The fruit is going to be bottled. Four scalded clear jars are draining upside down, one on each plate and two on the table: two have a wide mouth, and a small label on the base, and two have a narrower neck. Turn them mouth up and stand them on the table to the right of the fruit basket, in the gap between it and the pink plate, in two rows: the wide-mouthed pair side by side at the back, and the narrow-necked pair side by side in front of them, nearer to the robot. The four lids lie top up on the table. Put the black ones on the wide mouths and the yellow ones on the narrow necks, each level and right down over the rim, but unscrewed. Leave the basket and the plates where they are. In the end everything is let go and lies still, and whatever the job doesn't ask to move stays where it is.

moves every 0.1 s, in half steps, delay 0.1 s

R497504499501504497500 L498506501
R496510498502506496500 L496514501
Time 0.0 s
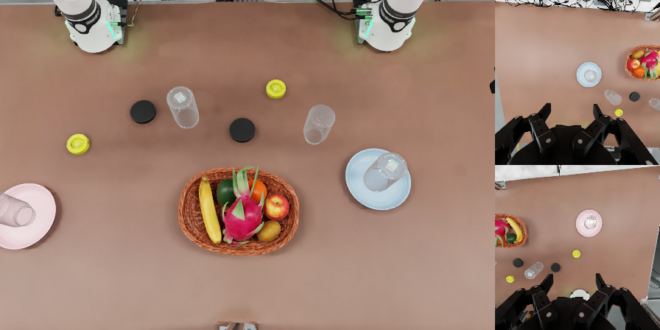C569 R353638344499600509400499506089e359591453 L623640342500600502400500498089e624589458

R487524494507516488500 L490532499500502500500
R482538490508526480500 L484550498498504501500
R473556484514538470500 L476576499497508499500
R464568481518548462500 L469596504497510499500
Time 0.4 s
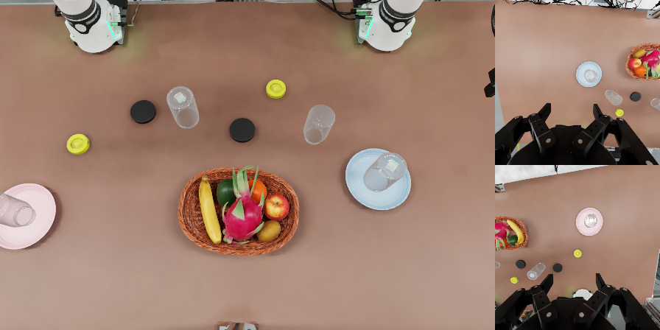C569 R351641344505599511401503512089e358592450 L622645342500600502400500499089e624589458

R457582478521558455500 L461618509497512499500
R455588475524562453500 L457632514497514499500
R452590471525566450500 L456642517496514501500
R455590472526566449500 L455646520496514501500
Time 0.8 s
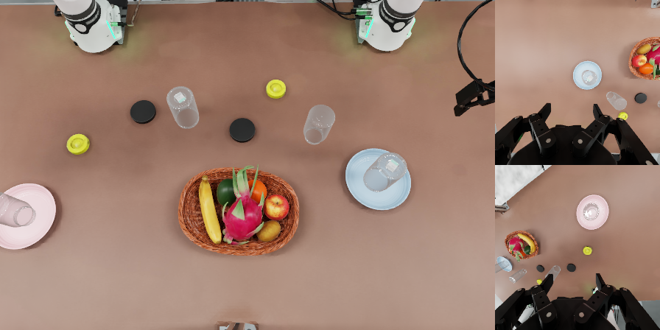C569 R344654341529594515411521539089e353595443 L617663341500600503400500504089e623589458

R457588471526566449500 L457646519496516501500
R457586471526566449500 L456646517496516501500
R460584471526568449500 L456642512496516501500
R458584473526568449500 L458642509497516499500
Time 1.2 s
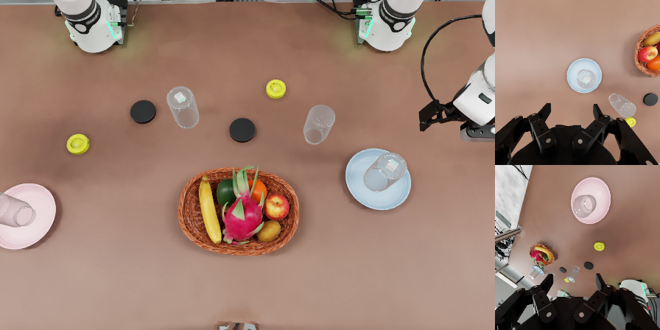C569 R335669336557581512436535569089e345601434 L610686343500600501400500509089e622589457

R458584473526568449500 L460634505498514501500
R456584469525568450500 L462626501498514501500
R454584466525568450500 L467606498498512501500
R453584464525568450500 L470590498498510501500
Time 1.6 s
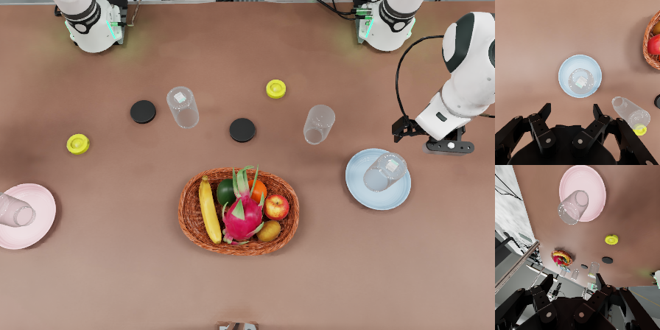C569 R328683333578563499472536589089e337607428 L604706344500600501401500515089e621590452

R453584464525568450500 L476566497498508501500
R451584465525568450500 L482548498498506501500
R449584466526568449500 L488528496
R448584465525568447500 L491516497
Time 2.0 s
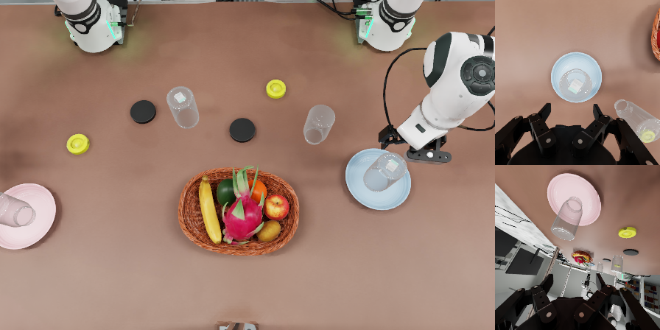C569 R320697328587544477511527596089e329614424 L600718345500600502401500517089e619592446

R455584465523562451500 L493506497
R464584464522556457500 L493502497
R483582463517546465500 L496500498
R498580461515538471500 L496500498
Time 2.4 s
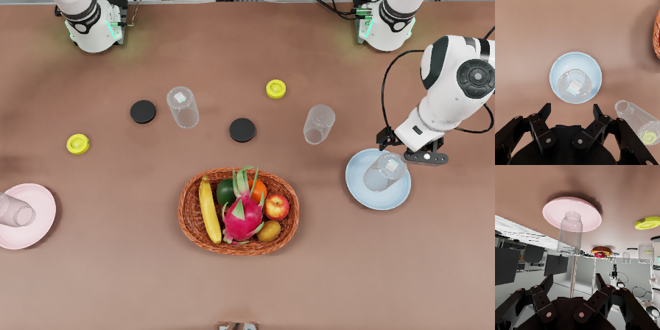C569 R313711324585528455544510589089e323621421 L600719344500600502402500517089e619593445

R514572460510526479500 L496500498
R524568460507518486500 L496500498
R525554465503512491500 L497500499
R522544469503508493500
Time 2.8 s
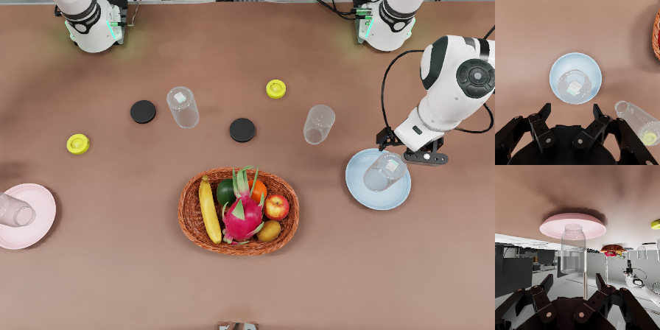C569 R315724320582522447555501584089e321627418 L600719344500600501402500518089e619593445

R514530474501506497500
R508518476
R502508477
R500500481
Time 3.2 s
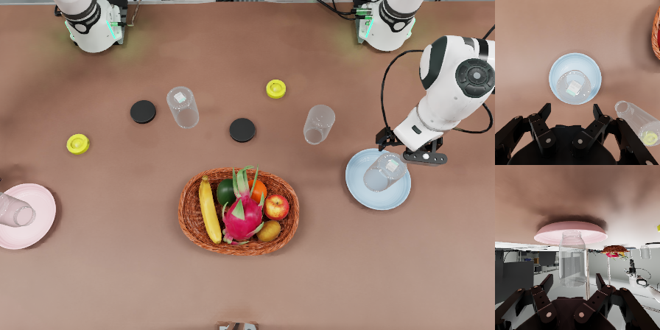C569 R318730318581521446556499583089e321630416 L600719344500600501402500518089e619593445

R498498482
R497498485
R497498485
R497498485
R498500487
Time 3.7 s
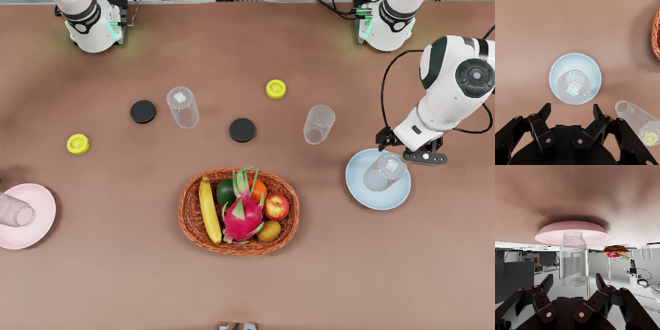C569 R318730317581521445556499583089e321630415 L600719344500600501402500519089e619593445

R501500490
R501502494
hold
hold
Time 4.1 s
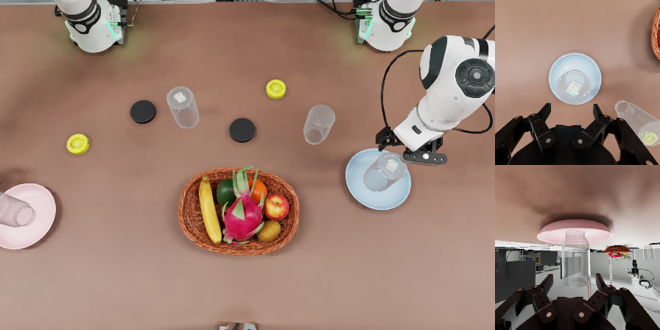C569 R318730316580521444557500582089e321630415 L600719344500600501402500519089e619593445

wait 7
R502500499 L500504500
R505502497 L500508500
R513508491 L499518498
R523514487 L499528498
R531520482 L497540495
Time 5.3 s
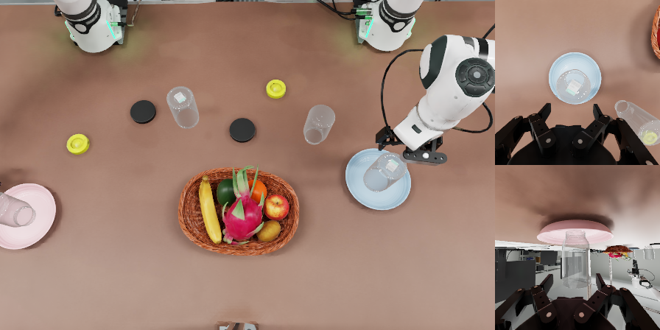C569 R318730315580521444557500582089e321631415 L600720345500600501402500519089e619592445

R538524478 L496552491
R540522476 L495558482
R537518476 L494564476
R534514475 L492560467
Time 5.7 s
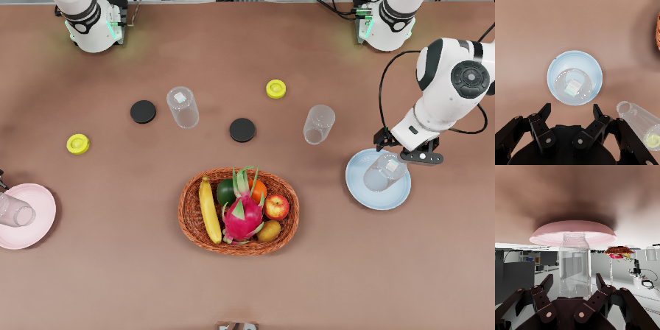C569 R323733313580521444557500582089e322632413 L600724345500600500402500519089e618593444

R531510477 L492556462
R529506479 L489544454
R529506479 L489536447
R527506480 L488528446
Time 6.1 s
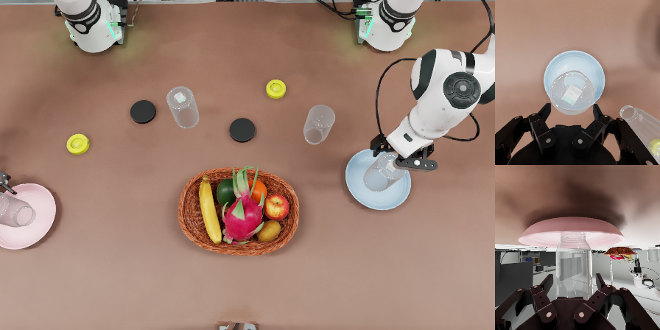C569 R328734309580521444557500582089e324633412 L599730343500600500402500519089e617595439

R526506481 L489524447
R519506485 L490522456
R514504488 L492520462
R507504493 L493518471
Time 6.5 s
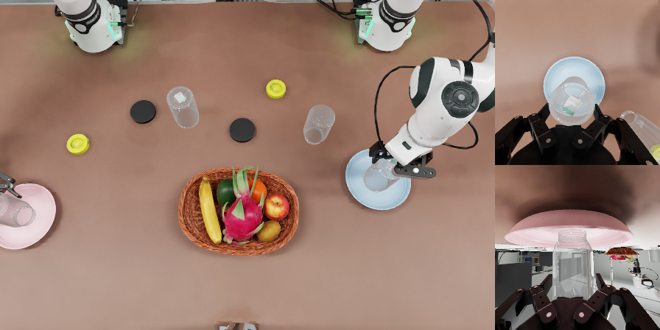C569 R332735307580521444557500582089e325633411 L598731339500600500402500519089e617597436

R502502496 L494516476
L496516479
L495516482
L495516482
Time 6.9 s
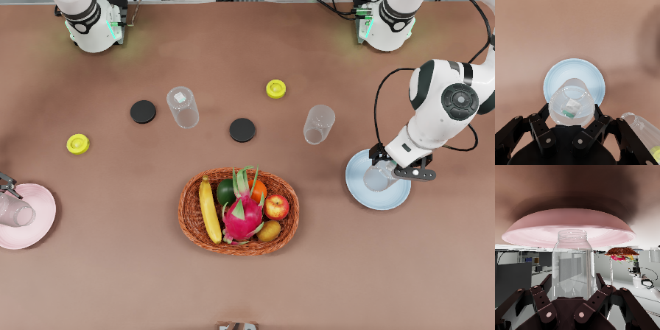C569 R332735306580521444557500582089e325634411 L598732338500600499402500519089e616598434

L496514483
L497512488
L498506494
hold
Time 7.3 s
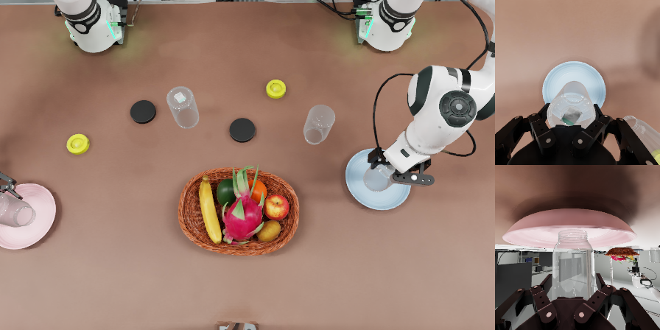C569 R332735306580521444557500582089e325634411 L598734336500600500402500519089e616599432

L499496503
L499494506
L499494506
L499494506
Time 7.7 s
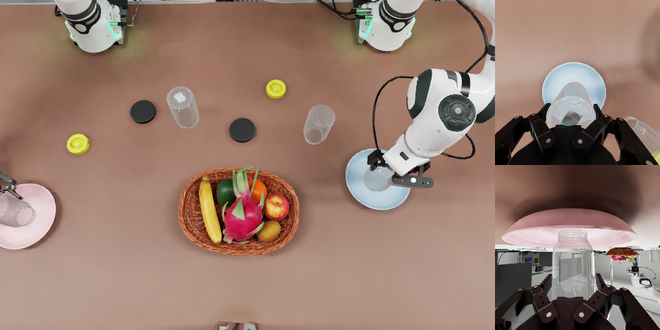C569 R332735306580521444557500582089e325634411 L598734335500600501402500519089e616600431

L499494506
L502494506
L502494506
L502494506
L502496506
L502496506
L502500506
L502502506
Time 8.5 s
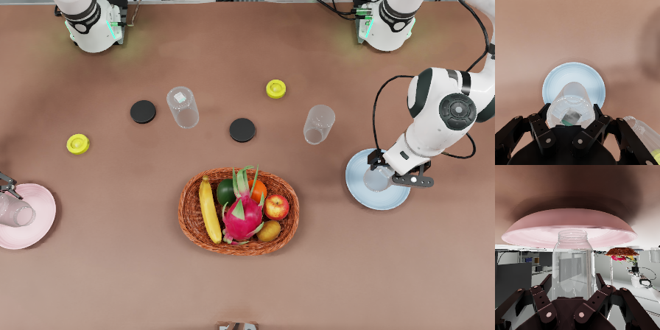C569 R332735306580521444557500582089e325634411 L598733335500600501402500519089e616599431

L501502504
hold
hold
hold
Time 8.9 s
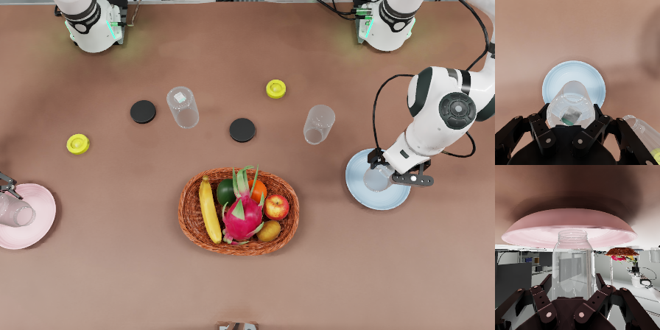C569 R332735306580521444557500582089e325634411 L598733336500600501402500519089e616599432

hold
R500500500500500500460 L501500497497500499460
R500500500500500500460 L499500498497500499460
R500500500500500500460 L501500497497500499460
R500500500500500500460 L499502498499500498460
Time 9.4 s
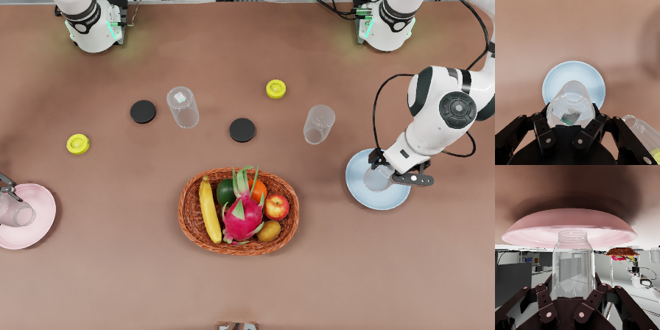C569 R332735306580521444557500582079e325634411 L598733336500600501402500519083e616599432

R501496502500500500460 L501498497500500500460
R500492500500500500460 L501494497500500500460
R503478501 L501484497
R503466501 L499472498
R507450503493498504490 L491458501499500503490
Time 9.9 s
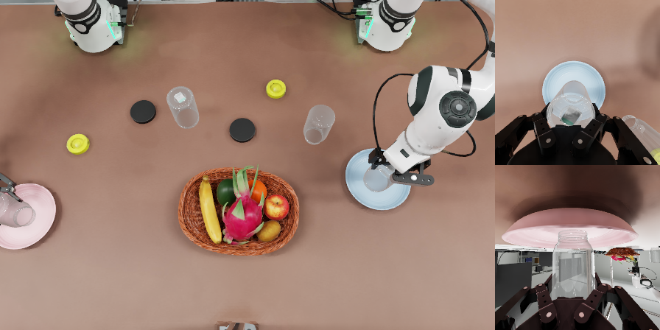C569 R332735306580521444557500582079e326633411 L598733336500600500402500519083e616599433

R511436505486496507490 L483448507502502506490
R524428511472490516490 L462438515503502515490
R534428519460486524490 L445432522504506524490
R552436528444478535490 L425430528505508533490
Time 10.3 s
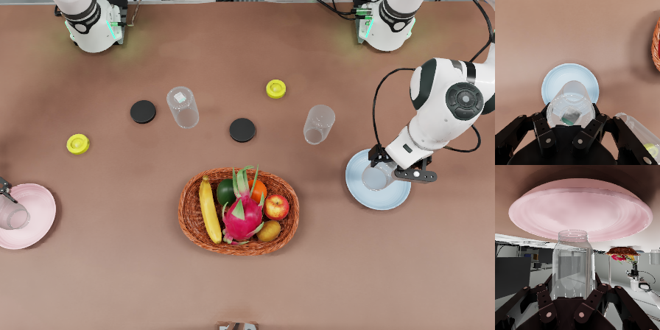C569 R333729304580520444555509583079e327631412 L594726336495600499402495518083e616597436

R562444536431474541490 L412432534505510540490
R571452539421470547490 L394436539505512547490
R574458543416466550490 L380440543505512554490
R575460544413466553490 L370442547504514557490
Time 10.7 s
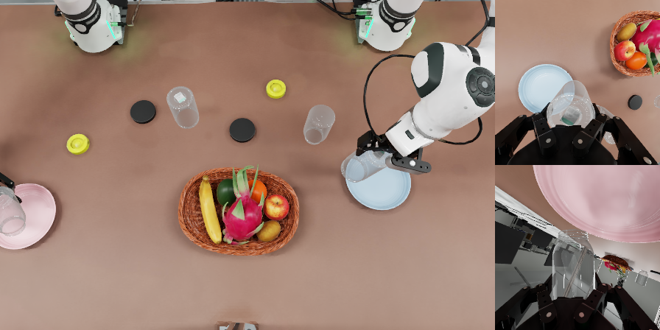C569 R340722304582518446541547578079e330627413 L578716340473596501406474521083e617594442

R576460546412464555490 L368444546505514559490
R575460549412464555490 L367442545503514560490
R575462549413464557490 L365440543503514560490
R576470550412464555490 L364440541503514560490
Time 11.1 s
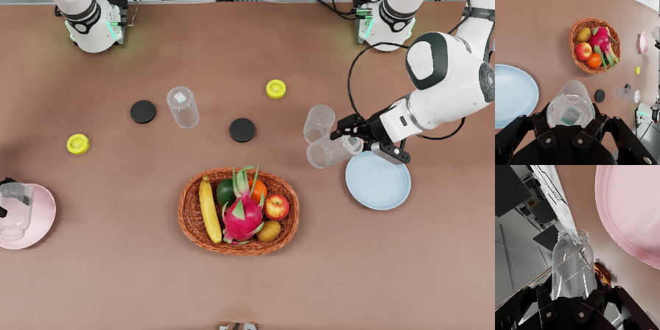C569 R350718306585517451513585552079e333623414 L557708347445584504420446525083e617593445

R578478549412466555490 L364438541502514561490
R582494549408466553490 L361438539502514561490
R588506550407466552490 L361440536503514563490
R593522551408466549490 L360442535503514563490
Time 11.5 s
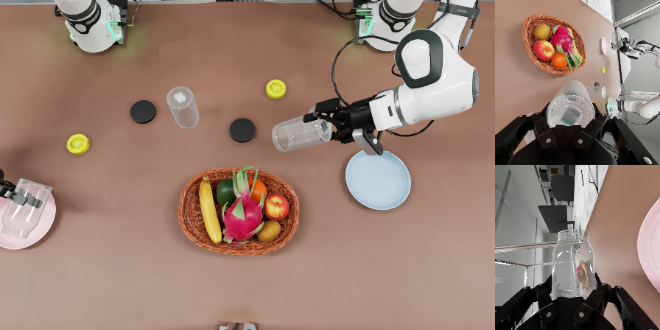C569 R361716308588518455484598507079e337620415 L535699354423563509441424528083e616593445

R595532550407466547490 L359446530501514564490
R597536549405466545490 L359450526501512564490
R596538547404466544490 L357450522501512564490
R595540543403466542490 L366452514503512560490
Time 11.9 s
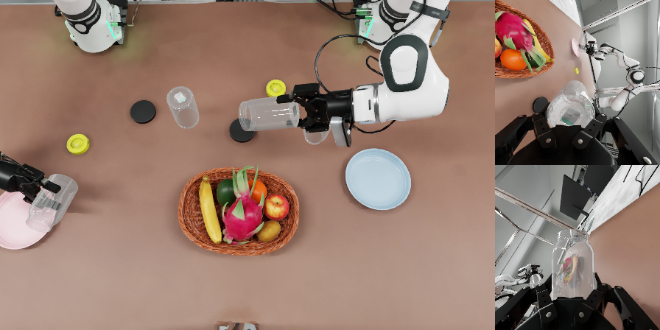C569 R376721313590518461465584458079e341619414 L515690362408536513469410529083e614594442

R595542538403466542490 L374454509503512555490
R592546535407468540490 L394460498502510547490
R590546532409468536490 L409466493500508540490
R578544528420472531490 L434474486499506532490
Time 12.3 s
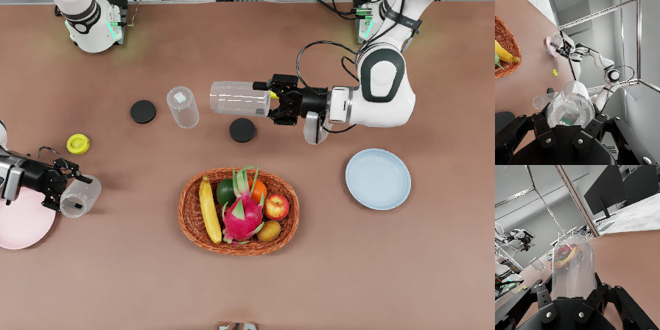C569 R390728317592521467461545419079e345620412 L499684367403513518493404529083e611598435

R568544523429476527490 L451480484499504524490
R548542519444482520490 L468484480499502517490
R534542516458488516490 L478488481499502513490
R517540511472492509490 L483488482499502510490
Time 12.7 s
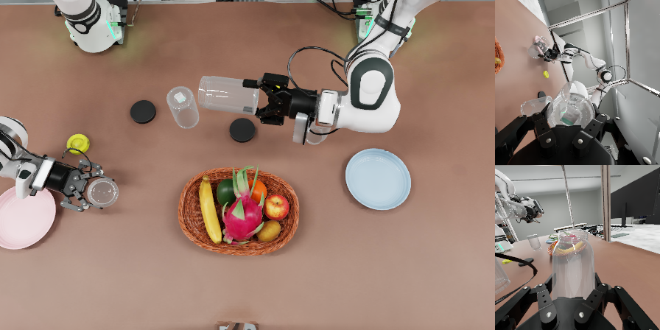C569 R400735320593523471469510406079e348623410 L493682368402505520501404528083e609601431

R505538508483496504490 L485490484499502510490
R498536504489498502490 L485492484499502510490
R493532500493500500490 L486492483499502510490
R486528500493500500490 L486496483500502507490
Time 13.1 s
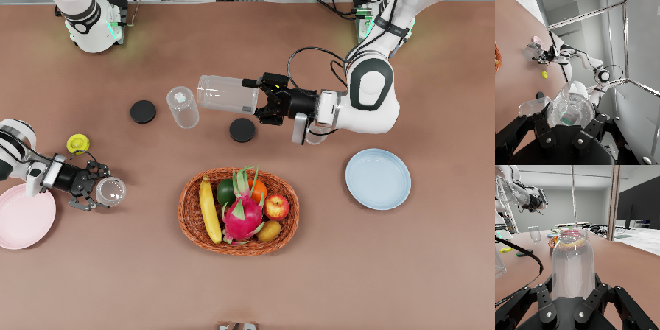C569 R402742321593524472470503404079e349625408 L492681367402503520503404529083e609601430

R481524503494500499490 L491500487
R472522504 L495502492
R467526508
R460530512
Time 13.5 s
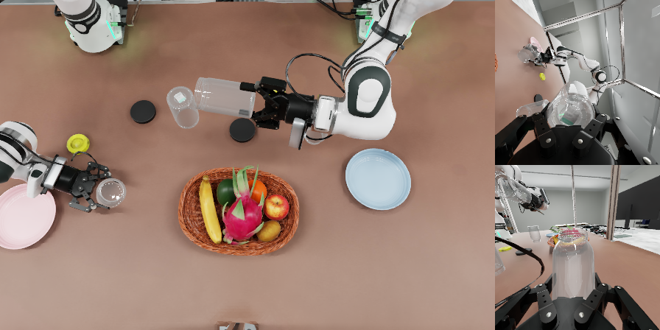C569 R401743321593523471470503405079e348627407 L491681365402500521506404528083e609603427

R456534517 L502496506
R453536519495498503490 L502496506
R452540522496496505490 L502496506
R453538524496496505490 L503496505
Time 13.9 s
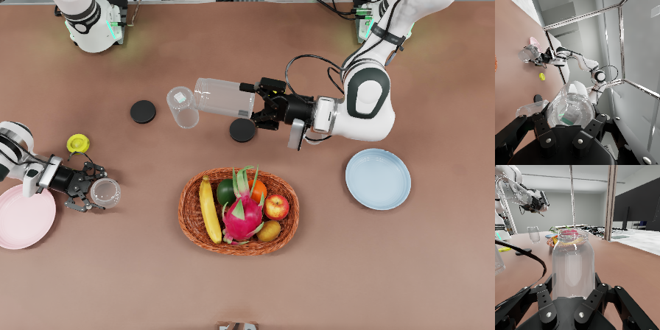C569 R397743321593521470469502405079e346628406 L491681365402500521506404528083e609604427

R454538525497494507490 L503496505
R460534526497494507490 L505496504
R464530526498494508490 L505496504
R472526526498492508490 L505498504
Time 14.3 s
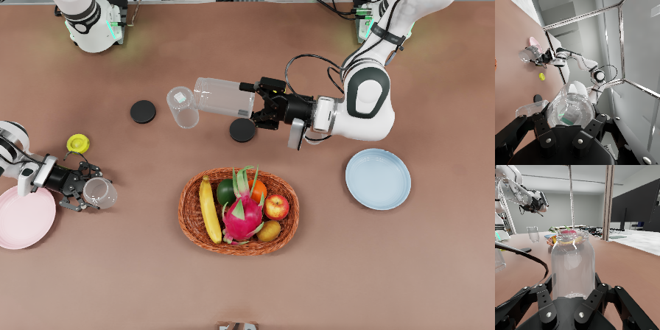C569 R394744321593520469468502405079e345629406 L490681365402500521507404529083e609604427

R476520525499492506490 L505502504
R480518525499492506490 L503504505
R482516524499492506490 L503506505
R485516524499492506490 L505506504
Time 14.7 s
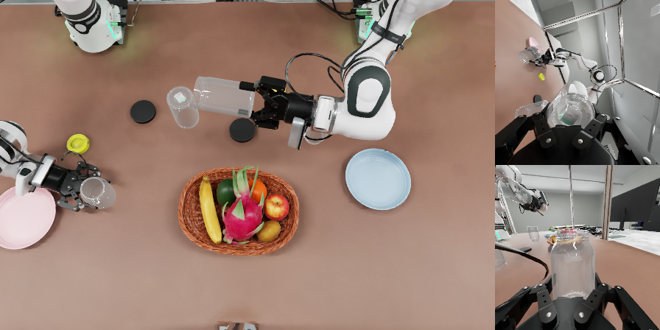C569 R392744321593521469468502405079e344629407 L491680365402500521507404529083e609603427

R485516524499492506490 L504504502
R485516524499492506490
R485516524499492506490
R485516524499492506490
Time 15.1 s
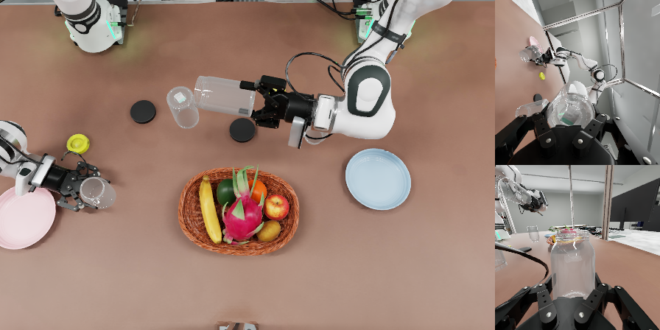C569 R392744321593521469468502405079e344629407 L491681366402500521506404529083e609603428

R487516523499494506490
R490514521499494506490
R493514519
R495514518
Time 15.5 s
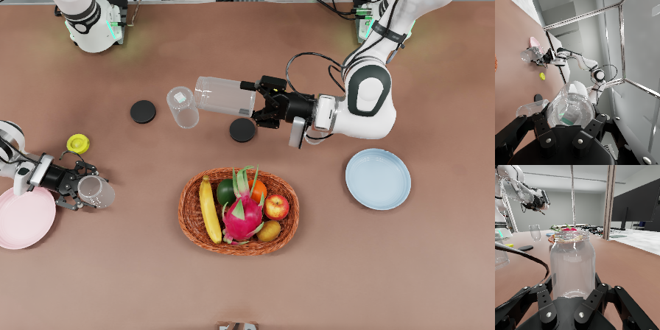C569 R391745322593521470469501405079e343629407 L491681366402500521506404529083e609603428

R497512517
R497512517
R497512517499496503514
R497512517499496503510
R495512515499496503510
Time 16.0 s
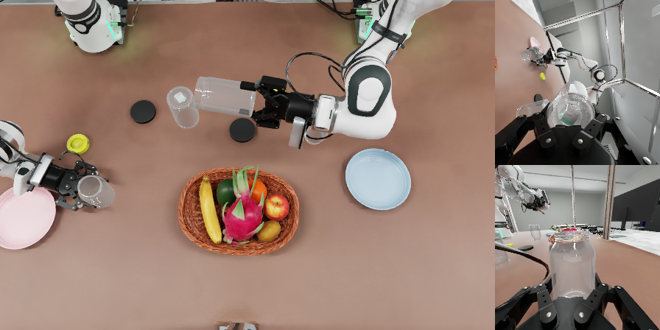C569 R391745322593522470469500405080e343629407 L491681366402500521506404529083e609603428

R496508512499498503507
R502494503
R505482497
R503474493
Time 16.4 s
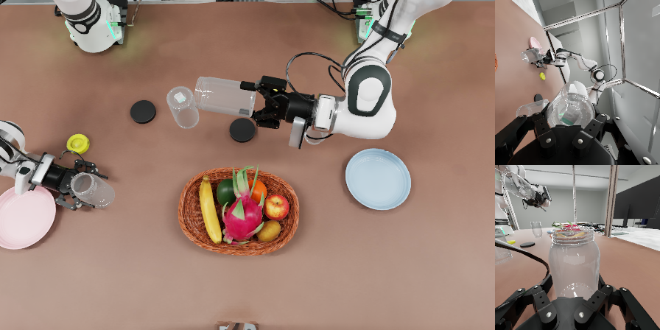C569 R390748324593524471470500404089e343630406 L491681366402500521506404528083e609603428

R497470492
R486460493
R475454495
R458440501
R446428509
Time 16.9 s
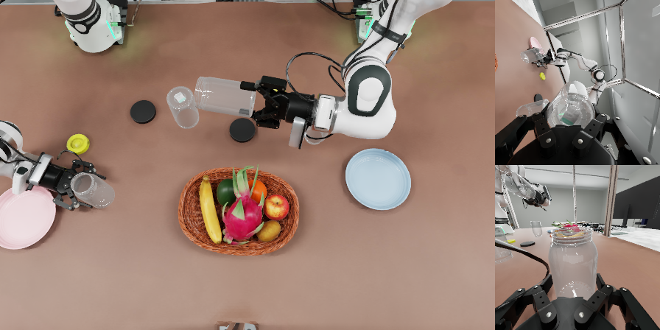C569 R387747324593524471471499404089e342629407 L491681366402500521506404528083e609603428

R440406518
R439388528503500493500
R451368539503500493500
R467352548504500495500
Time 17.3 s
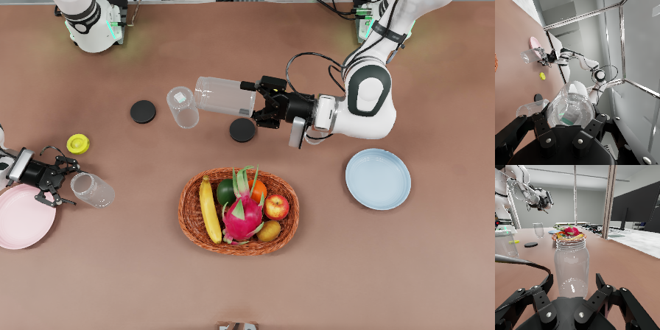C569 R377740325593524472471498404089e340624411 L491681366402500521506404528083e609603428

R502348558506500494500
R534348566507500493500
R577360576510500489500
R607376586511498488500
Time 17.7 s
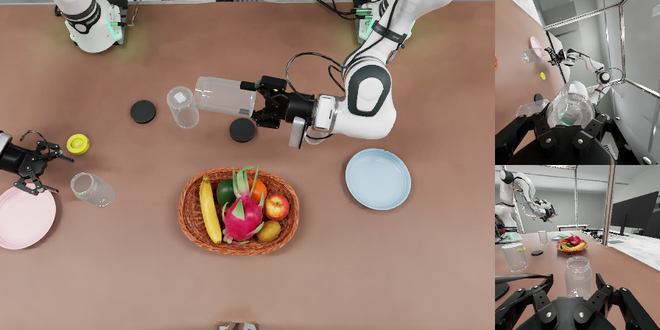C569 R374722331593522472472500404089e341613420 L491681366402500521506404528083e609603428

R640396590512498485500
R662410590513500484500
R671420586514502481500
R670428584515504483500
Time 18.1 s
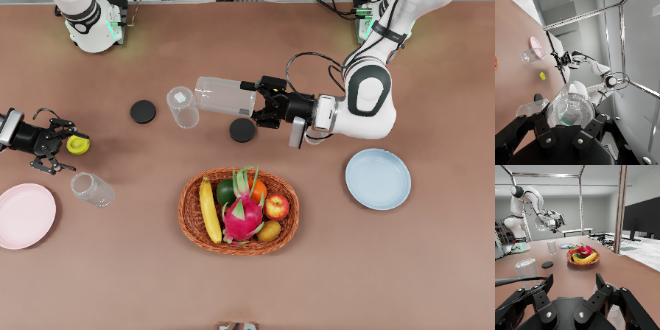C569 R392710343596517477476506403089e347603430 L491681366402500521506404528083e609603428

R666430582515504483500
R663428580515504483500
R660428579516504485500
R659428578516504485500
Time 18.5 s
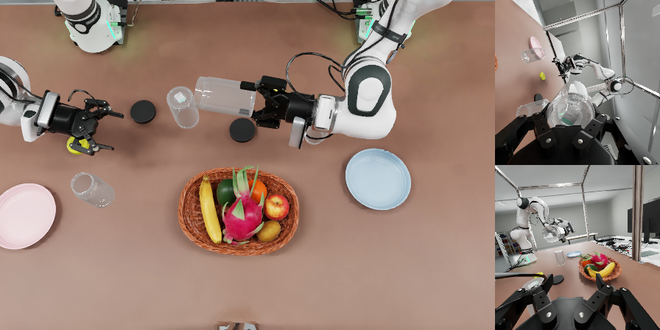C569 R418704355597510480479514403089e355598437 L491681366402500521506404528083e609603428

R655430575515504486500
R651430573515504486500
R641438561513504487500
R631442550512504490500
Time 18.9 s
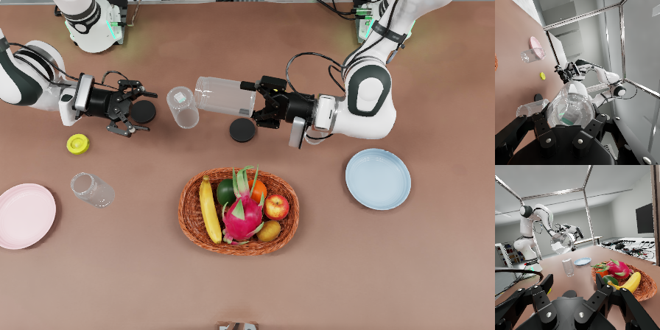C569 R441697366598504482481521404089e362594444 L491681366402500521506404528083e609603428

R610452533509504492500
R597458520507504493500
R573464505506506494500
R558468493505506497500
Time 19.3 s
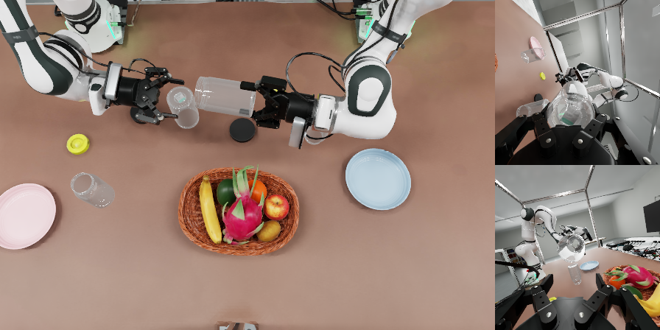C569 R458694372599501483483525405089e367593447 L491681366402500521506404528083e609603428

R541470485505506497500
R532472484505506497500
R523474485504506495500
R520476487504506495500
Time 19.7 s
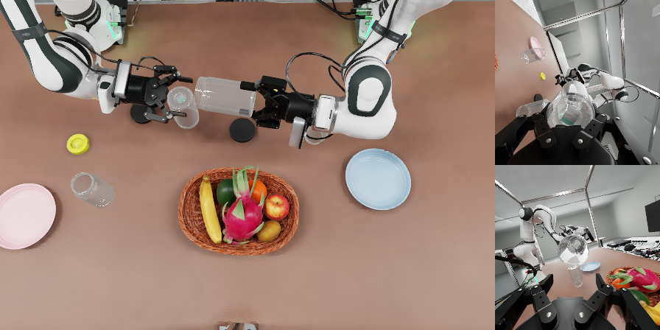C569 R463693372598502483483525405089e368593448 L491681365402500521506404528083e609603428

R517478489504506495500
R517478489504506495500
R515480490504504495500
R515480490504504495500
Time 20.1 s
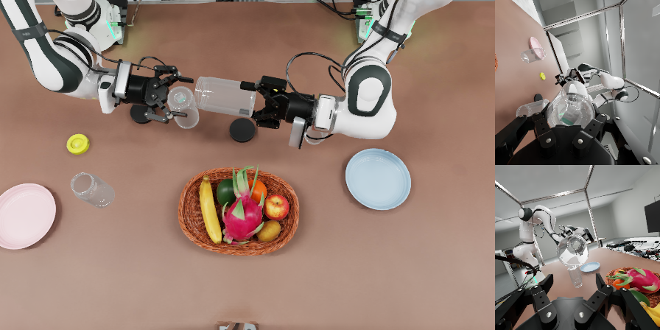C569 R463692372598501482482525405089e369593448 L491681365402500521506404528083e609603428

R514482493
R508486495
R503492498
R499496498
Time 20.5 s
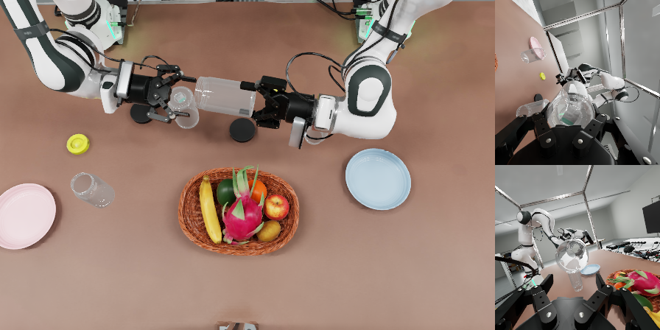C569 R465690371598499481482527405089e369593448 L491681365402500521506404528083e609603428

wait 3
R500498500
R506498498
R518500495
R531502492
R541502490
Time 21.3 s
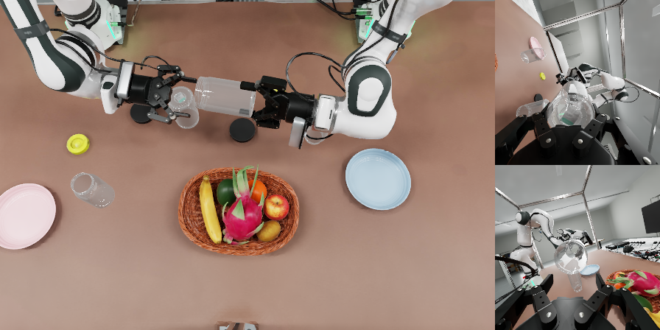C569 R466690370598500480481527406089e369593448 L491681365402500521506404528083e609603428

R549504487
R544504488
R539504486
R527498487
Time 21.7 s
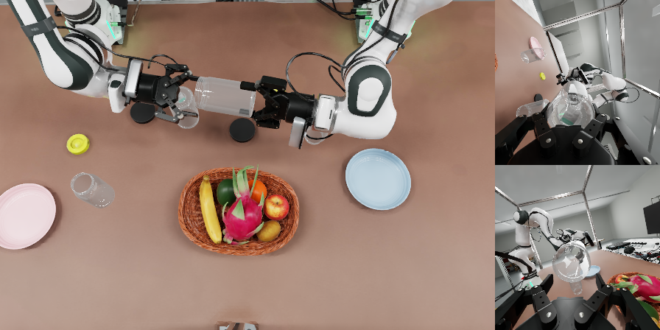C569 R472688369598500480481526405089e370593448 L491681366402500521506404528083e609603428

R518492488
R510484489
R504476492
R502472496
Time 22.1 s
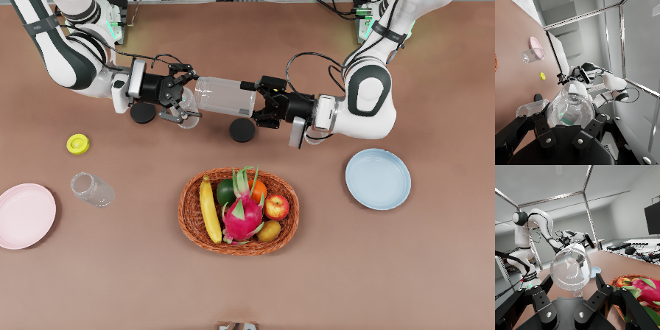C569 R474686368598500480481527406089e371593449 L491681366402500521506404528083e609603428

R499470498
R498472501
R498478504
R498488504
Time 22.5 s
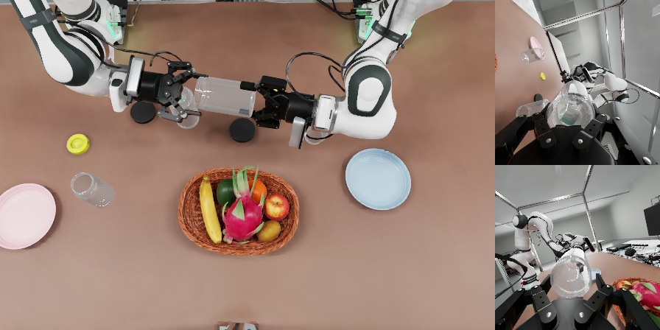C569 R474682367598499480481527406089e371593451 L491681365402500521506404528083e609603428

R499496506
R497502507
R497504507
R497504507
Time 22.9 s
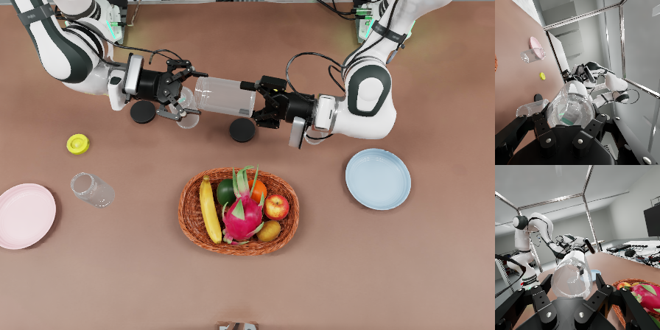C569 R474680367598499480481527406089e370592452 L491681366402500521506404528083e609603428

R498504508
R498504508
R499504506
R499502506
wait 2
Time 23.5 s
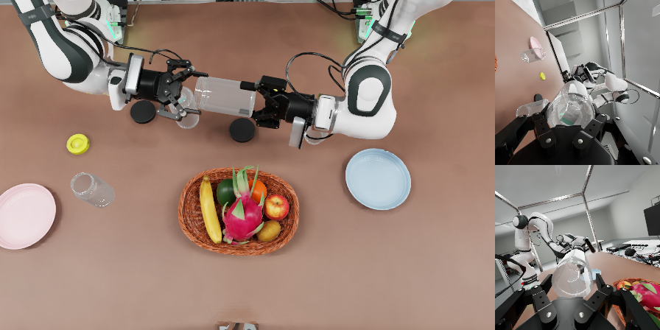C569 R474681367598499480481528406089e370592452 L491681366402500521506404528083e609603428

hold
R499500503498500501460
R498500501498500501460
R498500501498500501460
R500500500498500501460
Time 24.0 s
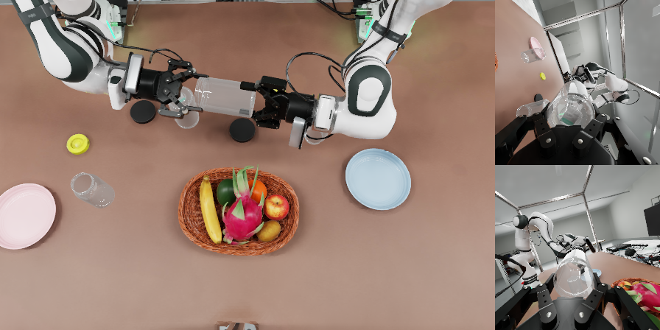C569 R474681367598500480481527406078e370592452 L491681365402501521505404529083e609603428

R500500500498500501460
R500500500498500501460
hold
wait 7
L500500500500500500514
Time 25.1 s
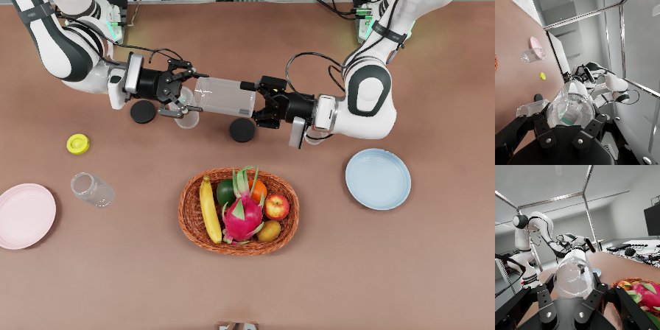C569 R474681368598500480481527406078e370592453 L491681365402501521506404529083e609603428

L500500500500500500507
L500500500500500500507
L500500500500500500505
hold
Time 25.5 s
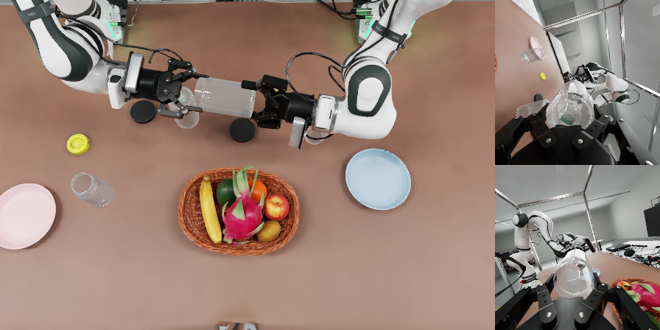C569 R474681367598500480480526405078e370592453 L491681365402501521506404529090e609603428

hold
hold
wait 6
R497500499 L502500499
R493500500 L504500499
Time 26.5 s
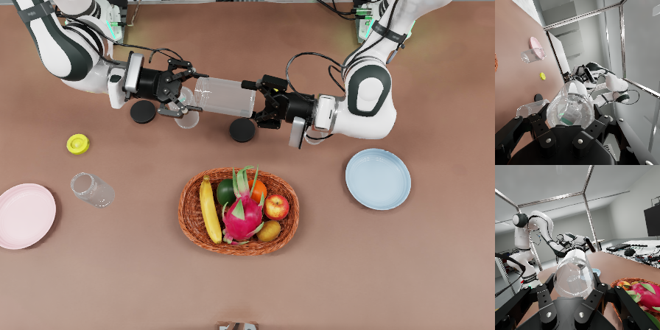C569 R474681368598500480481526405078e370592453 L491681365402501521506404529090e609603428

R482500502 L511500498
R472500504 L518500495
R450500497502502503490 L533500492
R431496490502504506490 L546500494
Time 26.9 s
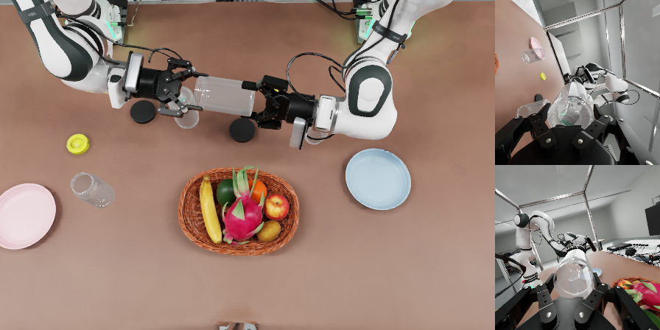C569 R473681369598501481481527405078e370592453 L492681365402501521505404529090e609603428

R409492474507506517490 L562504495498500494500
R393490458508508526490 L574506499498500489500
R377490430513510542490 L582510508494502480500
R370488411516512554490 L590510517491502472500
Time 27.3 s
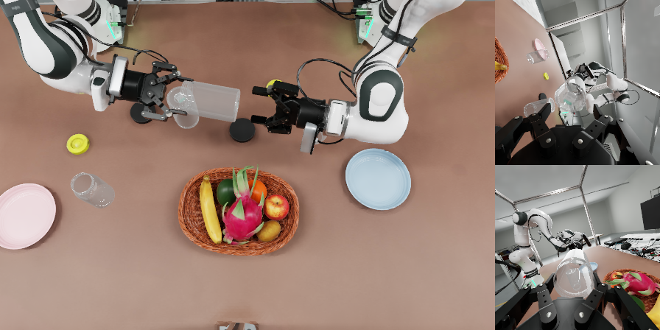C569 R462683365598510481479529407078e368591457 L499683362402503521503404529090e611602428

R366484387520514563490 L592512528487502458500
R366482368520516571490 L593516532485500448500
R367484355521516572490 L592522538481500438500
R367488348521516572490 L588526543479500432500
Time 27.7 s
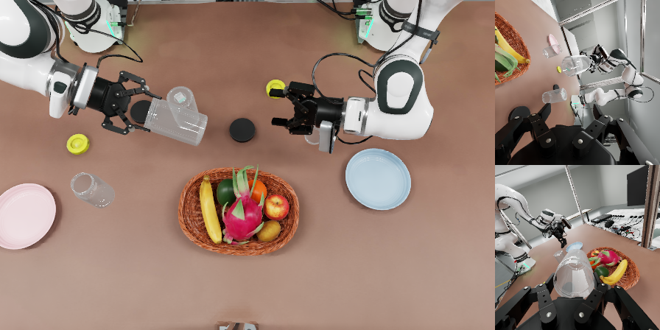C569 R441683352587545480464530412078e366589463 L511688363405523524486407534090e613598434

R367494345523516571490 L587530545477500429500
R367504338525516570490 L586534547475500430500
R370512332525516570490 L585536545475500430500
R372518328525514567490 L586536544475500430500
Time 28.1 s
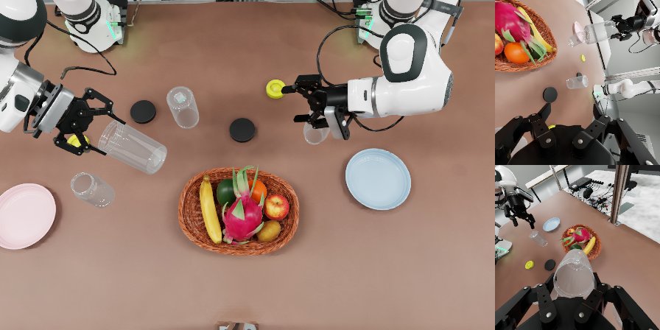C569 R420680335559579482446521418078e365590458 L523694368420556522456421543090e614592447

R375520331528512565490 L585536542475500430500
R376522333528512565490 L585536542474502431500
R392536346526510557490 L584534540475502433500
R409550359522508552490 L584534540475502433500
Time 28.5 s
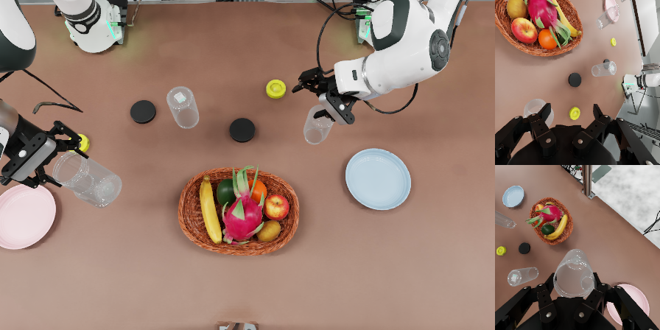C569 R399680316525596490435509425078e363597439 L535701372447583517432447551090e615589458

R436576384519506540490 L582536537475502437500
R453596407514504532490 L581536535476502442500
R473618434509502521490 L574540533479502449500
R486630457505500511490 L569542529480502455500
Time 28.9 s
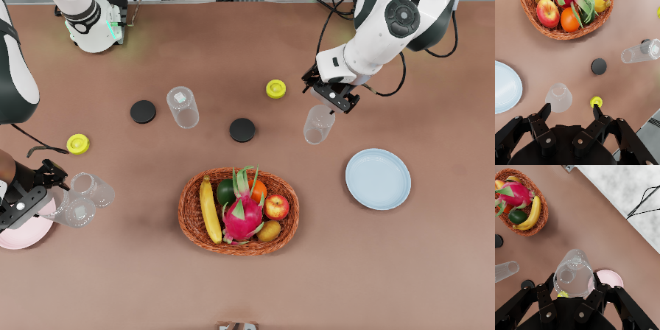C569 R388689302504600498430501428078e365610421 L546708377479597509421477556090e614589463

R494638473503500505490 L560542523484502465500
R497640481 L553540518487502473500
R497636488 L542534513489502483500
R497632492 L532532508492502491500
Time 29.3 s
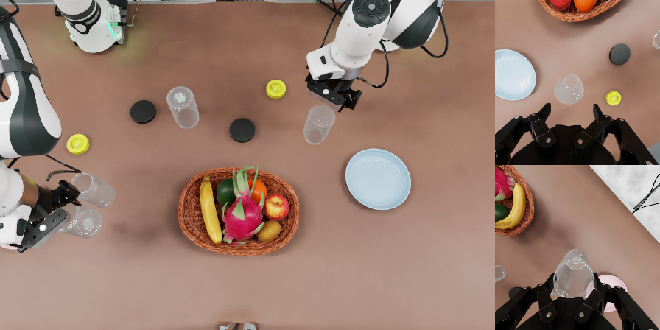C569 R387707298501600501430501429078e366617414 L554714381497600504419496558090e613589465

R497614495 L522524505493500497500
R497600495 L516518502
R497578495 L512510500
R497564495 L508506497
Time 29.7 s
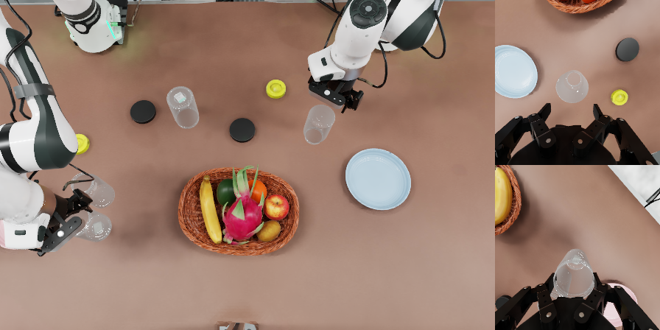C569 R387722298501600501430502429078e366621411 L557718382500600502419498558090e613589465

R497548495 L505502497
R497540495 L505502497
R497532495 L505502497
R497528495 L505502497
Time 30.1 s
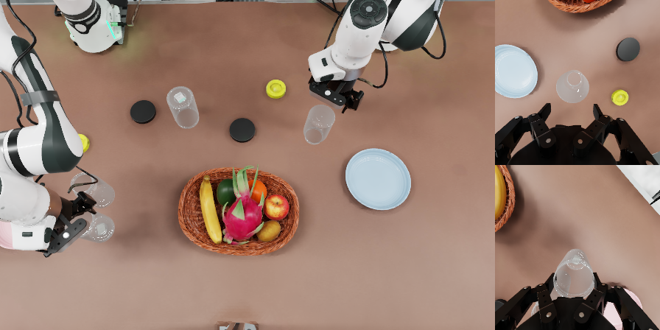C569 R387727298501600501430502429078e367622409 L557718382500600502419498558090e613589465

R497526495 L504502499
R496526493 L503500501
R497524495
R499518496 L503496501
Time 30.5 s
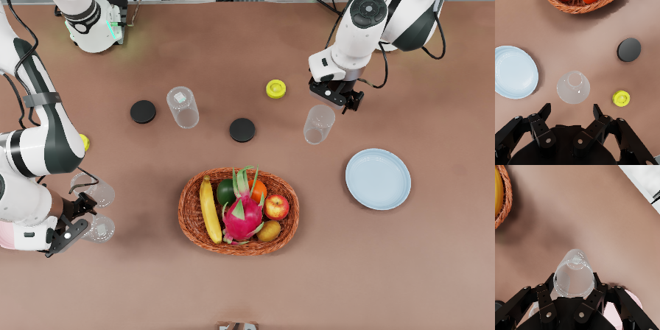C569 R386729298501600501430501429078e367623409 L557719381500600501419499558090e613589465

R501508497 L503496501
R498508497 L503496501
R498508497 L503496501
R498508497 L503496501
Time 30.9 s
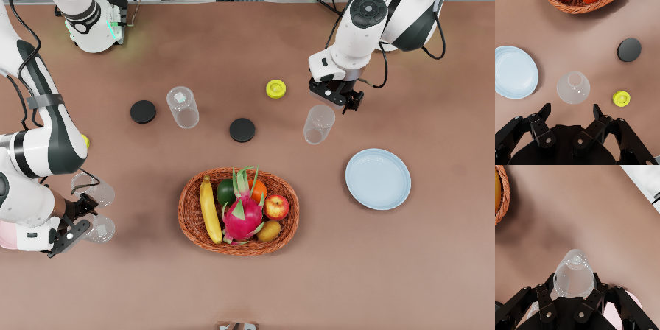C569 R387729298500600500430500428078e367623409 L557719381500600501419499558090e613589465

R498508497 L503496501
R498508497 L503496501
R498508497 L501498502
R498508497
R498508497
R498508497
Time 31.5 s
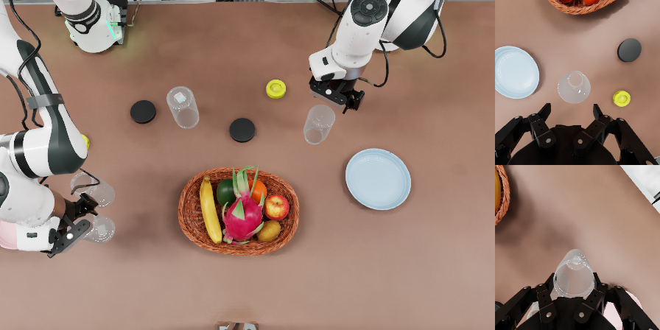C569 R387729298500600500430500428078e367623409 L557718381500600500419500558090e613588466

R498508497
R498508497500500500514 L498504501
R498508497500500500511 L498508501
R499504498500500500511 L498518501
R499500498500500500508 L497528499
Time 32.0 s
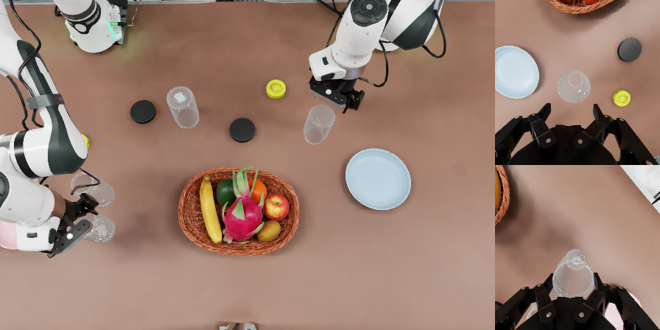C569 R386730298500600500430500428085e367623409 L558719382500600500419500558090e613588466

R502482499 L495542496
R503462501 L491552494
R503440501 L486560490
R504422502 L481566486
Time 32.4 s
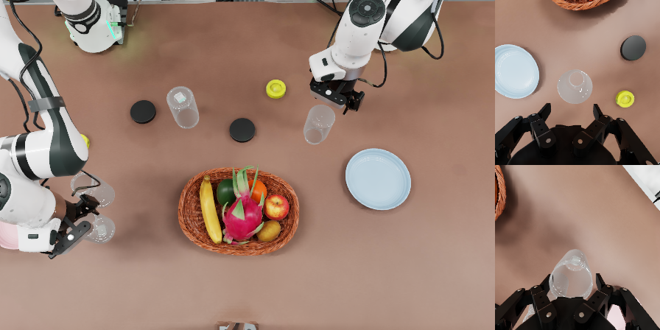C569 R386731297500600500430500429089e367624408 L559722382501600498419502558090e613589464

R503408508 L475562480
R503400512 L472558475
R503412515 L467546469
R504426517 L464536464
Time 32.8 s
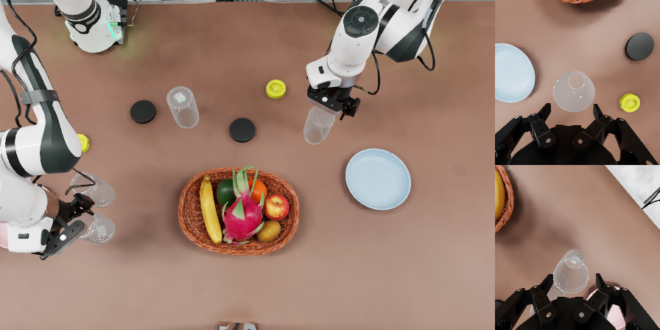C569 R386723296500600499430499429089e367622410 L558729381501600498419502558090e612590458

R504448517 L465528461
R505464516 L466524463
R505472516 L471522467
R505474516 L477520472
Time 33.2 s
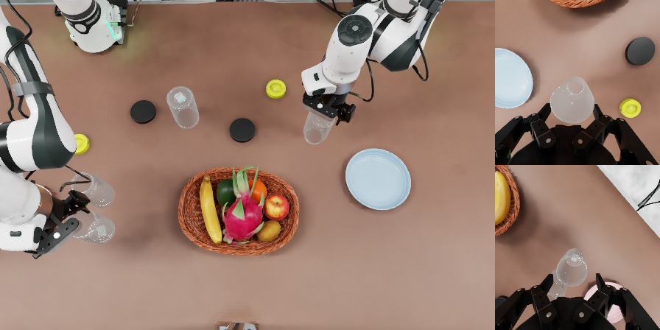C569 R386718296499600499430499429089e367620411 L555731378501600498419502559090e611591453

R505474516 L481518479
R505474516 L486518483
R506476513 L487516484
R507480510 L488516486
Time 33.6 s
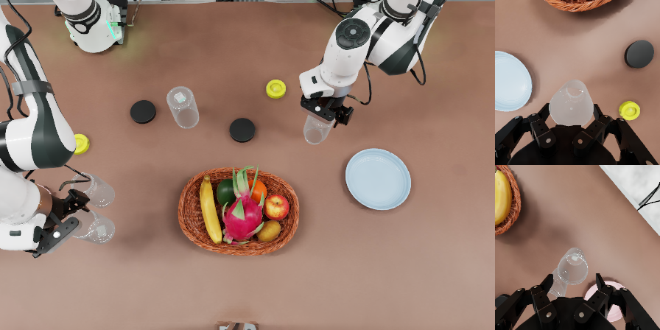C569 R386717297499600500430499429089e367620411 L553731376500600498419501559090e611592450

R504488507 L490516485
R505496504 L490516488
R504504502 L492514491
R501508502 L493508497
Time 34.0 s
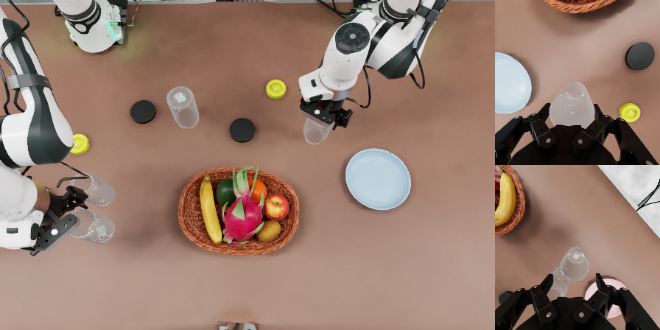C569 R386714297499600500430499428089e367619412 L553732375500600499419500558090e611592448

R501508502
R501506502 L499496503
R500506500 L503492505
R502504499 L503492505
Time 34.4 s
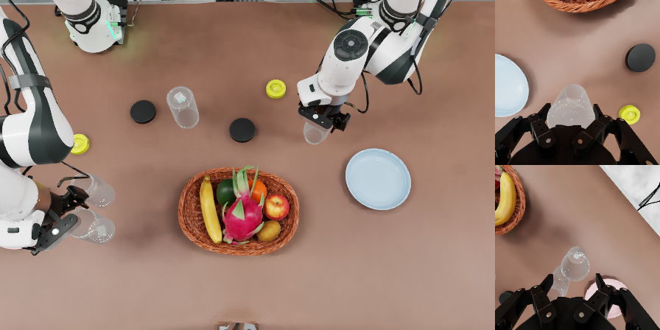C569 R386714298499600500430500428089e367619412 L552734374499600501419499558090e610594445

L503492505
L503492505
R501502497 L505492504
R502502496 L507492503
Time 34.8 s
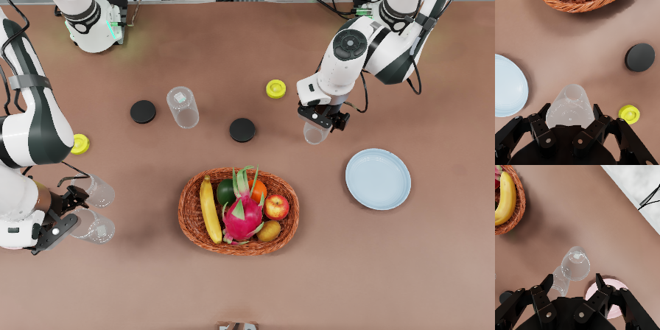C569 R386715298499600501430500428089e367619412 L551734374499600501419499558090e610593445

R502502496 L507494503
R502500496 L507496503
L505498504
L505502504
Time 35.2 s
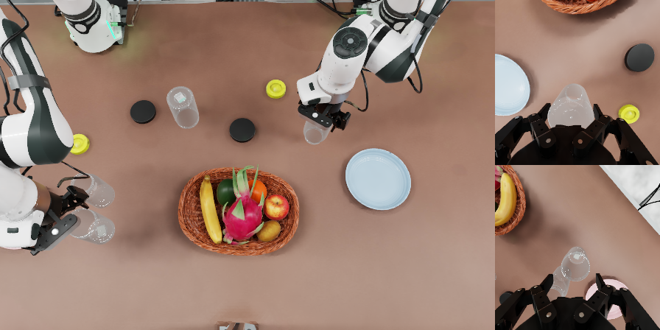C569 R386715298500600500430500429089e367619412 L552733374500600500419500558090e610593446

L503504505
L502504503
hold
hold
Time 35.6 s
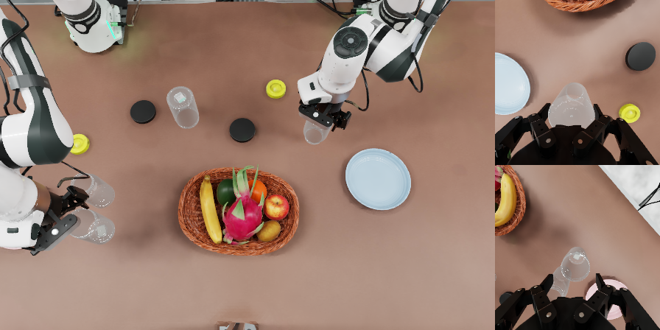C569 R386715298500600500430500429089e367619412 L552733375500600501419500558090e610593447

hold
hold
R505500504499498498500 L497500499498502501460
R509498511498498494500 L497500499500502500460
R526492528495496484500 L497500499500502500460
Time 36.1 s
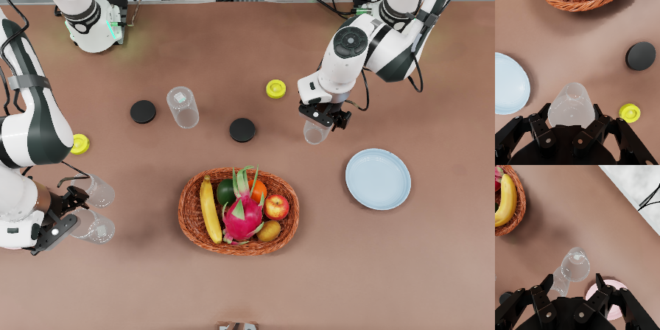C569 R387715298501600500430500428089e367619412 L552733375500600500419500558084e610593447

R500500500500500500500 L500500500500500500460
R500500500500500500500 L500500500500500500460
R496496498 L499500498500500500460
R496496498
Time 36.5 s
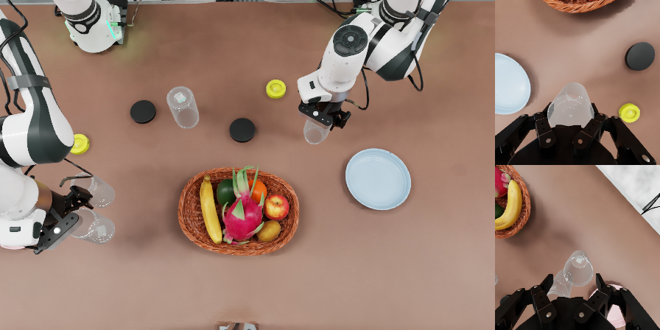C569 R389716298505600499431502428089e366618413 L552732375500600500419500558079e610593448

R496496498
R502494503500500500500 L499494498
R508492512498500497500 L499490498
R525486531495498484500 L499476498
R543480551490496473500 L497464499
R563470588485492459500 L487446499504500509490
R575458621481490450500 L477434501507500517490
R586448652478490441500 L457422500513500530490
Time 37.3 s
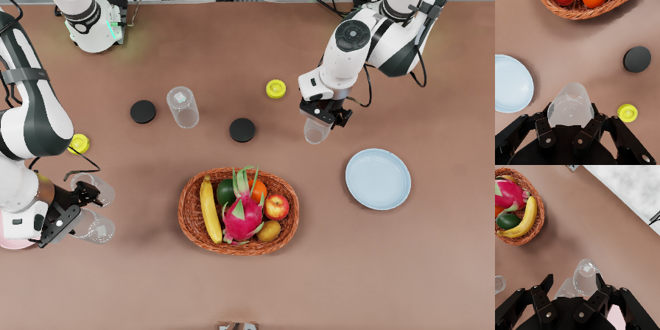C569 R398715300521598494433509426089e364613417 L552728374498600499418499557079e611592451

R590446673475490437500 L445414496514502539490
R586448683473490437500 L424414490518502553490
R581456681473492441500 L412418483520502563490
R545472638479496461500 L434444483516504549490
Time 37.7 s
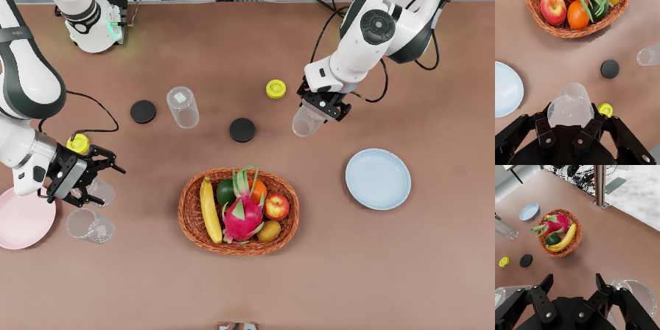C569 R417706319558580485445524420089e361600432 L543716374478597504419479555079e612590457

R549474633479496461500 L426448479516504554490
R564466630476494453500 L412444479519502562490
R586458645473492441500 L391432476521502575490
R592454655473490437500 L384428469522502581490
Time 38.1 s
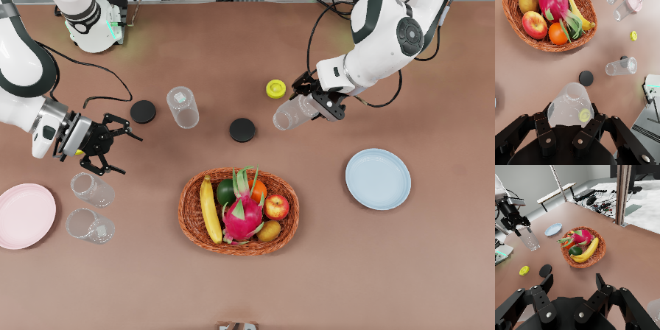C569 R430701337578559479455529415089e362594445 L532708374452587510427454551079e613590457

R589452654473490437500 L380428464522502584490
R591450649473490437500 L377430459523502586490
R588454626475494444500 L377430454521500587490
R588462608478496452500 L374430451522500588490
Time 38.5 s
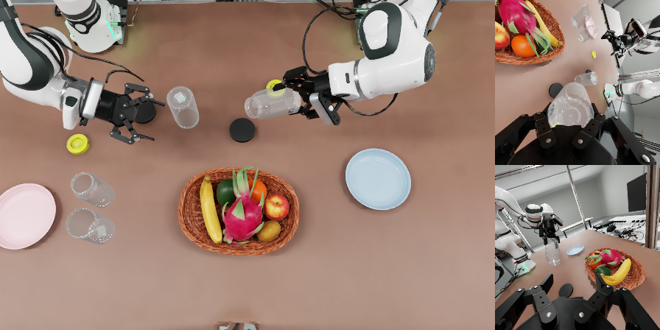C569 R446695358595524479472530409089e365592452 L517696373423561517451425543079e613591451

R583470579484496465500 L383432450520498585490
R582478556488496474500 L389434448518498582490
R569488529495498484500 L405442450515496569490
R557496510498500489500 L419448453512496562490
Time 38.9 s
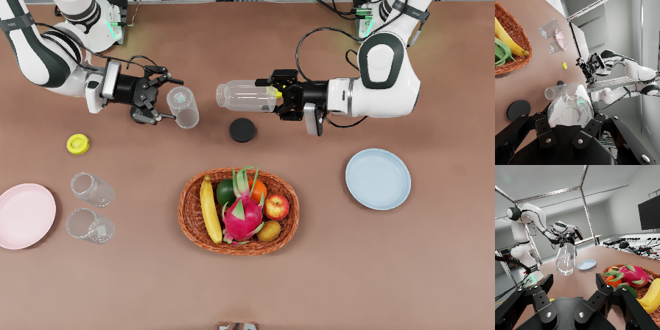C569 R458690370598505480480527406089e366592452 L502687371406526522482408534079e612596439

R540500500 L440456456507496548490
R529500493 L455464458504496538490
R519502492 L474472460501496528490
R513502494 L483476463500494522490
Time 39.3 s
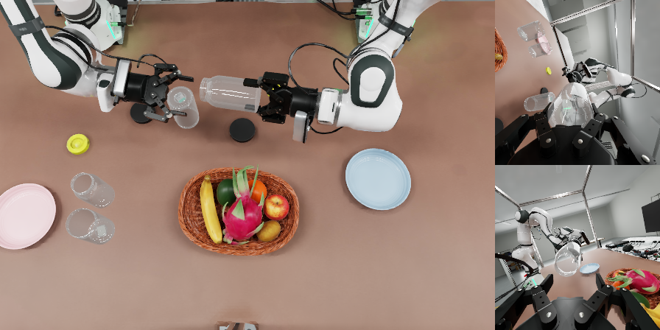C569 R464690371598501481481527406089e367593449 L494683369403508522499404528079e611600431

R509504496 L490480466499494517490
R509504499 L490482471498494516490
R507504500 L490482471497496514490
R507504500 L491484472497496514490
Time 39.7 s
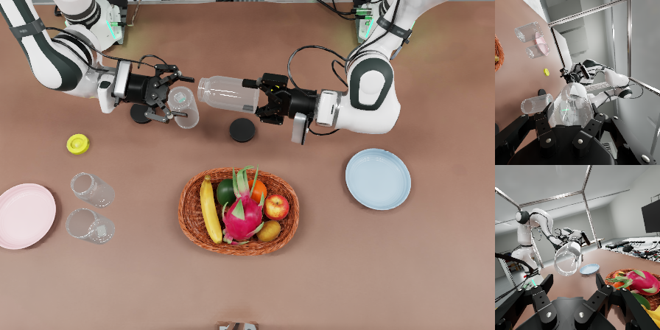C569 R464689370598500480481527406089e366593448 L493682368403506522501404528079e611601429

R507504500 L492488474499496513490
R504504499 L494496480499498510490
R502504499 L495500489
L497502495
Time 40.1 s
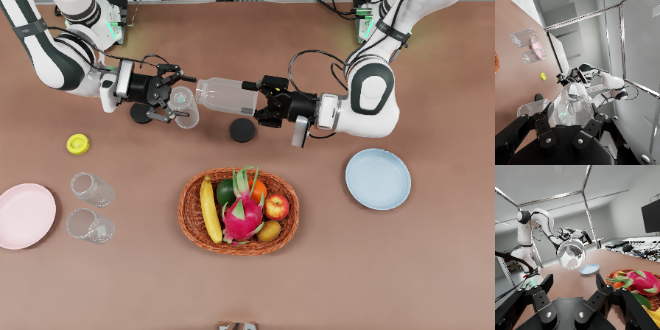C569 R465690370598501480481527406089e367593448 L492681365402500520506404529079e612603427

hold
L499498506
L502496506
L502498506
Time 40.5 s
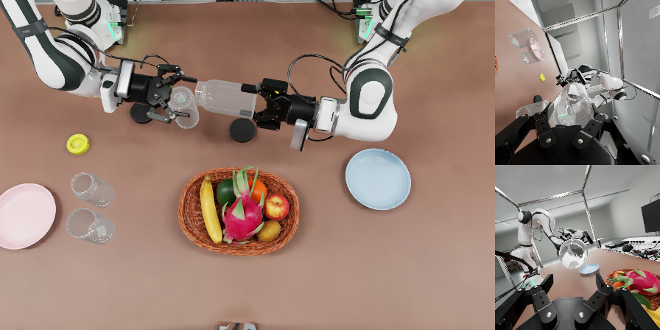C569 R466690370598501480480527406089e367593448 L492681364402499520507404529079e612604425

L503498505
L503498505
L503498505
L503498505
L503500505
L503500505
L503502505
L503504505
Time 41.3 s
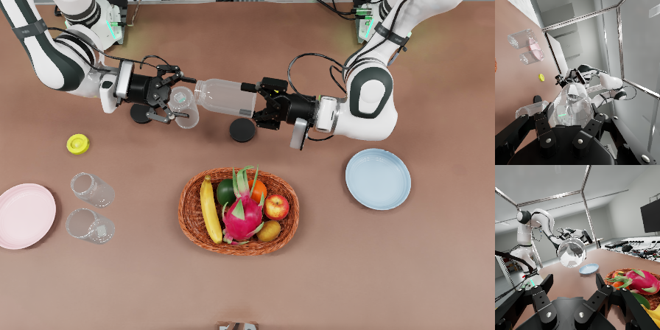C569 R465690370598501480480527406089e367593448 L492680364402499520507405529079e612604426

L503506505
L502504503
hold
hold
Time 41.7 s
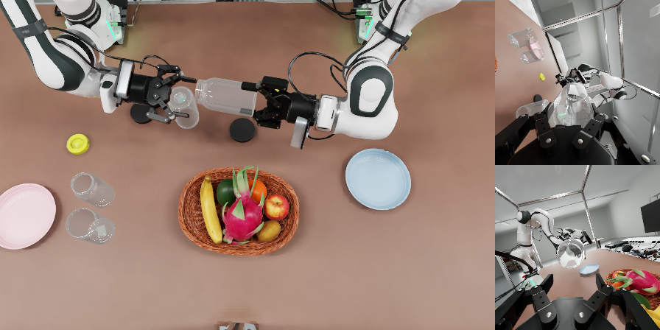C569 R465690370598501480480527406089e367593448 L492680365402499521507405529079e612603426

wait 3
R504498499
R509498499
R524498496
R536500493
R552502488
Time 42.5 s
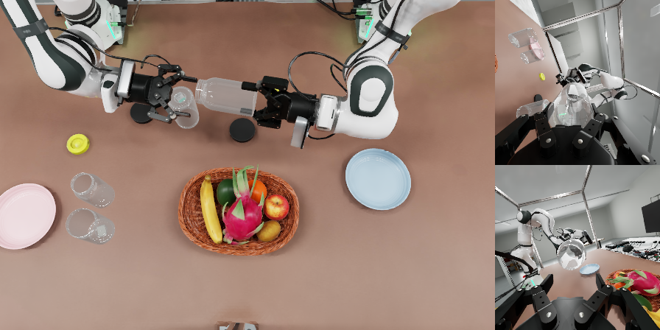C569 R467690370598501480481527406089e367593448 L492681365402500521506405529079e612603426

R563504483
R567504482
R569504481
R561500484
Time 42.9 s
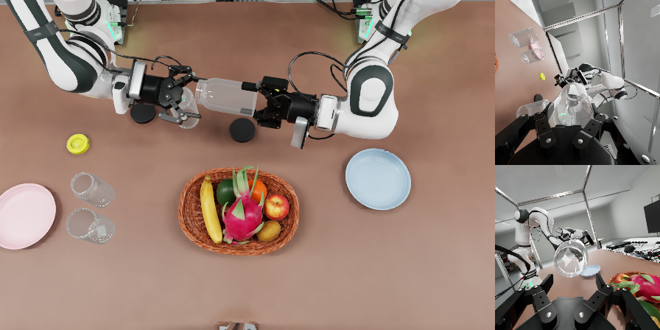C569 R474689369598501480481527406089e368595445 L492681365402500520506404529079e612603426

R551496486
R534488487
R522480490
R512470492
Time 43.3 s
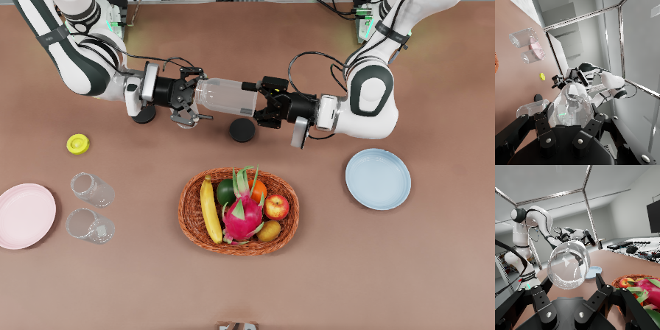C569 R481689367598500481481527405089e370596442 L492681365402500520506404529079e612603426

R506462494
R502456496
R498452501
R497456502
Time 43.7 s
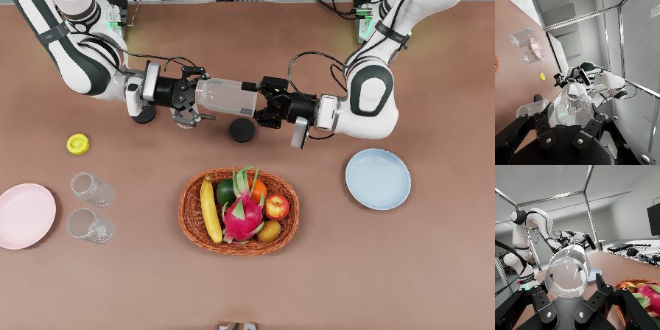C569 R482686366598499481482526405089e370596442 L492680365402500520506404529079e612603426

R495462503503502505500
R494472506503502505500
R494480506503502505500
R496488508503502505500
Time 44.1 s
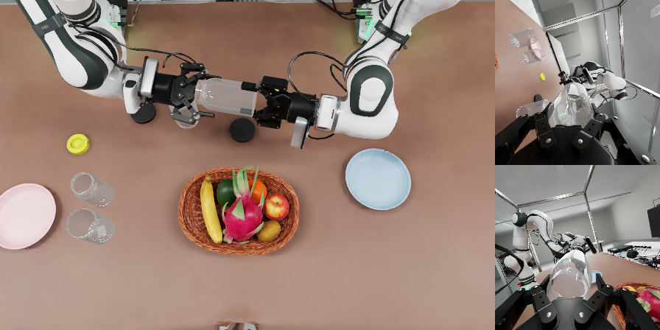C569 R482682365598499481482525405089e370595445 L492680365402500520506404529079e612603426

R496490508505502504500
R496492508505502504500
R496490508505502504500
R494490509
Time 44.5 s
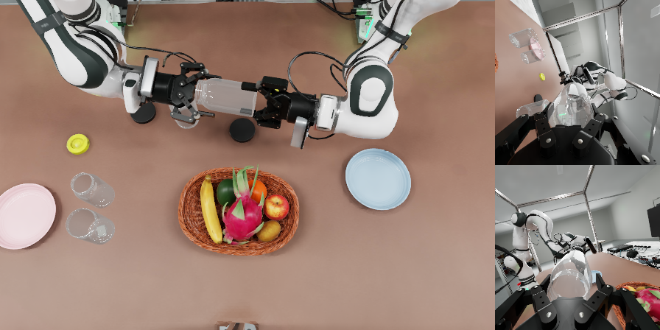C569 R483681366598500480481526405089e370594446 L492680365402500520506404529079e612603426

R493490507
R492494505
R492500503
R494504499
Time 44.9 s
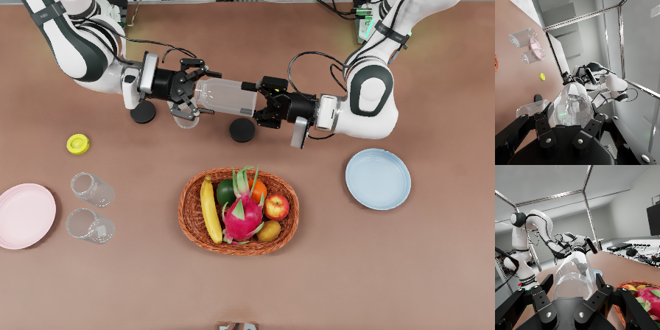C569 R482680367598502480480527406089e370593449 L492680365402500520506404529079e612603426

R498504497
hold
R503500498
R504500499
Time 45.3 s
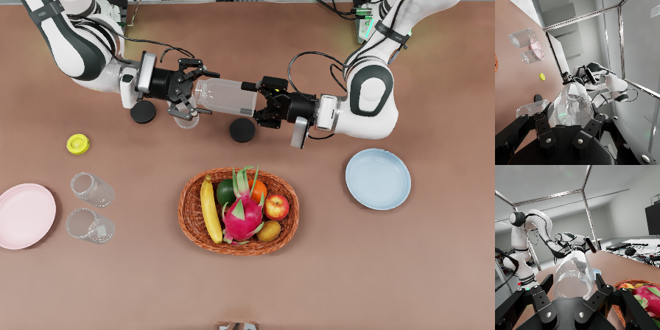C569 R481680367598502479479527406089e370593450 L492680365402500520506404529079e612603426

R504500499
R504500499
R503500498
R503500498
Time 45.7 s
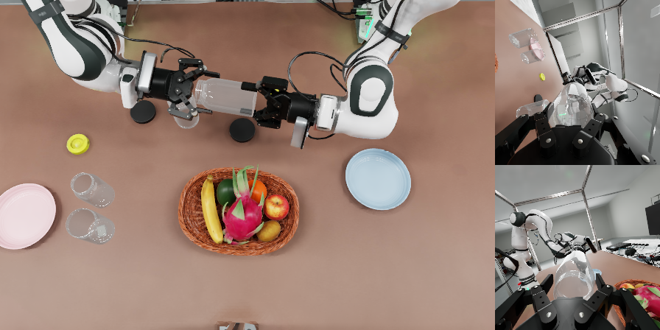C569 R481680367598502479480527406089e370593450 L492680365402500520506404529079e612603426

R503500498499498498460
R503502498499498498460
R502502496500500500460
R503502498500498500460
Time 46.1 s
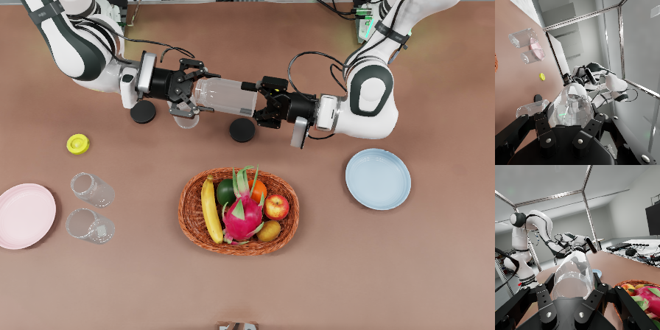C569 R481680367598501480480527406079e370593450 L492680365402500520506404529079e612603426

R503502498500498500460
R503502498500498500460
hold
hold
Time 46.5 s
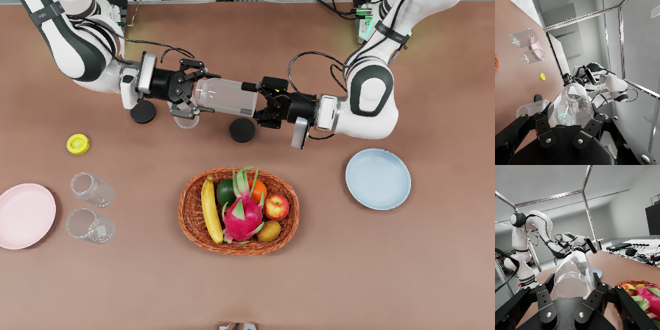C569 R482680366598501480480527406079e370593450 L492680365402500520506404528079e612603426

hold
hold
hold
hold
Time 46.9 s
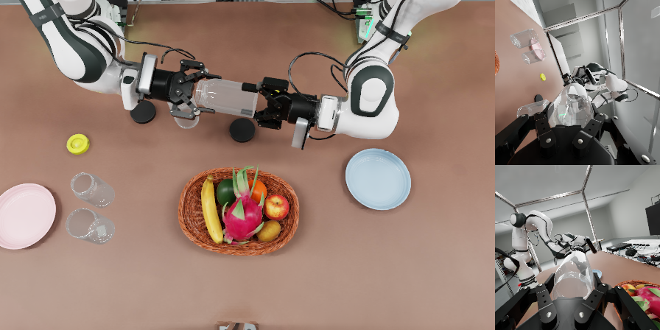C569 R482680366598501480480527406079e370593449 L492681365402500520506404528079e612603426

L498500504
L498500504
L498500504
L498500504
L498500504
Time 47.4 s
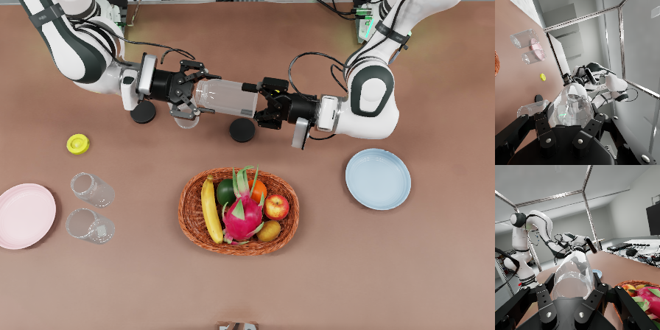C569 R482680366598501480481527406079e370593449 L492681365402500520506404529079e612603426

L498500504
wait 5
L498500501500500500514
L498500501500500500511
L498500501500500500511
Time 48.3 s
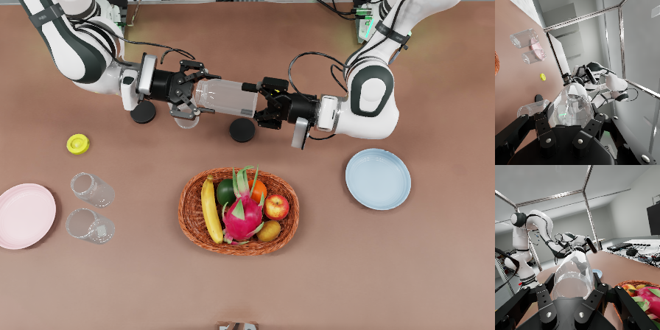C569 R482680366598501481481527406079e370593449 L492681365402500520506404529080e612603426

L498500501500500500509
L506504494
R494500494 L510506486
R494500494 L512506485
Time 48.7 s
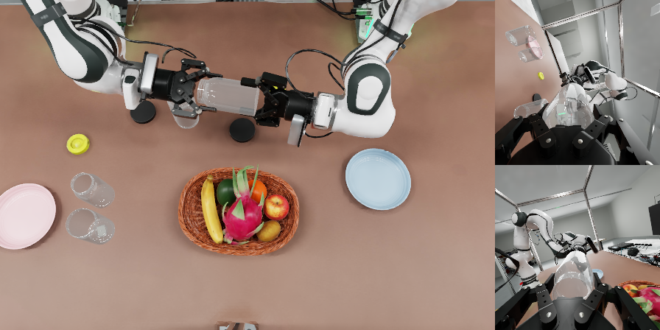C569 R483680367598501481482527405079e370593449 L491680367402500521507404529090e612603426

R494500494 L511506488
R495498496 L507504493
hold
hold
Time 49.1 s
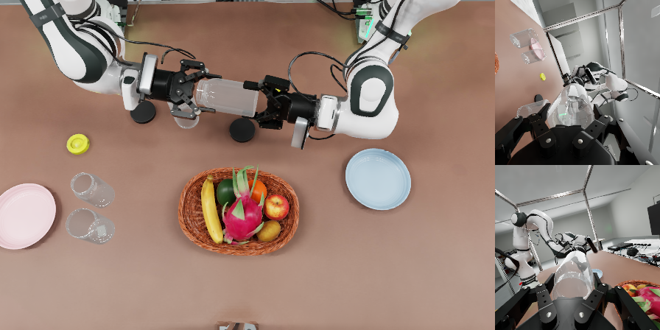C569 R482680367598501481481527406079e370593449 L492681365402500520506404529090e612603426

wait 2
R496498501 L501500502
R491498501 L503500501
R481498503 L512498500
R471498507 L518498498
R455502508499502503490 L533500495
R441504512502500506490 L544500495
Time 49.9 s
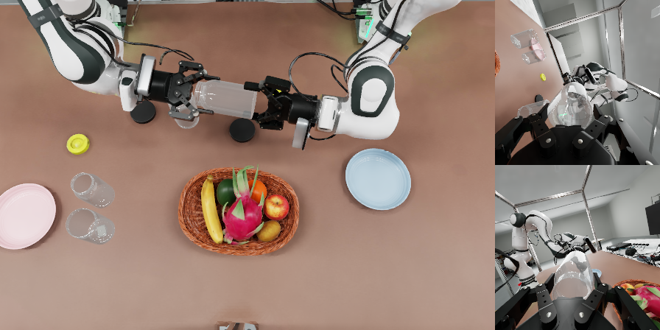C569 R480681365598501480480527406079e370593449 L493681364402500520505404529090e612603426

R426512508505500518490 L549502501497504495500
R417518502508502526490 L549504509493504490500
R409530486513504542490 L534510519488508482500
R408542472516506554490 L520512527485510474500
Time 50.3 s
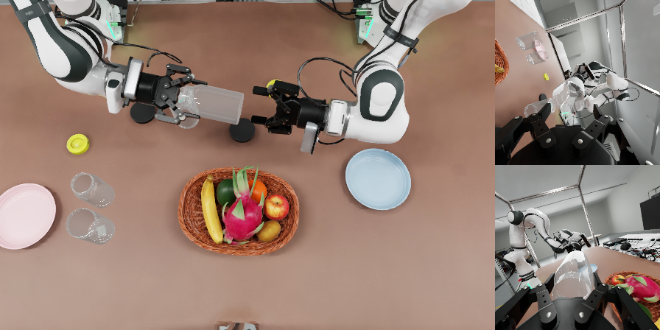C569 R471684363597510479477529407079e369592453 L498683362402503521504405531090e614603426

R406552459520508566490 L496518538478512462500
R406554444521510572490 L475522543472512454500
R411556434522512574490 L448526551468512444500
R414560427524512573490 L428526554466514441500
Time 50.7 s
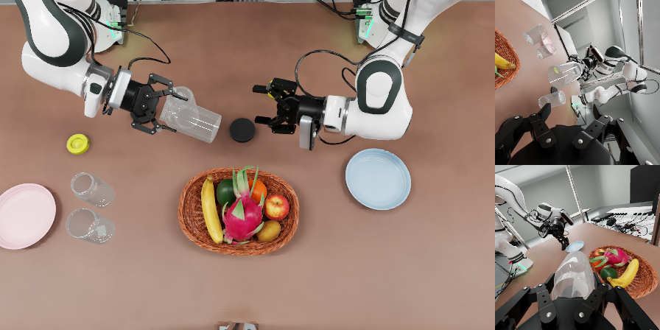C569 R456693357587545478463530412079e369590458 L498688366406521526491410542090e612601430

R419562428523512571490 L419528556464514438500
R450552446517508548490 L443514537474508457500
R459556448517506544490 L445516533474508457500
R474552460514502532490 L473510518484504472500
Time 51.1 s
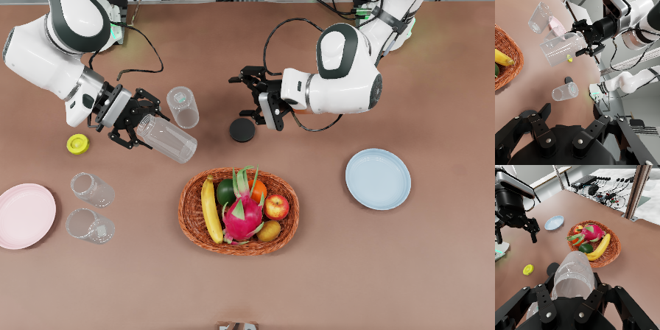C569 R442699348564574480447523418079e369591456 L487694375418551528473424559090e606599436

R464558452516504539490 L464520521479504464500
R475550459513502530490 L473510513485502474500
R464556449516504539490 L455518522480504465500
R476548460514502529490 L463510517486502476500
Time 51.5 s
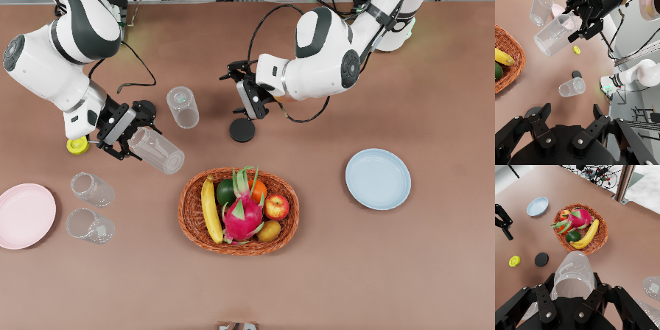C569 R435705342546587483440517422079e368593450 L482697378430566525465436568090e602599438

R459560453520504542490 L448520522480504465500
R447570444524504551490 L437532527474508457500
R437586436526504555490 L423540532469510449500
R439596432525504553490 L407542537466510448500
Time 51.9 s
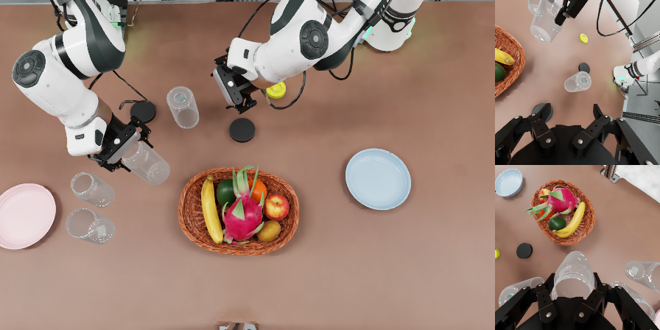C569 R426711336524597489433508426079e368596441 L477701383446582520458454578090e596600440

R449606438522502541490 L402544536465510451500
R457608445518502534490 L408548534468510452500
R469602460514500522490 L419552527473508455500
R477590472510498515490 L427554517476506460500
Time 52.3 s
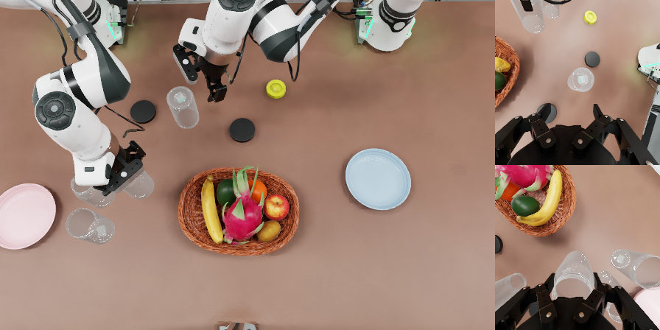C569 R417723327503600498430501429079e370605427 L465708391471596506457481588090e584606441

R487572484508496509490 L439552509482504469500
R494556494504496507490 L447548504485502477500
R499542498503494505490 L460540498490498485500
R503534501503494505490 L472532494493496490500
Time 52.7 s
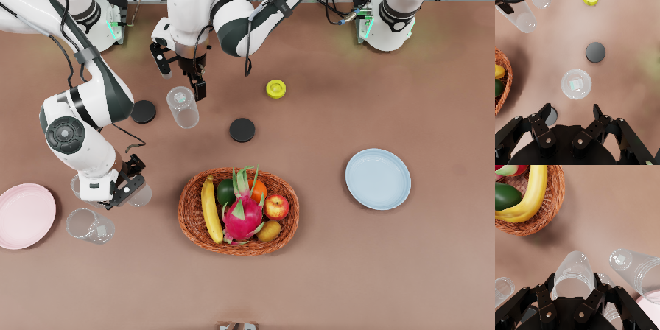C569 R414732324500600501429500430079e371610421 L457717395487599498460496592090e572615441

R506528501501494504490 L484518494496494493500
R504526499501494504490 L491508494495494496500
R504524499501494504490 L494498494496494498500
R503524501502496503490 L496492498496494498500
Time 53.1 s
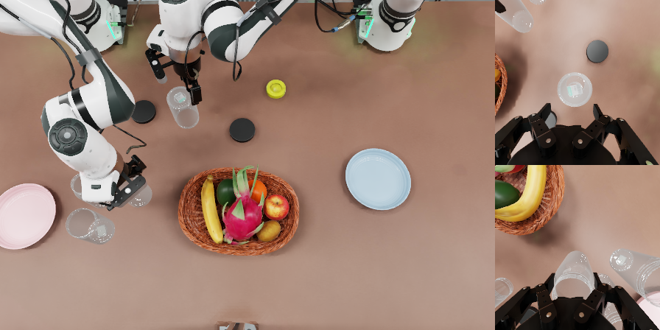C569 R414733325500600501429500429079e371611420 L454722395489599497461499592090e568620441

R503524501 L494490499497494499500
R503524501 L494490499497494499500
R504522499 L494490499497494499500
R504516499 L494490499497494499500
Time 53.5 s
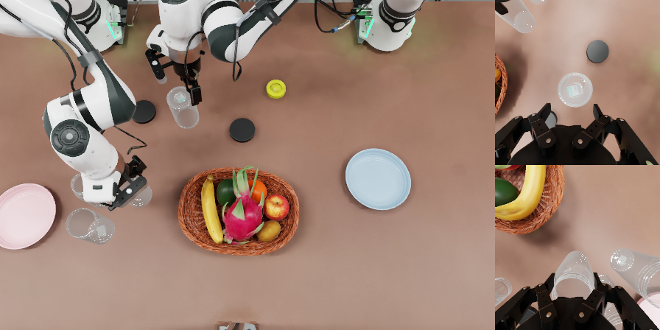C569 R414735325499600501430500429079e372611420 L454722395489599497460499592090e567620441

R503508498 L497492499499494498500
L498494501
hold
R497500502
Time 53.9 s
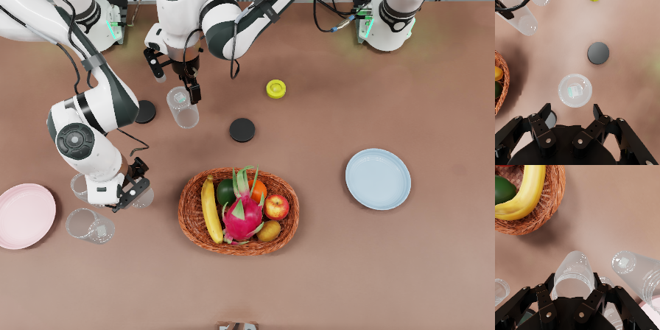C569 R414736324498600501430500428079e372613418 L454721395490599496458500591090e567620441

R498500504
R498500504 L502504499
R498500504
R498500504
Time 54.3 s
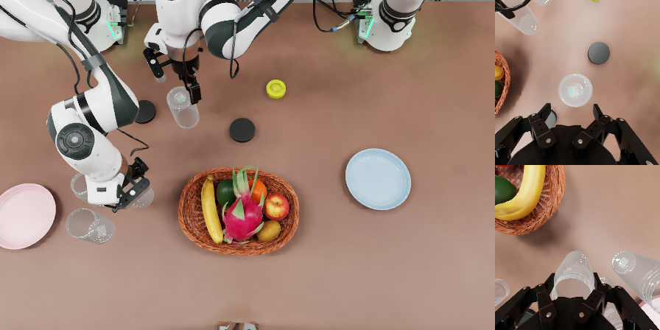C569 R414736324498600501430500428079e372613418 L454721395490599496458500591090e567620441

R498500504
R498500504
R498500504
R498500504
R498500504
R498500504
R498500504
R498500504
R498500504
R498500504
R498500504
R498500504500498500514 L500502500
R498500504500498500510 L498506501
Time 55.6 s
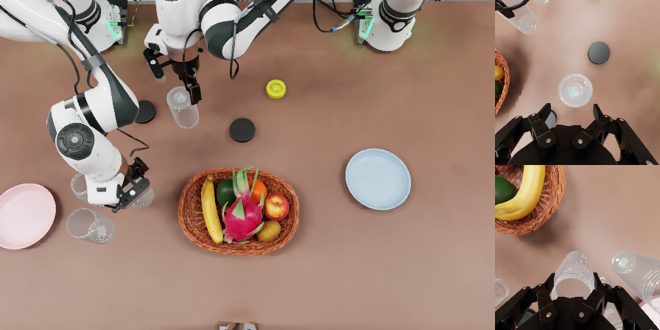C569 R414736324498600501430500428079e372613418 L454721395490599496458500591090e567620441

R498496504500498500510 L499516503
R499494503500498500508 L499526506
R501480497 L497540507500502500500
R501470494 L496548508
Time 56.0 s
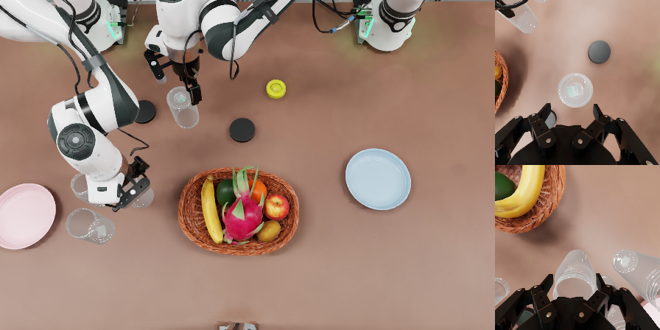C569 R414737325498600502430500428089e372613419 L454723395491599496458500591090e566621441

R502456492 L491550504
R502446492 L485550503
R503432491 L480544499
R505426489 L472536494
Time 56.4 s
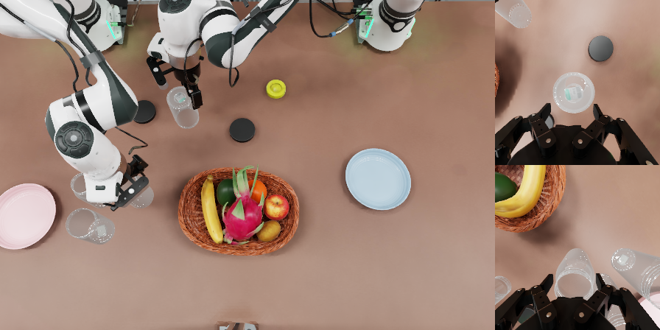C569 R413734325497600502430500428089e372611420 L454730395491600497458499591090e565624440

R506414491 L465526490
R509406492 L460520486
R513406494 L462514486
R516408495500500493500 L465510487
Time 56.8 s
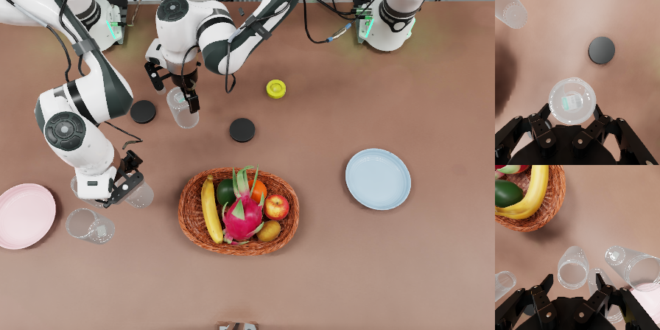C569 R412725325495600501431498428089e372608423 L451734394490599497458499591090e562628439

R519426497500500493500 L475508490
R522442497502500492500 L481504493
R522464497501500490500 L488502496
R523476499501500490500 L492500498
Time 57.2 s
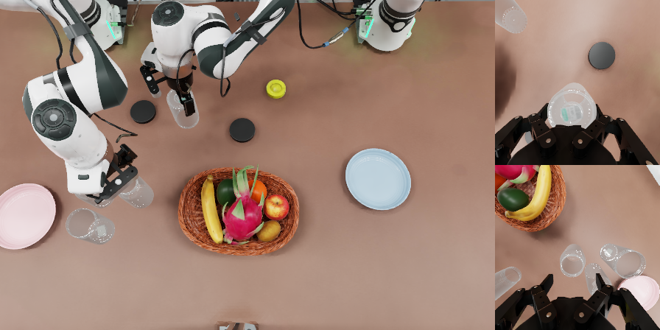C569 R411715324494600501430496428089e371606426 L447735393490599497458499591090e560632438

R522484497501500490500 L496500501
R522484497501498490500
R522484497501498490500
R522484497501500490500
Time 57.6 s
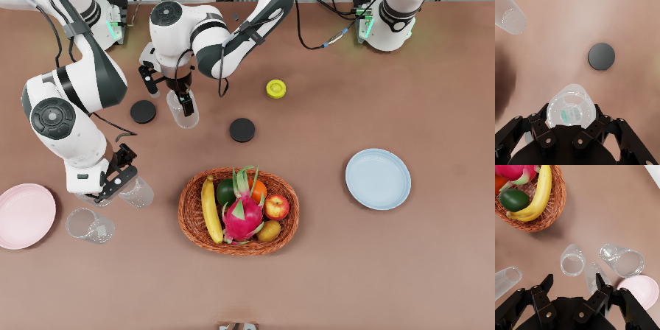C569 R412715324494600501430496428089e371605426 L447735393490599496458499591090e560633438

R519484497502500492500
R512488497
R506492498
hold
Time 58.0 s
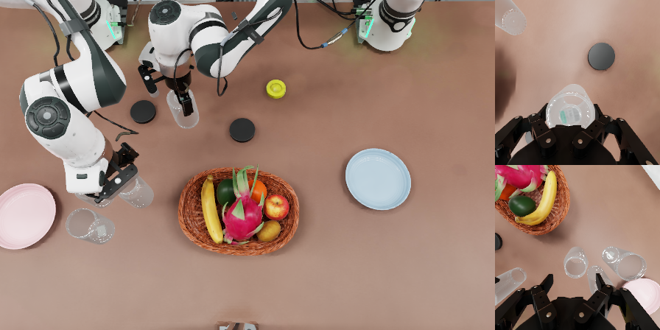C569 R414713324498600501430499428089e371605426 L446735393490599496459500591090e559633439

hold
hold
hold
hold
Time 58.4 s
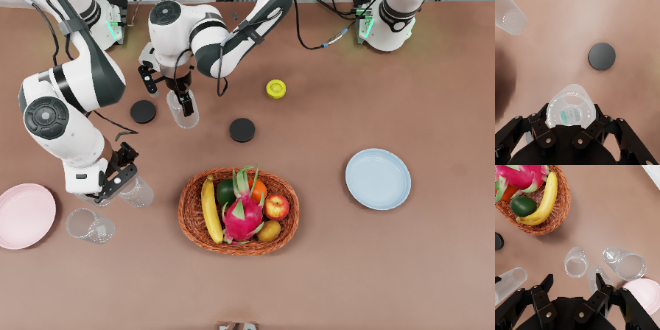C569 R414713324498600502431500428089e371605426 L446735393490599496458500591090e559633439

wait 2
R501502502499500498500 L500498500502500499460
R504500502498500497500 L500498500502500499460
R508498509496498491500 L498498501500500500460
R512496514494498487500 L498502501500500500460
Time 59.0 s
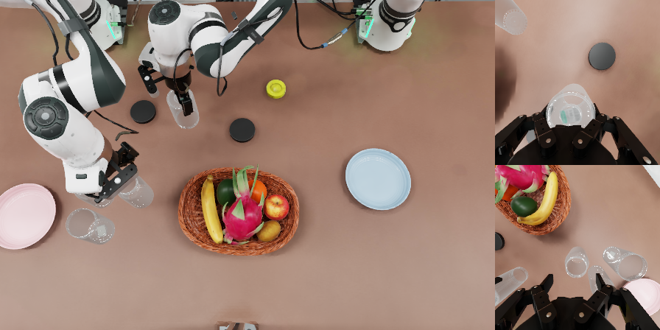C569 R415713324499600502431501428089e371605427 L447735393491599496458500591082e559633439

R515492523490496481500 L498498501500502500460
R515488533487496477500 L498492501500502500460
R518484546486496471500 L498478501
R519480554482496466500 L500464500500500500490
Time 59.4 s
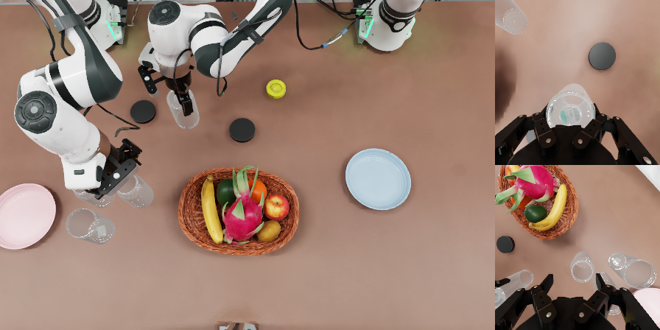C569 R419712326510599499432507427089e369603429 L447735392491599496458500591082e559633438

R525476563479494461500 L513444494504496502490
R523476568478494459500 L527428490506490506490
R524474573477494458500 L552408478511482510490
R523474576477496458500 L577396471516472513490
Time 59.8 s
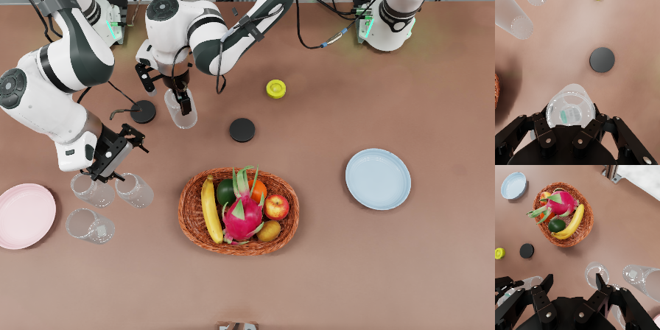C569 R426708333534594493438517423089e367597439 L446729390489599495457500590082e561631438

R522476574477496458500 L610390464523462516490
R519476573477498458500 L631390459526456521490
R519476569477498458500 L638398459529454529490
R518476567475498459500 L638406462529454533490
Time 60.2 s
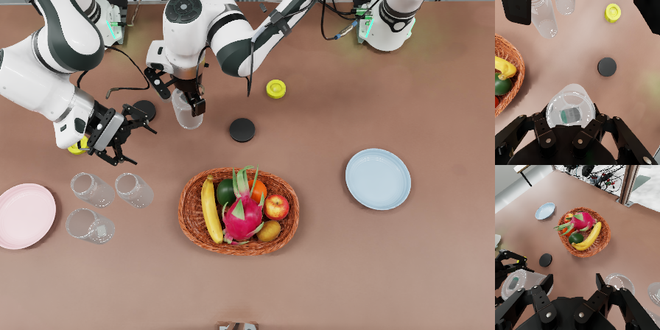C569 R434704342559579486447526419089e367593449 L456714380481598502442488581082e571620436

R520476566478496459500 L628418473529460541490
R523474571480494458500 L617428481527466549490
R525472570481494457500 L597440491524474558490
R526470569480496455500 L585450494520478563490
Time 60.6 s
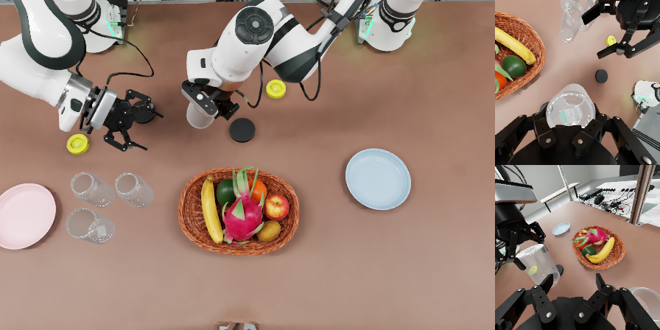C569 R441700351578560480457529415089e367591456 L470701372459590512432461562082e587607435

R523470568482496454500 L575458498518480567490
R523472568481496453500 L570462497516482568490
R523474564482496454500 L566464495515482569490
R523476561483496456500 L566464490515482569490
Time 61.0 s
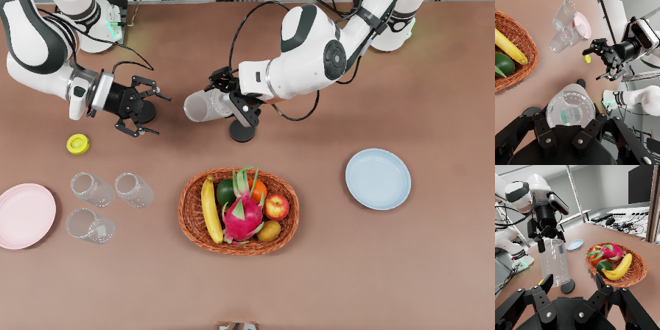C569 R448695360591535479468530410089e367590459 L477693369427566518448430549082e599601436

R526480555485496462500 L565462493515482569490
R531486547488496467500 L562458493515482569490
R536494536491498472500 L559460492514482565490
R542502527495498474500 L556464494515484562490
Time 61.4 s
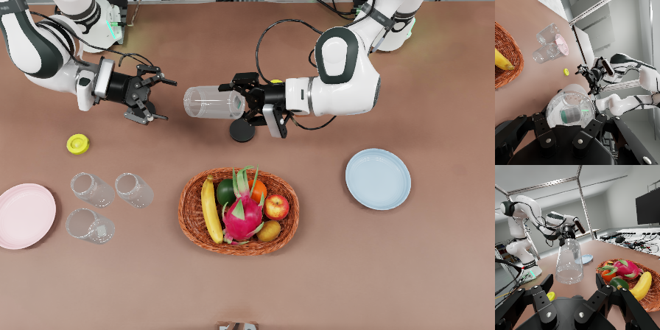C569 R453690368597512479477527407089e367590458 L483686366407532516476411538082e606600434

R545508521498498482500 L546474496512486552490
R547514517500496486500 L537484495511486543490
R544516509502498492500 L528496496508488531490
R543514503 L521500498505490523490
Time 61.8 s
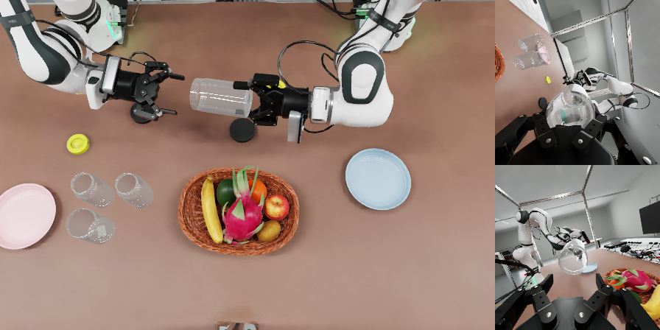C569 R458688371598501480480526405089e367591453 L488680365401504513500405530082e610601430

R537514497 L516504502502492513490
R534514497 L514506503500492507490
R527516497 L512506504499492503490
R519520497 L512506504498492501490
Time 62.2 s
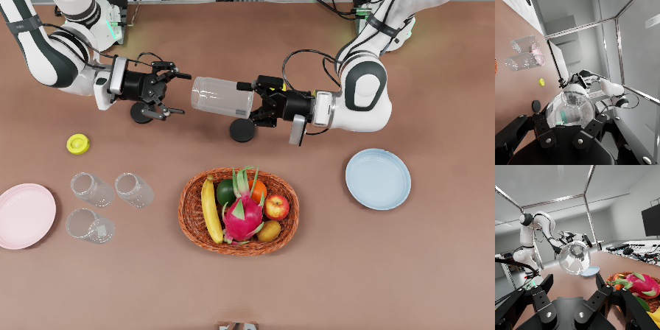C569 R463687371598498480481526405089e367592451 L489680364401497512506404528082e611602428

R515524497503500505500 L514508503498492501490
R512524500504500507500 L515510505499494498490
R510524501504500507500 L512508504
R510524501506500506500 L509502503
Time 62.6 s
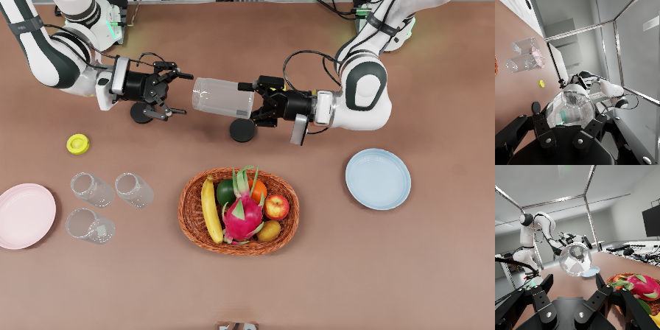C569 R464687371598498480482525405089e367592450 L490681364401496510507404528082e611602428

R510524501505500504500 L504498502
R508520502 L501494502
R506514498 L499496503
R501508497
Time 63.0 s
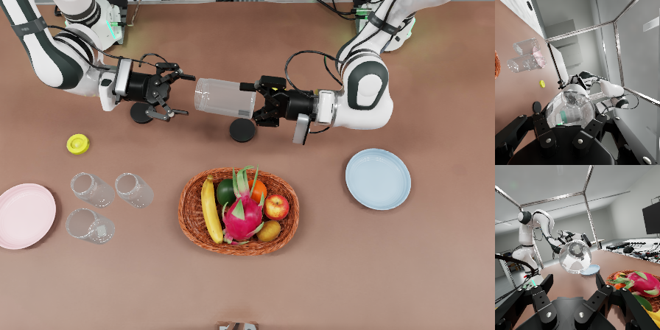C569 R465689371598500481481526405089e368593449 L491681364401496509506404529082e612602428

R498502497
R496498498
R496496498
R494496499
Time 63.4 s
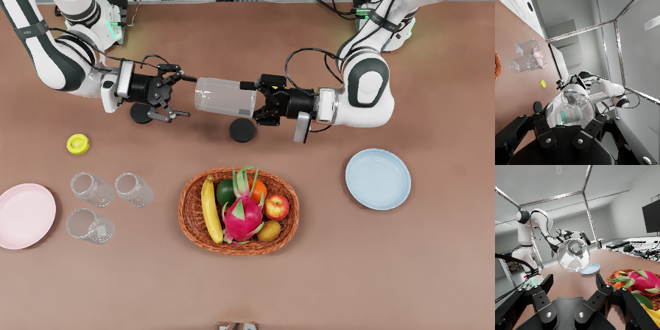C569 R466690371598500481481527406089e368593448 L491681365400497509505405529082e612601429

R496496501
R497496502
R499496503
R501496504
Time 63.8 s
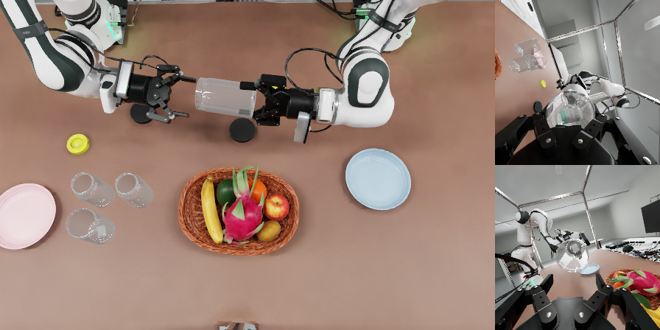C569 R465690370598500480481527406089e368593448 L491681365400497509505405529082e612601429

R501496504
R499496503
R499496503
R498496501
R498496501
R503498501
R507498500
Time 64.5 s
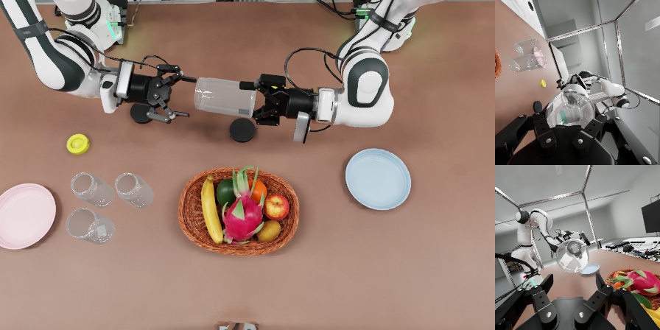C569 R465690371598500480481527406089e368593448 L491681365400497509505404529082e612601429

R518498495
R531500489
R542502484
R549508480
R546508479
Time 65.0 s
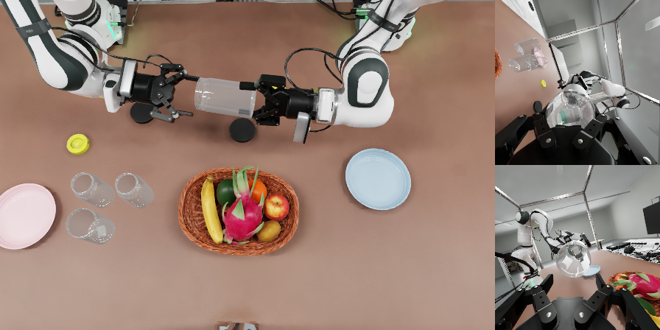C569 R469688370598499481481526405089e368593448 L491681365400497509505404529082e611601429

R542508480
R531502482
R522496486
R514486488
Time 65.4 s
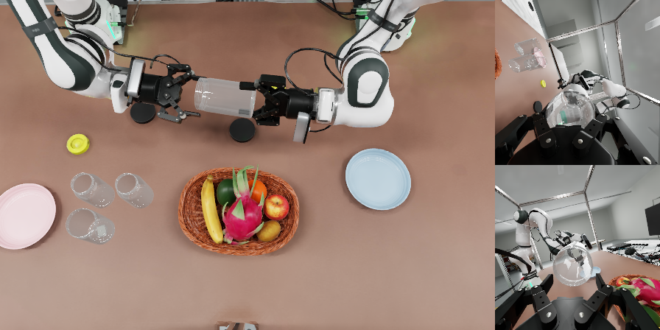C569 R473687369598499481482525405089e369594447 L491681365400497509505404529082e611601429

R508478490
R504474492
R502470496
R502476499
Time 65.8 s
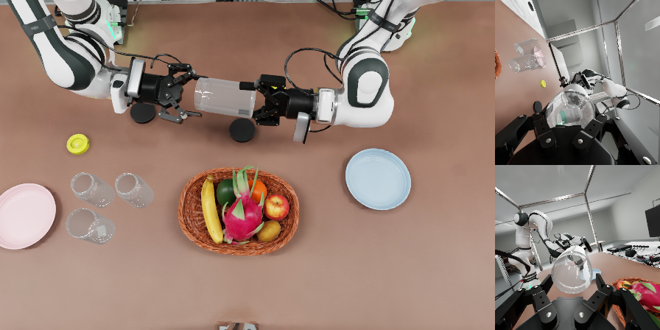C569 R474684367598498481482525405089e370593448 L490681365400497509505404529082e611601429

R501482502
R501492502
hold
R501504504
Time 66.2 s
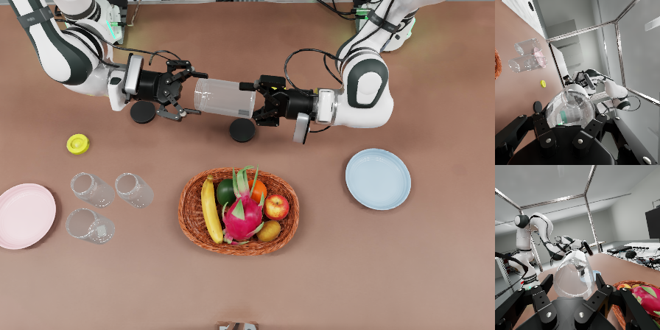C569 R474680367598498481482525405089e370593451 L490681364400497509505404528082e611602429

R501506504
R501506504
R499504503
hold
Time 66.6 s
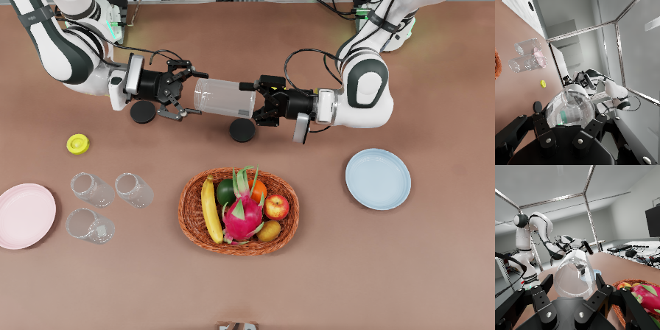C569 R475681367598499481482526405089e370592451 L490681364400497509505404528082e611602429

R494498499
R493498497
R494500499
hold
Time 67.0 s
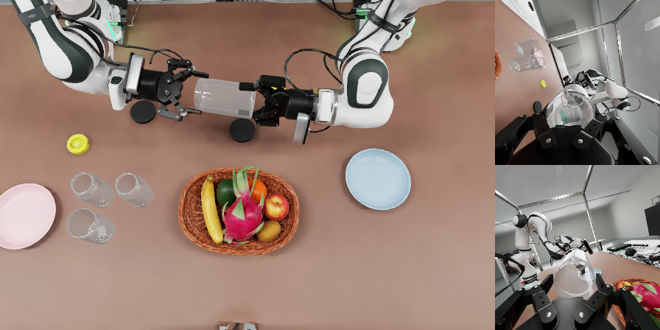C569 R474681367598500480481527406089e370592452 L490681364400497509505404528082e611602429

hold
hold
hold
hold
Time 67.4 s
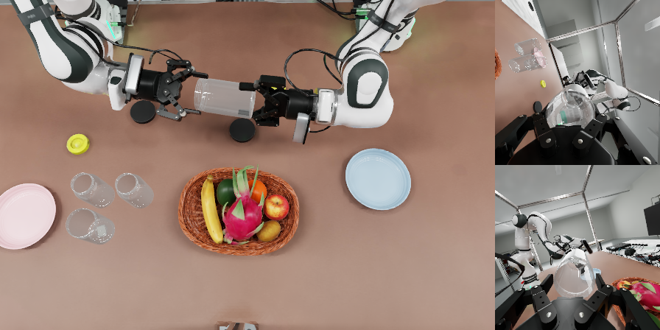C569 R474681367598500480481527406089e370592452 L490681364400497509505404528082e611602429

hold
R500498500499500498460
R500498500499500498460
R500498500499500498460
R501498502499500498460
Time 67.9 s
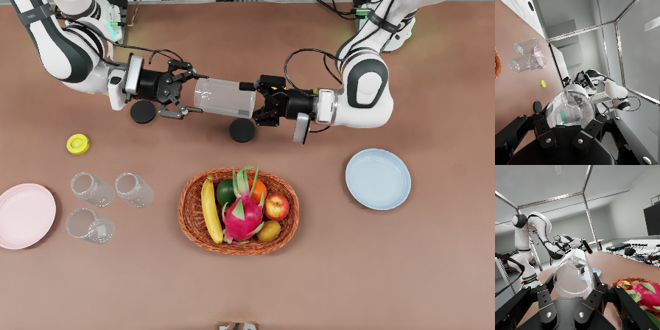C569 R474681367598500480481527406078e370592452 L490681364400497509505404528082e611602429

R501498502499500498460
R501498502499500498460
hold
hold
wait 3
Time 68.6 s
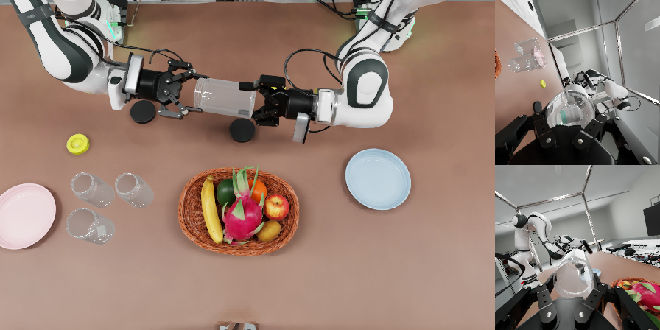C569 R474681367598500480481527406078e370592452 L490681365400497509505404528082e611602429

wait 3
L503500501500500500514
L503500501500500500507
L503500501500500500507
L503500501500500500505
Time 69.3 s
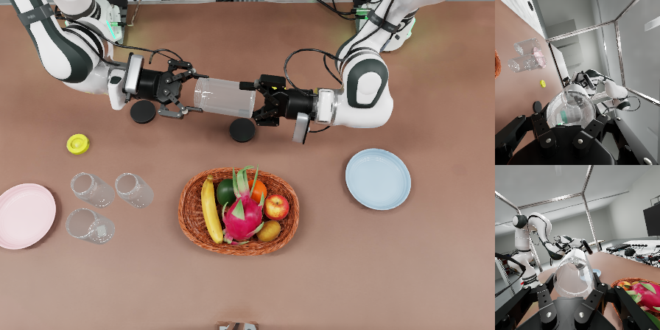C569 R474681367598499480481527406078e370592452 L490681365400497509506404528087e611602429

R499504498
R499504498
R499504498
R499504498
R499504498
R499504498
R499504498
R499504498
R499504498
R496504498 L503500501
R493502500 L504500502
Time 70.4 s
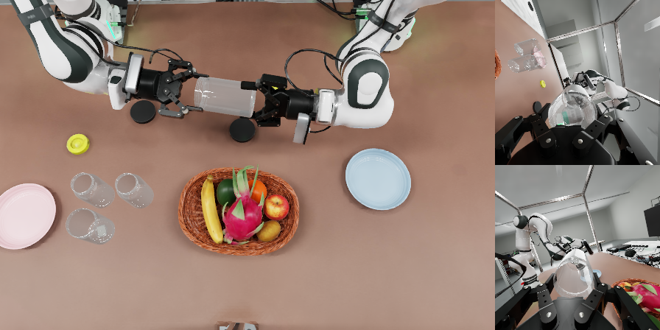C569 R474680367598499480481527406078e370592452 L491681364400497509506404528089e612602429

R482502502 L513500501
R472502504 L519500500
R453502502501500504490 L537498497
R441500501503498508490 L550496496
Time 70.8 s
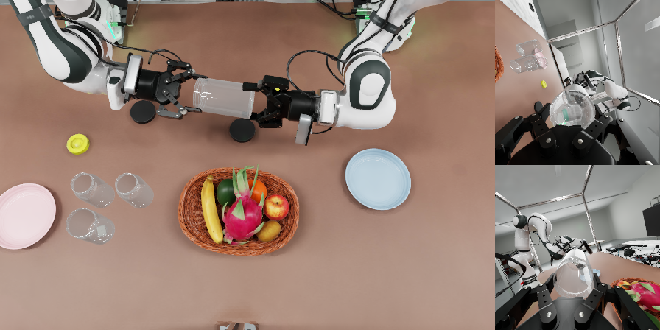C569 R473681367598500479480527406078e369592452 L492681363400497509505404529089e612601429

R426496486507500517490 L574494497500500493500
R419492472512500526490 L592490497500500486500
R414492446517504541490 L614484499500500474500
R413490426521506553490 L630476501499500465500
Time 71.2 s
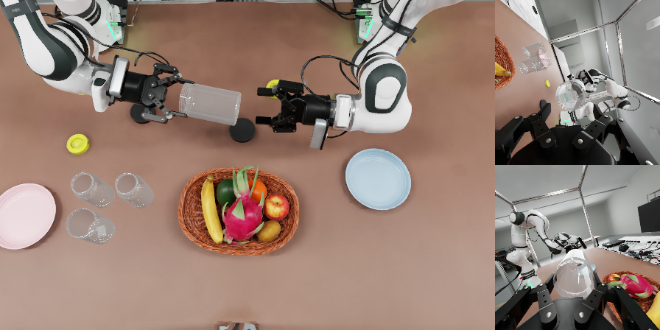C569 R463683364597509478477528407078e368591456 L502683361400501509502405530089e615600431

R416486397526510565490 L645472503498500453500
R418484379527512571490 L655470503497498445500
R419486366527512573490 L663470503496496436500
R422492362527514571490 L664472502494494432500
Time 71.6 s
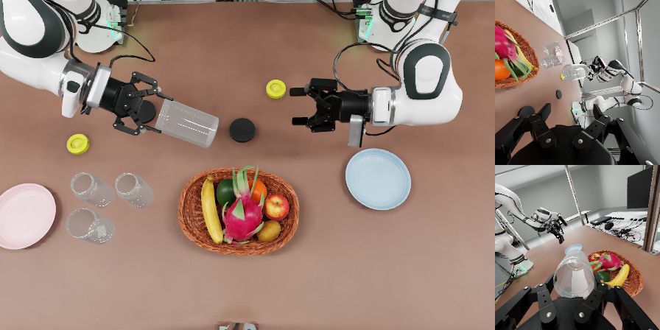C569 R449682351587544478463528411078e368590462 L524681359403523511481407532089e618594443

R446500392520510549490 L611478506496494450500
R449512390522510545490 L609480502494494451500
R465526413518506531490 L565492505497496466500
R452528398522510541490 L588494499497496459500
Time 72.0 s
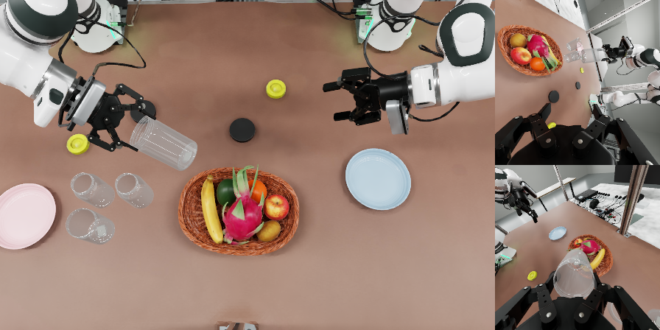C569 R440679338568571479451523416078e367590458 L545678359414550510456417535089e619589458

R465524413517508530490 L563494497497496471500
R451518396520510542490 L579488493497496466500
R439516382527510552490 L590480488495496460500
R428518365530512564490 L592476487495496460500
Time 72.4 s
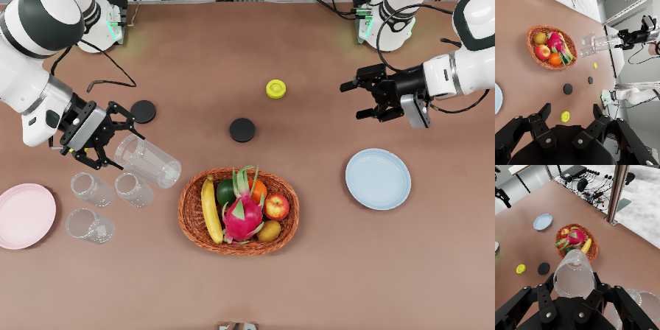C569 R432680327550585482442517420078e366593448 L557679359425565509441427536089e619588463

R429522353531514566490 L584470486495496463500
R450530377524512547490 L550472489495496477500
R457552384522510541490 L530478495498498487500
R452570395520510542490 L518482498499498491500
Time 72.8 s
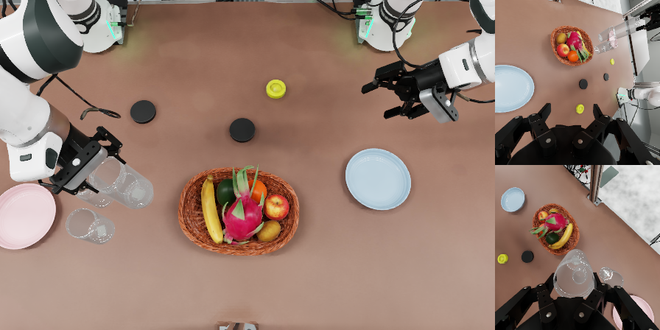C569 R422679312522597491435507424078e368602431 L570677358438578506429440537089e619588468

R452588409518510538490 L509486499501498494500
R461604418515510533490 L502486496
R474628438510508522490 L496484498
R479644457507506517490 L495484496
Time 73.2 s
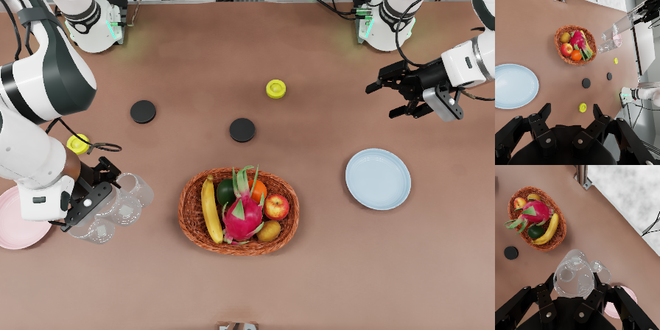C569 R417688302505600498433502426078e373616416 L573677358440580506427443537089e619588469

R481652474505506511490 L493482497
R481652482501504509490 L493482497
R481644489500504507490 L494484499
R481638496501504509490 L496488501
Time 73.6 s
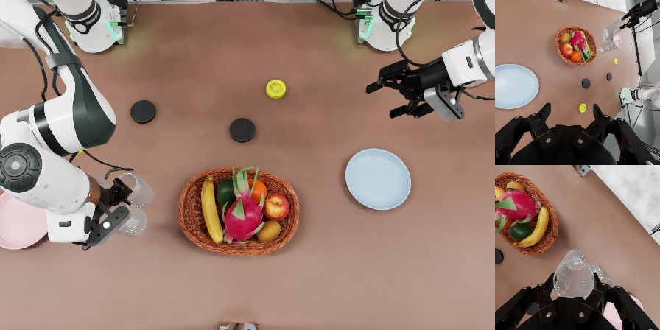C569 R417707298503600500432502427078e375624410 L572676357440580506427442536089e619588469

R480622499503504508490 L497494502
R480608499503504508490
R482588498500502507490
R481574496500502507490
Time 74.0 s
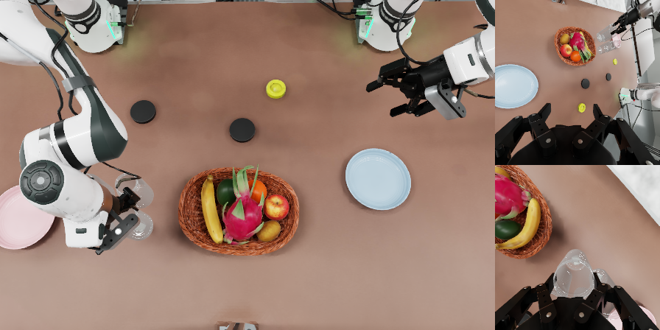C569 R417721298503600501431502427078e375627407 L572675357440580506427442536089e619588469

R482558498500502507490
R481550500500502507490
R480542499500502507490
R480540499500502507490
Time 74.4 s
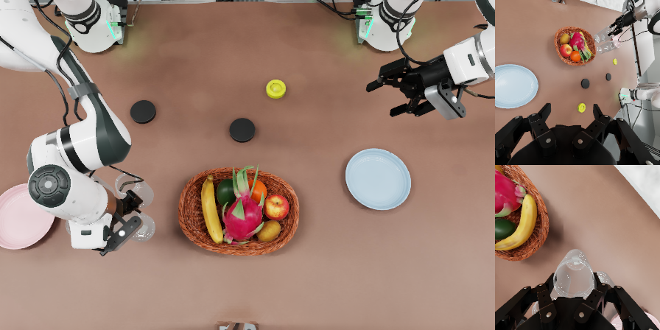C569 R417726298503600500431502427078e375629407 L572675357440580506427442536089e619588469

R480536499501502509490
R480534499501502509490
R480534499501504509490
R483534499502504506490
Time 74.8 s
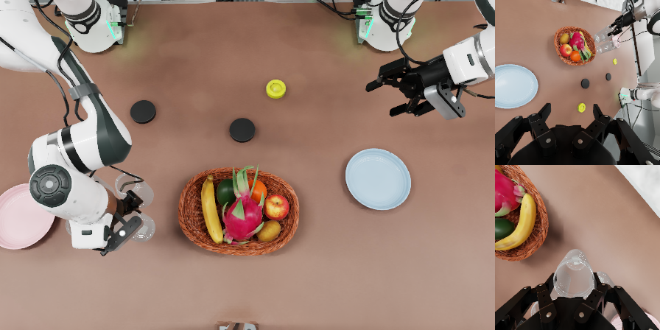C569 R417726298502600500431501427078e375629407 L572675357440580506427442536089e619588469

R486530500502502506490
R492522498
R496510498
R498506497
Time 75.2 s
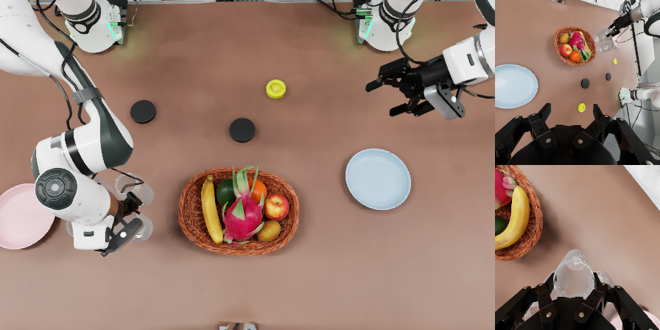C569 R415729298500600501431500428078e375630406 L572675357440580506427442536089e619588469

R498506497
R496506498
R496506498
R498506497
R498506497500500500514
R498506497500500500511
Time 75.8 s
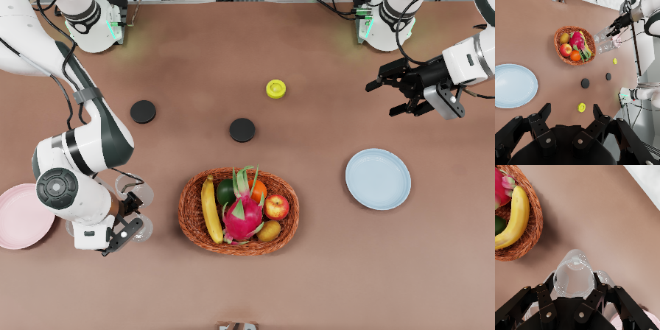C569 R415729298499600500431500428078e375630406 L572675358440580506427442536089e619588469

R498506497500500500511
R498506497500500500508
R503498498
R506490498
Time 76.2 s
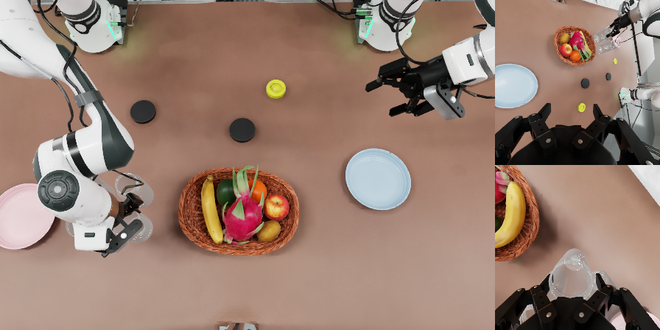C569 R414731298499600501431500428089e375631405 L572675358440580506427442536089e619588469

R506490498
R504490499
R503492501
R502496503
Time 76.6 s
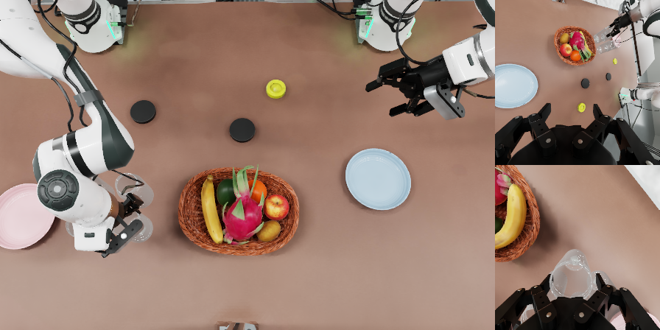C569 R415731298499600500431499428089e376631405 L572675358440580506427442536089e619588469

R501498504
R501496504
R501494504
R502486506
R502478506
R501462509
R502448511
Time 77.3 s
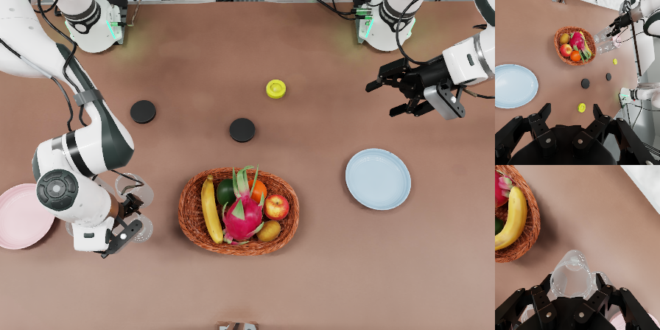C569 R415730297499600499431499428089e376631406 L572675357440580506427442536089e619588469

R508436523
R518428534
R535430556
R549434578
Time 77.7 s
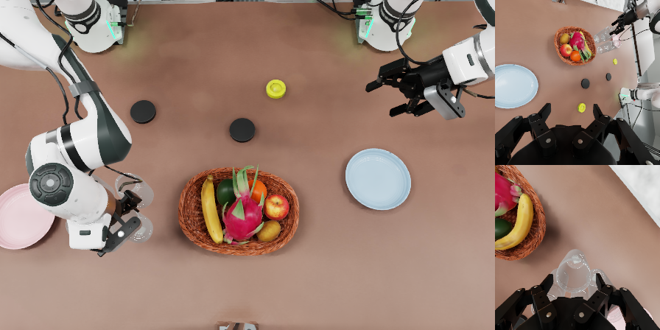C569 R416722297499600499431499428089e376628407 L572675357440580506427442536089e619588469

R567450609504498499500
R579462635
R589474654504496499500
R594480665
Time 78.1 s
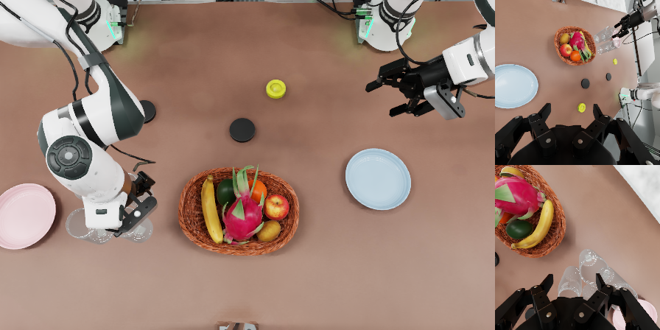C569 R428715308499600500432499427089e378620413 L572675357440580506427442536089e619588469

R594490668502498499500
R592494669501498497500
R589508664501498497500
R586518659501496497500
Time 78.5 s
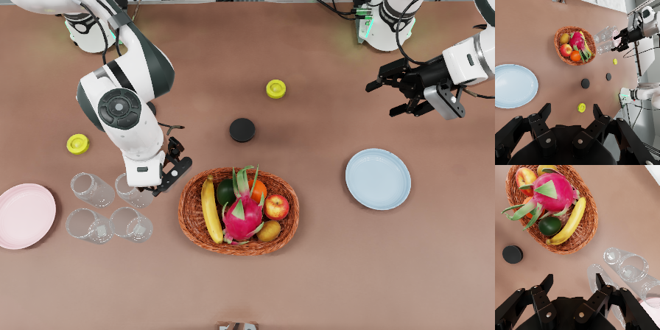C569 R445713329498600500434499425089e382611423 L572675357440580506427442536089e619588469

R582538654
R581552648501496497500
R578568640501496497500
R576578637501494497500
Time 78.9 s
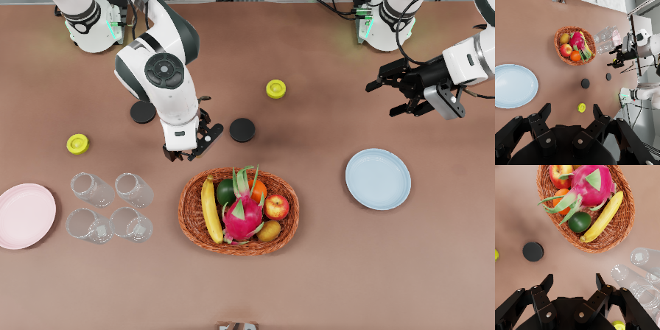C569 R461719351499600500437499422089e385607430 L572675357440580506427442536089e619588469

R573584629
R574588624499494498500
R570592610498494501500
R565596599498494501500
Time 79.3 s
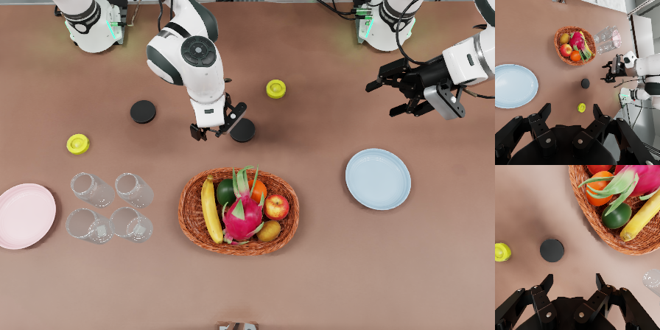C569 R474731370499600501440500420089e391608433 L572675357440580506427442536089e619588469

R554592579
R545586564499498498500
R527570542
R515558523
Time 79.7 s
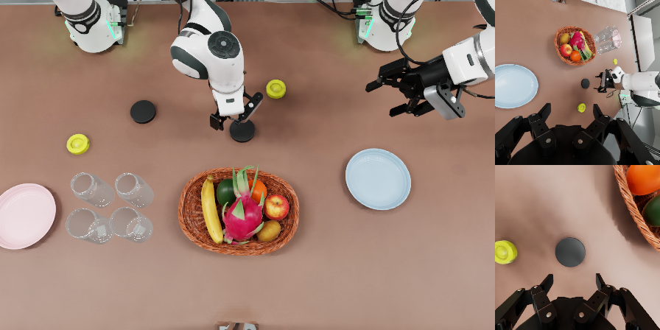C569 R484744384499600501442500418089e397612432 L572675357440580506427442536089e619588469

R504540509
R498526501
R496514498
R495508496
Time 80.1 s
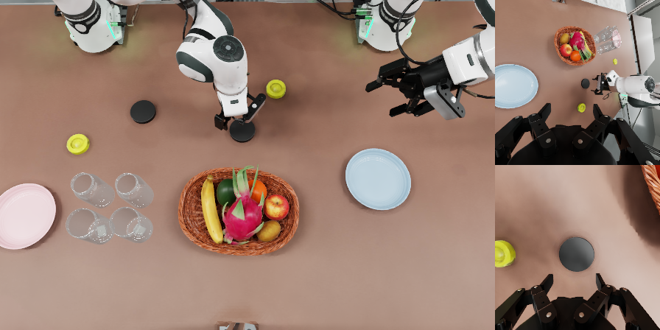C569 R486750386500600501442501418089e400615430 L572675357440580506427442536089e619588469

R497504495
R495504496
R495504496
R495504496
R496504498
R496504501
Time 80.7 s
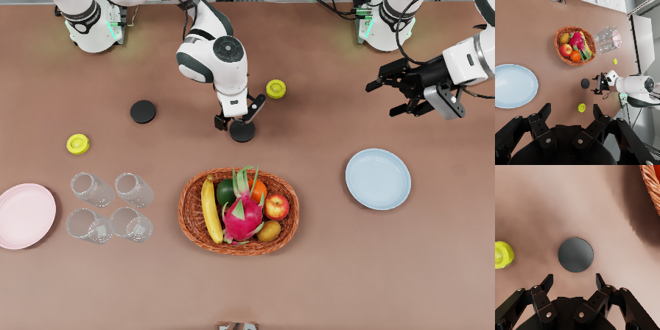C569 R486750386500600501442500419089e400615430 L572675357440580506427442536089e619588469

R497504502
R497502502
R497502502
hold
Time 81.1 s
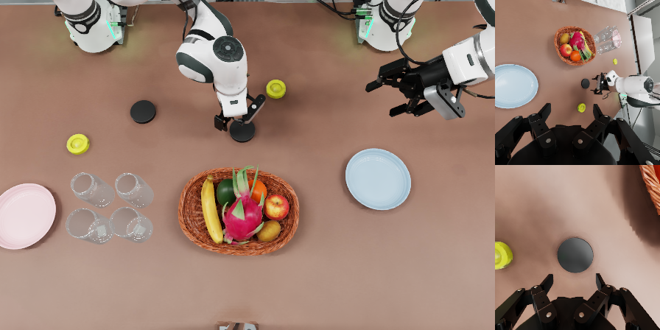C569 R485751386500600500442500419089e400615430 L572675357440580506427442536089e619588469

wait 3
R499500498
R499504498
R499516498
R501526497
R502538496
R505546497
R511544495
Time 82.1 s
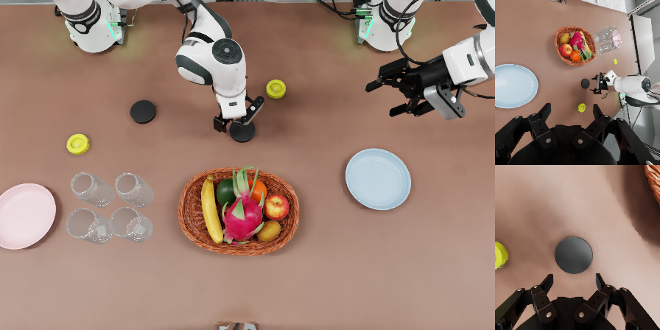C569 R485753386500600500442499419089e401616430 L572675357440580506427442536089e619588469

R516540492
R526528485
R533518478
R540510474
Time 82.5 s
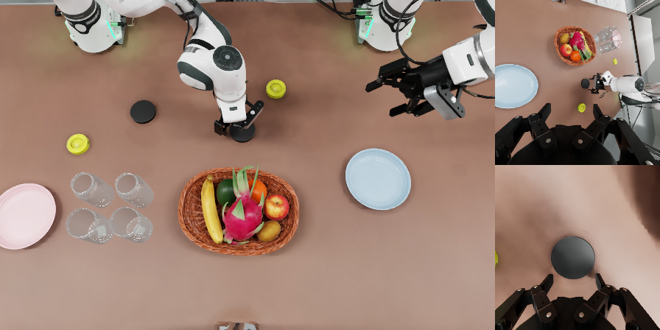C569 R485759385500600500442500419089e403619428 L572675357440580506427442536089e619588469

R541506471
R537506473
R534506475
R527506480
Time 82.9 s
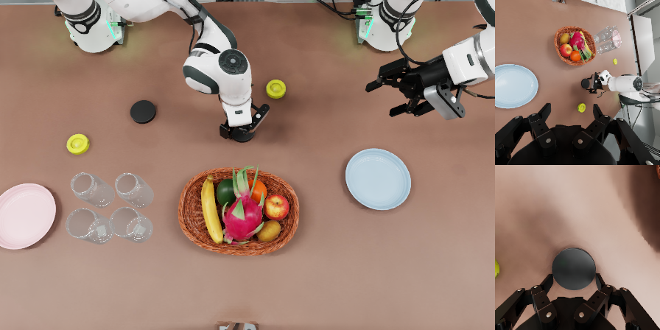C569 R490759382501600499441500419089e405622427 L572675357440580506427442536089e619588469

R521506484
R514506488
R509504492
R506504494
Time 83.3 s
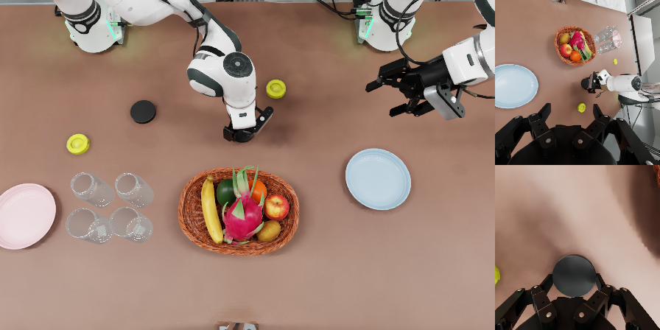C569 R492759381501600499441500419089e406625426 L572675357440580506427442536089e619588469

R504504495
R504502495
R505502497
R503502498
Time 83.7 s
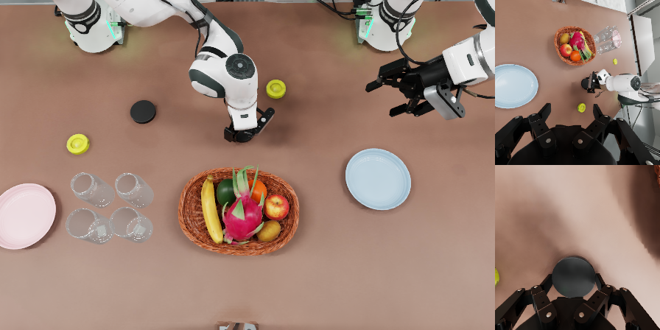C569 R492760380500600500441500419089e407625426 L572675357440580506427442536089e619588469

hold
hold
hold
hold
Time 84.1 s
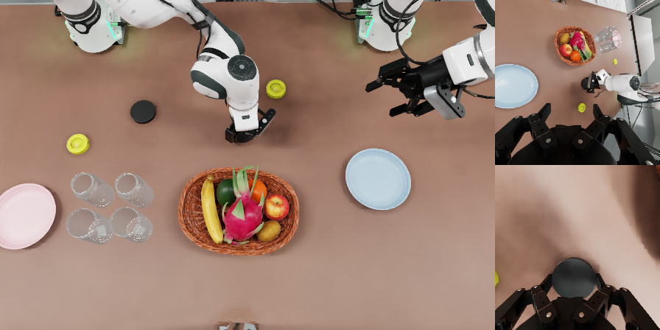C569 R493760380499600500441500419089e407626425 L572675357440580506427442536089e619588469

hold
hold
R498498501500500500460
R498498501500500500460
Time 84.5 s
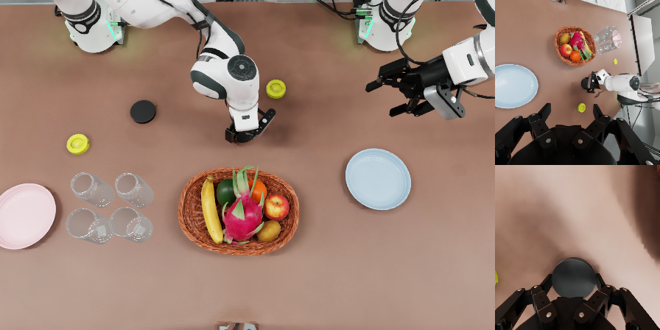C569 R493760380499600500442500419088e407626425 L572675357440580506427442536089e619588469

R498498501500500500460
R498498501500500500460
R498498501500500500460
R498498501500500500460
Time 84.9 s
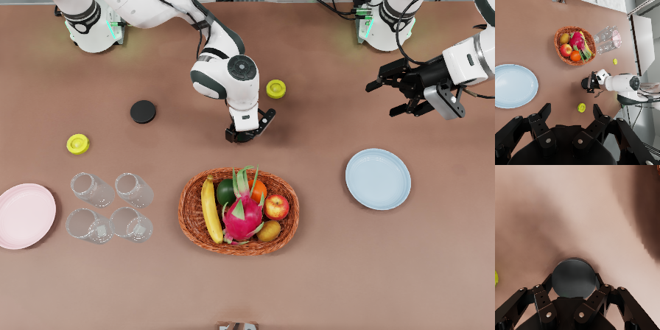C569 R493760380499600500442500419085e407626425 L572675357440580506427442536089e619588469

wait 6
R498494501
R498490501
R493476497
R488462493502502499490
R472440480502506499490
R457422468503510498490
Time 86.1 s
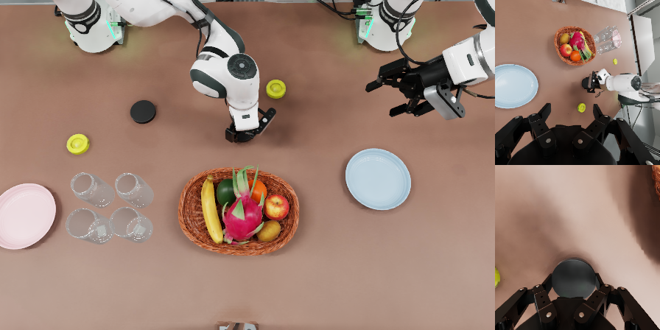C569 R493758379499600499442499419085e406625426 L572675357440580506427442536089e619588469

R433404453507518496490
R416394445509522492490
R397386434511526491490
R386384429511528488490
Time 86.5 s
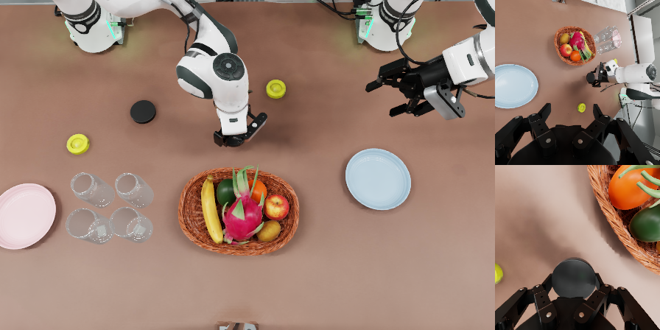C569 R485745369500600499436500423085e400618427 L572675357440580506427442536089e619588469

R382384427511530488490
R384386425511532488490
R387394423511532488490
R392402423511530488490
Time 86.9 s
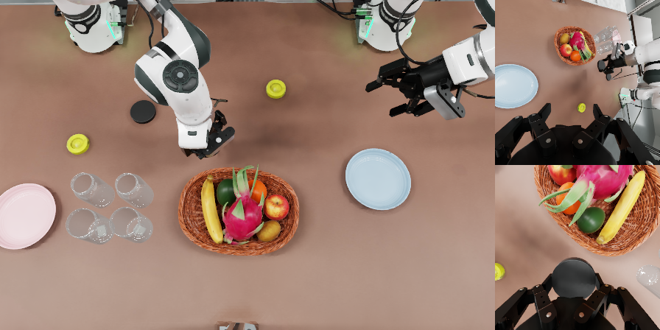C569 R466728353504600502425505434085e388610428 L572675357440580506427442536089e619588469

R392418416510530489490
R391432407510528489490
R389452396508528487490
R386468388508526487490
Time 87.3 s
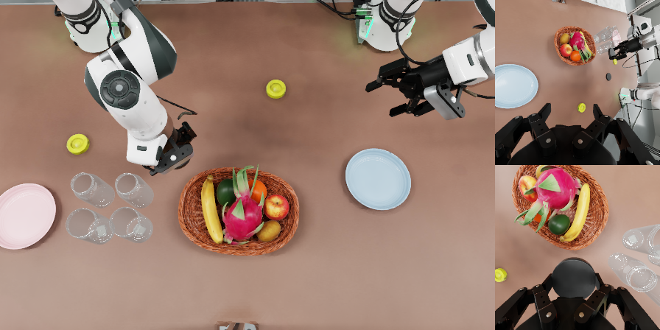C569 R447715340508600504416509446085e379606429 L572675357440580506427442536089e619588469

R383482381508526487490
R384494375508526487490
R394506371507524486490
R403514370509522485490
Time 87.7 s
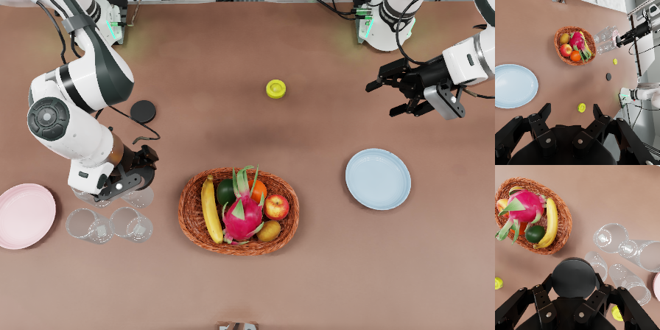C569 R425710323511599504410512458085e373607425 L572675357440580506427442536089e619588469

R423524379507520486490
R440530386507518486490
R468538404506512487490
R489542418505508489490
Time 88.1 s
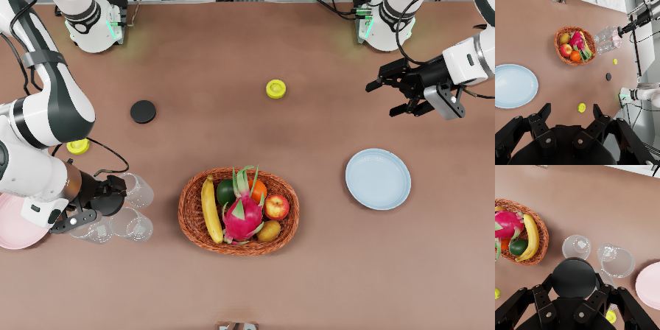C569 R409712308514599505407515467085e368615416 L572675357440580506427442536089e619588469

R509542437503506491490
R518540450502504492490
R519530464502502492490
R520522472501502494490
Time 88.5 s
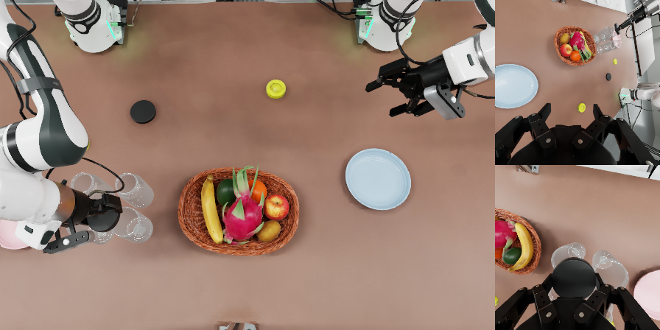C569 R407718300516599506406517470085e368623409 L572675357440580506427442536089e619588469

R518514481501502494490
R516508485
R514506488
R512506490
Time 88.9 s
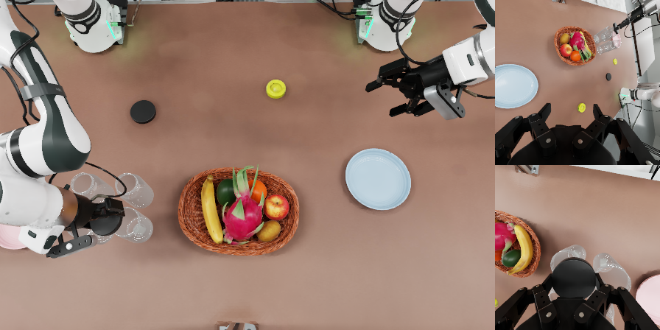C569 R408719299516598506406517469085e368625407 L572675357440580506427442536089e619588469

R511508491
R511508491
R511508491
R509508492
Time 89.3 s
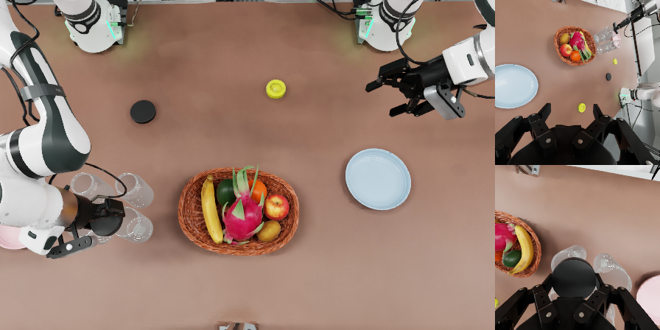C569 R408719298517598506406518470085e368626407 L572675357440580506427442536089e619588469

R506504494
hold
hold
R498496501
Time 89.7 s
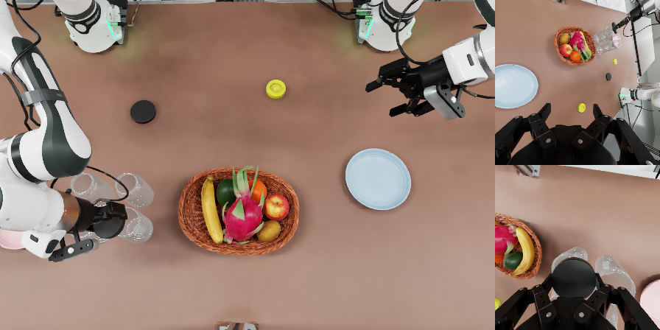C569 R409720297519598506407520470085e369628406 L572675357440580506427442536089e619588469

R498496504
R498498504
R498498504
R498498504
R498498504
R498498504
R499498506
R499498506
R499498506
R499498506
R499498506
R499500506
R498500504
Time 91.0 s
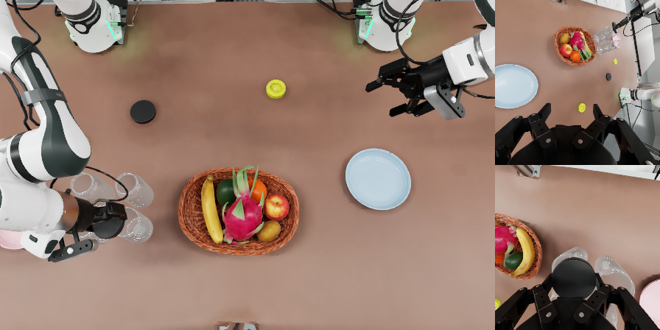C569 R409720297519598506407520470085e369628406 L572675357440580506427442536089e619588469

hold
hold
hold
hold
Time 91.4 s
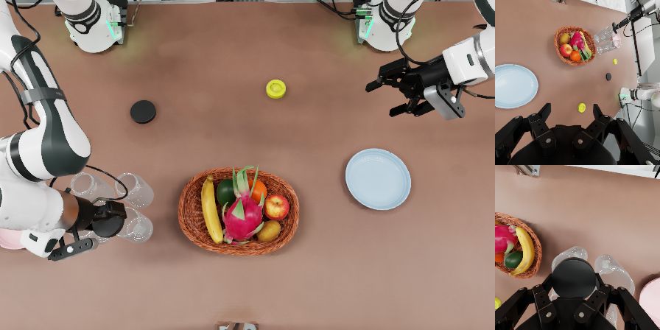C569 R409720298518598507406519470085e369627406 L572675357440580506427442536089e619588469

hold
R502504496
R505506497
R508512495
R513518494497500502490
R517524493
R520528494
R518526495
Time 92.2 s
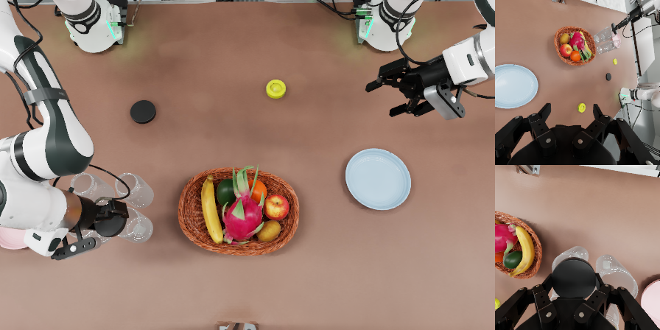C569 R410721298518598507407519470085e369627406 L572675357440580506427442536089e619588469

R517524493
R513520491
R511518491
R507514488
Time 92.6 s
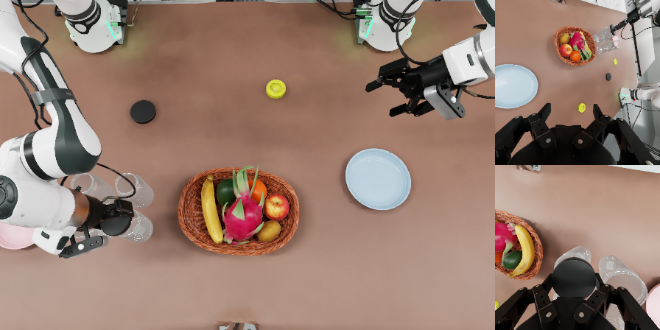C569 R412723299518598507407519469085e370627407 L572675357440580506427442536089e619588469

R504512488
R503512486
R503512486
R503512486
R504510488
R502510489
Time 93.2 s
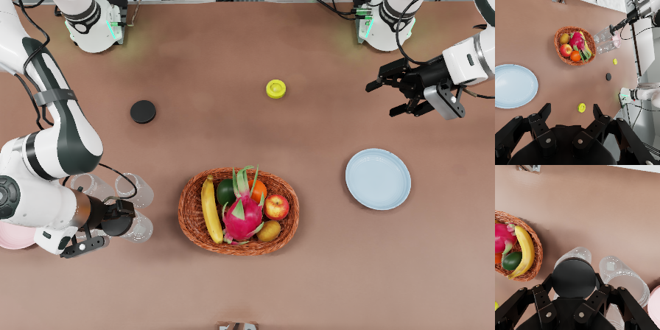C569 R413724299518598506406519470085e370627406 L572675357440580506427442536089e619588469

R501506490
R499502491
R497498492
R497496495
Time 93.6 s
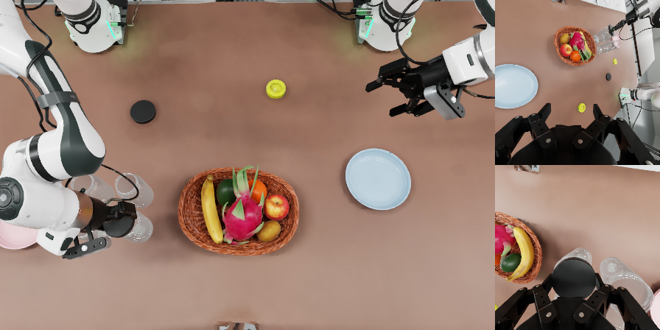C569 R413725298518598506406519471085e371628406 L572675357440580506427442536089e619588469

R496498498
hold
hold
R501500504
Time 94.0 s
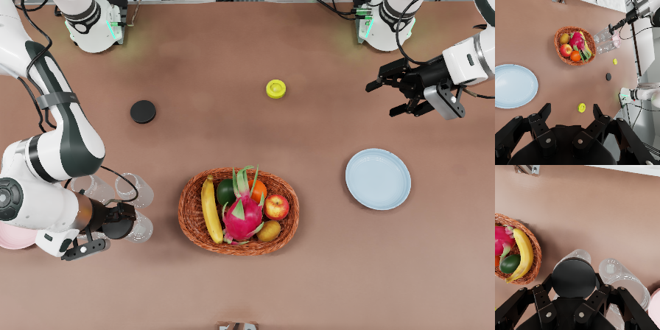C569 R413725297518598505406518470085e371629406 L572675357440580506427442536089e619588469

R501500504
R501498504
hold
hold
hold
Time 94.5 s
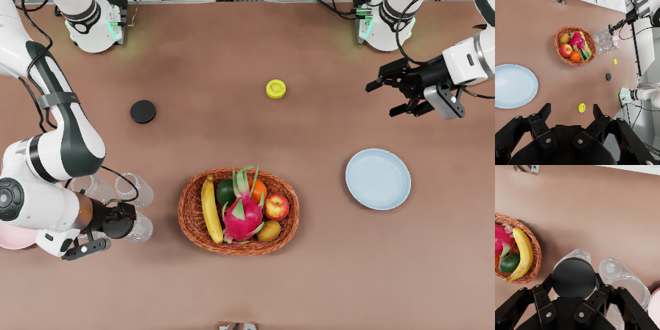C569 R413725298517598505406518470085e371629406 L572675357440580506427442536089e619588469

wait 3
R503500501
R507500503
R512502504
R516502506
R519502507
R516506506498500501490
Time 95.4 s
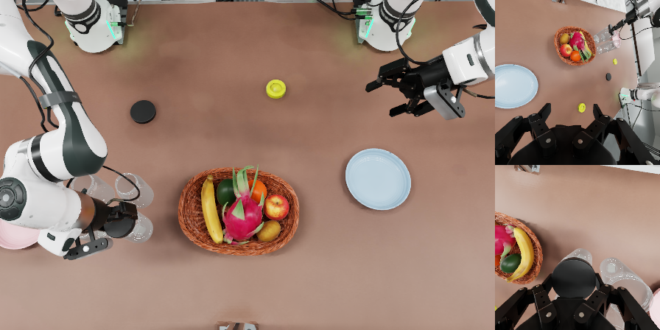C569 R414725298517598505406518470085e371629406 L572675357440580506427442536089e619588469

R511508505
R505512504496500505490
R501516502497500507490
R499518503495500511490
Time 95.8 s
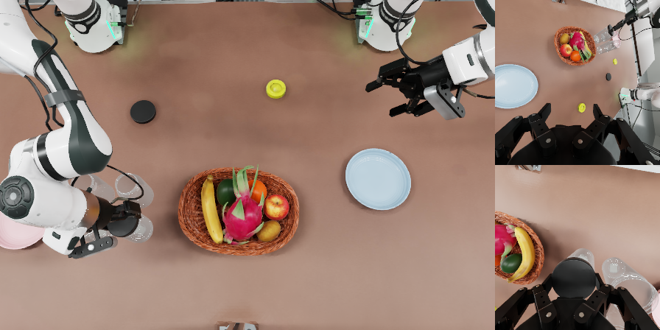C569 R416725299516599505406517470085e372629406 L572675357440580506427442536089e619588469

R498520501493502512490
R497520499491502515490
R494520499490500518490
R493518500490500518490
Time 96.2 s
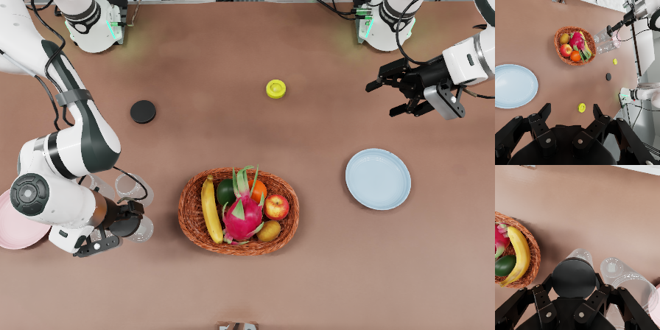C569 R416727299509599504405510470085e374629406 L572675357440580506427442536089e619588469

R493516500490500518490
R493514500493500514490
R493512500493500512490
R493510500494500506490
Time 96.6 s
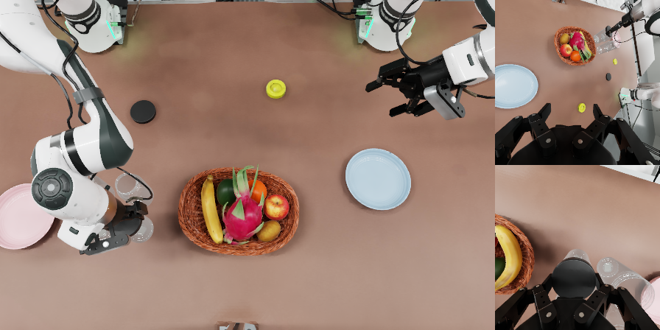C569 R416729299501600501405501470085e377629407 L572675357440580506427442536089e619588469

R493510500
R493508500
R494508502
R495508503
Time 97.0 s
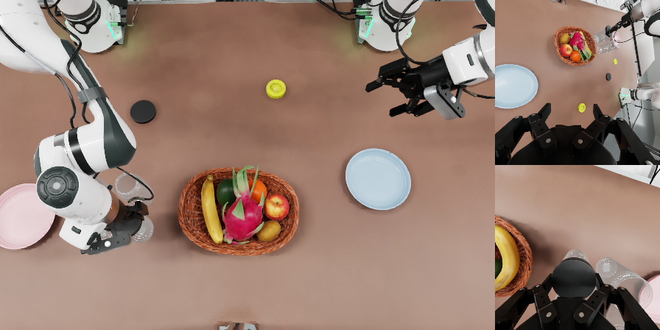C569 R416729298499600499405499470085e378629407 L572675357440580506427442536089e619588469

R496508505
R496508505
R496508505
R494508506500500500514
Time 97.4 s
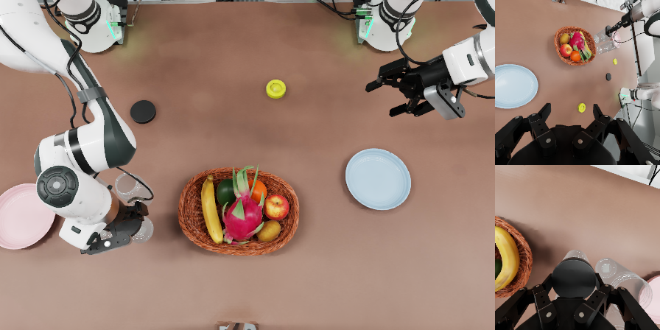C569 R416729298499600499405498470085e378629407 L572675357440580506427442536089e619588469

R494508506
R496508505
R496508505
R498502504
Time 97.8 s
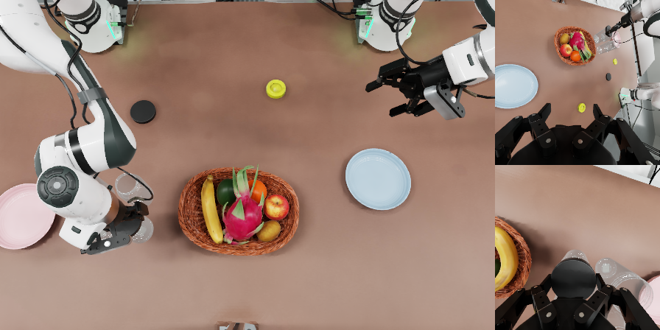C569 R415730298499600499405498470089e378629407 L572675357440580506427442536089e619588469

R502494503
R503490501
R503490501
R501490502
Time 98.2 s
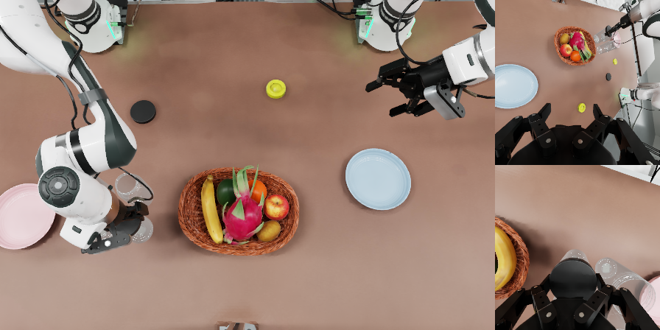C569 R415731298498600499405498470089e378629407 L572675357440580506427442536089e619588469

R501494502
R501496504
R501498504
R501500504
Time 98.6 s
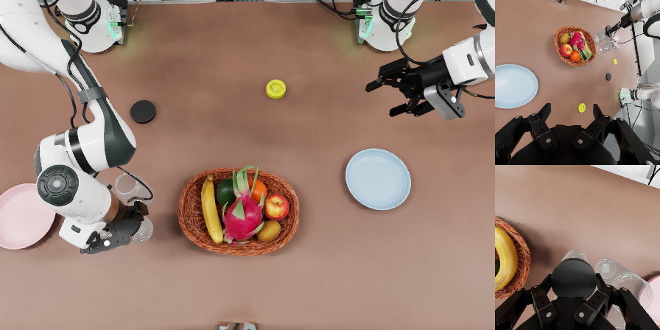C569 R415730298499600498405498470089e378629407 L572675357440580506427442536089e619588469

R501498504
R501494504
R500490507
R499484510
R498474518
R497468524
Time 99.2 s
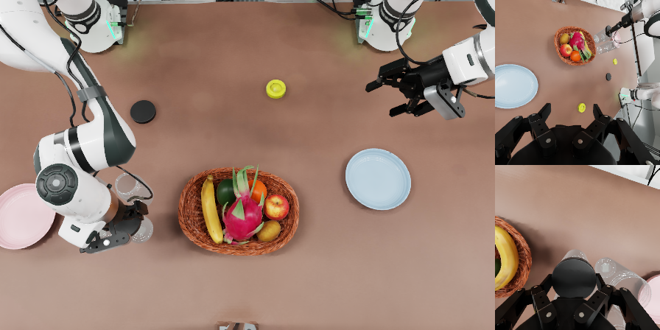C569 R415729298499600498405498470089e378628408 L572675357440580506427442536089e619588469

R495458539
R492452553
R492448582503498501500
R493448605504496499500
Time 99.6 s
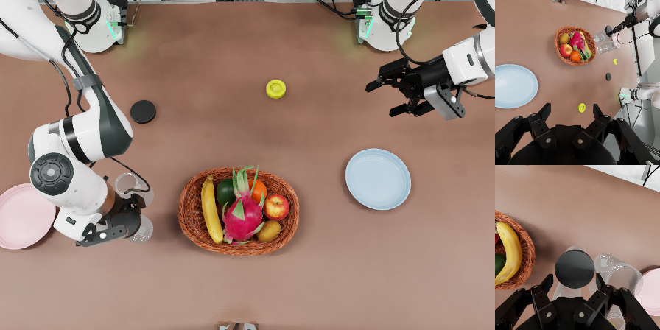C569 R414723302498600498405497469089e377622412 L572675357440580506427442536089e619588469

R496452636503496498500
R501458658503494498500
R504466681502492496500
R504472696502492496500
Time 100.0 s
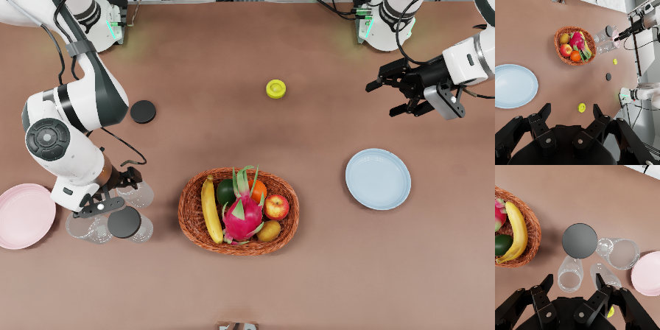C569 R413717319496600501406497467089e375609424 L572675357440580506427442536089e619588469

R505488698502490496500
R503500694501488497500
R504526681503486498500
R505546671503484498500
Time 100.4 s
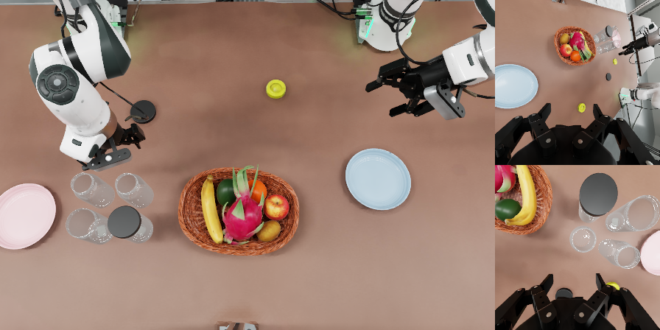C569 R413715347495600504407497462089e372597442 L572675357440580506427442536089e619588469

R507574656503482498500
R508594643505480497500
R510606625504480495500
R511610612504480495500
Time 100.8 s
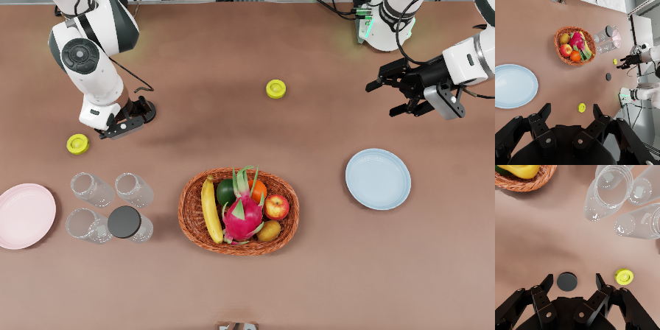C569 R412727371493600507411497455089e371592452 L572675357440580506427442536089e619588469

R514600591502484496500
R517592573502486496500
R521576546501490494500
R524564525499492496500
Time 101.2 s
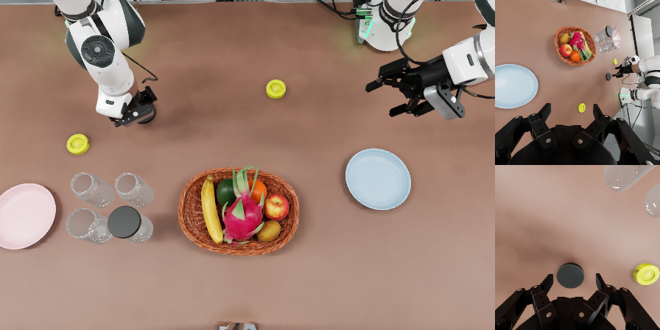C569 R410742388493599509414498449089e372592452 L572675357440580506427442536089e619588469

R523548506499494496500
R524534496499494496500
R524520489
R523510485
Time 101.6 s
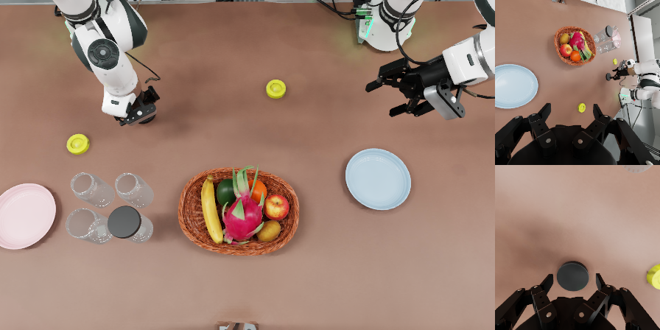C569 R410749392494599510414500448089e373594449 L572675357440580506427442536089e619588469

R523506485
R522504483
R521504484
R516504487
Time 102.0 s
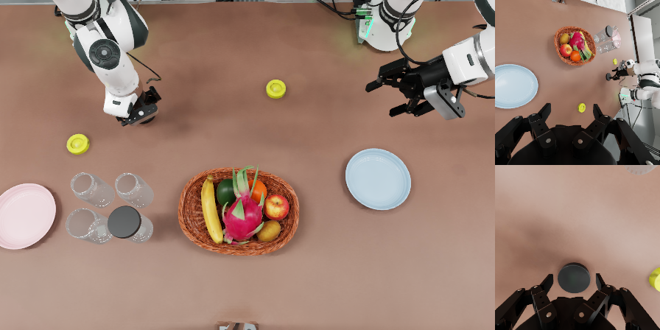C569 R412749391495599509415500448089e374594448 L572675357440580506427442536089e619588469

R510504489
R502504492
R497502495
R494500499
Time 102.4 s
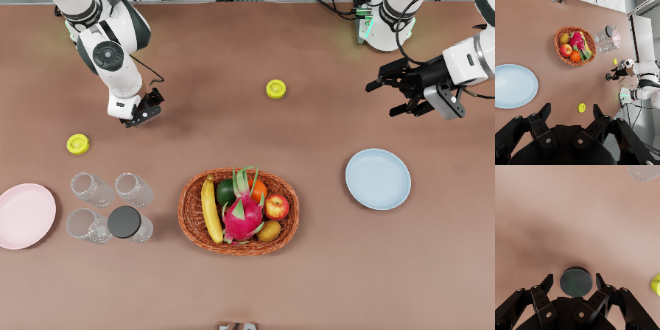C569 R414750390495599509416501446089e374595447 L572675357440580506427442536089e619588469

R496498501
R498498501
hold
hold
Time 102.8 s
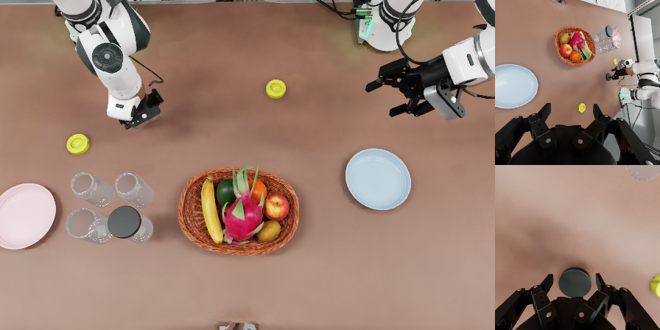C569 R414750390495599509416501446089e374595446 L572675357440580506427442536089e619588469

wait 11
R498502501
R498506501
R499518503
R499530503
R499542506
R499554506
R498554508
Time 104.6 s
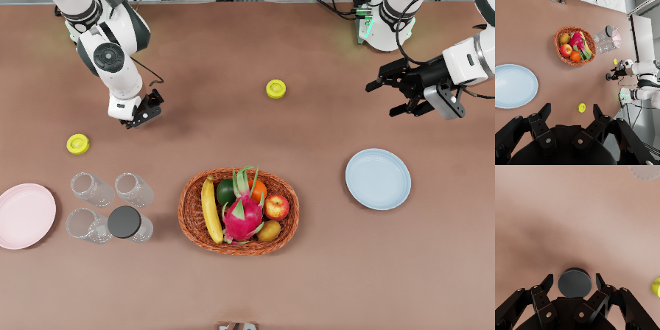C569 R413752390495600508416500445089e375596445 L572675357440580506427442536089e619588469

R495552511
R489540517
R483530521
R480520528
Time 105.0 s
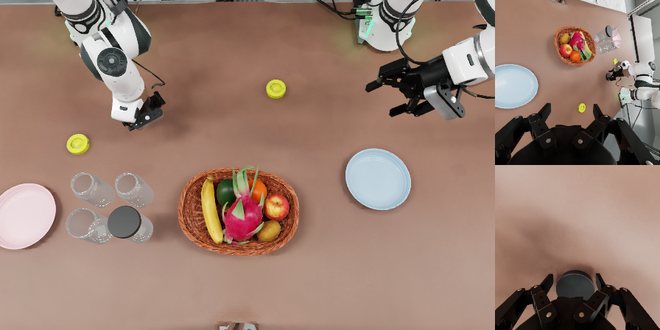C569 R413758392495599509416501445089e376598441 L572675357440580506427442536089e619588469

R477512530
R477508530
R477504527
R480500520
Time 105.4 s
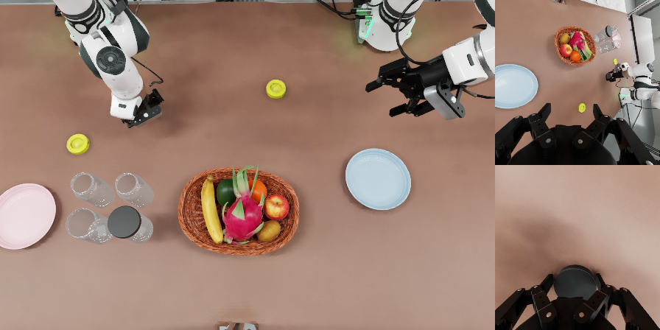C569 R411760396495599510416501445089e376598441 L572675357440580506427442536089e619588469

R481496515
R485492510
R487492506
R489492502
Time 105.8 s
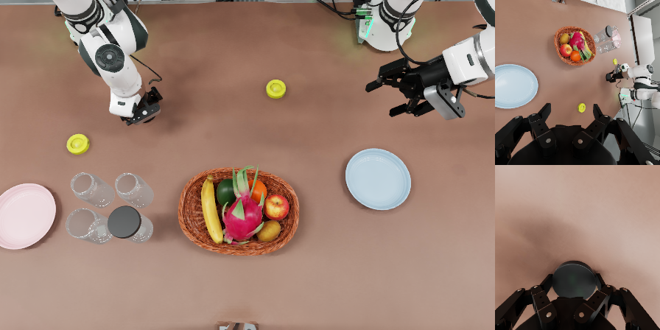C569 R410761399495599510416501445089e376597441 L572675357440580506427442536089e619588469

R491492501
R491494501
R491494501
R491494501
R494494502
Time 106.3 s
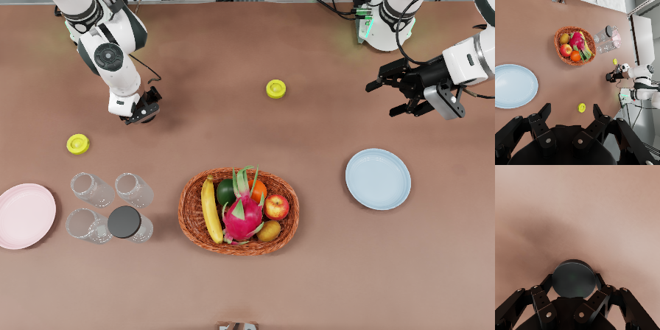C569 R409760399495599509416501446089e376597442 L572675357440580506427442536089e619588469

R498496501
hold
hold
R504502499
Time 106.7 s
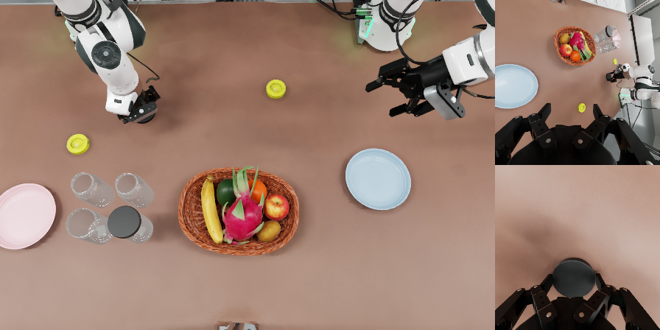C569 R408759399495600509416500446089e375596443 L572675357440580506427442536089e619588469

R503502501
hold
hold
hold
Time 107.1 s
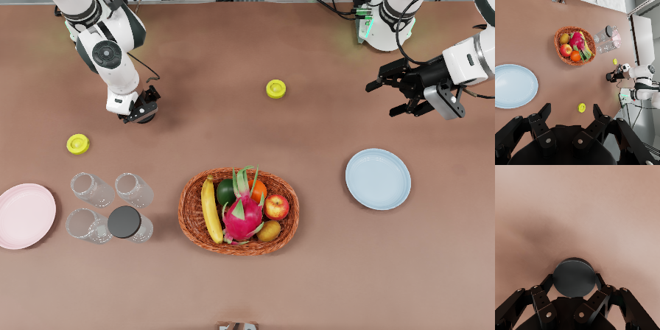C569 R408759399495600509416500446089e375596443 L572675357440580506427442536089e619588469

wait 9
R502502499501500502460
R502502499501500502460
R502502499501500502460
R503502501501500502460
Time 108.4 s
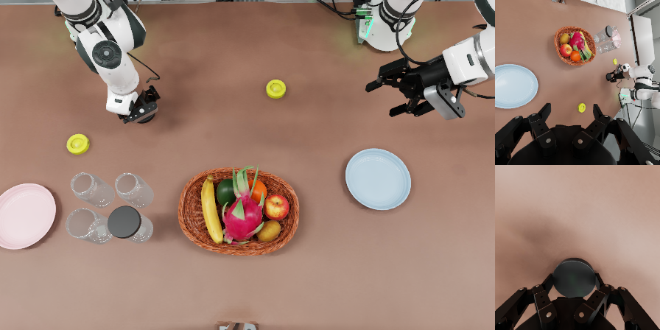C569 R408759399495600508416500446085e375596443 L572675357440580506427442536089e619588469

R502502499501500502460
R502502499501500502460
hold
hold
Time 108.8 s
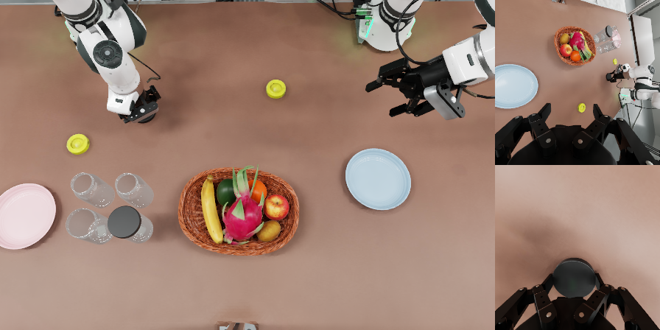C569 R408759399495599508415500447085e376596443 L572675357440580506427442536089e619588469

hold
hold
hold
hold
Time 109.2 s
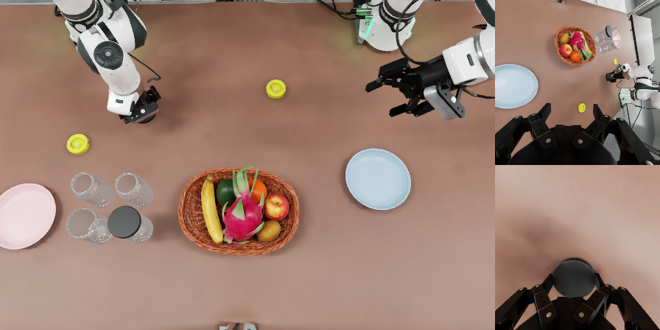C569 R408760399494599509415500447085e376597443 L572675357440580506427442536089e619588469

R497498499
R498494501
R498480497
R496468493
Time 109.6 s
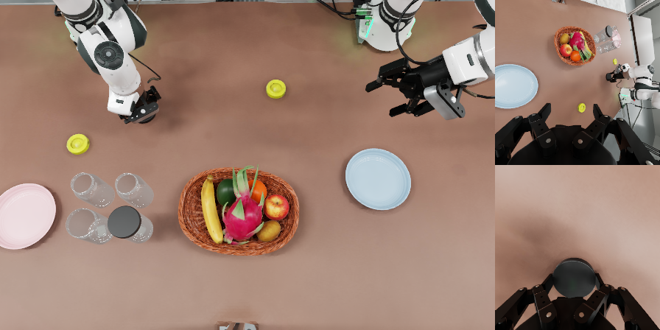C569 R408760399494599509416500446085e376597443 L572675357440580506427442536089e619588469

R492442477501504497490
R487420466499506496490
R479390442500510493490
R472372428501512490490
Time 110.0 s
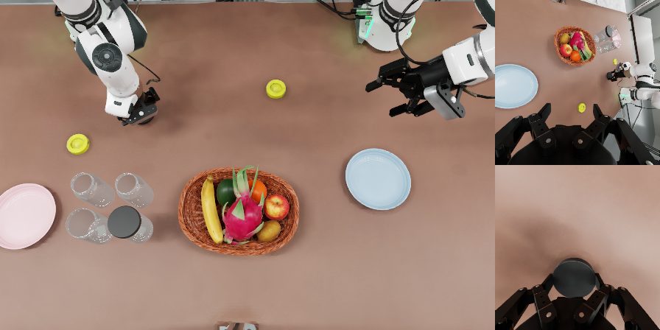C569 R408755395493599510414500448085e374595445 L572675357440580506427442536089e619588469

R468358411501516487490
R465354399500518486490
R464356390501520483490
R466362386501520483490
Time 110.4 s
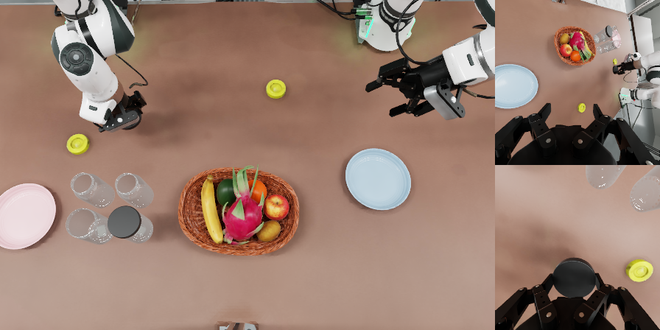C569 R403737381497599511410502457085e369592453 L572675357440580506427442536089e619588469

R467378381502518482490
R469392377503518483490
R470414367505516482490
R472434356505514482490
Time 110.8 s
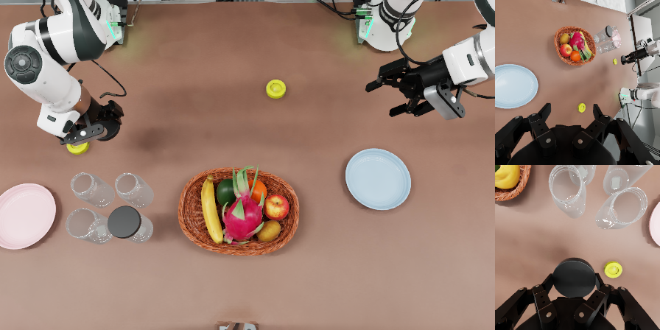C569 R395719363502599511406505467085e366591453 L572675357440580506427442536089e619588469

R472464341507512481490
R472484330507512481490
R472498322507512481490
R472504315506510480490
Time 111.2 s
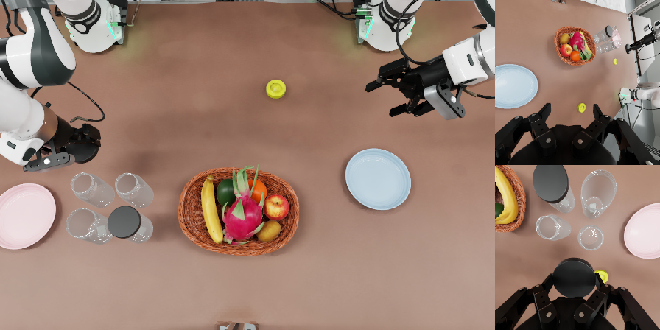C569 R387711342506599511403509476085e365596442 L572675357440580506427442536089e619588469

R476506322504510481490
R481506328504508481490
R488510347502506482490
R496514364501504483490
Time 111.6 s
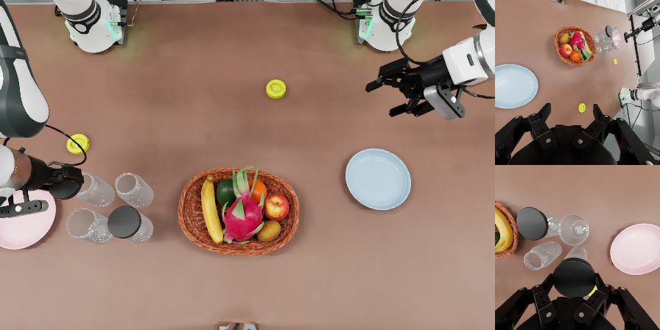C569 R380712318510599513402512483085e364608423 L572675357440580506427442536089e619588469

R506520389501502483490
R513522410499500484490
R517520434499500484490
R520516451497498485490
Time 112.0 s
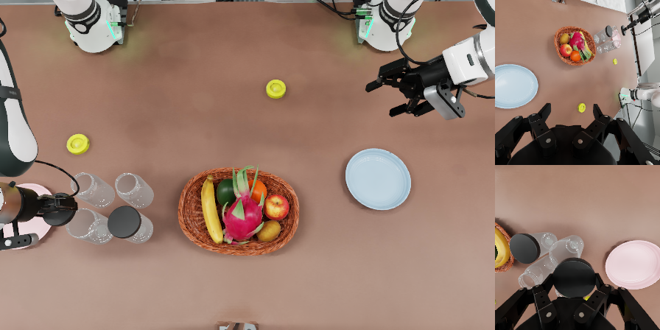C569 R377717304512598514402514486085e363621410 L572675357440580506427442536089e619588469

R520506468498498487490
R521498477498498487490
R519490485498498487490
R519486490498498487490
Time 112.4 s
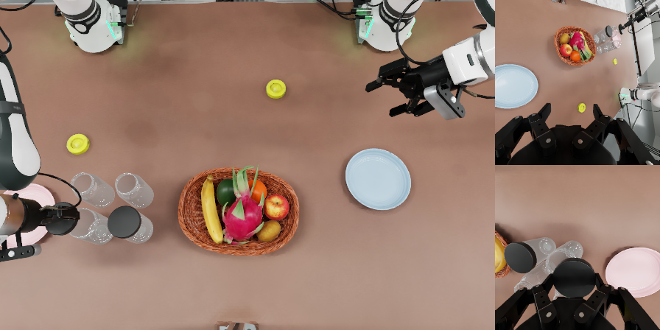C569 R377721299512598514402514486085e363627406 L572675357440580506427442536089e619588469

R519486492498498487490
R519486492498500487490
R519488492498500487490
R516490495500498488490
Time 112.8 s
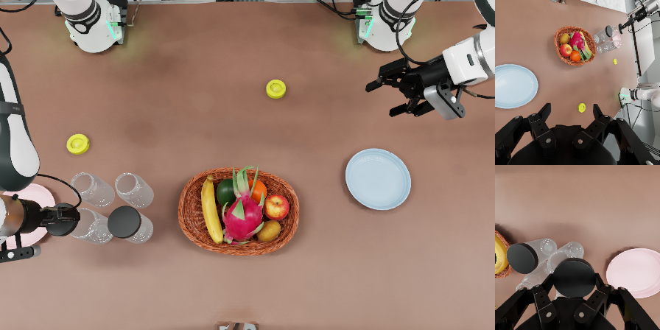C569 R378720299514598513402515486085e363627406 L572675357440580506427442536089e619588469

R508494497499498491490
R503498498498498494490
hold
hold
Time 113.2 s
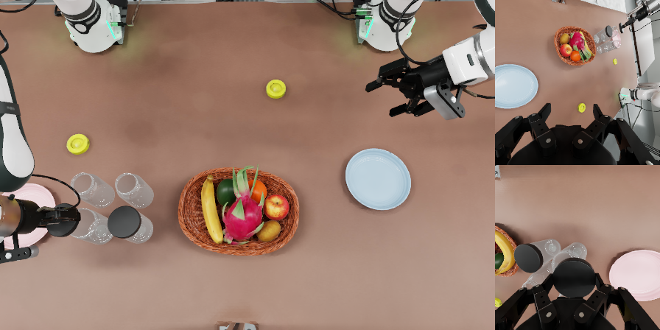C569 R380719298517598513403519486085e362627406 L572675357440580506427442536089e619588469

hold
hold
hold
hold
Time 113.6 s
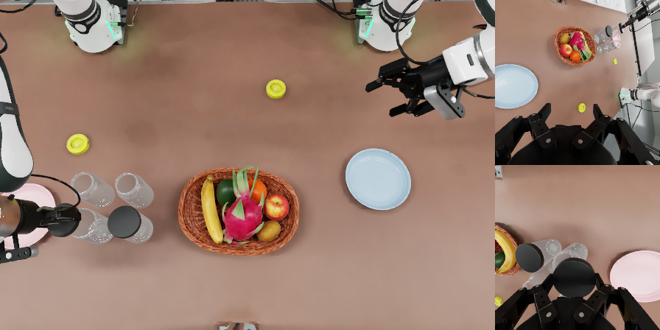C569 R380719298518597513403520485085e362627406 L572675357440580506427442536089e619588469

hold
hold
hold
hold
hold
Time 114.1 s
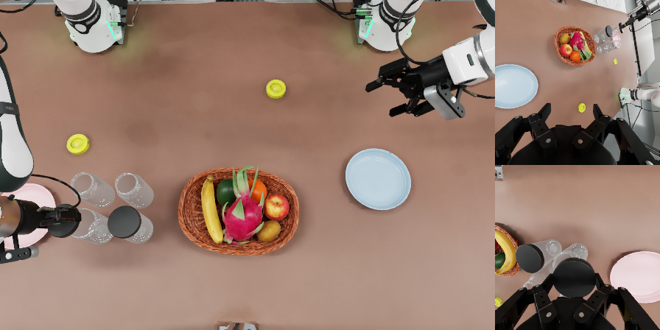C569 R380719298518598512403520485085e362627406 L572675357440580506427442536089e619588469

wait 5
R500500500
R502502499
R505508497
R509514496502500499490
R516520495
R520524494
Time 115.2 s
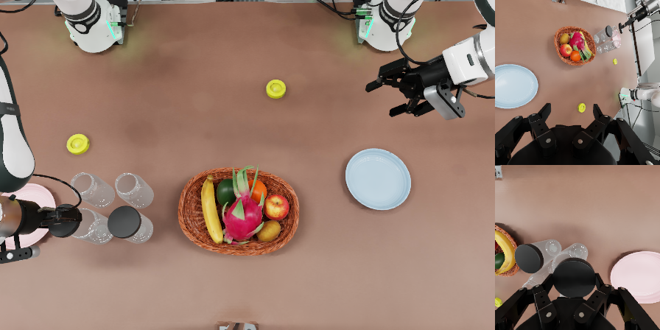C569 R380720298518597513403520485085e362627406 L572675357440580506427442536089e619588469

R522524493
R522522493
R519516492
R514512493
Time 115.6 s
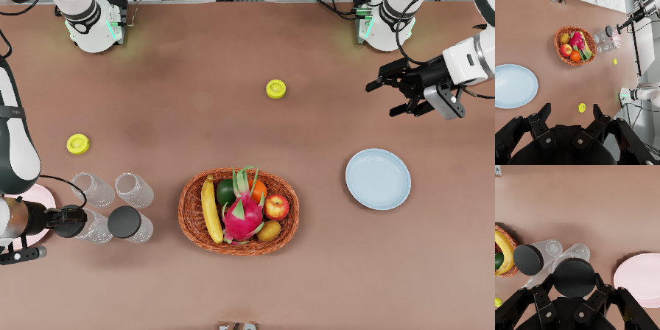C569 R382723298519597513403521485085e362629405 L572675357440580506427442536089e619588469

R513508494
R510504493
R508504495
R508504495
R508504495
R507504493
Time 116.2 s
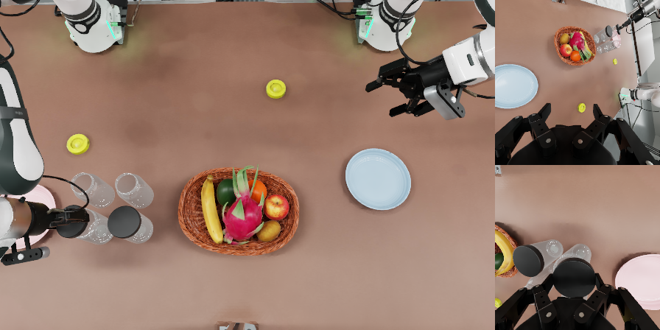C569 R383724298519597513404521484085e363629405 L572675357440580506427442536089e619588469

R506504494
R501502494
R498500494
R496498493
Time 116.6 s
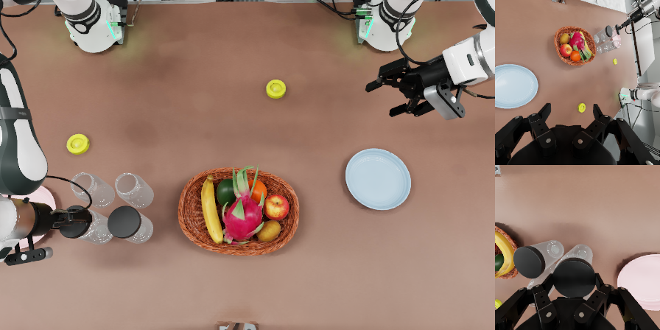C569 R385724298519597513403521485085e363630404 L572675357440580506427442536089e619588469

R495498496
R494498499
hold
R499500506
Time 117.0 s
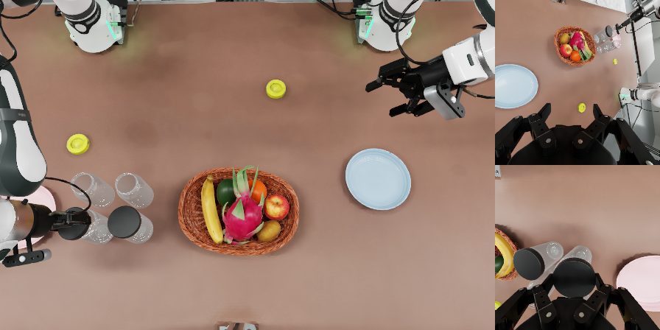C569 R384724297519597513403521486085e363630404 L572675357440580506427442536089e619588469

R502500506
R502500506
R502500506
R501498504
hold
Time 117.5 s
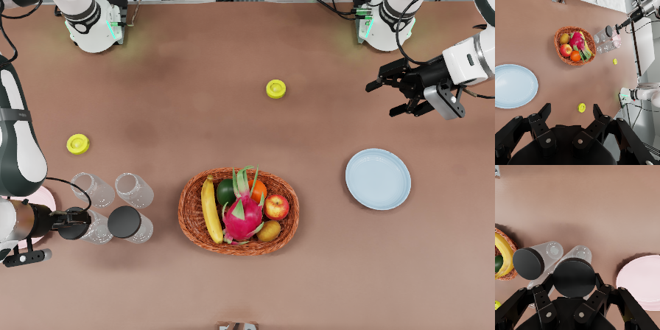C569 R384724297519597513403520485085e363630404 L572675357440580506427442536089e619588469

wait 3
R501498502
R503500501
R507500503
R511500502
R517502503
R518502505
R515504505
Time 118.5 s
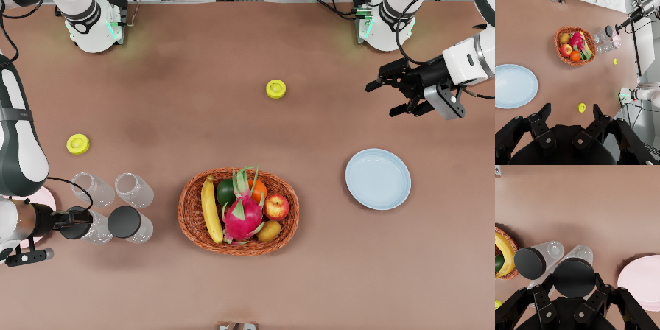C569 R386724298519597513403521485085e364630404 L572675357440580506427442536089e619588469

R512508504
R507512503498502504490
R502516503497502507490
R499518503498502511490
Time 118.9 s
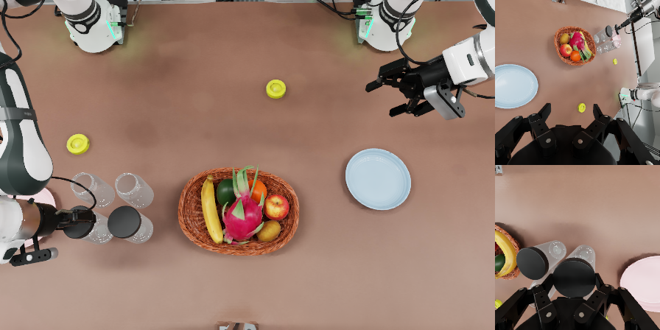C569 R387724298519597514403521485085e365630404 L572675357440580506427442536089e619588469

R497520502495502515490
R493520500494502520490
R489520498493500526490
R487518499494500528490
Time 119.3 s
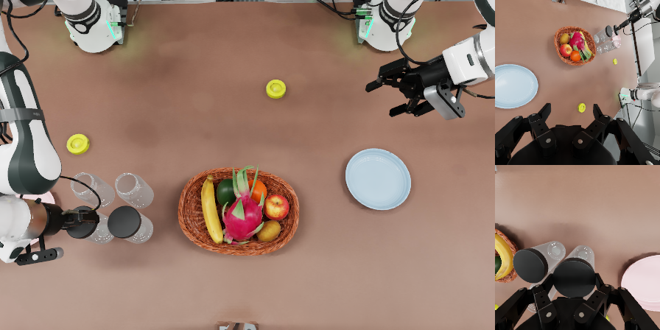C569 R388726298515598513402517486085e367630404 L572675357440580506427442536089e619588469

R486516500494500528490
R486514500494500523490
R484512498493498519490
R484510498494498513490
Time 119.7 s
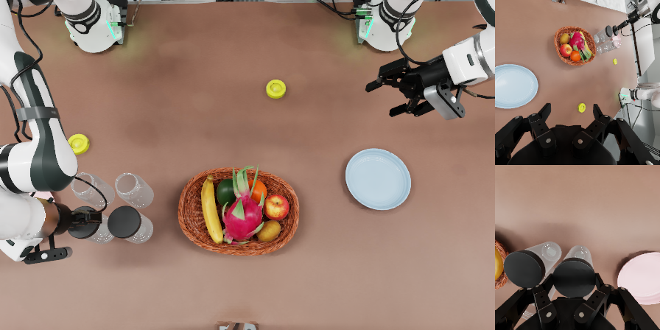C569 R389728298505599512401507486085e370630405 L572675357440580506427442536089e619588469

R484510498495498511490
R486510500497500509490
R486508500497500509490
R489508502497500507490
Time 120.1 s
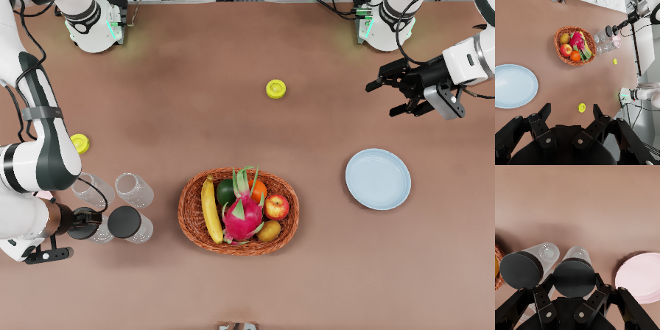C569 R388728298502599511401504485085e371630405 L572675357440580506427442536089e619588469

R492508503
R493506504
R493506504
R495506503
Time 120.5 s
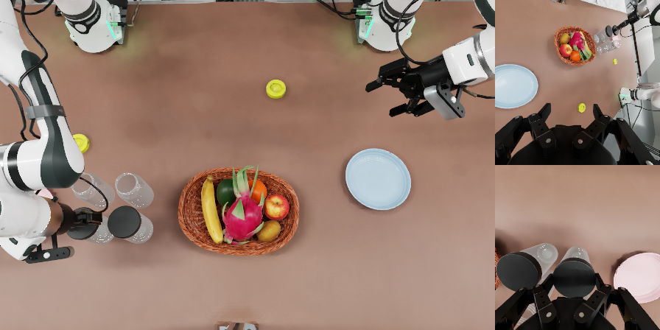C569 R387728298500600509401502485085e371629405 L572675357440580506427442536089e619588469

R495506503
R495506503
R495506503503500501514
R495506503
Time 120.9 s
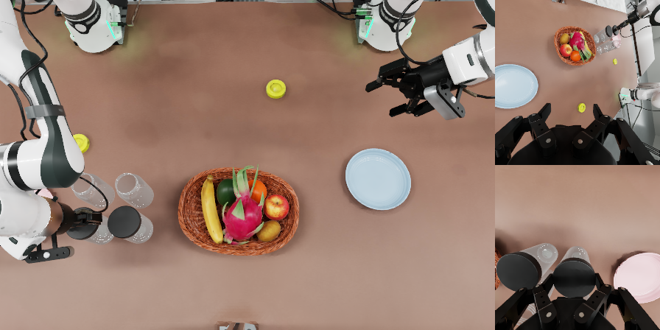C569 R387728298500600509401502485085e371629405 L572675357440580506427442536089e619588469

R495506503
R495506503
hold
R501494494
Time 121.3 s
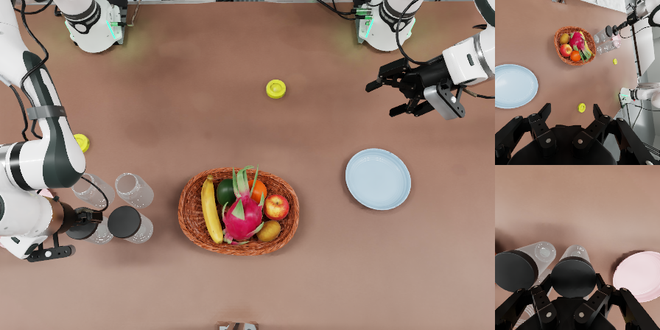C569 R386730299499599510401501485089e371629405 L572675357440580506427442536089e619588469

R503492493
R504492492
R506492494
R507494496
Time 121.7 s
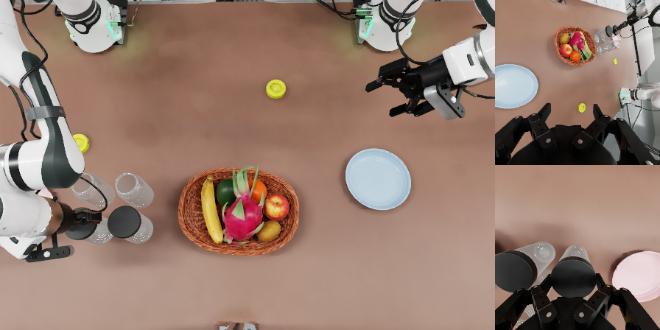C569 R386729298499599510401501485089e371629405 L572675357440580506427442536089e619588469

R506498498
R506500501
R504502499
R504500499
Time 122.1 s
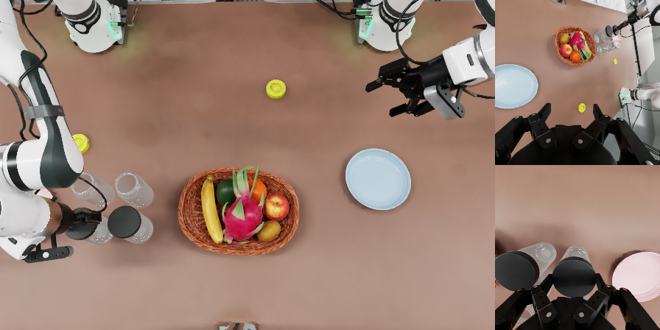C569 R386728298500599510401501485089e371629405 L572675357440580506427442536089e619588469

R503496501
R502490503
R503484508
R503474515
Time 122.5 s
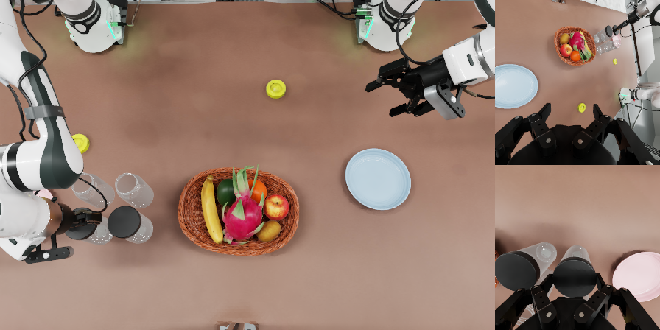C569 R386728298500599510401501485089e371630405 L572675357440580506427442536089e619588469

R501464523
R505452537500498500500
R510440551500496500500
R528438575500490500500
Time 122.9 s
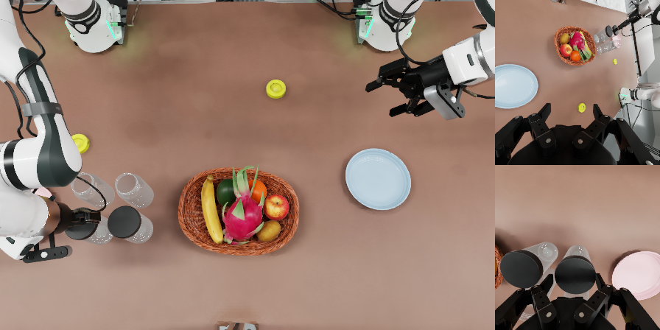C569 R387725298500600510401502485089e371628406 L572675357440580506427442536089e619588469

R543438594500486500500
R570446617498476501500
R590454630497470502500
R609466641494462502500
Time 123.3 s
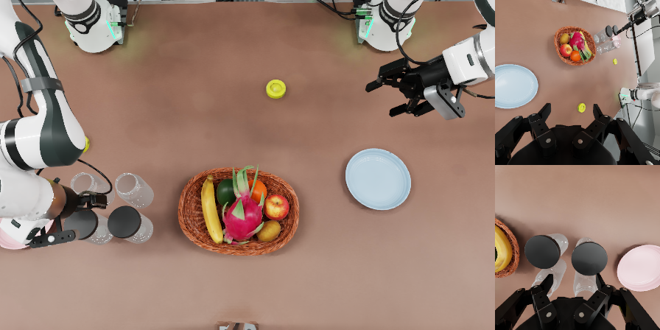C569 R396717307502599511402504480089e372619413 L572675357440580506427442536089e619588469

R618474650494458502500
R619484652494456502500
R615490649492456503500
R612502644491456501500
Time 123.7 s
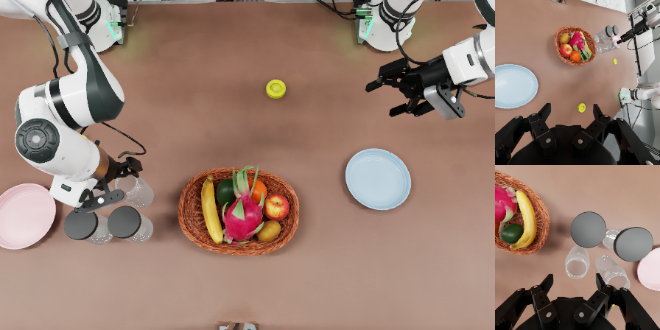C569 R417713325500599510407504463089e376609424 L572675357440580506427442536089e619588469

R609510641491458501500
R608522639493460500500
R608530635493462500500
R607536630493464500500
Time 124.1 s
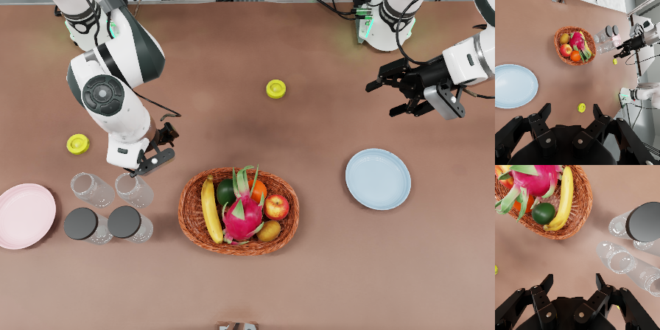C569 R439715345500600509416504446089e380603433 L572675357440580506427442536089e619588469

R608540628491466501500
R607540626491468501500
R608540625490468499500
R612542623490468499500
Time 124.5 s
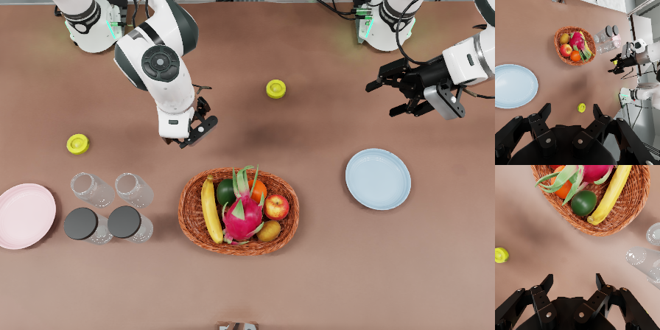C569 R459721364499600507427504432089e386603437 L572675357440580506427442536089e619588469

R614546619492468498500
R617550617493470500500
R621554612493470500500
R625556610493470500500
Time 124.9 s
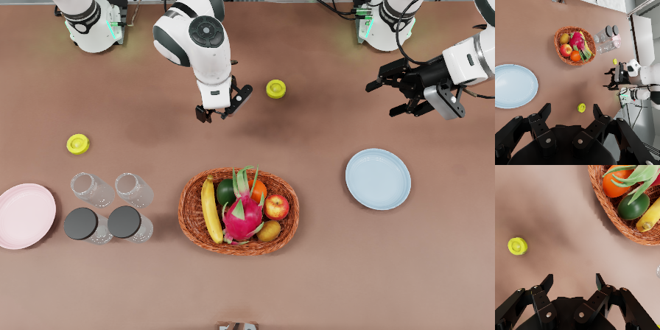C569 R478726383499600505439503421089e392604440 L572675357440580506427442536089e619588469

R631556605494470499500
R635554603494470499500
R636554602493470497500
R631558593493472497500
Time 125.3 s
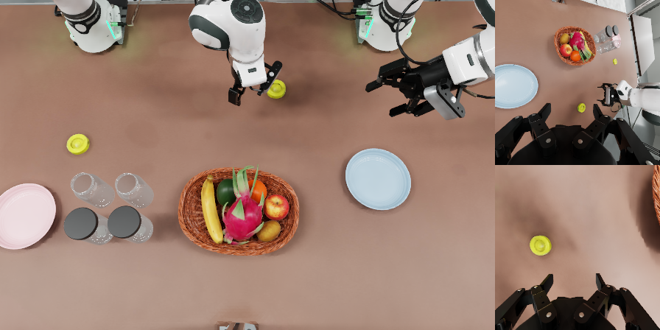C569 R498733401498600503452502412089e402610440 L572675357440580506427442536089e619588469

R623562589496474498500
R604566571496478498500
R588568557496482498500
R560564537496488501500
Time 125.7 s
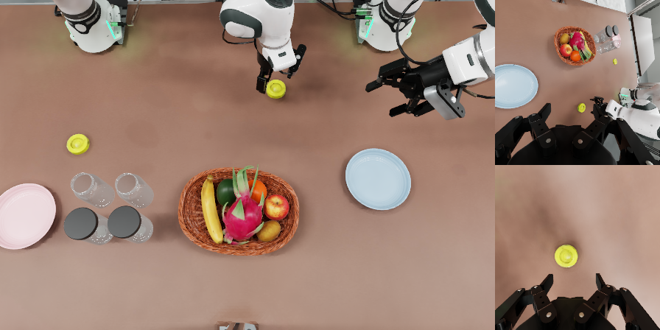C569 R515740416500600502464502407089e413619441 L572675357440580506427442536089e619588469

R540558521496492501500
R524544508496496501500
R512532500
R507518496
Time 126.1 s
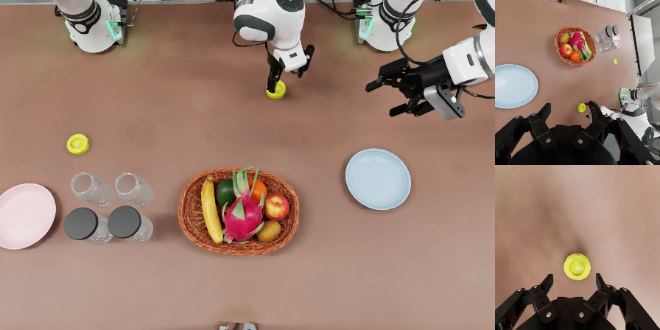C569 R522748421499600503467502406089e419626440 L572675357440580506427442536089e619588469

R502510496494498499500
R501506497494498499500
R499506498493498500500
R497506499493496500500
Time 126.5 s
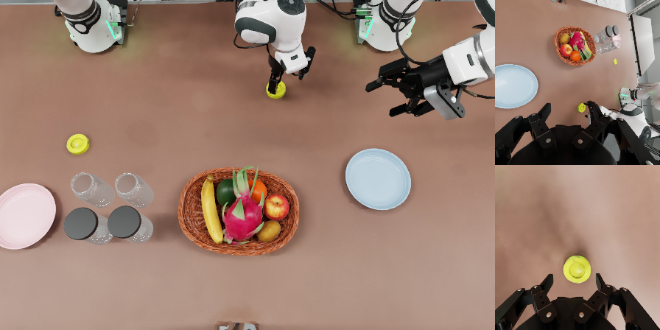C569 R523749420500600503467503406089e420627440 L572675357440580506427442536089e619588469

R497506499493496500500
R497506499
R496506501
R494504499
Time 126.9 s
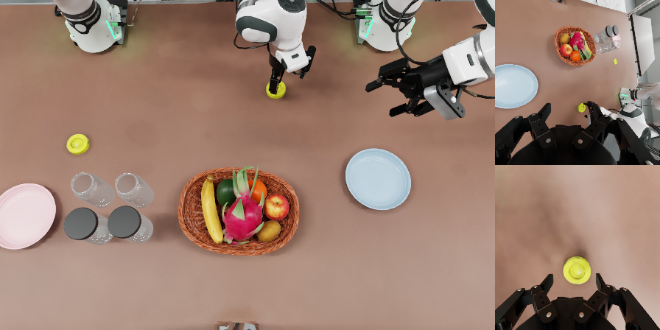C569 R523750420500600501468500405089e420627441 L572675357440580506427442536089e619588469

R493502500
R492500498
R494498499
R494496499
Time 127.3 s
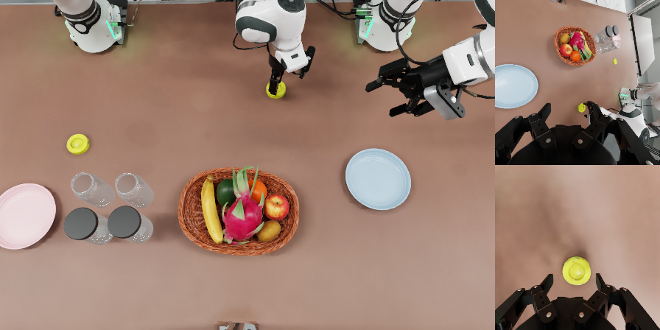C569 R523751420500600500468500405089e421627441 L572675357440580506427442536089e619588469

R496494501
R497494499
R497494499
R497494499
R496496501
R496496501
hold
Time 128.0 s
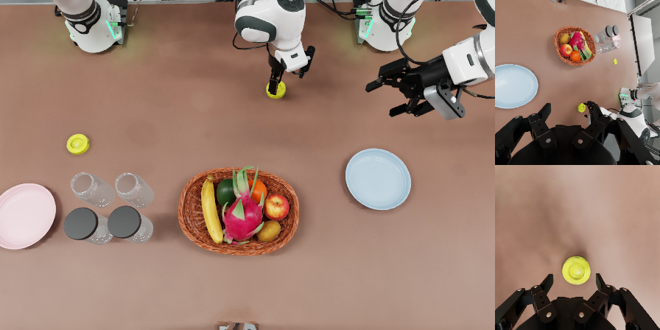C569 R523750420500600499468499405089e420627442 L572675357440580506427442536089e619588469

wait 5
R504504502
R503508501
R503516501
R504526499
R505536497
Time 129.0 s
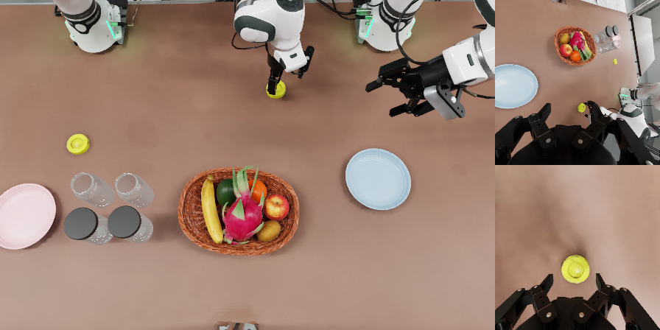C569 R522750420499600499468499405089e420627441 L572675357440580506427442536089e619588469

R507544496
R508548495502502499500
R510548493
R512538492
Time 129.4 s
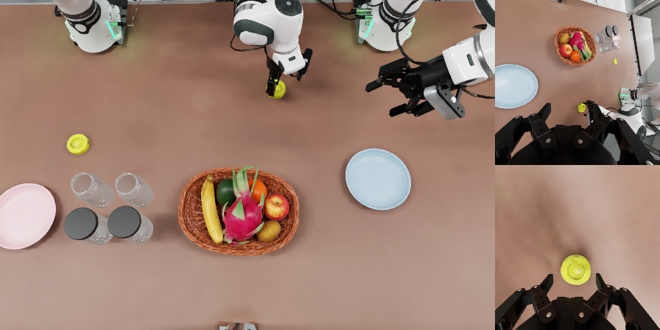C569 R521754420499600500468500405089e420628441 L572675357440580506427442536089e619588469

R513530491
R513522491
R515516490
R515514490
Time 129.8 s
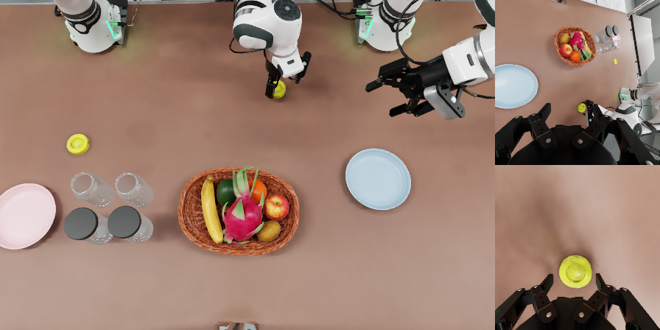C569 R521756421499600501468501405089e421629440 L572675357440580506427442536089e619588469

R515514490
R515514490
R513514491
R513512494
R511508498
R507504500
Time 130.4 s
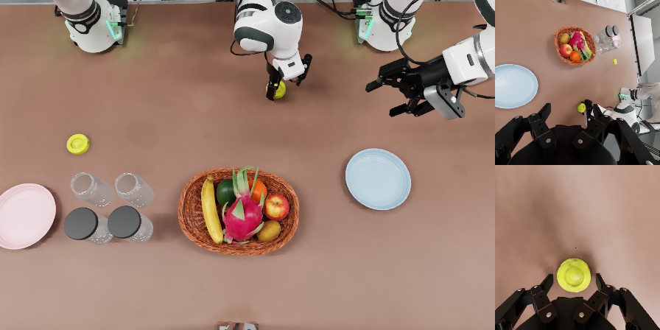C569 R522758419500600501467501406089e422631440 L572675357440580506427442536089e619588469

R504498502
R499496503
R497494502
R496496501
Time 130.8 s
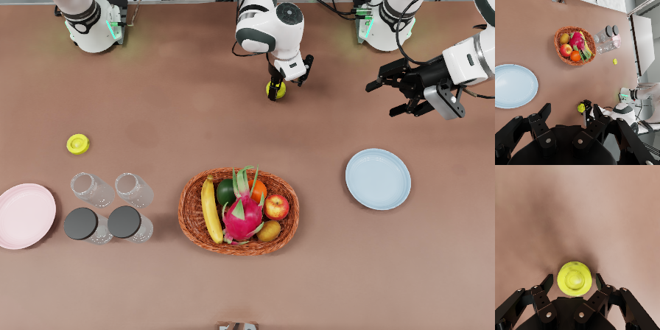C569 R523759419500600500467500405089e423632440 L572675357440580506427442536089e619588469

R494496499
R494496499
R494496499
R496496501
R496496501
R496496501
R496496501
R496496501
R494496502
R494498502
R495498503
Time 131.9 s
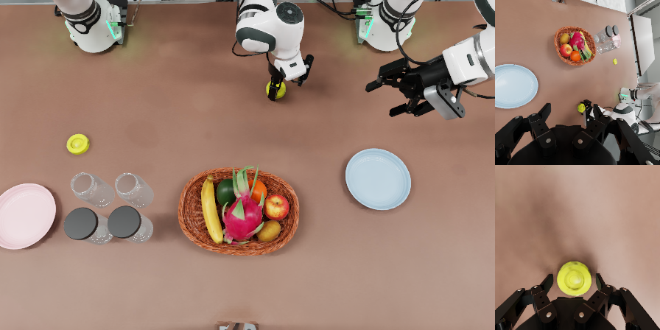C569 R523758419500600500467500405089e423632440 L572675357440580506427442536089e619588469

R495500503
R497500502
R497500502
hold
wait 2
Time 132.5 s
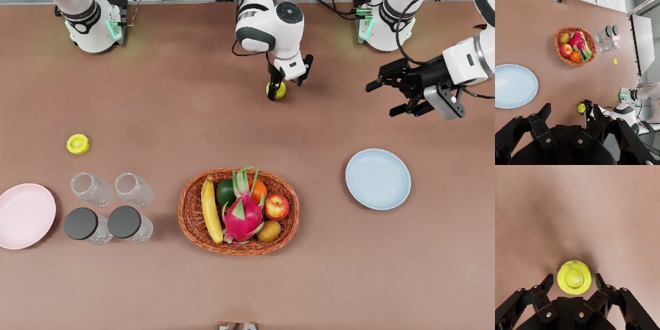C569 R523758419499600500468500405089e423632440 L572675357440580506427442536089e619588469

R500500500500500500460
R500500500500500500460
R500500500500500500460
R500502500500500500460
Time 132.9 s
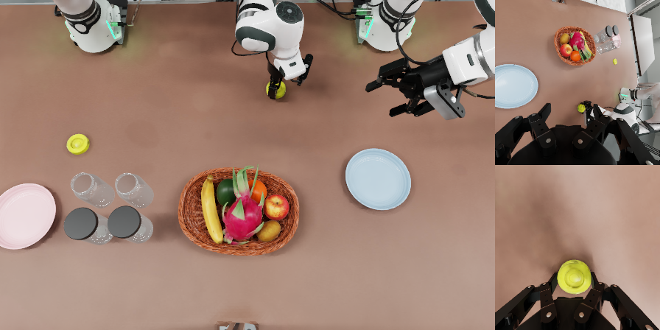C569 R522758419499600500468500405069e422631440 L572675357440580506427442536089e619588469

R500502500500500500460
R500502500500500500460
R502502499500500500460
hold
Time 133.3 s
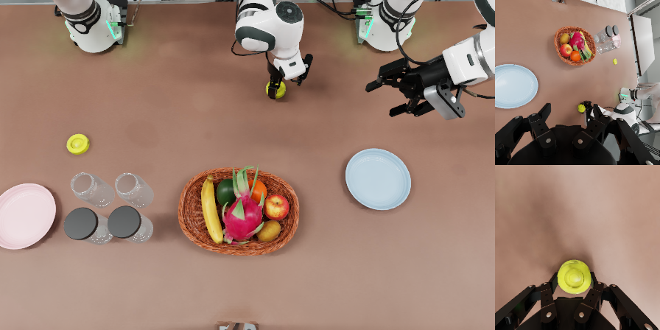C569 R522758419499600500468500405068e422631440 L572675357440580506427442536089e619588469

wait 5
R502496499
R503492501
R497480495
R492468491502502499490
R473450477502506499490
R451438465503508498490
R420428447505514497490
R394424438508516497490
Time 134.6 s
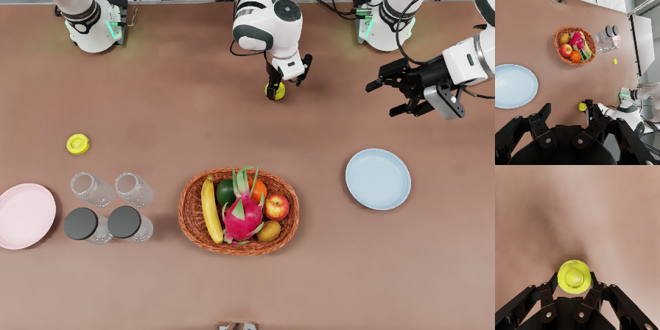C569 R520753414500600499465499406068e419627439 L572675357440580506427442536089e619588469

R372424426508518495490
R359426420509518492490
R352428418511520491490
R351430416511520491490
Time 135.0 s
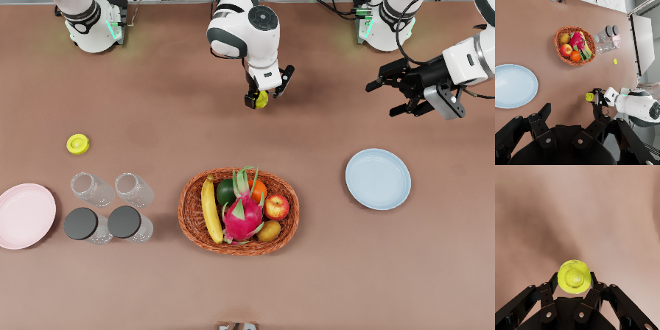C569 R503743400500600500454500411068e408616437 L572675357440580506427442536089e619588469

R354430416508520490490
R361430416508518490490
R365432419507518488490
R370432418507518488490
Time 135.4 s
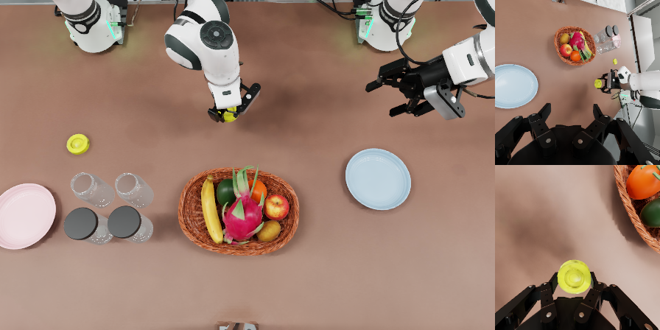C569 R480734383502600503444504418068e393606437 L572675357440580506427442536089e619588469

R369432416507520488490
R366432413508520490490
R367430410506520491490
R367430408506520491490
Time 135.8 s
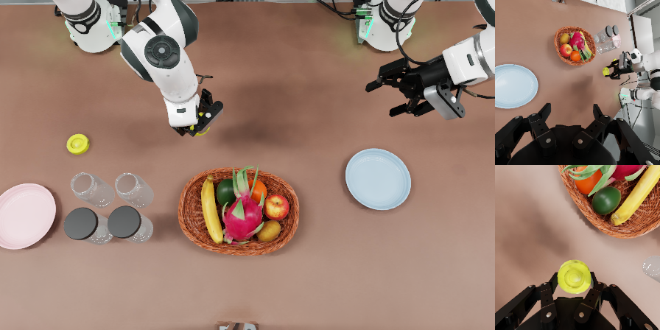C569 R459725368506600505434508426068e383600439 L572675357440580506427442536089e619588469

R372434407508522490490
R374438406507524488490
R377446401508528487490
R379450395510532486490
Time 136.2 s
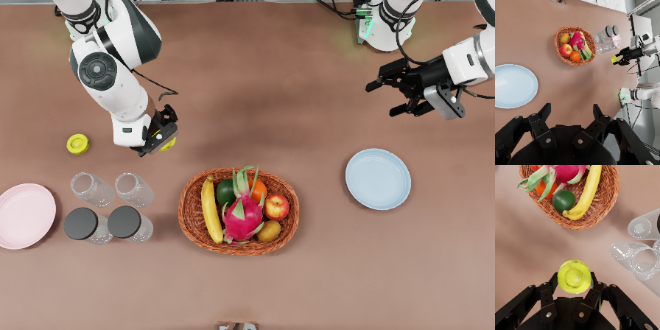C569 R436717353509599506424511436068e375598440 L572675357440580506427442536089e619588469

R386462393509536485490
R394470390511538483490
R417490396509534485490
R437508400509530485490
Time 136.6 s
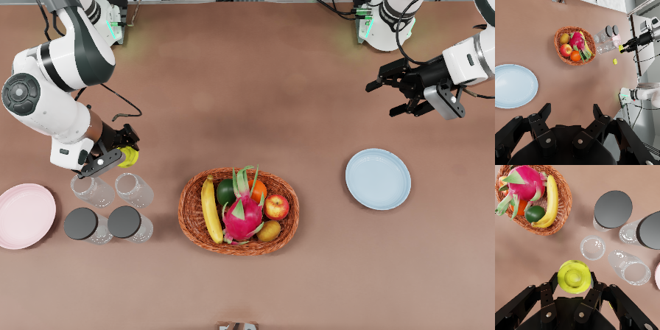C569 R414711338515599507413516454068e369598438 L572675357440580506427442536089e619588469

R469524413508522487490
R490534423507516488490
R513536439505508489490
R525534450504504492490
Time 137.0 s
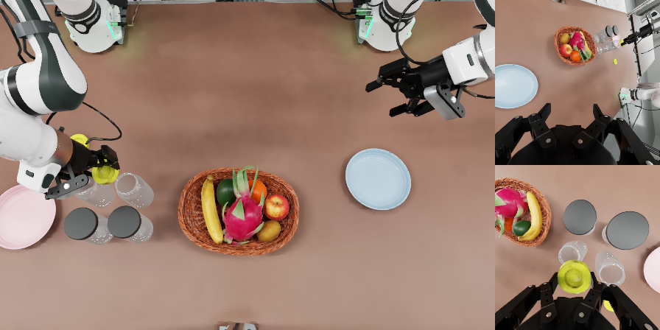C569 R404713328519598508408520465068e367602431 L572675357440580506427442536089e619588469

R528524462503502493490
R526516471501502494490
R525506476500500493490
R524500482500500493490
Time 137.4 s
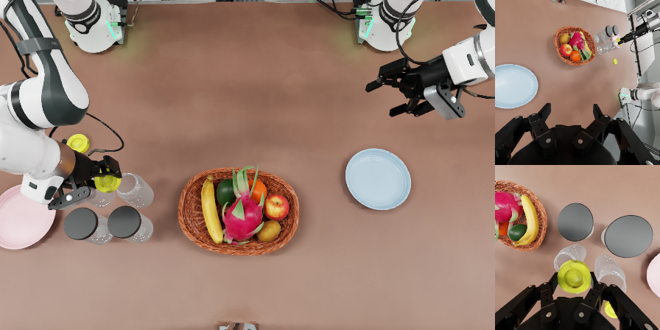C569 R405717325520598509408521467068e367605426 L572675357440580506427442536089e619588469

R522498483498500494490
R522500483
R523500485
R521500484
R516502487
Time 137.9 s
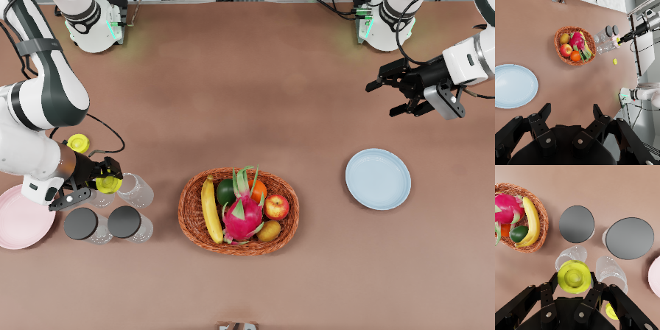C569 R406717324521597508408522467068e368606426 L572675357440580506427442536089e619588469

R509504492
R504504495
hold
hold
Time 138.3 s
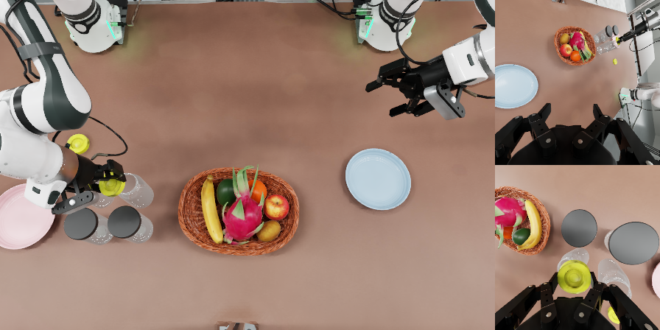C569 R408718322522597508408524468068e368607424 L572675357440580506427442536089e619588469

R497498502
R498496504
R498498504
R498498504
R498498504
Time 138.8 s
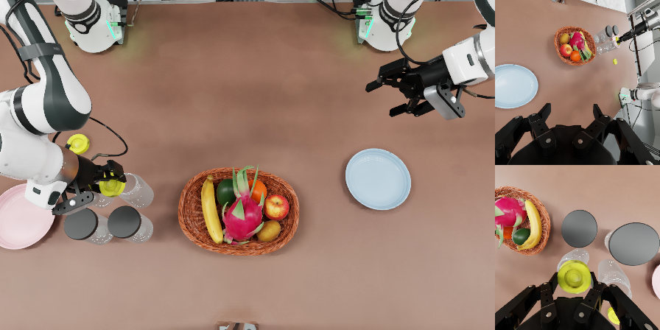C569 R408718322522597508409524467068e368607424 L572675357440580506427442536089e619588469

R498498504
R498498504
R498498504
R498498504
R498498504
R498498504
R498498504
R498498504
R498498504
R499498503
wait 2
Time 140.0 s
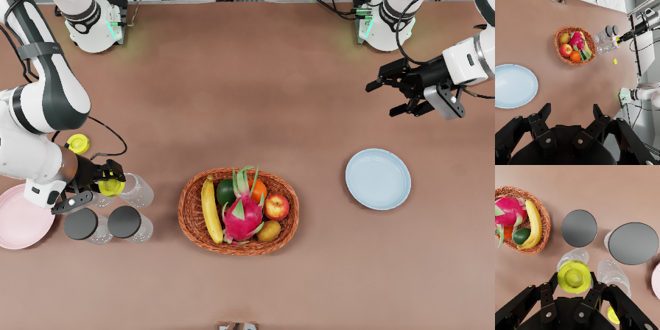C569 R408717322522597508409524467068e368607424 L572675357440580506427442536089e619588469

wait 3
R500504500
R503508501
R507516503503500501490
R512522504
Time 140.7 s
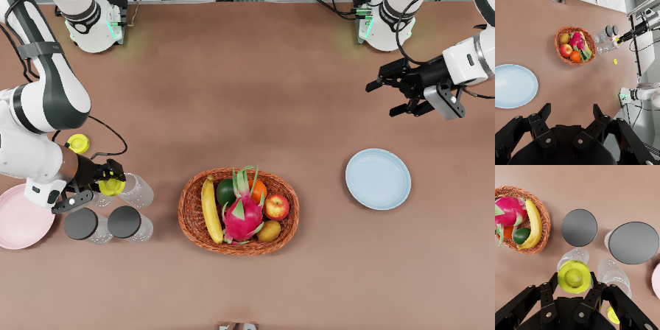C569 R408718323522597508409524467068e368606424 L572675357440580506427442536089e619588469

R517524503
R520526501
R519524500
R517522496
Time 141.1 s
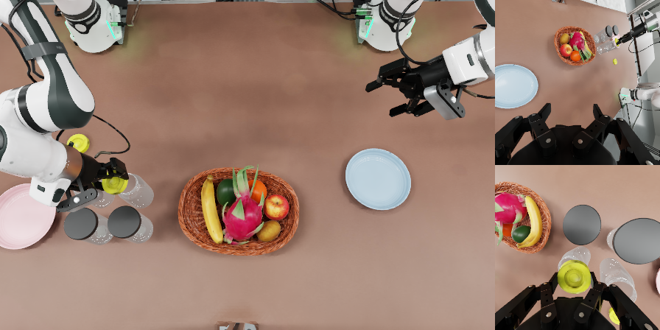C569 R409719324522597509409524466068e368606424 L572675357440580506427442536089e619588469

R514518493
R511516491
R510514489
R510514489
R510514489
R510514489
R508512490
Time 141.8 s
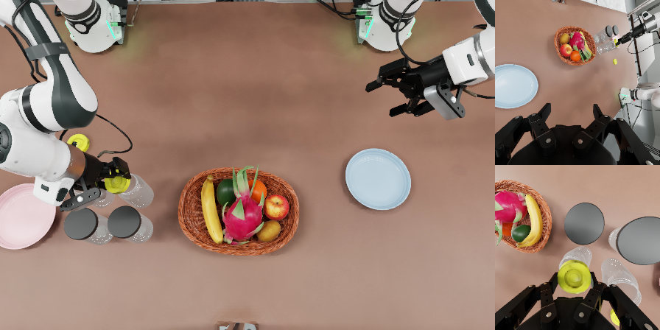C569 R410721325522597509409524466068e368607424 L572675357440580506427442536089e619588469

R505508489
R502504489
R499498491
R497496495
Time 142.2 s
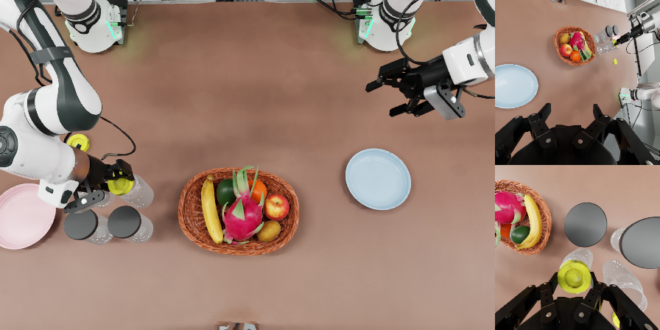C569 R412722324523597509409524467068e369608423 L572675357440580506427442536089e619588469

R494496499
R497498502
R497498507
R499500506
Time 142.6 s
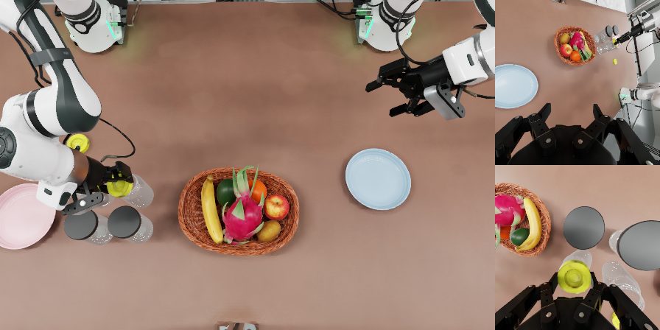C569 R411722323522597508409524467068e369608423 L572675357440580506427442536089e619588469

R499500506
R499498506
R498498504
hold
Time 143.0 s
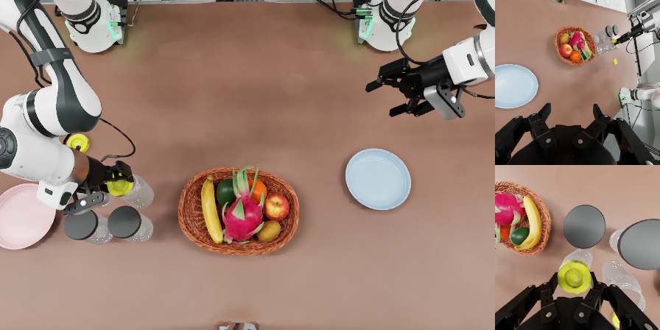C569 R411722323522597509409524467068e369608423 L572675357440580506427442536089e619588469

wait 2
R501498502
R502498503
R508500504
R511500505
R514502507
R514502507
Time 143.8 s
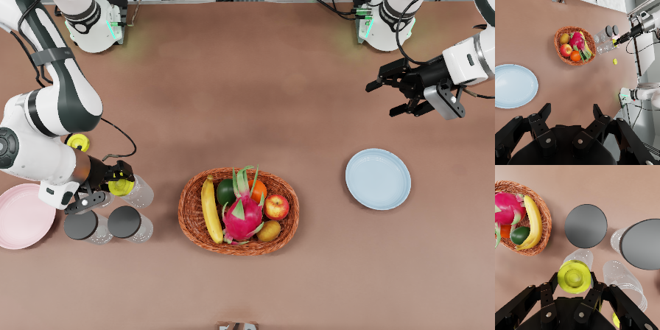C569 R412722324522597509409524467068e369608423 L572675357440580506427442536089e619588469

R512506507
R509508506498500504490
R505512504497500507490
R501518504495500511490
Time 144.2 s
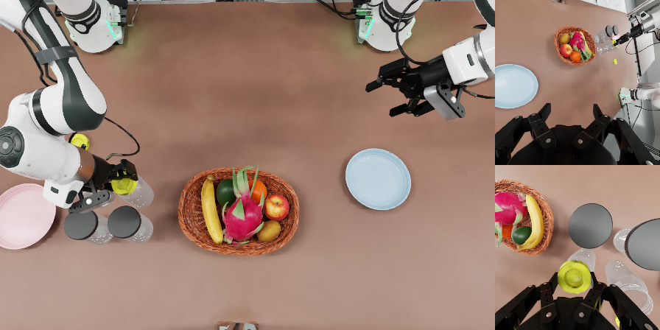C569 R414722325522597510409524467068e370608423 L572675357440580506427442536089e619588469

R496520501494500516490
R492522498492500520490
R492522498488500522490
R491522497487498523490
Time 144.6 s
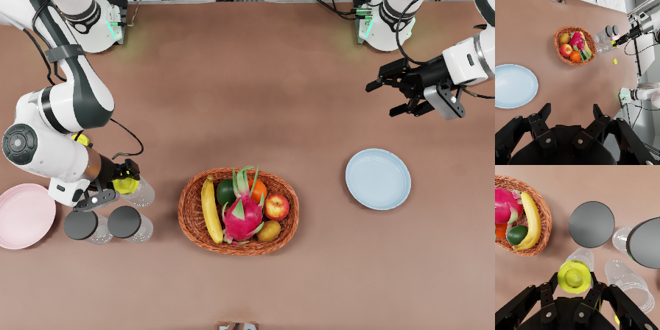C569 R415723325516598509407518468068e372608423 L572675357440580506427442536089e619588469

R492522498488498525490
R490520499489498524490
R492516498490498518490
R491514497490498514490
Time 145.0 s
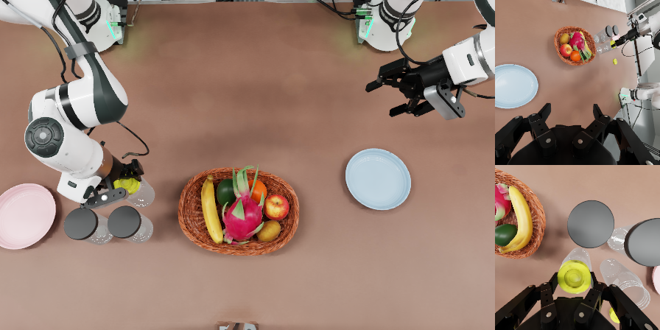C569 R415725325505600505406507467068e375608424 L572675357440580506427442536089e619588469

R489512495492498510490
R488512496494500506490
R489512498496500505490
R489512498495498503490
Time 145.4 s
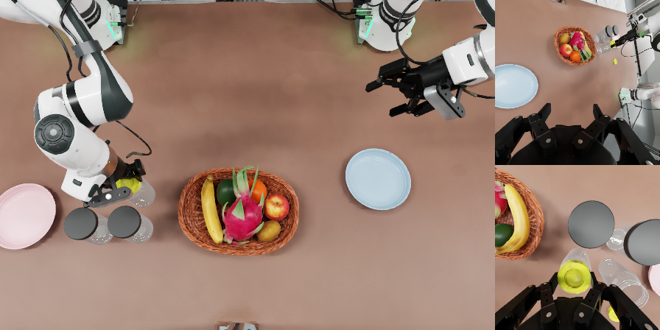C569 R415725325502600503406503467068e376608424 L572675357440580506427442536089e619588469

R490512499
R490512499
R492512503
R492512503
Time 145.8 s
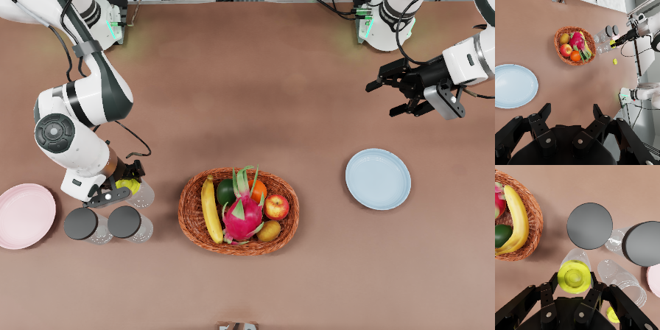C569 R414725324501600502406502466068e376608424 L572675357440580506427442536089e619588469

R492512503
R493512504499500503521
R493510504499500503521
R493510504499500503521
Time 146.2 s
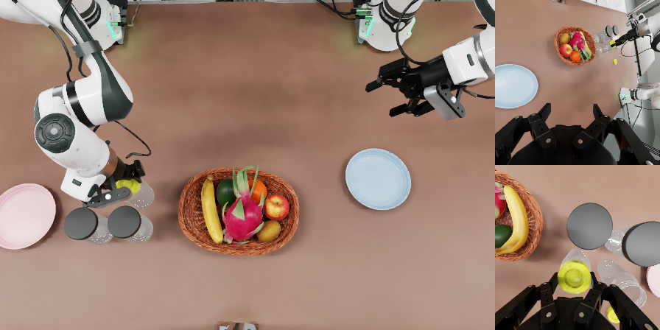C569 R414726324501600502406502466071e376608424 L572675357440580506427442536089e619588469

R495510503498500501515
hold
R503494498
R503490498
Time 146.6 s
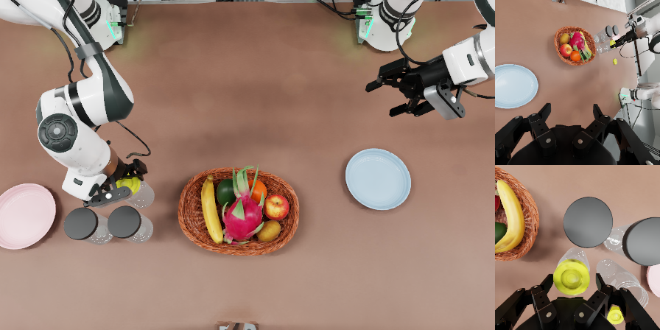C569 R413728325500600501406501466088e376608424 L572675357440580506427442536089e619588469

R503490498
R503490498
R503490498
R503492498
R503494501
R501496502
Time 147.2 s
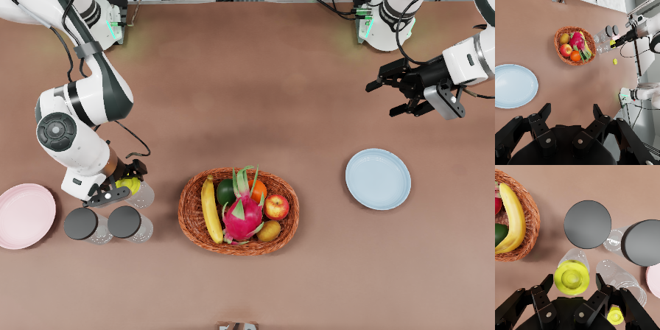C569 R413727324500600501406501466088e376608425 L572675357440580506427442536089e619588469

R502496503
R502494503
R503490505
R503486508
R502480513
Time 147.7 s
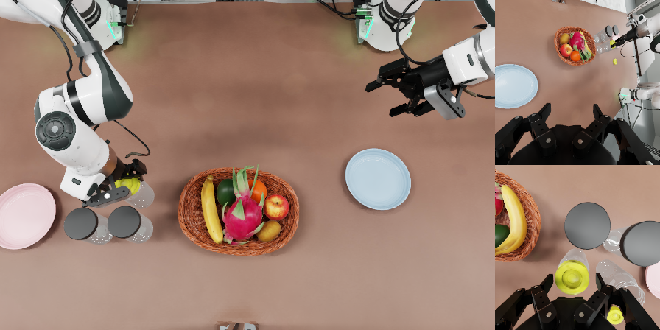C569 R413726324500600500406501466088e376608425 L572675357440580506427442536089e619588469

R500474519
R493466529
R486458538
R467454555503504501500
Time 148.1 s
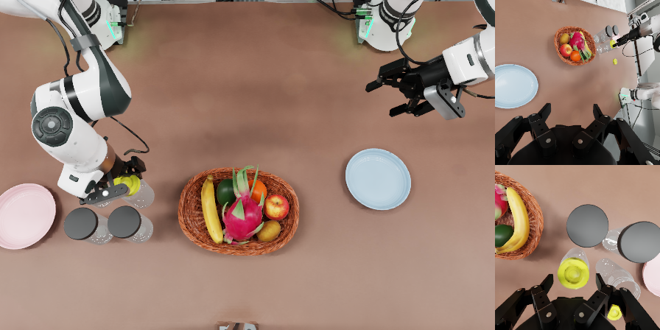C569 R413722325500600500406500466088e375606427 L572675357440580506427442536089e619588469

R450452569503506501500
R422458585502512499500
R400466595502514499500
R378490606502520499500
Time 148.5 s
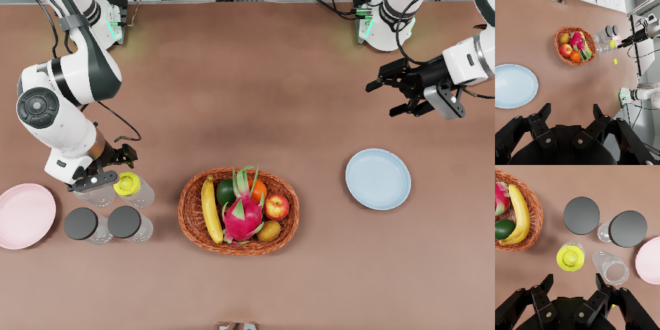C569 R407715332499600501405499469088e372600434 L572675357440580506427442536089e619588469

R368512613501524497500
R368544613498526497500
R372566611497528495500
R379590608497528495500
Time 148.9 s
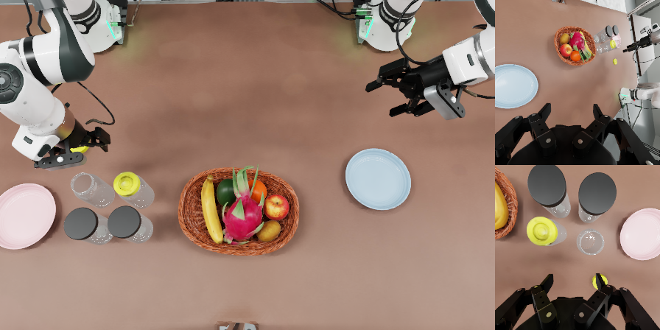C569 R388716345497600502402498479088e366594446 L572675357440580506427442536089e619588469

R383604603497528495500
R396608593497526495500
R405608584497524495500
R424598569497520495500
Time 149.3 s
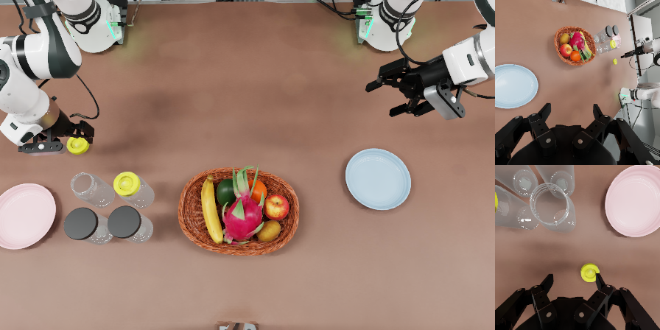C569 R370732359497600502400498492088e363592450 L572675357440580506427442536089e619588469

R435592554497516495500
R455580537498512494500
R467570522498508494500
R479552509
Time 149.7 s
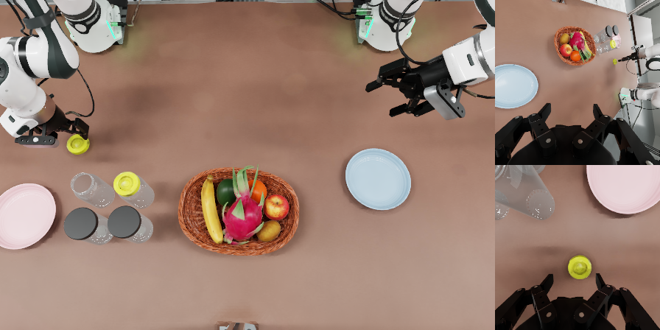C569 R360744368498600501400498500088e361593448 L572675357440580506427442536089e619588469

R485540503
R490526499
R492516498
R493510497
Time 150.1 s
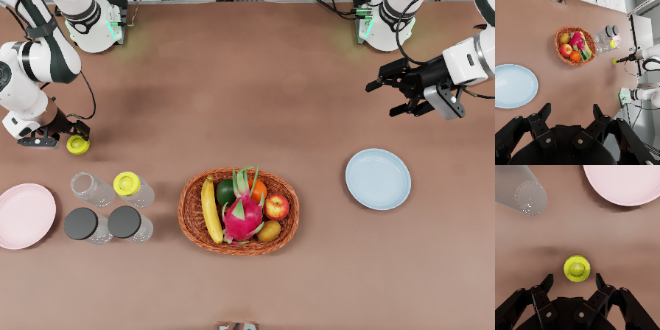C569 R359748369499600501400499502088e361594444 L572675357440580506427442536089e619588469

R493508497
R493508497
R493508497
R492510498
R493508500
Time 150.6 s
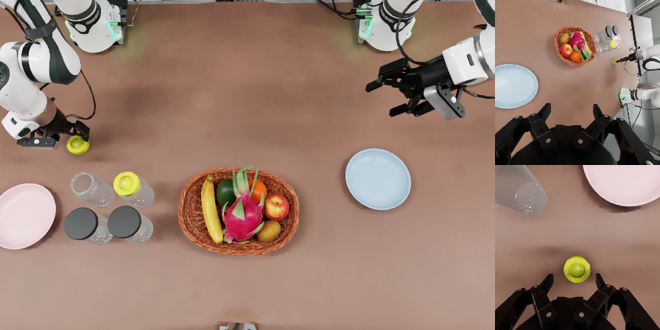C569 R359749369500600500400500502088e361595444 L572675357440580506427442536089e619588469

R497508502
R501504502
hold
hold
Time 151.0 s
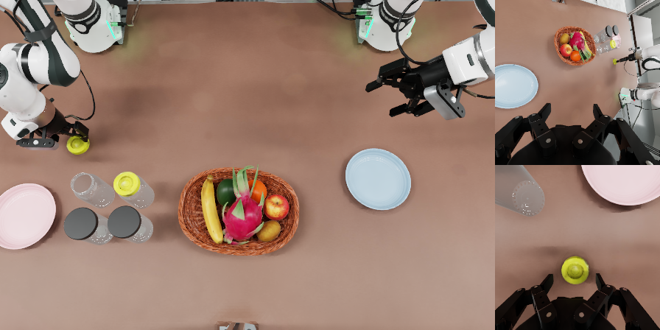C569 R358750369500600500400500502088e361595443 L572675357440580506427442536089e619588469

R503498501
R503498501
R503498501
R503498501
R503498501
R503498501
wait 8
R500500500
R500504500
R498514501
R498524501
R498536501
R498546501
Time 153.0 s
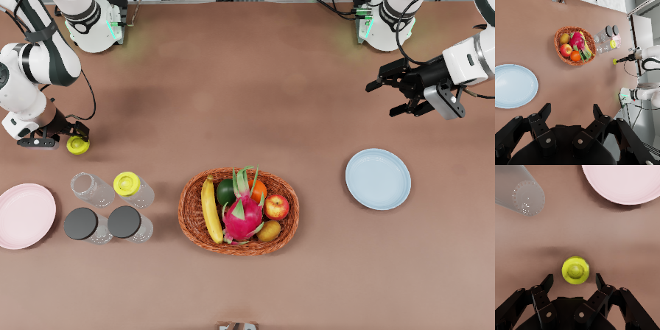C569 R358750369500600500400500502088e361595442 L572675357440580506427442536089e619588469

R497548499
R499548498
R498540497
R498532494
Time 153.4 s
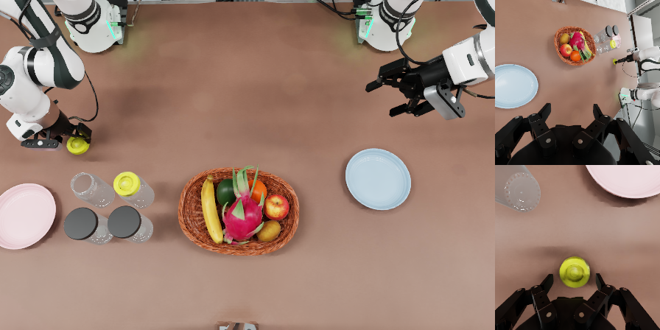C569 R358755370500600500400500502088e361597439 L572675357440580506427442536089e619588469

R499522491
R499516491
R500512488
R500512488
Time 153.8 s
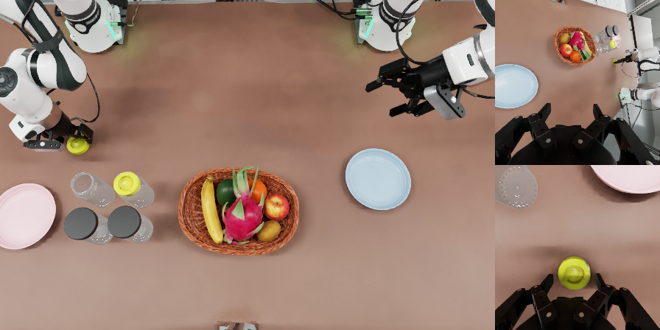C569 R358757370500600500400500502088e361598437 L572675357440580506427442536089e619588469

R498512489
R498512489
R497510492
R497508495
R496504498
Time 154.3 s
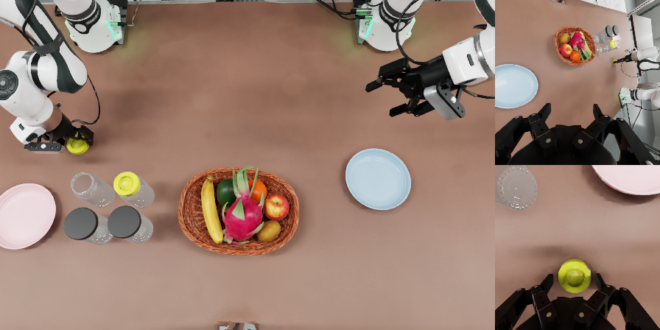C569 R358758369500600500400500501088e361599435 L572675357440580506427442536089e619588469

hold
hold
R501496502
R502496503
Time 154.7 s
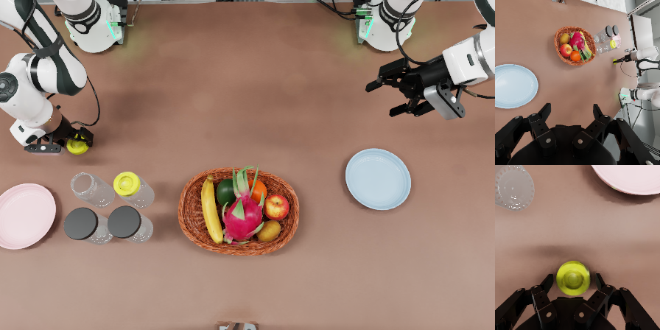C569 R358759369500600500400500501088e361599434 L572675357440580506427442536089e619588469

R502496503
R501496502
R501496502
R501496502
R499496503
R499496503
R499496503
R499496503
R499496503
R499496503
R499496503
R501496504
R501496504
R501498504
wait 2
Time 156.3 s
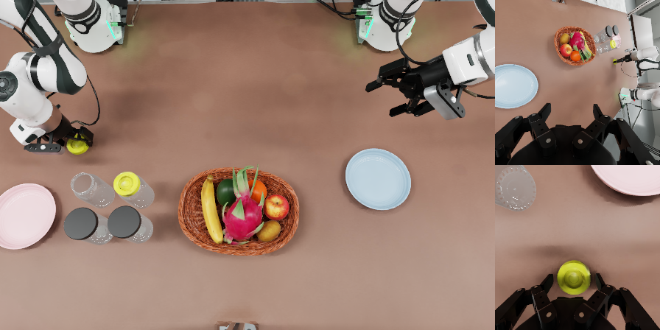C569 R358758369500600500400500501088e361599435 L572675357440580506427442536089e619588469

R500500500501500502460
R500500500501500502460
R500500500501500502460
R500500500501500502460
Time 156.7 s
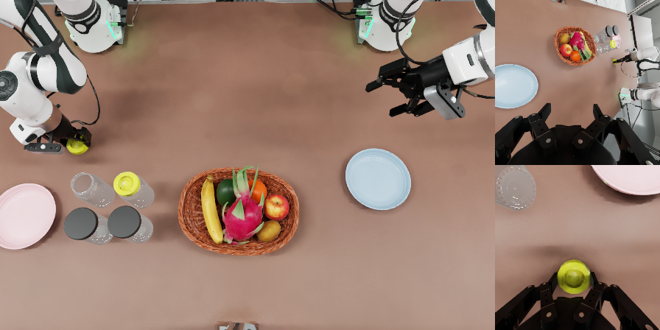C569 R358758369500600500400500501069e361599435 L572675357440580506427442536089e619588469

R500500500501500502460
R500500500501500502460
R497500499501500502460
R497500499
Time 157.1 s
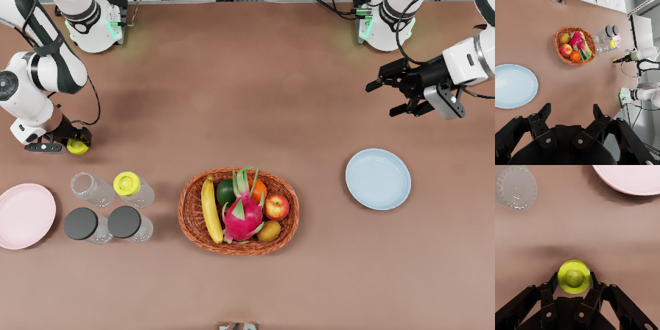C569 R358758369500600500400500501068e361599435 L572675357440580506427442536089e619588469

hold
hold
hold
hold
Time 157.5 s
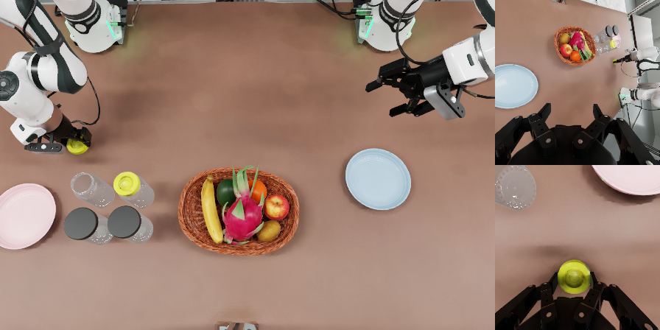C569 R358758369500600500400500501068e361599435 L572675357440580506427442536089e619588469

hold
R499496498
R501492497
R501476494
R503460493
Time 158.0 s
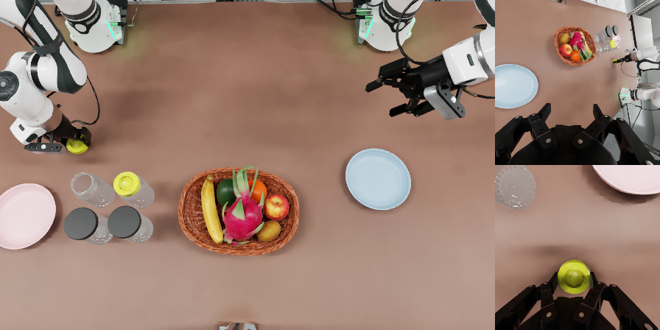C569 R358758369500600501400500501068e361598436 L572675357440580506427442536089e619588469

R507428486499498496490
R510400479499496491490
R515368468500492488490
R519346459497490485490
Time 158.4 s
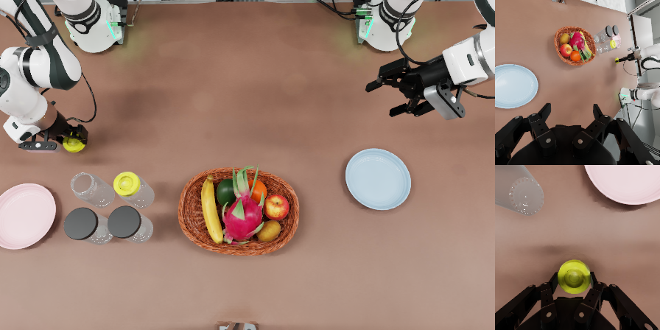C569 R359749368501600502400501501068e361595442 L572675357440580506427442536089e619588469

R524336446497486481490
R529336435497486478490
R541358413498484475490
R550382393498484475490
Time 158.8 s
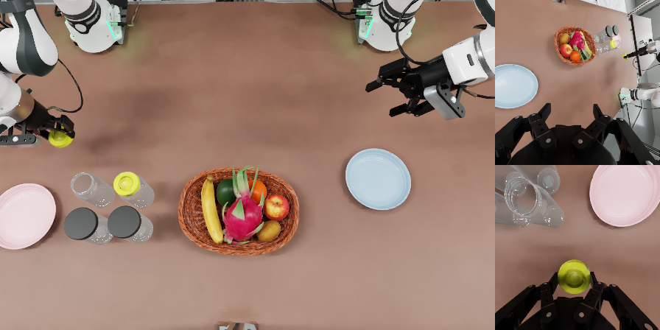C569 R362725361507600503400507496068e360591455 L572675357440580506427442536089e619588469

R559422371498484475490
R568456355501486476490
R569498350502486477490
R570528348502486482490
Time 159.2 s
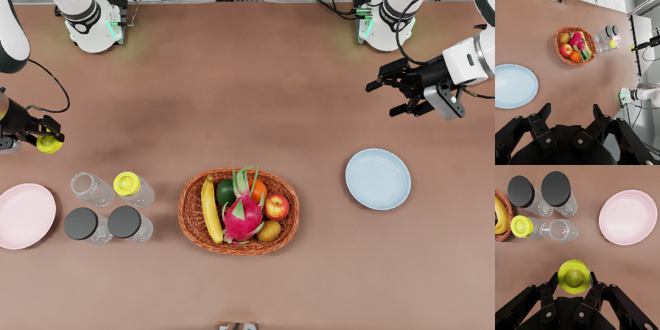C569 R367707347515599502402515490068e360591454 L572675357440580506427442536089e619588469

R562552366503488483490
R555560383502490484490
R544558411501492487490
R534552432500494488490
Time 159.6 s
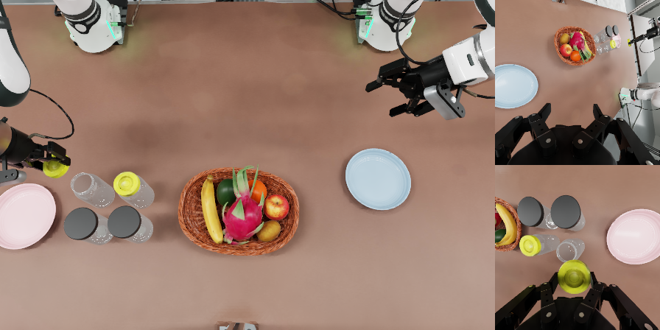C569 R373711332518598504403519487068e361597439 L572675357440580506427442536089e619588469

R529540452500496488490
R526530464500496488490
R526520471497496488490
R525516476497496488490
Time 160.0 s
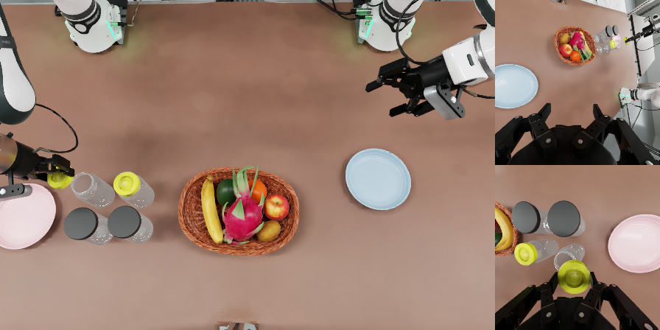C569 R374715327518598505403519487068e362600433 L572675357440580506427442536089e619588469

R525516479497496488490
R525516479498496489490
R525516479498496489490
R518516481499498491490
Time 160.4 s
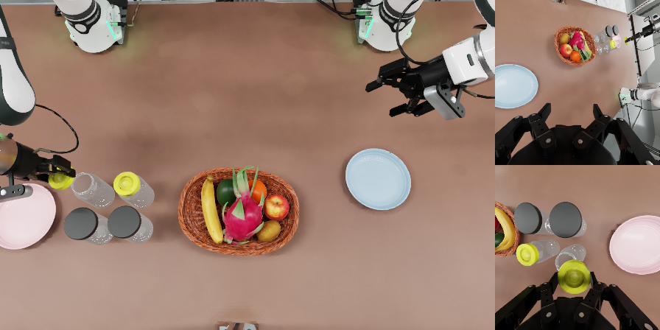C569 R375715326520598505403521486068e362601432 L572675357440580506427442536089e619588469

R511514483498498494490
R503510486
R497504492
R498498497
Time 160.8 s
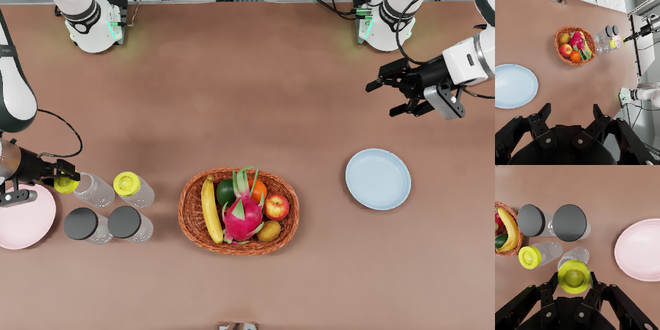C569 R377718324523597505404524484068e362602430 L572675357440580506427442536089e619588469

R498496501
R499496503
R501496504
R501496504
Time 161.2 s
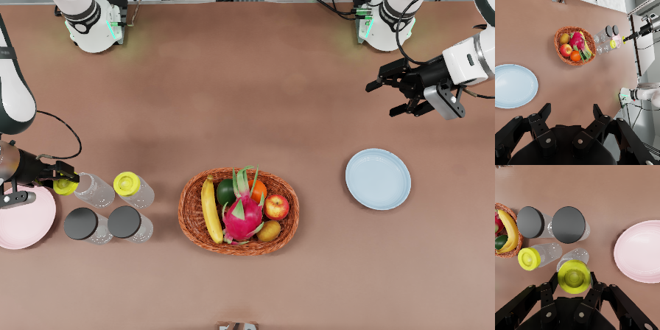C569 R377718323523597504404524484068e362603429 L572675357440580506427442536089e619588469

R502496506
R501496504
R499496506
R499496506
R499496506
R499498506
R500500507
R500502507
R499502506
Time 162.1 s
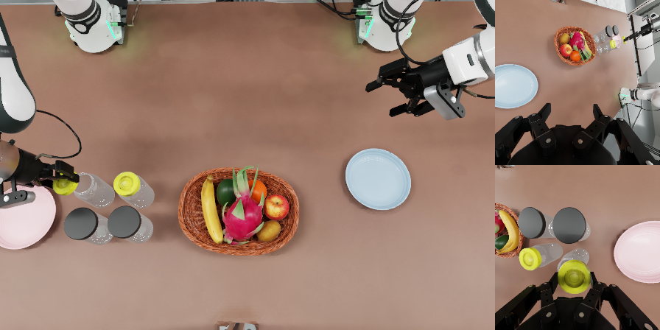C569 R377717323523597504404524484068e362602429 L572675357440580506427442536089e619588469

R499502503
hold
hold
hold
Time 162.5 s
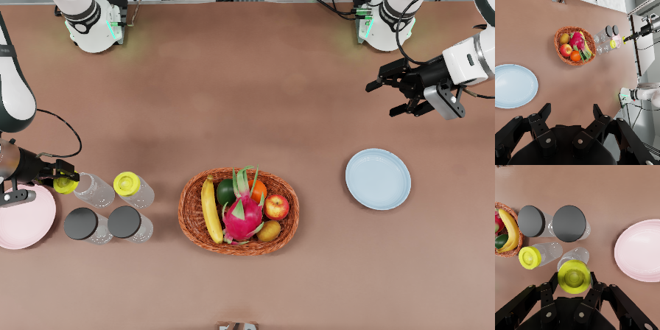C569 R377717324523597504404524484068e362602430 L572675357440580506427442536089e619588469

hold
R502504499
R503508501
R508514502
R513522501
R520524501
R524524501
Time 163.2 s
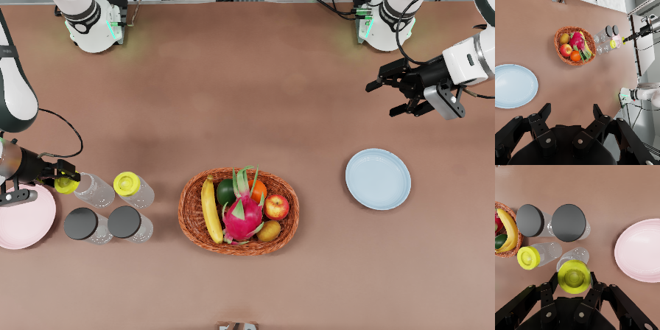C569 R377719325523597504404524484068e362602430 L572675357440580506427442536089e619588469

R522522497
R519518497
R513514494
R509512492
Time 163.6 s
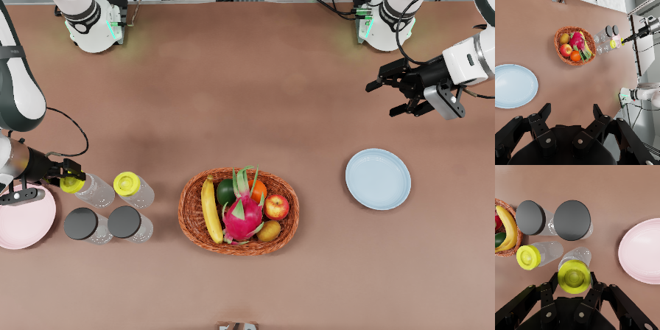C569 R380721326523597504404523483068e362602430 L572675357440580506427442536089e619588469

R508510490
R508510490
R508510490
R506510491
R506510491
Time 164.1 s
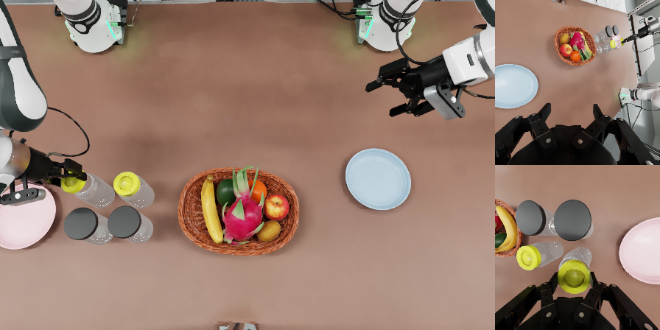C569 R380721326523597504404523484068e363602430 L572675357440580506427442536089e619588469

R504506492
R502502492
R500498493
R499496496
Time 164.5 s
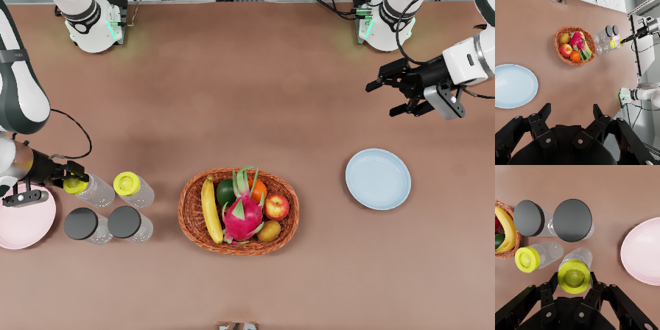C569 R381722325523597504404523485068e363603429 L572675357440580506427442536089e619588469

R499496498
hold
R499498503
R499500506
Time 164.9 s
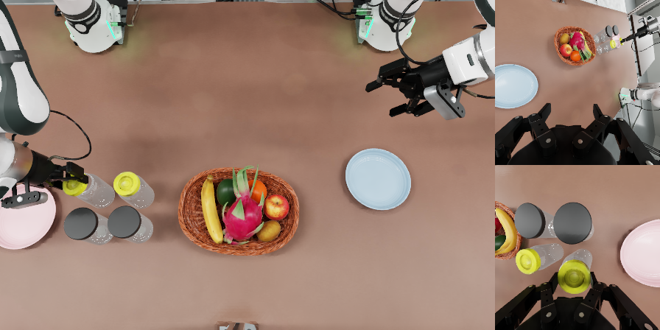C569 R381722324523597504404523484068e363603428 L572675357440580506427442536089e619588469

R499500506
R499500506
R498500504
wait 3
R500500500
R501500502
R507500503
R511502502
R517502503
R522504505
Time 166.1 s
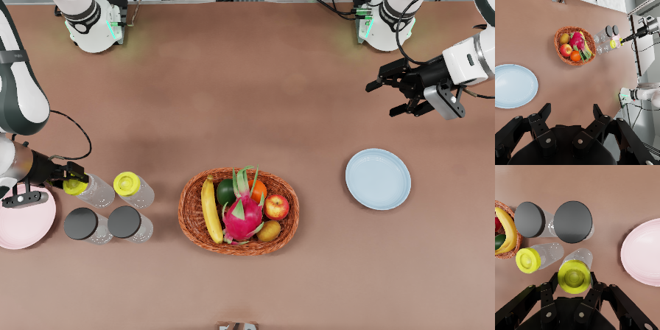C569 R381722325523597504404524485068e363603428 L572675357440580506427442536089e619588469

R519506504499500503490
R518510505499500506490
R512514504498500508490
R505518504499500513490
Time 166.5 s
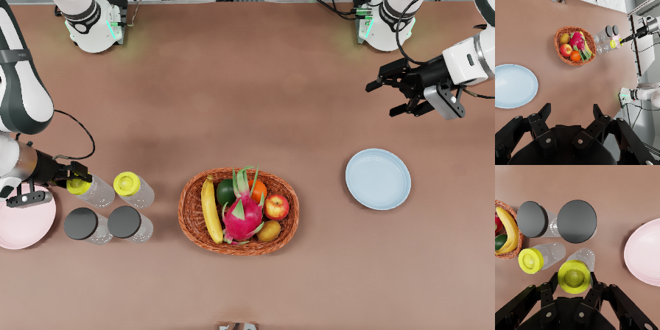C569 R384722325523597505404524485068e364603428 L572675357440580506427442536089e619588469

R498520501496500519490
R491522501494498523490
R490520499493498526490
R488520500493498529490
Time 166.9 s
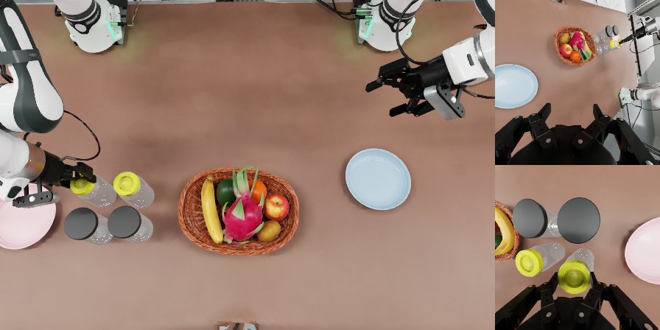C569 R385724325518598505403519486068e365604428 L572675357440580506427442536089e619588469

R486518500493498529490
R486516500493498529490
R487516502494496523490
R487516502494496520490
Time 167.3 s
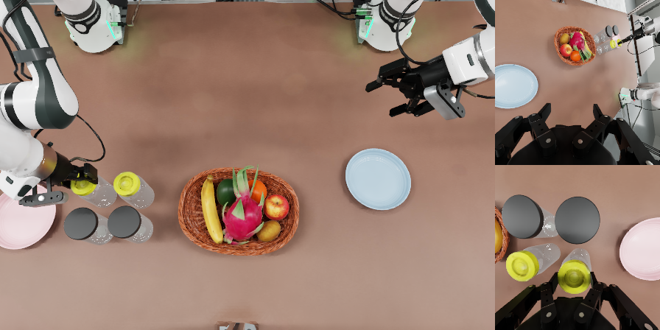C569 R385725325507600503401508486068e367604428 L572675357440580506427442536089e619588469

R486514500495496515490
R486514500496498512490
R486514500495498511490
R486514500495498511490
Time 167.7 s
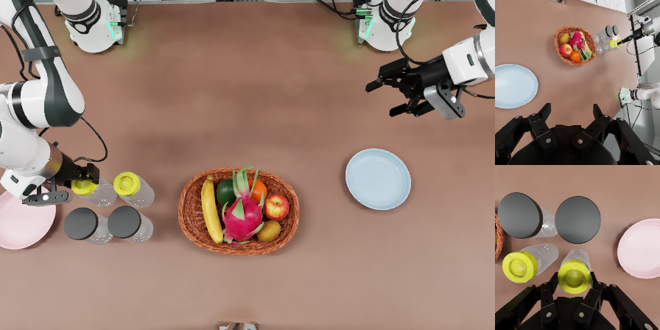C569 R385725325503600502401504486068e369604428 L572675357440580506427442536089e619588469

R487514502496498508490
R488514503497498507490
R489514505
R489514505
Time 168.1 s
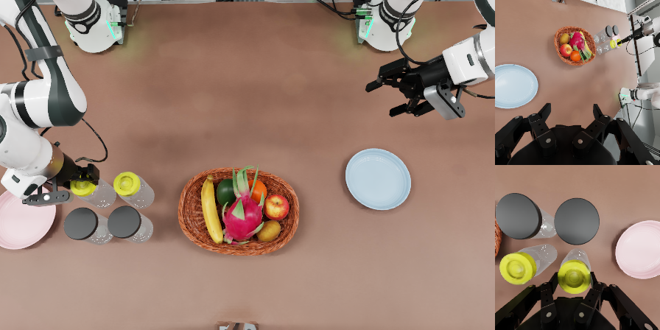C569 R384725325501600501401501485068e369604428 L572675357440580506427442536089e619588469

R489514505
R489512505498498504522
R489512505498498504522
R489512505498498504522
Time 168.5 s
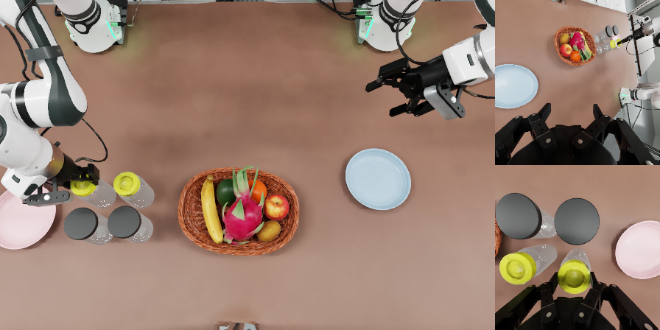C569 R384725325501600501401501485071e369604428 L572675357440580506427442536089e619588469

R491512504499498503515
R497502502
R503492498
R504488495
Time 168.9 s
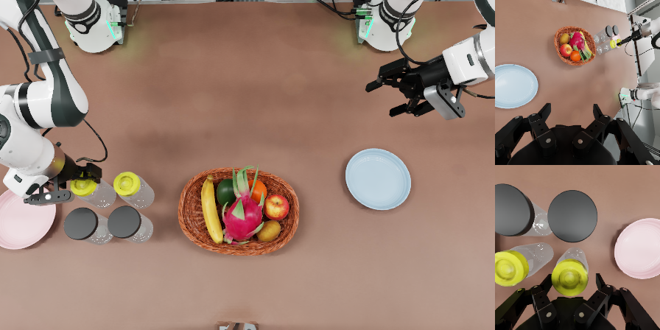C569 R383728326500600501401500485089e369604428 L572675357440580506427442536089e619588469

R504488495
R502488496
R501490497
R498492501
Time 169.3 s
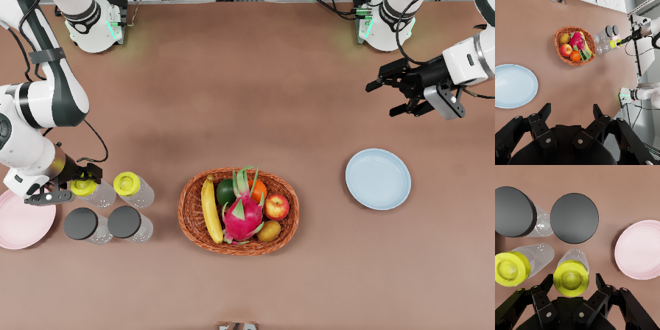C569 R383728325500600501401500484089e369604428 L572675357440580506427442536089e619588469

R499496503
R499496506
R502496506
R503494505
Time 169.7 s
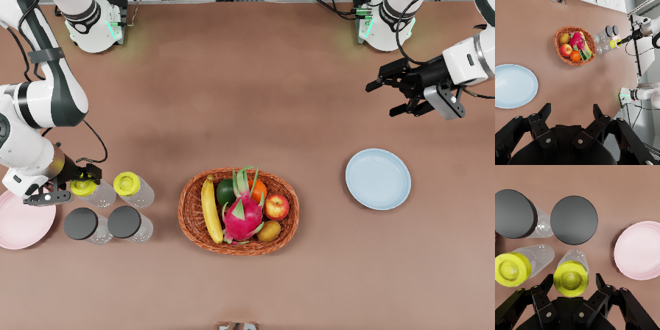C569 R383727325500600500401500484089e369604428 L572675357440580506427442536089e619588469

R504492502
R504490502
R506488501
R504484507
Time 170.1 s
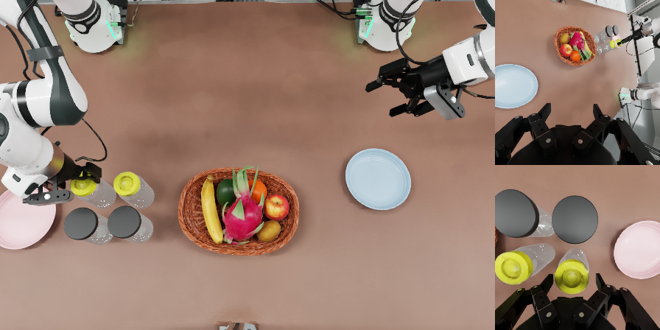C569 R383726325500600501401500484089e369603429 L572675357440580506427442536089e619588469

R504482509
R502472518
R499466524
R499452534
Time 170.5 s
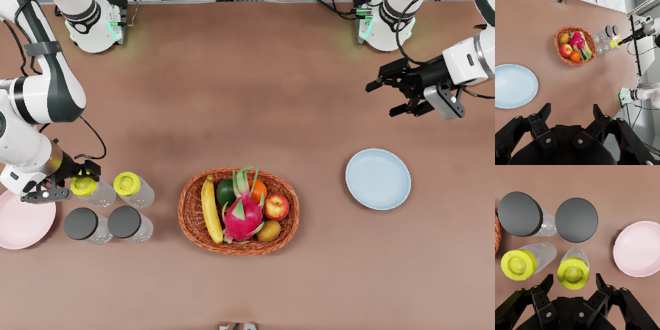C569 R384723326500600501401500484089e369602431 L572675357440580506427442536089e619588469

R497442543
R496424553
R497410557
R497404557
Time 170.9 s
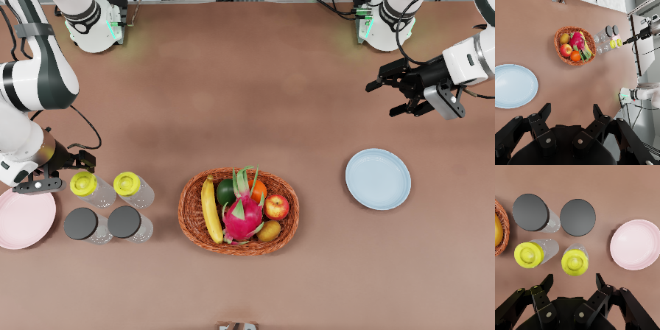C569 R383714329500600501401500483089e368598437 L572675357440580506427442536089e619588469

R499404556
R499418549
R500434543
R499458532
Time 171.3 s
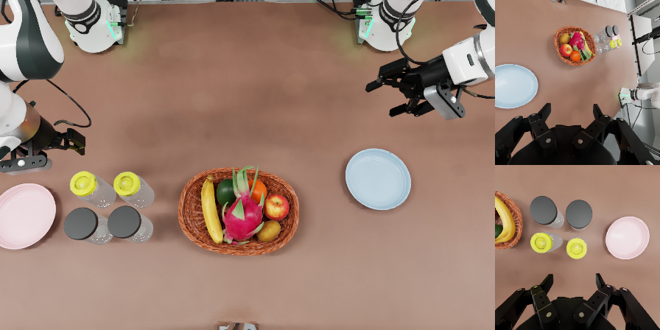C569 R383698336500600501401500483089e365594447 L572675357440580506427442536089e619588469

R501476523
R502494513
R504504509
R503508508
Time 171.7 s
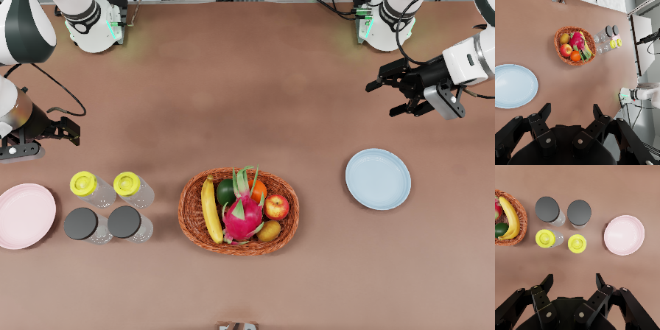C569 R383693339500600501401500483089e364592451 L572675357440580506427442536089e619588469

R503508505
R503506505
R502506503
R502504503
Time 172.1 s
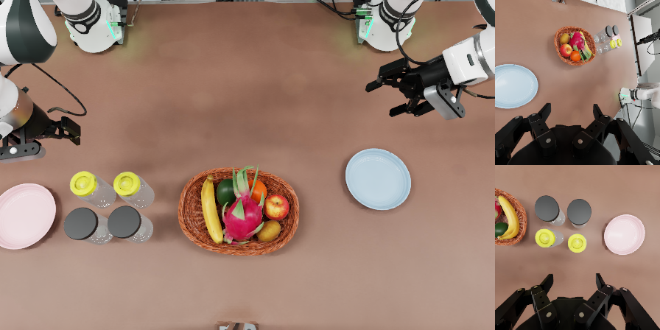C569 R383693339500600501401500484089e364592451 L572675357440580506427442536089e619588469

R501504502
hold
hold
hold
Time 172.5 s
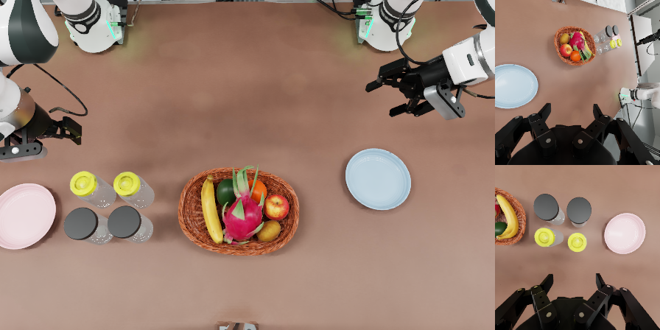C569 R383694340500600502401500484089e364592451 L572675357440580506427442536089e619588469

hold
hold
hold
hold
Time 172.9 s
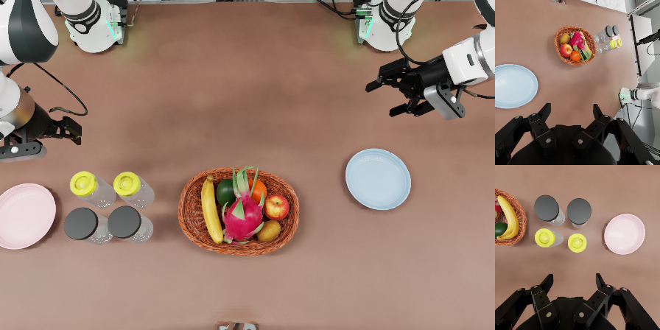C569 R383694340500600501401500484089e364592452 L572675357440580506427442536089e619588469

hold
hold
hold
hold
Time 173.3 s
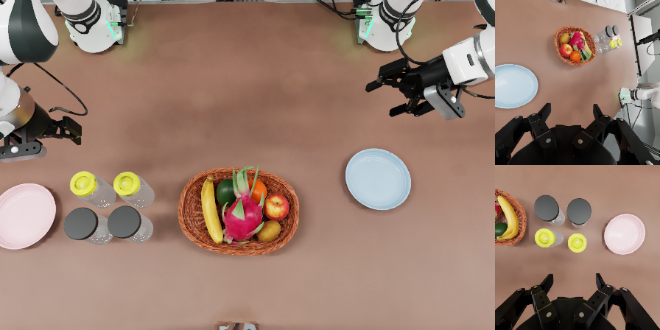C569 R383694340500600501401500484089e364592452 L572675357440580506427442536089e619588469

hold
hold
hold
hold
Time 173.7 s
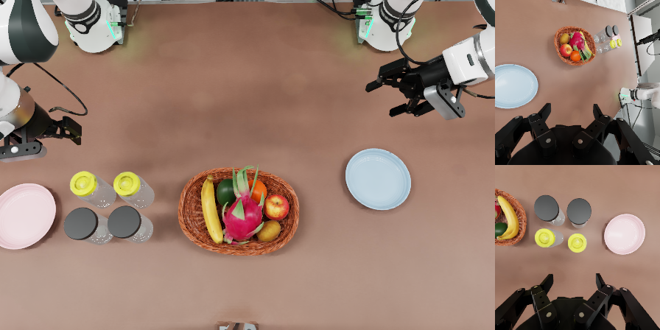C569 R383694340500600501401500484089e364592452 L572675357440580506427442536089e619588469

hold
hold
hold
hold
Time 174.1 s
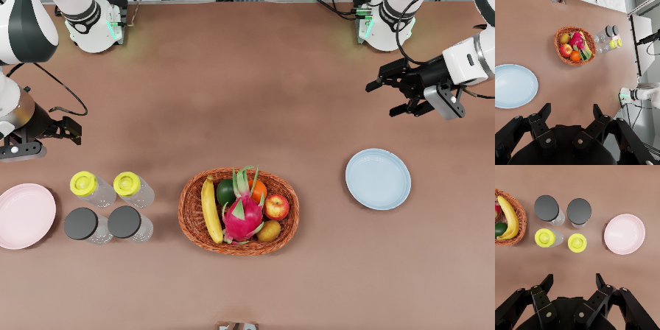C569 R383694340500600501401500484089e364592452 L572675357440580506427442536089e619588469

done
